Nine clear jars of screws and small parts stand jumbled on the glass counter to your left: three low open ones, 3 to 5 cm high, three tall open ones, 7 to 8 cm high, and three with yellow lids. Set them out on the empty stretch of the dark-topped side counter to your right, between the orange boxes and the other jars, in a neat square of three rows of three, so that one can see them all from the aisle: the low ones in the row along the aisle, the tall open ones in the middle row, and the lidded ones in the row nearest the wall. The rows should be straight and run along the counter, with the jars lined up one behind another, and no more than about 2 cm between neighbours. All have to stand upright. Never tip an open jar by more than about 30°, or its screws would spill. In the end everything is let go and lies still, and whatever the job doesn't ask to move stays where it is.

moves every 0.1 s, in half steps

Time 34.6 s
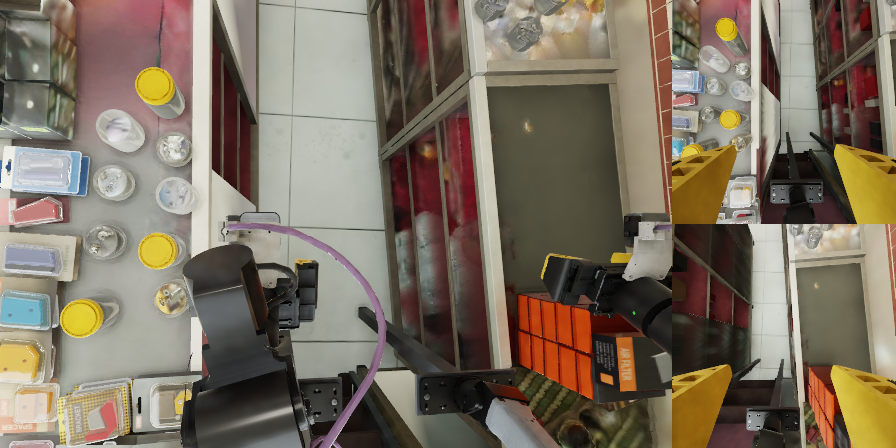C581 R606637242500589545600501497094 L494639243498590544600502501093

R523510485500512498500 L478520503502496500500
R546520468502526498500 L456542504504490500500
R548518466504526496500 L454542506506490500500
R558506461510532495500 L452532510512492501500
R562500463514534493500 L453524516520494503500
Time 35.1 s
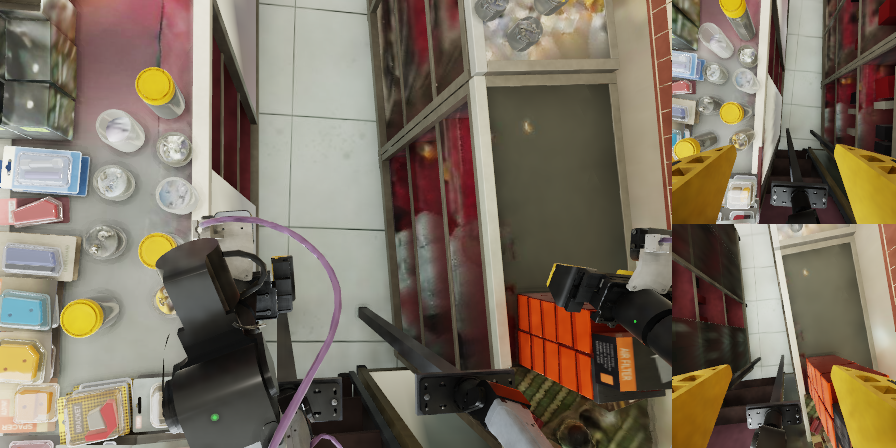C581 R613642236506590542599501484094 L486650243495592539600502509093

R570510456512540495500 L445532515520492503500
R572514456510540495500 L441538517520492503500
R572512458512540493500 L439536523520492503500
R574512458512540493500 L439534525522492503500
R574512458512540493500 L437534525522492505500
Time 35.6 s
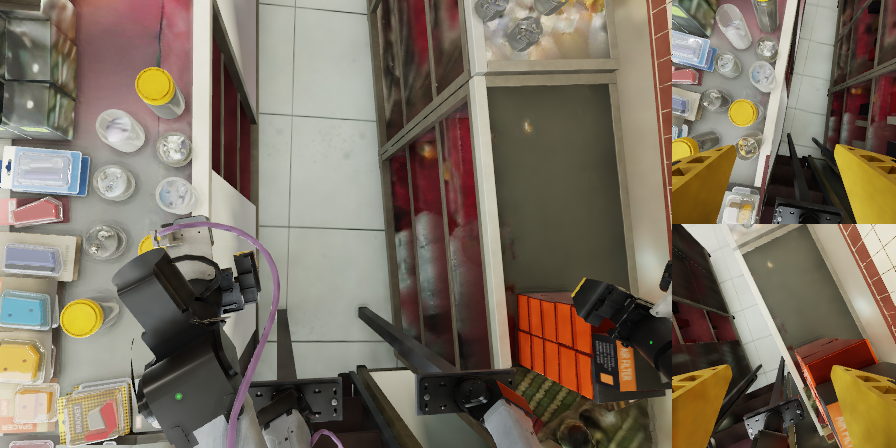C581 R627648226518590540591501458094 L474662243490590542598501520093

R574512458512540491500 L437538527520492505500
R566510465512536491500 L435540527518492505500
R559506469510532492500 L433544529518492505500
R555502473510528492500 L431550530516492503500
R541496482510520492500 L435552527516492503500
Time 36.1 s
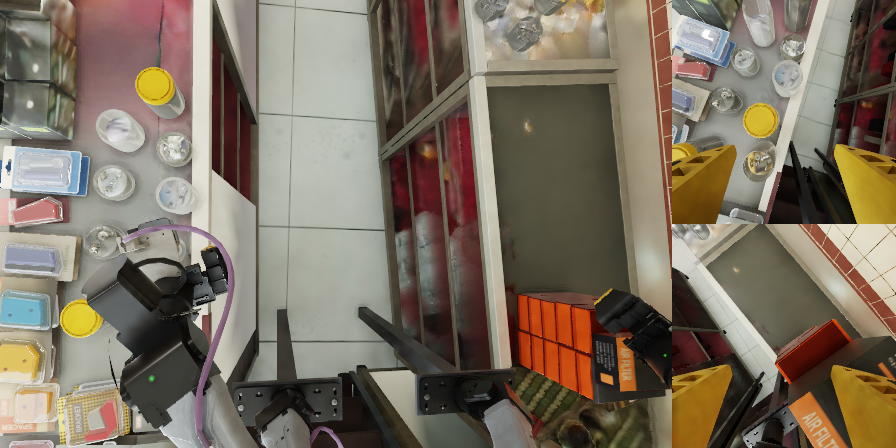C581 R638653218527589536579501438094 L461674244484588545595502530093

R525494489508512492500 L443544527516494503500
R514490497508506492500 L451536527514496505500
R510488497508506492500 L459526526514498505500
R510488497508506492500 L467520522512500503500
R508488498506506494500 L475518517510500501500
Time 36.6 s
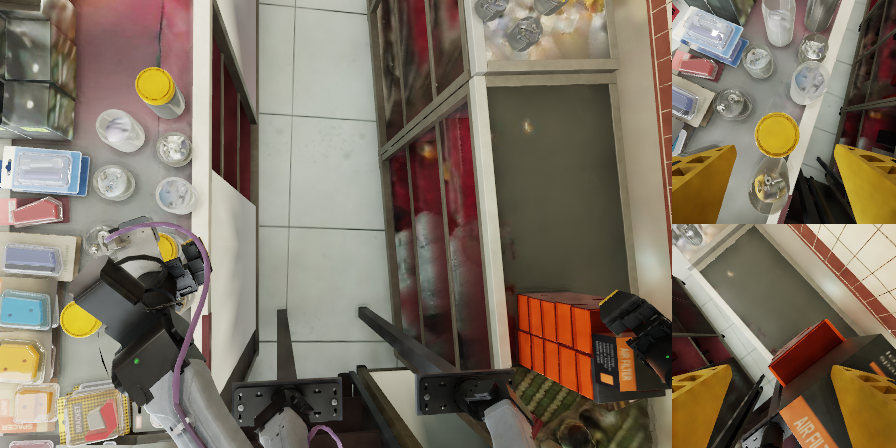C581 R640653218529589536577501436094 L453682246480586547594502535093

R508488498506504494500 L483518515510502501500
R508488498506504494500 L489518513508502502500
R508488498506504494500 L491518510508502500500
R508488498506504494500 L489516511506502500500
R506488498506504494500 L491512510506502500500
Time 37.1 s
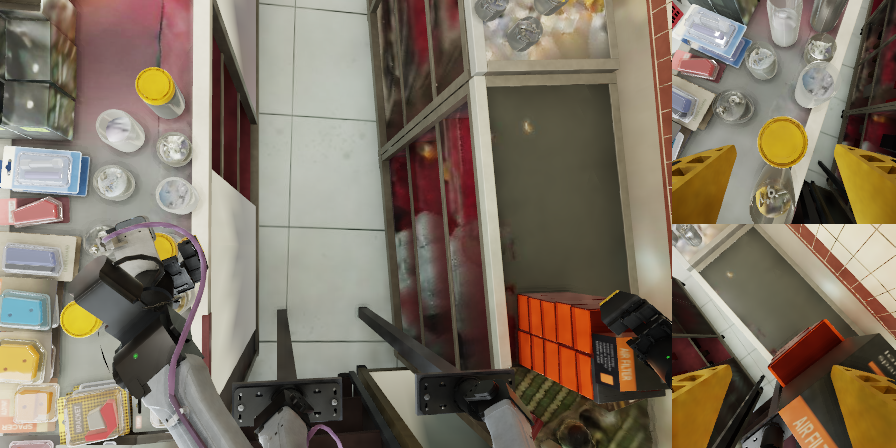C581 R640653218529589536577501436094 L451685247479585548593503536093

R506488498506504494500 L495512510506502500500
R506488498506504494500 L496512508506504500500
R506488498506504494500 L496510506506504498500
R506488498506504494500 L496506506
R506490498504502496500 L496504506
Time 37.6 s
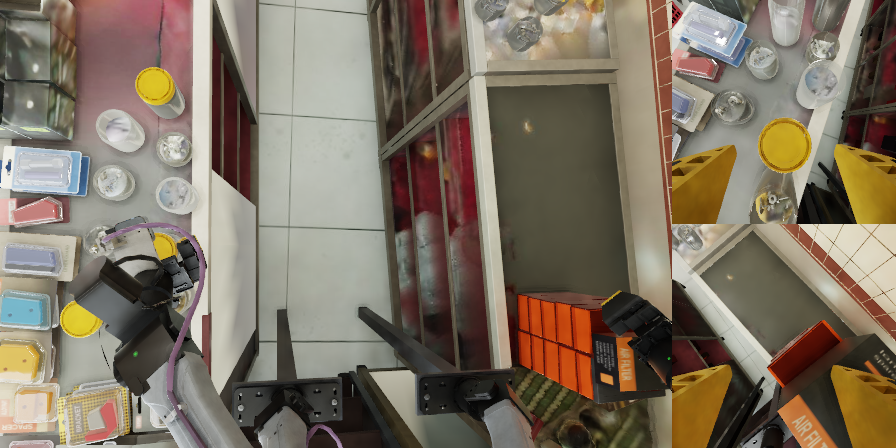C581 R641652218531587537576501435094 L451687247479585549593503536093

R504494500 L500504508
L500504508
L500504506
L500504506
L500504506
L500504506
L500504506
L500504506
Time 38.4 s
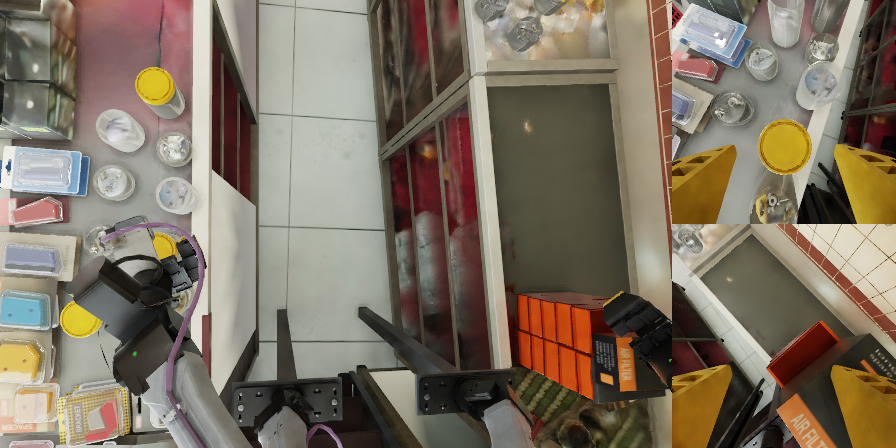C581 R641652217532587537576500435094 L451687247479584550593502536093

L500502506
L502502504
hold
hold
hold
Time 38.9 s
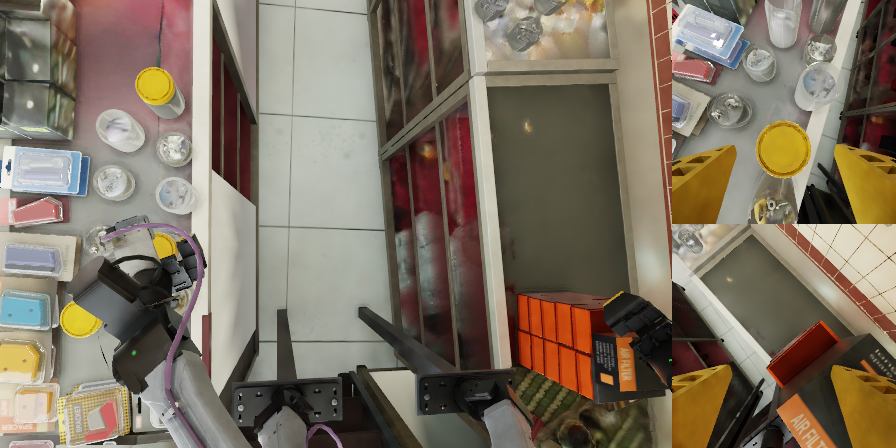C581 R641652217532587537576500435094 L451687248480584551594501535093

hold
L500518498
L498536498
L498552496
L496554500
L492538504
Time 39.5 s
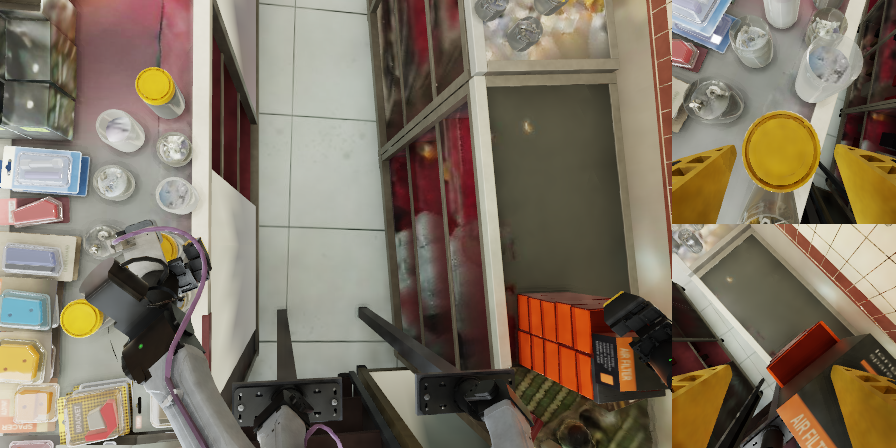C581 R641652217532587537576500435094 L452697246482585549594500535093

L490524508504500506500
L489508511504498506500
L490500508504498504500
L494496506502498504460
L496498502500498502460
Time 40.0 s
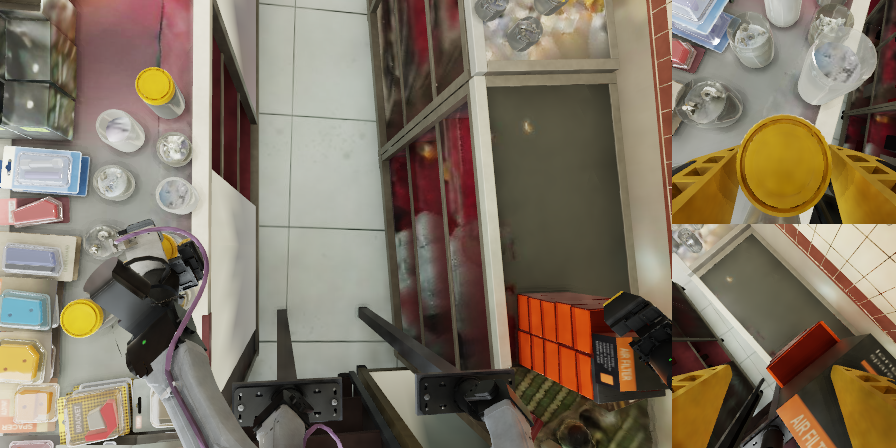C581 R641652217532587537576501435094 L451699247480584551594501535069

L498500500500498502473
L498500500500498500483
L498500500500498500483
L498500500500498500483
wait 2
L500462500
L500426502
L502382502
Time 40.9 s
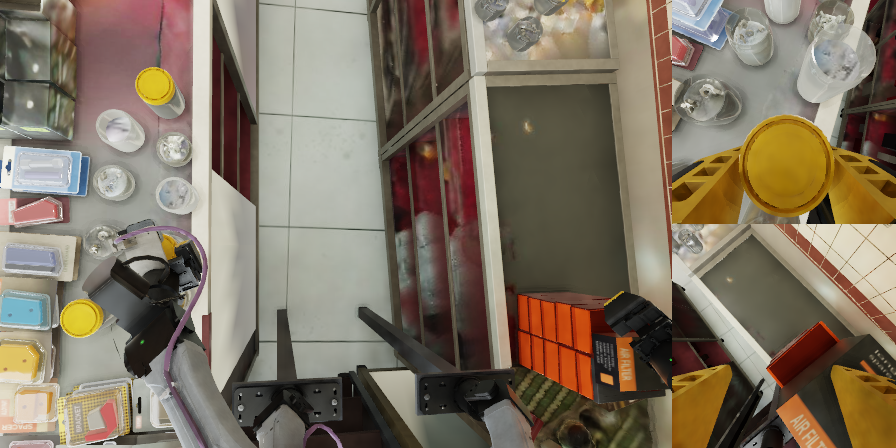C581 R641652217532587537576500435094 L451698246483586549594500535064

L502342506502500504490
L498356508508500510490
L530386508508504510490
L564430503504508504490
L582446506500512502490
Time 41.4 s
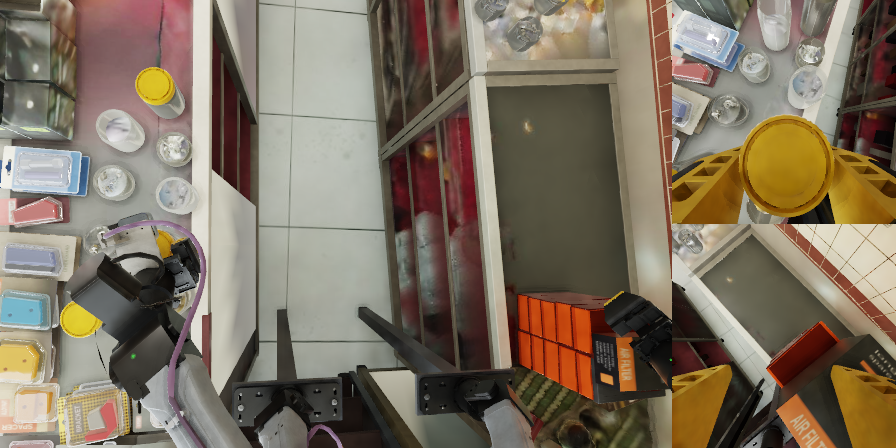C581 R641652217532587537576500435094 L455682248484585550595500531064

L589452510504512504490
L586464506504512506490
L588474504504510506490
L586478506504512506490
L583476508506512506490
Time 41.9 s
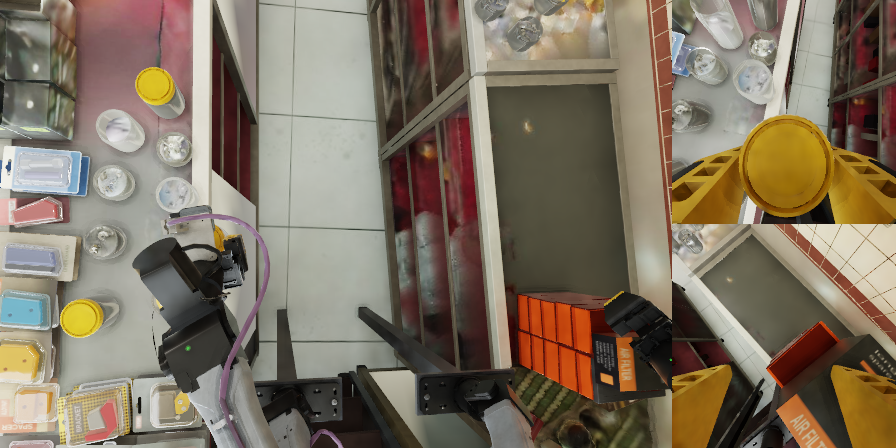C581 R641652217532587537576500435094 L475682250492586550598499517064

L581474508508512508490
L581474510508512508490
L581474512510514507490
L577472514512514507490
L577472514514516507490
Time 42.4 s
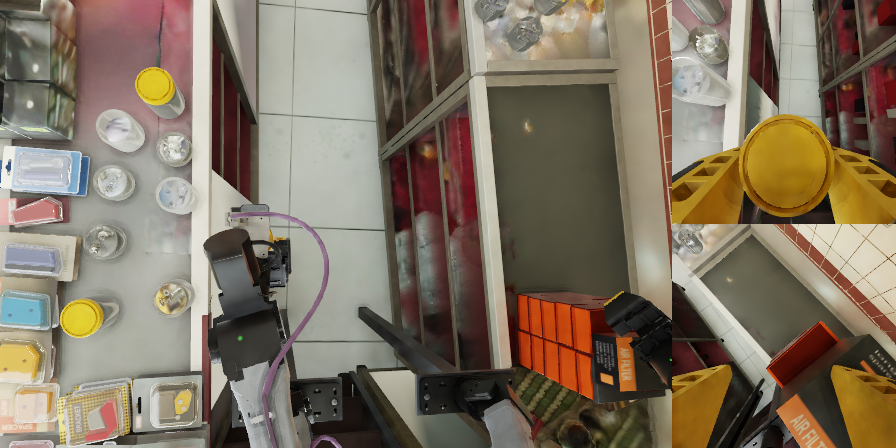C581 R641652217532587537576500435094 L494685251500588548600499502064

L577468516516516507490
L577466522518518505490
L575466524518518505490
L577466526520518505490
L577468526518518503490
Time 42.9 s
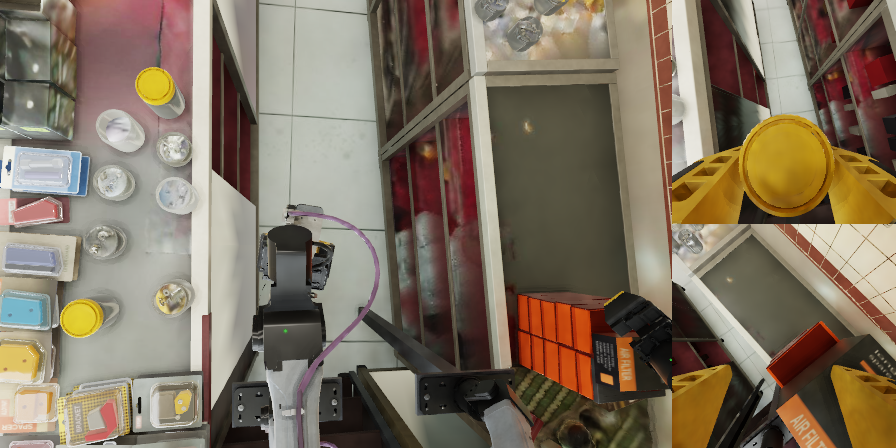C581 R641652217532587537576500435094 L512686251509588547599499483064

L581472524518518503490
L581476526518518501490
L582480528516520501490
L584484528514520501490
L584482528514518501490
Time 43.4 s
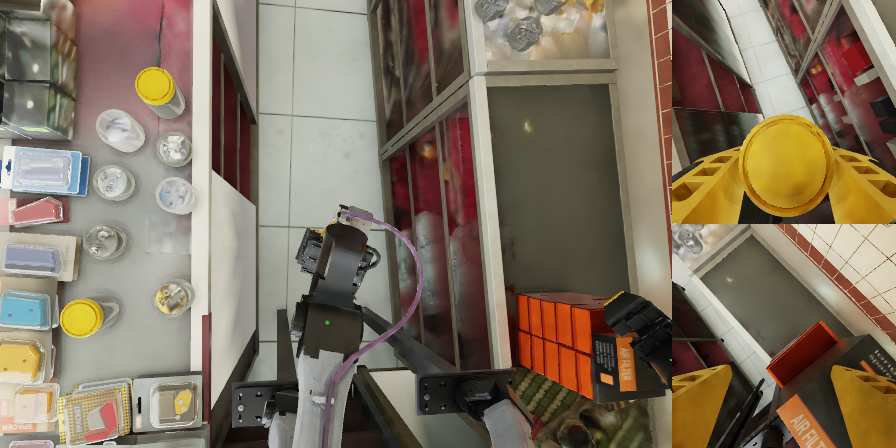C581 R641652217532587537576500435094 L529689250518588544593499464064

L588476532518518499490
L590468535520518499490
L592462541522518497490
L596456545522516495490
L601450549524516493490
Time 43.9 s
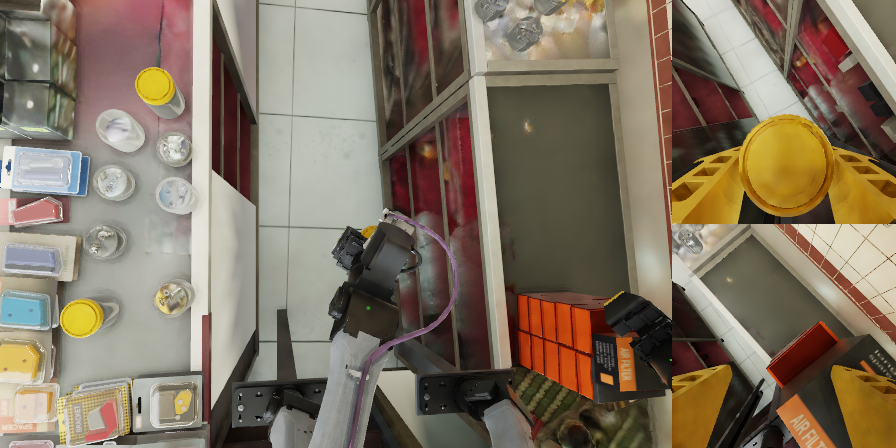C581 R641652217532587537576500435094 L546694249524589538586499449064

L603450547524516493490
L602452545524514493490
L602456543522514493490
L604456543522512493490
L606456543522512491490
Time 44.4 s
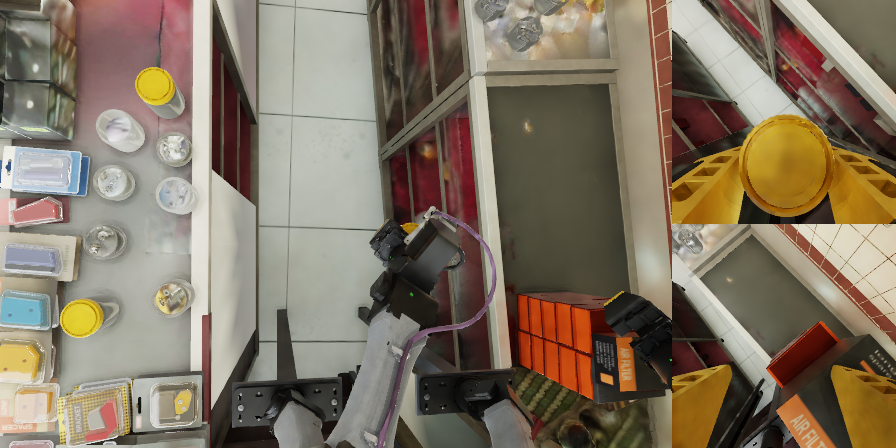C581 R641652217532587537576500435094 L563696250530589535577499436064

L608456541522512491490
L610456538519510489490
L612456538519510489490
L612456536519508489490
L614456536519508489490
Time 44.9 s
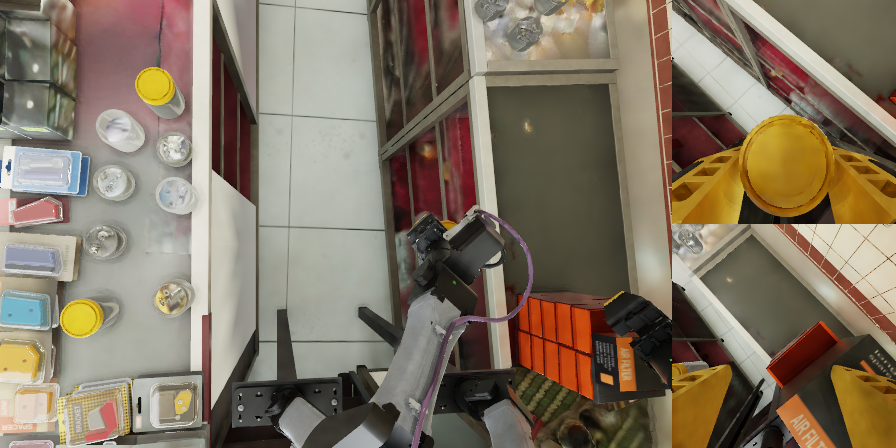C581 R641652217532587537576500435094 L581698251534588532569499428064

L612456534517508489490
L614456534517508489490
L612458530518506491490
L609460524516506491490
L607464521514506493490
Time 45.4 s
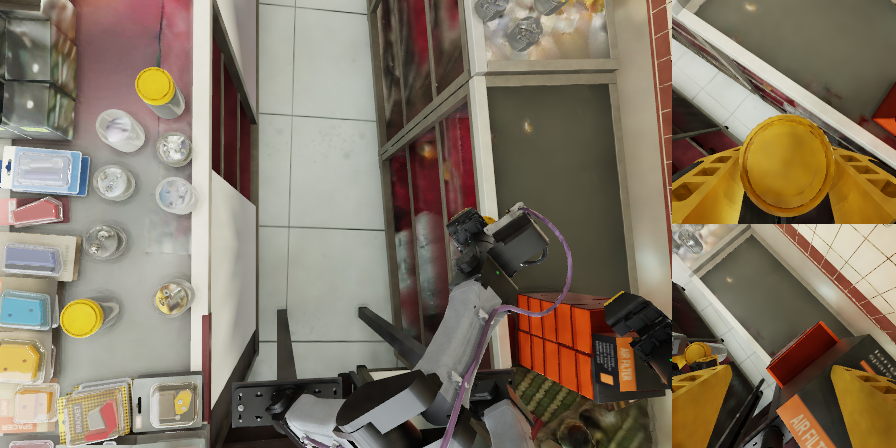C581 R641652217532587537576500435094 L601699254539587531562500422064

L605466519512504493490
L603468517510504495490
L601470515510504495490
L601470511508504496490
L599470509508502498490
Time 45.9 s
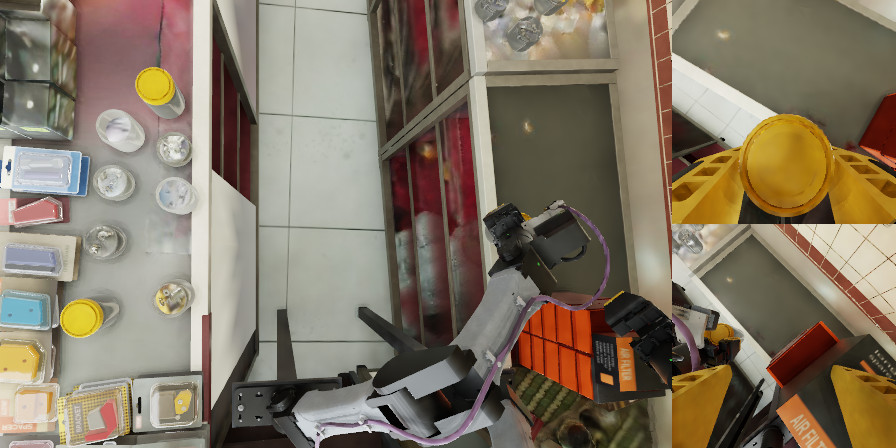C581 R641652217532587537576500435094 L620701255543586529557500418064

L595484509508502498490
L588496508508500498490
L578506506508500498490
L552496505506498498490
L538496506508496498490
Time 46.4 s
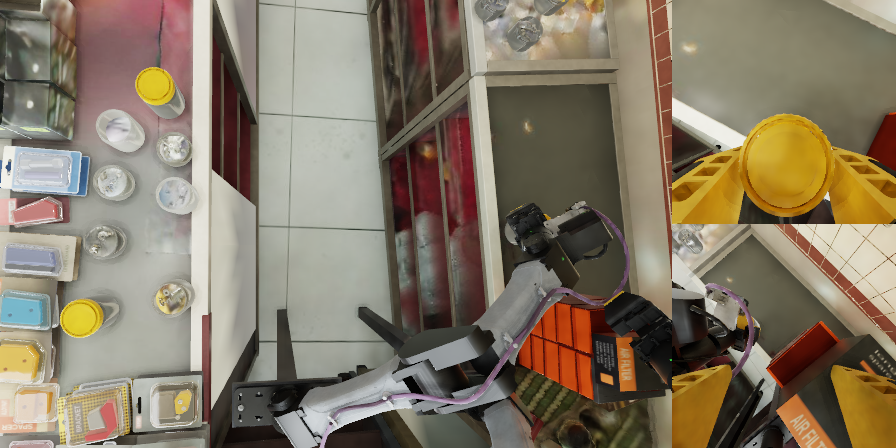C581 R641652217532587537576500435094 L633709255543586527553500415064

L530490508508494496490
L535488514510494493490
L533480512512496493490
L533476512512496491490
L533480510512496491490
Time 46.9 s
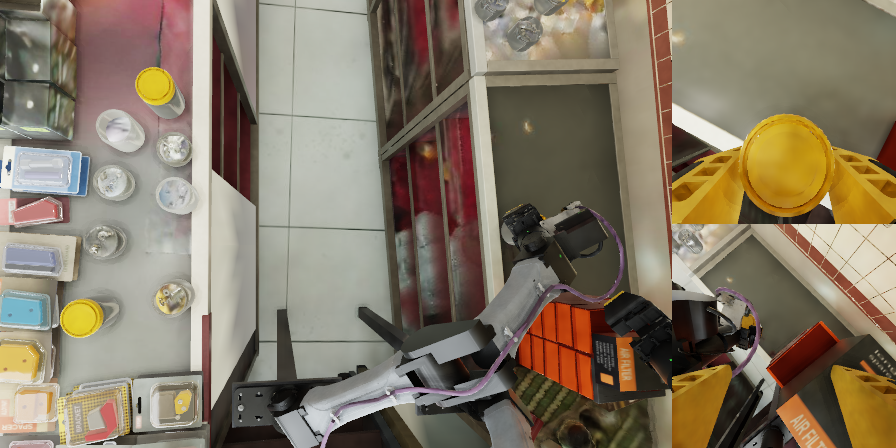C581 R641652217532587537576500435094 L634713256542587526554500416064

L533486510512496491490
L533492510512496491490
L528494509510496493490
L526498507510496495490
L524504505508496498490
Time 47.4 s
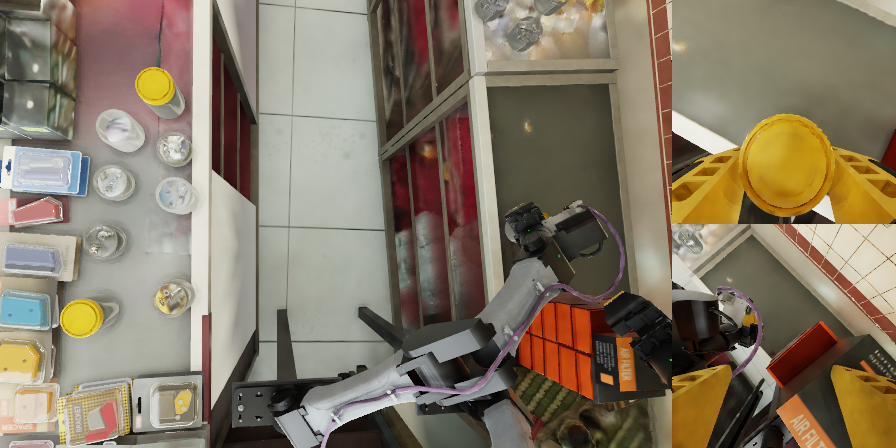C581 R641652217532587537576500435094 L636713257544585528554500416064

L522508503508496498490
L520508503506496500490
L516508499506496500490
L514508499504496502490
L512508497
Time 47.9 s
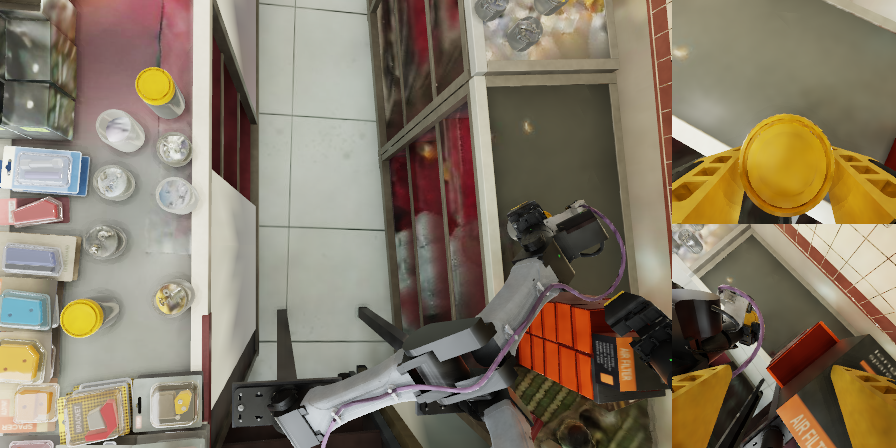C581 R641652217532587537576500435094 L637713258545584529554500416064

L512508497
L510508497
L510508497
L506506496
L504506496
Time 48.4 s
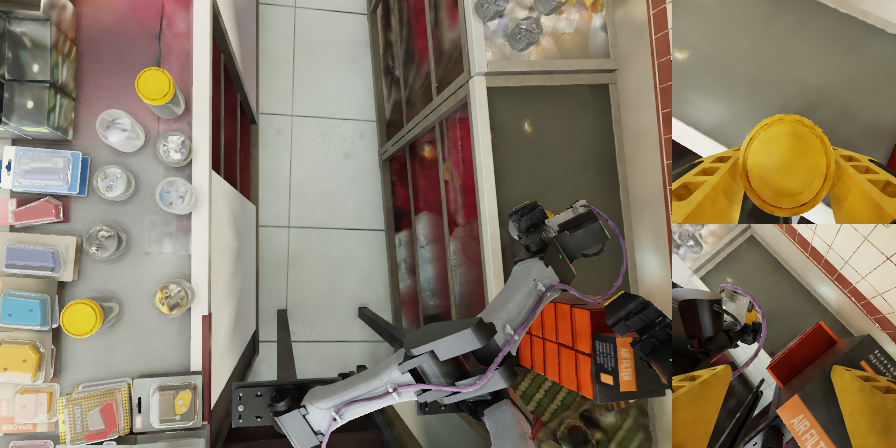C581 R641652217532587537576500435094 L638713258545584530554501416064

L504508496
L504508496502496502526
L504508496502496502526
L504506496502498502519
L504504496
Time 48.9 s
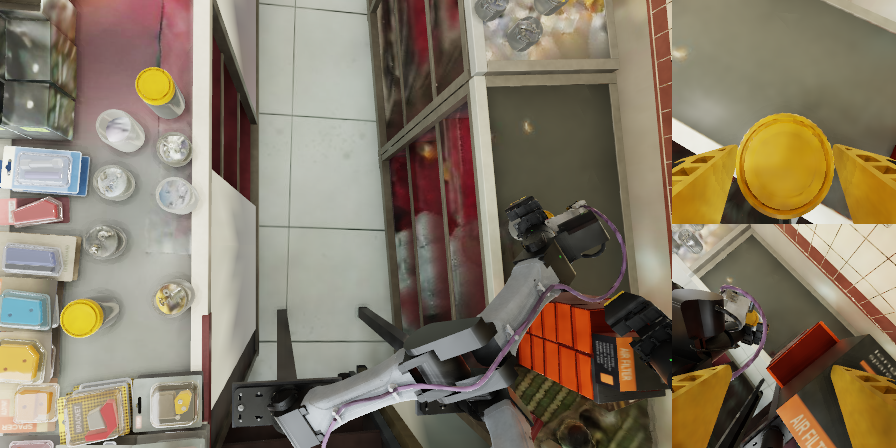C581 R641652217532587537576500435094 L638714258545584530554501416088

L504504498
L504504498
L504504498
L504502498
L492476490
L479448483
L473438481
L465400482504496498500
L461366486508494494500
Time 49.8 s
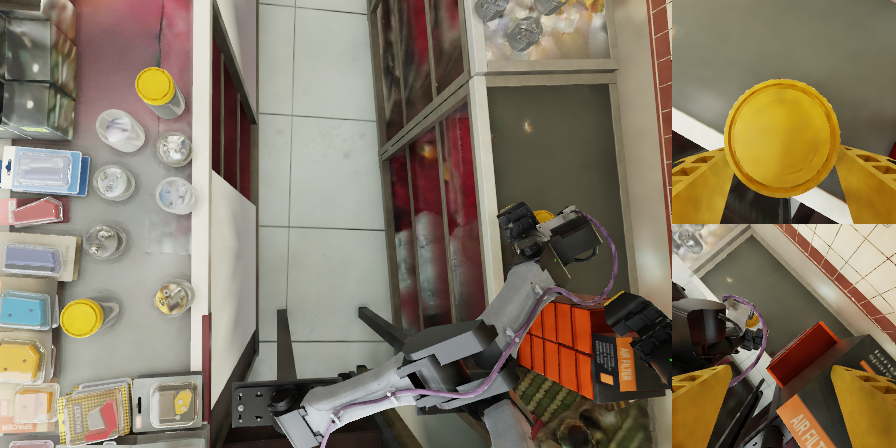C581 R641652217532587537576500435094 L634715254542586528554501416088

L451356484508492492500
L431382489508488494500
L412418494506484498500
L404444501504482500500
L403450513506478496500
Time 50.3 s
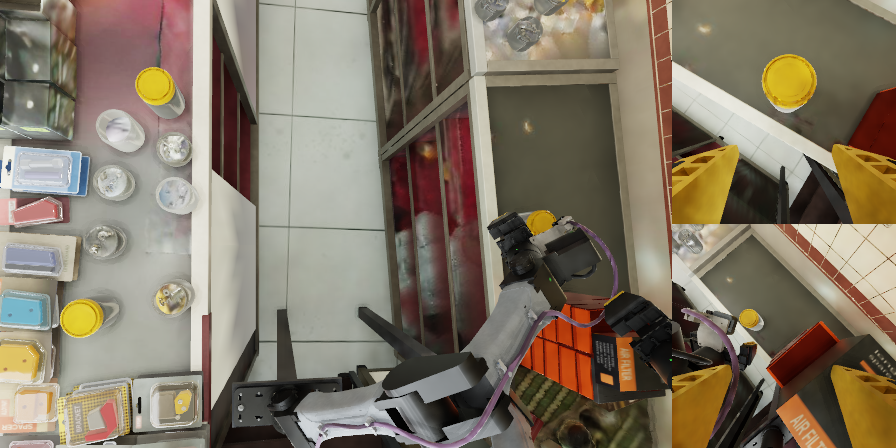C581 R641652218532587537576500435094 L620704249540587529557501418088

L403442525510476492500
L407434525511474489500
R500502504500502498500 L413428524513474489500
R500504508 L413432522511474489500
R501506510502506498500 L409438521512474491500
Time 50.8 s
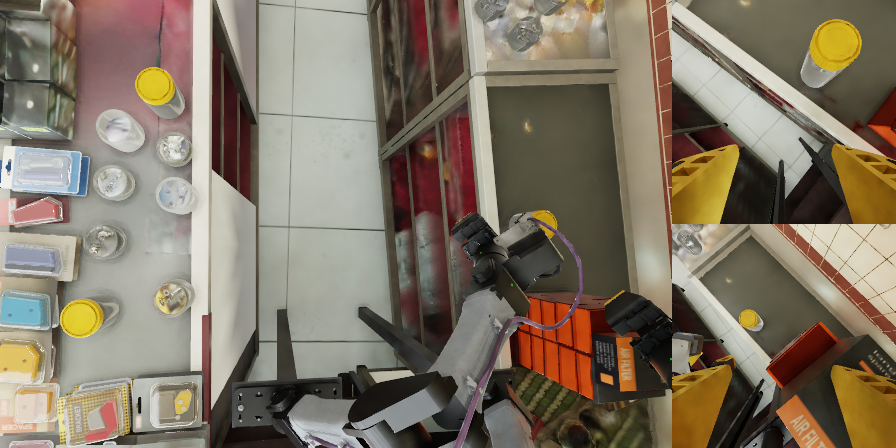C581 R641652218533587537575500434094 L602701250535587534568501426088

R498516534504510496500 L405444519510474492500
R497526556506518496500 L403446517512474491500
R498538572506522496500 L405448515512472493500
R504548574506530496500 L405448515512472493500
R510548574508534492500 L405450515510470493500
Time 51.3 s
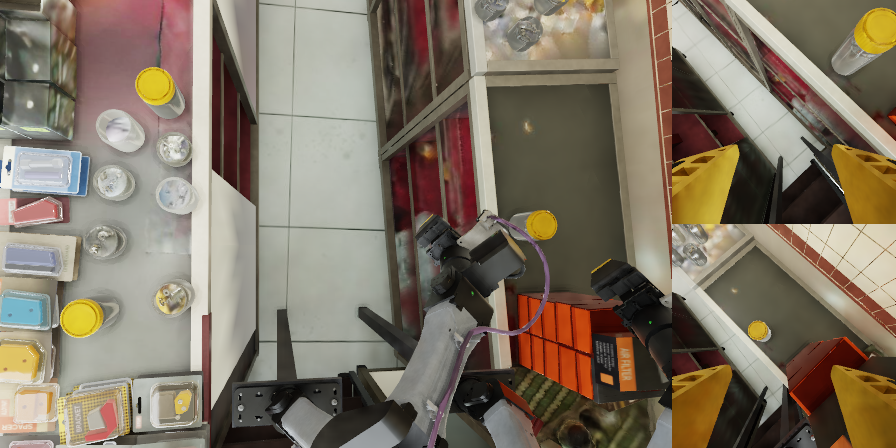C581 R638656231537585538572500431094 L584698250531586540577502437088

R512546573507536490500 L401454515510470493500
R514548571509536488500 L399456513510468495500
R516552569511534487500 L398458511510468495500
R513558563511532487500 L400460509510468497500
R511564558511528485500 L398464507508466498500
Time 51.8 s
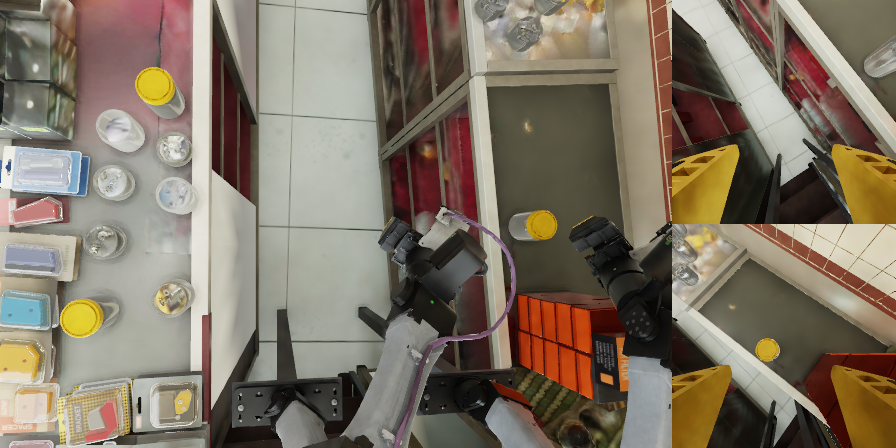C581 R638666247546581536561500421094 L566694252524585546587501451088

R511570552511524483500 L396466503508466500500
R508576546511520483500 L392470501506464500500
R510580538511516483500 L390472498504464502500
R508582532513512481500 L388474494504462502500
R507584528513510481500 L387478490502462504500
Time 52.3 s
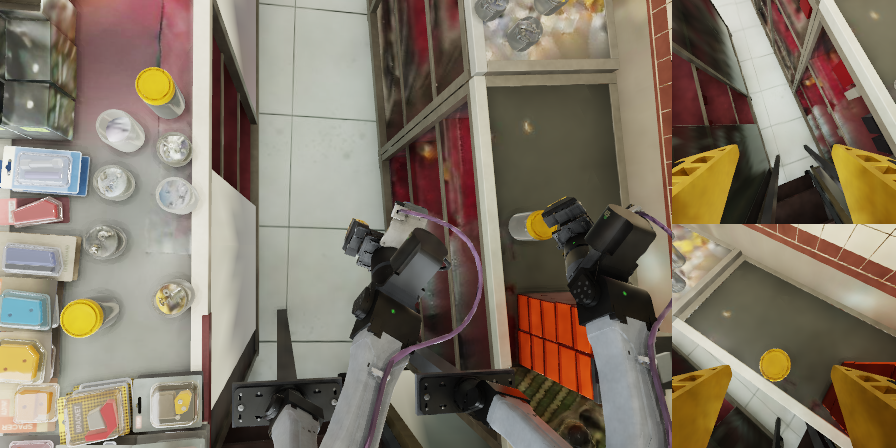C581 R637682255554576536556499417094 L548691254516584553596501471088

R507580522511508483500 L387482486500460504500
R509574518511508487500 L387484486498460504500
R509570512509506488500 L387486482498460504500
R506558506507506490500 L387486480498458504500
R504550502506504492500 L389486476498458504500
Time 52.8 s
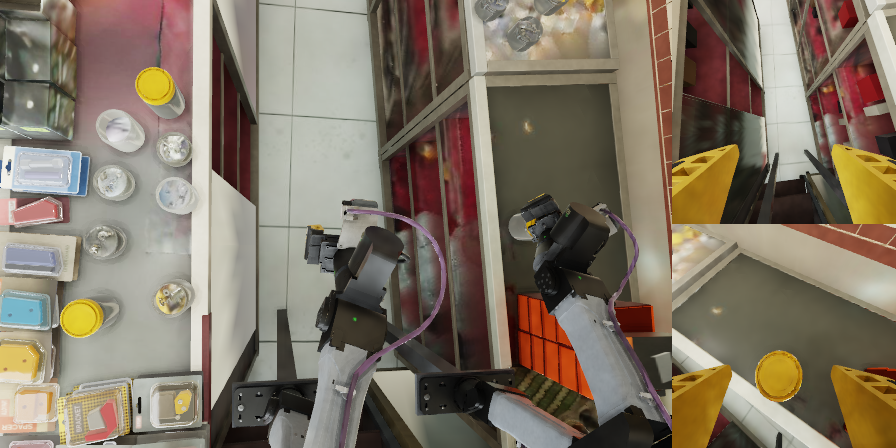C581 R637697258558572538555499416094 L530689255503583555600500494088

R504530500504504494500 L389486474498458504500
R502518496504504494500 L388486472498458504500
R501512490500504496500 L390486468498458504500
R499516486498504496500 L392488465496458504500
R499518482496504498500 L394488461496460504500
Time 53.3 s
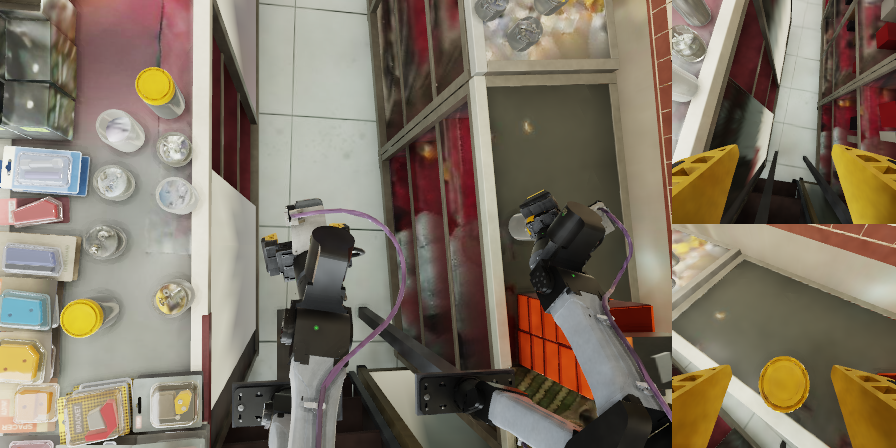C581 R638697260559570540555502416094 L510687255489583554598500520088

R499518482494504498500 L396490459496458504500
R497520480494504498500 L398488457496460504500
R497520480494504498500 L400488455496460504500
R497520480494504498500 L399488451496460504500
R499520480494504496500 L401486451498460504500
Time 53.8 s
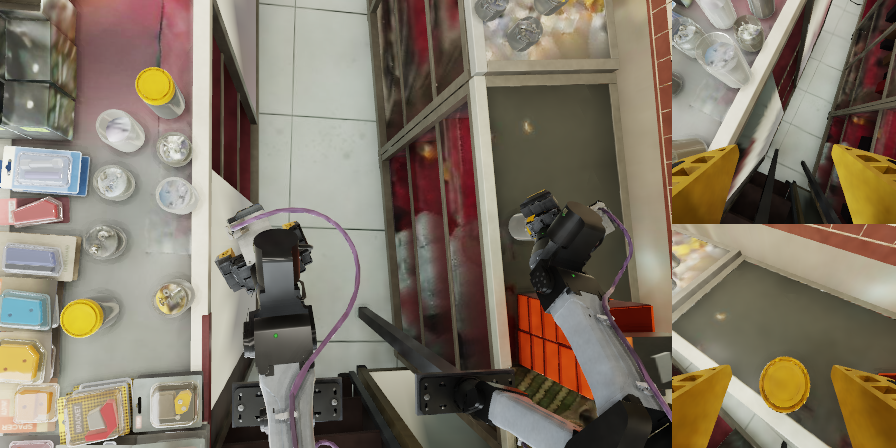C581 R638697260560569540554502416094 L491686251476584549590500544088

R499520480494504496500 L405482451498460504500
R499516482494502498500 L407482451498460504500
R499514488 L409480449498462504500
R499512488 L409476451500462504500
R499512488 L409472451500464506500
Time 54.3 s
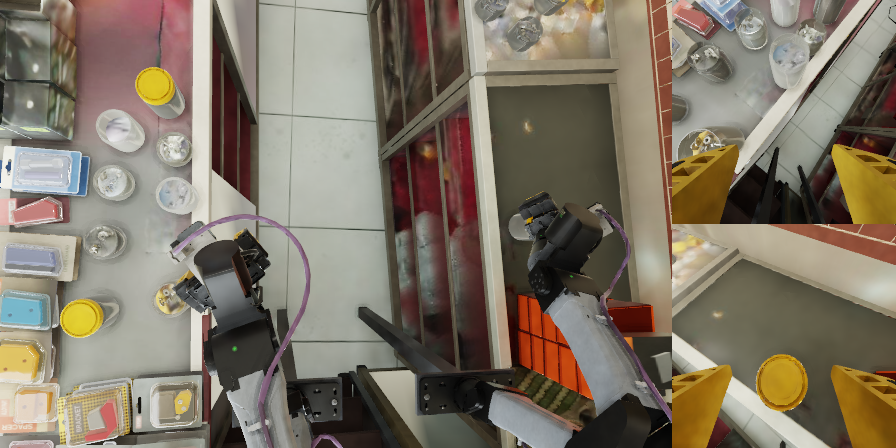C581 R638698259560570539554501416094 L473686244465585540576501565088

R499512488 L412470454500466506500
R499512488 L412468456500466506500
R499512488 L412468456498468506500
R499512490 L413474452496470504500
R500508492 L415478450496472502500
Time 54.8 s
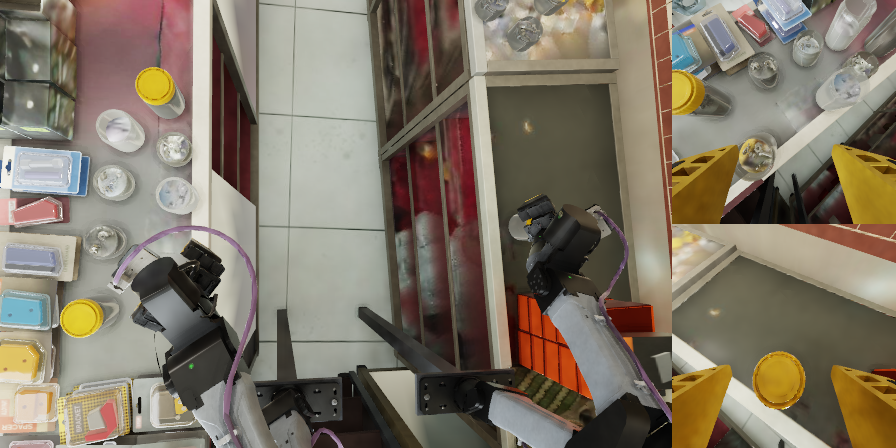C581 R638699258560570538554500416094 L455684237455584532559501581088

R500504496 L417478450496474502500
R500504498 L419478452496476502500
R500504498 L424476456496478502500
R500504498 L424476458498480502500
R500504498 L424476458498482502500
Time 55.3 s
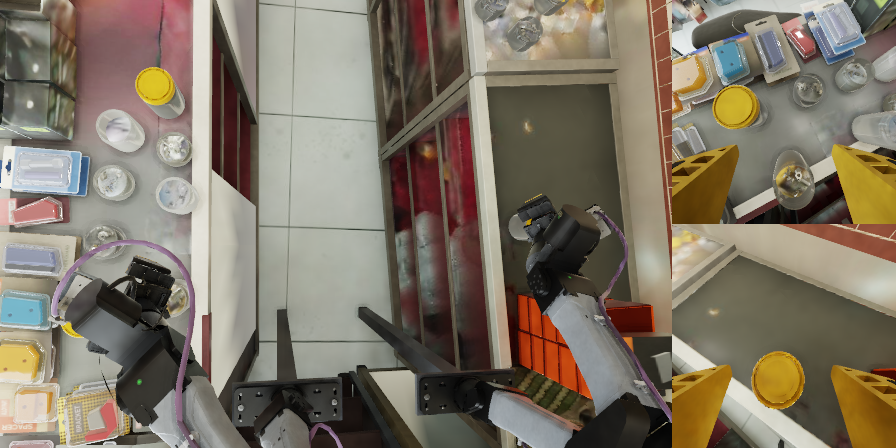C581 R638699258560570538553500416094 L438682229450584521541502591088

R500504498 L422476458498482500500
L428484462500484500500
L438490467500488502500
L451496472500492502500
L455492482502494504500
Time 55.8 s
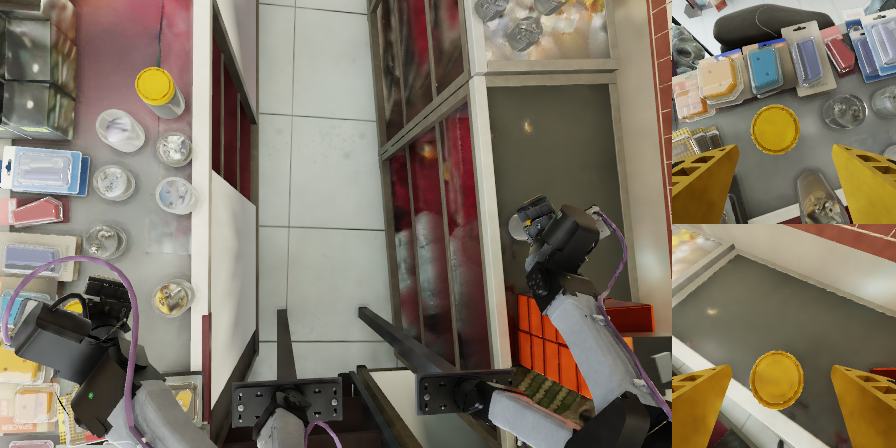C581 R638699258561570538553499415094 L425685221450586512529504596088

L457482490504496506500
L466484498504498508500
L476488499504500508500
L482494501504502508500
L484496499504502506500
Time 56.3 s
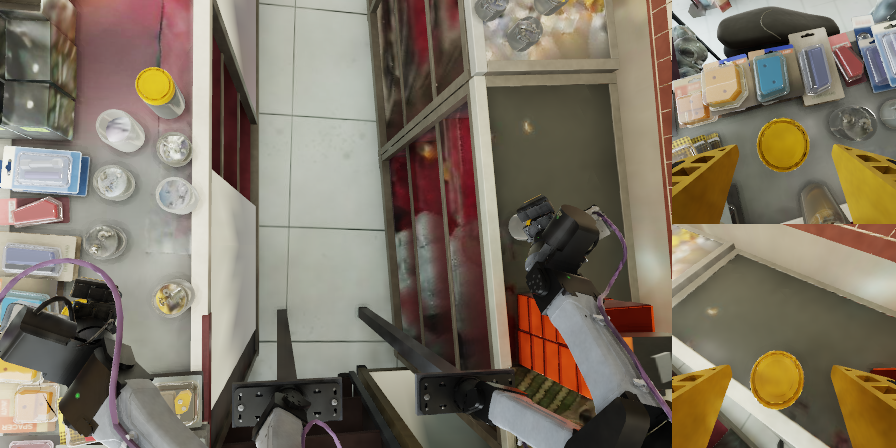C581 R638700258561570538553499415094 L421686220448585512527503596088

L488504497
L492506494
L498510492
L500512492
L502510492
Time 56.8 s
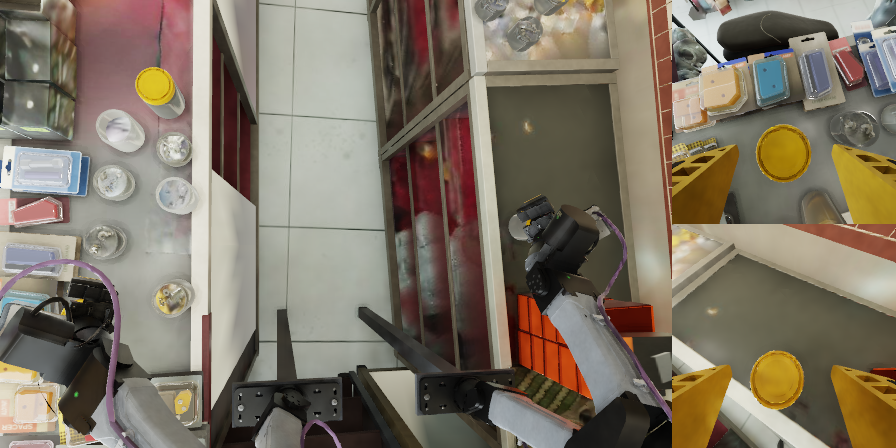C581 R638700258561570538553499415094 L419687221447584513527503596088

L502506492
L502502492
L502502492
L504502492
L504502492
L504502492
L504502492
L504502492
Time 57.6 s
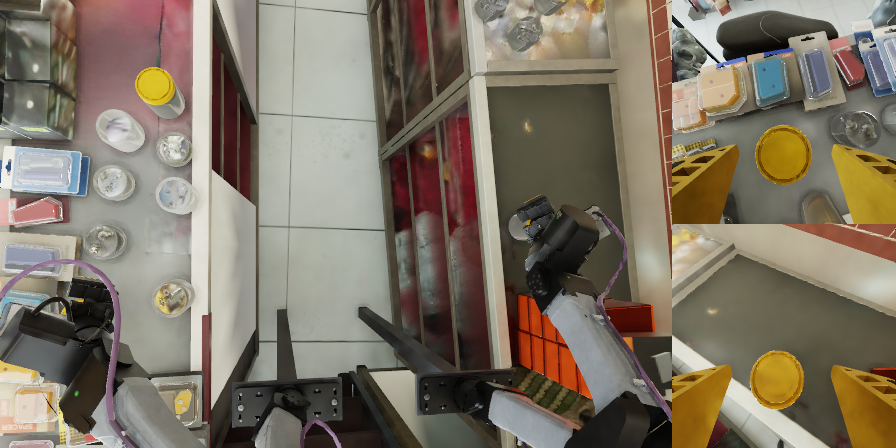C581 R638700258561570538553499415094 L419688221447584513527503596088

L504502492
L502498496
L500494498
L500492500
L500492500
L500492500
L500492500
L500492500
L500492500
L500492500
L500492500
L500492500
L500492500
L500494500
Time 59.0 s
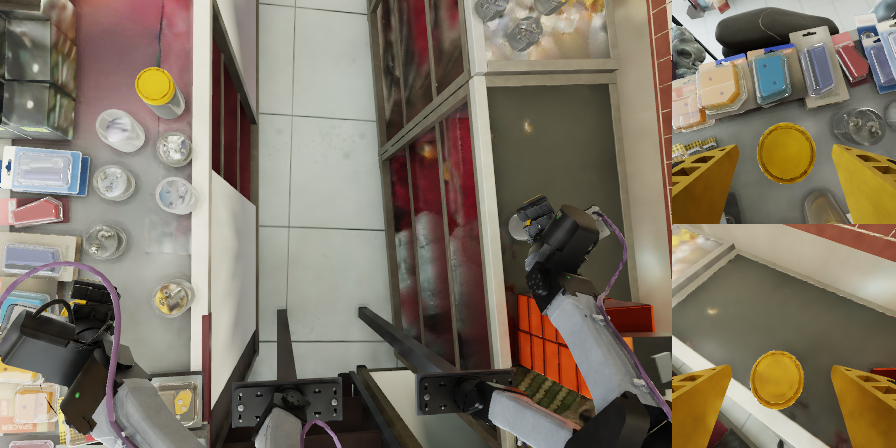C581 R638700258561570538553499415094 L419688220448584513528503596088

L500494500
L500496500
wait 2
R494516500 L502514500
R488532503 L506532502
R486548503 L506546502
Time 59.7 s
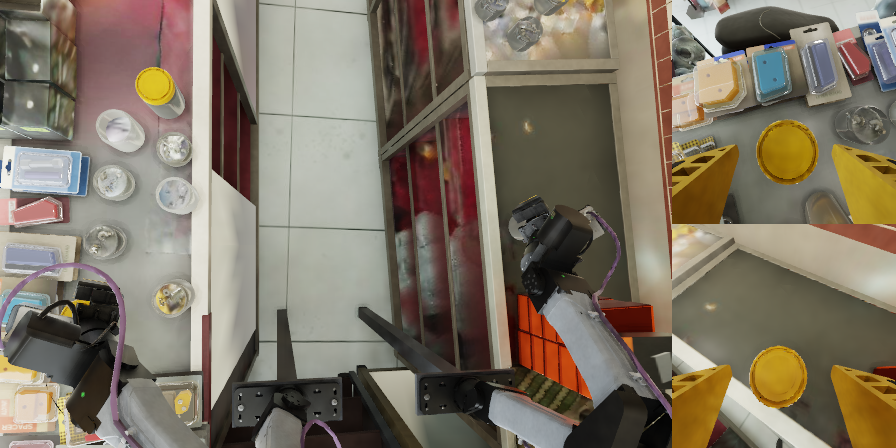C581 R636703257560571537554498416094 L420691219448584513528503596088

R492552504 L502548506
R500542506506502498500 L497540510
R505530510508504498500 L495536510
R505512512510502497500 L494532508
R505502514510502497500 L496528508
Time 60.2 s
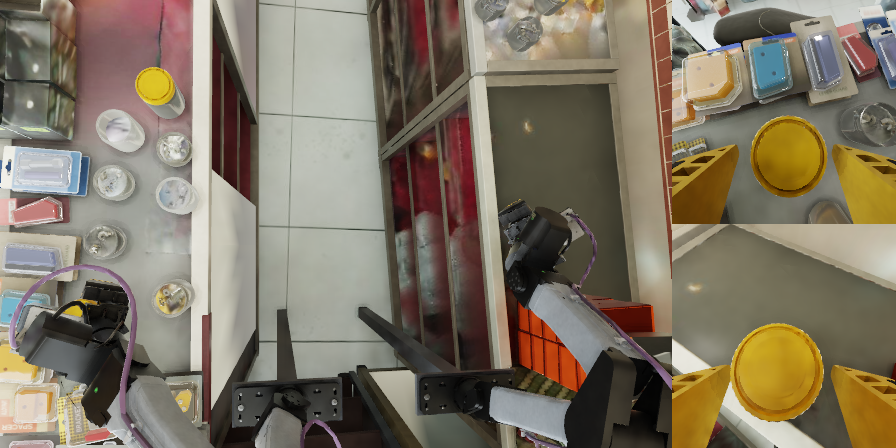C581 R635713257560571536554497416094 L420695219445583514528502596088

R505496510508502498460 L498526506498498496460
R502496508506502498460 L500526506496498496460
R502496504502502498472 L502526504496498494477
R502496502502502500483 L502526502496498494484
R502498502502502500483 L502526500496498494484
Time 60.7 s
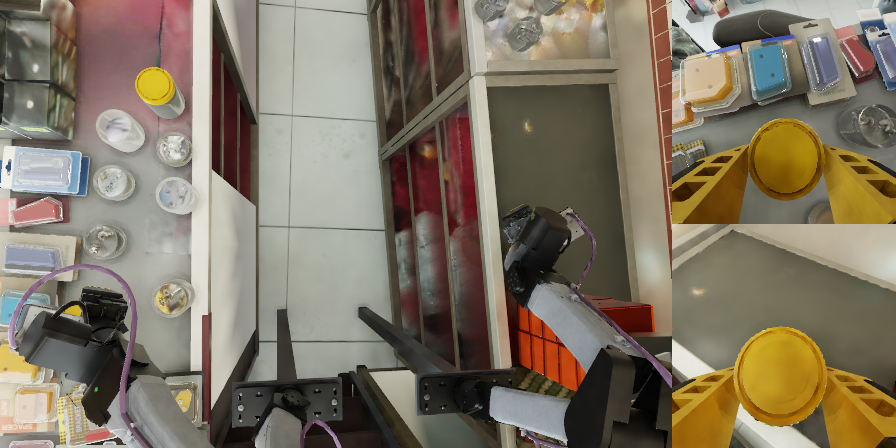C581 R635712258560570537554498416064 L420694220445582515528501596063

R502498504502502500483 L502526502496498494484
R502498504 L502526502496498494490
R502498504 L502526502496498494490
R504476504 L502492502496498494490
R504454504 L502456502496498494490
R506412504 L502414502496498494490
R508370506 L500374504
R522364537508502498490 L513360511502502504490
R535376564514502497490 L531366512502506506490
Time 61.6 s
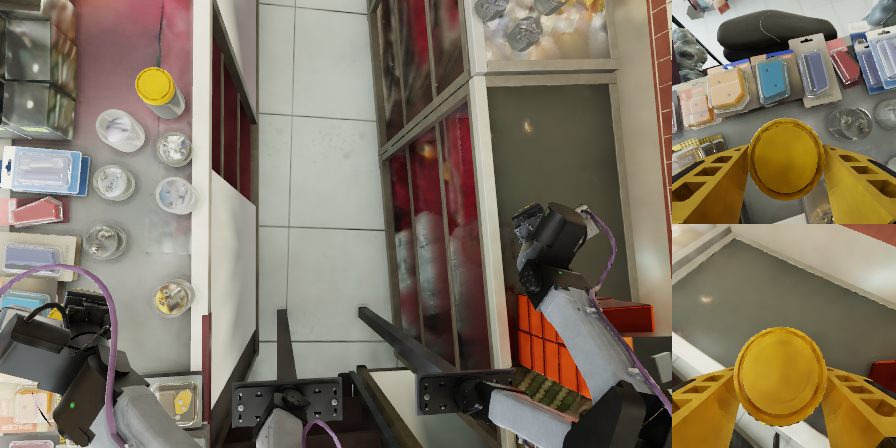C581 R636701259560572536554497416064 L421681220448584514528502596063

R540410570510500497490 L549392512500508502490
R544448570 L561412515498510500490
R550476574 L563418517500512500490
R552488579 L563414517500512502490
R552480585 L565422527502514504490
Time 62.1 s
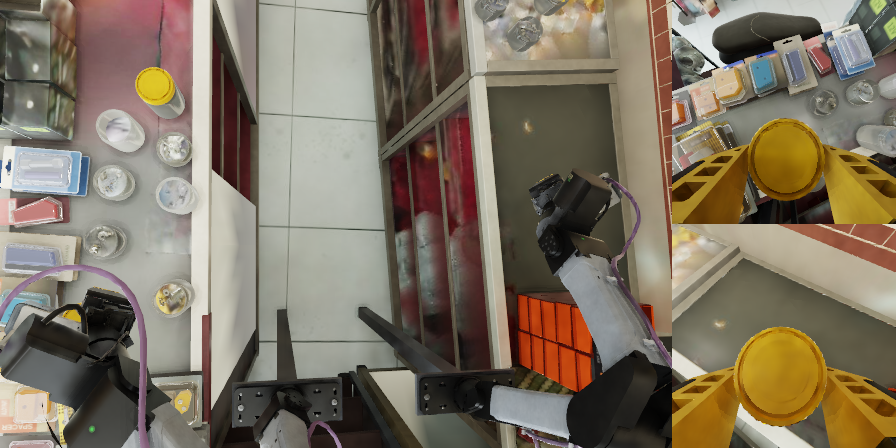C581 R642699272560572534553496415064 L433668222451585517538503593063

R555470593510498497490 L570434534504516506490
R557464595512498497490 L574450536504516506490
R557464597510498497490 L574466536502516506490
R559468593508498498490 L574480536502516504490
R559468589508498498490 L572494534500516504490
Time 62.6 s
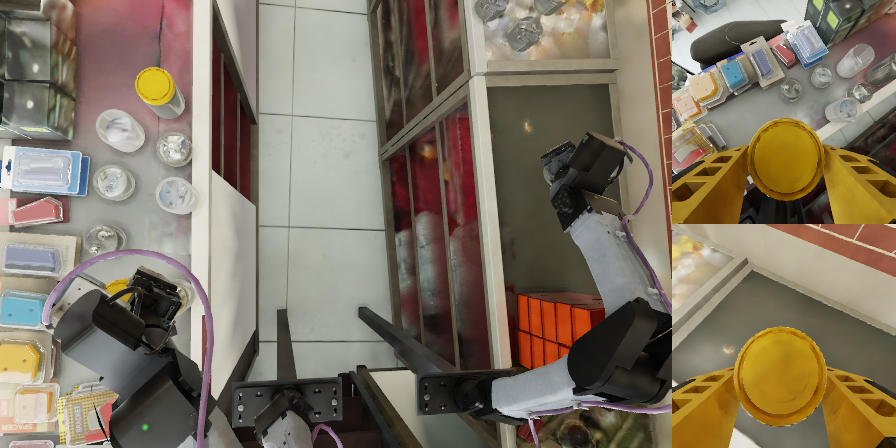C581 R651701289560572535553497415064 L449663231454584528554501584063

R557472587508496498490 L570504531498514504490
R558476585508496498490 L568504531498514504490
R558476585506498498490 L562500531500514506490
R545470560506498498490 L537494518502506506490
R538480544506498498490 L523490513502502508490
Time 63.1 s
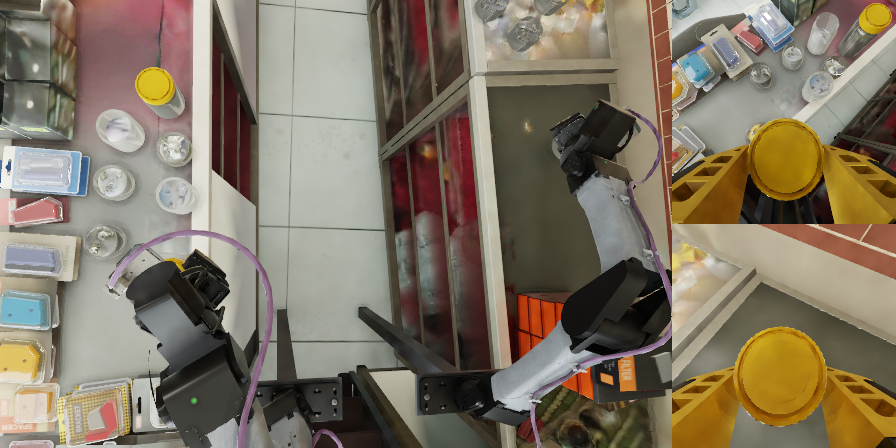C581 R658704303560572535553497415064 L463666237461586533566501575063

R532488532506498498490 L513486511502498508490
R536494538508498498490 L515486513502500508490
R536494538510498497490 L513488511502500508490
R536484536510498497490 L508488510502498508490
R534466534514498495490 L502486506504496508490
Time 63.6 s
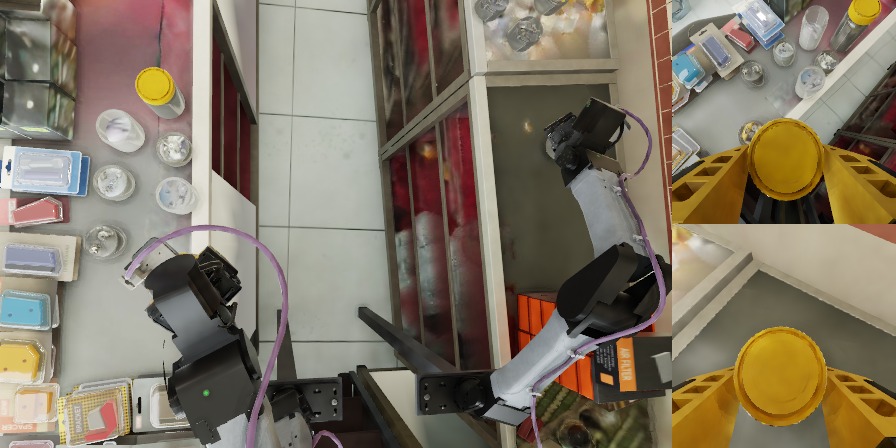C581 R660712305559574533553495415064 L467667239463586535570501572063

R532460534514498495490 L498484504505494510490
R529466529512498495490 L494482502505492510490
R529470529514498495490 L492482504505494510490
R529476527512498495490 L490480505504494508490
R529476527512498495490 L490480505504494508490
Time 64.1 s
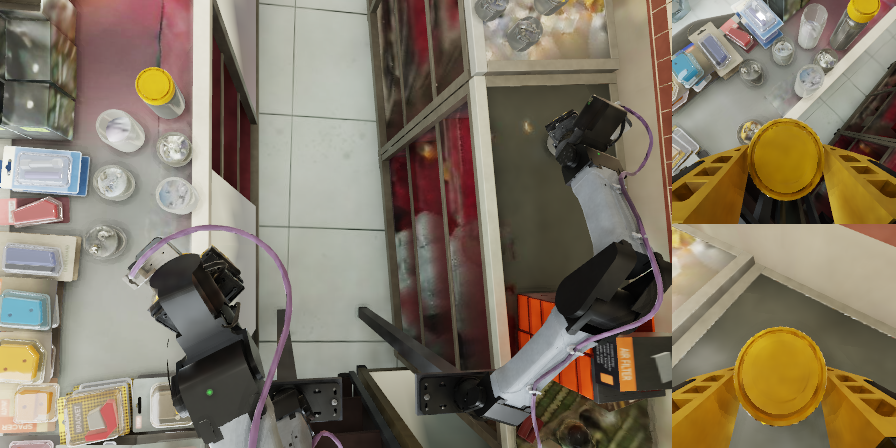C581 R661712307560573534553496415064 L468667239462586534570502572063

R529480527512498495490 L490480505504494508490
R527482523510498497490 L490480505504494508490
R527482521510498497490 L490480505504494508490
R525482517508498498490 L492482504504494508490
R523482517508498498490 L494482506506494508490
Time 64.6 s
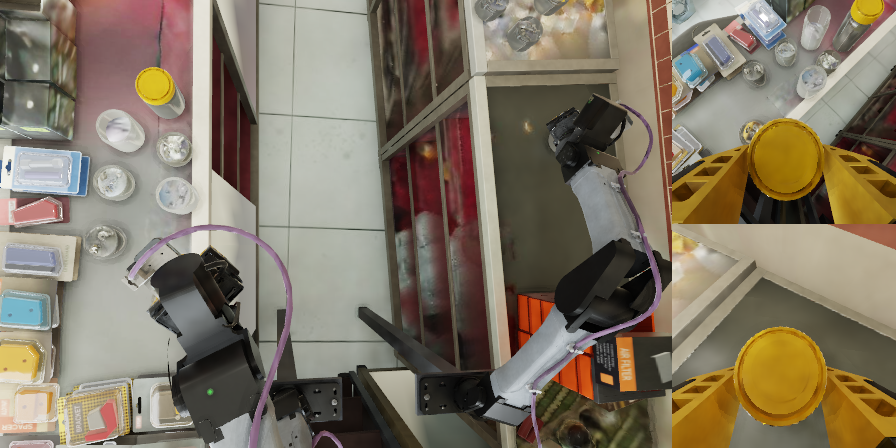C581 R662712308560572535553497415064 L467667239460586533568503573063

R523482515508498498490 L494482506506496506490
R523482515508498498490 L494484506506498504490
R523482515508498498490 L494486508504498504490
R523482515508498498490 L494486508504498504490
R523482515508498498490 L494486508504498504490
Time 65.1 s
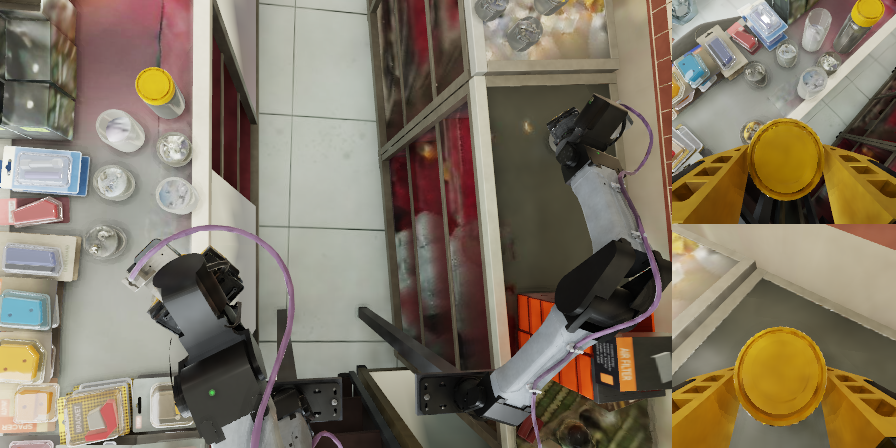C581 R662712308560572535553497416064 L467667238460585533568503574063

R521482515506498500490 L496486508504500504490
R515482511506498500490 L496486508
R507482510 L496486508
R501482510 L496486508
R499482510 L496486508
R499482510 L496486508
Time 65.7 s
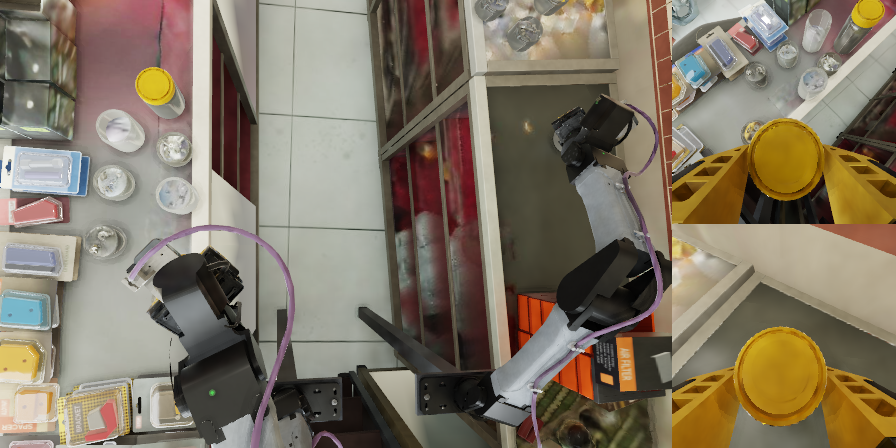C581 R665712309560571536554498416064 L467666239459585533568504574063

R499482510 L496488508
R499482510 L498492506
R499482510 L498496504
R499482510 L498498504
R499482510 L498496504
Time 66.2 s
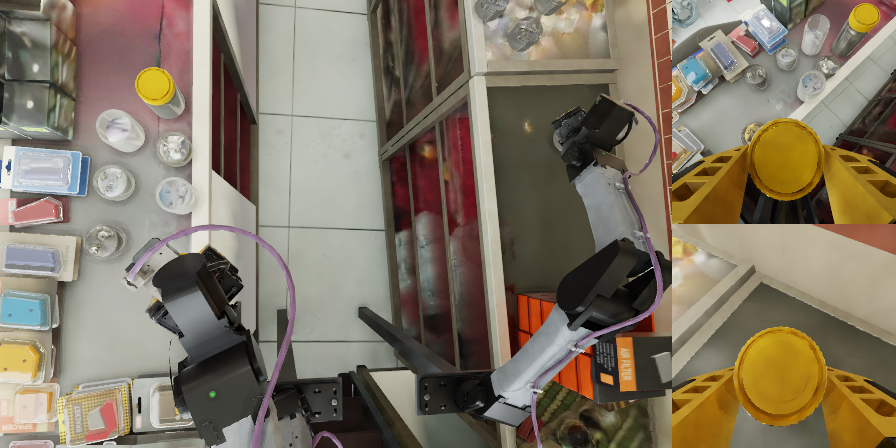C581 R665712309560572537554498416064 L467665239459584534568503574063

R498484508 L498498504
R500484506 L498498504
R500488504 L498498502
R500488502 L498498502
R500488502 L498498504
R500488502 L498498504
R496494502 L525502517502510500490
R492500500 L554508529502520500490
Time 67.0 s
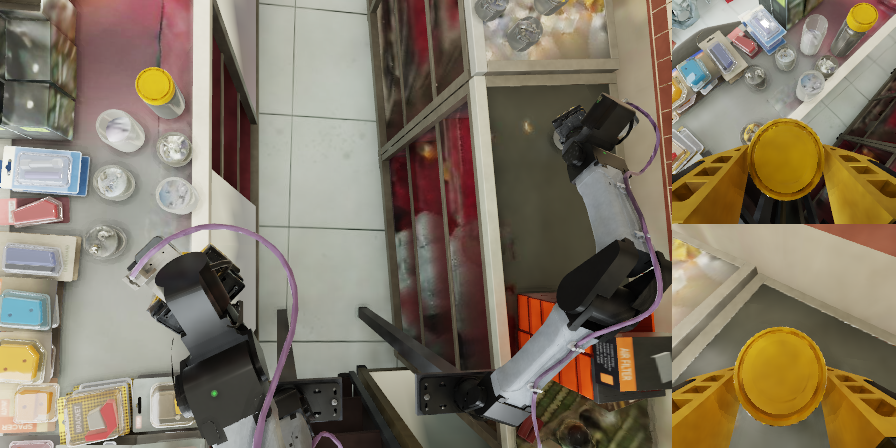C581 R665712309559571537554499416064 L469665240459584535570504572063

R490504501 L560510531502522500490
R492504500502502498514 L566516529502522500490
R494506498502502498513 L567522523502522498490
R496508496502502498510 L577530524500526498490
R493514490 L559532513498520498490
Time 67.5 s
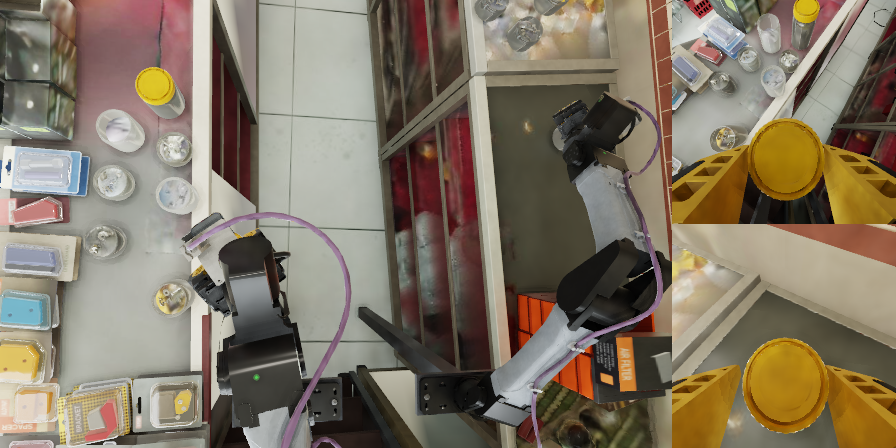C581 R665710311560569540554501416076 L484665247467583545583503556063

R485516483 L559534511496520498490
R479516475492502500500 L563536511496522498490
R472514467492502502500 L579538516496530498490
R472516467492504502500 L557536509496520498490
R454494456492502502500 L556538507496520498490
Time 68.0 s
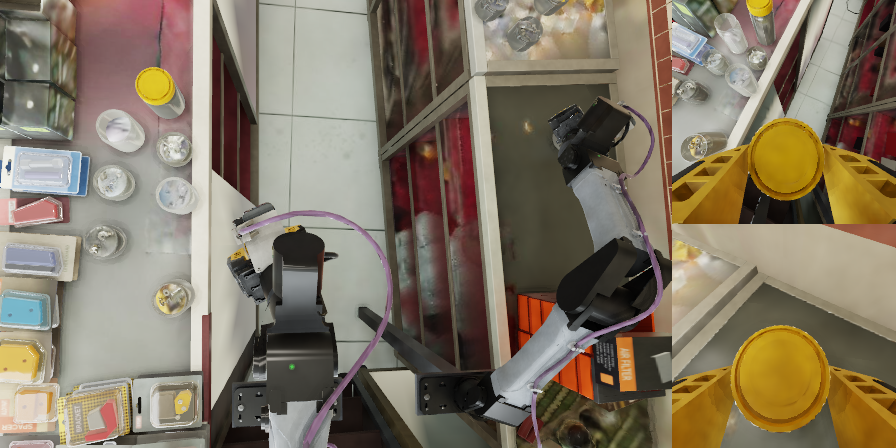C581 R664714309560570539554500416076 L497667251475582551591502541063

R437468451 L563542509494524498490
R425454442 L579546510494530498490
R431436437500500500500 L585548510494534500490
R442432431500498502500 L587552510492534500490
R454440422498498504500 L585556510490536501490
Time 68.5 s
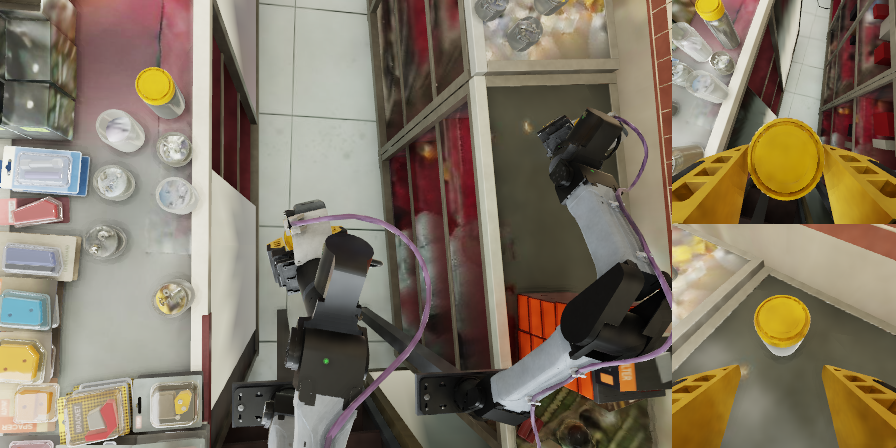C581 R653705300558571540557499418076 L513669253486581556597502522063

R460446416494496506500 L585556508490536501490
R457454412492494508500 L586556506490538501490
R453462410489490511500 L590554503490540501490
R451468404485488513506 L594556501490540501490
R449472400481486513506 L594554499490540501490
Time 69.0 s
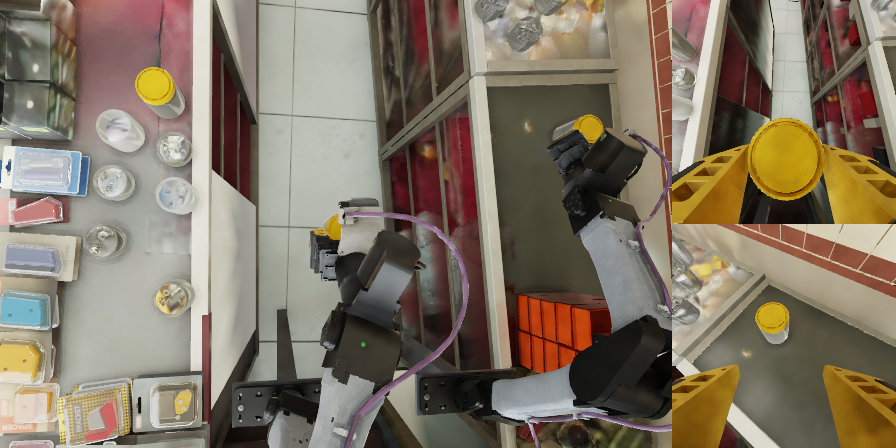C581 R648691289556570544560503420080 L530672255497582558600503500063

R447478397479484515500 L596552499492542500490
R444480393477484515500 L598550499492542498490
R446484391475484515500 L598548501492540498490
R448486386475484515500 L600546501492540498490
R457502402475488513500 L580534502494532498490
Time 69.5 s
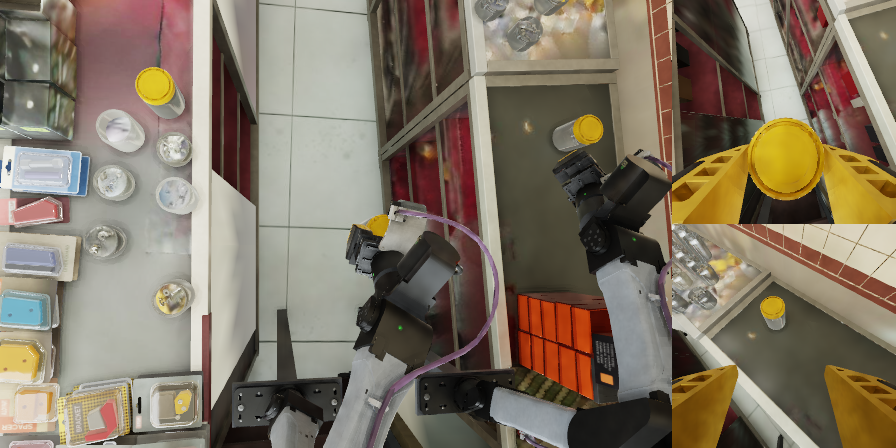C581 R642678277550573547566503425081 L547679254508584554597505478063

R459506400475488513506 L582524506498532496490
R457506396473488515505 L589518510500532496490
R454502384473486515500 L603522509498536496490
R459502398475488515500 L586524506496530496490
R463502396475488515500 L586526504496530496490
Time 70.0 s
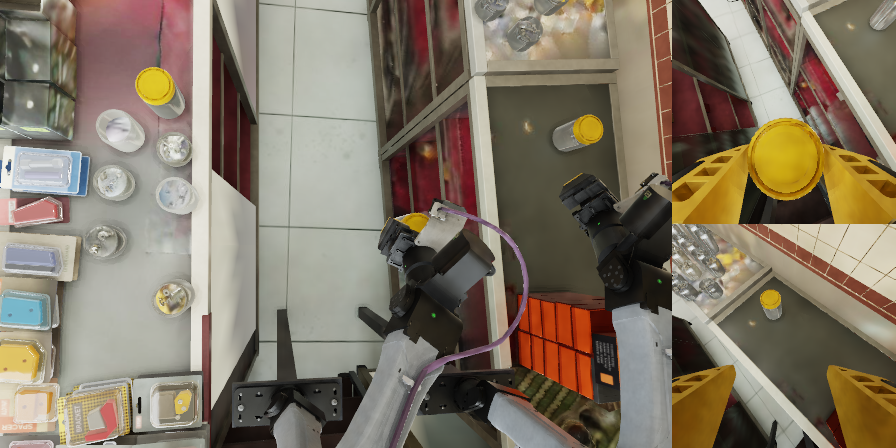C581 R638669265545575548570503429086 L562681255517583552593505462063

R464508392473488515500 L586528502496530496490
R464504382473488515500 L600530503496534496490
R465508396475490515500 L586528502496530496490
R469510395475490515500 L586528500496528496490
R473516393475490515500 L588528500496528496490
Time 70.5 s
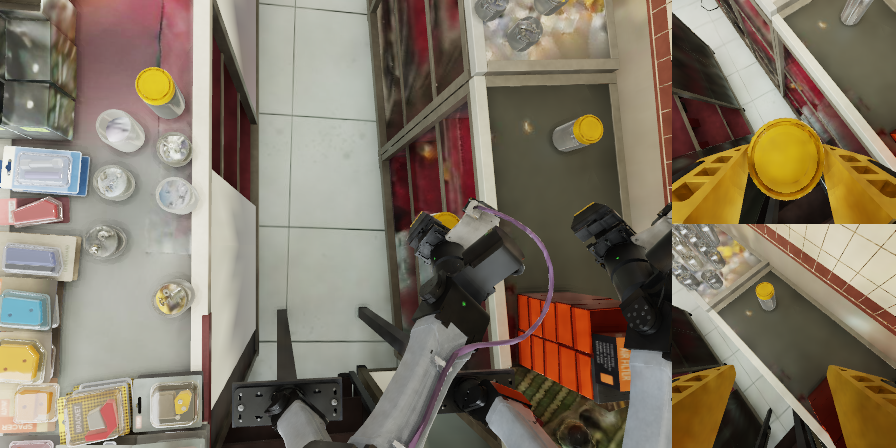C581 R637661252542578546573501432086 L576684255524583550586505450063

R478508385475492515500 L600530501496530496490
R482498383479492515500 L606534499496532498490
R484496385479492515500 L604534497494532498490
R484494391481490515500 L602536497494532498490
R485490399483490515500 L600536497494530498490
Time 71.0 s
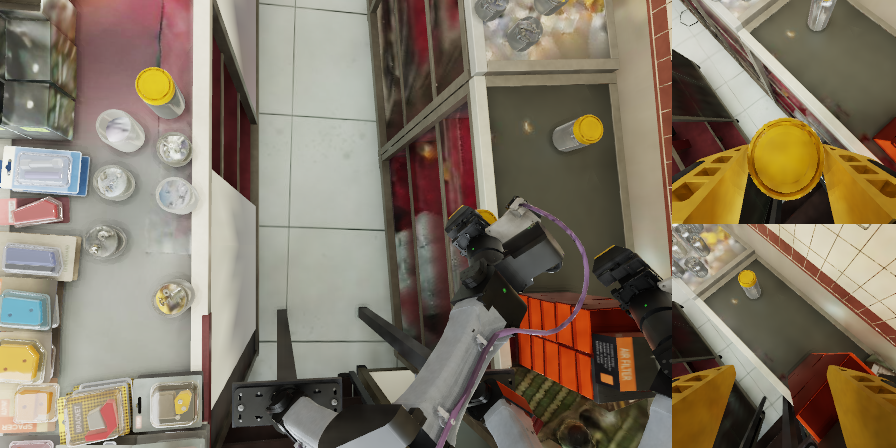C581 R641655234541582541572498430086 L595686257532583546578505438063

R483490403485488517500 L598540493494530498490
R481490407487488517500 L598542491492530500490
R474500425489488517500 L598544489492528500490
R465506446489486517500 L595546487490528503490
R462512460491486516500 L589550483488528505490
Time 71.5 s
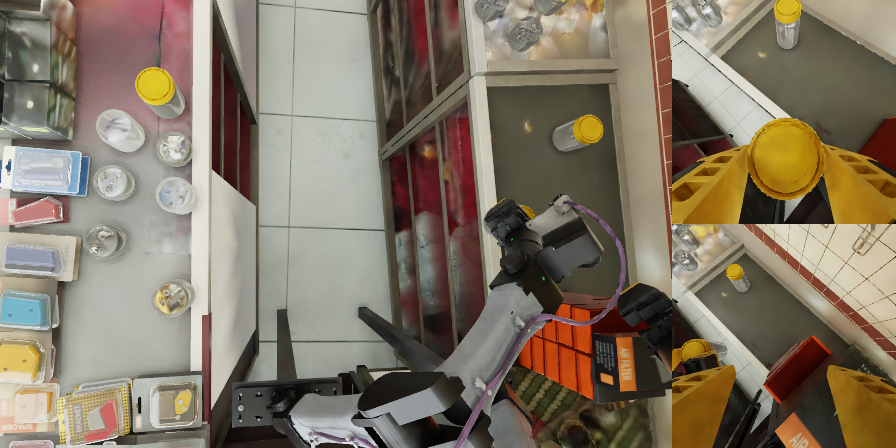C581 R645650221540583538572497431086 L615688259540581544569505428063

R462514470493488516500 L585558482488528507490
R463518478495492514500 L581564480486526509490
R461518484495492514500 L579570478486526509490
R463516486497494512500 L565588477486524509490
R465516486497496512500 L553606477487520511490
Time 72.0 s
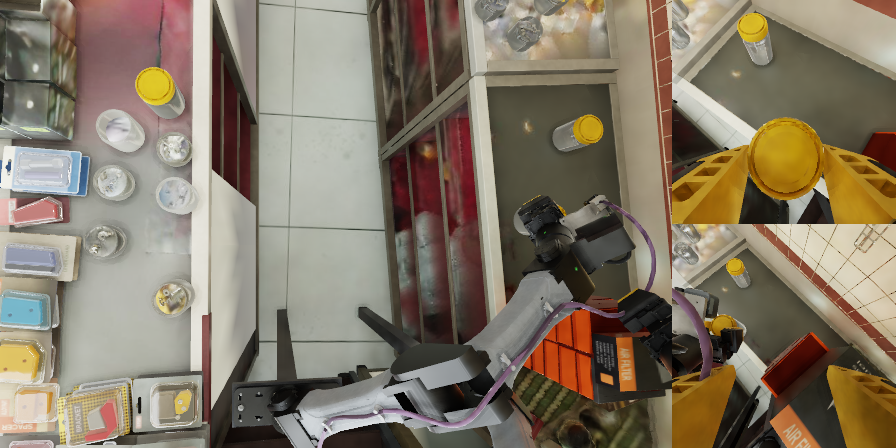C581 R645650219538584538574497433086 L632693260545580540562505421063

R465516486497496512500 L541616478487518511490
R465516486497496514500 L531620482486514509490
R465516486497496514500 L523618483488512507490
R465516486497496514500 L519588487490512503490
R467516486497496512500 L520560491494510498490
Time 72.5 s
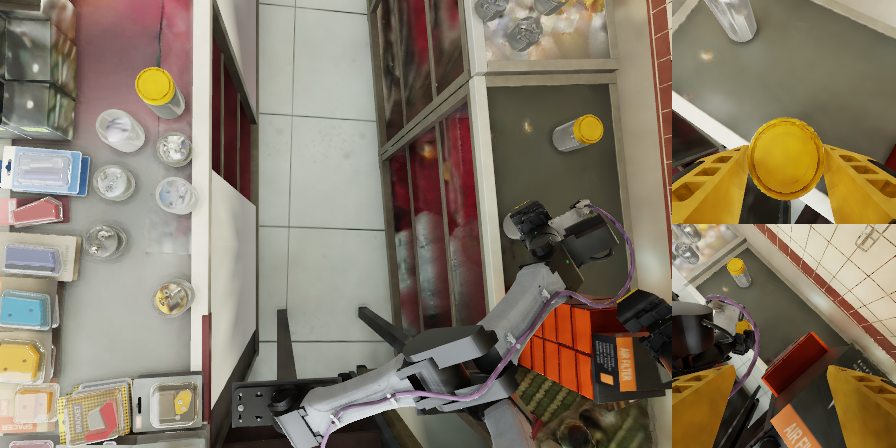C581 R644650219538585538574497433086 L636709259541584536559505420063

R467516486497496512500 L518538491494510496527
R471514487497496510500 L513540487492510498527
R475516489497498510500 L509542486492510500519
R475516489497498510500 L499556480488510507500
R475516489497498510500 L493566474486510509500
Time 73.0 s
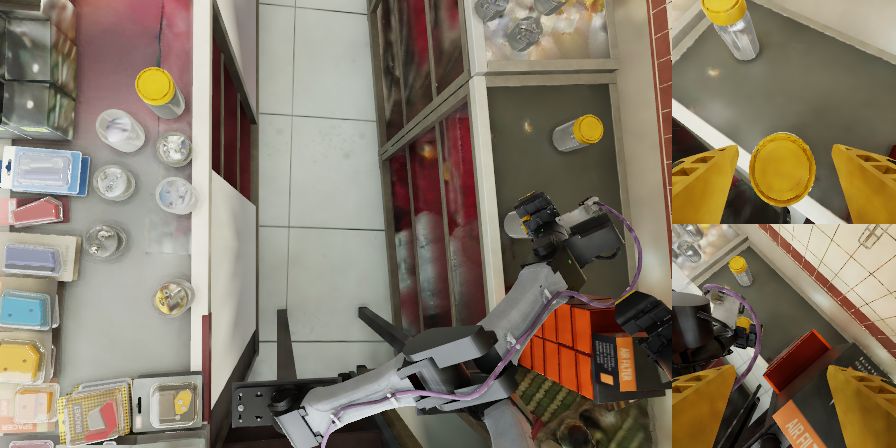C581 R644650219537585538575498433086 L639705261546580539560505420088

R475516489497498510500 L491566474487510511500
R477516489497498510500 L482548467485510511500
R477516489497498510500 L472530461485510511500
R480514491496498508500 L458504454485510511500
R482514493496498508500 L445478449485510511500
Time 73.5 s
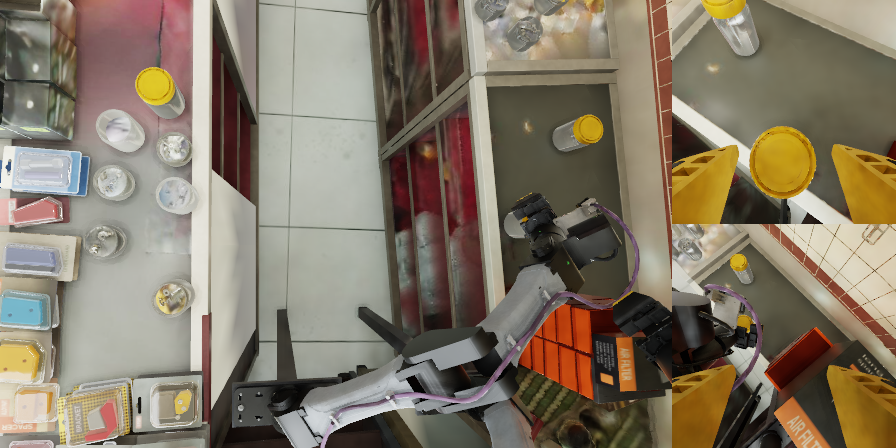C581 R643650218536585538575498434086 L637705259545581538560505420088

R484514493496498508500 L443452451486510509500
R484512493496498506500 L428460466488506507500
R486512493498498506500 L407490477486504509500
R486512493498500506500 L395522485485502513500
R486512495498498506500 L394536505485498511500
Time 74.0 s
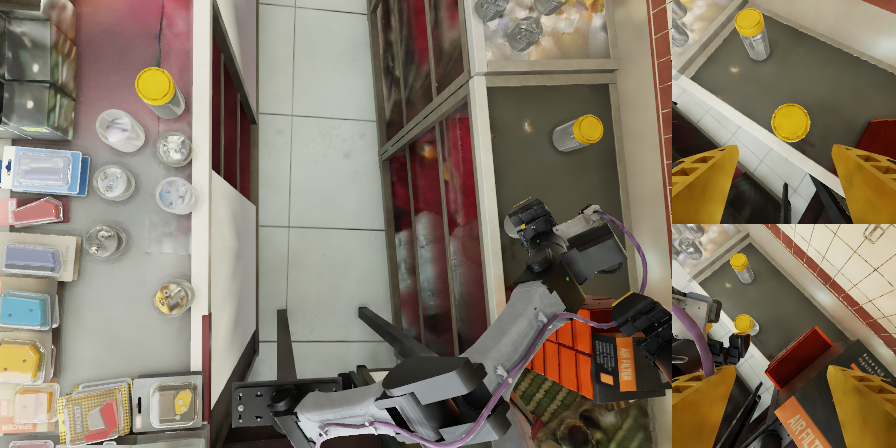C581 R642650218535585538575498434086 L626691257545580540561505421088

R486512495498500506500 L395532517486496507500
R486514495496500506500 L399526517488496503500
R485520517500500504500 L403520513490498501500
R484528539502502502500 L406516511492498498500
R485534555504506500500 L408516511492498498500
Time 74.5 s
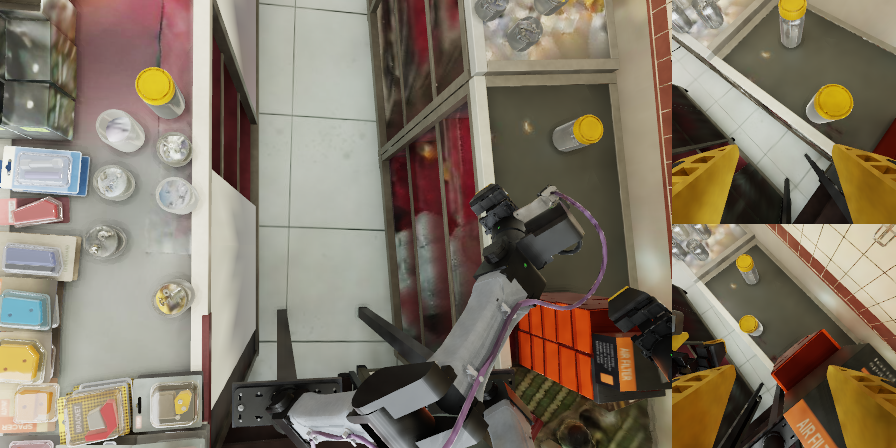C581 R640650222534585540577500436086 L608690264541580544568505427088

R493542568506510498500 L406520511490498501500
R504544576506516496500 L406522511490496501500
R510546584506518494500 L406524507490496501500
R512550585508520492500 L406526505490496501500
R514550585507520490500 L406526505490496501500
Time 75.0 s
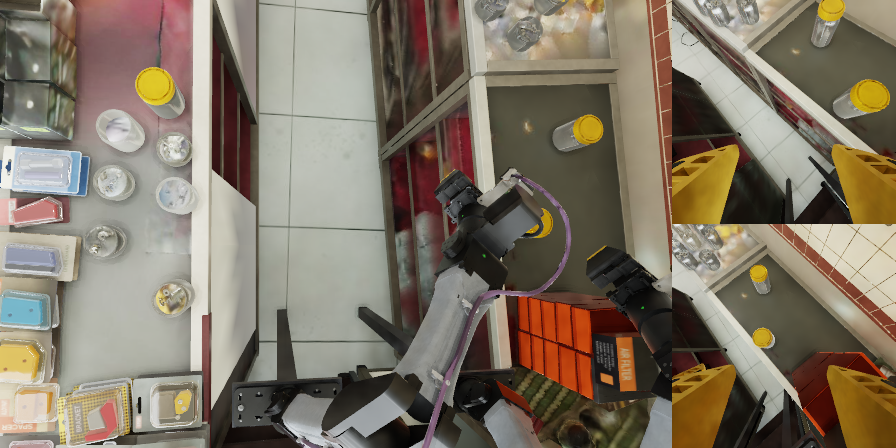C581 R637656237536582544577501436086 L591687271538578550575506434088

R514548581509522490500 L408526505488496501500
R514554579511520487500 L406526505488496499500
R510564576513520485500 L408526503488496499500
R510568572513518485500 L408528501488494499500
R509576558515516483500 L412528500488494499500
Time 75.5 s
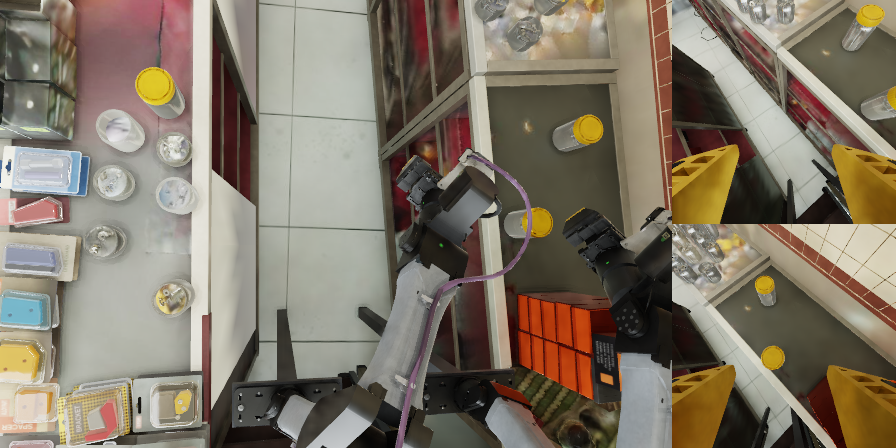C581 R636666253543577547574500432086 L573685278533577555582505443088

R510584544519516481500 L412530498488494499500
R506588532519514481500 L412530498488494499500
R505588526519512481500 L412530498488494499500
R507586524521512481500 L414530498488494499500
R507584518521510481500 L416530498490494497500
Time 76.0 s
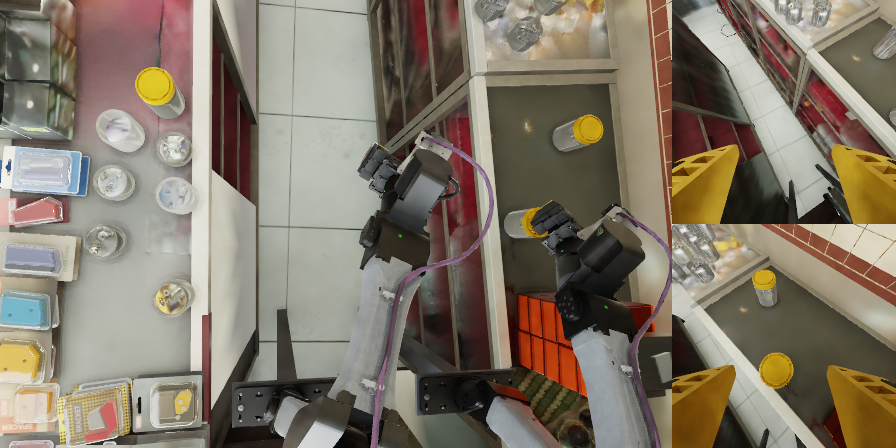C581 R635685257550570551572499431086 L555683285527575560589506454088

R509576514519510485500 L416532496488494497500
R509564512517508487500 L416532496488494497500
R508554510515508489500 L420530498488494497500
R506538506512508491500 L420530496490496495500
R504526500508508494500 L422528498490496495500
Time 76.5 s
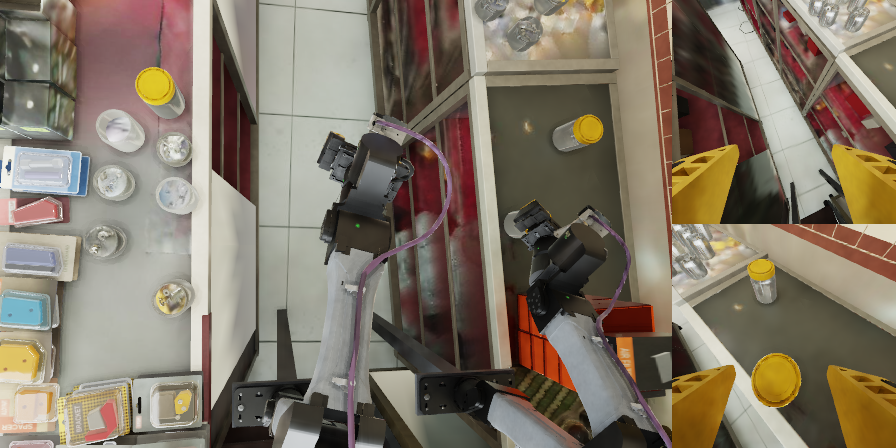C581 R635696259554565554571500430086 L537682291519574564594505465088

R502518496506506494500 L422524500490496495500
R502518492502506496500 L424524500490494495500
R499524486498506498500 L426520504492494494500
R497526484496506498500 L428518508492496492500
R497526482496506498500 L427516514494496492500
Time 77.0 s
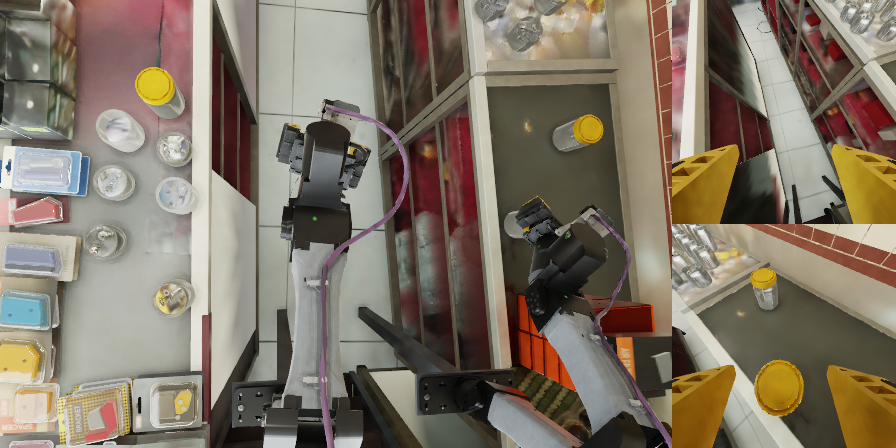C581 R636695260554562556571502430086 L520679296512573568597506477088

R497526482496506498500 L427520514492496492500
R497528482496506498500 L428534512490496493500
R497528482496506498500 L430544512486496493500
R497528482494506498500 L428556512484498493500
R497528482494506498500 L430558512482498491500
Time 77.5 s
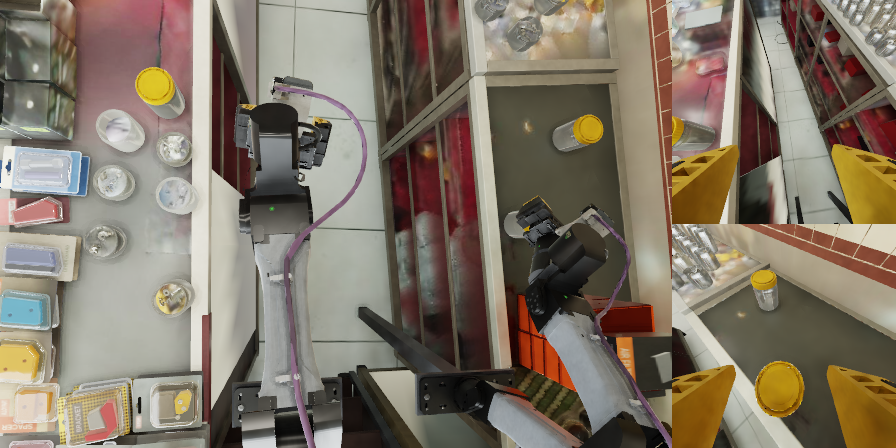C581 R636695261555561557571502430086 L502673303504568573599506488088

R497528482494506498500 L428560510482498491500
R497528482494506498500 L430560510482498491500
R497528482494506498500 L432564507479498489500
R497530482494506498500 L432566507479498489500
R497526484496506500500 L430568506479500489500
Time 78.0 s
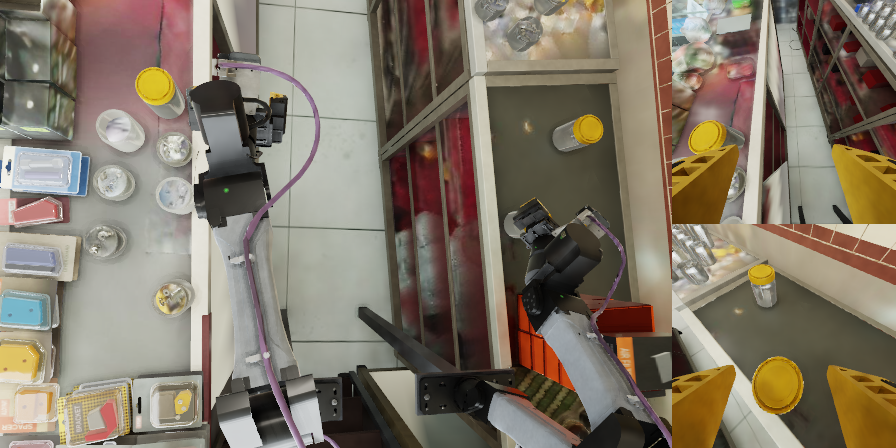C581 R636697259555563555570500429086 L485670310497565576600507498088

R499514488 L432570505479500487500
R502504494 L432570505479500487500
R502504496 L432572507479500487500
R500504494 L434574505479502487500
R500504494 L434576507477502485500
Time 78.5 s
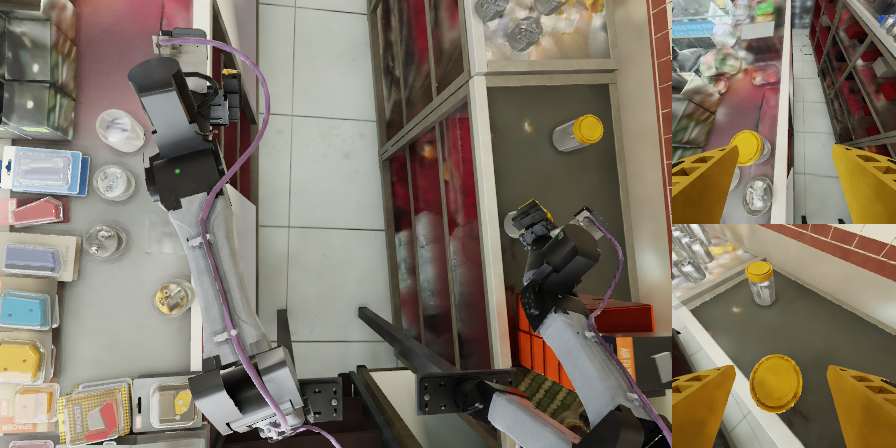C581 R636698259556563554570500428086 L467667316490563577600507506088

R500506494 L432578507477502485500
R500506494 L438580505477502485500
R500506494 L464588494477506483500
R500506494 L477604489477508483500
R500506494 L486614491477510483500
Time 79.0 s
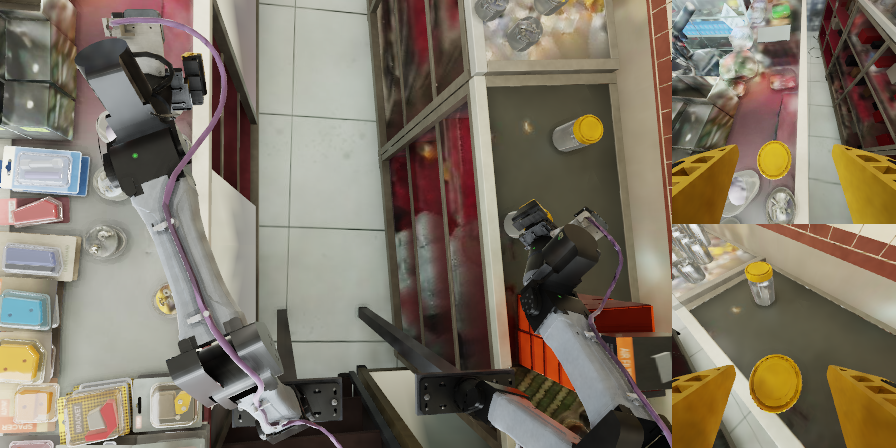C581 R636698259556562554569500428086 L455667320486562577599507511088

R500504494 L484614495479510483500
L484610495479508483500
L486602491481508485500
L492594490483508485500
L497590490483510485500
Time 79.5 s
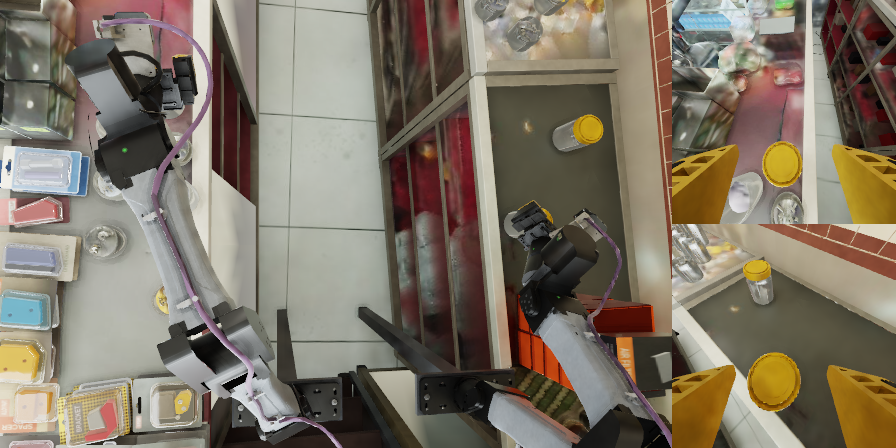C581 R636698258557563554569500428086 L451672322486564576599507513088

L501590490483510485500
L503594490483510487500
L505598488483510487500
L503602488483510487500
L503600488483510485500
L505602488483510485500
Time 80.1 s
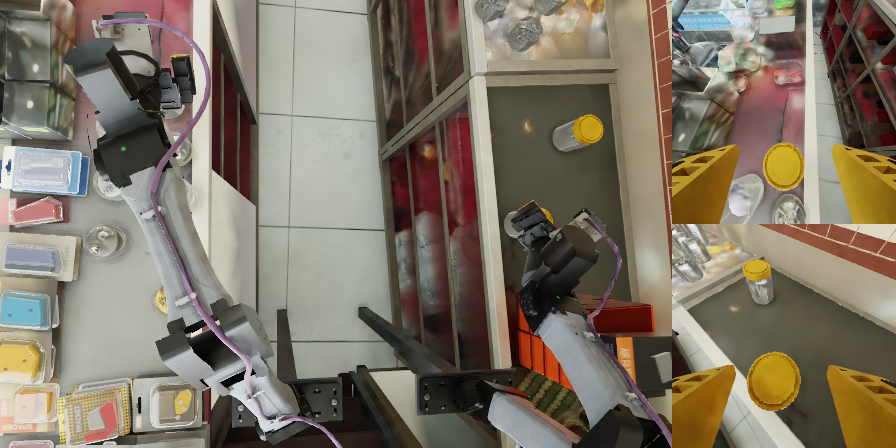C581 R636699258557563554569500428086 L450673322486564576599507512088

L505600486483510485500
L505596486483510485500
L505594486483510485500
L505596486483508485500
L505594486483508487500
L507594486483508487500
L507596486483508487500
L505596486483508485500
L507596486483508485500
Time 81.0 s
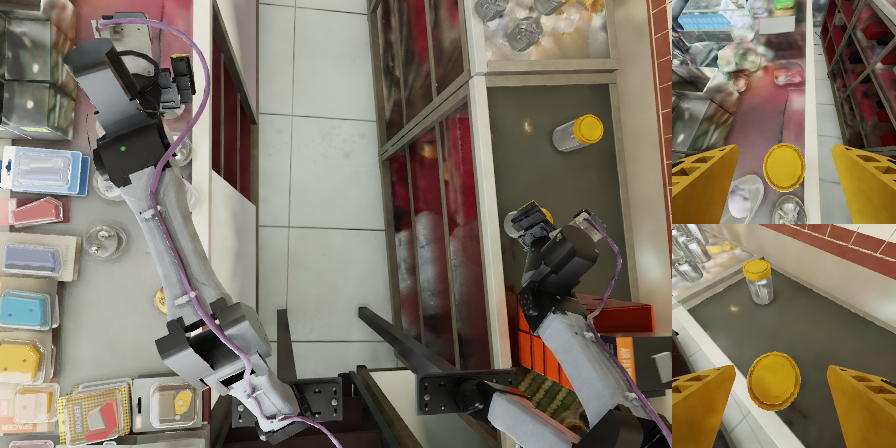C581 R636699258557563554569500428086 L450673322486564576599507512088

L507596486483508485500
L507596486483508485500
L507596486483510485500
L507596486483508485500
L507596486483508485500
L507598484483508485500
L507598484483508485500
L507598484483508485500
L507598484481508485500
L507598484481510485500
L507598484481510485500
L507598484481508485500
L507598484481508485500
L507598484481508485500
L507598484481508485500
L507598484481508485500
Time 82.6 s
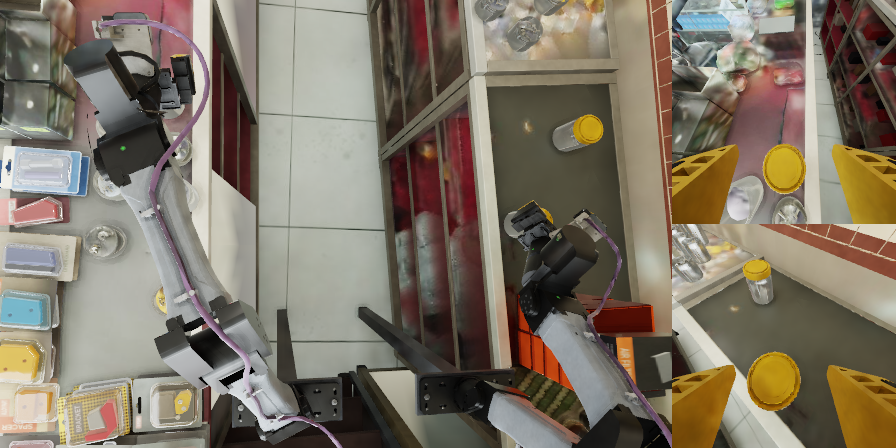C581 R636699258557563554569500428086 L450675322487564576599506512088

L507590482483508487500
L507566484487506489500
L508530492494506494500
L508502498
L508498498
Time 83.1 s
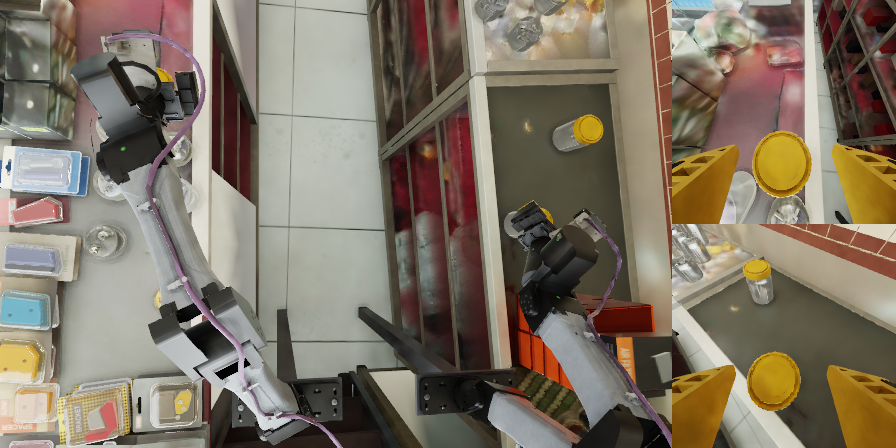C581 R636699258557563554569500428086 L450685320492569572600502509088

L506500498
L506500498
R494514504500490500500 L502518492
R486530509500482500500 L499534486
R485550513498478500500 L499550486
R485564517498476500500 L495546490
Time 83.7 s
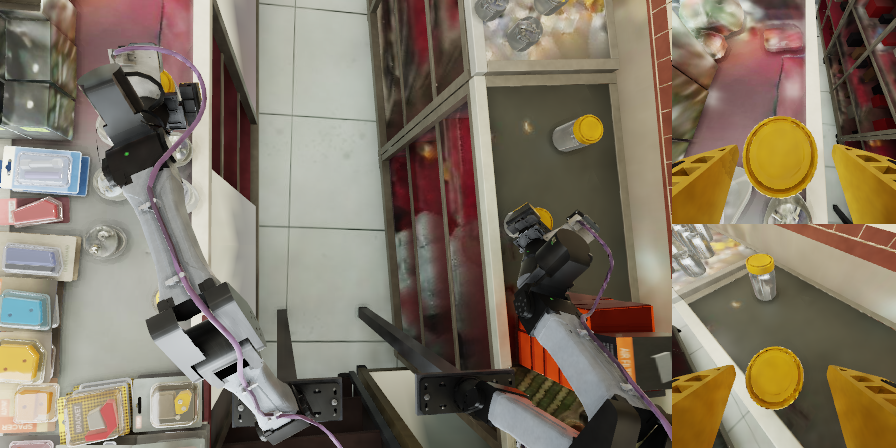C581 R634703258554563556572499431086 L450692318493572569600501509088

R487560517498480502500 L496526500506502502500
R491546516502484502500 L498518506508502502500
R495524518506488500500 L500510508506502502500
R497514516506490500500 L500506506
R497510512502492500460 L500502504504502500460
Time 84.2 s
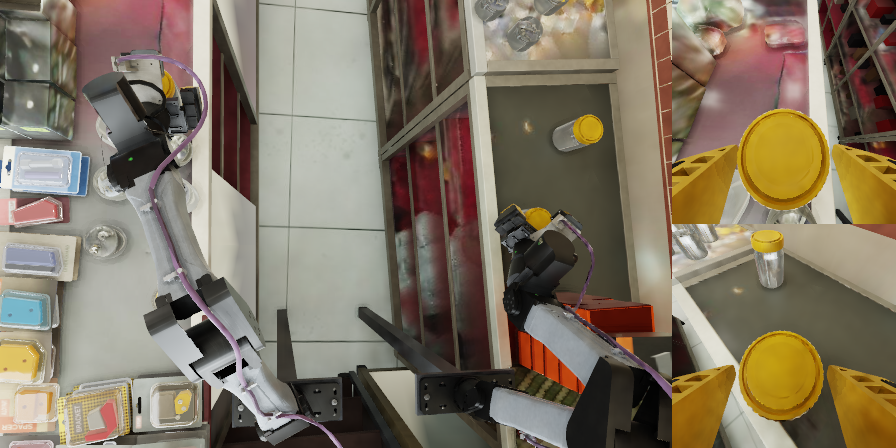C581 R633710259552562559575500434076 L450695318493570571600501509079

R497508510500492502460 L502504502502502500460
R496510506498492502480 L502504502502502500477
R496512504498492502483 L504504502500502500483
R496510506498492502483 L502506502500502500483
R496512506498492502483 L502506500500502500483
R496512506498492502490 L502504500
R496512506498492502490 L502504502
R496490504498494502490 L502470502
R498470504498494502490 L502434502
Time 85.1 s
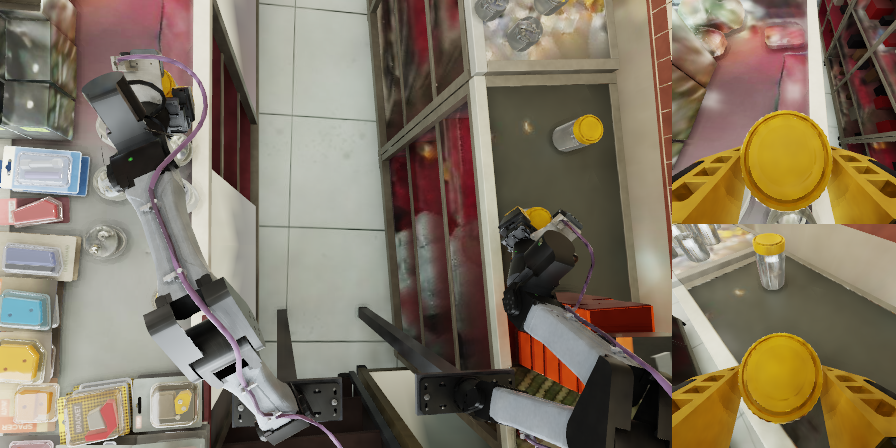C581 R633710259551562559576500435064 L450695318493571570600501509063

R500428504498494502490 L504392502
R502388506500494502490 L504352506
R524380535504494500490 L528354503510504503490
R547392562508494498490 L556378491510508503490
R553428563506496498490 L573410476506508502490
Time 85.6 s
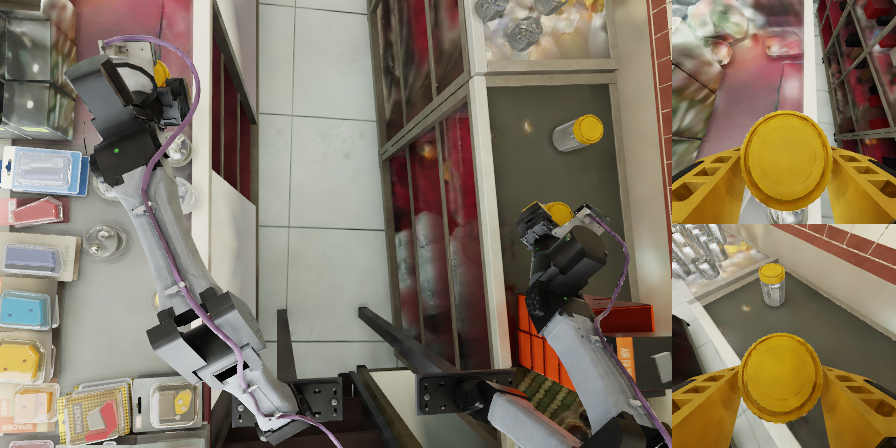C581 R636695261551562559576500435064 L451686316495574567600499508063

R555466561 L591414471508510504490
R555494567498494502490 L601402479516512505490
R560498575500492502490 L597396483522512509490
R568488585506492498490 L588392494529510511490
R571476591510492495490 L582392498531508510490
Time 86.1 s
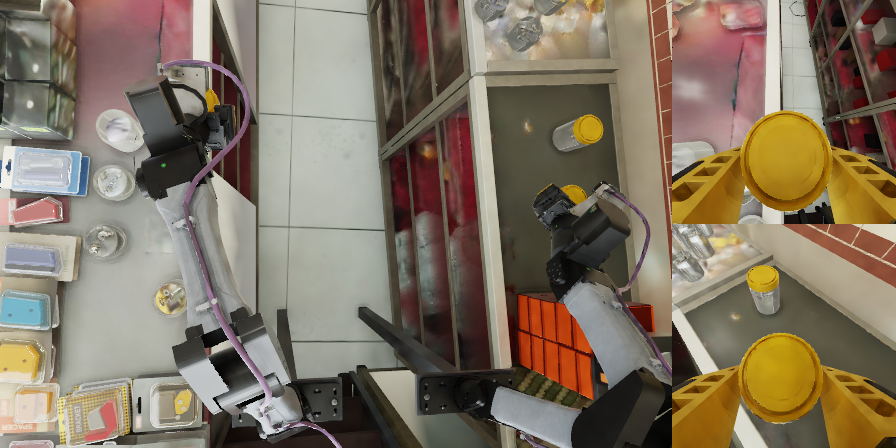C581 R646699270549567555575498434064 L471689307504579561600496499063

R571472593512492495490 L576396500531508510490
R573476590512492495490 L578400500530508508490
R573482588512492495490 L580402500530508508490
R572488584510494495490 L580404500530508506490
R562500571510494495490 L574404502532508506490
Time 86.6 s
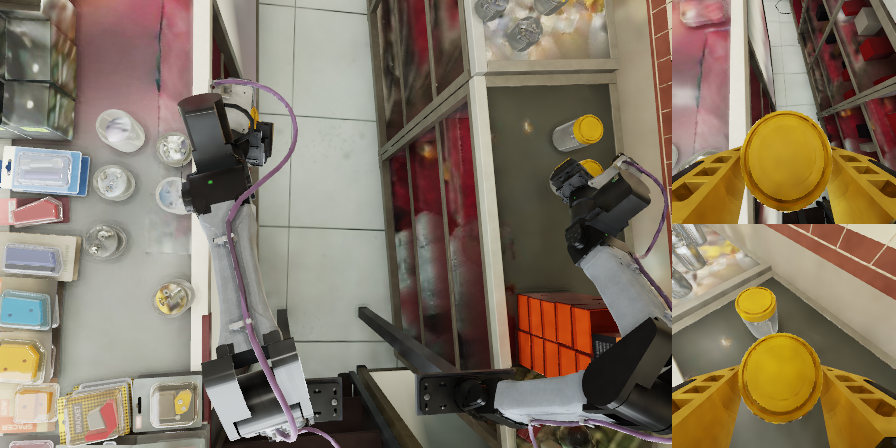C581 R658702284550566556575499434064 L487689302509579561599497490063

R549504558510492497490 L562404505532506506490
R540504546510492495490 L548406508530502506490
R538496544512494495490 L539406512530500504490
R538484548516494493490 L531406514530500504490
R536470548518494491490 L523408515530500504490
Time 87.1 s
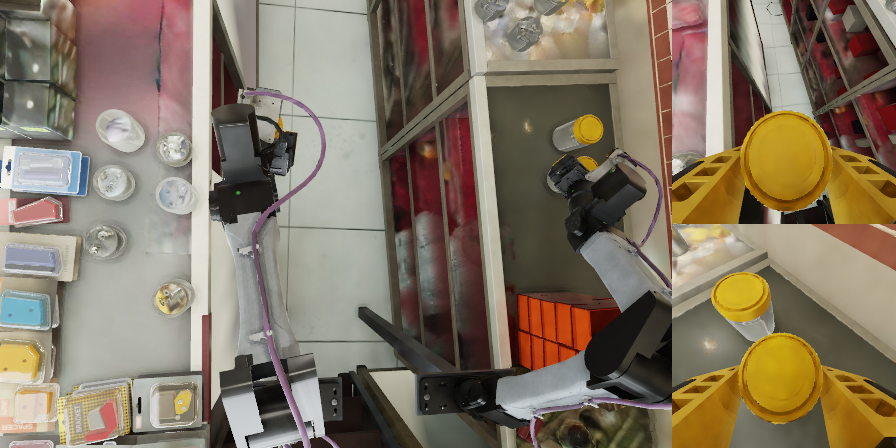C581 R661709286549569554576498435064 L496689299511578561599497485063

R534474542518494491490 L519408515528500505490
R532480538516494493490 L519408515528498505490
R532486536514494493490 L521406517528500505490
R532490534514494495490 L523408515528500503490
R528492531512494495490 L519408515528500503490
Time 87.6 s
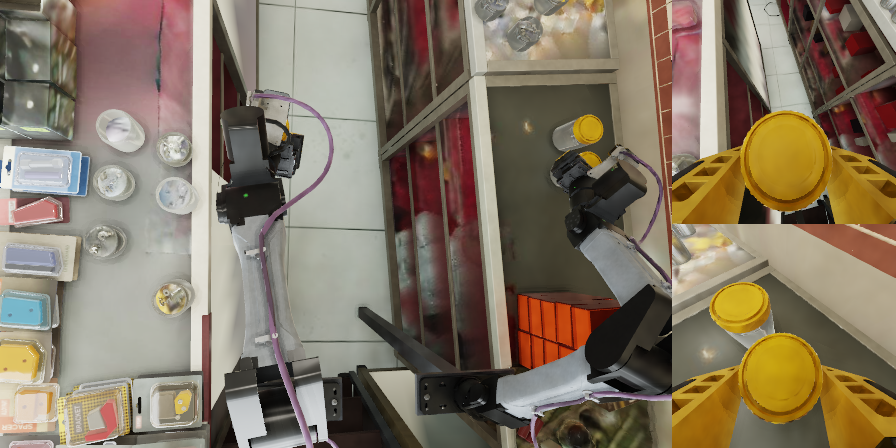C581 R663710289550566556576499435064 L499689299512578561599498483063

R525494527510494495490 L513410515528498503490
R523496525508494498490 L509408518528498503490
R521496523508494498490 L509408520528498503490
R519496521506494498490 L509406520528498503490
R519496519506494498490 L509408520528498503490
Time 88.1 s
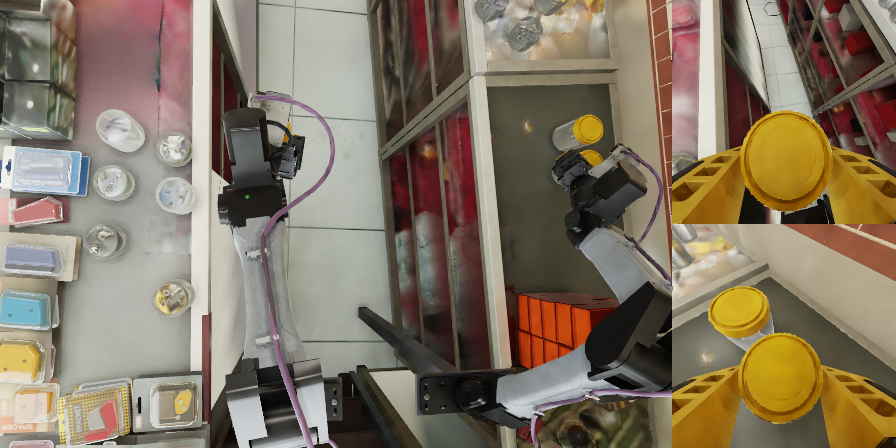C581 R664710290550565557576499435064 L499689298512578561599498483063

R519496519506494498490 L509408520528498503490
R519496519506494498490 L509408520528498503490
R519496519506496498490 L509408520528498503490
R519496519506496498490 L509408520528498503490
R519496519506496498490 L507414518526498503490
R519496519506494500490 L503432514520498503490
R517496519506494500490 L498462508512498501490
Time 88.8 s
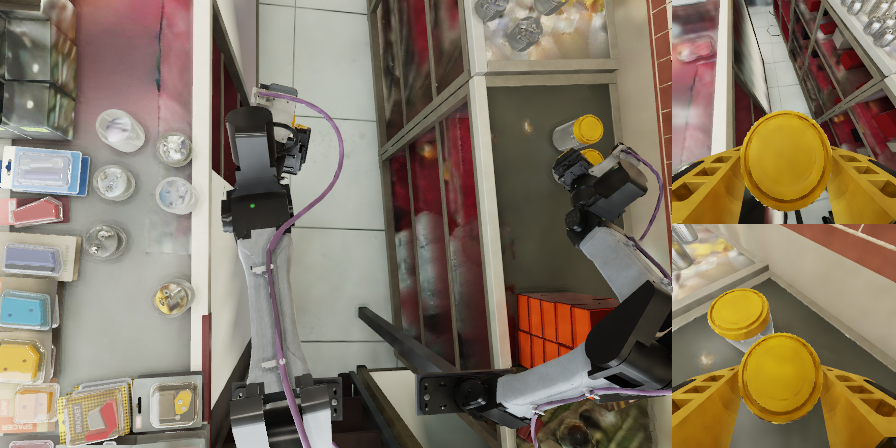C581 R665710290550564558576499435064 L501679301511571569599500483063

R515496515504496500490 L496486504
R511496511 L496492504
R511496511 L496492504
R511496511 L496492504
R511496511 L496492504
R511496511 L496492502
R508496510 L498492504
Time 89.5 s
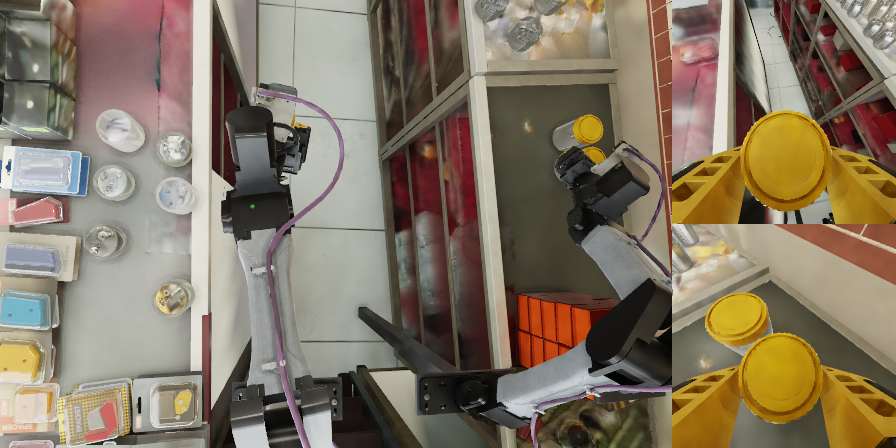C581 R666710291550564559576500436064 L501679301511571570599501484063

R504496506 L498492504
R502496504 L498492502
R500496504 L498492502
R500496502 L498492502
R500496502 L498492504
L498492504
L498492502
L498492502
R498504500 L528496493502504502490
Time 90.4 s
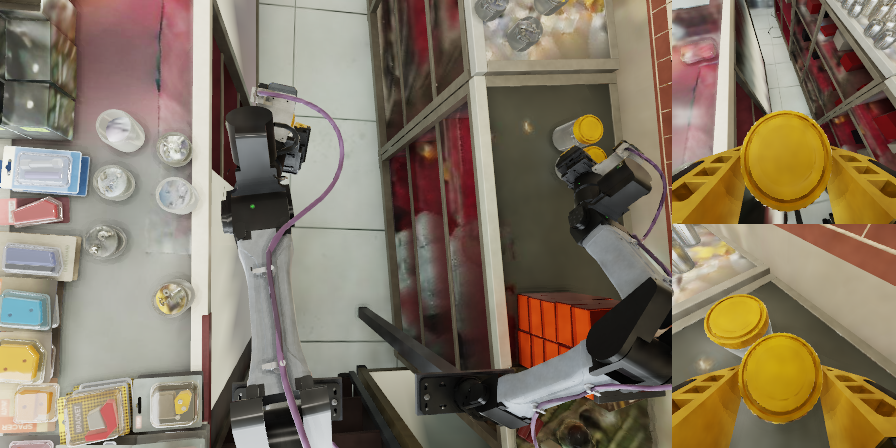C581 R666710292549564559577500436064 L501679301511571570599501484063

R496510500 L555498483502510502490
R496512500 L565500481502512500490
R496514500502500500514 L575498476502514500490
R496514498500500500513 L573496478504512500490
R494516496500500500510 L575498474504512500490
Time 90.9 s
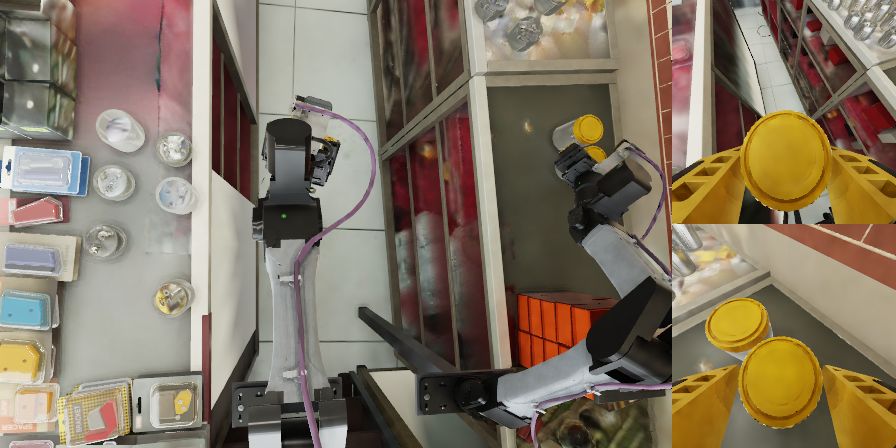C581 R667709293550562561577500436076 L515681296517571568597501475063

R490516491 L581500474504514500490
R485518485 L581500474504514500490
R483518479 L577500476504514500490
R466510456494500502500 L577500476504514500490
R449502435492500504500 L577500476504514500490
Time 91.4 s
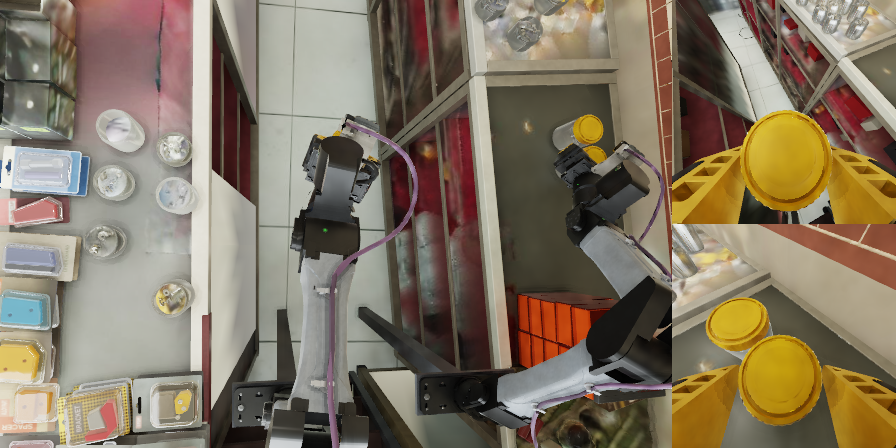C581 R665711290550563560577500436076 L533683290526571566593501463063

R436484421494500502500 L577500474504514500490
R442442429498500502500 L579500474504514500490
R447420437500502502500 L579502474504514500490
R445422437496502504500 L577502476504514500490
R436444425489502511505 L577502476502514500490
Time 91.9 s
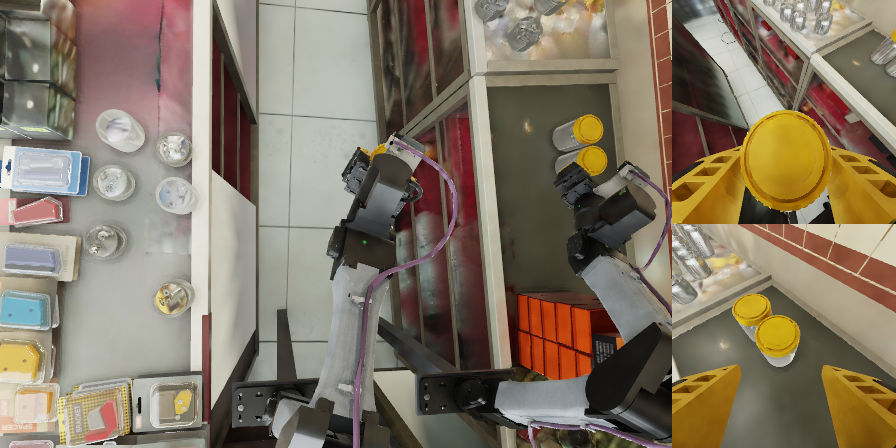C581 R658698280550561562577501437077 L550684284534571562587501451063

R432466415479502515505 L575504476502514500490
R431476409475504517500 L577508476502514500490
R431478405473504519500 L579512478502514500490
R431480401473504519500 L579518478500514500490
R431482399471504520500 L579524480498512502490
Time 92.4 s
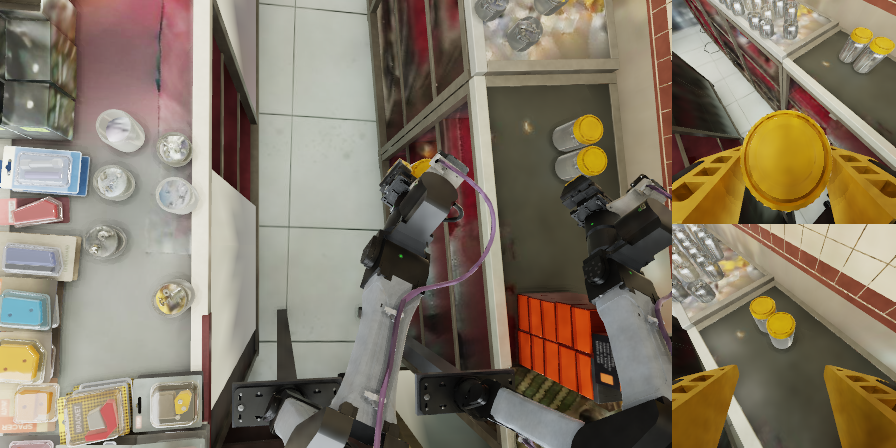C581 R651684270547566559577502437080 L567683277542569559581501441063

R431486397469504520505 L579528482498512502490
R429488397469504520505 L581532486498512504490
R431484399469506520500 L584528492498512502490
R437474401473506517500 L588520496500510502490
R445464403475506515500 L590514497502510500490
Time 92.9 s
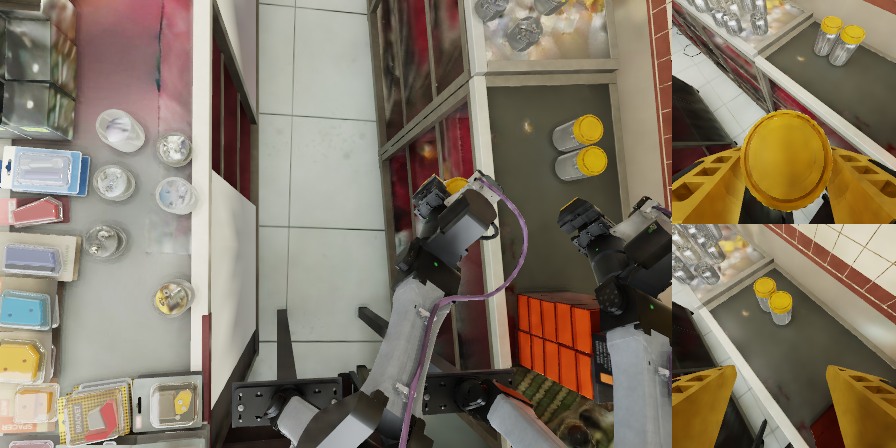C581 R642675257541575551577501436084 L583687270548570553573501432063

R451458402477506513500 L590514495502510500490
R457458398477506513500 L590518493502510500490
R465462394477504515500 L590520493502510500490
R468466389477504515500 L588522492502510502490
R478468387477504515505 L590522491500508502490
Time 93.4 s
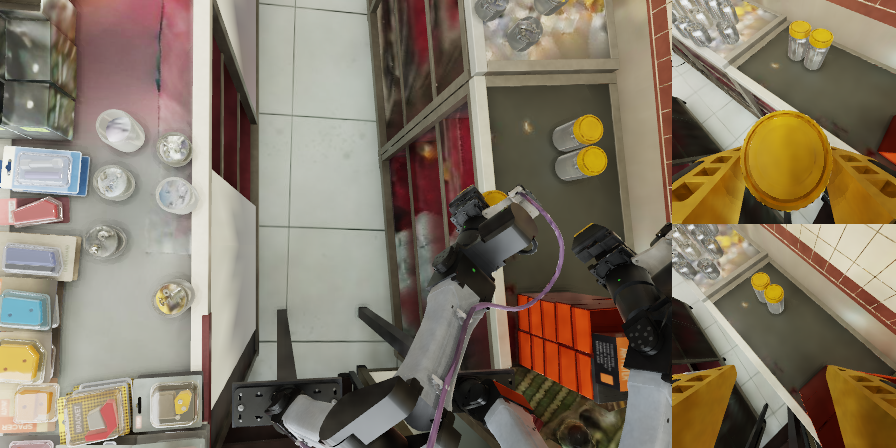C581 R638662244540579546575501434085 L601689265553570548566501425063

R480470387479500513505 L590522491500508502490
R482470389479498513500 L590524489500508502490
R485474393481496513500 L585530486498508504490
R487476399483494513500 L583534486498506506490
R485480403483492513500 L581536484496506506490
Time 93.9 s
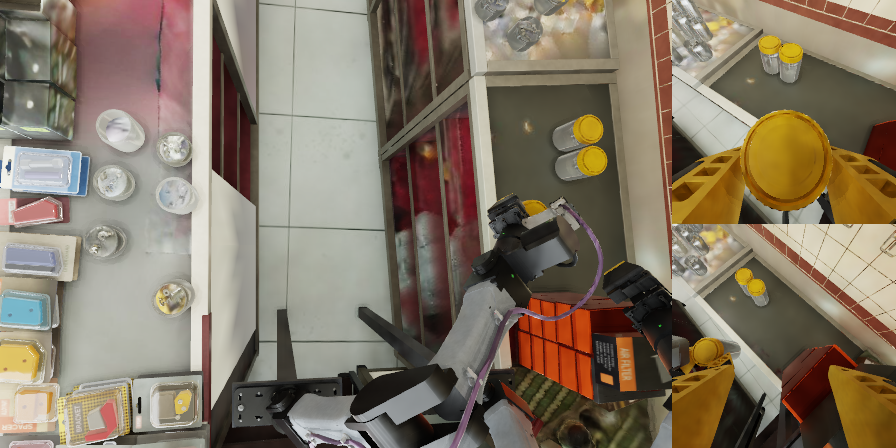C581 R643652227539582541572500431088 L620689261559567545560501420063

R478490421485490513500 L579548482496506508490
R471496439487488513500 L575558482495506510490
R466502454489490513500 L571568484495504510490
R466506464491492510500 L554590491495502512490
R467508474493494510500 L540606498495500512490
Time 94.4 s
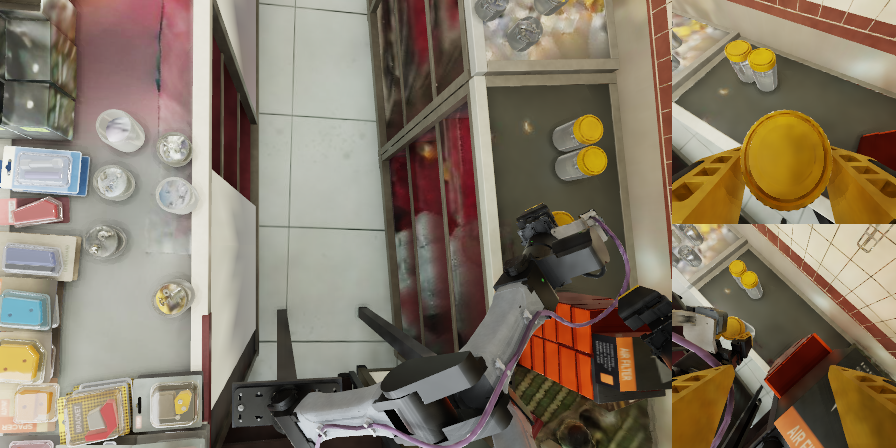C581 R644649220537585538574498433088 L635695256562567541554500416063

R467510478494494508500 L526608505497498510490
R469508480494496508500 L521592511498496508490
R471508479494498508500 L521570515
R471508479494498508500 L523542515
R471508479496498508500 L523526515506498496490
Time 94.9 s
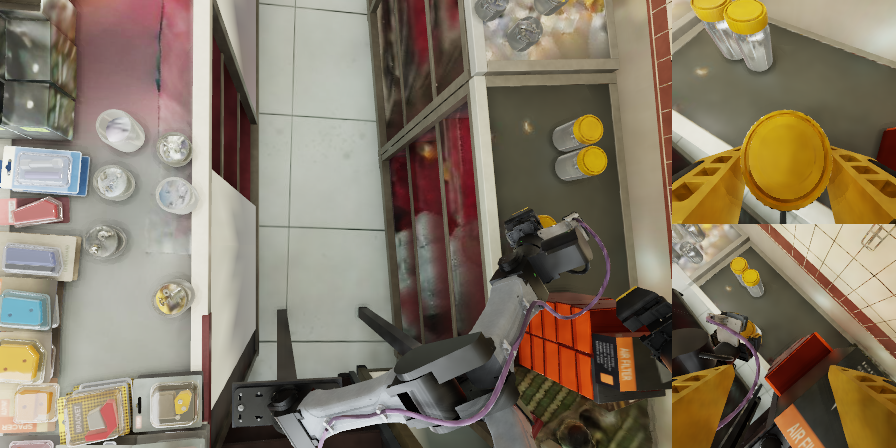C581 R644649220536585539575499434088 L636709255558572539555501416063

R471508479496498508500 L519518513506498496526
R473508479496500508500 L515520513504498498526
R471508479494500506500 L508526510502498502519
R471508479494500506500 L498544502496498508500
R471508479494500506500 L490554499495498514500
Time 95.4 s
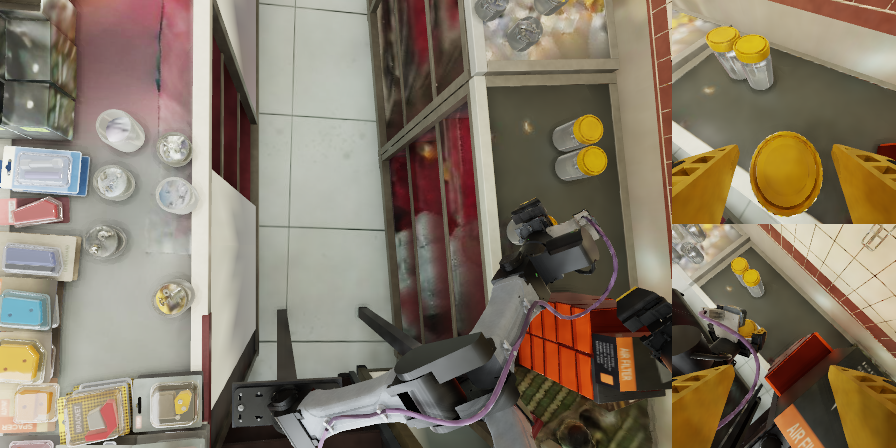C581 R644649220535585539575499434088 L640704257563565542555501416088

R473508479494500506500 L490558497493498514500
R473508479494500506500 L486550495493498514500
R475510481494500506500 L482546491493498516500
R479510485494500506500 L469520484493498516500
R479510485496500506500 L457494476493498516500
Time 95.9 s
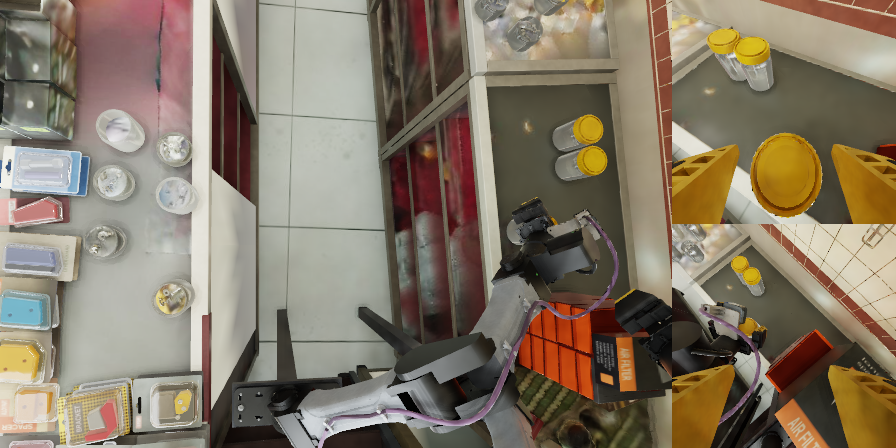C581 R643649219535585539575499434088 L640703257564564542555501416088

R481510485496500506500 L446474469493498516500
R481510487496500506500 L426468470493494516500
R479510487496500506500 L411480475491492518500
R479510487496500506500 L401506479487492523500
R479510487496500506500 L389534490485488525500
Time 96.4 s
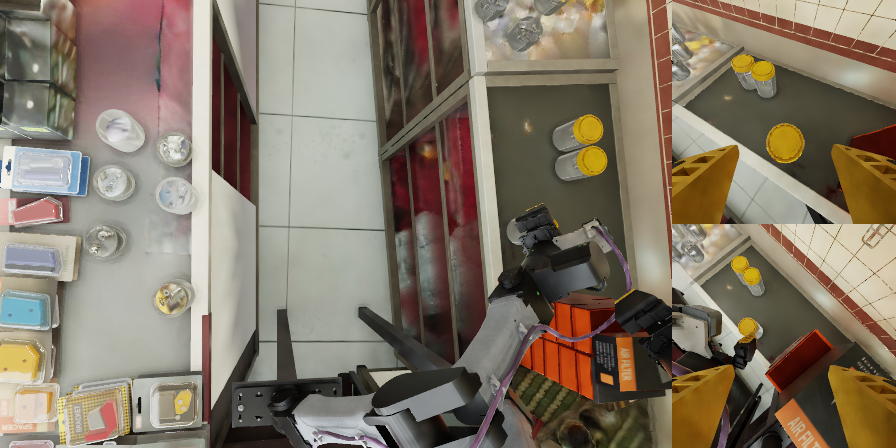C581 R643649219535585539575499434088 L632687253566561544555500417088

R479510487496500506500 L380550498485486527500
R479510487496500506500 L370558509483482527500
R482514501 L372550512485482525500
R487520515498502504500 L376542510487482523500
R491524528 L380540504487482521500
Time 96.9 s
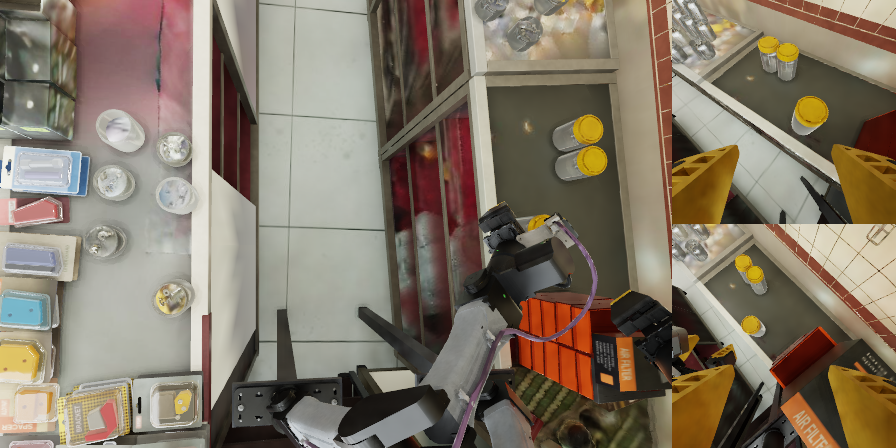C581 R640649219533586539576500435088 L613687255559565548563501422088

R496532548502506498500 L380540504487482521500
R505536568504510494500 L378542504485480521500
R512538583508514492500 L378542506485480519500
R521534591509518488500 L378544504485480519500
R525534593511520485500 L378546500483478521500
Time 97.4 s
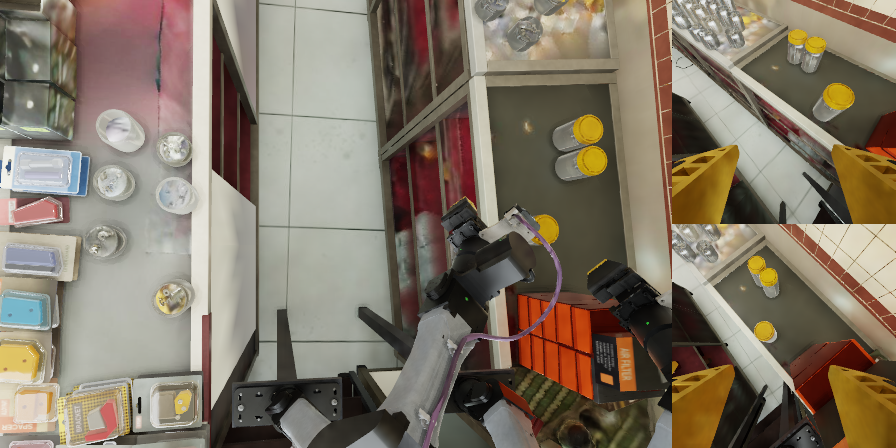C581 R636655232533585542577501436088 L595685258553566553571501429088

R527534593511520485500 L380546496483480521500
R527536591513520485500 L380546494481478519500
R525540591515520483500 L375548492479478521500
R521544589515518483500 L375552492479476521500
R518554579517518481500 L377554488477476521500
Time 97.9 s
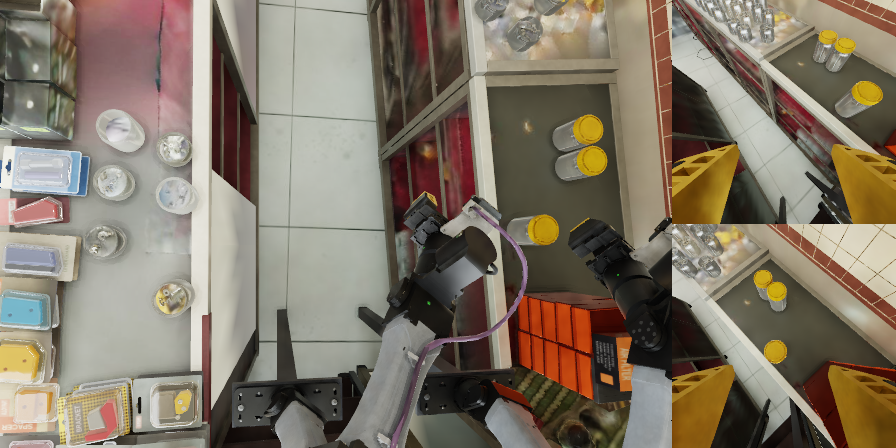C581 R635662248540580545574501433088 L577682262545566560580501440088

R518562571519516479500 L377556486475476521500
R517568563521516477500 L377554484475476519500
R517570551523514475500 L377554484475474519500
R518572541525514475500 L379556480473474519500
R516572531527512475500 L383556480473474517500
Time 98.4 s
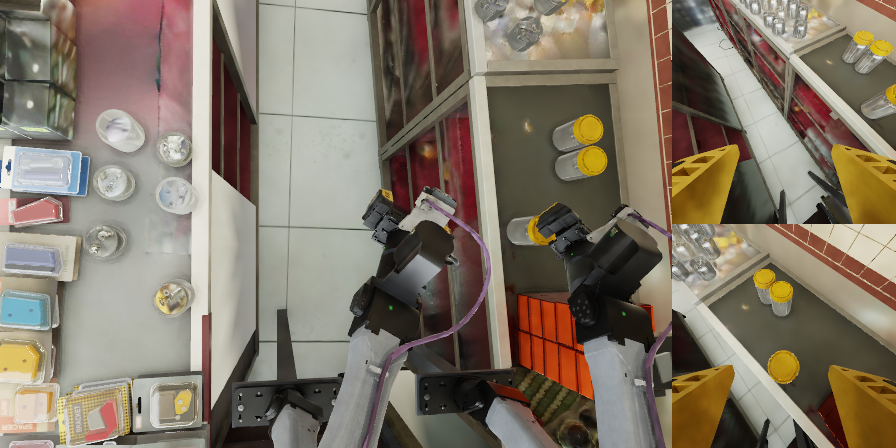C581 R634679255548573548572499431088 L558680265534567566588501453088

R517566527525510479500 L381558478471474518500
R517560527523510481500 L381558476471472516500
R517554527521510483500 L383556474469472516500
R515540523517508487500 L384556472469472514500
R515528517515508489500 L386556472469472512500
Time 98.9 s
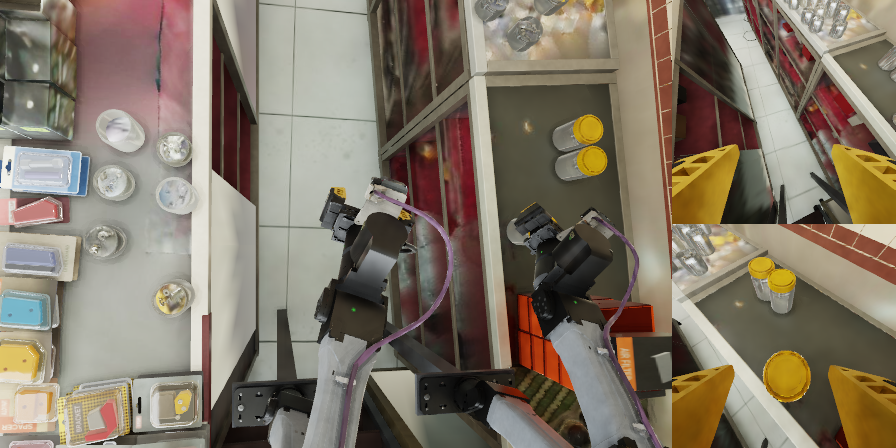C581 R634693257552568552571499430088 L538679268521569569596501470088

R515516513513508489500 L388558470469472512500
R512510507510508492500 L392558469466472510500
R510512501506508494500 L394556467466472510500
R508510500504506494500 L396554467466472508500
R508512498502506494500 L396546469468472506500
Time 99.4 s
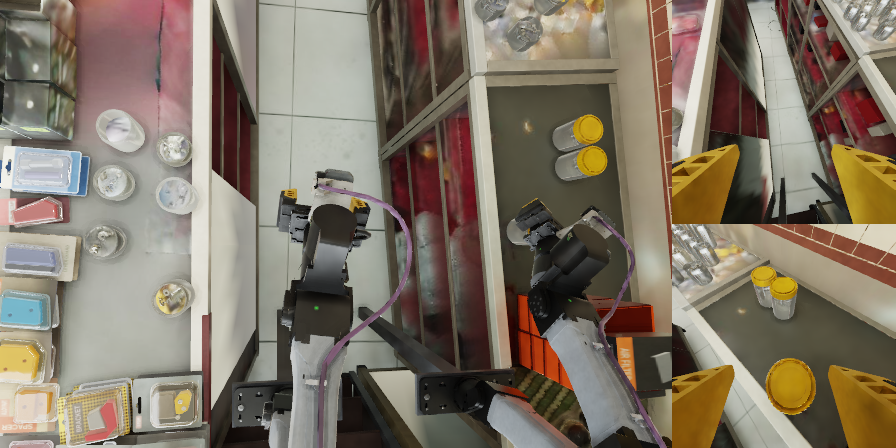C581 R635693259553564555571501430088 L518680270507572569599501490088

R508514496500506494500 L397540473470472504500
R508514496500506496500 L401534477472472503500
R508516494500506496500 L405528481474474501500
R508516494500506496500 L407528483474474501500
R508516496500506496500 L407534483470474500500
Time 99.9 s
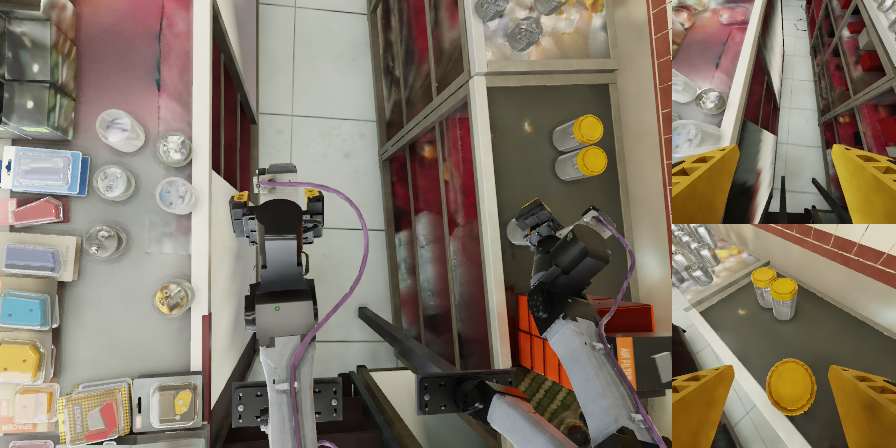C581 R635693259554564556571501430088 L499677271493572568600501510088

R508516494500506496500 L407542483468474498500
R508516496500506496500 L407550481466474498500
R508516494500506496500 L409554479466476496500
R508516494500506496500 L411554479466476494500
R508516494500506496500 L411550479468476494500
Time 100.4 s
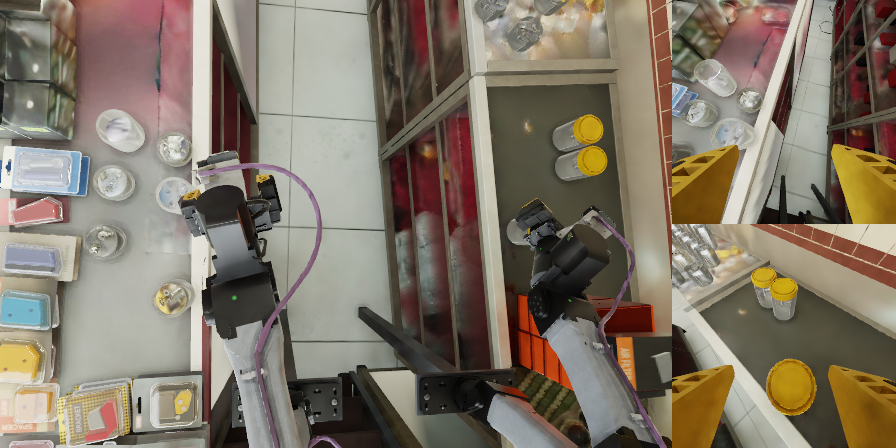C581 R635693259554564556571501430088 L480675274481574564596501528088

R508516494500506496500 L413550478468478492500
R508516494500506496500 L413554478468478492500
R508512496498506496500 L417558478467480490500
R506506498500506496500 L429564478467482490500
L447564475469488490500
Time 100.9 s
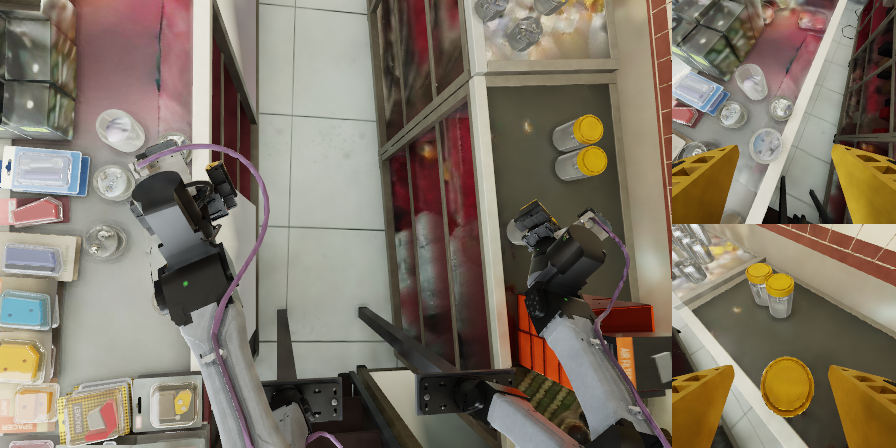C581 R636695258556563554570500428088 L462674276472575560591501542088

L465574474469492488500
L475580473471494487500
L481586473471494487500
L483582475473496489500
L487576477476496491500
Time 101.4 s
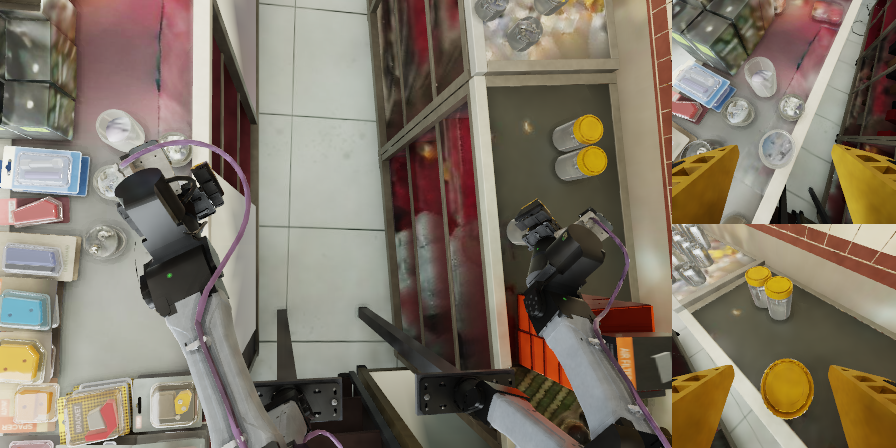C581 R636695258557563554569500428088 L458678275471578556589501545088

L489574479478498491500
L493576478478498491500
L493582476478498491500
L495586474476498491500
L497586472475498489500
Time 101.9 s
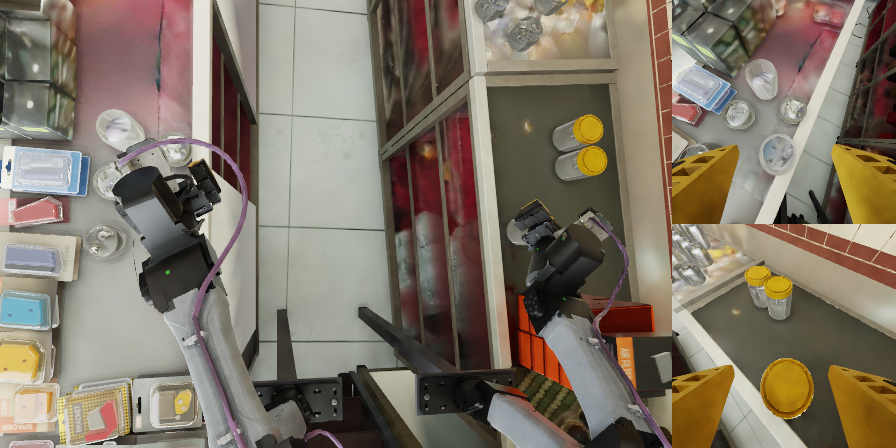C581 R636695258557563554569500427088 L456679276470577557589501546088

L498584470473498489500
L498580468473498489500
L500578468473498489500
L500578468473500489500
L500578468475498489500
L500578468473498489500
L500578468473498489500
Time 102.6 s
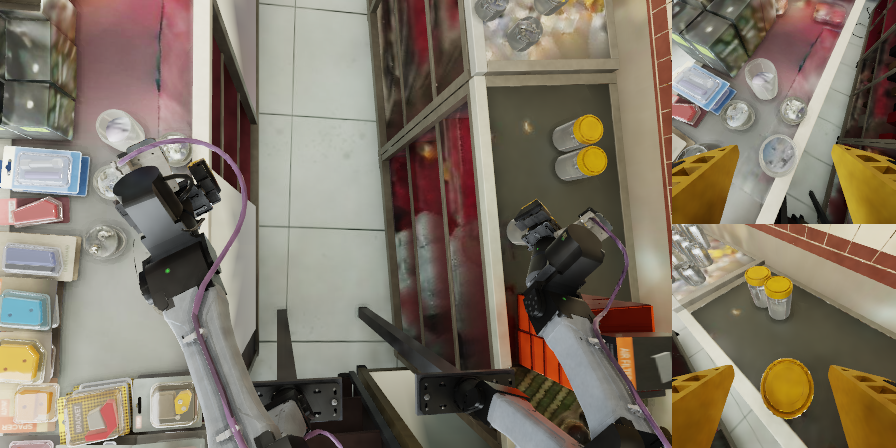C581 R636695258557563554569500427088 L456680276470577557589501546088

L500578466473498489500
L500578468473498489500
L500578468473500489500
L500578468473500489500
L500578468473498489500
L500578468473498489500
L500578468473498489500
L500578468473498489500
L500578468473500489500
L500578468473498489500
L500578468473498489500
L500578468473498489500
L500578468473500489500
L500578468473500489500
L502570468475500489500
L504556470480500491500
L505554472480500491500
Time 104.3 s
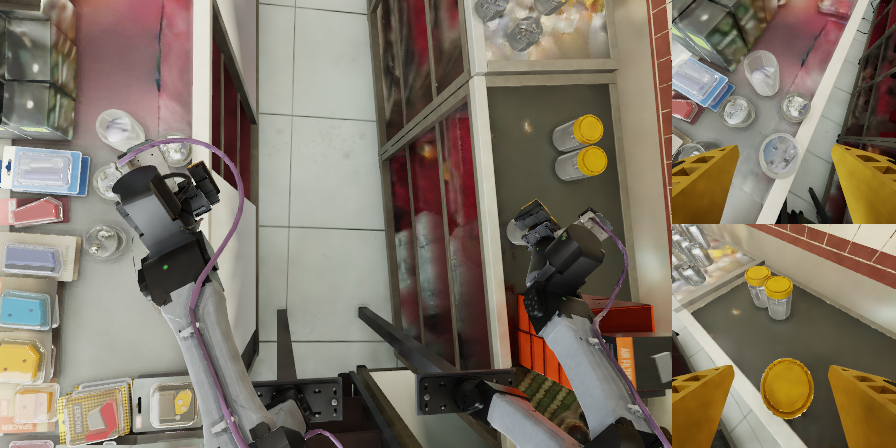C581 R636695258557563554569500427088 L456683276471578555589501546088

L505554472480500491500
L505554472480500491500
L505554472480500491500
L505554472480500491500
L507548472482500493500
L509536476484502495500
L507520486490502497500
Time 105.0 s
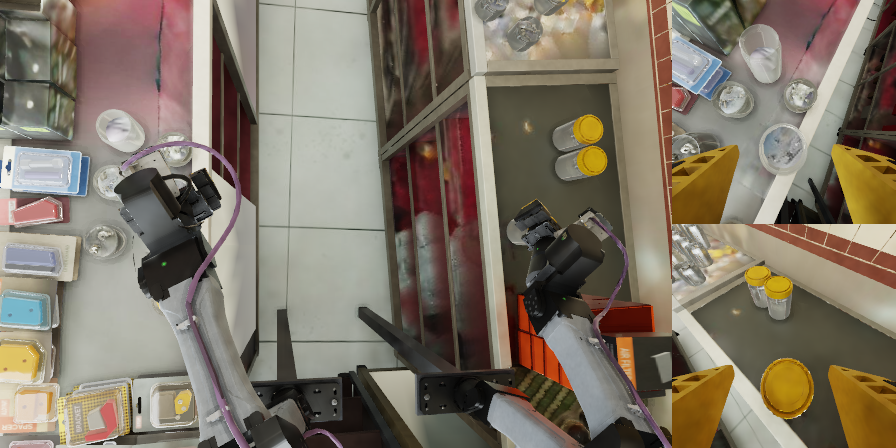C581 R636695258557563554569500427088 L456688273473583549588501547088

L504508492494502498500
L502508494
L502506494
L502506494
R499516490500506500500 L498524496
R499532482500514500500 L494542498
R499552480500516500500 L494562498
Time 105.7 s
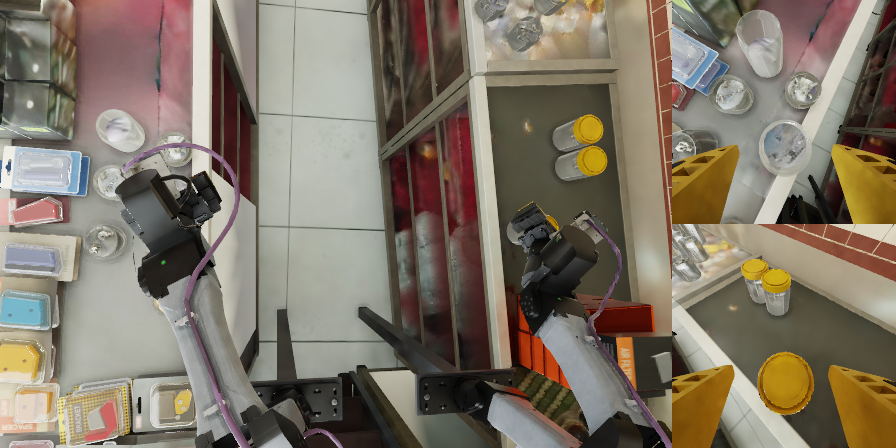C581 R635699256557564551567499426089 L456693272474584547588502547088

R503556484502516500500 L492566504
R508544494506514498500 L493552510
R510530501510510495500 L491536516508502506500
R508510510512506495500 L491516518510502505500
R508498510512504495500 L491506518508502506500
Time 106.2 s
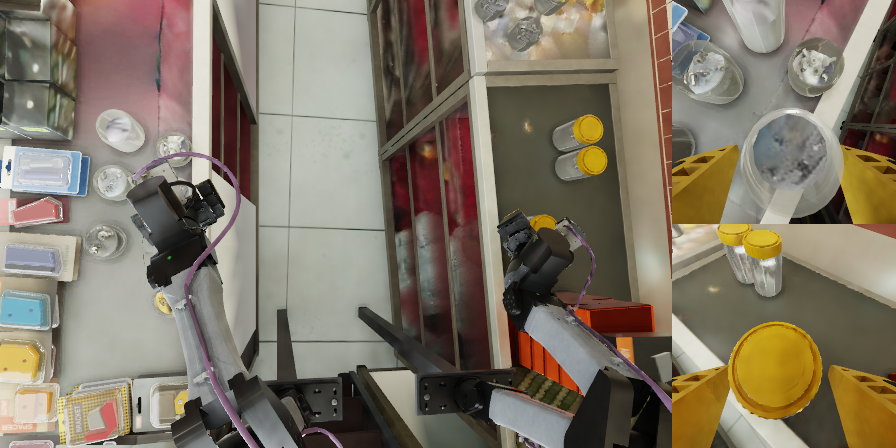C581 R634710254559565547564498423089 L456704270474586544588502547088

R507490510510504497460 L491498516508502506460
R506488508508504498460 L493496512506502504460
R506494504504504498477 L495496510504502504478
R506494502504504498483 L496496508504502504488
R506494502504504498483 L496498508504502504488
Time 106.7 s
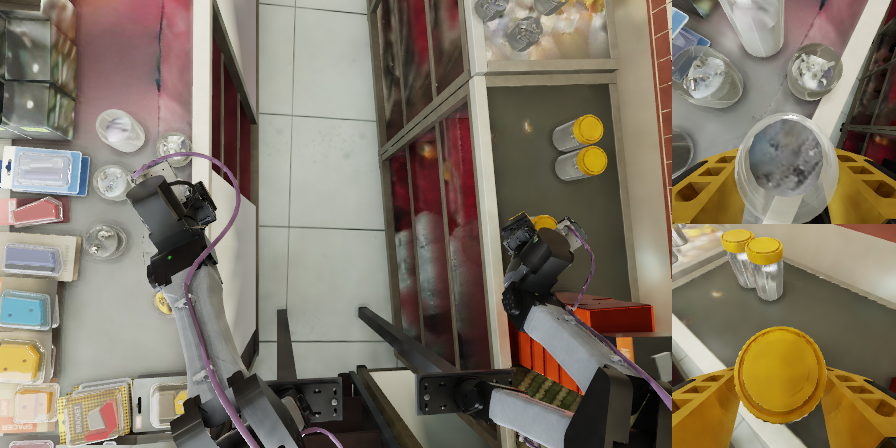C581 R635709255560564549564499423064 L456704271474585546588502547058

R506494502504504498483 L496498508504502502488
R506494502 L496498508
R506494502 L496498508
R504486502 L496488508
R504478504 L496480508
R504436504 L496440506
R504394506 L498400506
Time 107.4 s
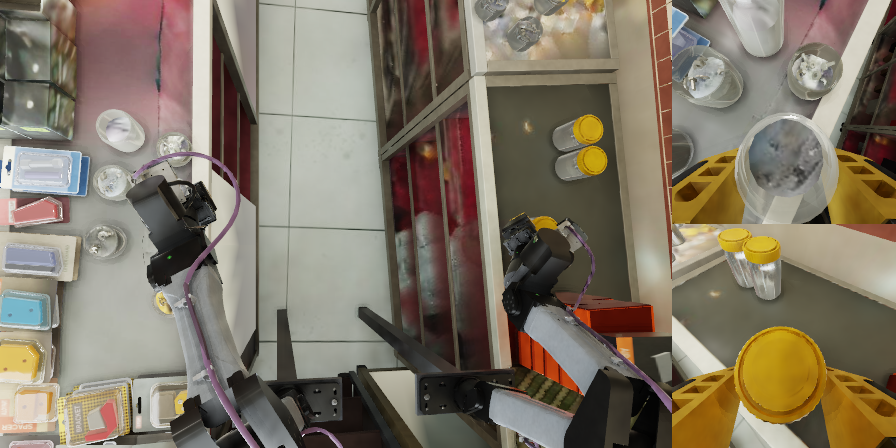C581 R635709253560565547563498422064 L456703271475586545588502547058

R525368521 L508362506
R548350544510498495490 L516326509508506506490
R544388540508498496490 L515344513514506509490
R554440531 L540386508514510507490
R558476531500492500490 L570434500508518506490
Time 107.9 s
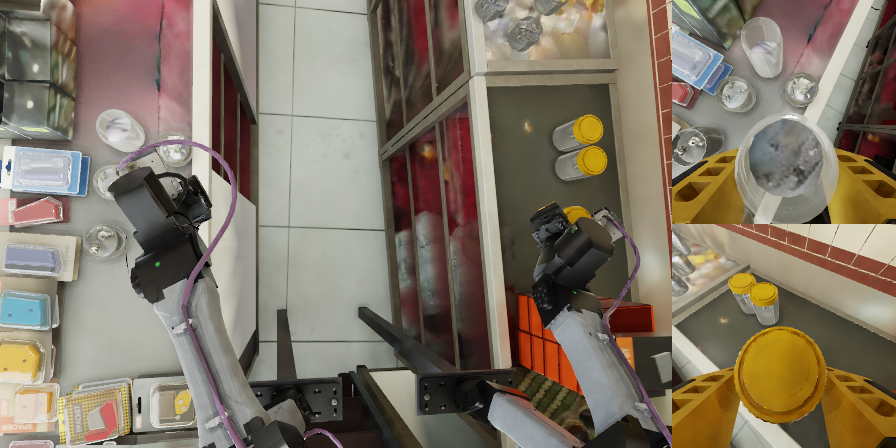C581 R641694258562564546561499421064 L457687271475585546589502545058

R572484546502490500490 L594456499504522502490
R583480562506488498490 L602464495506526504490
R584468574512486495490 L598462495508524504490
R586456584518484493490 L592460497512524505490
R582464586522484491490 L590458503514524505490
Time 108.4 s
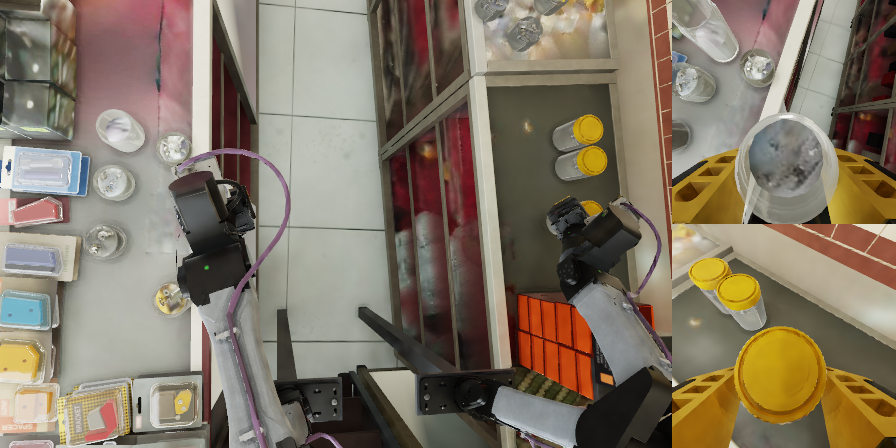C581 R655701262558570542562496421064 L476689269484588546595502530058

R578476584522484491490 L592460503514526505490
R568486579520486491490 L586460508516524503490
R551472565520486491490 L559456511518518505490
R539462560521488489490 L549454514518514503490
R535454556523490487490 L543452516520514503490
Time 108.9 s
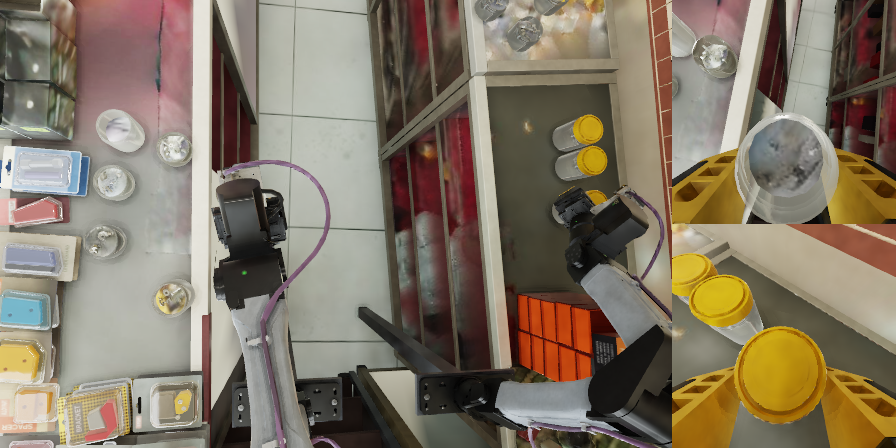C581 R663708268556570544564497423064 L490690266490589545598502518058

R533464552519492489490 L549452518520516503490
R531466549519492489490 L547454516520514503490
R528470543516492491490 L539452518520512503490
R526472537514492493490 L533452518522510503490
R522474533512492495490 L525450521522508503490
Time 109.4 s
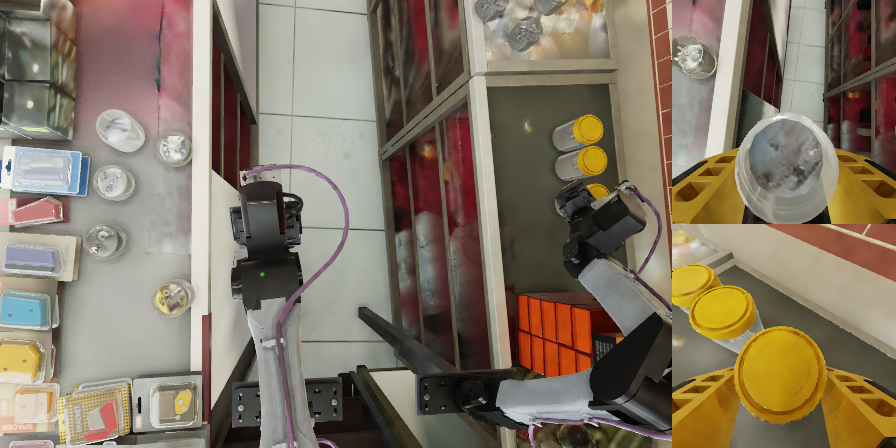C581 R665709271558566547564498423064 L496691265493589546599502511058

R520476529510494495490 L525450521522508503490
R517476527510494495490 L525450521522508503490
R517478527510494495490 L527450521522508503490
R517480525508494498490 L525450519520508501490
R517478523508494498490 L519450521520506501490
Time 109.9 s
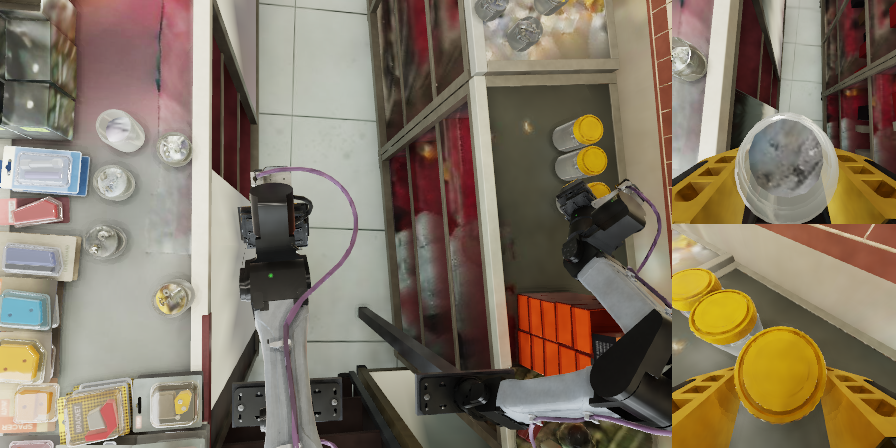C581 R665709272559565548564498423064 L499691265495589546600502508058

R515478523508494498490 L513450521520504501490
R515478521508494498490 L511450521520504501490
R515478521508494498490 L513448521520504501490
R515478521508494498490 L511448521520504503490
R515478521506494498490 L511450521520504503490
R515480521506494498490 L511450521520504501490
R513480519506494498490 L511450521520504501490
R511480517506494498490 L511448521520504501490
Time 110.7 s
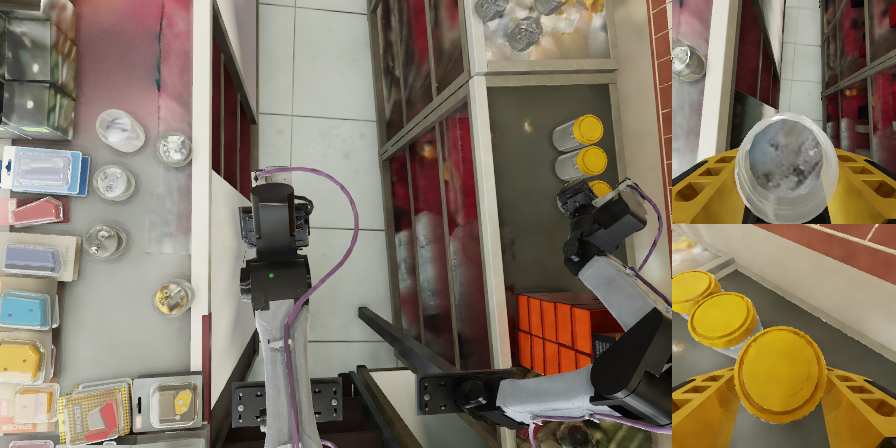C581 R666709273559565548565499424064 L500691265495589546600502507058

R511480517506494498490 L511448521520504501490
R511480515506494498490 L511450521520504503490
R511478515506494498490 L511450521520504503490
R511480515506494498490 L511450521520504501490
R511480515506494498490 L509448522520504501490
R511480515506496498490 L509448522520504501490
R511480515506496498490 L509448522520504501490
R511478515506496498490 L509450522520502503490
R511480515506494498490 L509450522520502503490
R511480515506494498490 L509450522520504503490
R511478517506494498490 L509450522520504501490
R511480515506496498490 L509448522520502501490
R511480515506496498490 L509448522520504501490
R511480515506496498490 L509450522520504501490
R509480518506496498490 L509450522520504501490
R509480516506496498490 L509448522520502503490
R509480516506496498490 L509450522520502503490
R509480514506496498490 L509450522520502501490
R509480514506496498490 L509448522520502501490
R507484516506496498490 L509450522520502501490
R505490518506496498490 L509448522520502501490
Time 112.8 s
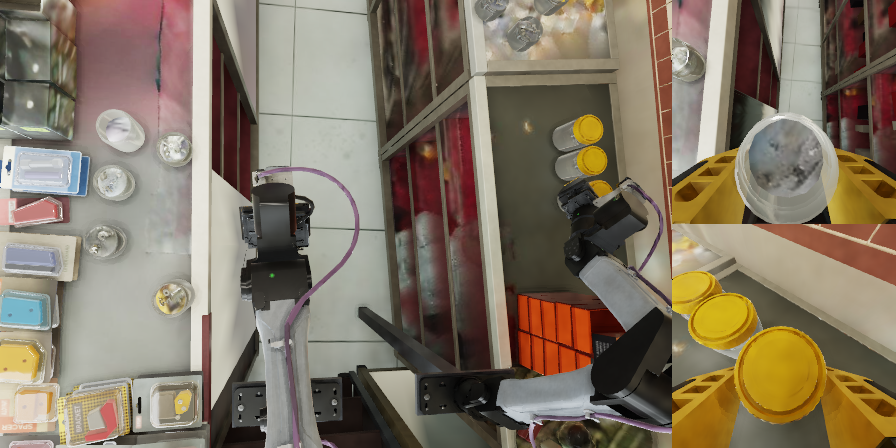C581 R666709273558565549565499424064 L500691265495589546600502507058

R505494518506496498514 L539452518520512501490
R505498516506496498512 L569456517520522501490
R503498514504496498510 L577458514520524501490
R501500510 L583460512522526499490
R500500508 L583458514522526499490
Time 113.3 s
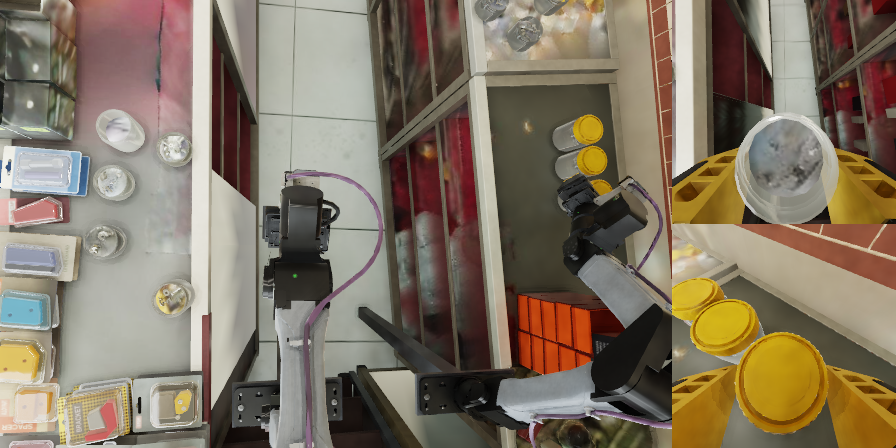C581 R667709274559563551565500424075 L511693264501589546600502495058

R498500508 L593458515522528499490
R482494491 L599458517522530497490
R465486474 L599462515522530497490
R450478460 L597466513520528497490
R439456451498496504500 L599472511518528497490
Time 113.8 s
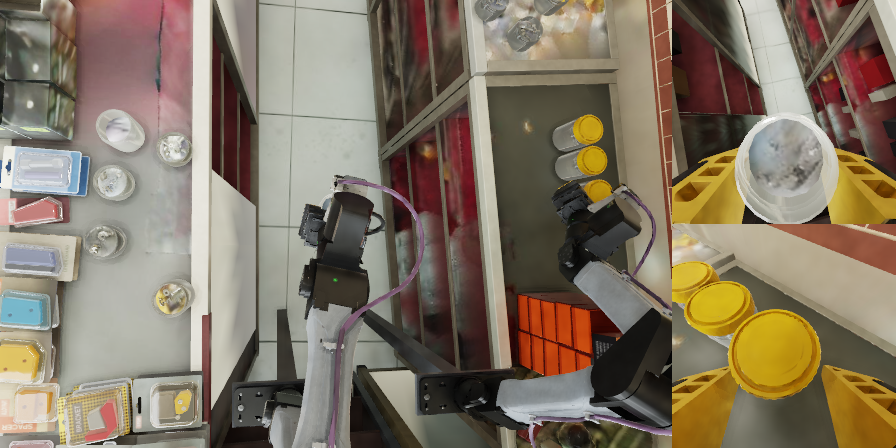C581 R664710270558564550565499424075 L529693263510587547597502476058

R434428461500496504500 L601476511516528495490
R430424464496494504500 L601482513514526495490
R428434460489494511505 L601482515514526495490
R427450452479496517505 L605476519516526493490
R427458450473496521500 L607466525518526491490
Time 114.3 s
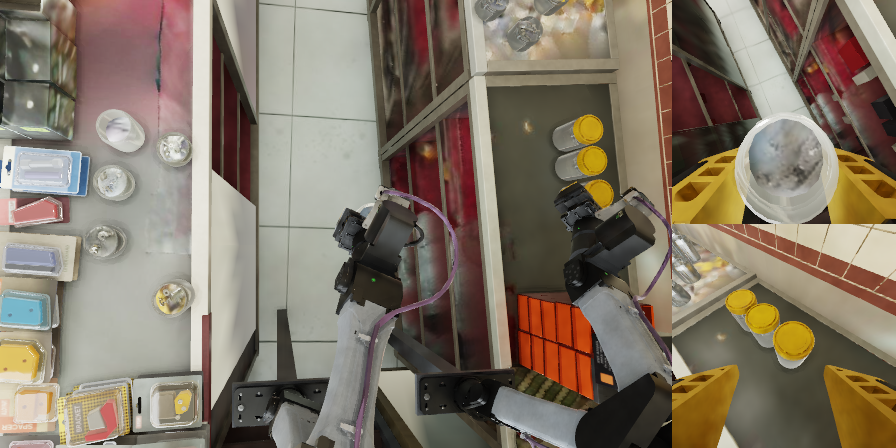C581 R654694267555564554569502428080 L545698258517589542591502459058

R427452452473496521500 L612460530520524491490
R430438458475494519500 L616456532521524489490
R430432458477494519500 L618458528519524489490
R431434451475494519507 L615460524519522489490
R431438443473494519507 L617460524517522489490
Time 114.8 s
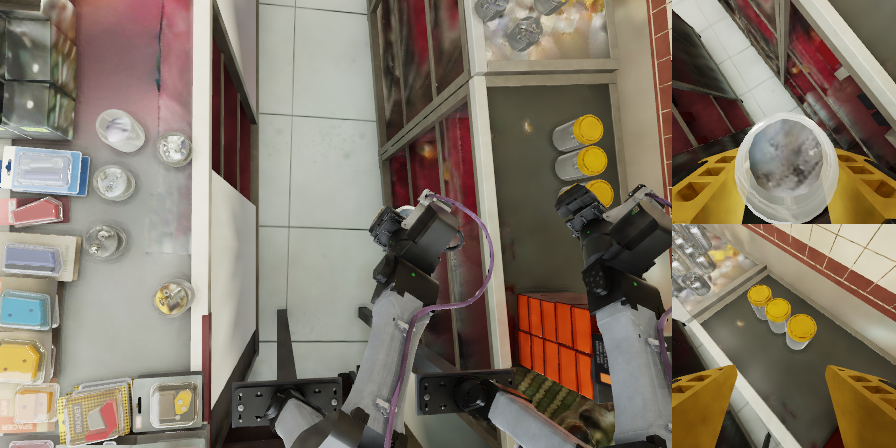C581 R644679264548572550572501430084 L563699258524589540583502445058

R433440435473494521500 L617460524517520487490
R440442423475494519500 L617462524517520487490
R445442413477494519500 L619462520515520487490
R449444406477492519500 L619462518515518487490
R461450398479494517500 L621462518515518487490
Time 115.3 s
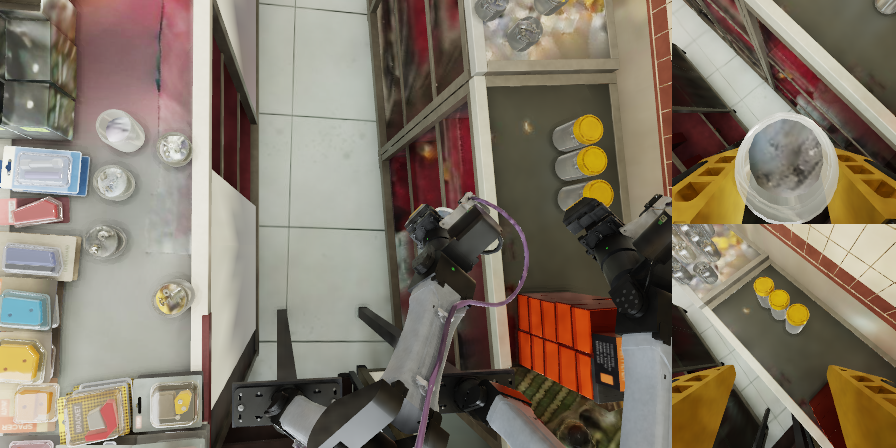C581 R637666255542579545573499432086 L581702257530588537575502434058

R471456393481494517500 L621464514513518487490
R482462385481494515500 L619466514513516487490
R488464384485494513500 L619466510511516489490
R488466388487492511500 L616468506509516490490
R486468391489490511500 L614468504509514490490
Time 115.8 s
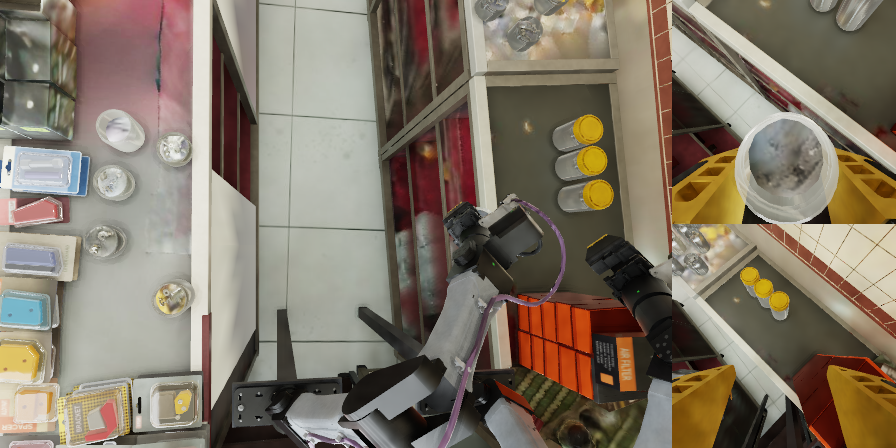C581 R640658238540583539572499430086 L600703258536586535567502426058

R487468397489488511500 L610472498508514492490
R485470401491488510500 L610476494506514494490
R481472407491486510500 L610476492506514494490
R474480425493486510500 L608478493506512494490
R467484444495484510500 L606482491504512496490
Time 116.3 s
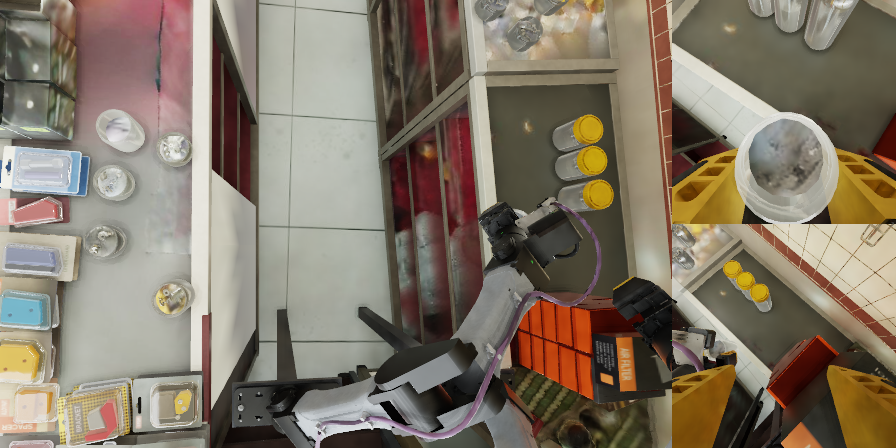C581 R645652222539585536571498430086 L619705257541585532560502420058

R464488458495484510500 L602484493504512496490
R462492468497486510500 L590504493504508496490
R463492478498490508500 L576524492504506496490
R463494484498490508500 L566534493504506496490
R465494484498492508500 L556534497504504496490
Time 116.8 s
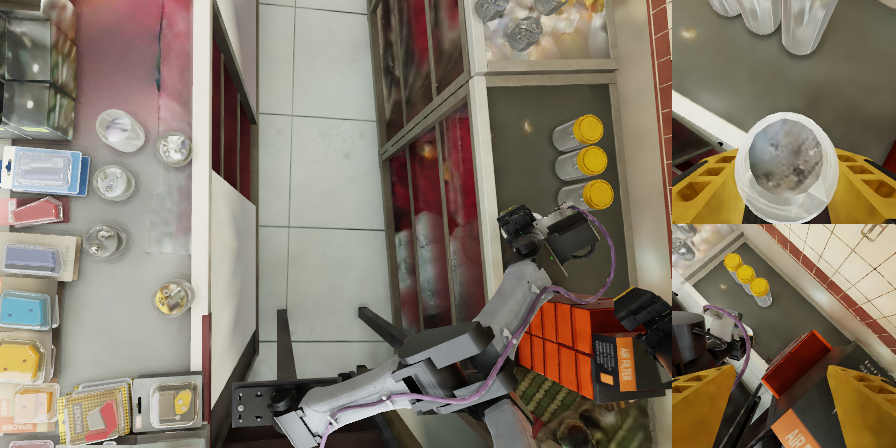C581 R645652219536586536573497432086 L631715256541587529556502417058

R465492484500494506500 L550524501506502494490
R467492486500494506500 L546502506507500490490
R467492486500494506500 L538506504507500490490
R467494486500494506500 L532504500506500492531
R469494486500494506500 L526504497504500494531
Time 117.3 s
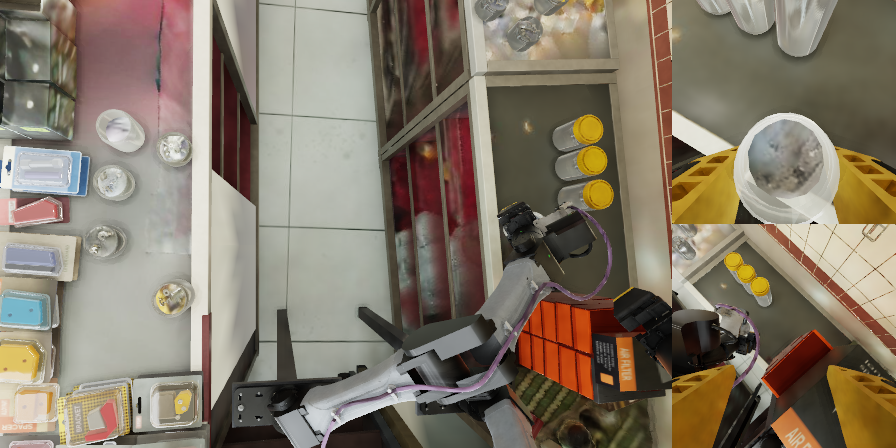C581 R644652219536586536574497432086 L635719257543585530555502417078

R467494486500494506500 L524502495504500496520
R467494486500494508500 L524494495
R467494486500494508500 L524492495
R469492486500494506500 L522492495
R469494484500496506500 L522494495
R469494484500496506500 L522494495
R469494484500496506500 L509468488
R469494484500496506500 L497440478
R469494486500496508500 L493432476
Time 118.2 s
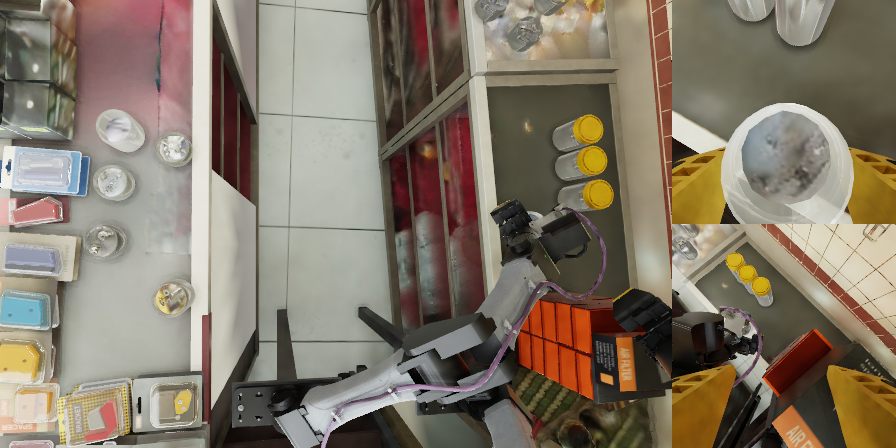C581 R643651219536586537574498433086 L633722256541587529555502417088

R473496485498496506500 L485398475506498494500
R480498491498496506500 L481366479507496490500
R486502493498498506500 L471360477507496490500
R488500495 L451384482506492492500
R490500495 L429418488504488494500
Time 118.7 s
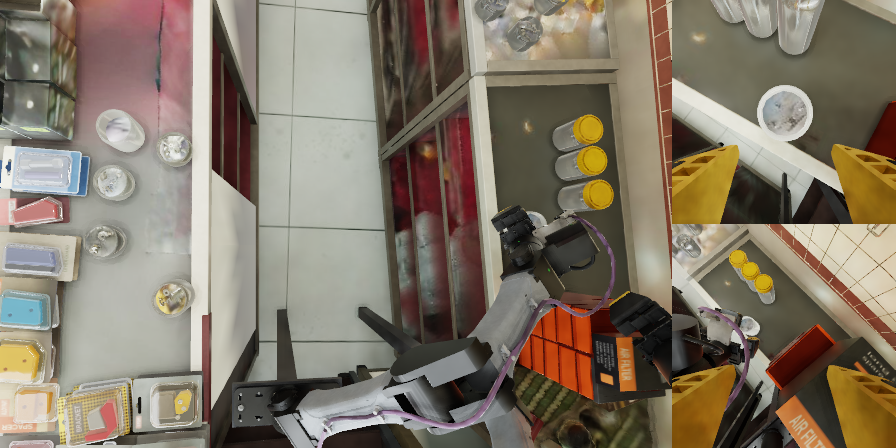C581 R642651218534586537575499434086 L625707252542586530555502417088

R490500495 L419444492502484498500
R490500495 L418448506506480494500
R490500495 L423440518509478490500
R490500495 L425432518511478487500
R490500501 L429426518511478485500
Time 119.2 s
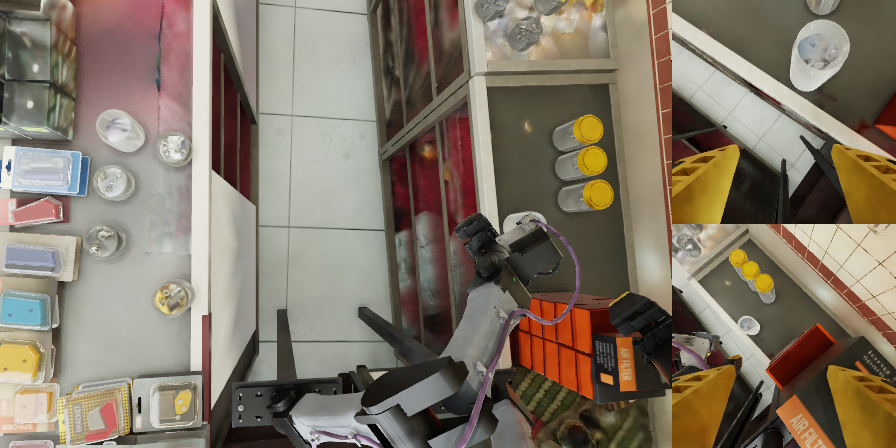C581 R641651218534586537575499434086 L606707249536588531563502422088

R490502505 L429430518511478487500
R493504510498502502500 L429436518511478487500
R492514536498508502500 L425442516511476489500
R493524560496514504500 L423444514511476489500
R500534574494520504500 L423444514509474490500
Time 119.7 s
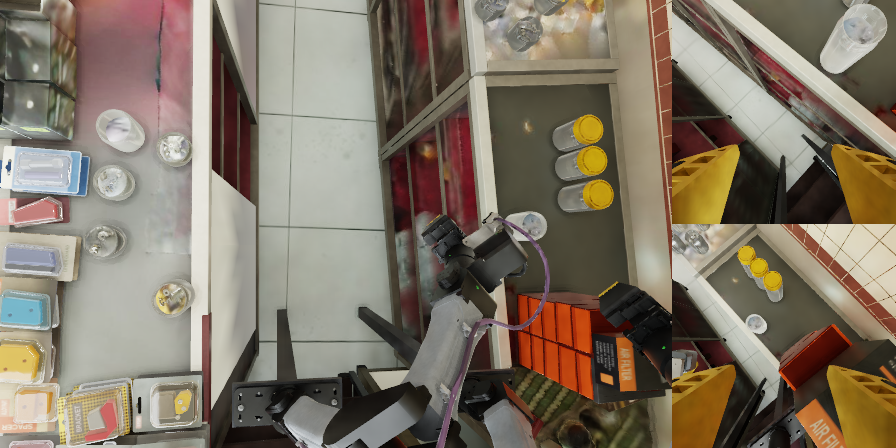C581 R637653223530588537576501435086 L588703250532588536572502430088

R514540581496530500500 L423444514511474489500
R518536583498534496500 L421446514512474491500
R520532585500534494500 L421450512510474492500
R520538585500534494500 L419452512510472493500
R520544583502532494500 L417454512510470493500
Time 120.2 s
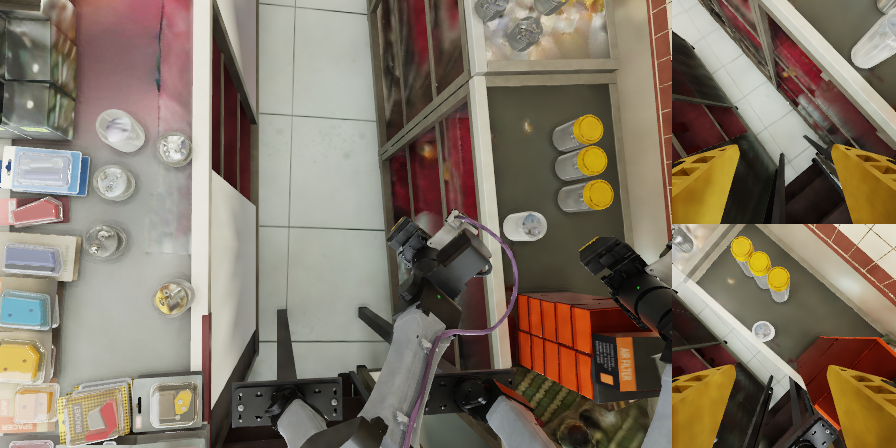C581 R636662239530591528568500427086 L571699251528587542581502442088

R516548579502530494500 L416458508508470496500
R514558571502526494500 L412460506508470496500
R511566566500522494500 L410462505506468496500
R509572560500520494500 L406466499504468498500
R506586548498516496500 L406468497504466500500
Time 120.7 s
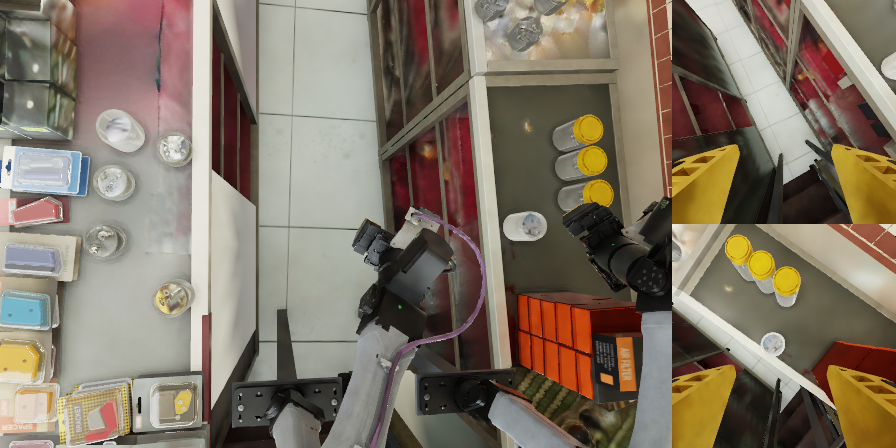C581 R636672252531592525560501420086 L554695253521585549591502458088

R504600538496512496500 L406472493502466500500
R499608528494510498500 L403476491500466502500
R499610524494508496500 L401476491500464502500
R499610522496506496500 L401476491500462502500
R501608518496506494500 L403478489500462502500
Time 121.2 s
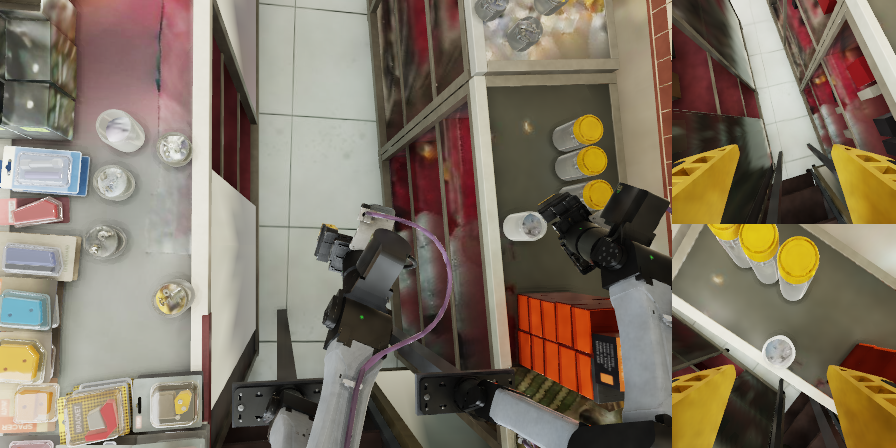C581 R635689256529593522558501419086 L536692253510584553598502478088

R503594512498506494500 L403478487500462502500
R502582508498506494500 L403480483500462502500
R504572504498504492500 L403480481500462500500
R502554502498504492500 L405480479500462500500
R502544496496504494500 L405480477498462502500
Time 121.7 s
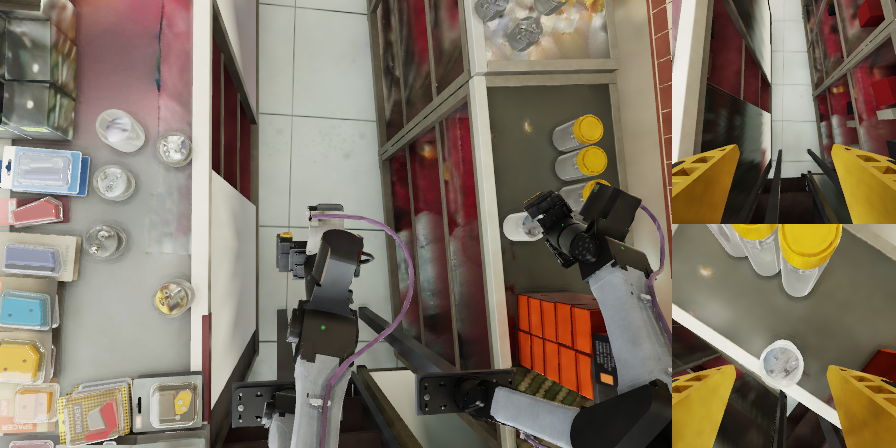C581 R635699259530593524558502419086 L517690253498584554600502502088

R500532494496504494500 L409480475498462502500
R499532490494504494500 L408480471498462502500
R497532486492504494500 L408480469500464502500
R497534484490504495500 L410480467500464502500
R497534484490504497500 L412482462498466502500
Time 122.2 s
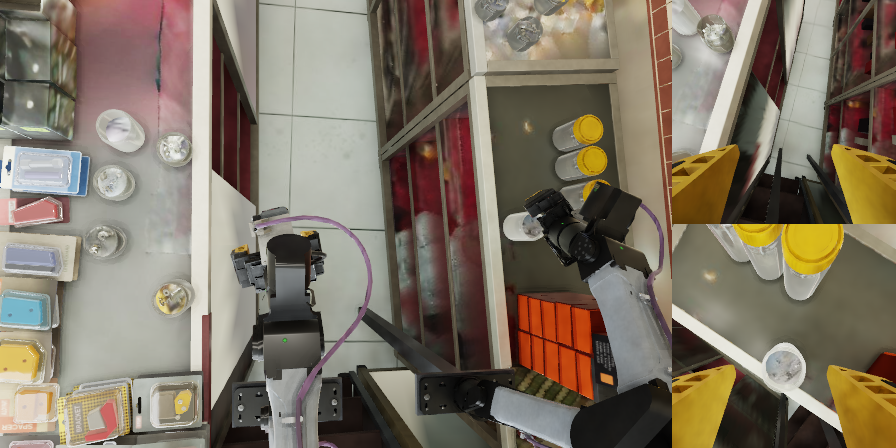C581 R635699260530592525558503419086 L498687250485584551597502526088

R497534484490504497500 L414482460498466500500
R497534484490504497500 L416482458498468500500
R497534484490504497500 L422478454500470500500
R497534484490504497500 L427476452500474502500
R497530484492504496500 L433474451500478502500
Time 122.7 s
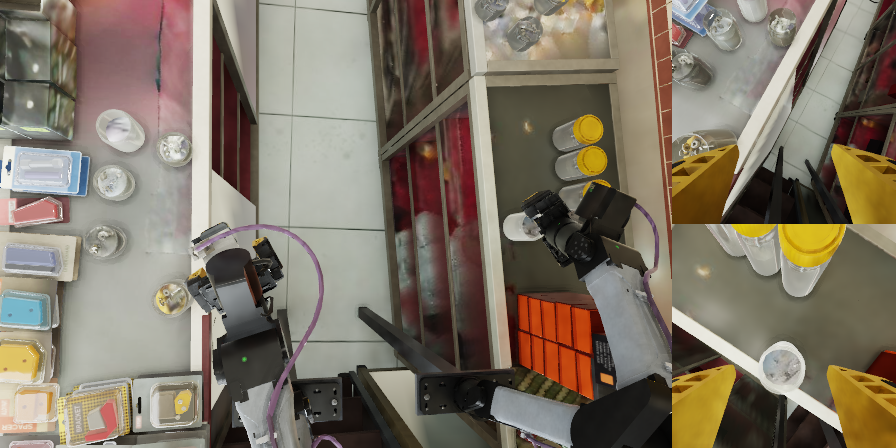C581 R635702259531592523557501418086 L479686243472585545587503549088

R499518490494502496500 L435476449500480500500
R502506496 L437478445500480500500
L441476447502482500500
L443476449502484500500
L448478453502486498500
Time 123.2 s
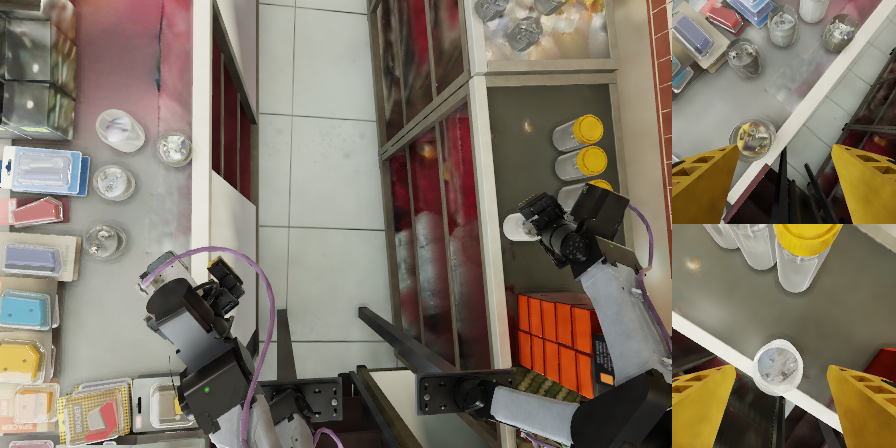C581 R635703258532592521557499418086 L463685232464585537576504565088

L454480458502488498500
L469478472504494500500
L479488483504498500500
L488496493506500500500
L490502497
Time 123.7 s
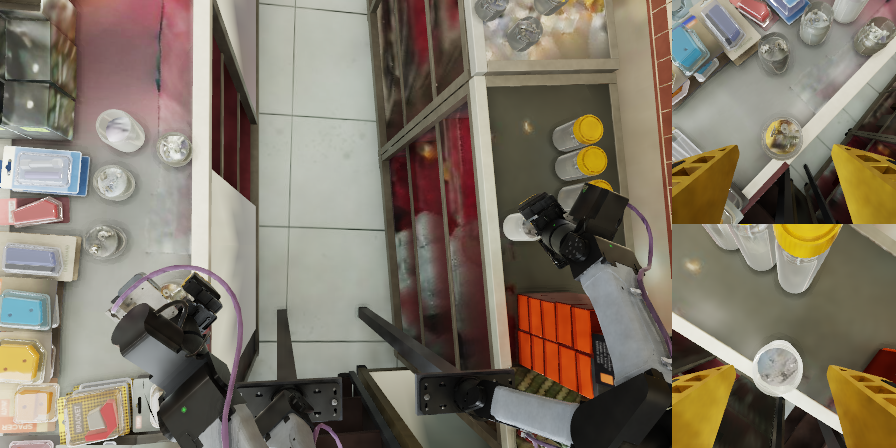C581 R635703258532592521557499418086 L456686226461586534570504571088

L492508498506502500500
L494508502
L496508506504502502500
L499508510506502502500
L498510508506502502500
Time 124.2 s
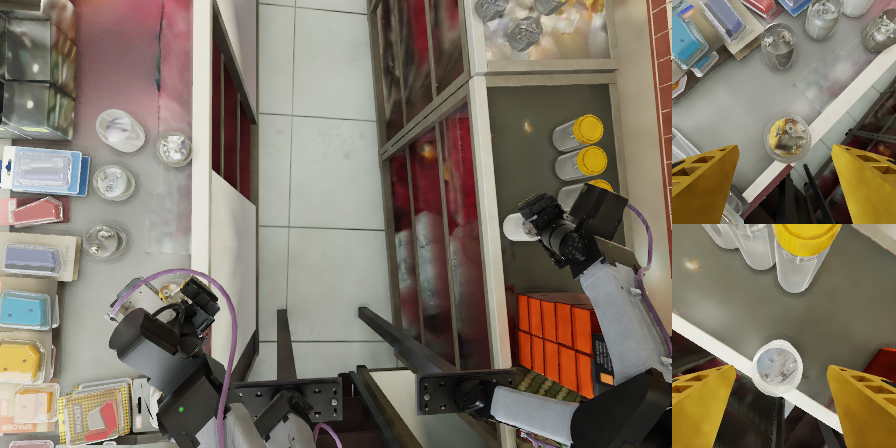C581 R635703258532592521557498418086 L455689224462586533569503572088

L498510508506502502500
L497502510506502504500
L499496510506504504500
L499492510506504504500
L499492510506502502500
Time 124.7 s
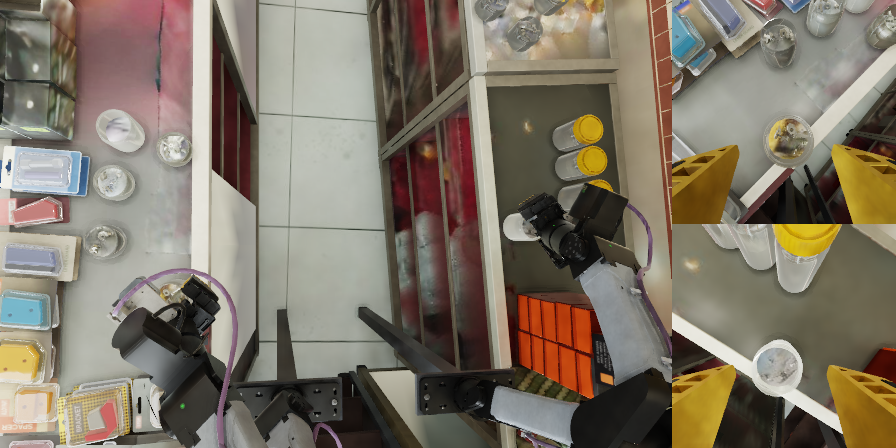C581 R635703258532592521557498418086 L455691224461586533569503572088

L500492508
L500492508
L500492508
L500492508
L500492508
L500492508
L500494506
L500494504
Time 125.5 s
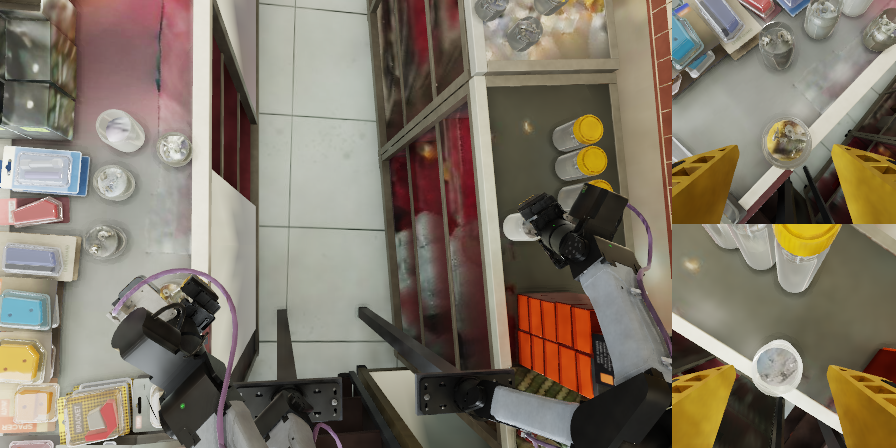C581 R635703258532592521557498418086 L455690225462586535570502571088

L500494502
L500496502
L500496502
L500496502
L500496502
L500496502
L500496502
hold
L500496500
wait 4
R496516502 L502514504
R492534506 L502530508
R492552506 L503550510
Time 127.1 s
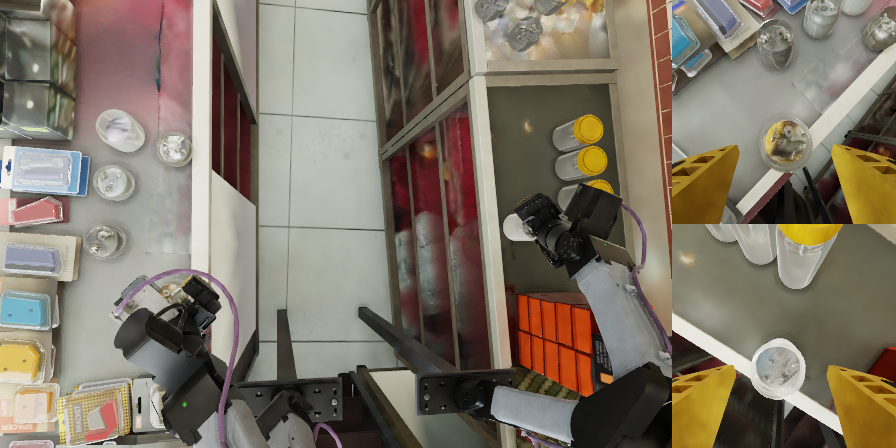C581 R634707257532593520557498418086 L455693225461585536570502571088

R496558508 L501560510
R503548510 L499556510
R507536512508502498500 L497546512
R507518514508502496500 L495526514
R507508514508502496500 L495516514
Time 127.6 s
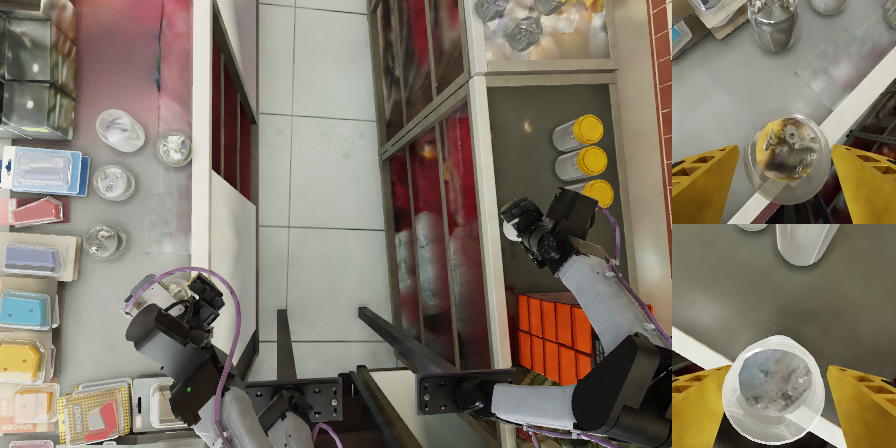C581 R633716257531593519557497418086 L455702225462585535570502572088

R507500514506502496460 L497508510500500502460
R507498510504502498460 L500508508498500502460
R504498504502502498479 L504510504498500500477
R504498504502500498487 L504510504496500500484
R504498504502500498487 L504510504496500500484
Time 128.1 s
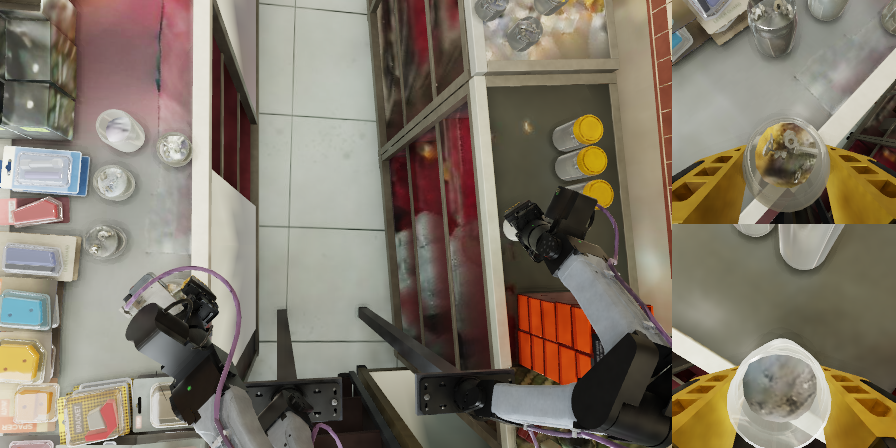C581 R633717258532593520557498418060 L454702226461584536570502571063

R504498504502500498487 L504510502496500498484
R504498504 L504510502
R504498504 L504510502
R504490504 L502502502
R504482504 L502494502
R504440502 L504452500
R504398500 L504410498
R509368522 L510374505498502500490
R517344551508500498490 L515350515502506506490
R524376581510500495490 L541392528502512504490
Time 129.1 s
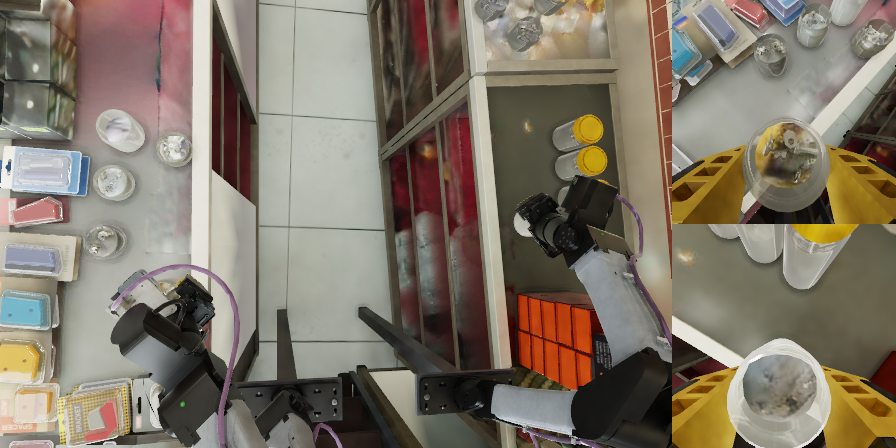C581 R635704263532593520557498418060 L455686229462584538572502569063

R522424579 L566442531498516500490
R516470571 L578480530494518496490
R513504567492502502490 L572488532494516500490
R516502571492502502490 L562482539500514504490
R520486579 L558482543502514506490
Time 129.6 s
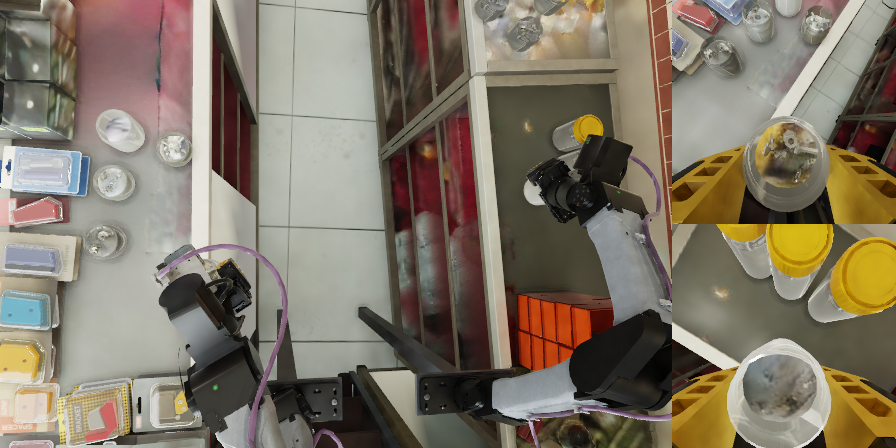C581 R638703279531593519557498418060 L472684237472586542584500555063

R522476587 L550482540502512506490
R522476587 L542486536502510508490
R520482581 L536488532502508508490
R520494575 L519486527504502508490
R519500567 L505482520504498508490
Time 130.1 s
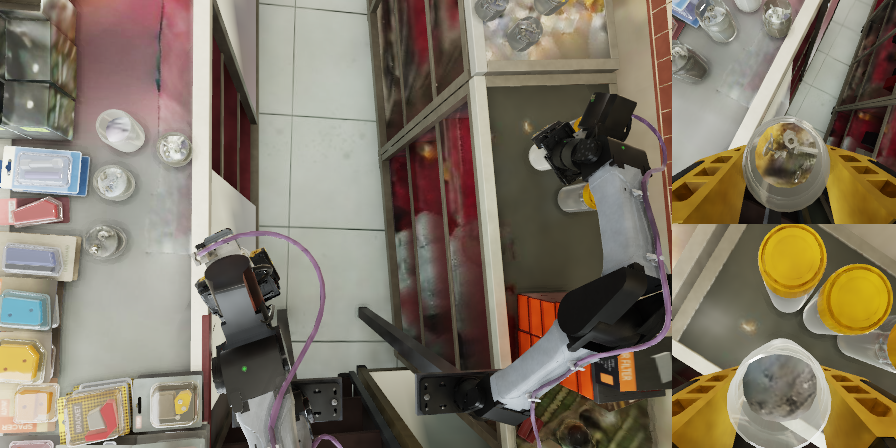C581 R643705298532592522557499418060 L483685241478587544589500545063

R519502559 L493482516506496508490
R514496539 L489480517506496508490
R511498523 L489480517506496508490
R511498511 L489480517506496508490
R511500511 L489480517506496508490
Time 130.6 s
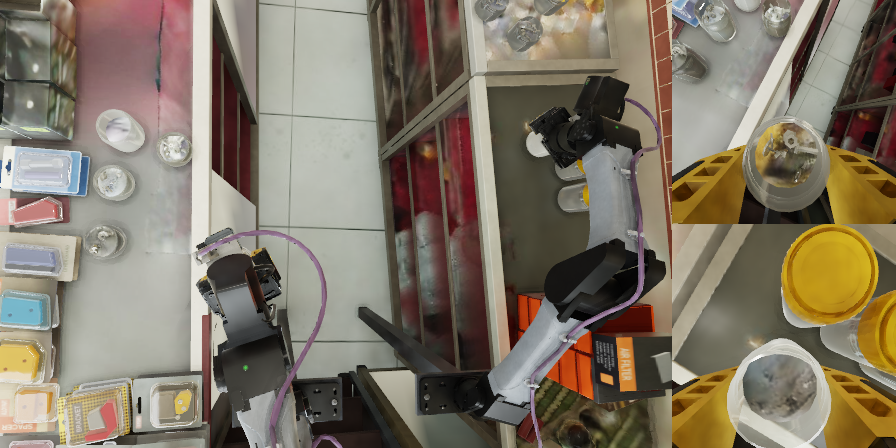C581 R645711305531593520557498418060 L483685241478587544589501545063

R513498513 L489480517506496508490
R513494513 L489480517506496508490
R515488513 L491480516506496508490
R515486511 L493478514506498506490
R515484511 L493480512506498504490
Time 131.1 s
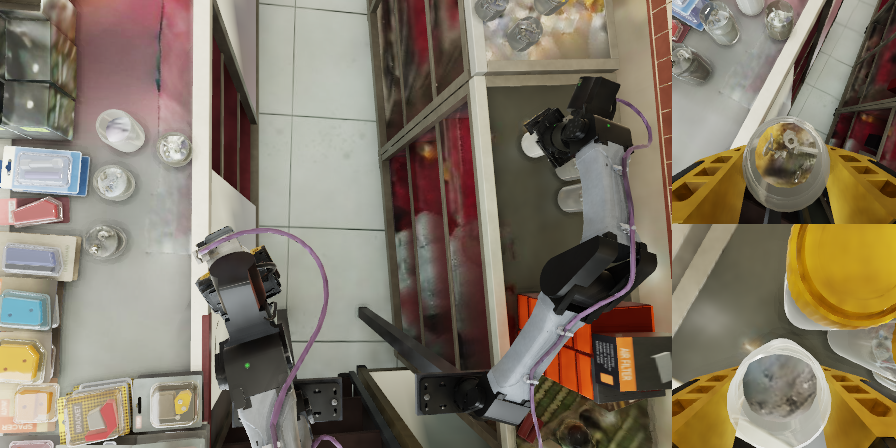C581 R645716306531593518557497418060 L483685242475587544589503546063

R515482511506502496490 L495484510506498504490
R517480513506502496490 L495484510
R517484513506502496490 L495486510
R517484513506502496490 L496486508
R517484513506502496490 L496486508
R517482513506502498490 L496486508
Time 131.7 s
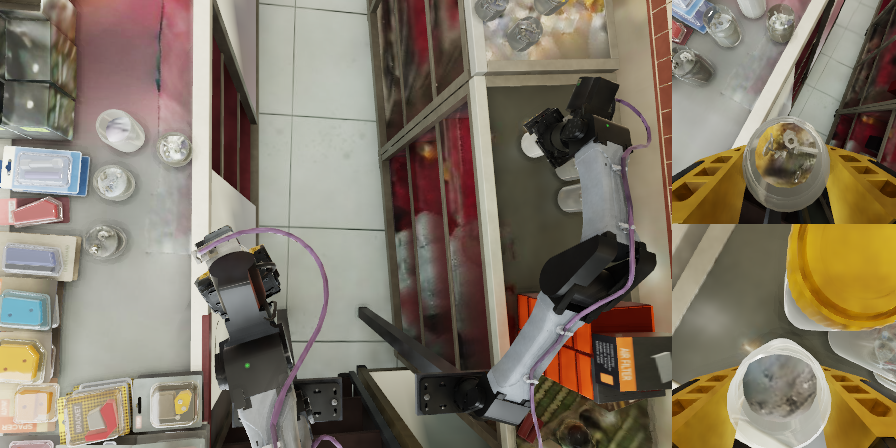C581 R646716306531593518557497418060 L482685242474586544589503546063

R515482513506502498490 L496486508
R511484511 L496486508
R508484508 L496486508
R508484508 L496486508
R508484508 L496486508
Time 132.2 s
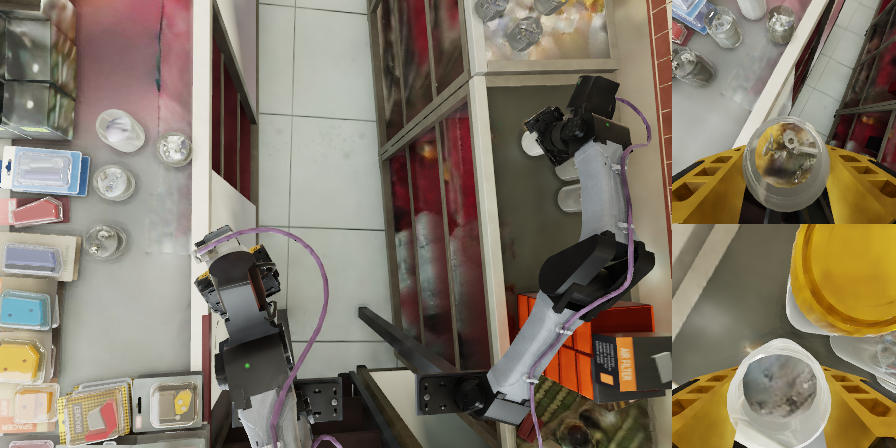C581 R646716307531593519557497418060 L482684243474586544588503546063

R508484508 L498488506
R508482508 L498494504
R508484508
R508484508
R508484508
R508484508
R508482508
R506484508
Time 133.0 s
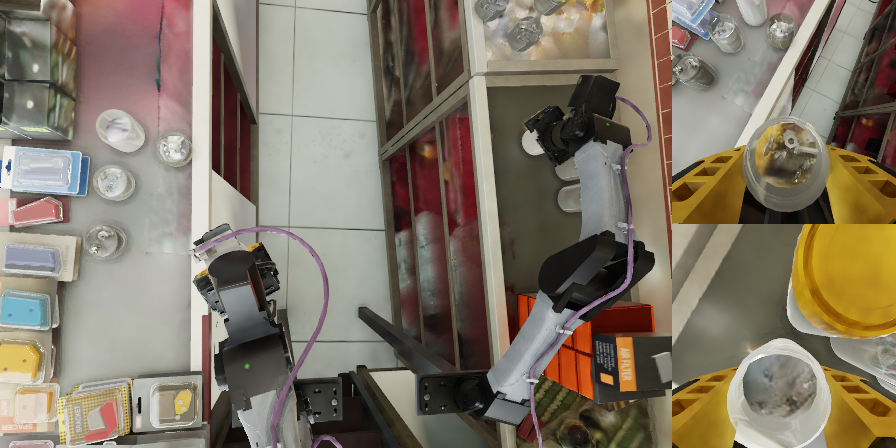C581 R646716307532593519557498418060 L482683243473585545588503547063

R504484506
R504488504
R504488504
R504488504
R504488504
R504488502
R504490502
R504490502
R504490502
R504496502 L529502511500510500490
R504502502 L557506521500520500490
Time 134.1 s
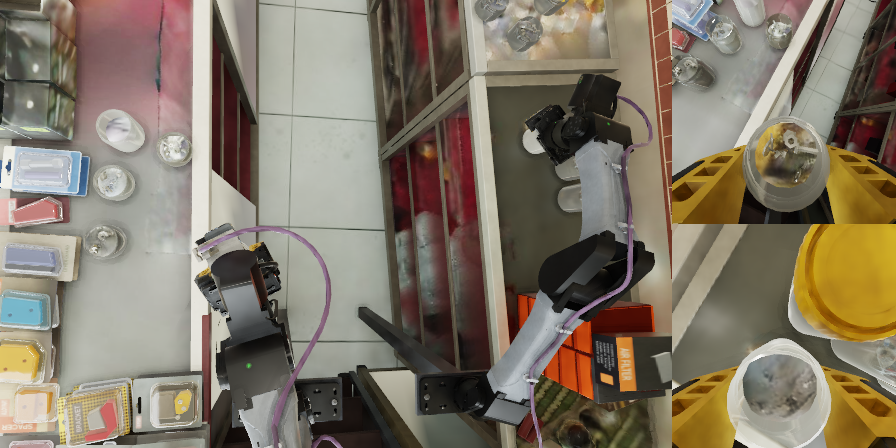C581 R646716308532593520557498418060 L484683244474585546590503544063

R504504504 L563508523500522498490
R504504504502500498517 L567512523500522498490
R504502504502500498517 L569518521498522498490
R504504502502500498513 L579520522496526498490
R498502496 L581524518496528498490
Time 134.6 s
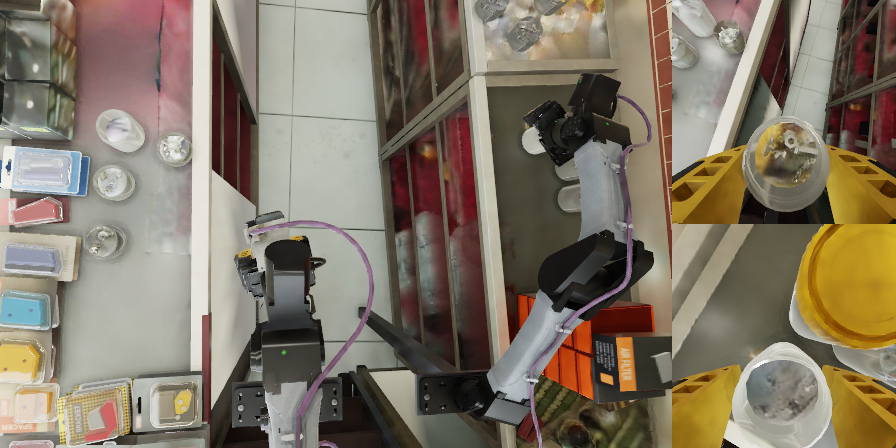C581 R647716309533592522557499418075 L500684249485584551597502525063

R493498490 L581522516496528500490
R489498485 L581520516498528500490
R474478469 L583522514496530500490
R460454456 L581520512496530500490
R448422455 L583518512498530500490
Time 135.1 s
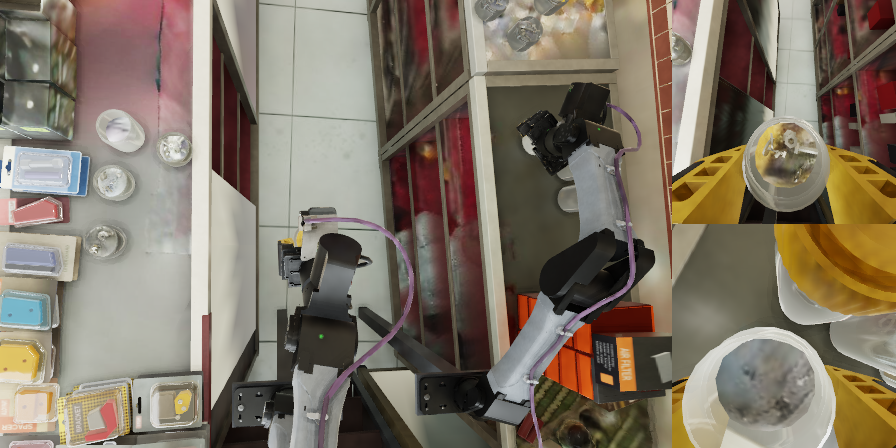C581 R644720303532593516557495418075 L517687251496585552600503503063

R456390456510496497500 L585514512500530500490
R467380452514494495500 L589510514500532500490
R479392439512494495500 L587510512500532500490
R491408434512492493500 L589512512500532500490
R496420428510490493500 L589514510500534500490
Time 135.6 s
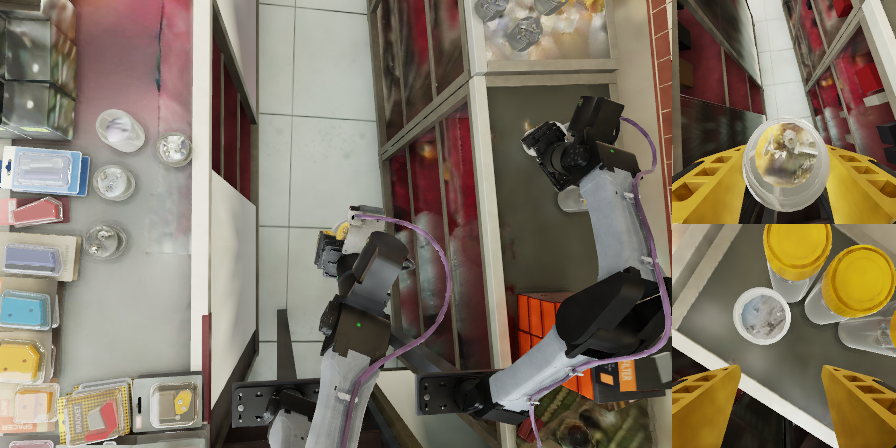C581 R638704292533592521559497419075 L535689252506585552599503483063

R498426424508488494500 L590514507498534500490
R502422426510488493506 L592514507498534498490
R506418426510488493506 L594514505498534498490
R506420422510488493500 L596514505498536498490
R502424422510486493500 L596516503498534498490
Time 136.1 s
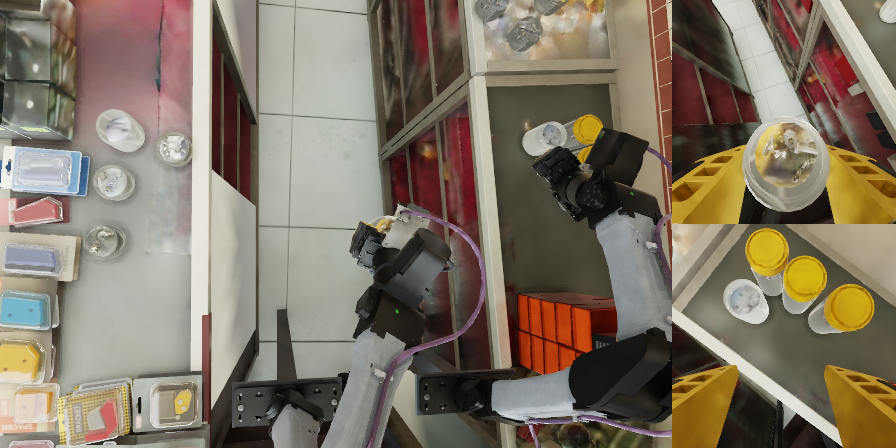C581 R638692278536590526563497422081 L552691254515585551594504465063

R500430418508484496500 L598516503498534498490
R498434420508484496500 L598518501496534498490
R496436420508484498505 L598518501496532498490
R490438418508482500505 L598520499496532498490
R488442417508482502500 L596520497496530498490
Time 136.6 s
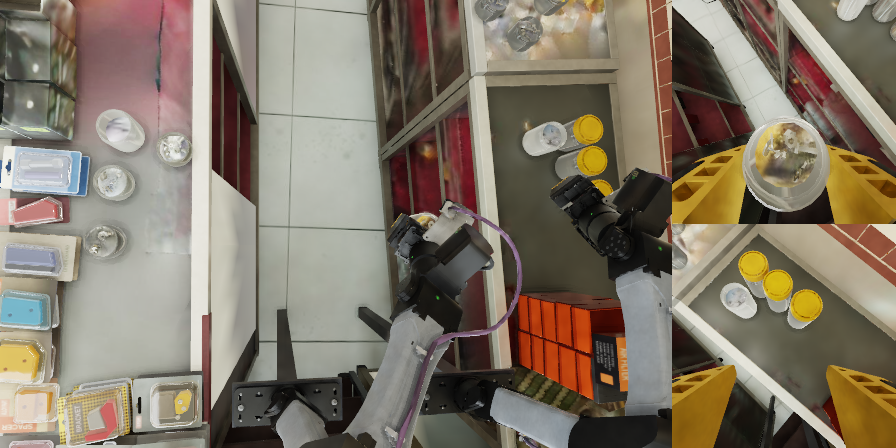C581 R640680264539586532567497426085 L570693255524584548586504450063

R486446413504482502500 L596522495496530498490
R481452409502482504500 L596522495496528498490
R479458407498482504500 L596522495494528498490
R477462403496482506500 L596524495494528500490
R477464403494484508500 L596524495494528500490
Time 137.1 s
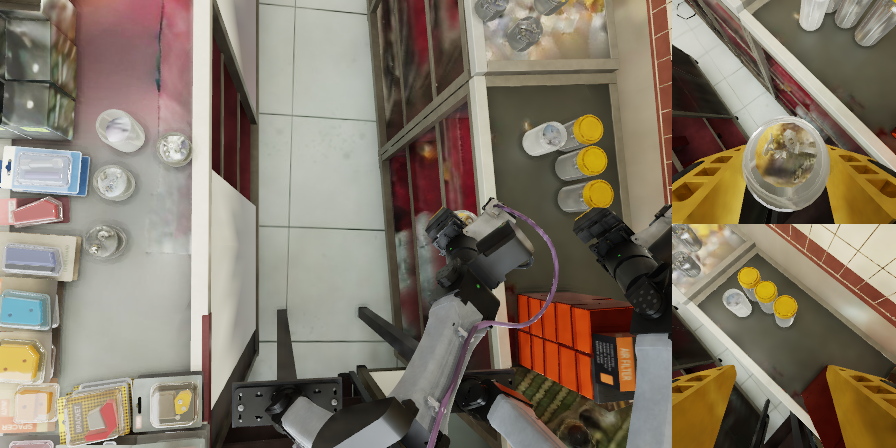C581 R642667249541583538570498429085 L589694257531584545578504438063

R475468401494484508500 L592528491494528502490
R471470401493484510500 L589532487492526502490
R469472401493484512500 L587536486490526505490
R469472403493484512500 L583538484488526507490
R469466409495484512500 L581540480488524509490
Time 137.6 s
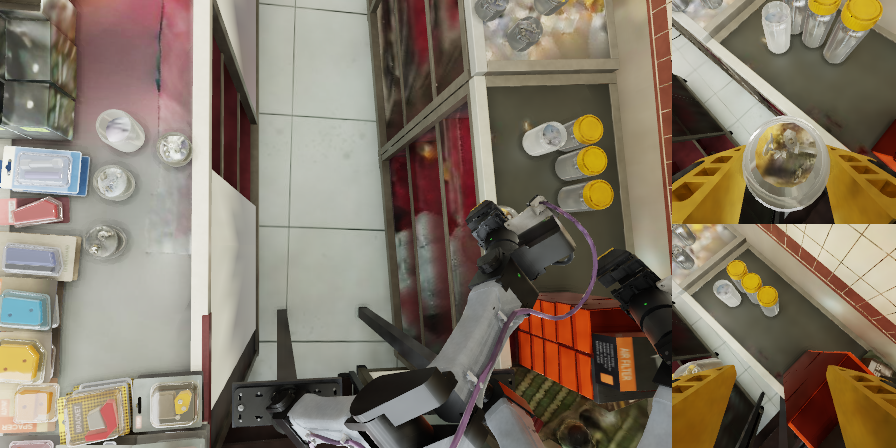C581 R644660232540584536571496429085 L609695259539581543571504429063

R470458415497484512500 L579544478486524509490
R470450423499486510500 L575546476487524511490
R467460440501486510500 L575552476487524511490
R462474454501484510500 L573556476487524513490
R462482466501484510500 L569558476487522513490
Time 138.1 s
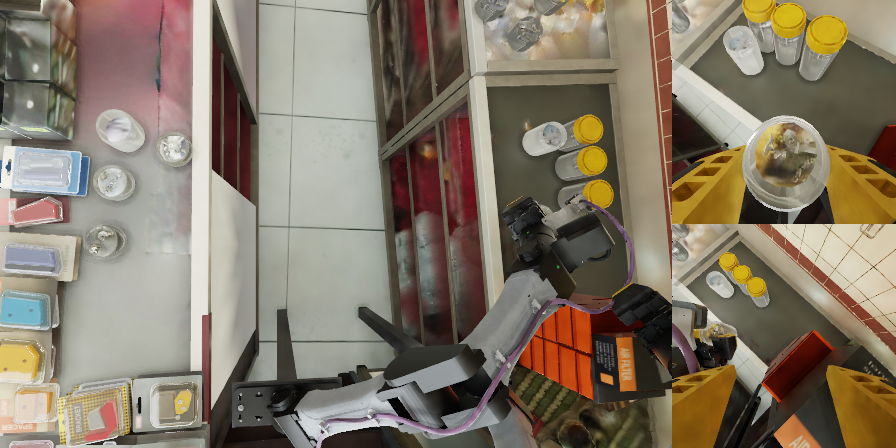C581 R645653220538586534571496430085 L628697260543581540563504423063

R465486478502486508500 L557578475487520513490
R467486488506488506500 L545598476487518513490
R468488494506490506500 L533610476485516513490
R470488494508490506500 L521616479485512513490
R472488495508492506500 L513614479487510511490
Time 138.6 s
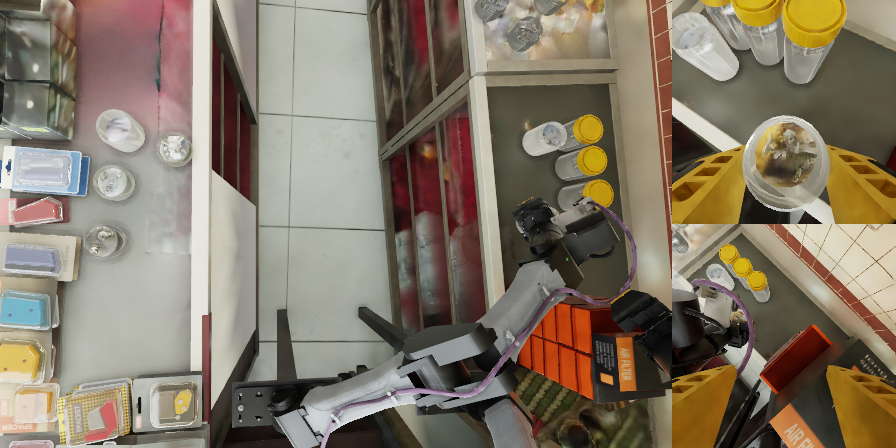C581 R644653218536587533573496432085 L637710260543583536559504420063

R472488495508492506500 L507586480488510509490
R472488495508492504500 L509558484492510504490
R472488495508492504500 L511532485494510500527
R474488495508492504500 L511522487494510500527
R474488495508492504500 L505530484494508502519
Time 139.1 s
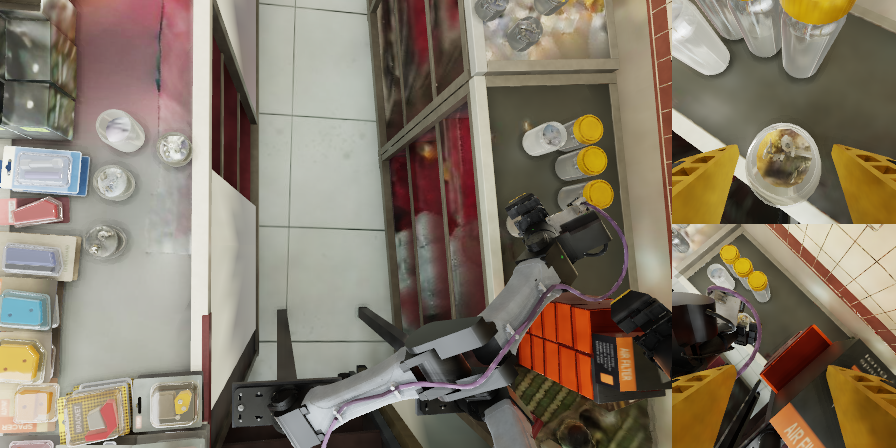C581 R644652218536587533573496432085 L639713261543583536559504419088

R474488495506494504500 L499540478490510507500
R474488495506494504500 L491552474488510509500
R474488495508494504500 L489552475489508511500
R474488495508494504500 L485546473489508511500
R474488497508494504500 L480538469489508511500
R474488495508494504500 L468512462489508511500
R474488495508494504500 L458486454489508511500
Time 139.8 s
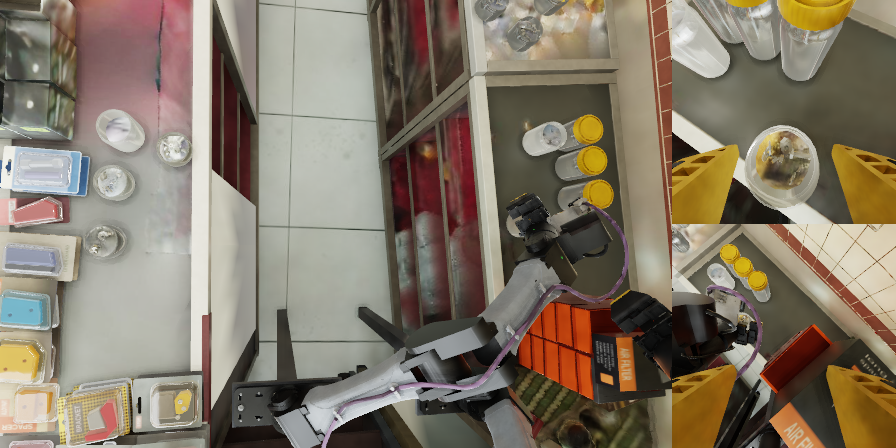C581 R644653218535587533573496432085 L638714260543583536559504419088

R474488495508494504500 L451456450488508509500
R474488495508494504500 L442432463492506504500
R474488497508494504500 L424436468492502504500
R478490497506494504500 L412462472490500507500
R484498499502496504500 L405490485488496509500
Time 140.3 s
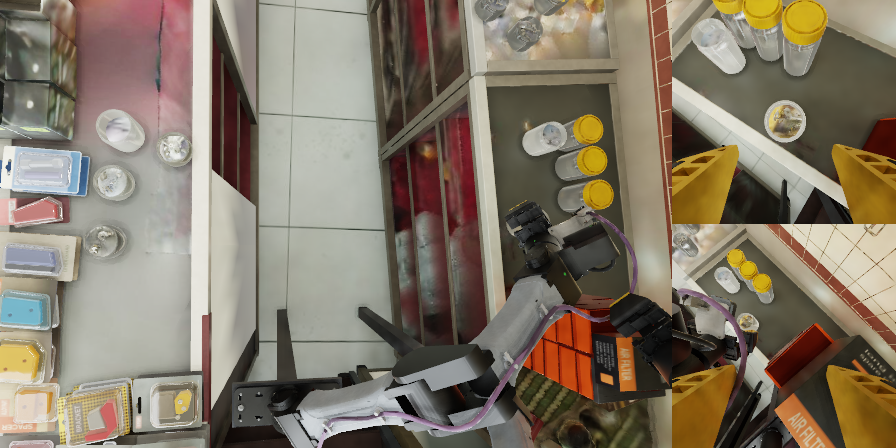C581 R642651217535586536574498433085 L630700255544582536559504419088

R490502499500496506500 L396508503490490507500
R492502500 L389514514490486507500
R491506512 L389510516492484504500
R491510526 L397502515494484500500
R492514536 L399498513494484500500
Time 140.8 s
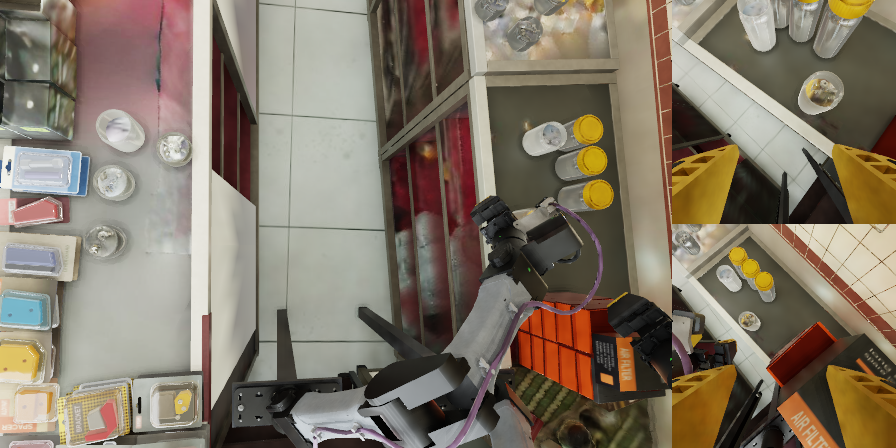C581 R640651218533587537575499434085 L611699259539583540567504426088

R495524560498498504500 L397500513494482500500
R500534576496500504500 L395502513494482500500
R505536590 L392506509492480500500
R511538590498506500500 L392508509492480500500
R512536587500508498500 L392508507492478502500
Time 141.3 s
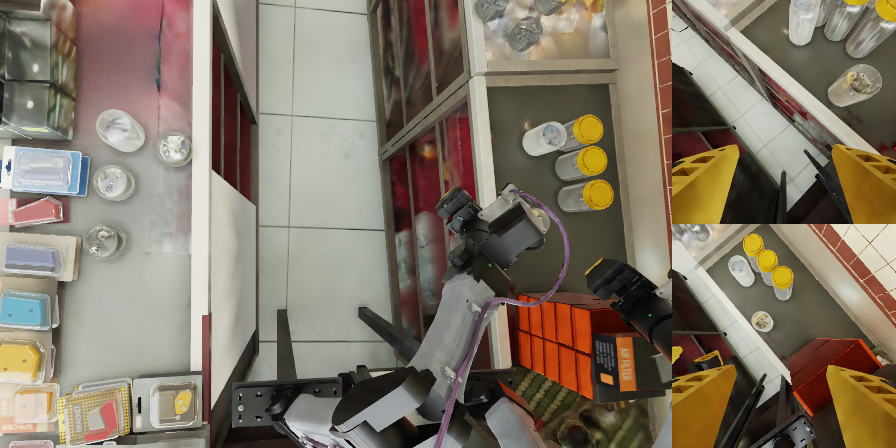C581 R637658232526590534579501438085 L594695264535582545576503435088

R512536587500508498500 L394510507492478502500
R510542586500508496500 L392510505492478502500
R510546584502506496500 L390512506492476502500
R510552580502506496500 L388512504492476502500
R507564568500508498500 L390512504492474502500
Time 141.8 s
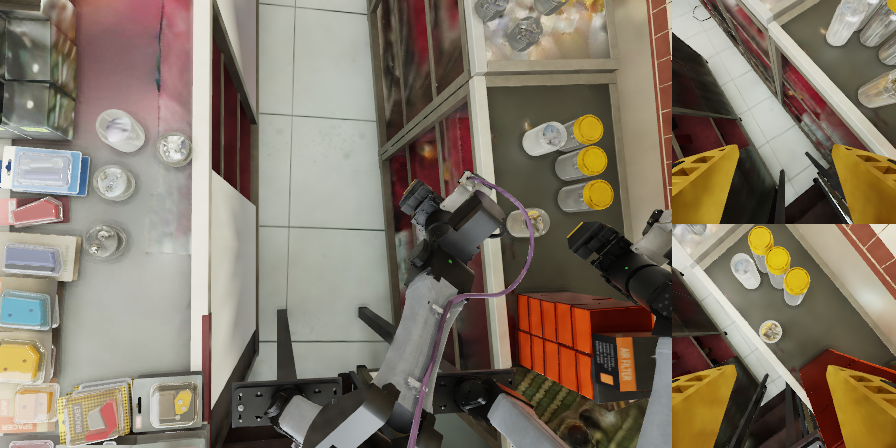C581 R636668246524592532579500438085 L576693269529581551585502447088

R505578558498506498500 L390514504492474502500
R501588550498506498500 L392514501492474504500
R498600538496506500500 L392516499492474504500
R496606532494506500500 L392516499492472504500
R498606530494504500500 L392516497492472502500
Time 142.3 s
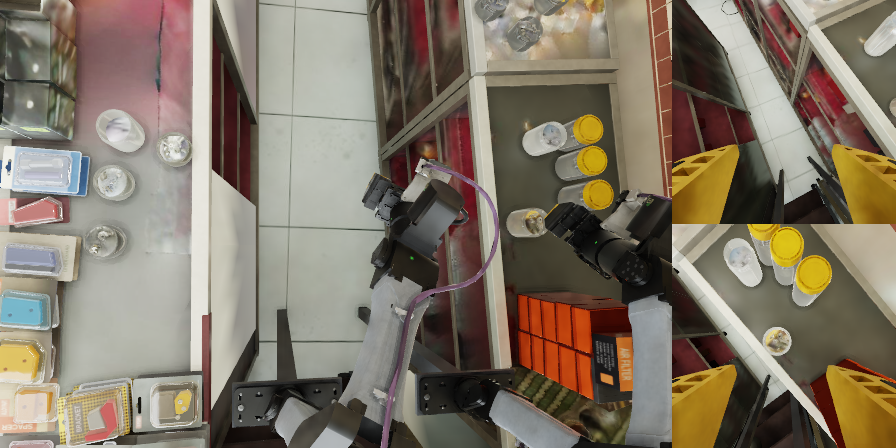C581 R635683254523593529578501438085 L558690274521580557593503462088

R499604524 L392518497490472503500
R499600520 L392518497490472503500
R499598514 L394518495490472503500
R501578512 L393520491490472503500
R500562508 L393522489488472503500
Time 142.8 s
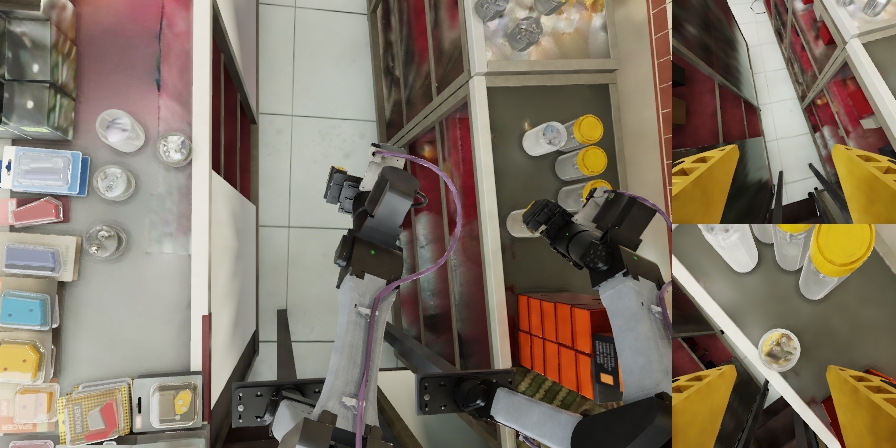C581 R635698257522594528578500438085 L539688280510579561598502480088

R502548506 L395522489488472503500
R500538502 L395522489488472501500
R498534496 L397522489488472501500
R496532492494504498500 L397520489488472501500
R495532490492504500500 L401516489488472501500
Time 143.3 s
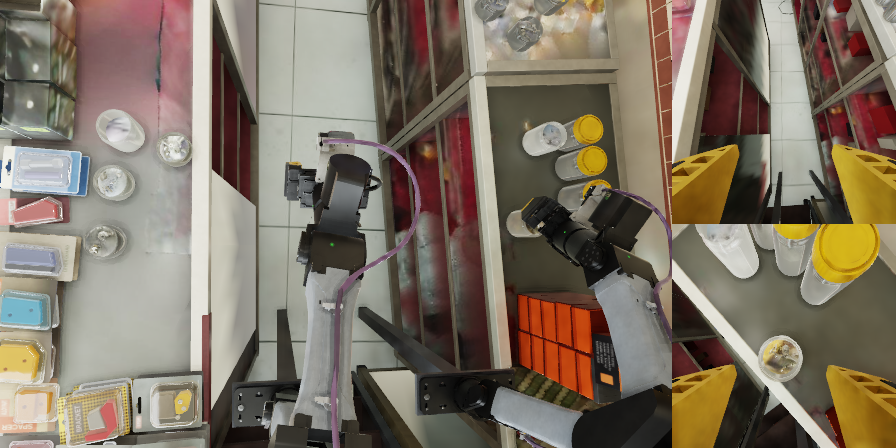C581 R636699259523592531578501437085 L520687284499578562600502499088

R493532490492504500500 L401514491488472501500
R493532490492502500500 L404512495490472501500
R495530490492502498500 L404510497490472499500
R495530490492502498500 L404516497488472499500
R495528490492502498500 L406522497486472499500
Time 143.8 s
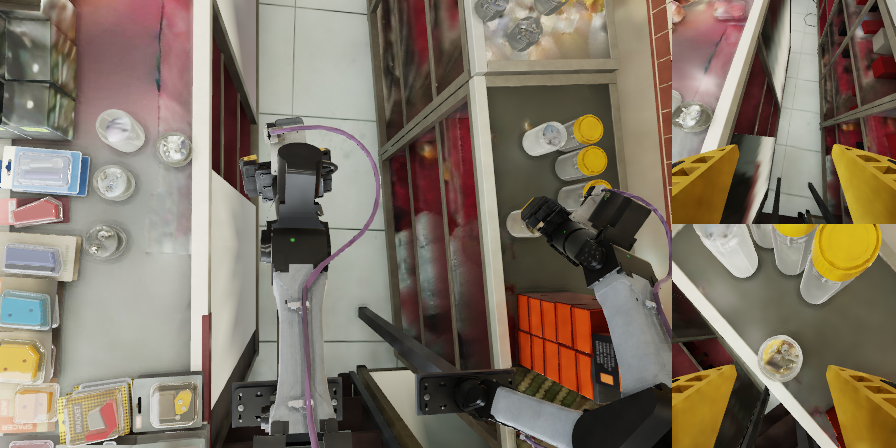C581 R636700258523592530578501437085 L502682288488575565598501517088

R493528490492502498500 L406532495482474499500
R493528490492502498500 L408542493478474497500
R493530490492502500500 L407548489476474497500
R495528490494502500500 L407548489478474495500
R495528490494502500500 L407548489478476495500
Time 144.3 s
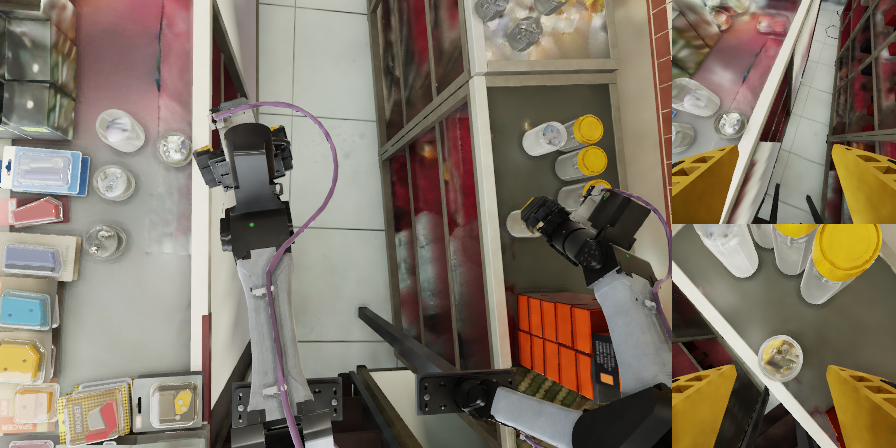C581 R635700258523592530578501437085 L484679293477573564594501534088

R495528490494502500500 L409548489478476495500
R495530490492502500500 L409548489478476495500
R495528490492502500500 L411548488478476493500
R495526490494502500500 L411550488480478493500
R495522490 L409550489480478493500
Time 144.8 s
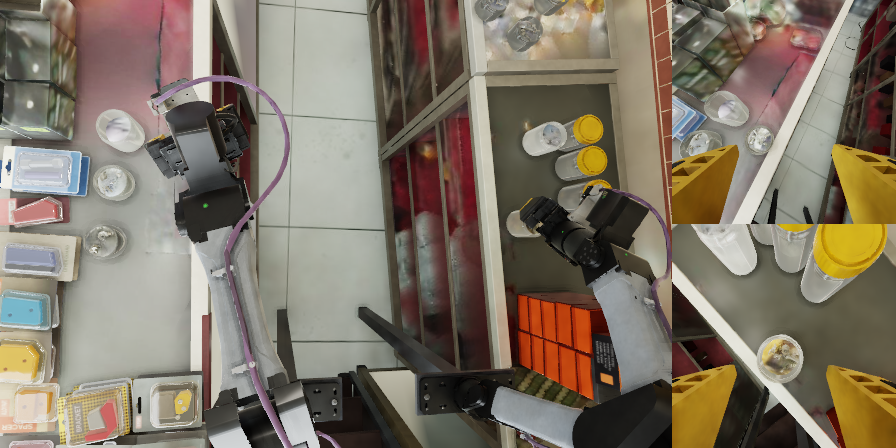C581 R635701258523593529578501437085 L465677298467572561588501547088

R495520490 L411552486478478491500
R495520490 L413552488478478491500
R496520492 L413554488478480491500
R496520492 L415558486477480489500
R495520490 L413560484477480489500
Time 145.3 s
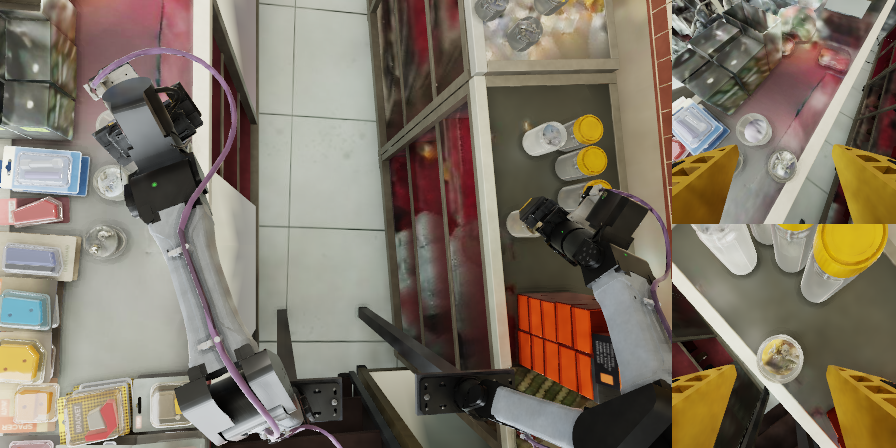C581 R635701258523593530578501437085 L447674303459571557581500558088

R495520490 L419570482477482489500
R495518490 L431578481477484489500
R495518490 L445584479477486487500
R495518490 L455584478477488487500
R496518492 L467578478477490487500
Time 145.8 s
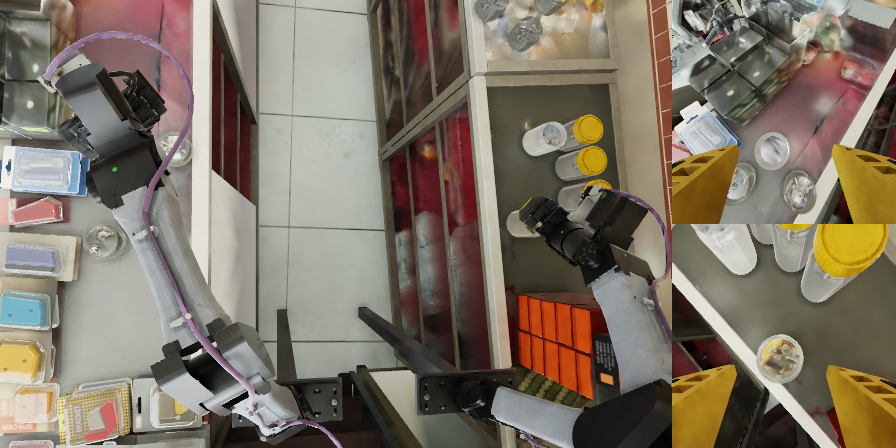C581 R635701258523593530578501437085 L434676306454571553576500565088

R495518490 L477582475477492487500
R495518490 L487586473479494487500
R496518492 L492590470479496487500
R496518492 L492592470479496487500
R495518490 L490596470479496489500
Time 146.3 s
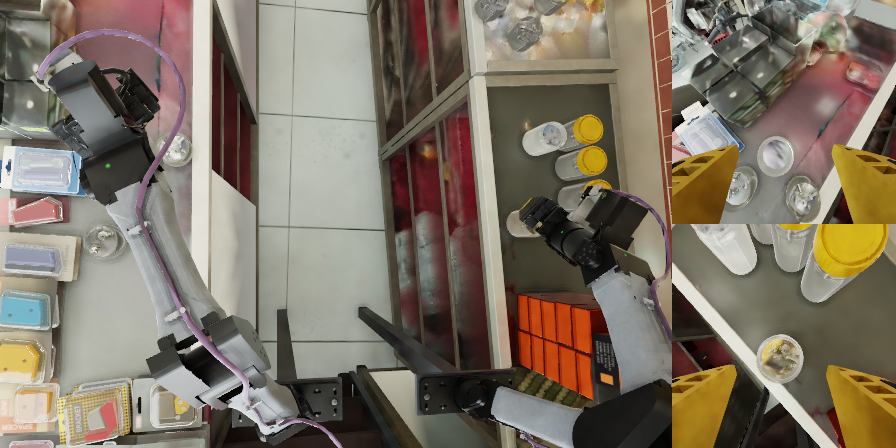C581 R635701258523593530578501437085 L432677306454571552575500566088

R495518490 L491602472479496489500
R495518490 L491602472479496489500
R496518492 L493598472479496489500
R495518490 L495592472481496489500
R496516492 L494588470481496489500
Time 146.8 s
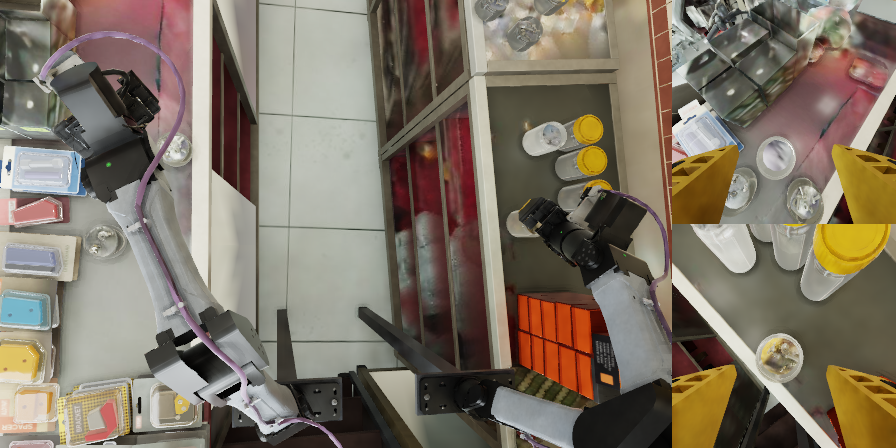C581 R635702258523593529577501437085 L431680306454572552575501566088

R498514494 L494586470481496489500
R498514494 L494584470481496489500
R498514494 L494584470481496489500
R498514494 L494584470481496489500
R498514494 L494584470481496489500
R498514494 L497574474483498489500
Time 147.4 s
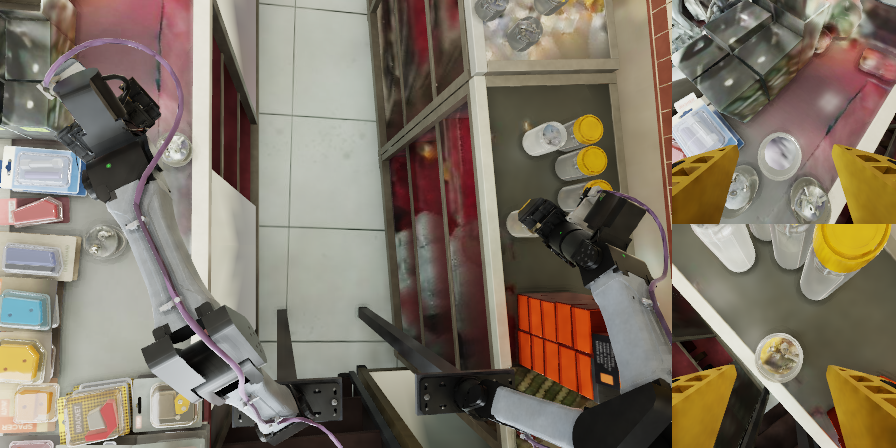C581 R635702258523593529577501437085 L430686304455575548574502567088

R498512496 L501548482488498493500
R498508498 L504518492494500496500
L508502496
L508502496
L508502496
L508502496
L508502496
L508502496
L508502496
L508502496
L506502496
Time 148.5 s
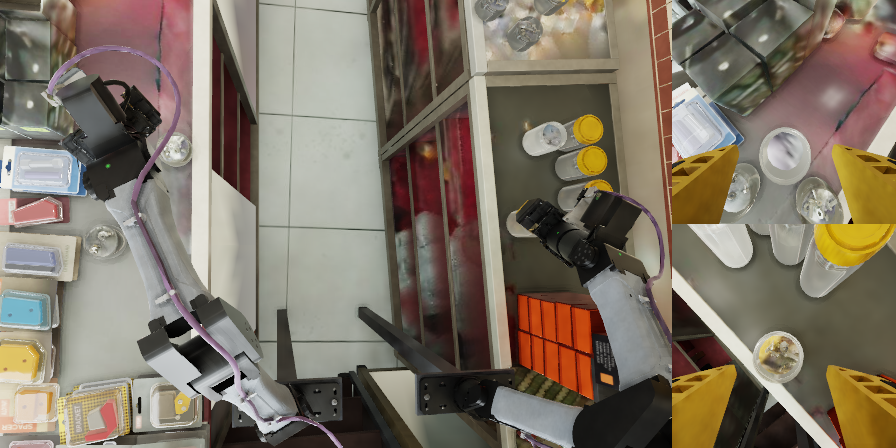C581 R635703257523593528577500436085 L430690303455577545573503568088

L506502496
L504500498
L506500498
L504498498
L504498500
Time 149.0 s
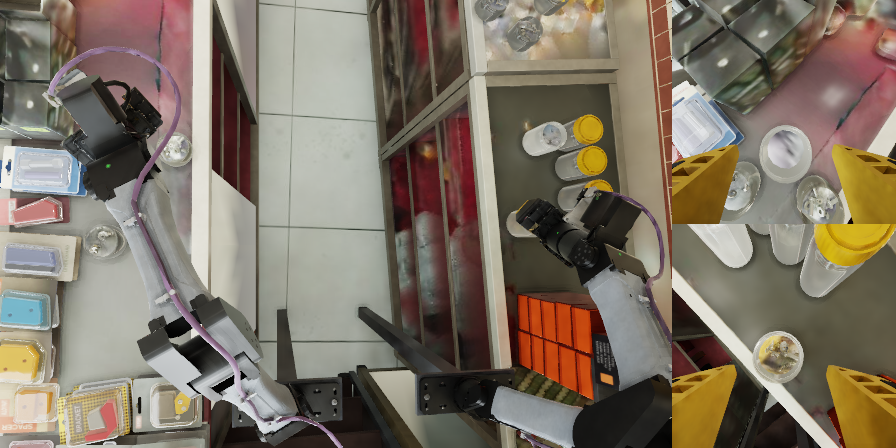C581 R635703257523593527577500436085 L430690302456578545573503568088

L504496500
L504496500
R502514508 L504512502
R505528516 L504530504
R505544520 L502546506
R507548520 L499554512
R507540516 L495550516506500502500
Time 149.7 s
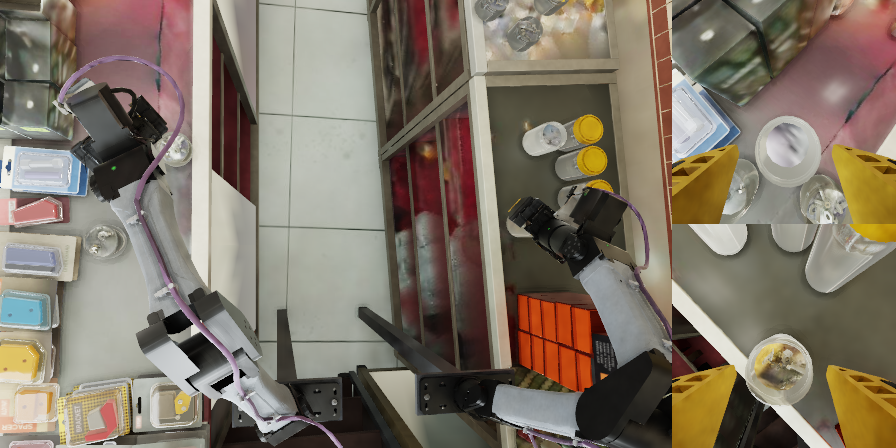C581 R635711259522594525577499437085 L431698300457580542573504568088

R507532514 L495542516506500504500
R507518512 L493524518508500504500
R507508512 L493510518510500503500
R504500508504500498461 L493500518510500503460
R504498506502500498461 L495500516508502504460
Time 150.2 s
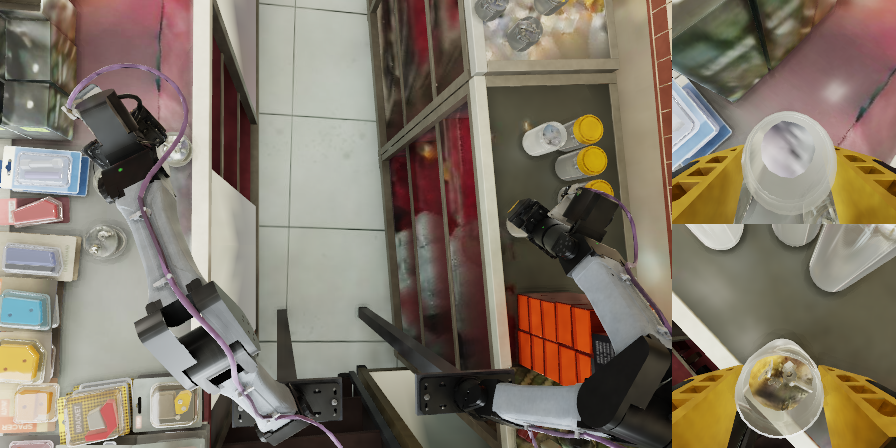C581 R636715260523594527577499437064 L431703301457580542573503568066

R502500502502500498480 L497498514506502504477
R502500502500500498485 L497498514506502504484
R502500502500500498485 L497498514506502504484
R502500502500500498485 L495498514506502504484
L497498514506502504490
L497498514506502504490
R502490502 L497490514506502504490
R502482502 L495482514506502504490
R502442498 L497442512506502504490
R502400496 L497400510506502504490
R509372518 L505358510506502504490
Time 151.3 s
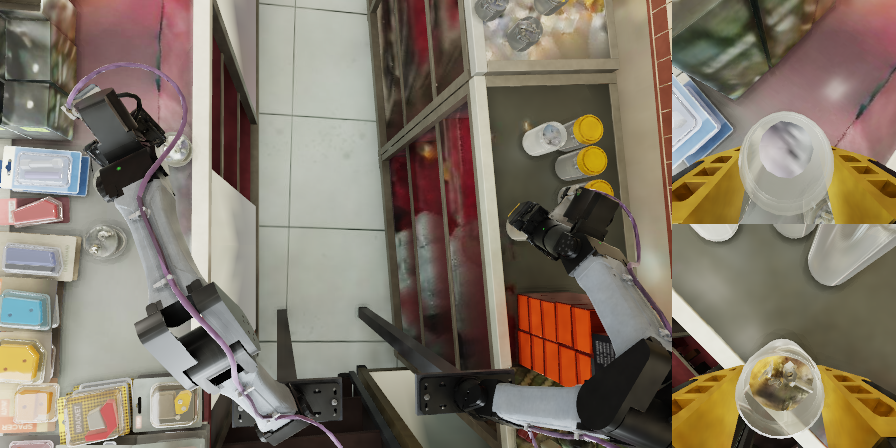C581 R635713258522595523577498437062 L431701300458582540573504568063

R520350547508500498490 L509322512510504505490
R523374549512500495490 L505338516514504507490
R523418553510500495490 L526350507516506507490
R519466551 L550358499516510507490
R525484565 L566354499516512507490
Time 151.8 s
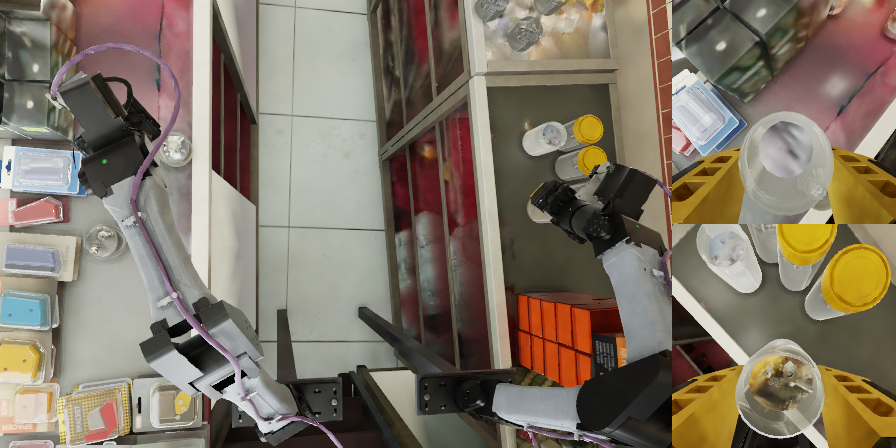C581 R639700269523594526577499437062 L434688299460583538574505567063

R523486557 L554368505518512509490
R525488559 L562392503518514509490
R527486567 L572420494516516507490
R536488584506502498490 L582432492514518507490
R534504576506502498490 L588424504520522509490
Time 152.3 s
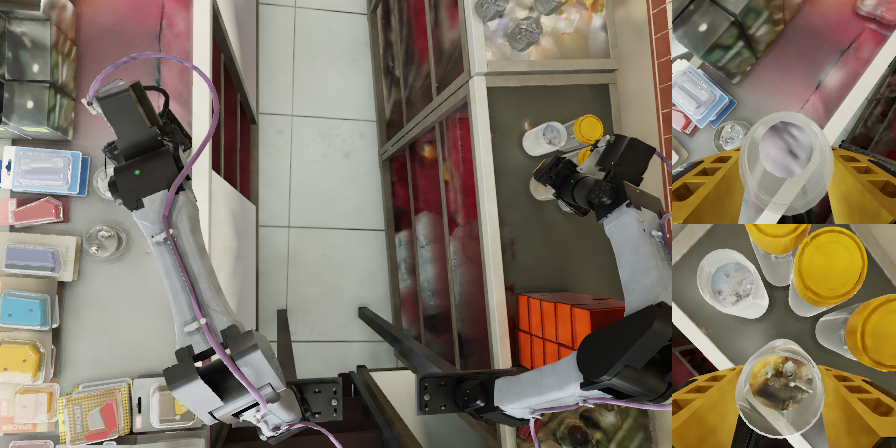C581 R644705281523594526577499437062 L448685294465586537579506560063

R529518557 L587414514529522511490
R526526545 L583412516533522510490
R524518539 L581414518533524510490
R526504539510500495490 L583420520532524508490
R526490539514500495490 L583424520530526508490
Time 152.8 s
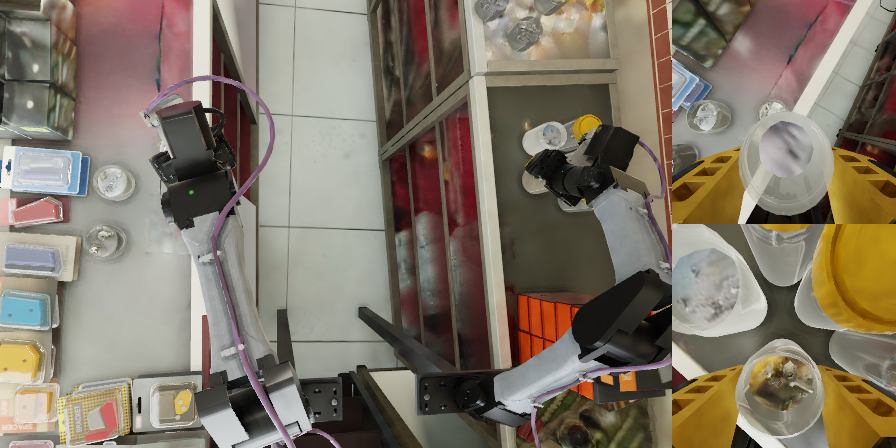C581 R646715285521595522577497437062 L466686289469586542586506551063

R526484535512500495490 L585426520530528506490
R521484529510500495490 L589428519530528506490
R517484523508500496490 L587428520530528504490
R517484519508500498490 L591430519530530504490
R517484517508500498490 L591432517530530502490
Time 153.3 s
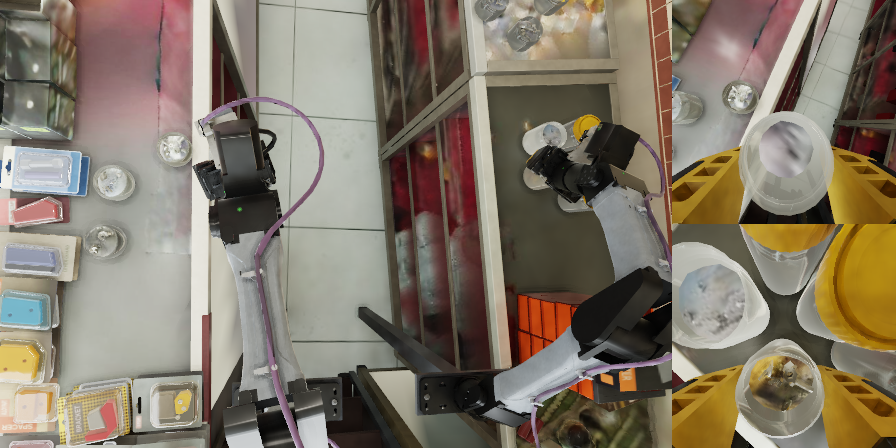C581 R647715287522594524577498437062 L483688286475585546592506538063

R517484517508500498490 L589432518530530502490
R515484517506500498490 L563430523530524500490
R515484517506500498490 L555430525530522500490
R515484517506500498490 L549430526530520500490
R517484517506500498490 L555432523530522500490
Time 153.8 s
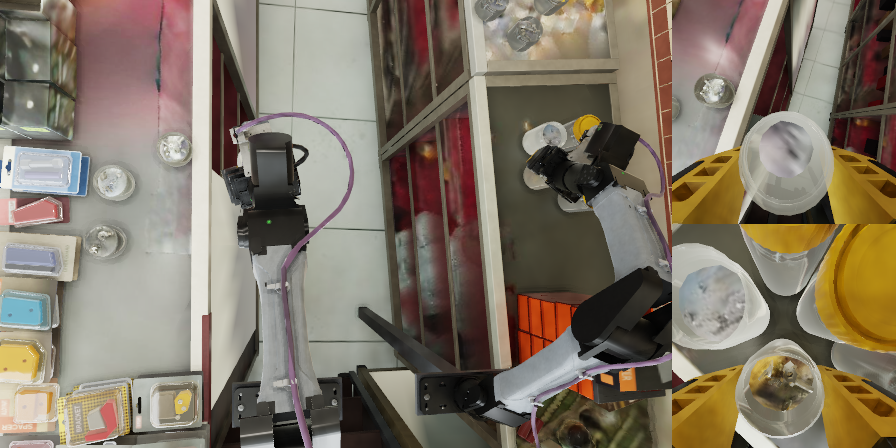C581 R647715288522594524577498436062 L493689283480585549596506529063

R517482517506500498490 L555432523528522501490
R513484515506500498490 L547430526530518498490
R511484511 L537430528528516499490
R511484511 L531430528528514499490
R511484511 L531430526528514499490
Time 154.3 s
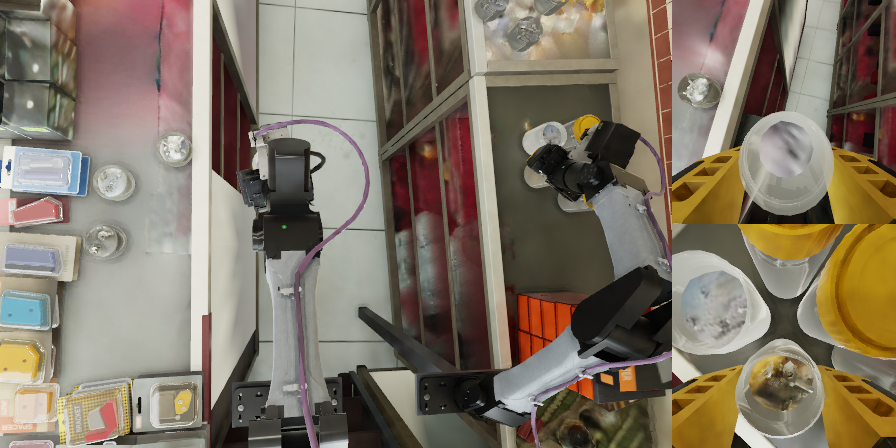C581 R647715288522594525577498436062 L499689283483585550597505523063

R509484512 L533432526528514499490
R509484512 L535432524528516499490
R509484514 L533432526528516499490
R509484512 L527430529528514499490
R509484512 L523428529528512499490
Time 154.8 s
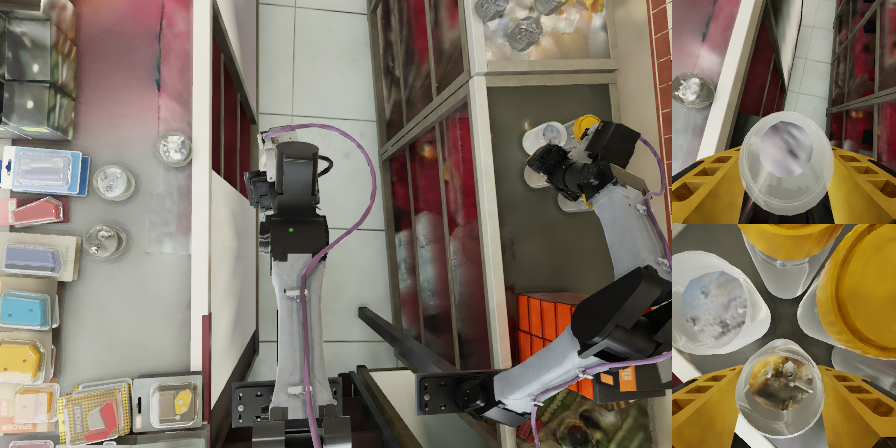C581 R647715288522594525577498436062 L501690282484585551598506521063

R509484512 L520428529528510499490
R509484512 L520428529528510499490
R509484512 L520430529528510497490
R509484512 L520430529528510497490
R509484512 L520430529528510497490
R507484512 L518430529528510499490
R507488510 L518430529528510499490
R504492506 L515436527524508499490
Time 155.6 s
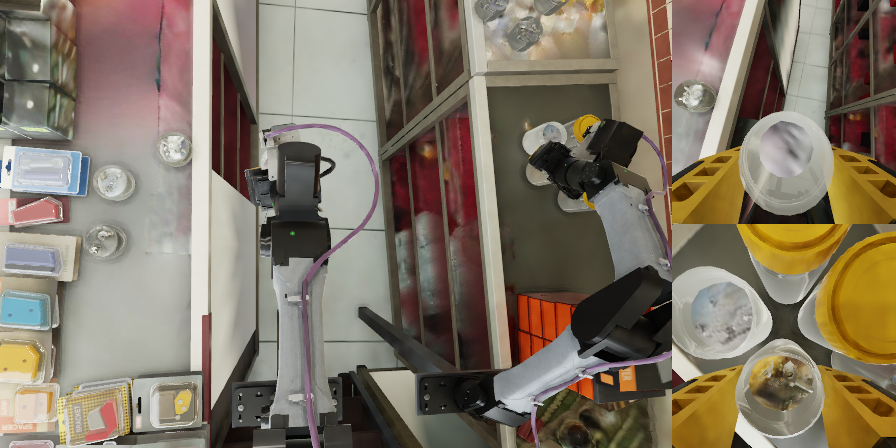C581 R647714289523594526577499436062 L502687283485583554598505520063

R504494504 L513448523520508499490
R504494504 L513454519518508499490
R504494504 L513454519518508499490
R504494502 L513454519518506499490
R504494502 L513454519518506499490
R502496502 L513454519518506499490
R502496502 L511454519518506497490
R502496502 L511454519518506497490
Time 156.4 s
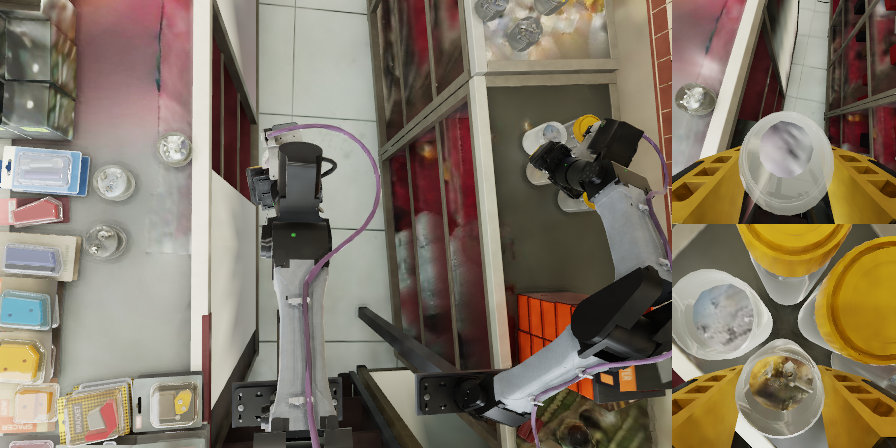C581 R647714290523594526577499436062 L503686283486582555598504519063

R502496502 L509458520516506499490
R502496502 L509464518514506499490
R502496502 L509466516512506499490
R502496502 L509466516512504499490
R502496500 L509466516512504499490
L507466516512504499490
L507466516512504499490
L507466516512504499490
R502504502 L535472510512512499490
R502510502 L564476503514520499490
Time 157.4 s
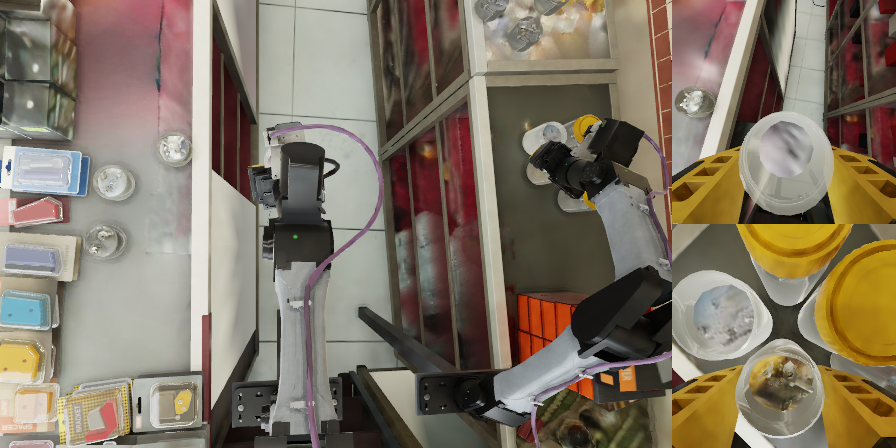C581 R648713290523594526577499437062 L505684284487581557599504516063

R500512502 L572480500512522497490
R500514502500500500515 L578488494510524497490
R498516500500500500515 L576492494508524498490
R498518498498500502512 L582496490508526500490
R493516488 L588494490508528500490
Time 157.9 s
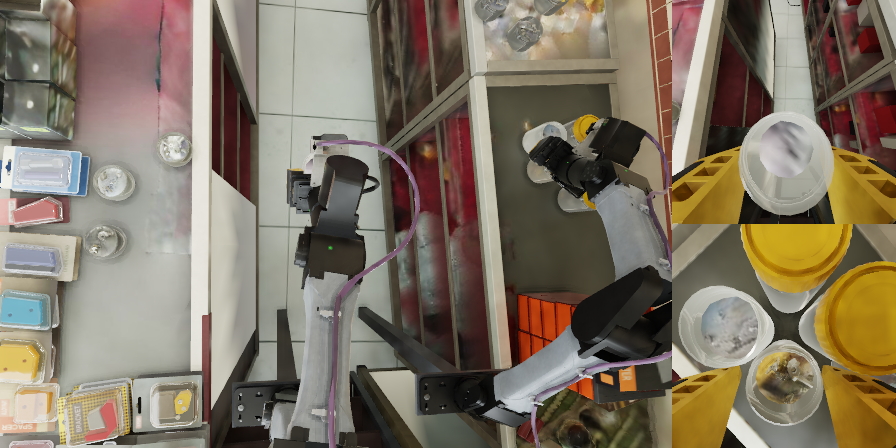C581 R648713291524592529577500437075 L521686280497581559600504500063

R489514483494500502500 L590494489510528497490
R487512479494500502500 L588492492510528497490
R474492461494500502500 L588494492510528495490
R461474444494500502500 L590492491510528495490
R451454432 L590496491508528496490
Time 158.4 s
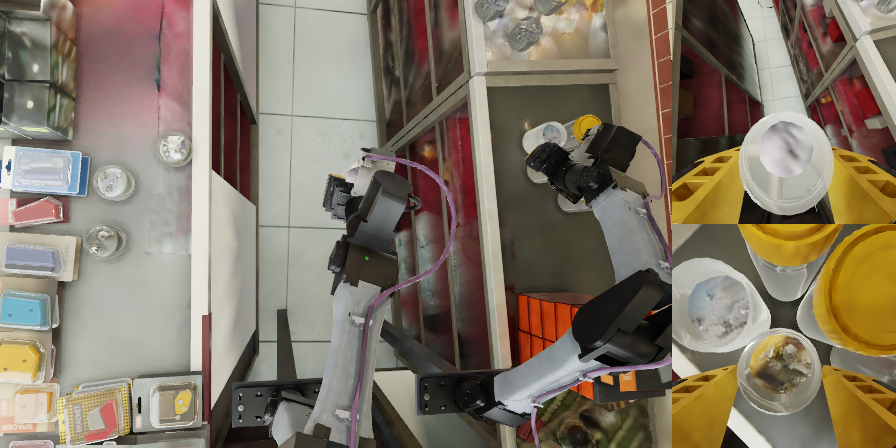C581 R647713287523593527577499437075 L539687276509580560598503481063

R458426432502502500500 L592500489506528498490
R466416428504502498500 L592506489506528498490
R466426420502502498500 L592512491504528498490
R472438415500502498505 L592518493502526498490
R473446411498504498505 L594524495500526498490
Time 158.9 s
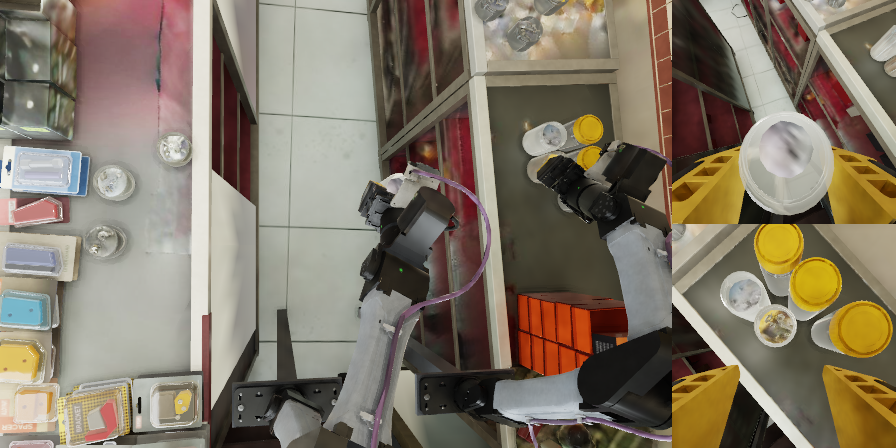C581 R643697278526590534577501437078 L556689271520579558593503464063

R475448409498502498500 L594522497502526498490
R481448407496502496500 L600510501504526496490
R485448401496504496500 L604500507508526494490
R485454401494504496500 L607496509508526494490
R481458397492502498506 L606500507506526494490
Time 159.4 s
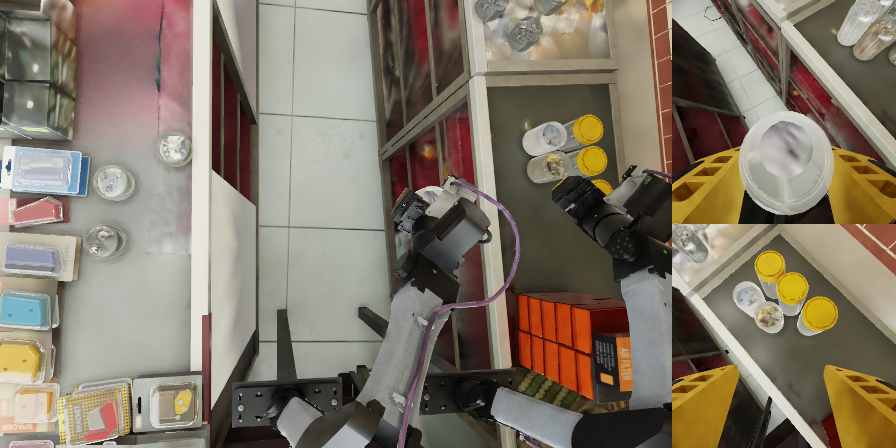C581 R641682266531586540577502436081 L573693267528580553586503449063

R481460397492502498506 L604506503506524496490
R481462395492502498500 L604508501504524496490
R479466395490502501500 L604508499504524496490
R479470395490500501500 L604508499504524494490
R479474395488500503500 L602508497504522494490
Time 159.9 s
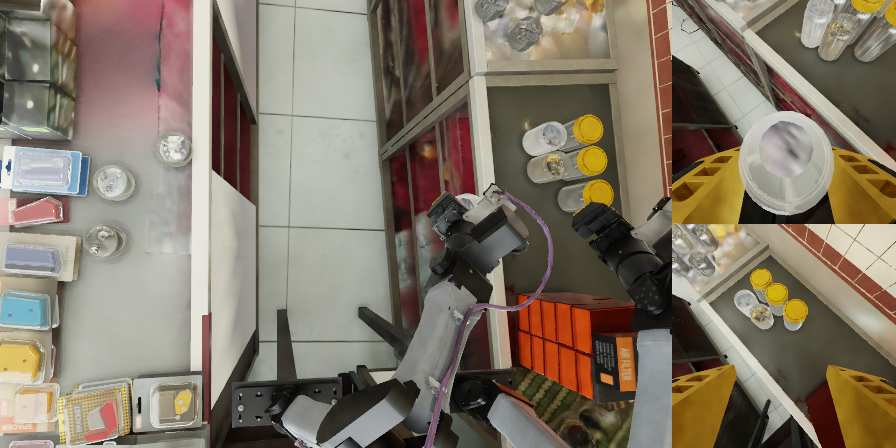C581 R642668253537582544575501434085 L591695264536580549577503437063

R477480393486498505500 L604512495502522496490
R475482395486498509500 L606512495502522496490
R473484397487496511500 L606514495502522496490
R471484399487494511500 L600516491500520498490
R471478403487494513500 L597522487500520500490
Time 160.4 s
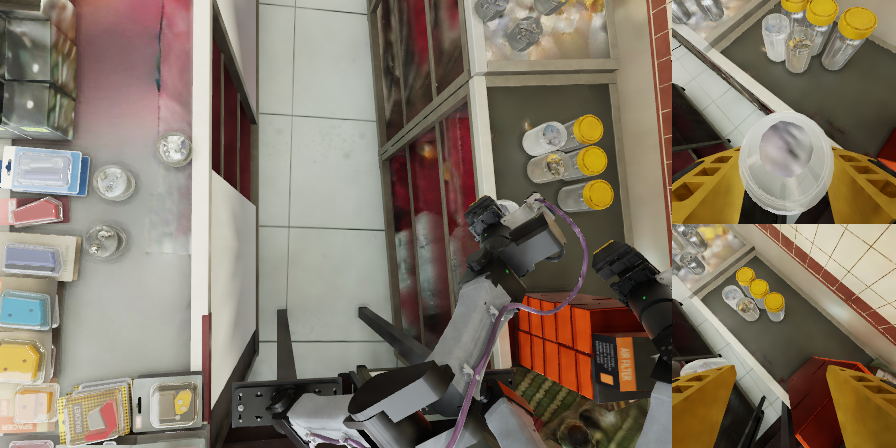C581 R643659236540583540573498432085 L610696261544577545569503428063

R471472407489492513500 L595524485498520500490
R472468415491492512500 L593532481496520502490
R468474422491490512500 L591536479496520502490
R464480428491488514500 L587540480496518504490
R463490446493488514500 L575560484494516504490
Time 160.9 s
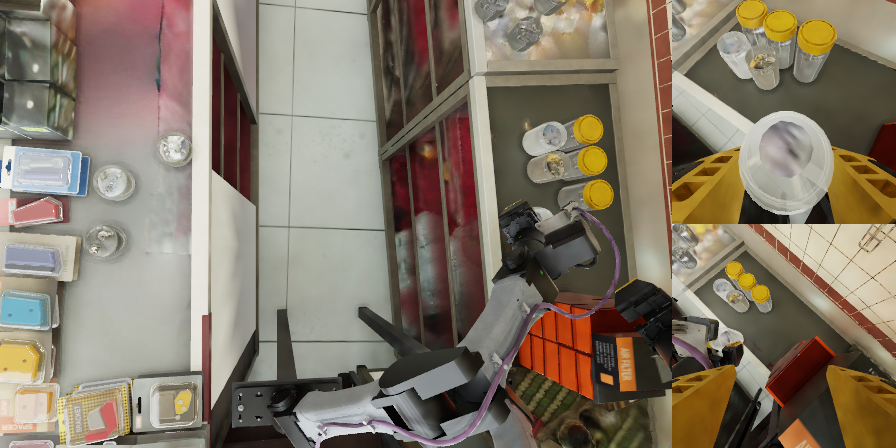C581 R645651221539584537572497431085 L628699258550576541560503420063

R462500464495490514500 L566576489494512504490
R461504478497490512500 L554588491494510506490
R465506484499492512500 L538590496496506504490
R469504488499494510500 L532580500498506502490
R471504489500494508500 L528560505
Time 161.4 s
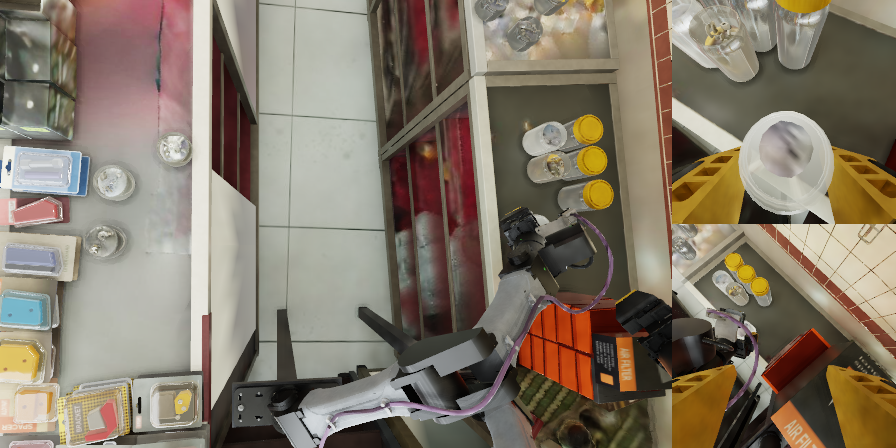C581 R644650218537586536574497433085 L634714256548580536557503418063

R472504491500494508500 L531542510502504494490
R472504491500494508500 L531520510504502492526
R472504491500496508500 L529508511504502492526
R472504491500496508500 L524506509504502494519
R474504491500496508500 L514522501
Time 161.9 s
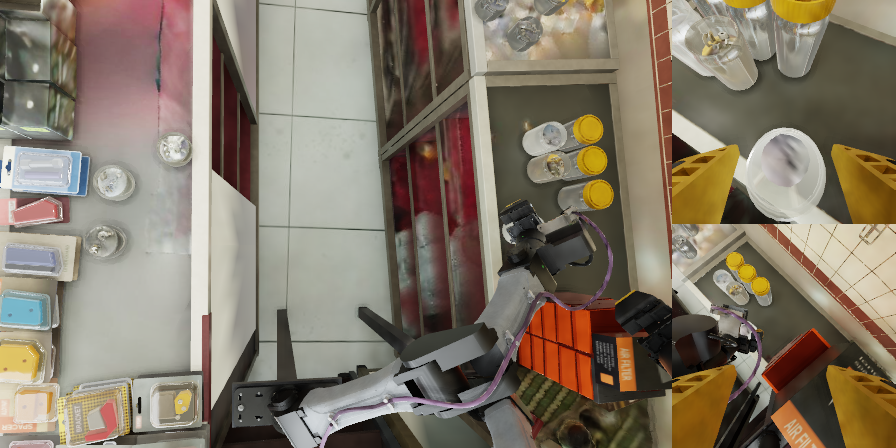C581 R644650218536586536574497433085 L637714258551577538557503418088

R474504491500496508500 L506530496
R474504491500496508500 L504532496
R474504491502498508500 L504532496
R474504491502498508500 L504532496
R476504493500498508500 L491506488
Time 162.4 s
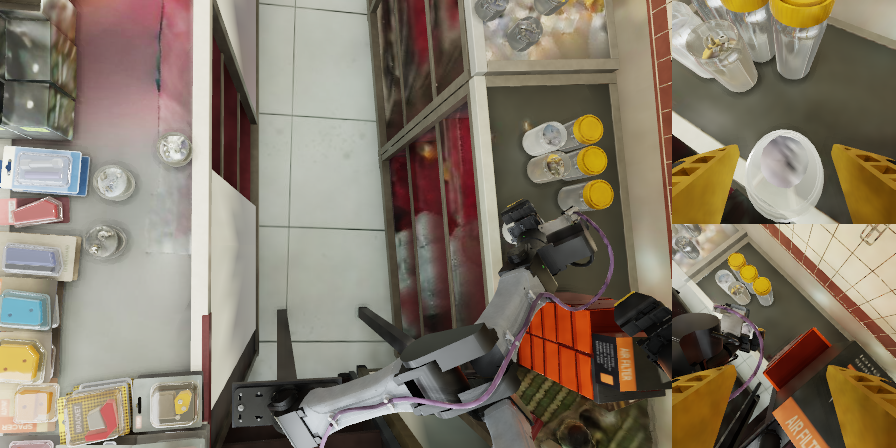C581 R643650218536586537575497434085 L638713257552577538557503418088

R480508493500498508500 L479482481
R482510495500498508500 L471472479
R482508495500498508500 L453450476
R482508495500498508500 L443420479
R484508495498498506500 L439406479498498500500
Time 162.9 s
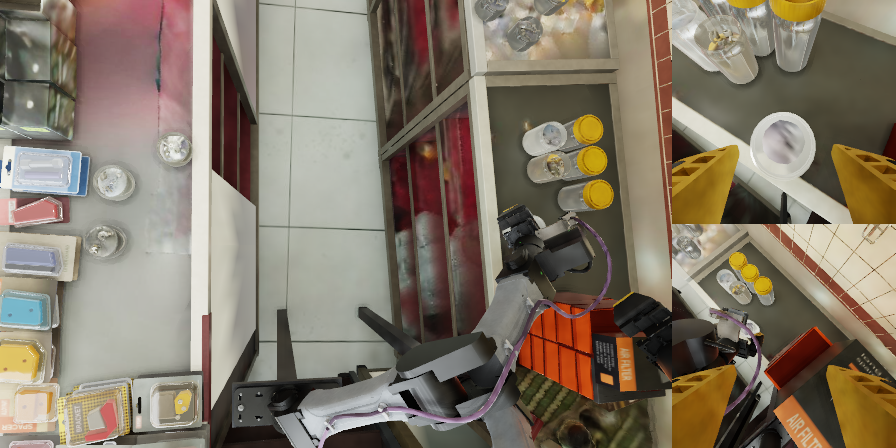C581 R643650218535586537575498434085 L633709254551578537556503418088

R484508495498498506500 L424424494498494502500
R484508495498498506500 L406456503494490504500
R484508495498498506500 L390488512492486508500
R484510499498498506500 L383500522492484508500
R484512505498498506500 L387492526494482506500
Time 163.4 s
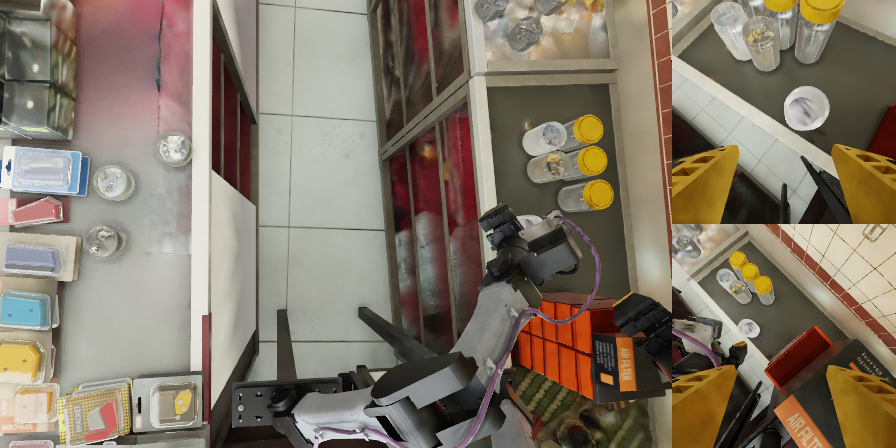C581 R642650218535586537575498434085 L618703255546580539561503421088

R484512509498500506500 L395478523496484502500
R486522533498500508500 L401470525500484498500
R485532557496502508500 L401470525500484498500
R490542573494504508500 L401476523500484498500
R500546580494508504500 L403478523498482500500
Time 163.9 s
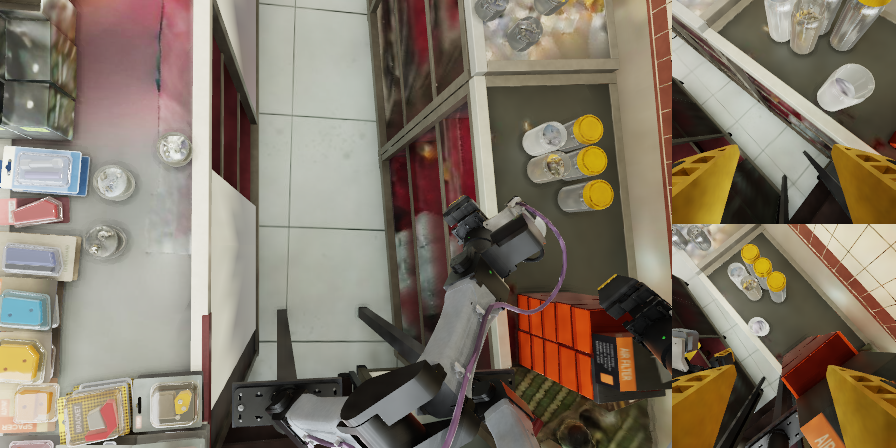C581 R638653226529588537578501438085 L599701260540581543570503429088

R506544582496512502500 L401480519498482500500
R508542584498512500500 L403480519498482500500
R508546582498514500500 L399484515498482500500
R510548580498512498500 L397484517496480500500
R508548580498512498500 L399486515496480500500
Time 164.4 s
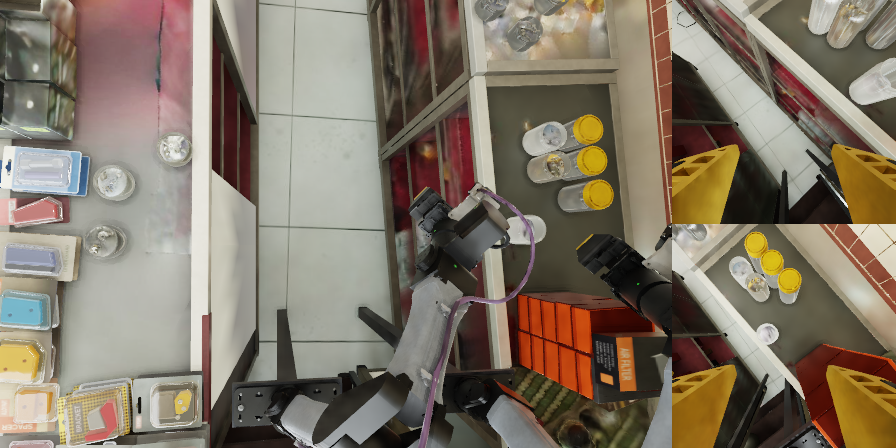C581 R637663241525591532578500437085 L582698265534581547579503438088

R508556572500512498500 L399486513496480500500
R505564566500510498500 L396490509494480502500
R503570558500510498500 L396492505494480502500
R498588546496508500500 L396494503492480502500
R494606536492508500500 L394498499492478502500
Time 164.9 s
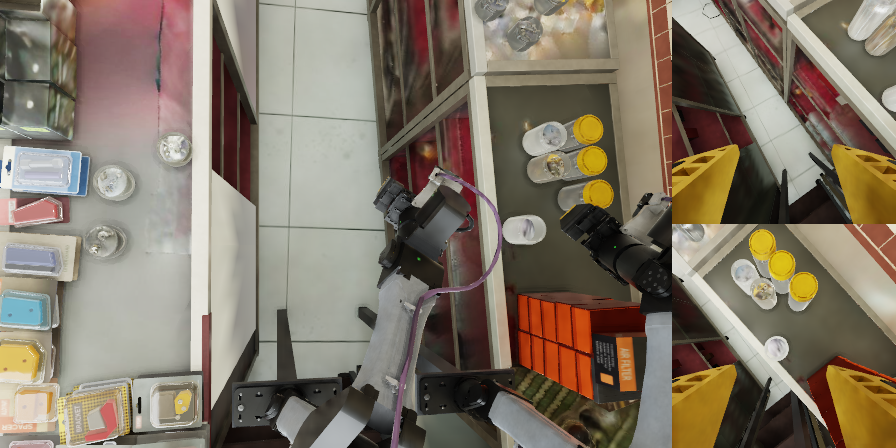C581 R636674253525592531577501436085 L565696271527581553587503451088

R493612528492508502500 L396500497490478503500
R495610522494506500500 L394502495488478505500
R497606520496506498500 L394502495488478505500
R497604516496506498500 L395504491486478505500
R497592512496506498500 L395504489486478503500
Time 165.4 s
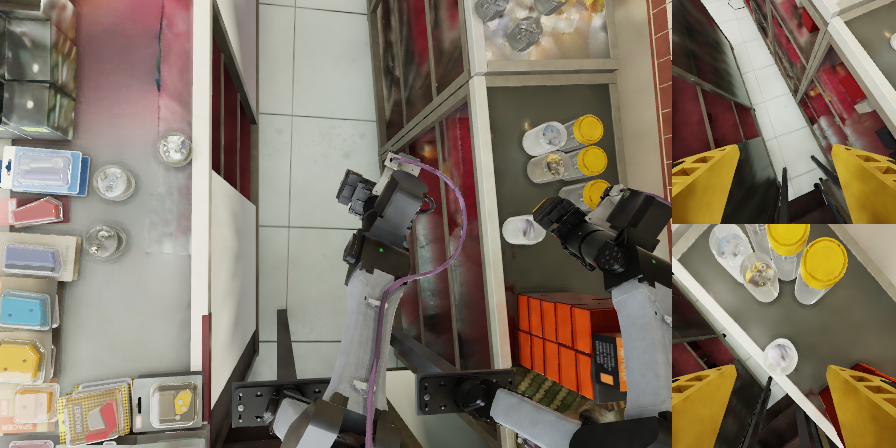C581 R635691257523593528576501435085 L547694277518581556594503466088

R498582506496504498500 L395504487486476503500
R498570500498504496500 L397504487486476503500
R498554496 L399504487486476503500
R496542494496504498500 L399502487486476501500
R496532492496504498500 L401498489488476501500
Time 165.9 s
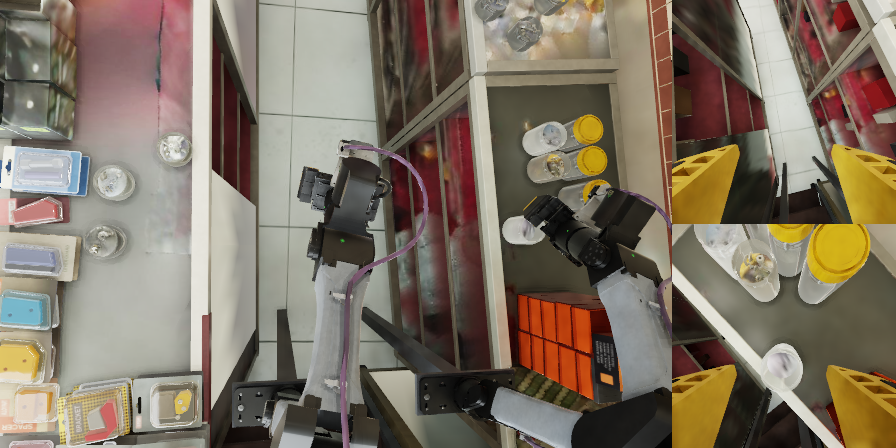C581 R636698259524593530576502435085 L528694280507583555598503482088

R493532490494504498500 L402494493490476501500
R493534488492504498500 L406488499490478499500
R491534484492504500500 L408484503492478498500
R491534484490504501500 L408486505492478498500
R491534484490504501500 L408498501488478499500
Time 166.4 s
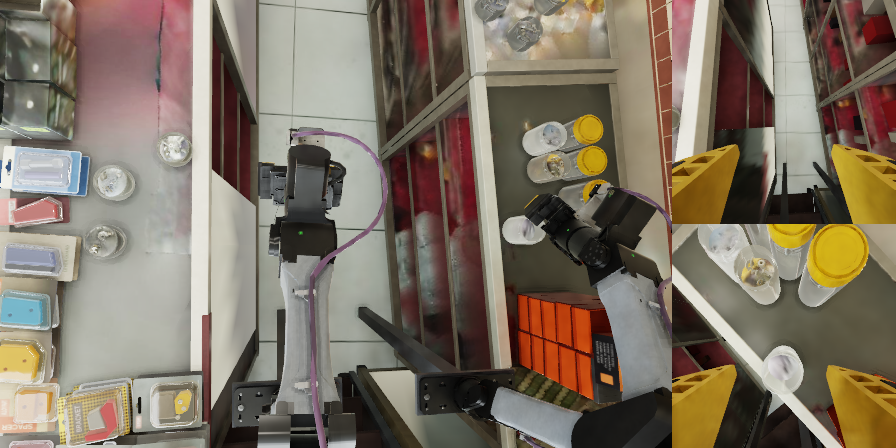C581 R636697259524592530576502435085 L509691284498583556600503499088

R491534484490504501500 L410508499484478499500
R491534484490504501500 L410514499482478497500
R491534484490504501500 L410520497482480497500
R493530484492504500500 L412520492482480497500
R495520488494502498500 L412518494482480497500
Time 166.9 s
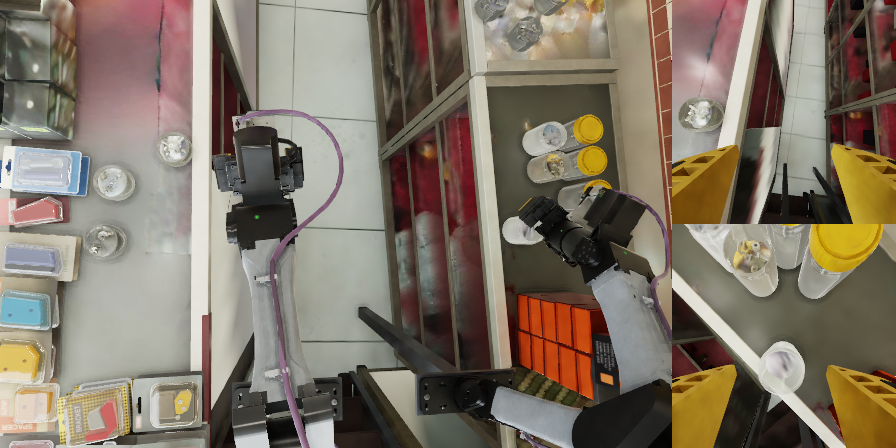C581 R635701258524593527575500434085 L491689289489583554599503515088

R500508496 L412518494482480495500
L412518496484480495500
L410520493482480495500
L414520492482482493500
L415520492482482493500
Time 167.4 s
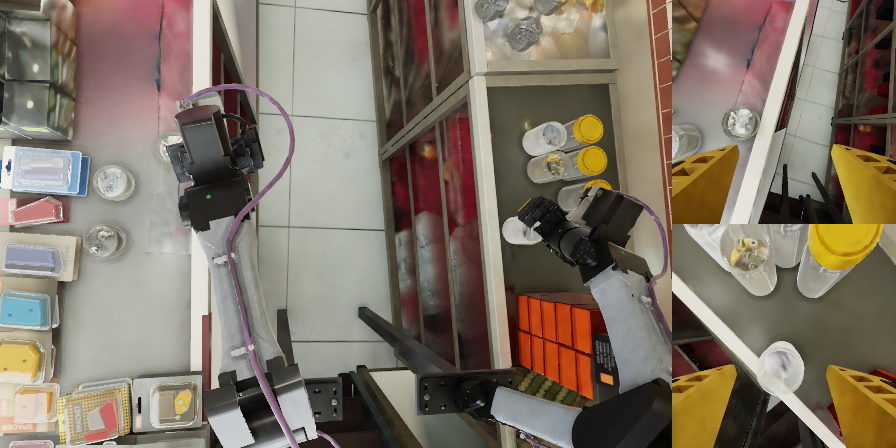C581 R635701258525593526575499434085 L473687294482584551596503528088

L413524490482482493500
L419528488482484493500
L429532486482486491500
L445534483484488491500
L463542480484492491500
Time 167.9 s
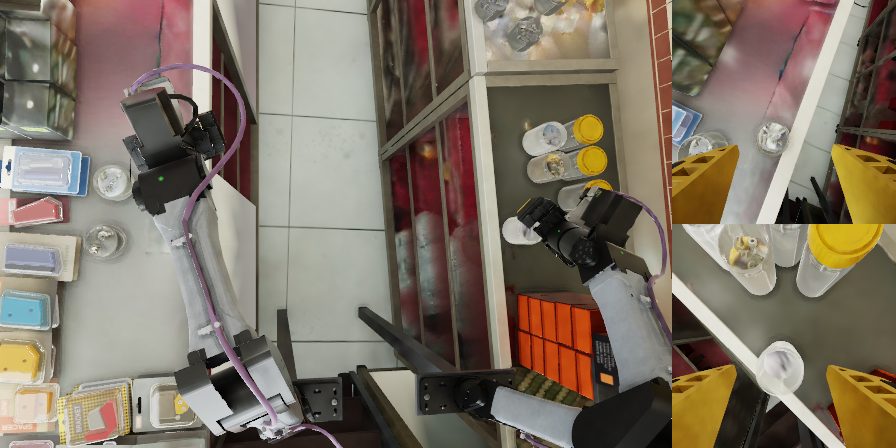C581 R635702257525593526575499434085 L458687297478585548592503538088

L475550479484494491500
L481552479486496491500
L483550479486496493500
L483542481488496493500
L485540483490496495500
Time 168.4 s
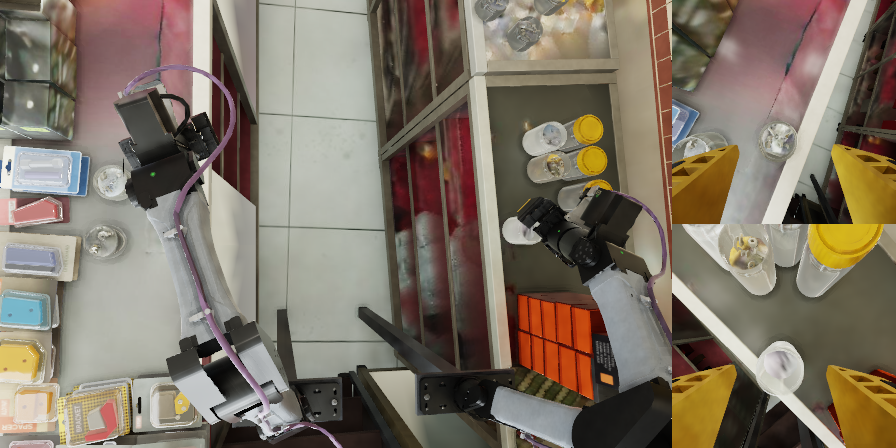C581 R635702257525593526575499434085 L455692297478587544592503539088

L487538483492498494500
L487538485492498494500
L487542485494498494500
L489542485492498494500
L491538482492498494500
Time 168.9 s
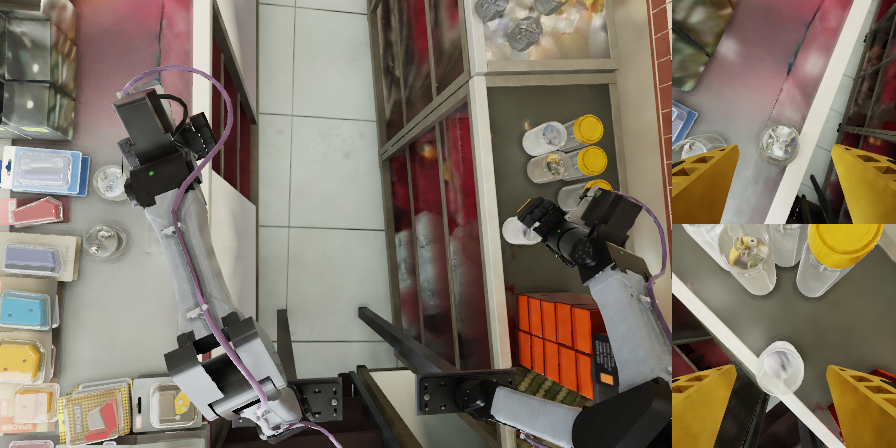C581 R635702257525593526575499434085 L455694297478587544592503540088

L495538480492498494500
L495536480492498494500
L495536480492498494500
L495538478490498495500
L495538476490498495500
L495538476490498495500
L495538476490498495500
L495538476490498495500
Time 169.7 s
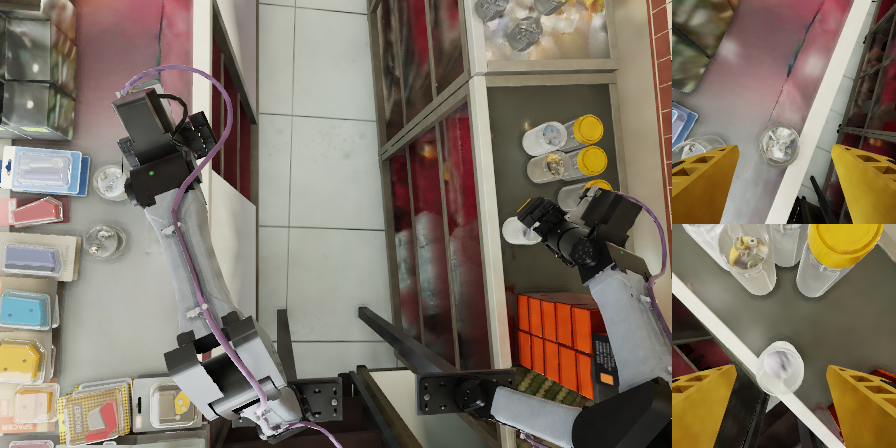C581 R635702257525593526575499434085 L454694297477586545592503540088

L495538476490498493500
L497534478490498495500
L499526484492500494500
L503520488494500496500
L503518490494500496500
L503518488494500496500
L503518488494500496500
L503518488494500496500
L503516488494500496500
L503518488494500496500
L503516490494500496500
L503514490496500496500
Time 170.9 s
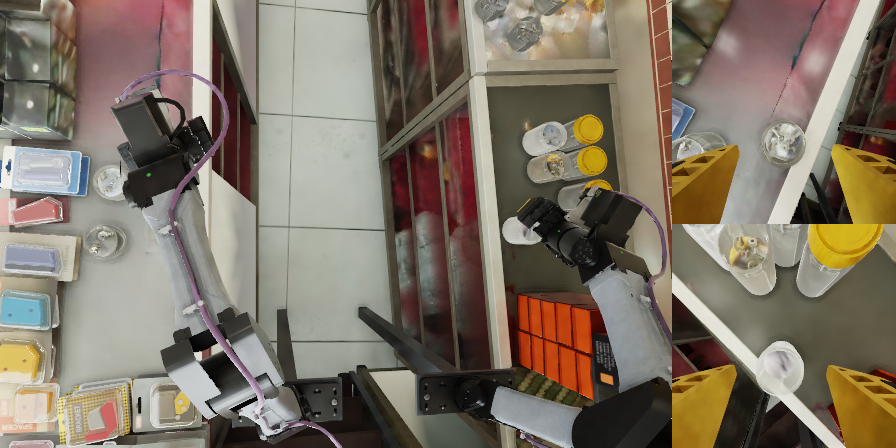C581 R635702257525593526575499434085 L453696296478588543591503541088

L503514490496500496500
L503514490496500496500
L502510492
L502508494
L502508494
L502508494
R494516494 L496522500
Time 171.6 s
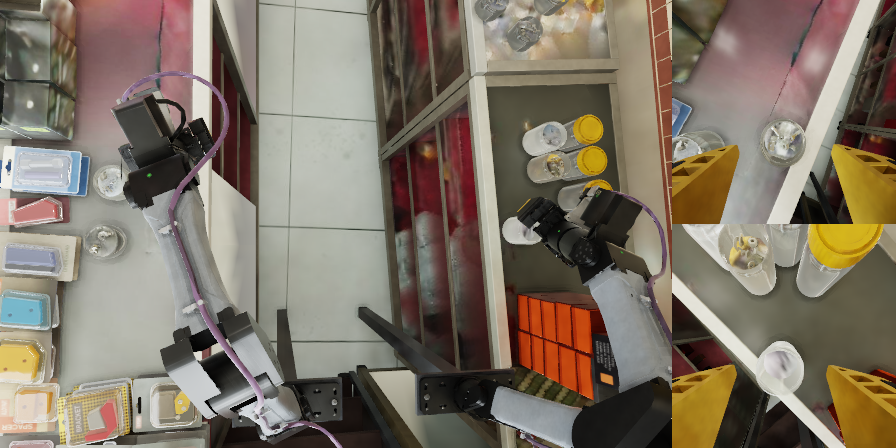C581 R635702257525593526575499434085 L454697295479588542591503541088

R488532491 L492538504
R488548491 L490556508
R492552498 L490562508
R500546508506502498500 L494554508
R505538512506502498500 L496544506
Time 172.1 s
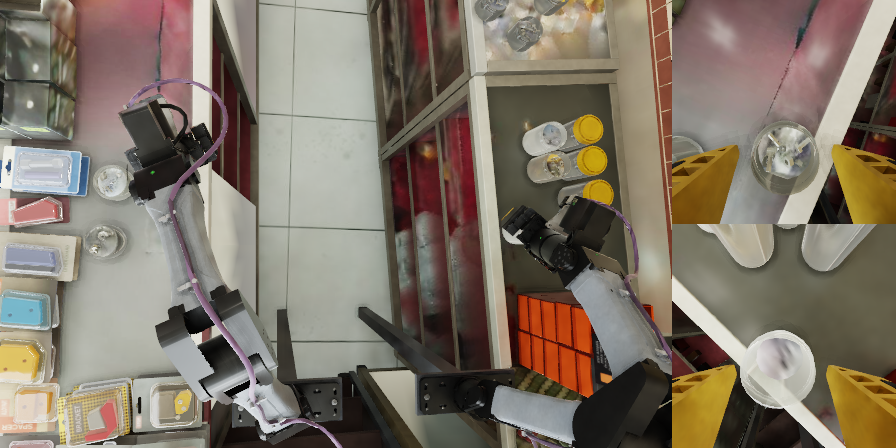C581 R632712254523594523575498434085 L453708295480590539591503541088

R509520516508502498500 L496526508
R509508516508502496500 L496514508
R507500512506502498461 L496504506504502502460
R504500508504500498461 L498504504502502500460
R504500506502500498480 L498504500500500500477
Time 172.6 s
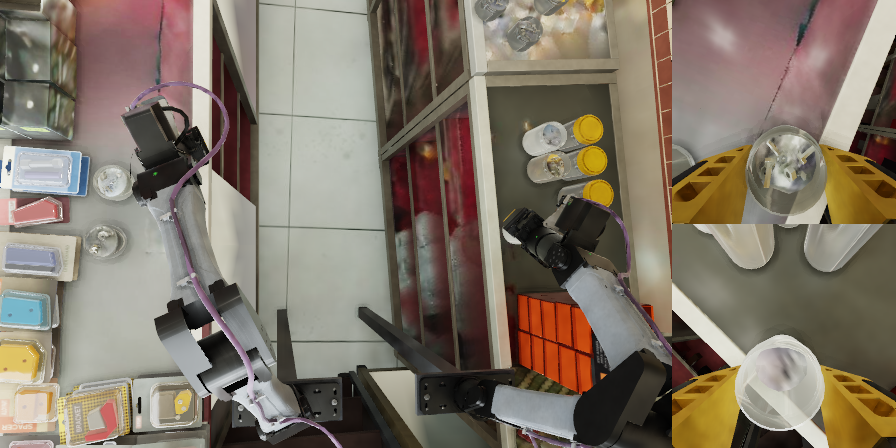C581 R632715255524594525575499434062 L453710296479589541591503541059

R504500504502500498485 L500504500500500500488
R504500504502500498485 L500504500500500500488
R504500504502500498485 L500504500500500500488
R504500504 L500504500
R504500504 L498504500
R504492504 L500496500
R504484504 L500488498
R504444504 L502446496
R504402504 L504406494
R519376517 L516368491500502500490
R536354536506500498490 L524330493502504502490
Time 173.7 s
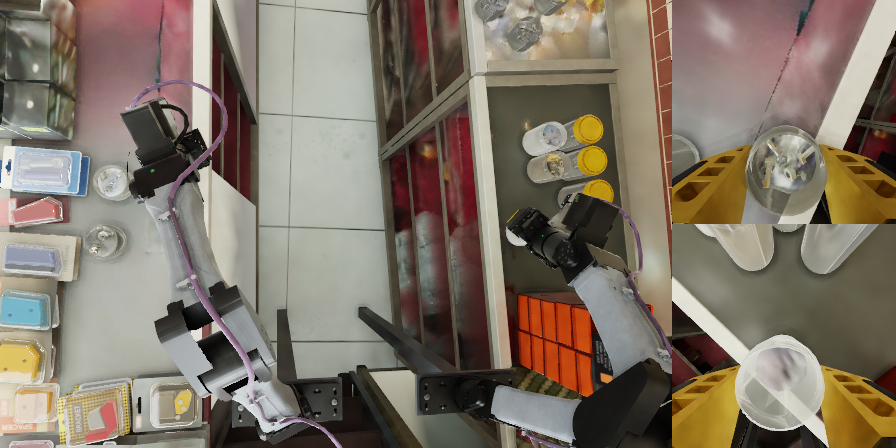C581 R633708256523595523575498434062 L454708294482592536591503540059

R534380534510500495490 L518338501510504503490
R519418513506500498490 L510358505514502505490
R528464507 L540394500512508505490
R547480526 L568420493510514503490
R565484551 L589426487510518503490
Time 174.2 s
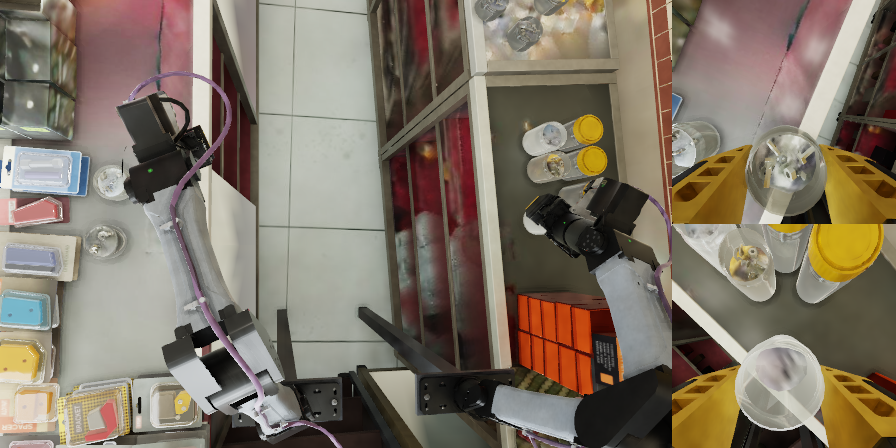C581 R638701261524594523574498433062 L458699292483592536593503538059

R565504559506498498490 L601428487512520503490
R555518555506496500490 L596428495516520505490
R549522556508494500490 L588430500520520505490
R543514554512496497490 L586434504520520505490
R537506552516496497490 L586436504522520505490
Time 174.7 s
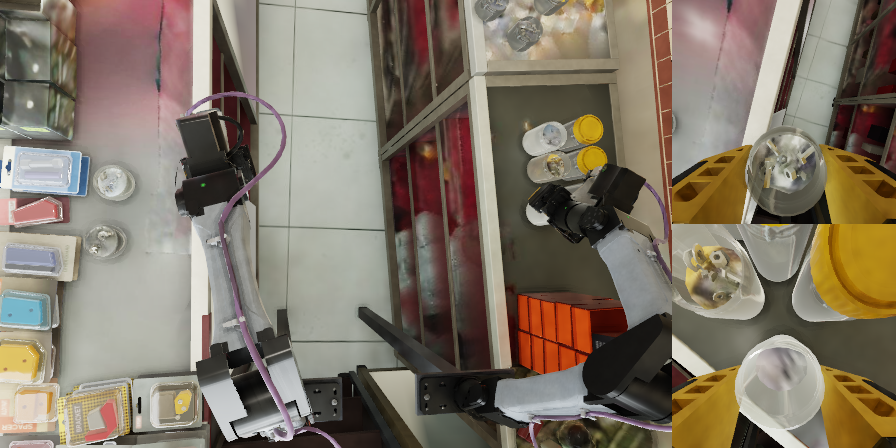C581 R645713266524595519574495433062 L477699286488593534597503525059

R533498548518496497490 L586436506522520505490
R528488545516496497490 L588436506522522505490
R526484537514496499490 L588436506522522503490
R520486529510496499490 L586438506522522503490
R517484523510498501490 L584440504522522503490
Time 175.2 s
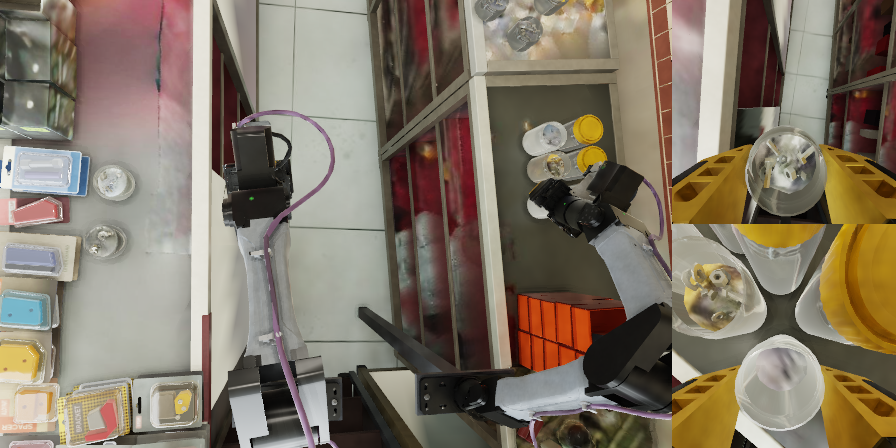C581 R647714270525594523574496433062 L494700282493593536599503511059

R515484521508498502490 L576442506522520501490
R513484519508498502490 L567442509522518501490
R513484519508498502490 L555440511522514501490
R513484519508498502490 L545440514522512501490
R513484519508498502490 L539438514522510501490
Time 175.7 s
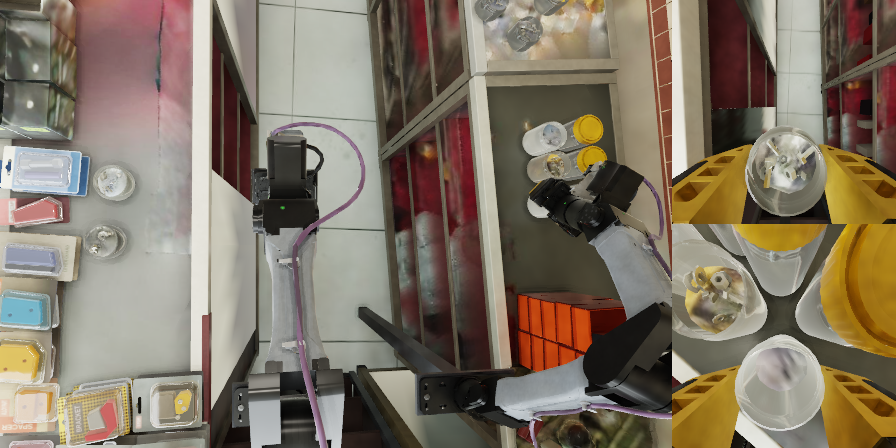C581 R648714270525594523574496433062 L505701280497593537600502502059

R513484517508498502490 L533438514520508501490
R513484517506498502490 L531438514520508501490
R513484517506498502490 L529440515520508499490
R511484515506498502490 L527440513520506499490
R511484513506498502490 L523440515520506499490
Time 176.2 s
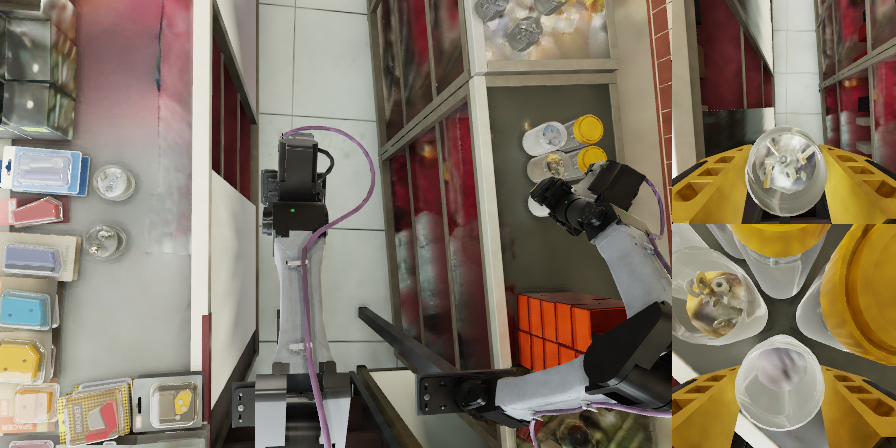C581 R648714271525594524574497433062 L508702279498593538600502498059

R511484511 L523438515520506499490
R511484511 L525438515520506499490
R509484514 L521438515520506499490
R509484512 L519440515518504499490
R511484511 L515440517518504499490
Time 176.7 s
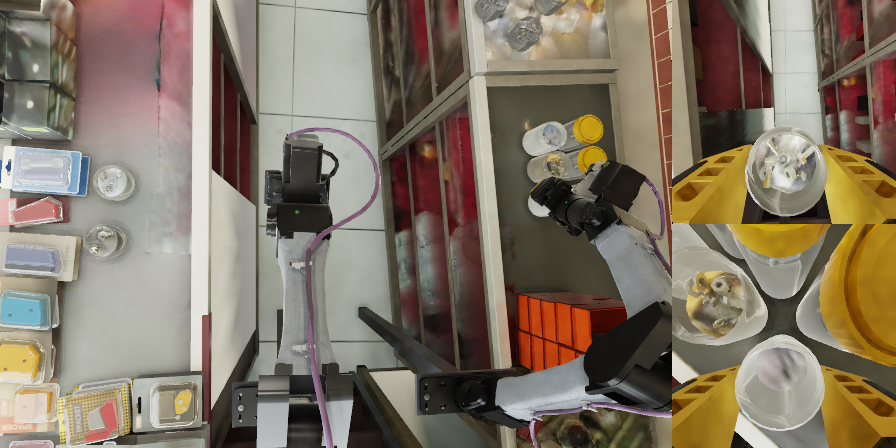C581 R648714271525594524574498433062 L510702279499592538600502497059

R511484511 L515440517518504499490
R509484514 L513440517518504499490
R509484514 L513440517518504499490
R509484512 L515440517518504499490
R511484513 L515440517518504499490
R509484514 L513440517518504499490
R509484514 L513440517518502499490
R511484511 L513440517518502499490
R509484512 L513440517518502499490
R509484512 L513440517518504499490
R509484514 L513440517518504499490
R509484512 L513444515518502499490
R509484514 L511450515516502499490
R511484513 L509454514514502499490
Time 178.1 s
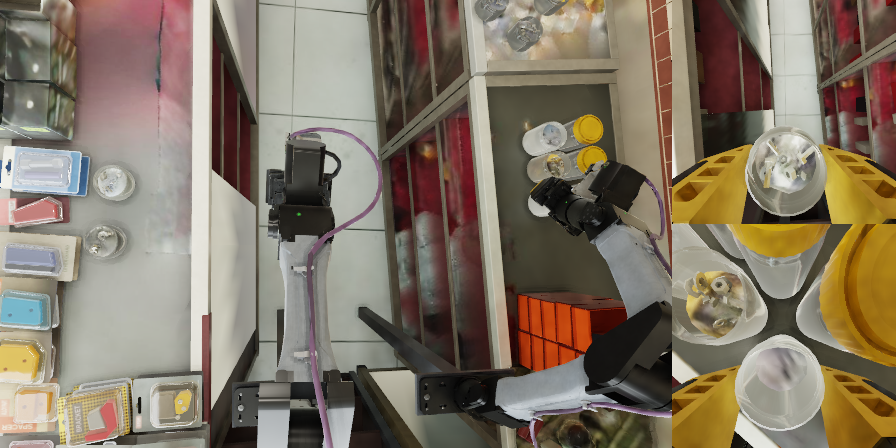C581 R648714271525594524574498433062 L511700279499592540600502496059

R509484512 L509456514514502499490
R509484512 L509456514514502499490
R511484511 L507456514514502499490
R511484511 L507456514514502499490
R511484511 L507456514514502499490
R511484511 L509456514514502499490
R509484512 L509456514514502499490
R509484512 L507460514514502499490
R507486512 L507468512510502499490
R503488510 L507472512510500499490
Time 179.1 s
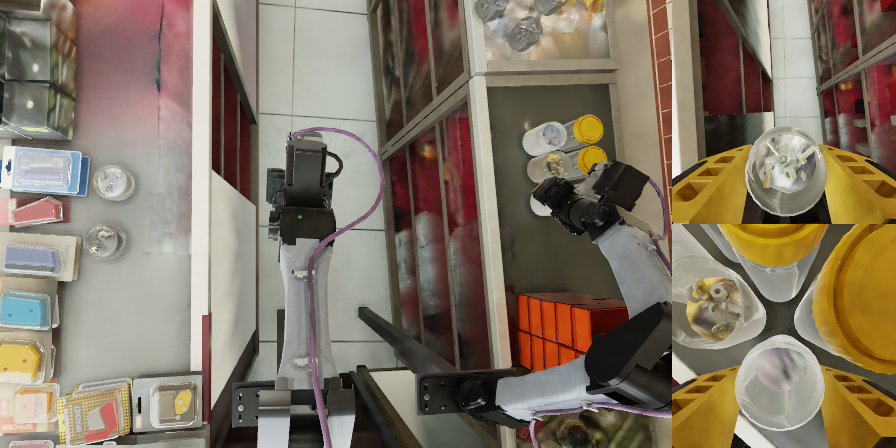C581 R649714271525594524574498433062 L511698280500591542600502496059

R503488510 L505472512510500499490
R503488510 L505472510510500499490
R502488508 L505472510510500499490
R503494510 L534476504510508499490
R501500512 L564480497508516500490
R501502512 L570480494508518500490
R501500512504498498515 L576484492508520500490
R501502512504498500515 L574484490510518499490
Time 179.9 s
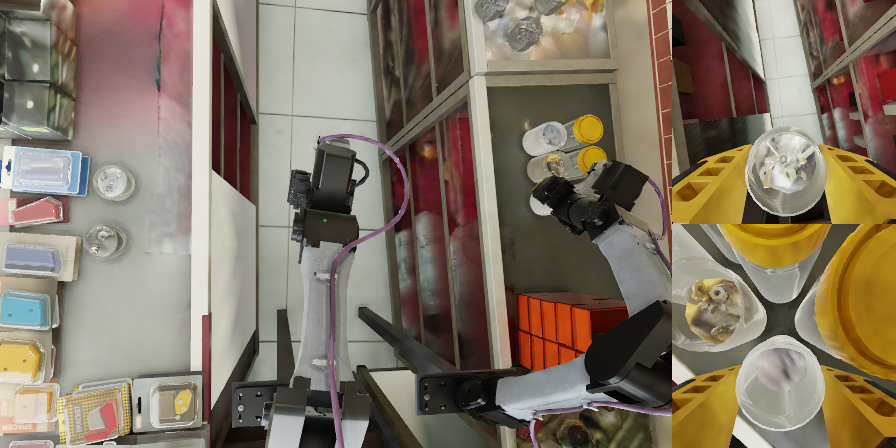C581 R649714272525593525574498433070 L522699278504591542599502485059

R501504510502498500511 L580484490510520497490
R494502502 L586484490510522497490
R492498496 L586484492510522497490
R490494493 L584486492508520498490
R475474477 L586490490508520498490
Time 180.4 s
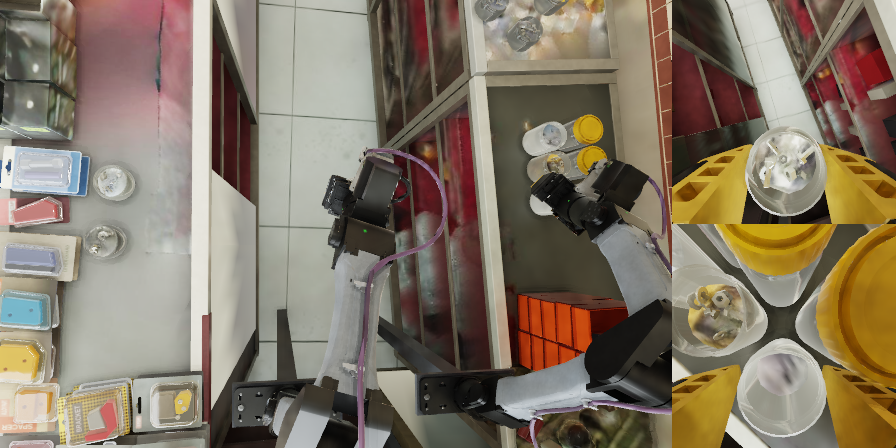C581 R650715272525593526574498433076 L540699274511590542595502469059

R462454462 L588494490506520498490
R451438446 L586498492506520498490
R455414444504500498500 L586502494504520498490
R457406446504500498500 L588506496504520498490
R455412446502500498500 L590508499504520498490
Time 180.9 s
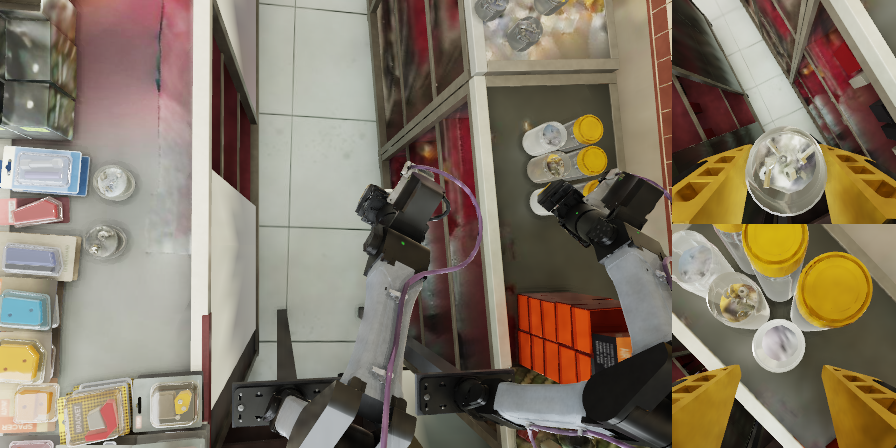C581 R646702267528591531575500433076 L556700268518590539589502454059

R459418442500500498506 L594504503504518498490
R461424438500500498506 L598500505506518496490
R465426436498500496500 L598498507506518496490
R467424436500500496500 L596502503506518498490
R471424433498500496500 L596504501504518498490
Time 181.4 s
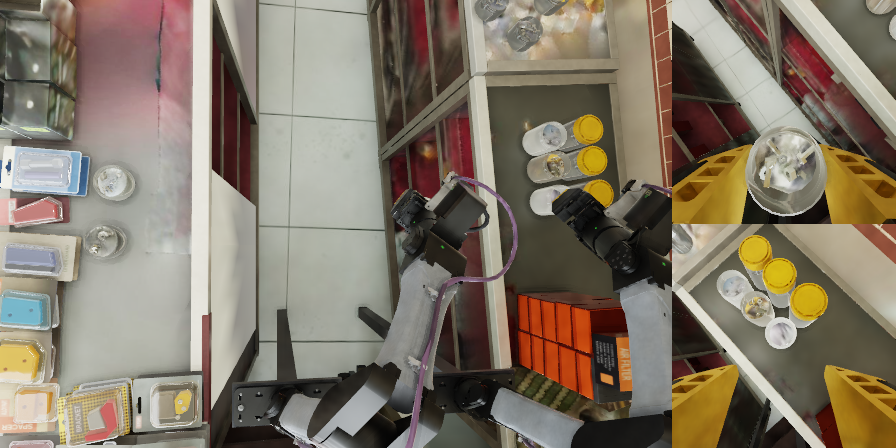C581 R643685261531587538575502434081 L574702265524590537581502441059

R470428431498500496500 L594504499504516498490
R474432423496500496507 L594504497504516498490
R478432419494500496507 L596506495502516498490
R480434419494500496500 L594508493502516498490
R486436413494500496500 L592510491500514500490
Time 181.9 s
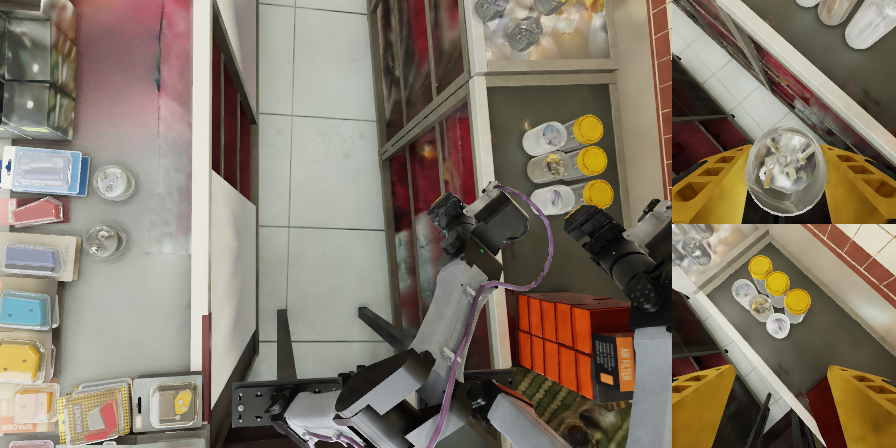C581 R640671251533585540575502434087 L592704262530589535572502431059

R489436408 L589512485500514502490
R491434408 L587514486498514502490
R489436406 L587516482498514502490
R487442405 L585518482496514504490
R481450405494494504500 L583520480496512504490
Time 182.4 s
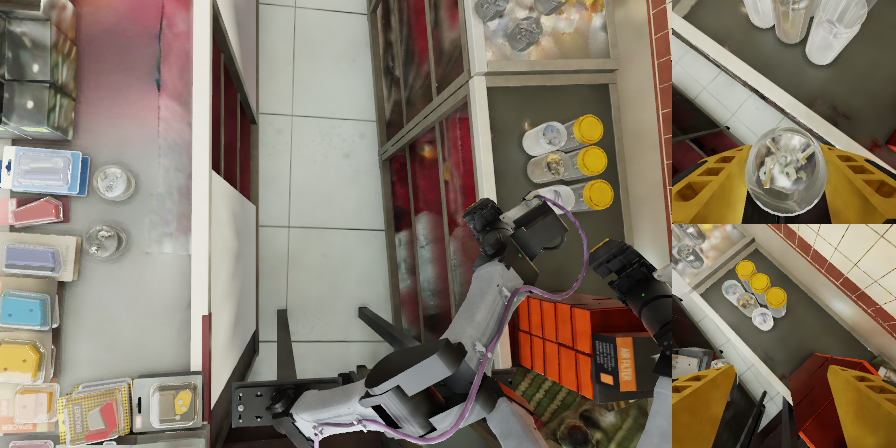C581 R643660236537585538573499432087 L610705259536588532564502423059

R479456409494494506500 L583520480496512504490
R475458411494492506500 L581522476496512506490
R476462413494492506500 L579522476496512506490
R472470431496490506500 L577532476496510506490
R469476447498490506500 L575542476496510506490
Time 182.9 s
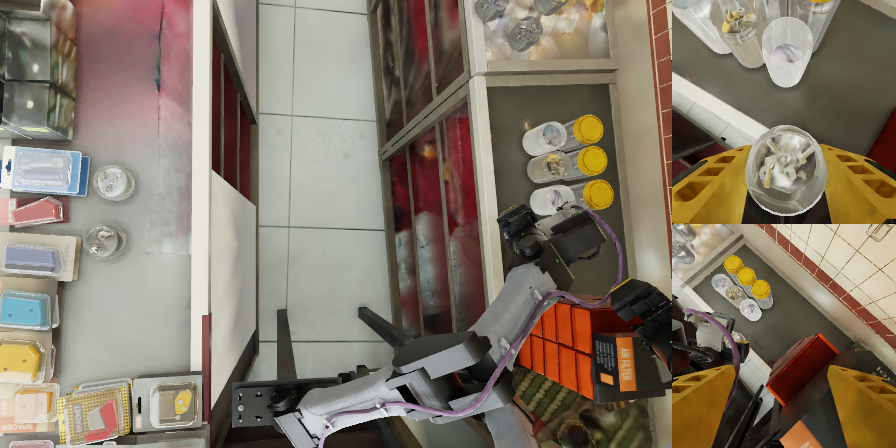C581 R644653221537586536572498431087 L628707256539587529556502417059

R468482462498488506500 L569548478496508508490
R469486474498490506500 L553568485494506508490
R471488483500492504500 L538582490494502508490
R471488489502494504500 L522584495496500508490
R473490489502496504500 L512578497496500506490
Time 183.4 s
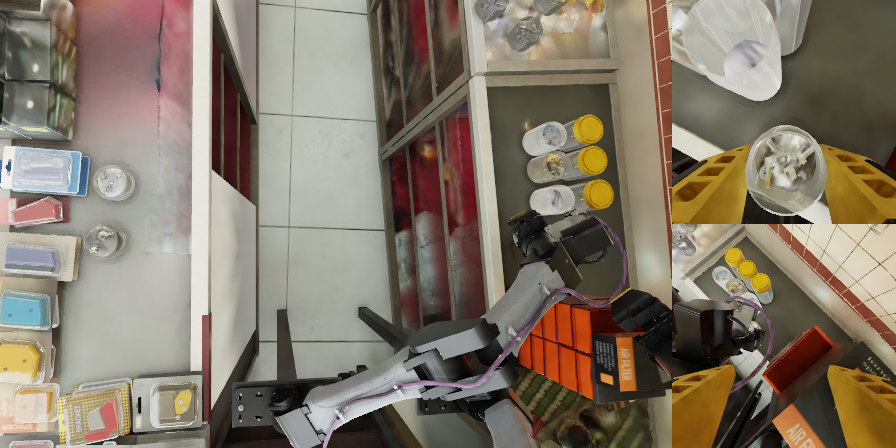C581 R643652219534587535574498433087 L638720253538589526552502415059

R475490489 L512560499
R477488489 L518534501
R477488489 L522518505
R478488491 L520510505504498496531
R478488491 L518512503502498498531
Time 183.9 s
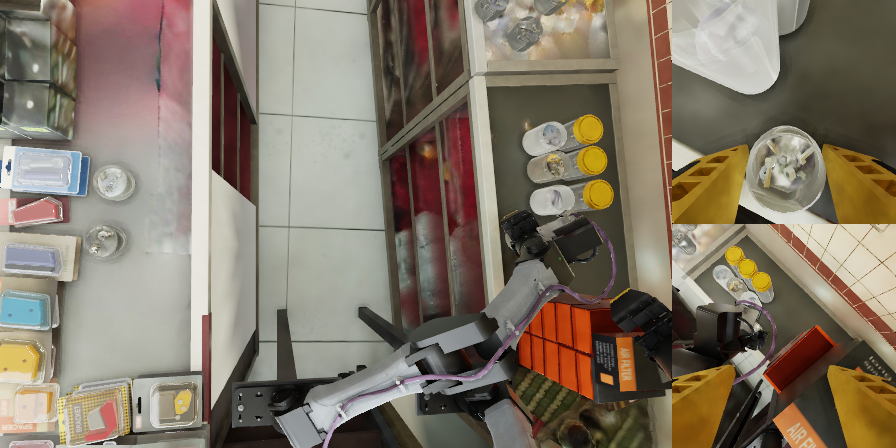C581 R643652219534587535574498433087 L638724253537589525552502415078

R478488491 L516512501502498498520
R477488489 L508522498
R478488491 L500536492
R482488491 L498536492496498506500
R484490493 L493530490496498506500
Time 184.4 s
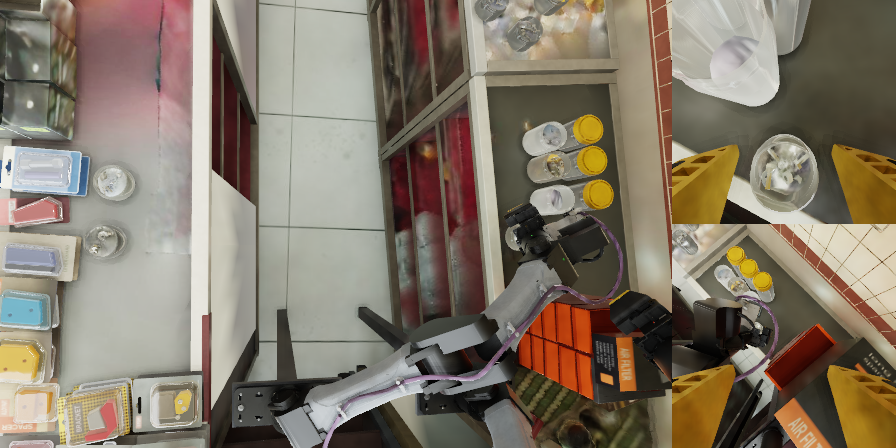C581 R642652218533587536575499433087 L640722254540588527552502415088

R486492493 L489522489496498506500
R486492493 L477496481496498506500
R486492495 L465470474496498506500
R486492495 L461438472
R486492493 L459404482504494496500
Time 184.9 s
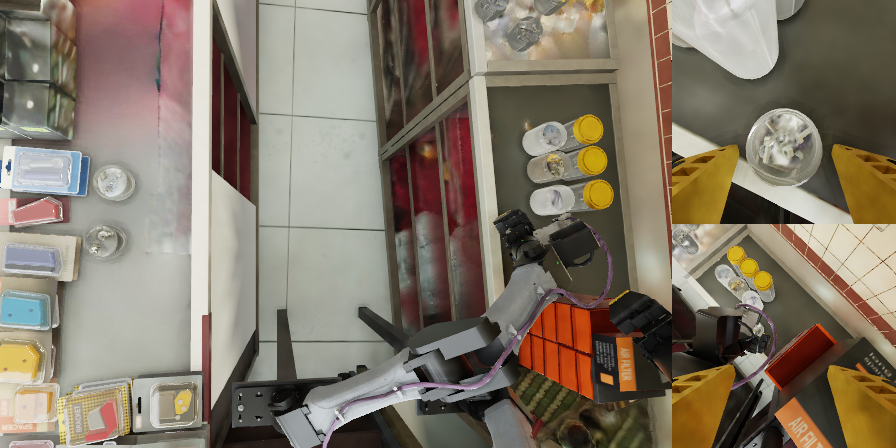C581 R642652218533587536575499433087 L634722250535590524552502415088

R486492495 L449398491506492492500
R486492495 L438418493504490494500
R486492493 L428448506504484494500
R486492495 L419472512504480496500
R486492495 L407484523504476496500
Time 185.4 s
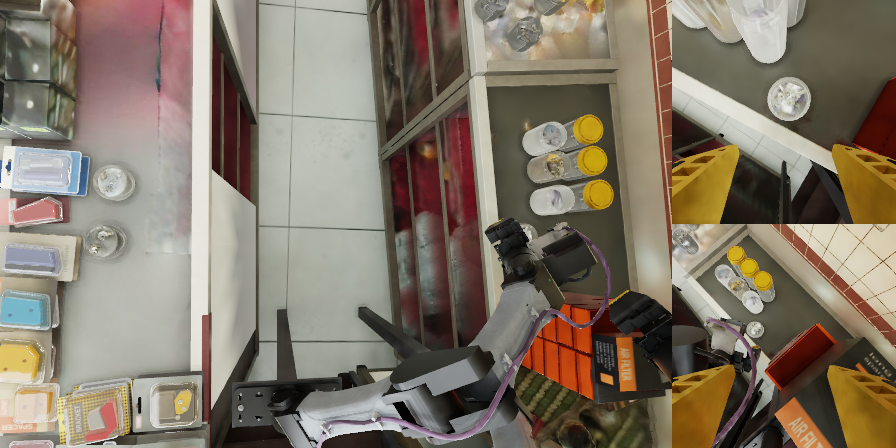C581 R642652218533587536575499433087 L621710246537589526555502416088

R486496507 L407480529506474494500
R485500519502500502500 L412470533508474492500
R485504529500504502500 L415466530510474492500
R489512551500508502500 L413466530510472492500
R495520568498514502500 L409472529510472493500
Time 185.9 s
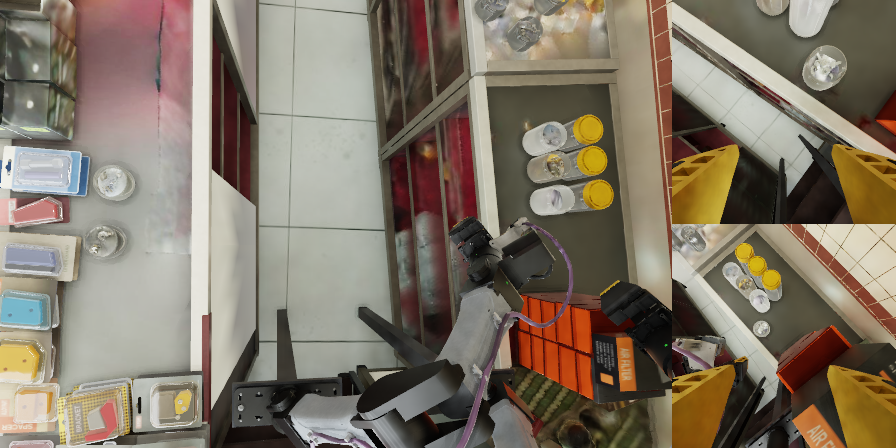C581 R639653223530589536576501435087 L603708248536588531564501423088

R504522580498520500500 L407476529510472493500
R508520584500524496500 L405476529510470495500
R512516585502526494500 L405476529510468495500
R512514583502526494500 L405476527510468495500
R512522579502526496500 L403478525510468495500
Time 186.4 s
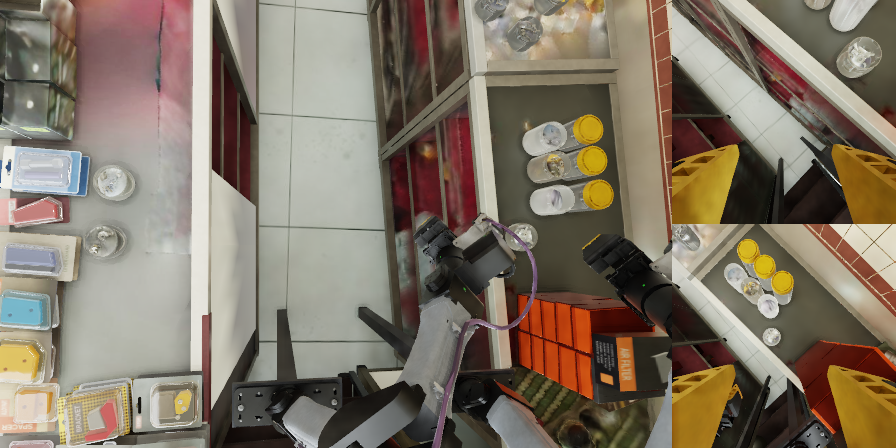C581 R637660240529591530572500431087 L585705250533586538574501433088

R510534576502524496500 L401480525508466498500
R506542572502522496500 L401482525508466498500
R505554560502520496500 L401482523508466498500
R505562550502518496500 L399484521508464500500
R506570540502516496500 L399486519508464500500
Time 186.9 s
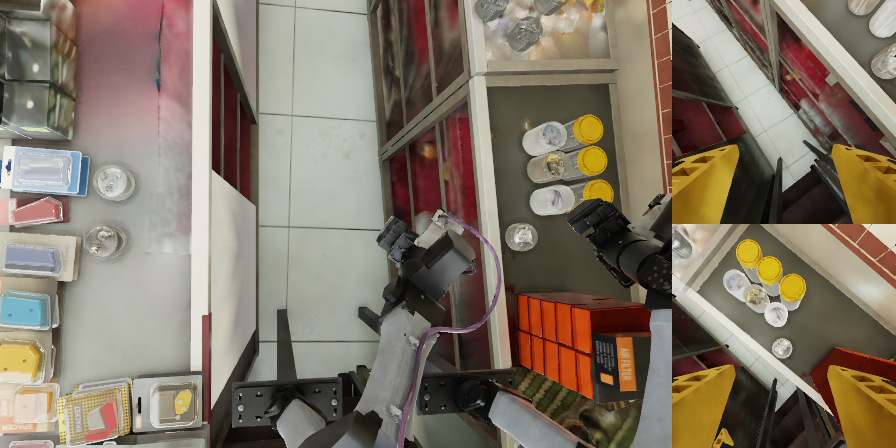C581 R637669253530591527566501425087 L567702252528584546585501447088

R501590520498512498500 L399486519508462500500
R498602504494510500500 L397486517508462500500
R498604496494508500500 L397486517506460502500
R498600496496506498500 L397486517506460502500
R498600496498506498500 L395490515506460502500
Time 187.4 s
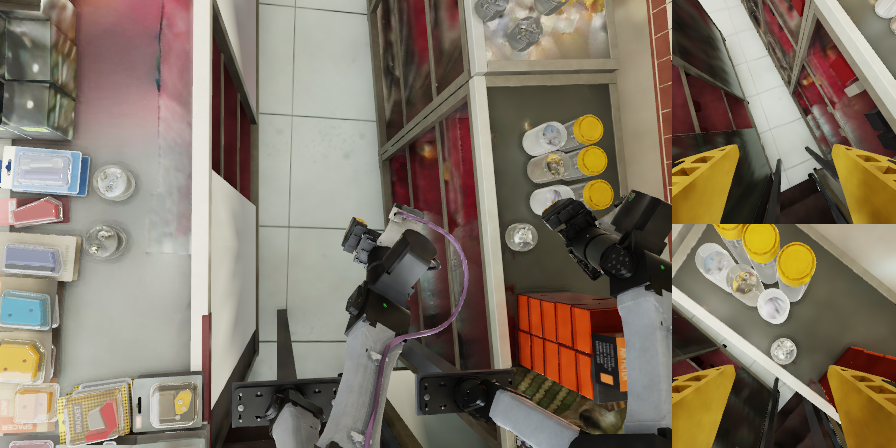C581 R636687254529593523564500423087 L550700255520582554594501465088

R496600494498504498500 L392494509504460502500
R498596496 L392492507504458504500
R498592498498504498500 L394490507506458504500
R498588500 L392492505506458504500
R498570500 L390494502504456504500
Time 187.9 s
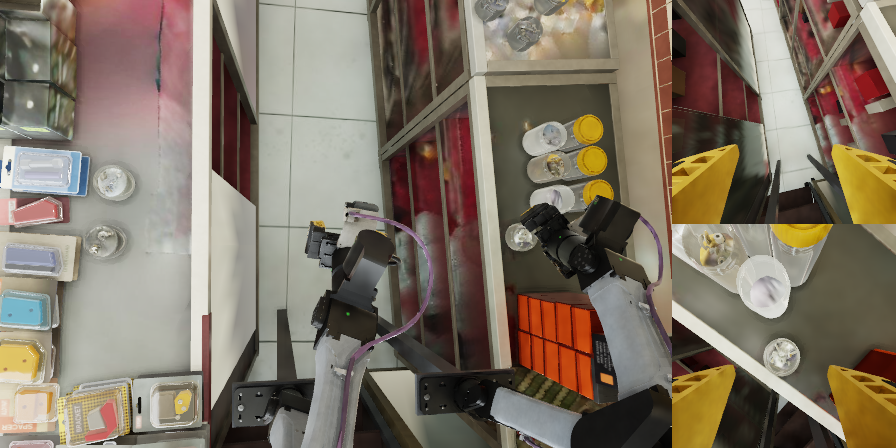C581 R636704253528594522563499422087 L531698257507580559599501486088

R496554496 L390494502504456504500
R496542496 L392492501504456504500
R496532494 L392494497502456504500
R493528490 L392496495502458504500
R493524486 L391498492500458504500
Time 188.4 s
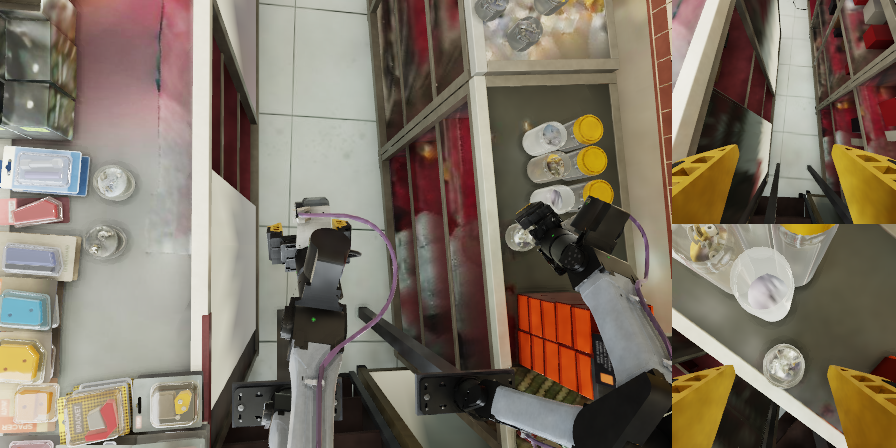C581 R636707255529593524563501422087 L512695259493578562599501510088

R491522484 L393498489500458504500
R491524482494502500500 L393496489500458504500
R491524482494502500500 L395496487500458504500
R489524481494502500500 L395494487502458506500
R489524481492502500500 L395492487502458506500
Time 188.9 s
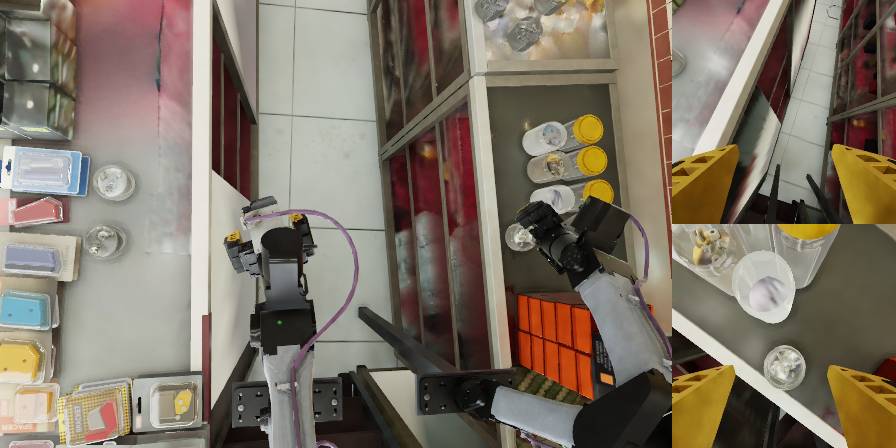C581 R636707255529592525563501422087 L494694258478577560595501533088

R489524481492502500500 L395488489502460506500
R491522480492502500500 L393486491504460506500
R489522481492502500500 L394484495504460506500
R489522481492502500500 L394480499506462506500
R491522480492502500500 L392478503506464506500
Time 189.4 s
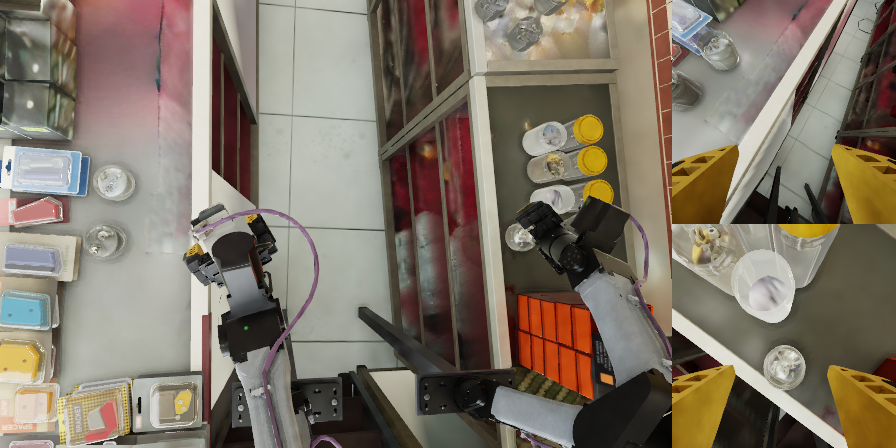C581 R636707255529592525563501422087 L475693255465576555585501552088

R489522481492502500500 L392480503506464508500
R489522481492502500500 L394482503504466508500
R489522481492502500500 L394482501504468508500
R491522480492502500500 L390482500504468508500
R489522481492502500500 L390482500504468508500
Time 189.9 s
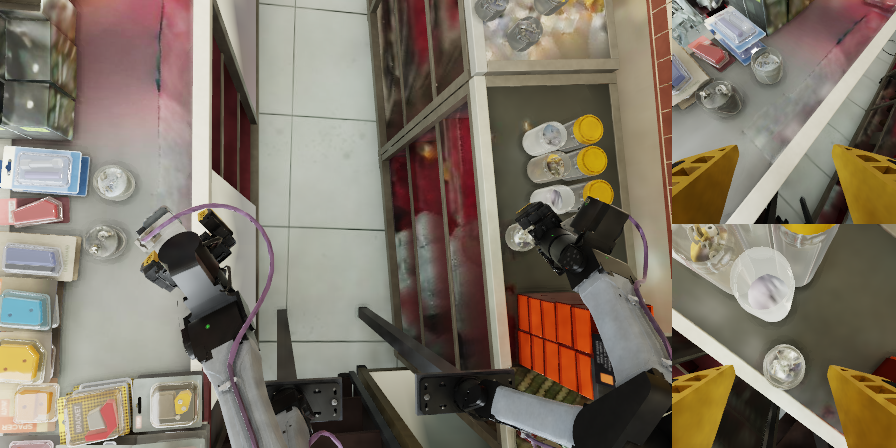C581 R636708254529593524563501422087 L457691254454574549573501568088

R491520482494502500500 L392484499502470508500
R493518486494502500500 L392484499502472508500
R493518486494502500500 L392484497502472508500
R493516488494502500500 L390486496503474510500
R493516488494502500500 L394490495501476510500
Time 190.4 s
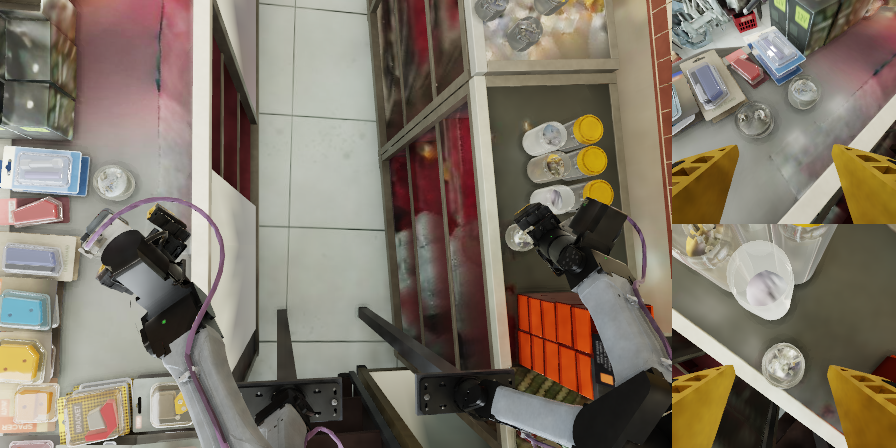C581 R636708254529593524563500422087 L439689254446572543562500579088

R493516488 L404494495500478508500
R493514488 L420494496498482508500
R493514488 L436506497498486508500
R495512488 L448516499498488506500
R495512488 L454522496498490506500
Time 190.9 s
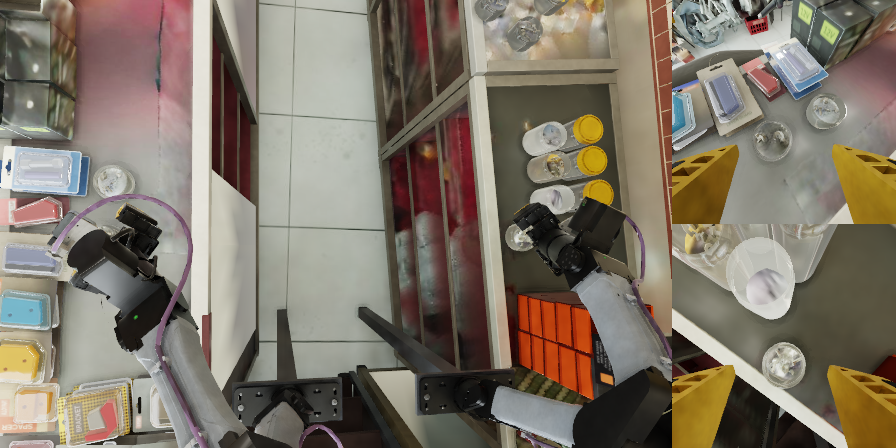C581 R636709254529593524563501422087 L428691253442571539556500583088

R495512488 L458520496498490506500
R495512488 L460512498498490508500
R495512488 L468514498498492506500
R495512488 L472518495496492506500
R497510488 L472520493496492504500
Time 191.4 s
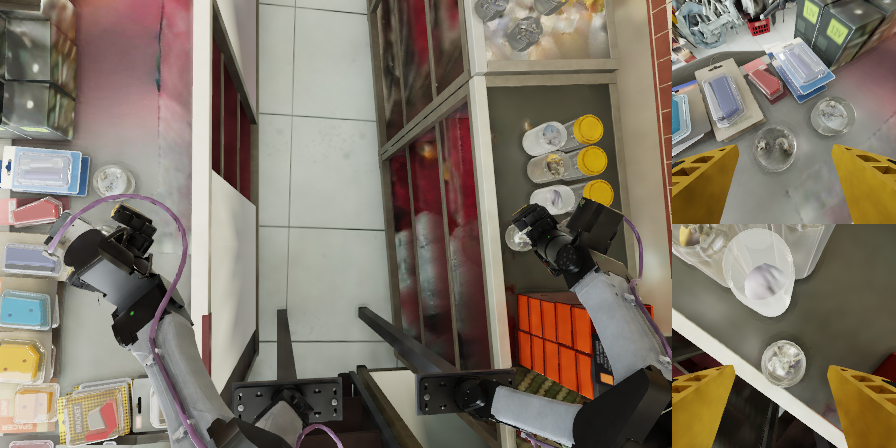C581 R635710253528593523563500422087 L426693254440570539555500584088

R500506492 L474526493496492504500
R502502496 L477524489496492504500
L479520489494492504500
L483518487494492502500
L485522485492492502500
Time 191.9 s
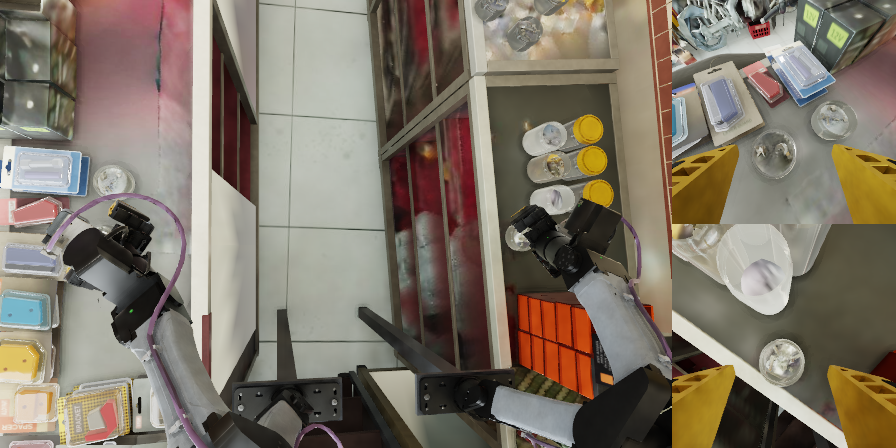C581 R635710253529593522562499422087 L425693255439569540555499584088

L485522485492494500500
L485522485492494500500
L485522485492492500500
L485522485492492500500
L485522485492492500500
L485522485492492500500
L485522485492492500500
L485522485492492500500
L487518487494494500500
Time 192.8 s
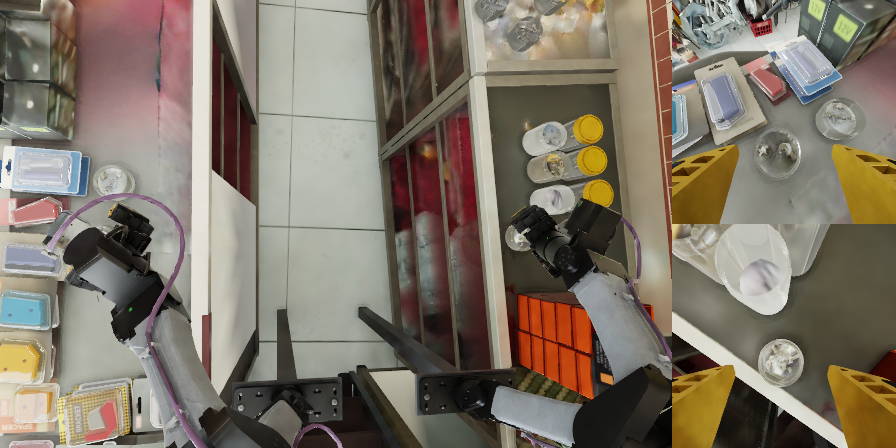C581 R635710253529593522562499422087 L424696254439570538553501585088

L490508491
L494500496
L496498500
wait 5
R498518500 L496512500500492502500
R496534500 L494526498500486502500
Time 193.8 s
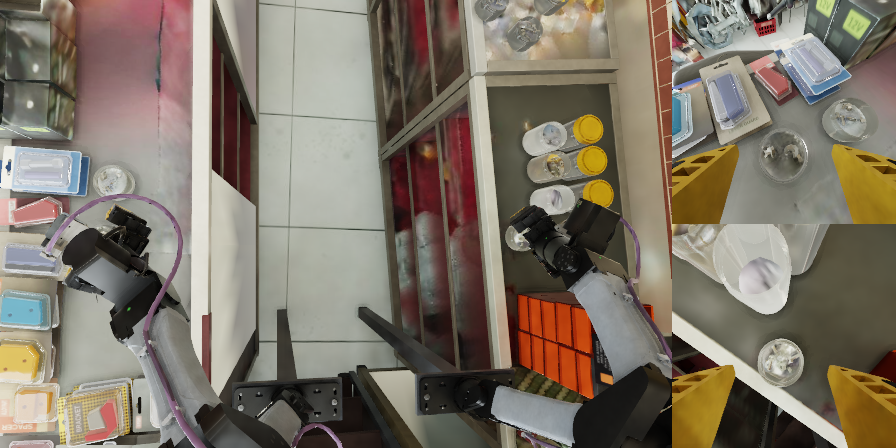C581 R635711252529594521562498422087 L422697253437570535551503586088

R496552500 L494538498500482500500
R500556506 L498544498502482500500
R505544512506500498500 L502542500504486500500
R509532518510500495500 L506538502504492500500
R509516522510500495500 L510536503504494498500
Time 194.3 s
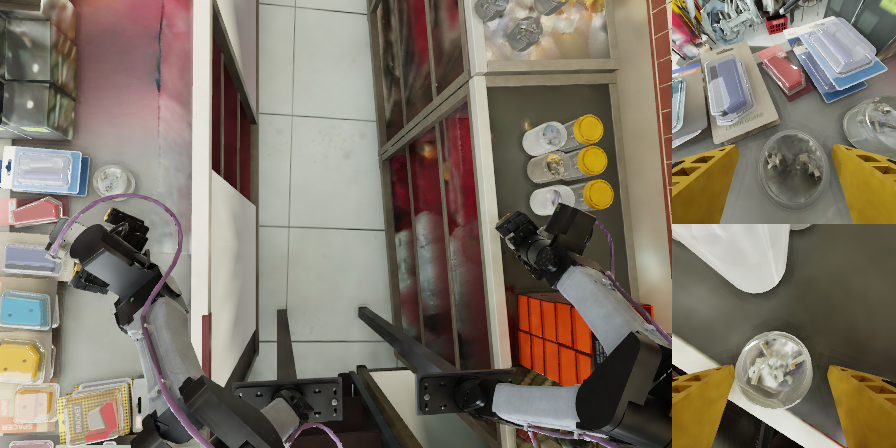C581 R633723250527594518563497422087 L420705251434569529544505590088

R509506520510500495500 L512534503
R507500518508500496460 L514530503
R507496514506500498460 L514528503
R505496510504500498478 L514526503
R504498508504500498486 L514522503
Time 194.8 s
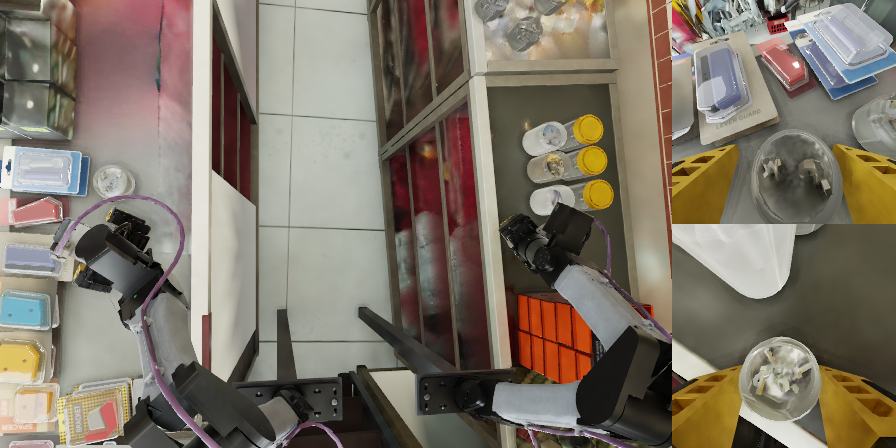C581 R634724252528594520563498422061 L419709252433569529543504590088

R504490506504500498486 L516518501
R504482506504500498486 L518514501
R504452506 L518512501502500496460
R504422506 L518514501502500496460
R504400506 L518514501502500496477
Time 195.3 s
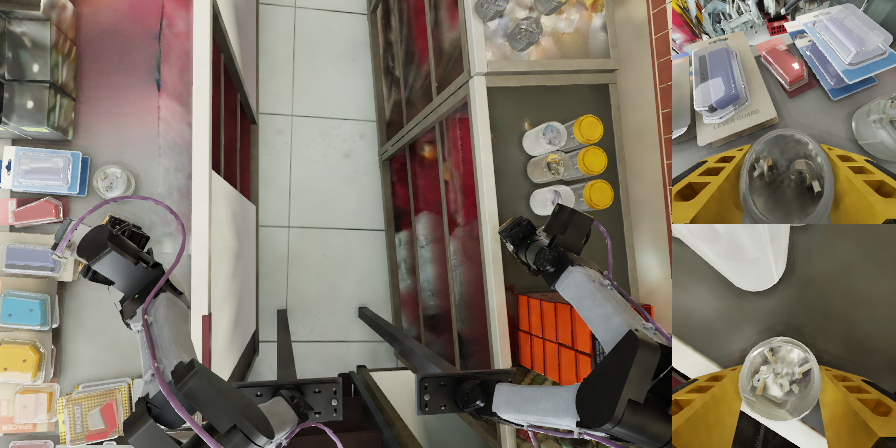C581 R633722249527595517563496422061 L419709252433568529543504590059

R506372538508502496490 L518492499500500496488
R507356568512504495490 L518472501500500494488
R503388590512506495490 L518442501500500494488
R497426590510508495490 L518414501
R492466583504512498490 L514386507
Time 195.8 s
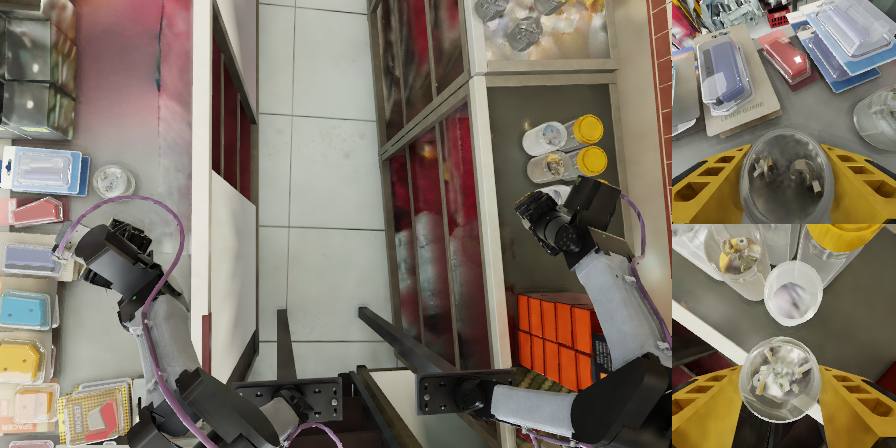C581 R632706263529593522562500421061 L421707250436572526543506590059

R492494579498512500490 L525374519508504504490
R494498582498514498490 L541376524510510505490
R498486586502514496490 L559392523510512503490
R501476594506514496490 L575422522508518502490
R501476594506514496490 L587448522508522502490
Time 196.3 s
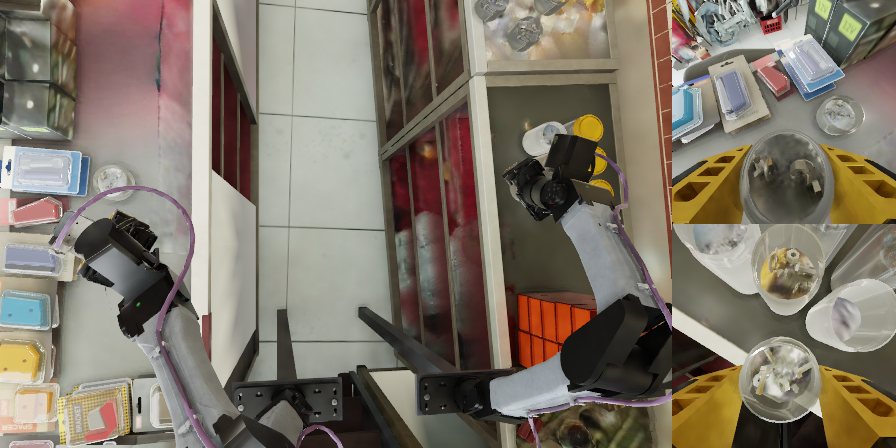C581 R629710280529594518558498418061 L428692253437570532549505587059

R499480590504514496490 L597468519506524500490
R498486586502512496490 L605482517504526498490
R498490584500512496490 L603482519506528500490
R498490580500512496490 L599478519508528502490
R505504566500510496490 L599474521510530501490
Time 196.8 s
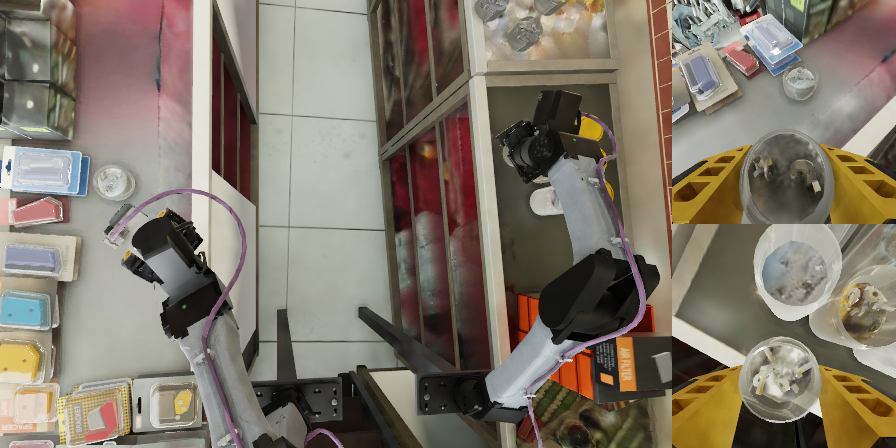C581 R627713299530594518553499415061 L447694255444573539563506578059

R512518547500508496490 L598472527512532501490
R518528537498508496490 L598470527514534501490
R521524527500506496490 L600472529514536501490
R521514521 L600472531516536501490
R523502519504504496490 L598470533516536501490
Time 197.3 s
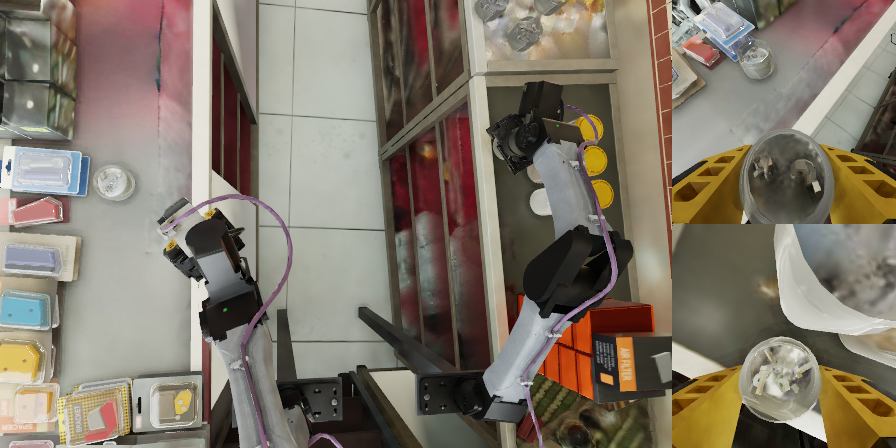C581 R627723304530594514551496414061 L465696258453574549577507564059

R523488521506504496490 L598470533518538499490
R519486521506502496490 L600468533518538499490
R515484515506502498490 L600470533518538499490
R515484513506502498490 L602470533518538497490
R515484513506502498490 L598470531518536497490
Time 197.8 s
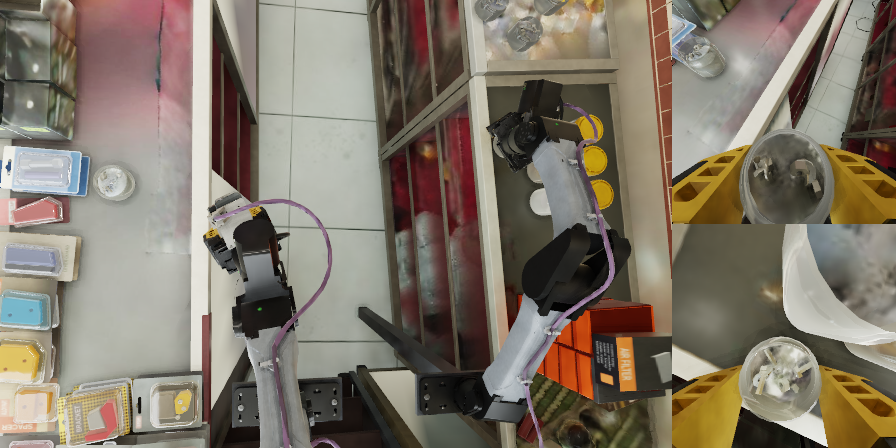C581 R627723305531594515551497414061 L483698261465574558589507545059

R515484513506502498490 L590470527518534497490
R515484513506502498490 L573468524518528497490
R515484513506502498490 L563466523516524497490
R513484513506502498490 L555466521516522495490
R511484513 L553466521516520495490
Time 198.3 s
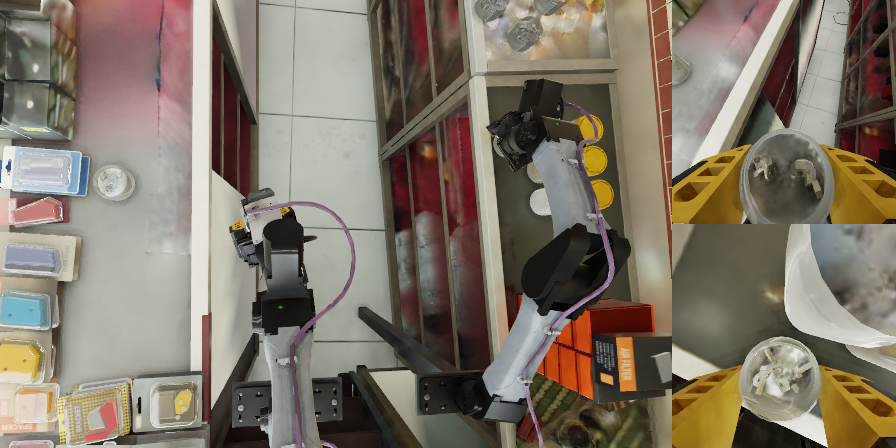C581 R628723305531594515551497414061 L493699263473574562594506533059

R510486509 L549466520516518495490
R510488507 L543468518516516495490
R510490505 L539468518516516495490
R510490505 L537470516516514495490
R510490505 L541472516514514495490
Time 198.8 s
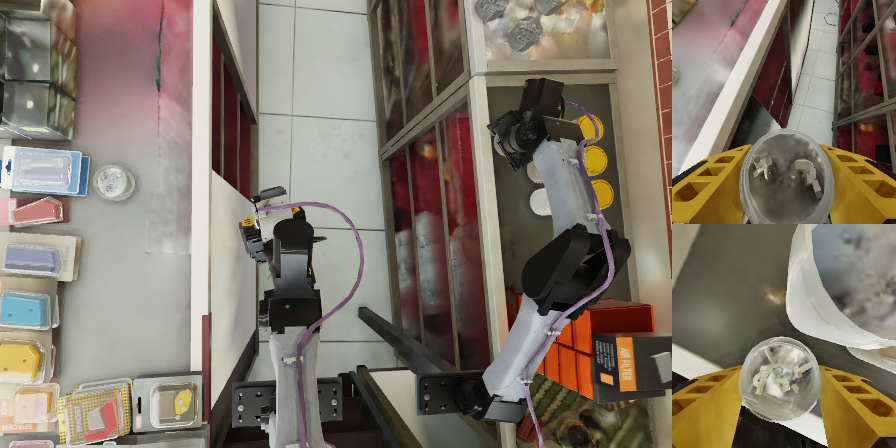C581 R628723306531594516551497414061 L498698264477573564596506527059

R510490505 L541474516514516495490
R510490505 L535474514514512495490
R510490505 L527474513514510493490
R508490506 L523476511512508493490
R506492504 L520476509512508493490
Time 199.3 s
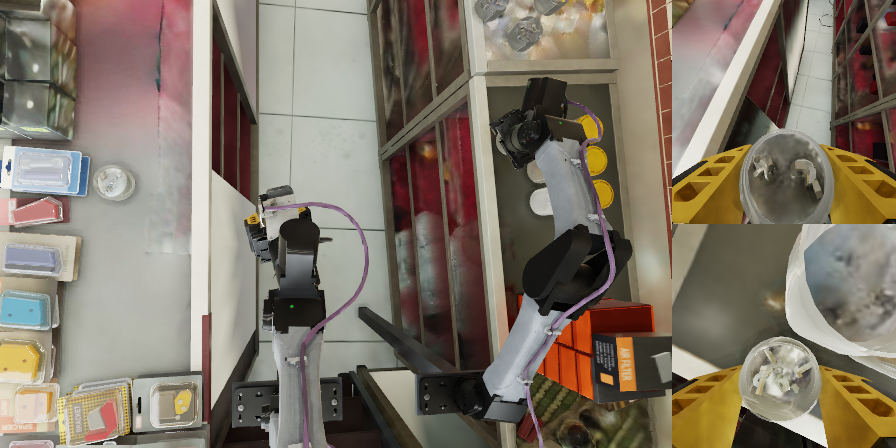C581 R629722306532593516550498414061 L500698265479572566597506525059

R502496502 L520476509512508495490
L520476509512508495490
L520476509512508495490
L520476509512508495490
L520476509512508493490
L518478509510506495490
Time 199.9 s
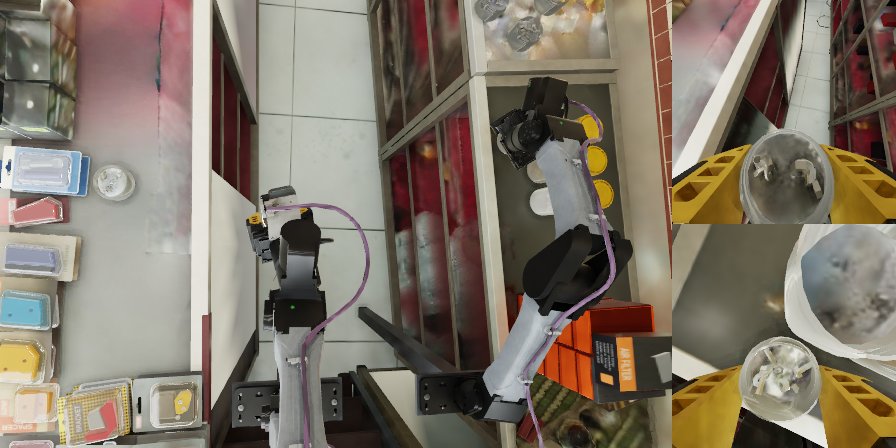C581 R629722306532593516550498414061 L501698265480572566597505523059

L512478507510504495490
L510478507508504498490
L508480506508502498490
L508480506508502498490
L508480506508502498490
L506480506508502498490
L506480506508502498490
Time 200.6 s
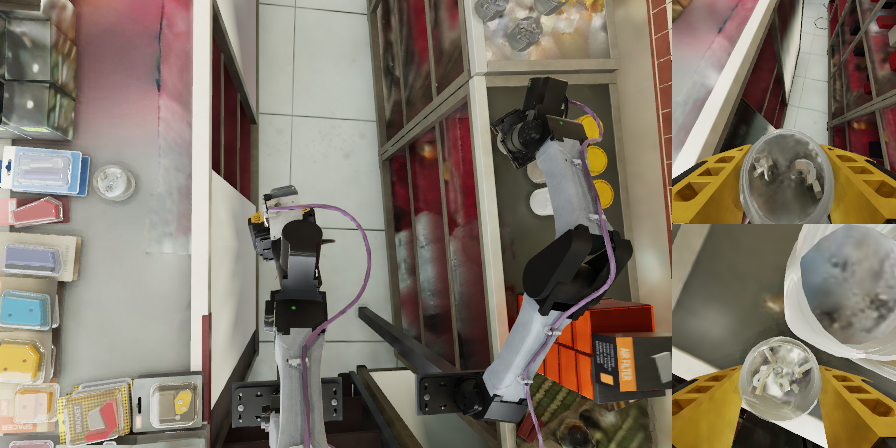C581 R629722306532593516550498414061 L502697265481571567597504523059

L506482506508502498490
L506486504506502498490
L506488504
L506488504
L504488504
L504488504
L504488504
L504488504
R496504500 L504488504
R492508498 L504490504
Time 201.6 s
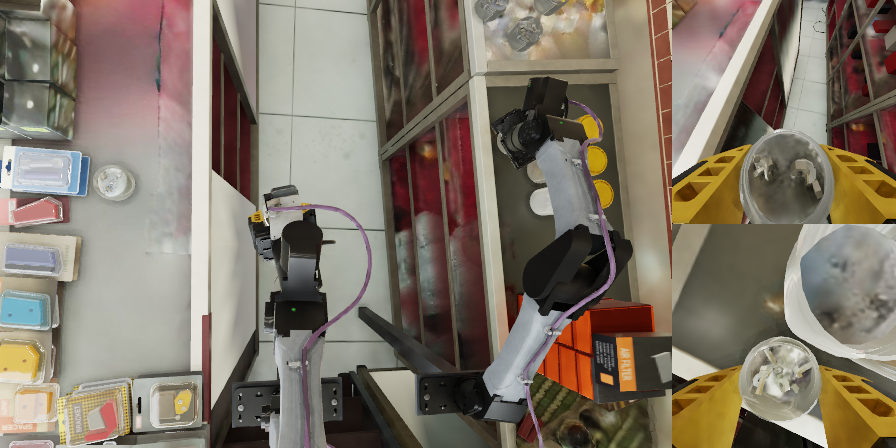C581 R629722306532593517550498413061 L502695266482570569597503522059

R494512498500500500516 L532496508502512498490
R498518498500500500516 L563504511502522498490
R500520496498500500512 L569506513500524500490
R495520490 L575510514500524500490
R493522488494498502500 L575516516498524500490
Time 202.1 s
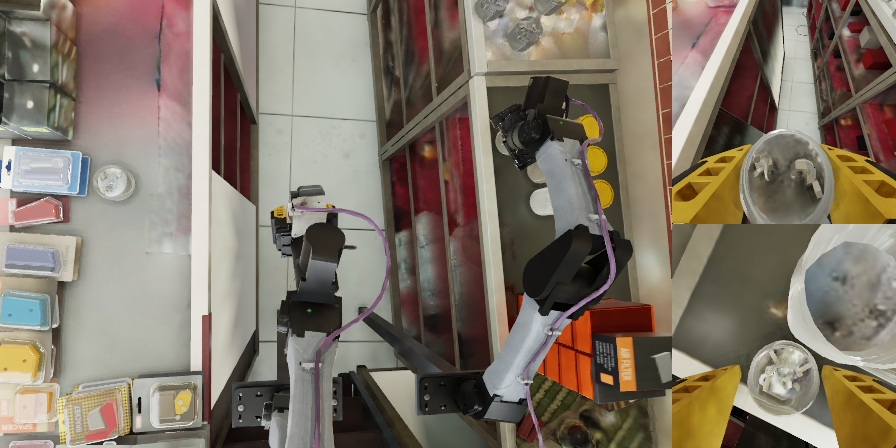C581 R630721308533592519550500413075 L514695267492569572600502509059

R493522486494498502500 L579520520496526500490
R487500483494498502500 L583518526496528500490
R479476477494498502500 L588510532500528500490
R473458471492498502500 L590500537504528500490
R468432460494498502500 L594498537504528500490
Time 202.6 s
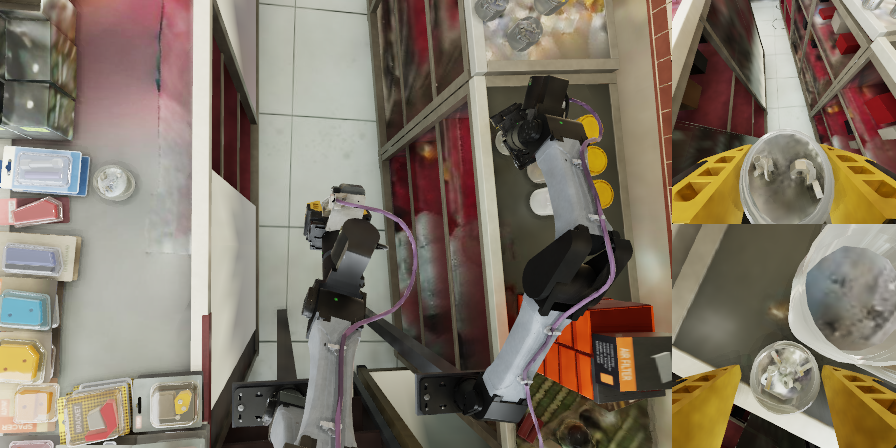C581 R629720308534592519549500413075 L530699268506570571599503490059

R465410450494496502500 L594502537502526500490
R467400442494496500500 L592504535502526500490
R480412427494492500500 L592506533502526500490
R491434408492490498500 L592508531502524500490
R499454398490486499500 L592508531502524500490
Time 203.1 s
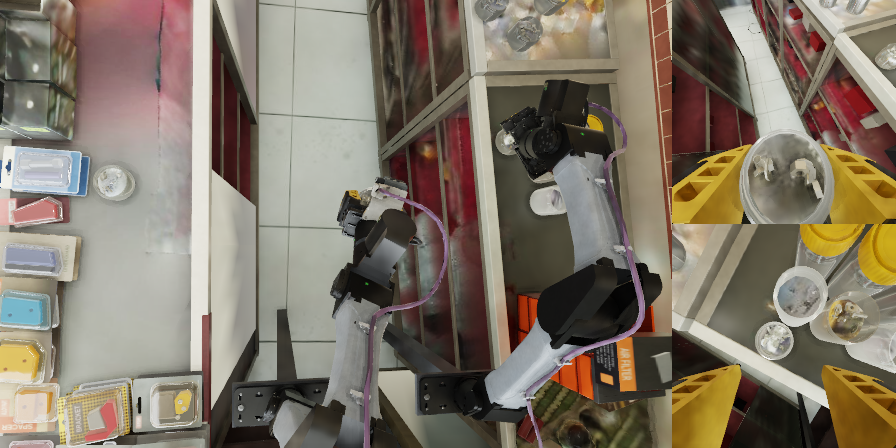C581 R626703298535592520551500414075 L548700271518570569596503472059

R507454406494484496505 L594508533500524498490
R514448417502482496505 L594510533500524498490
R520444421504482494500 L594510531500522498490
R522442421506482494500 L596516527500522500490
R518446421506482496500 L597516525498522500490
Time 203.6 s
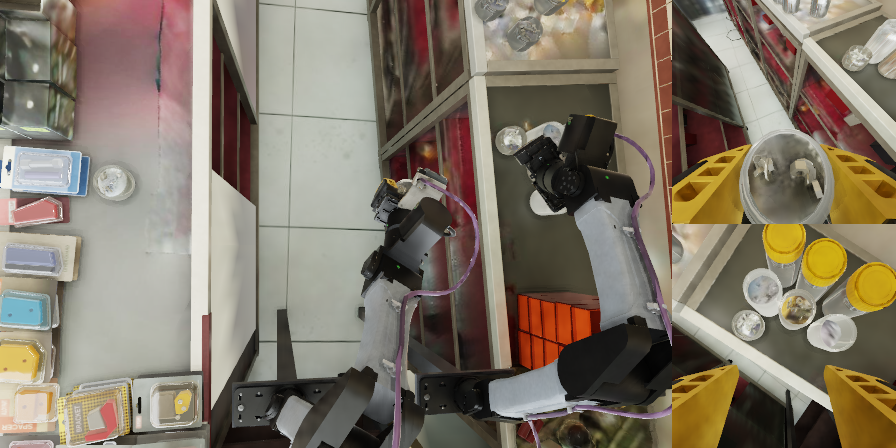C581 R629693282537590524557498418080 L566700276529569566591502458059

R514452421504480496500 L595518525498522500490
R512454421502480496500 L593518523498520502490
R510456421502480498500 L591524519496520502490
R506460420502478500500 L589530516494520504490
R506462418502478500506 L589534514492520506490
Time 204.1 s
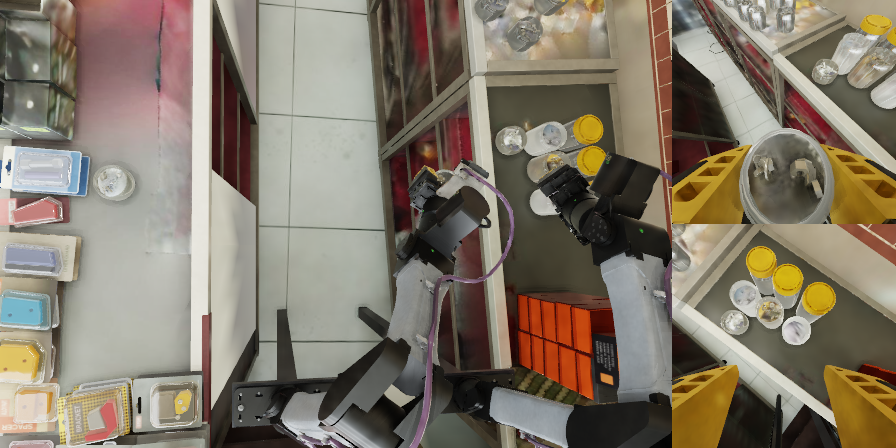C581 R634681268540587529562497422081 L585700280539566564584502447059

R502462418502476502506 L587538512490520507490
R500466422502476502500 L587540510490518507490
R496468420500476504500 L587542510490518507490
R494472414498476504500 L586544508490518508490
R490478412494476506500 L585546508490518508490
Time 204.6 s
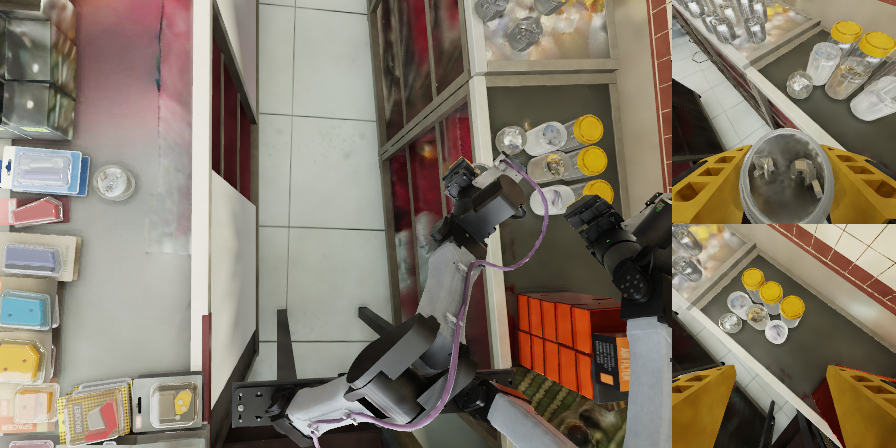C581 R639669254543583537567499426085 L603701284546565560578502437059

R485482409492476508500 L582546506490518508490
R481486409491478510500 L582548506488516509490
R477490407491478510500 L582548504489516511490
R475490407489478513500 L580556504489516511490
R471492409489478515500 L578562502489516511490
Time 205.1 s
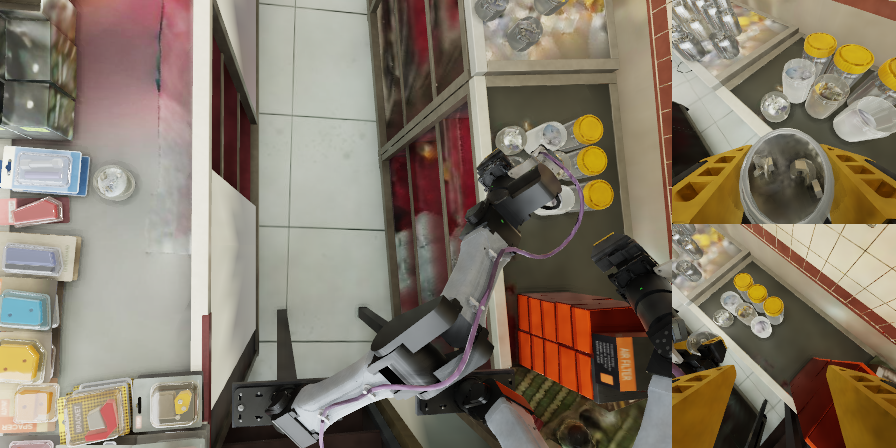C581 R643659238543582539569497428085 L621702287552565556571503430059

R471490411489480517500 L574570502489514511490
R470486421491480516500 L556586503487512513490
R469480436495482514500 L538594500487508513490
R467478450497482512500 L522596499487506513490
R466484460499482512500 L514588499489504511490
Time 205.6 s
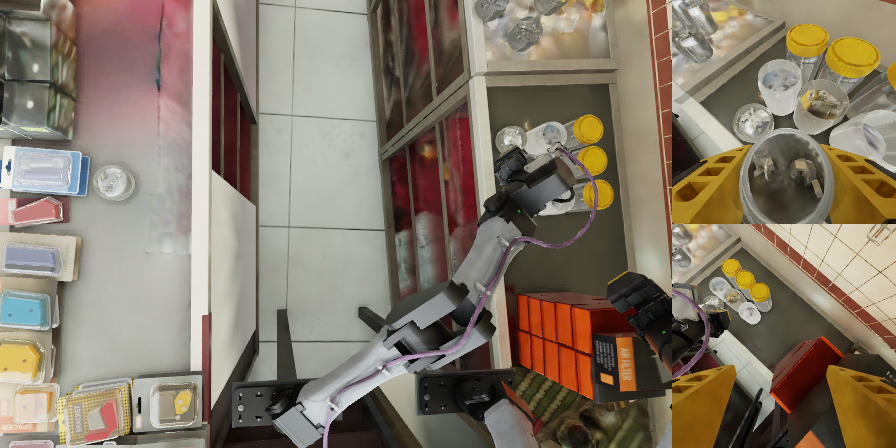C581 R644653224540585535570496429085 L633711290554566552568503426059

R466490468499482512500 L512576499490504508490
R467496478501484512500 L510558495490504508490
R469498484503484510500 L508552496492504506490
R471496487503486510500 L506550494492504506490
R473494485505488510500 L506556494492504506490
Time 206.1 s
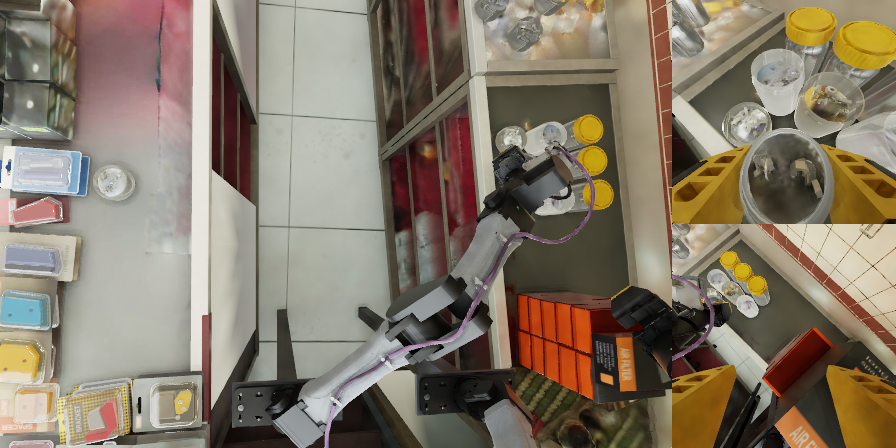C581 R644652219538586534572495430085 L634715291554567551567503426059

R473492487505488510500 L506562494492502506490
R473494489505488510500 L504562492490502507490
R472498493504488508500 L502560492490502508490
R472500499504488508500 L502554492492502506490
R472502501506488508500 L502546492492502506490
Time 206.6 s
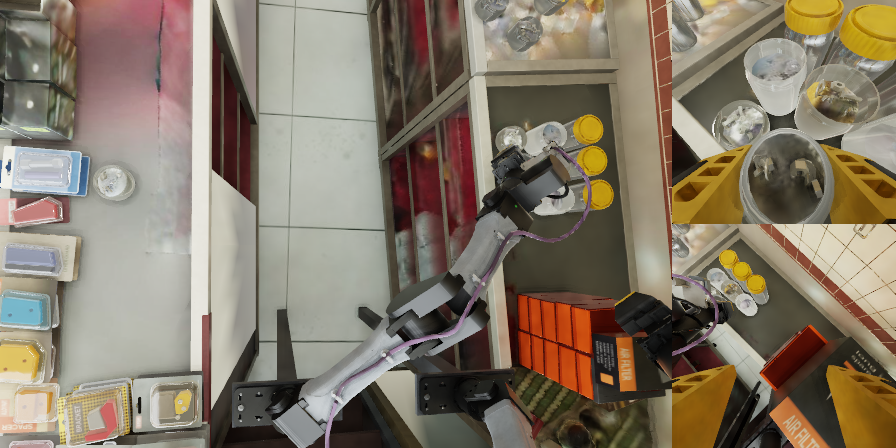C581 R644650217538586533572495431085 L635718292554567551567503426059

R472502501506488508500 L499544490492502506490
R472502501506488508500 L499544490492502506490
R474502501506490508500 L497544490492502506490
R474504501504490508500 L497544490492502506490
R474504501505490510500 L497544490492502506490
R474504501505490510500 L497546490492502506490
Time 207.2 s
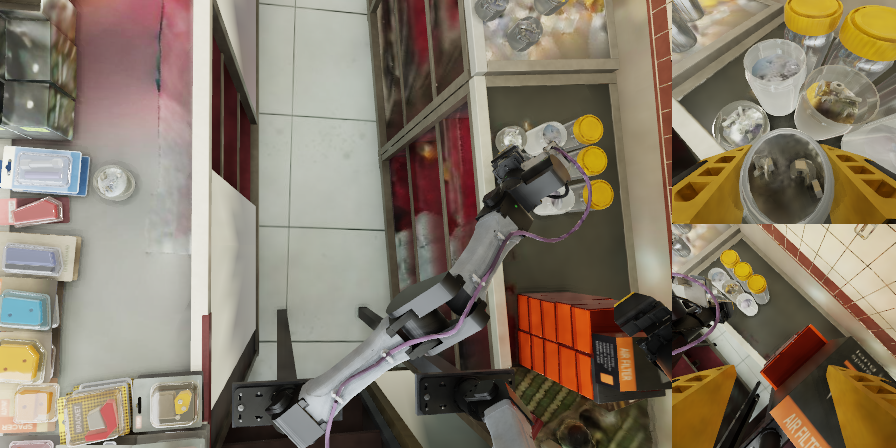C581 R643650217537586534572495431085 L635718292554567551567503426059

R476504501504490508500 L497544490492502506490
R476502503506490508500 L497542490492502506490
R476502503506490508500 L500532492494502504490
R476502503506490508500 L502526492494502504490
R476502503506490508500 L502524494494502504490
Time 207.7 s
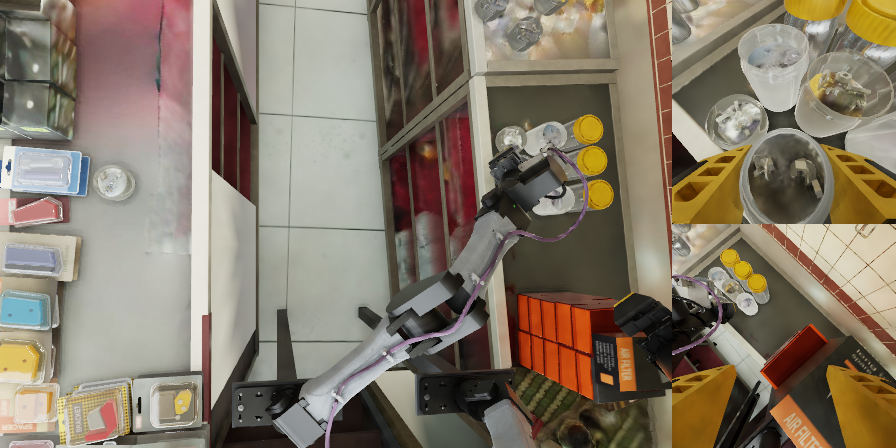C581 R643650217537587534573496431085 L635720292553568550567503426059

R476502503506490508500 L500524494494502504490
R478504503504492508500 L500528492494502504490
R482506503502494506500 L497530490494502504490
R488508501500496506500 L497530490494502504490
R492508500 L497530490494502504490
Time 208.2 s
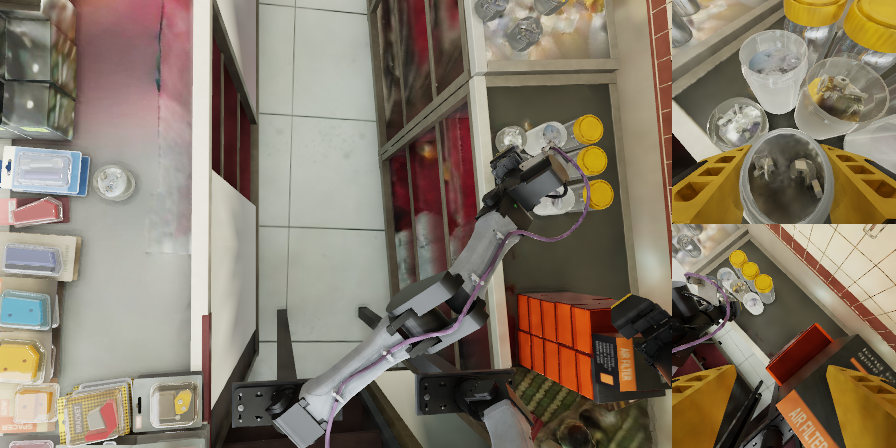C581 R641650217535586537575499433085 L635719292553568550567503426059

R494508500 L497530490494502504490
R496508500 L497530490494502504490
R496508500 L498530492494502504490
R496508500 L496526492494500504490
R496508500 L496516496
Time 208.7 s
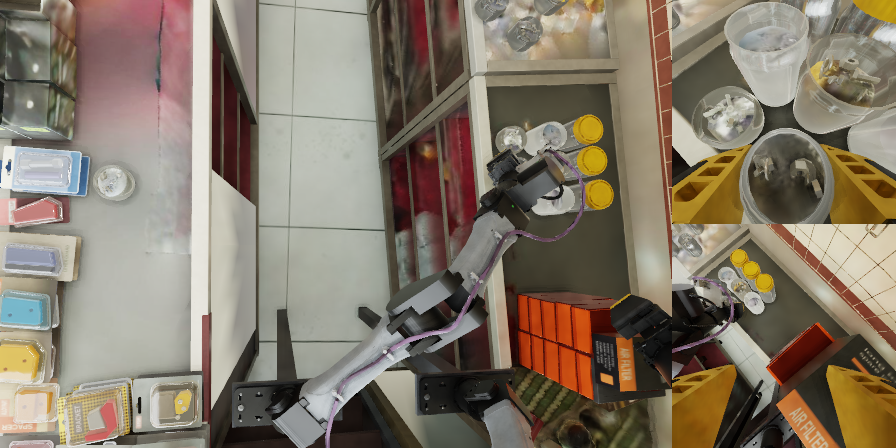C581 R641650217534586537575499434085 L635723291553570548566502425059

R496508500
R496508500
R496508500
R496508500 L500504500
R498508500 L498508500
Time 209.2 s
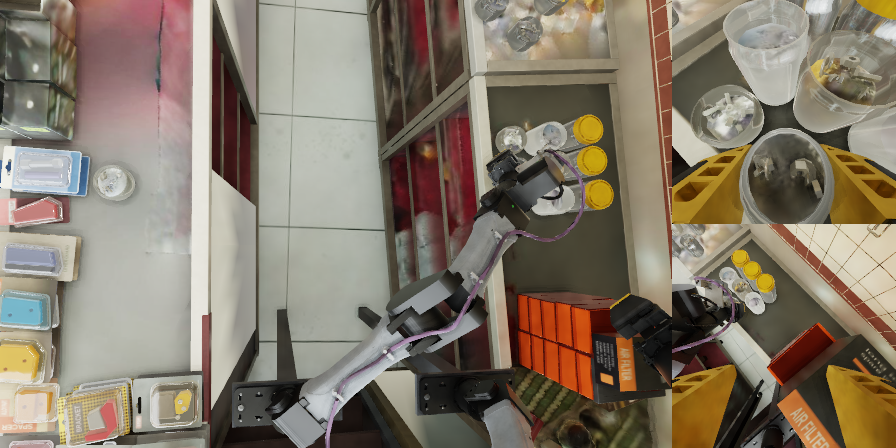C581 R641650217534586538575499434085 L635723291552570548566502425059

R498508500 L498514500
R498508500 L498518500
R498508500 L498518500500500500518
R498508500 L498518500500500500518
R498508500 L498518500500500500513
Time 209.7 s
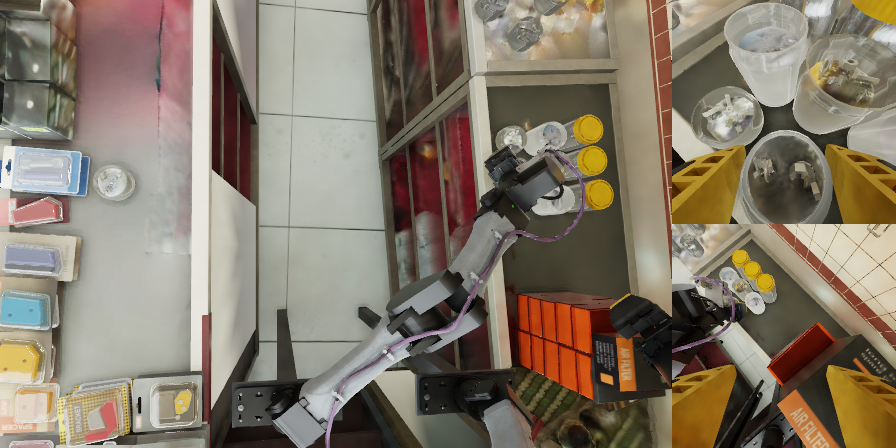C581 R641650217533586538575500434085 L635723291553570548566502425075

R498508500 L496520500
R498506500 L496520500
R498504500 L496520498
L496522498
L496522498
L481490487
L469458476
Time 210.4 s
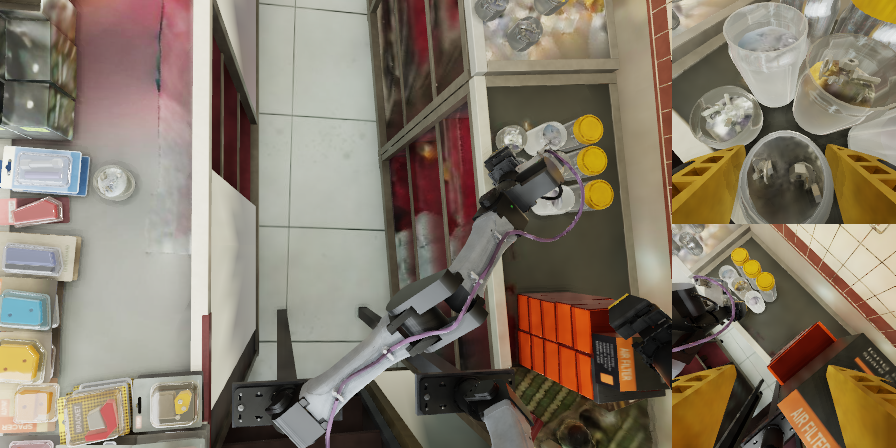C581 R641650217533587537575500434085 L634725290553570548566502425075

L444424465498496502500
L434368469502494498500
L423370486506488496500
L418390504510482492500
L408428511508476494500
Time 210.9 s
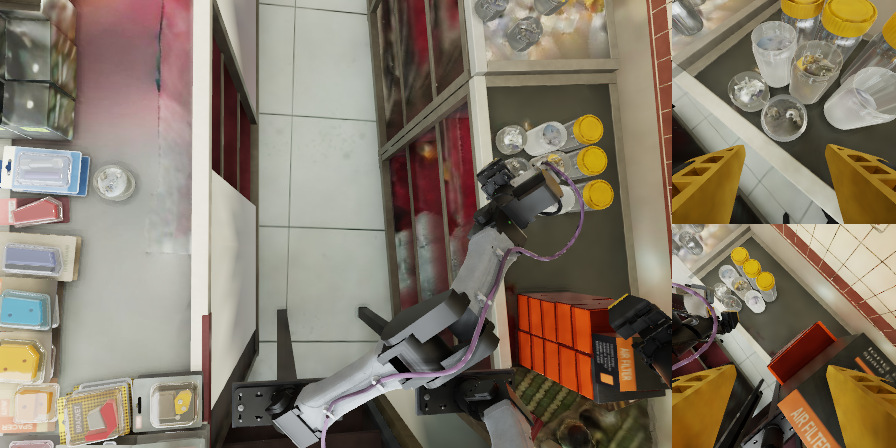C581 R641650217533587537575500434085 L623712281551572547567501426075

L391462518502470498500
L383470522502466500500
L385460522504466500500
L389446522508464498500
L391440522508464496500
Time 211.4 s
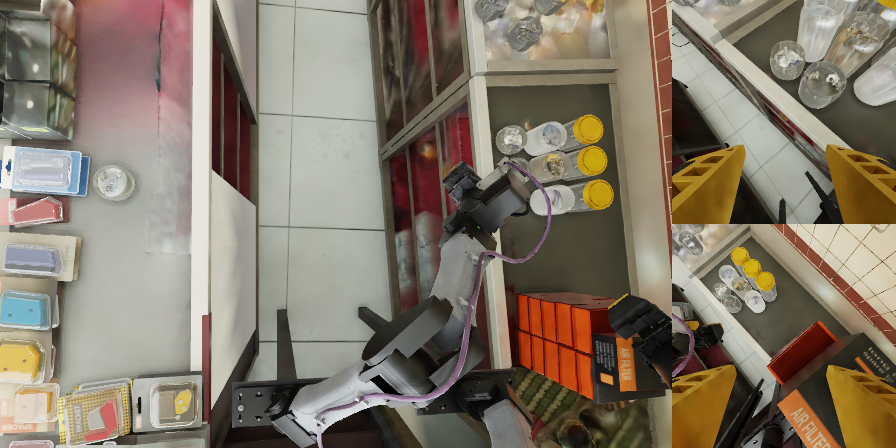C581 R641650217533587537575500434085 L605712281543575551576501435075

L389444520508464496500
L385450518506462498500
L381456516506460500500
L382460512506460500500
L380460510506460500500
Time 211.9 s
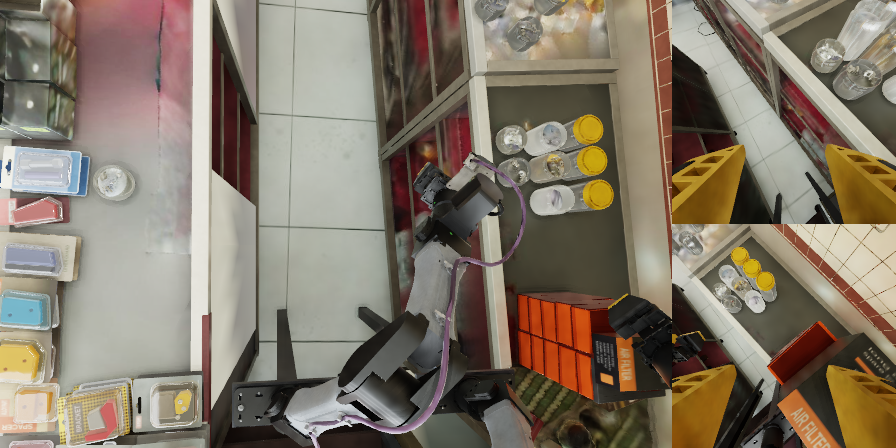C581 R641650217533587537575500434085 L587708282533575558586501449075

L380462510504460500500
L380462510504460500500
L378462508504460502505
L376466502504458502505
L376468500504458502500
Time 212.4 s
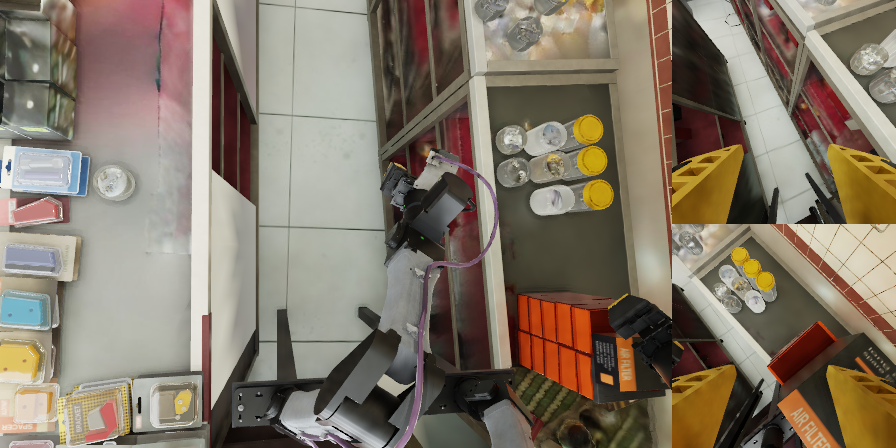C581 R641650217533587537575500434085 L569705283522575563594501465080

L376472498502458502500
L376472498502456502500
L376474494500456504500
L373478488500456504500
L371482485498456504500
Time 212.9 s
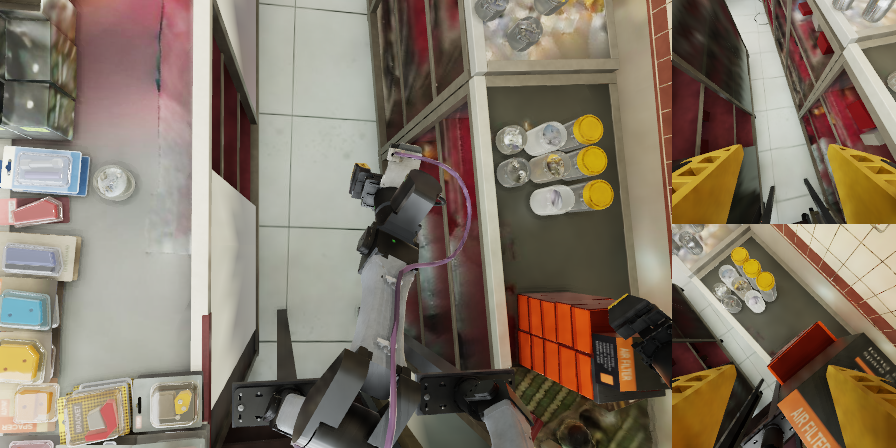C581 R641650217533587537575500434085 L552701285510574567599500485080

L369486481494454506500
L369488479494454506500
L369490475492454506500
L368492469492454506500
L370492467490452507500
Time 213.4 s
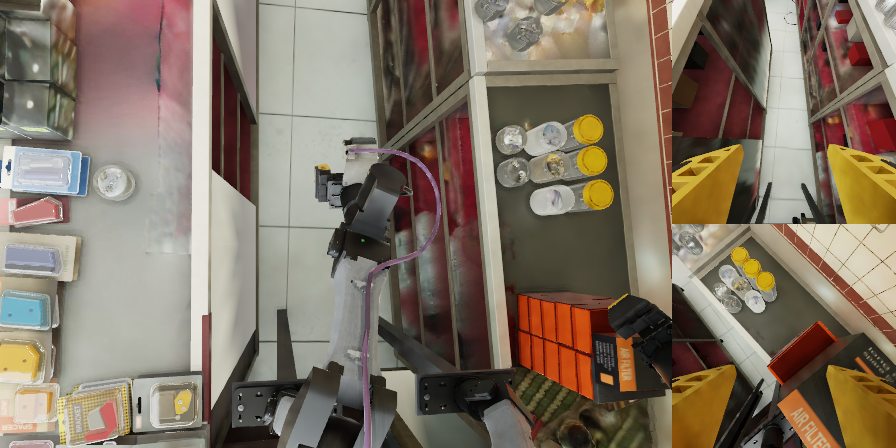C581 R641650217533587537575500434085 L533698286495574567600499507080

L370492465490452507500
L372494464490452507500
L372494462490452507500
L372492462490452507500
L376488462492452504500
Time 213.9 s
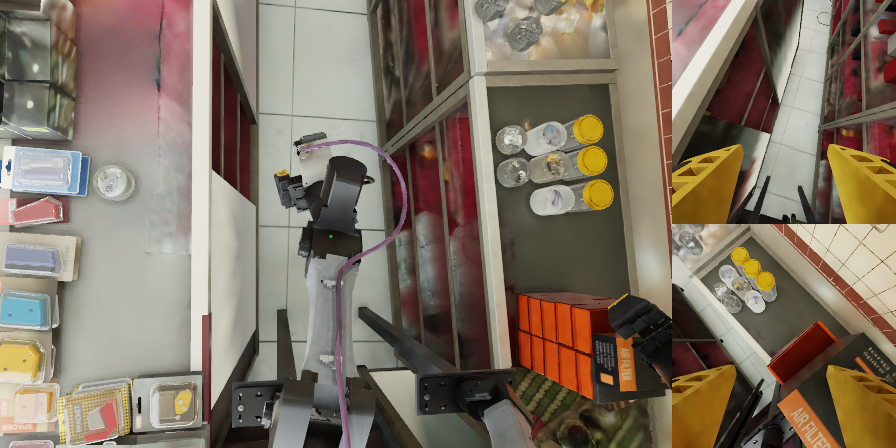C581 R641650217533587537575500434085 L513698286480576562595500531080

L376484464492452504505
L378478466494452504505
L380472470494454504500
L383468474496454506500
L382470472496454506500
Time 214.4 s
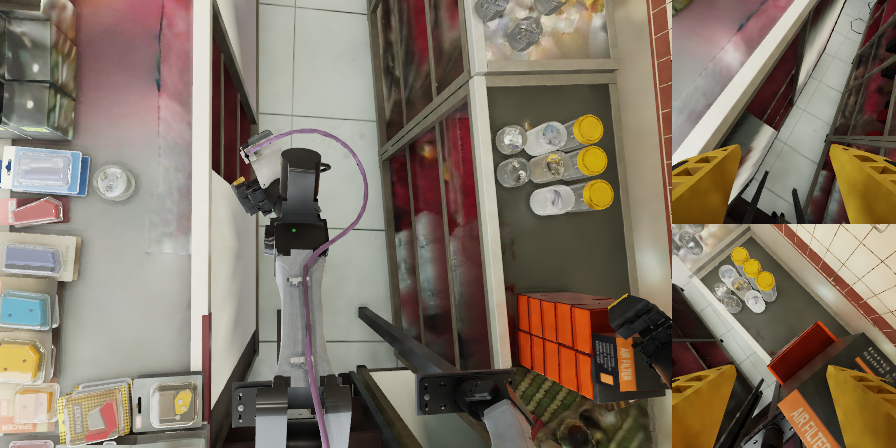C581 R641650217533587537575500434085 L494696285467577554585500552084

L384476468494454504500
L384484466490452505500
L384490464488452505500
L388500464486454505500
L388510456484454503500
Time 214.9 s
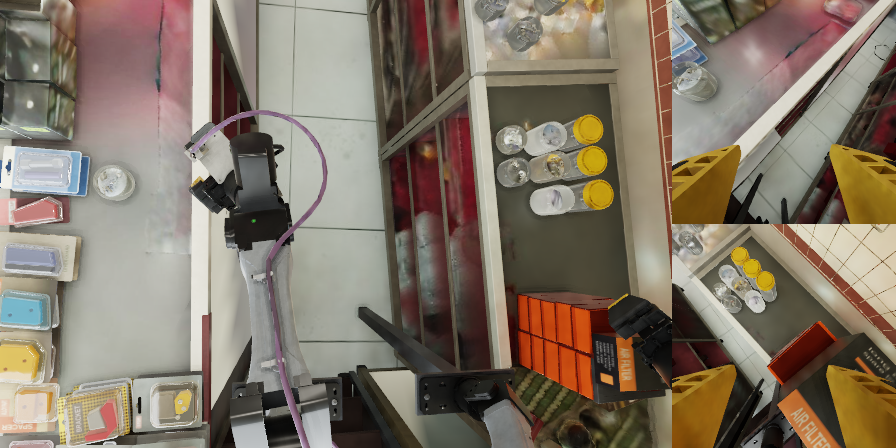C581 R641650217533587537575500434085 L475691286456576547571497570084

L388512454482454501500
L390508456484456501500
L392504457484456501500
L393506453484458501500
L395508453482458501500
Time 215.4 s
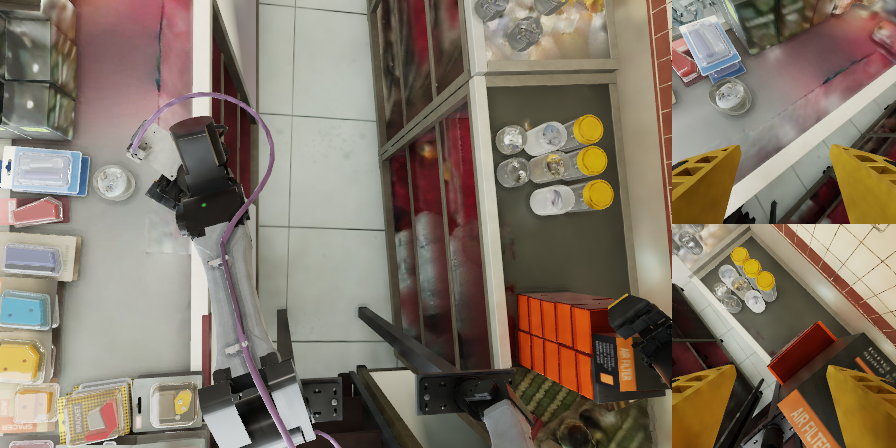C581 R641650217533587537575500434085 L456689286449578537554496584084

L395510449482458501500
L397510449482458499500
L399510447482458499500
L405518447482460499505
L417526448482464499505
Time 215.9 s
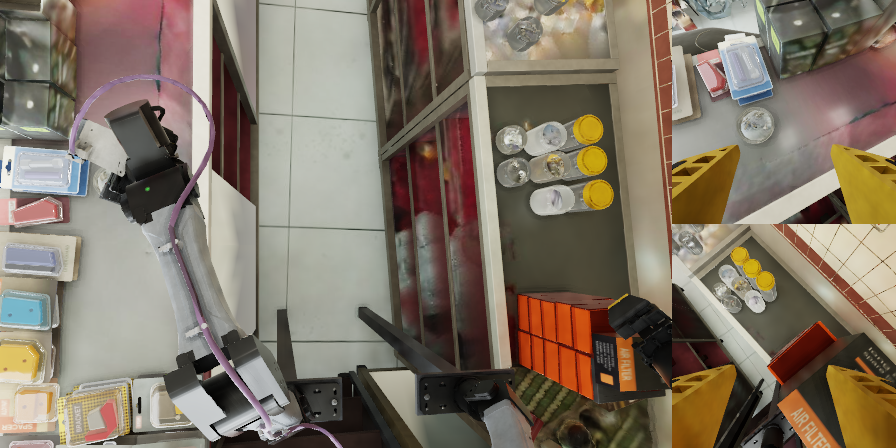C581 R641650217533587537575500434085 L437688286444578526537496593087

L431532447480468497500
L443530449480472497500
L453524450482476499500
L467528450482480501500
L475532451484482501500
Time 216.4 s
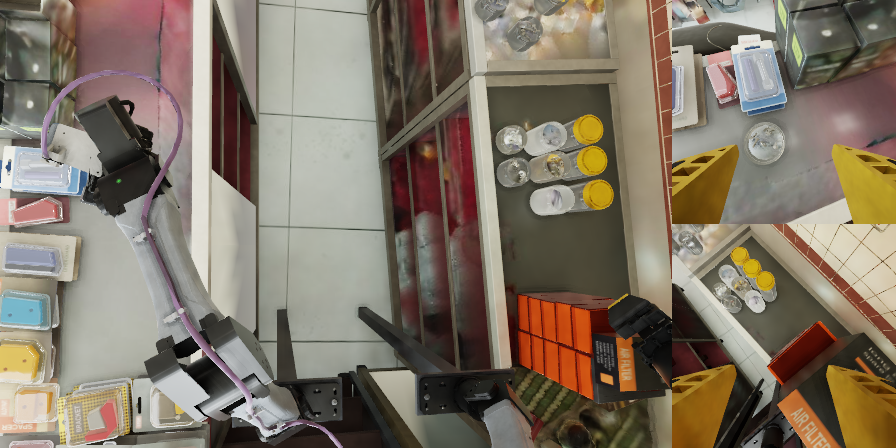C581 R641650217533587537575500434085 L429691285443580520529497596088

L480534453484484501500
L480536455484484501500
L478538455484484501500
L480534457484486503500
L480532457486486503500
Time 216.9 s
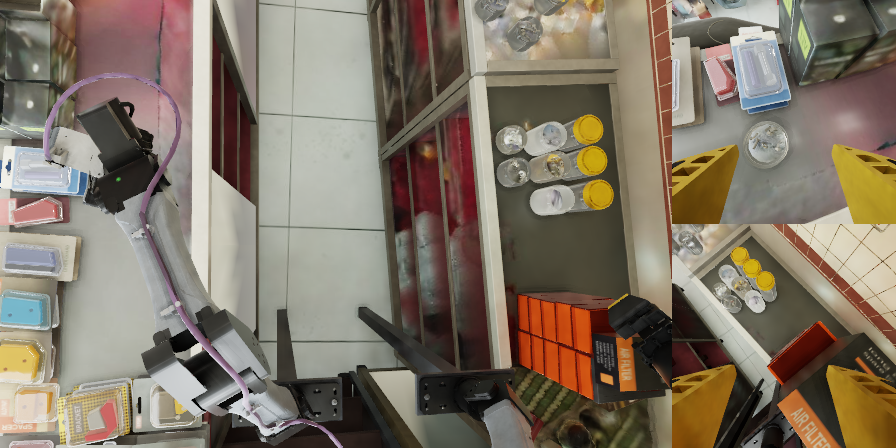C581 R641650217533587537575500434085 L428694284444581518527498596088

L480528459488486503500
L480528459488486503500
L482528459488486503500
L484528459486486503500
L484526459486488503500
L484526459486488503500
L484524459486488503500
L484524459486488503500
L484526459486488503500
L484524459486488503500
L484524459486488503500
L484524459486488503500
L484526459486488503500
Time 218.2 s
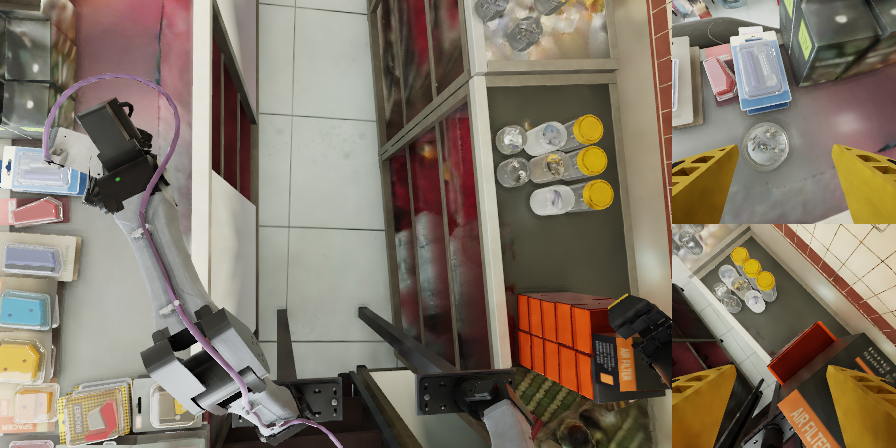C581 R641650217533587537575500434085 L428694284444581517527498596088

L484524459486488503500
L486524461488488503500
L490524464488490501500
L492524466488490501500
L492522466488490501500
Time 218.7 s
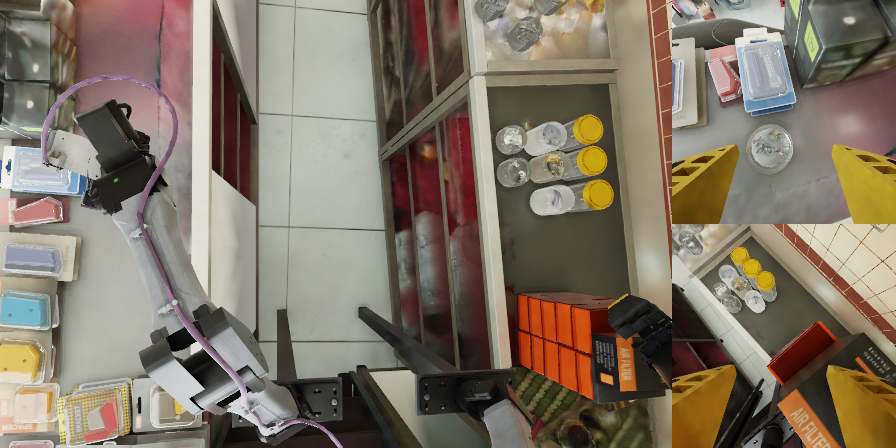C581 R641650217533587537575500434085 L427695283443580516525499597088

L492522466488492501500
L492520466490492501500
L494520468490492501500
L492520468490492501500
L492516468490492501500
L492516468490492501500
L492516470490492501500
L492516468490492501500
L492516468490492503500
L492516470490492501500
L492516468490492501500
L492516470490492501500
L492516470490492501500
L490530462490492501500
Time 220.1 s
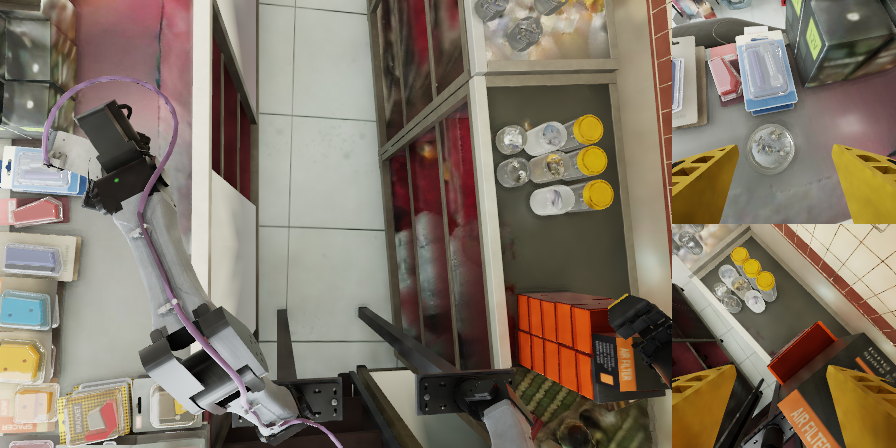C581 R641650217533587537575500434085 L427696283443581515525499597088

L488542455490492501500
L488554453490492501500
L488552459492492502500
L486542471494494504500
L489542475494496504500
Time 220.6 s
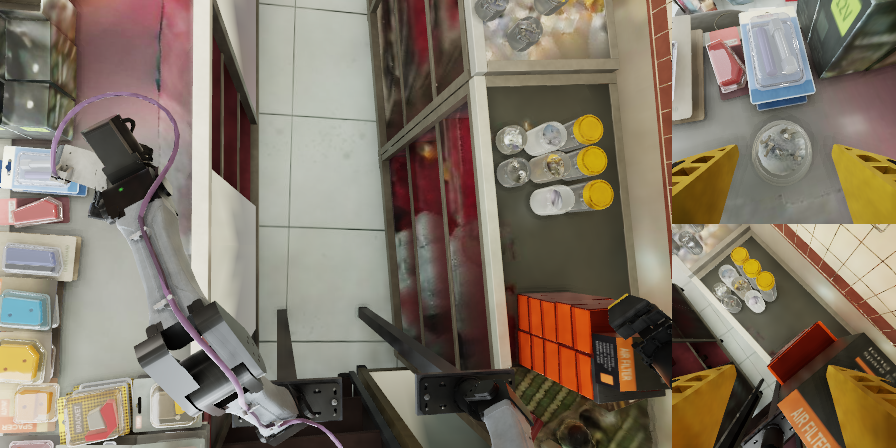C581 R641650217533587537575500434085 L426703279443581514524500597088

L489542477494496502500
L491544474492496502500
L493540474490496501500
L495536472490496501500
L495530472490496501500
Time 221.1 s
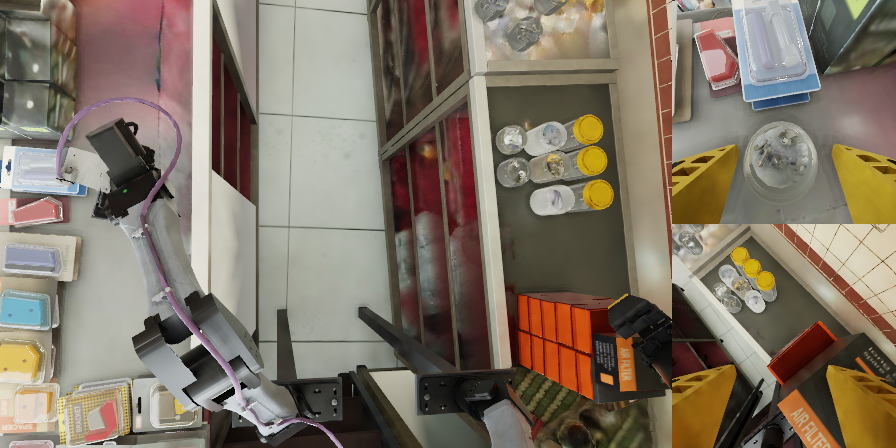C581 R641650217533587537575500434085 L426707280443581514523499597088

L495526472490496501500
L495524472490496501460
L494524470490496501460
L496522470490496501477
L498524470490496499486
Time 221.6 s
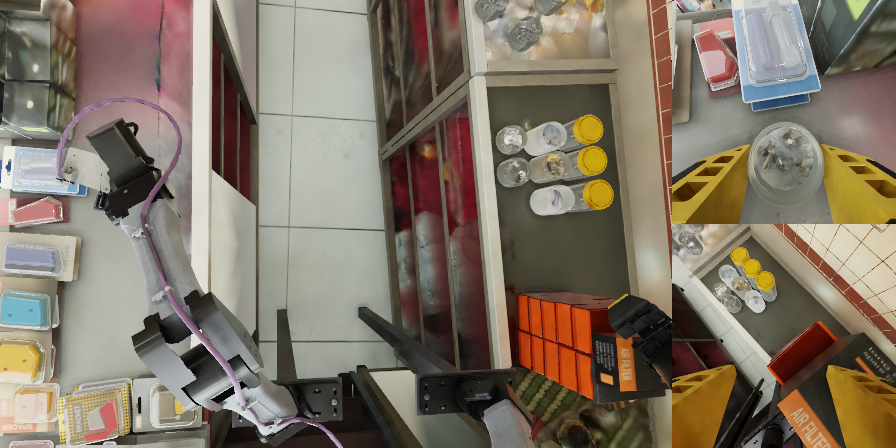C581 R641650217533587537575500434085 L425707280442580514523499597061

L498524470490496499486
L498524470490496499486
L498524470490496499490
L498524470490496499490
L501516472490496499490
L503508476490496497490
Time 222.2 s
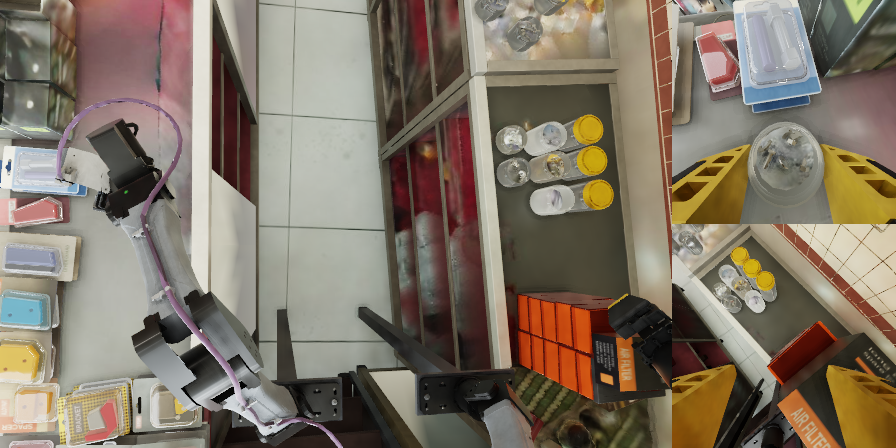C581 R641650217533587537575500434085 L425707280441579514523499597061

L505466482490496497490
L508424492490496497490
L516384495490500499490
L522348505
L548370502500508504490
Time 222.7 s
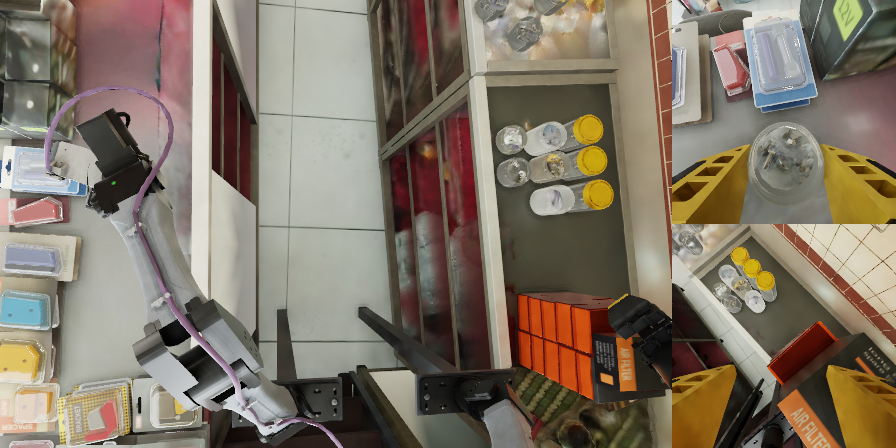C581 R641650217533587537575500434085 L426700279444582509523505597061

L578392494502514506490
L596410493504520506490
L602428493506522506490
L594438497508522508490
L588444502510524507490
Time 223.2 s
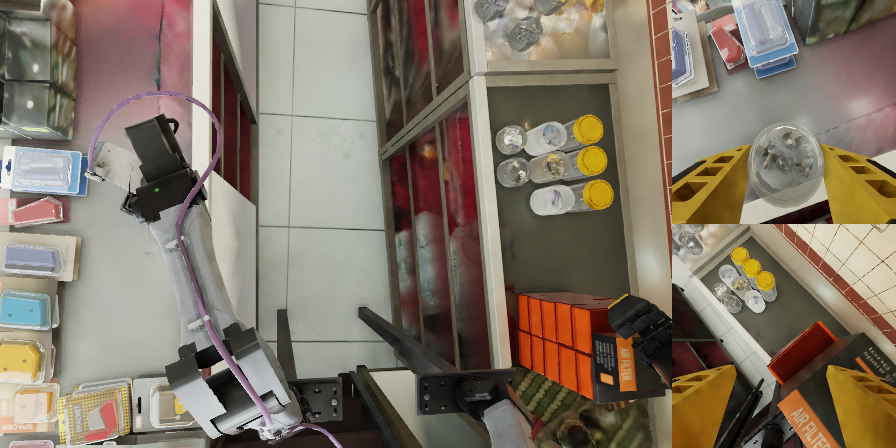C581 R641650217533587537575500434085 L444697276447584512535509593061

L587440510514526509490
L587438516518528509490
L587436520520528509490
L587438520520528507490
L587442522520530505490
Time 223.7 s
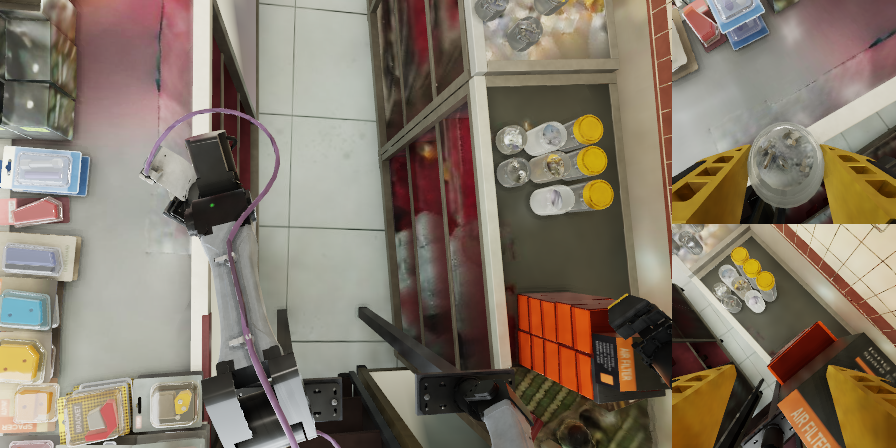C581 R641650217533587537575500434085 L462697274450584520550510586061

L589444518520530505490
L591446517520532505490
L593448517520532503490
L591448519520532503490
L593450519518532501490
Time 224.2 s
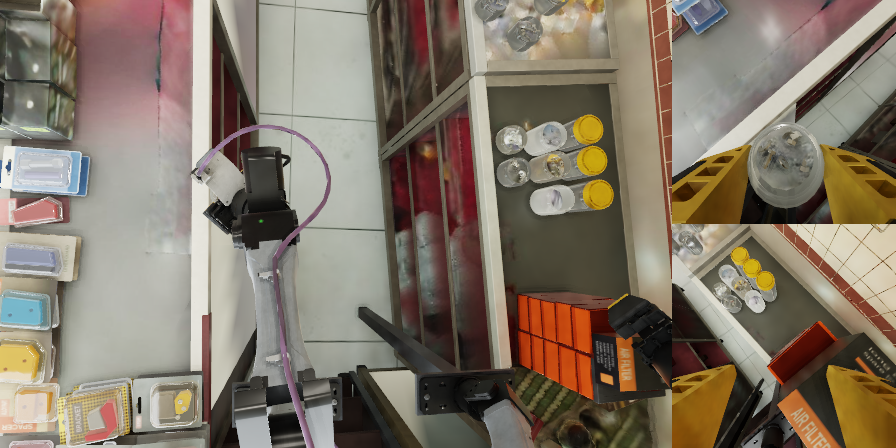C581 R641650217533587537575500434085 L480699273455584530566509575061

L593450517518534501490
L595452517518534501490
L595452515518534501490
L597452515520534499490
L597454515520534499490
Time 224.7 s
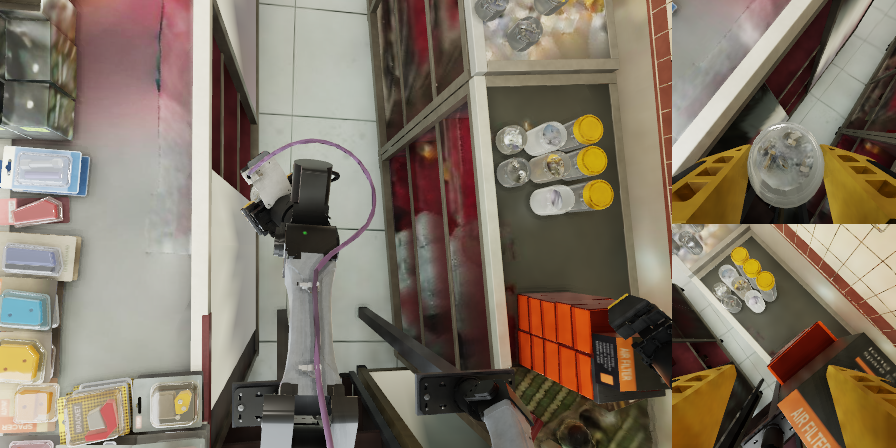C581 R641650217533587537575500434085 L498700273462584539580509559061

L597454513518534497490
L597454515518536497490
L597454515518536497490
L599456513518536495490
L603456513518536495490
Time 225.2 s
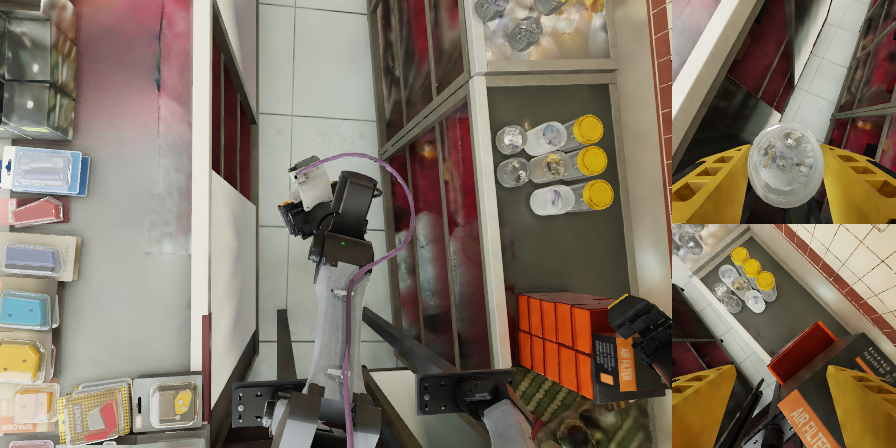C581 R641650217533587537575500434085 L515702272472584546591509541061

L603456513518534493490
L603458513518534493490
L603462513516534493490
L603466511516534493490
L605470511514536493490
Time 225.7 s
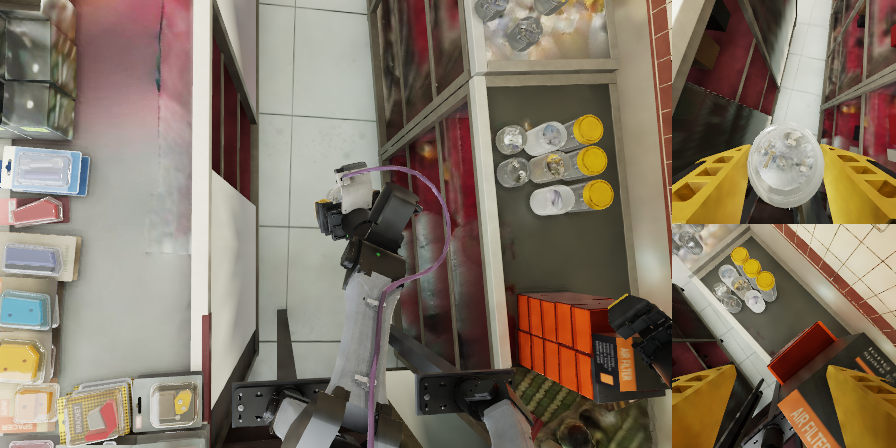C581 R641650217533587537575500434085 L533701271483583553598506521061

L609474512512536493490
L609478514510534495490
L613478516512534493490
L617468522514534491490
L617460526515532489490
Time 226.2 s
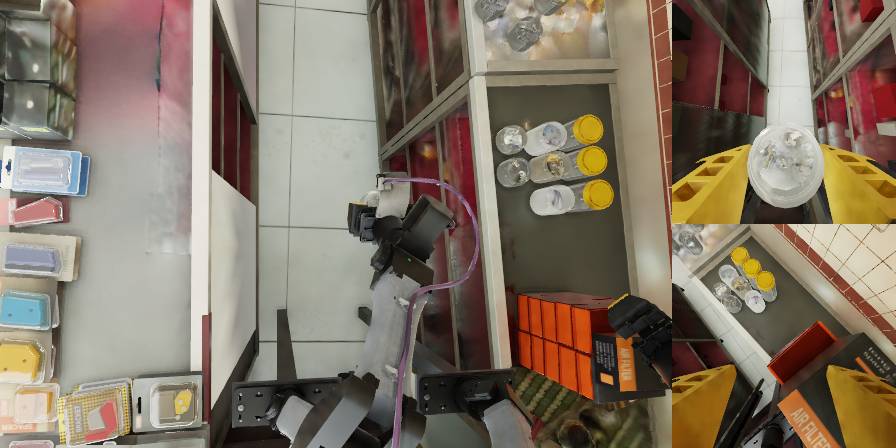C581 R641650217533587537575500434085 L550705268493585553600508501061

L619460526515532489490
L621462524515532489490
L621464520513532489490
L623464518511530489490
L623462518511530489490
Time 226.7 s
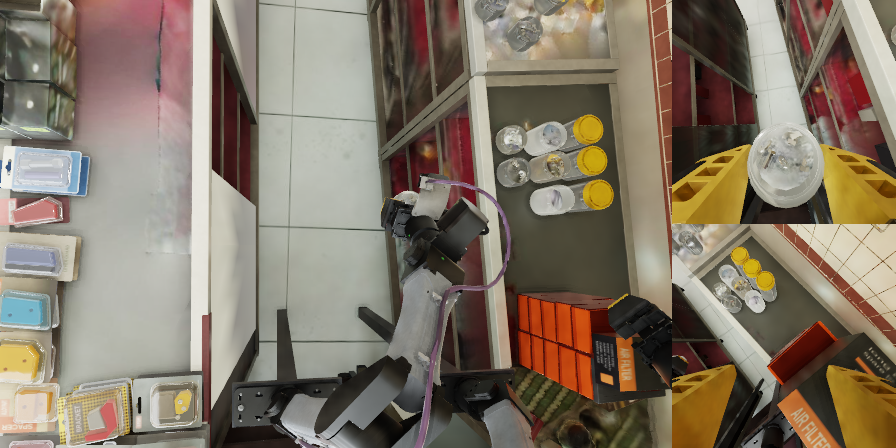C581 R641650217533587537575500434085 L568707269503584554598507483061

L623462516511530487490
L621464512509530490490
L621468508509528490490
L621468508509528490490
L620468504507528490490
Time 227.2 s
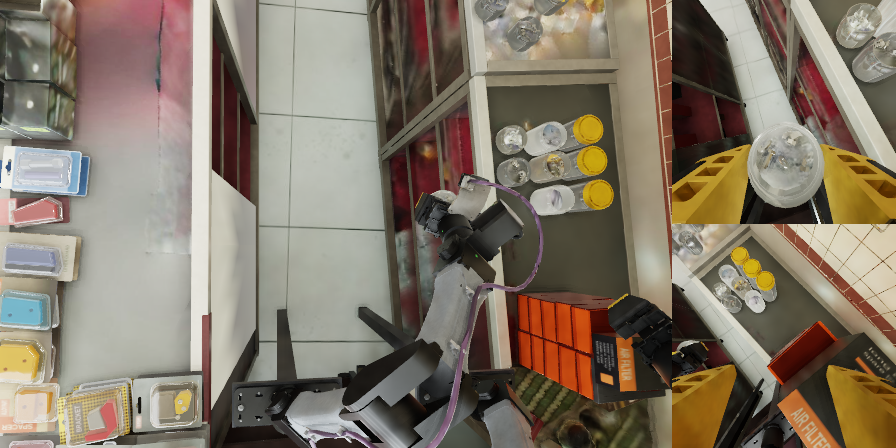C581 R641650217533587537575500434085 L587708269513583554595506468061

L618468502508528492490
L618468500506528492490
L616470496504528494490
L614472492504526494490
L612474490502526494490
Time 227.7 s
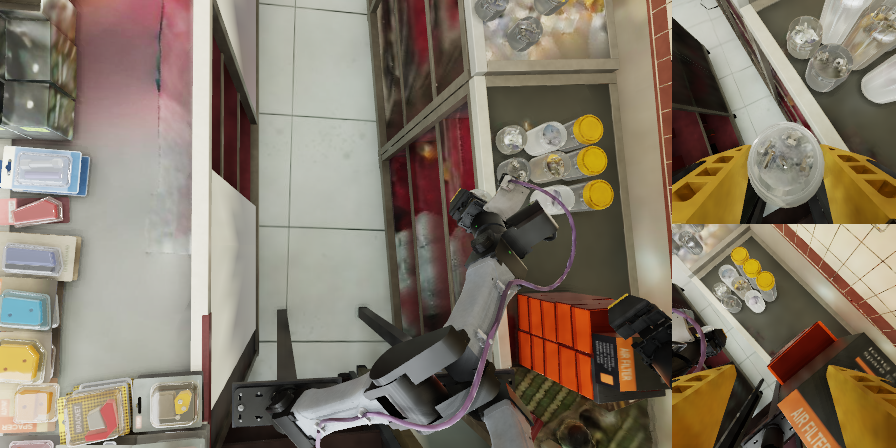C581 R641650217533587537575500434085 L606710270522582553589504455061

L612474488502526496490
L612476488502526496490
L610476488502526496490
L602492491502522496490
L590502495500520496490
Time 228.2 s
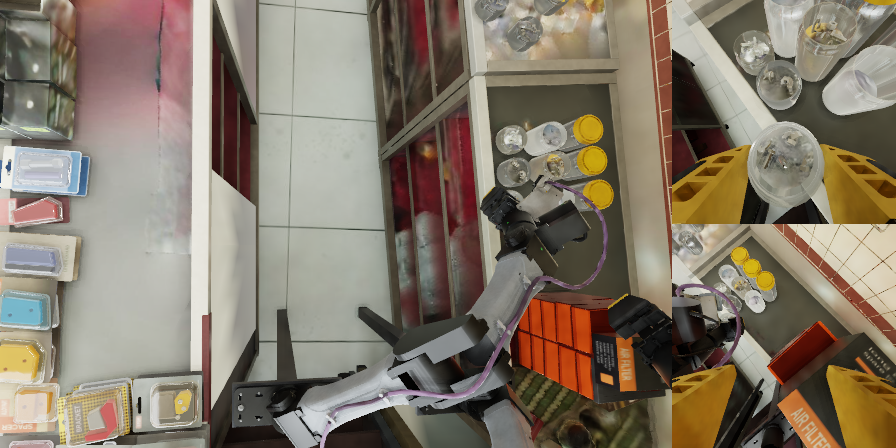C581 R641650217533587537575500434085 L624713270529582550583504445061

L576508496500516496490
L558502495500514496490
L546494496502512496490
L540486498502510494490
L542482500504508492490
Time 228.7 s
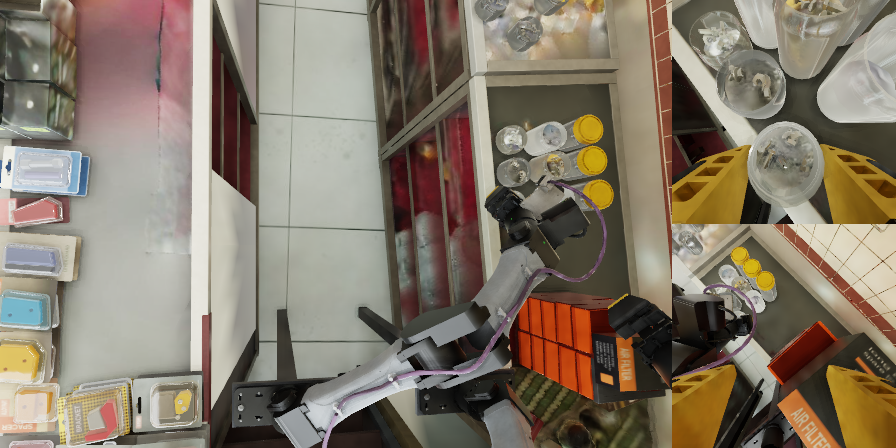C581 R641650217533587537575500434085 L629721271529583547581505442061

L540478500504508492490
L536482498504508492490
L532486496502508494490
L530492494502508494490
L530496496502508494490
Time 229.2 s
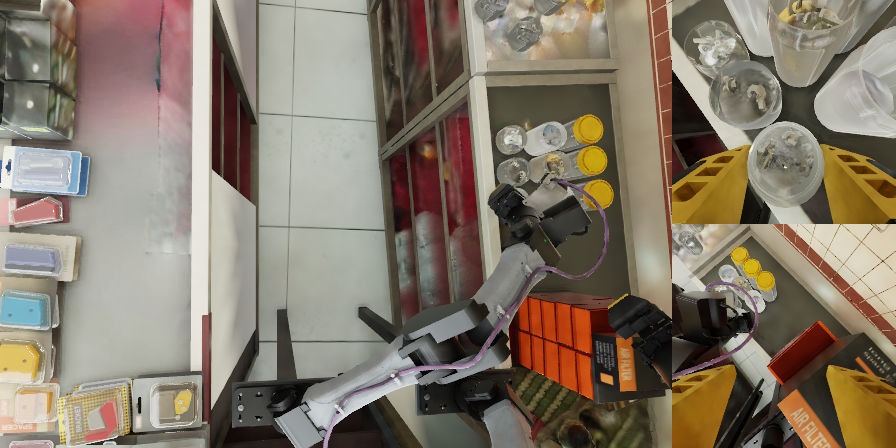C581 R641650217533587537575500434085 L632722273530582548581505441061

L528500495500506494490
L528502495500506494490
L524502493500506494490
L522502491500506496490
L522502491500506496490
L522502491500506496490
L522502491500506496490
L522502491500506496490
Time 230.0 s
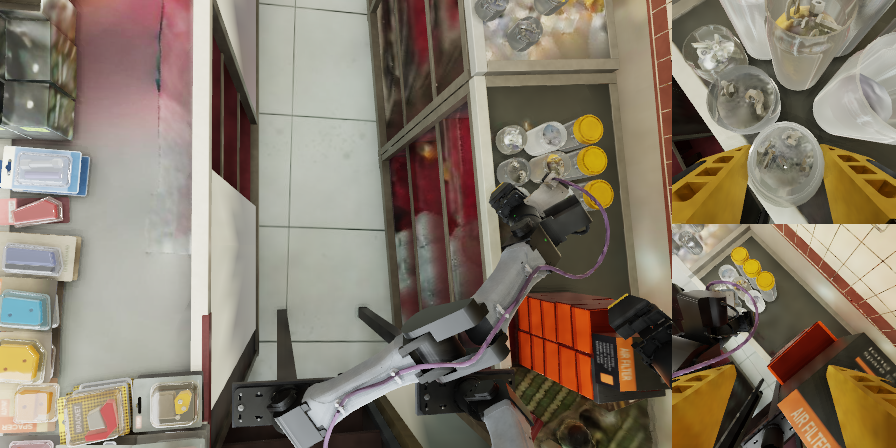C581 R641650217533587537575500434085 L633722273531581549581505441061

L522502491500506496490
L517502489498506496490
L513502487
L509502488
L507500488
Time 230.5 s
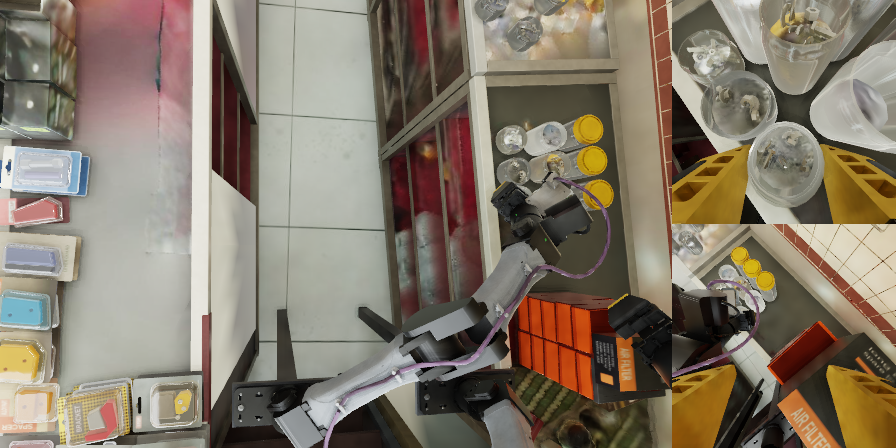C581 R641650217533587537575500434085 L634722274533581549580504441061

L507500488
L507500488
L507502488
L507500488
L507502488
L507500490
L507500488
L507500488
L505500488
L505500488
L505506484
L507512482
L507516482
L505520482
L503520482498502502516
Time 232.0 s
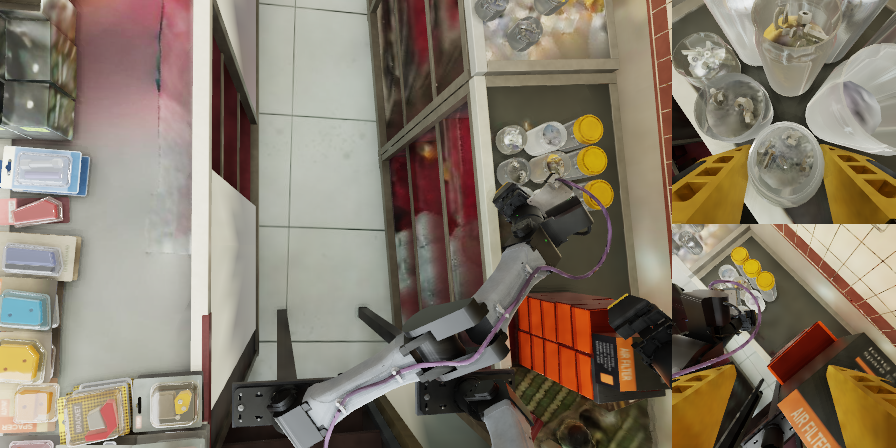C581 R641650217533587537575500434085 L635722273534580549580503440062

L499520484496502502516
L495520484496502504512
L495514488
L493508490
L496506492
L496506492
L496506492
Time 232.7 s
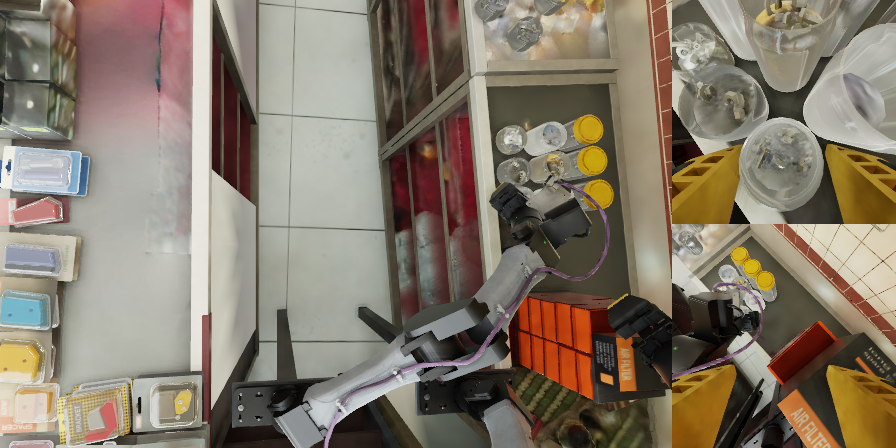C581 R641650217533587537575500434085 L636724272534580549580503440075

L483474477
L472440463
L450400454
L438362453
L459368476504502492500
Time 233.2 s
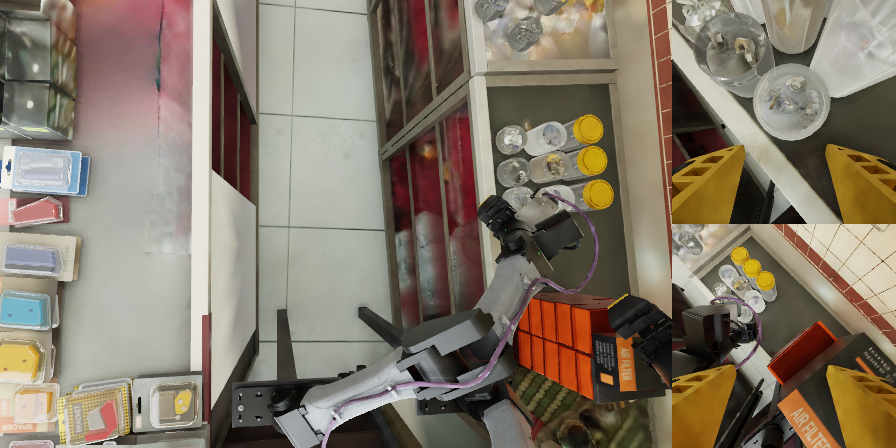C581 R641650217533587537575500434085 L626721264529585545579505439075

L462370496507502486500
L448392507507504488500
L424414500504506494500
L415410512506504492500
L415400520509504488500
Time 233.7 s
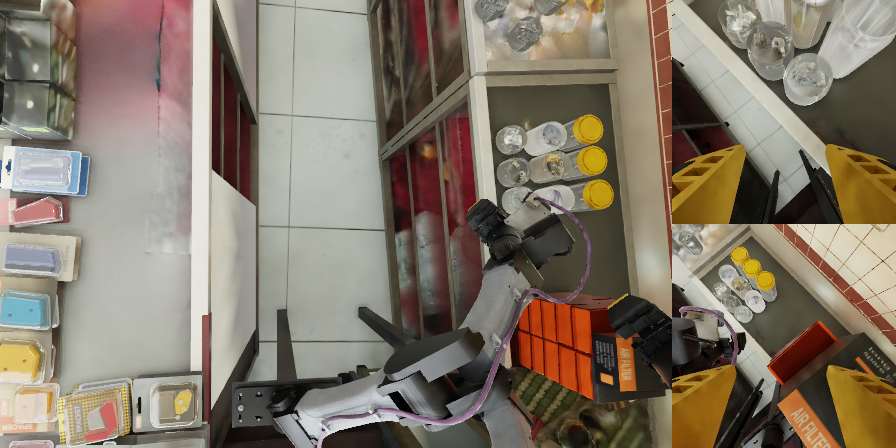C581 R641650217533587537575500434085 L614712261530585543577505436075

L421394520511506485500
L429398516511506485500
L437406513509508488500
L444418509507506490500
L450426507507506490500
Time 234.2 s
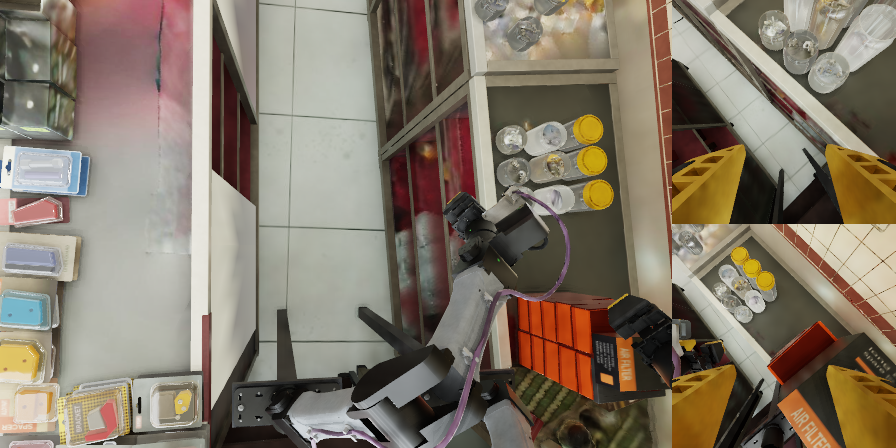C581 R641650217533587537575500434085 L600704263533584543576504435075

L460434504507506490500
L466436504507504490500
L472436505507504490500
L474438505508502492500
L474438505508502492500
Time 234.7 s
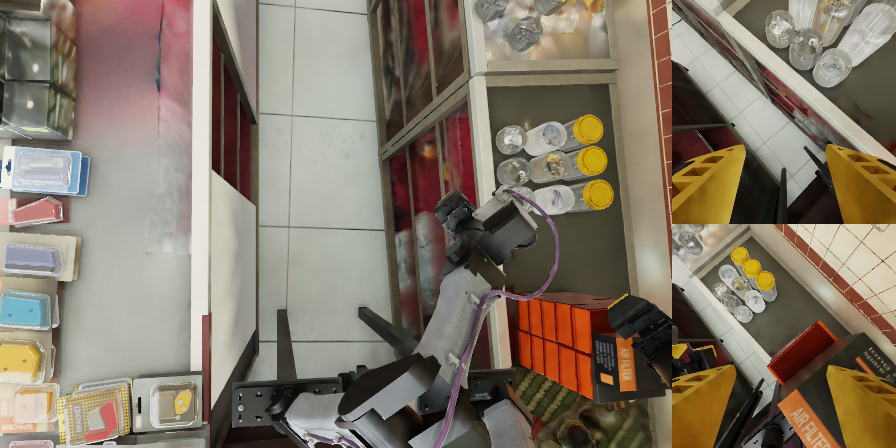C581 R641650217533587537575500434085 L595702263534584542574503433075

L472440503508502492500
L474444501506502492500
L476446501506500492500
L478446501506500492500
L480448501506500492500
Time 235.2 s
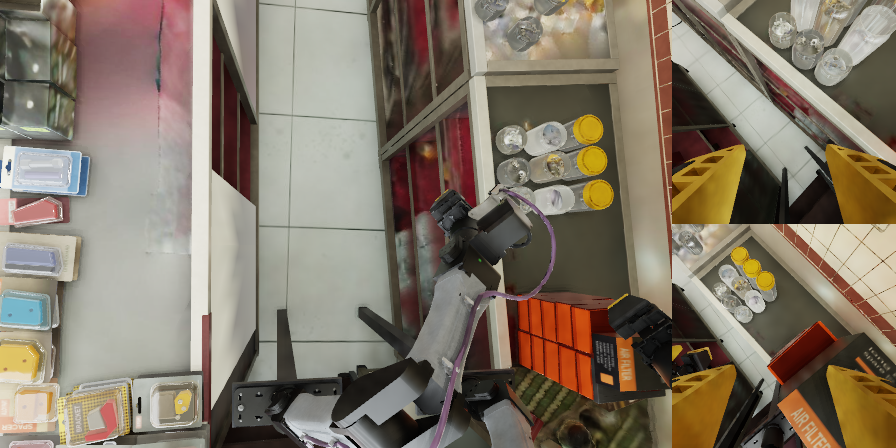C581 R641650217533587537575500434085 L593700263535584542574503432075

L482448503506500492500
L486450503506500492500
L488452501506500492500
L488452501506500492500
L486452501506498494500
L486450501506498494500
L486450501506498494500
L486450501506498494500
L486450501506498494500
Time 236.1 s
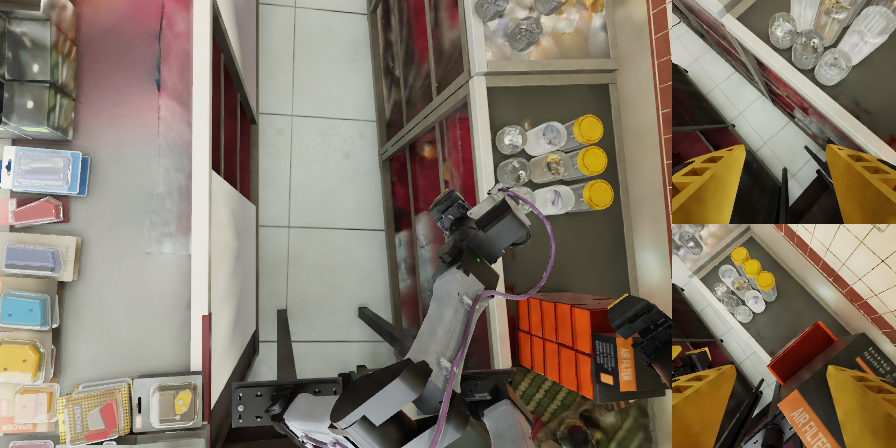C581 R641650217533587537575500434085 L592700264536583542573503432075

L486450501506498494500
L488456501506498494500
L490472501
L492492496
L494504494
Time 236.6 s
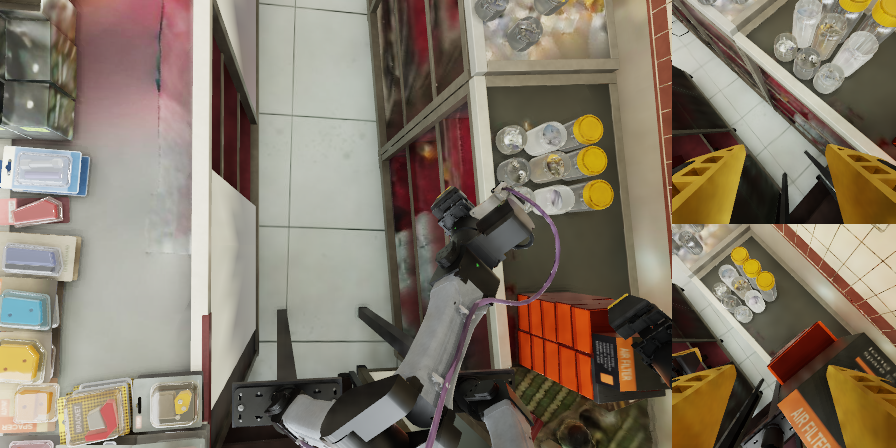C581 R641650217533587537575500434085 L591694264538581545574503433075

L496504496
L496500498
L496500498
L496500498
L496500498
L498500496
L498500496
L498500496
L498500496
L498500498
L498500496
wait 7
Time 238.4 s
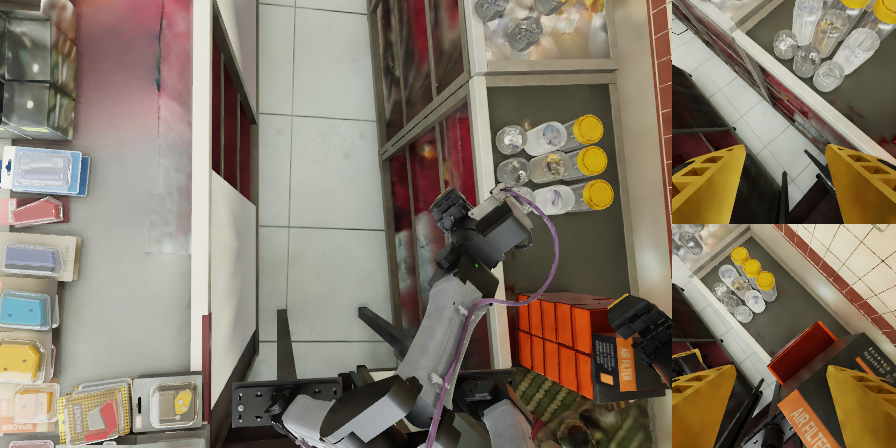C581 R641650217533587537575500434085 L591694264538581545574502433075

hold
hold
hold
hold
hold
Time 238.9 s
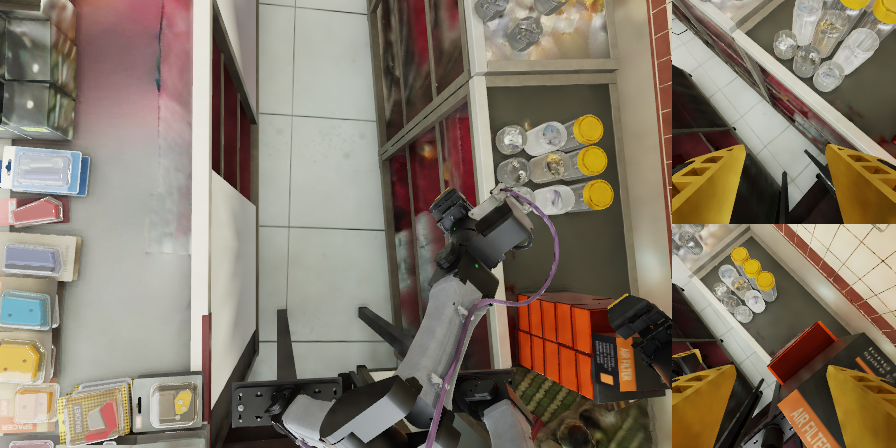C581 R641650217533587537575500434085 L591694264538581545574502433075

done
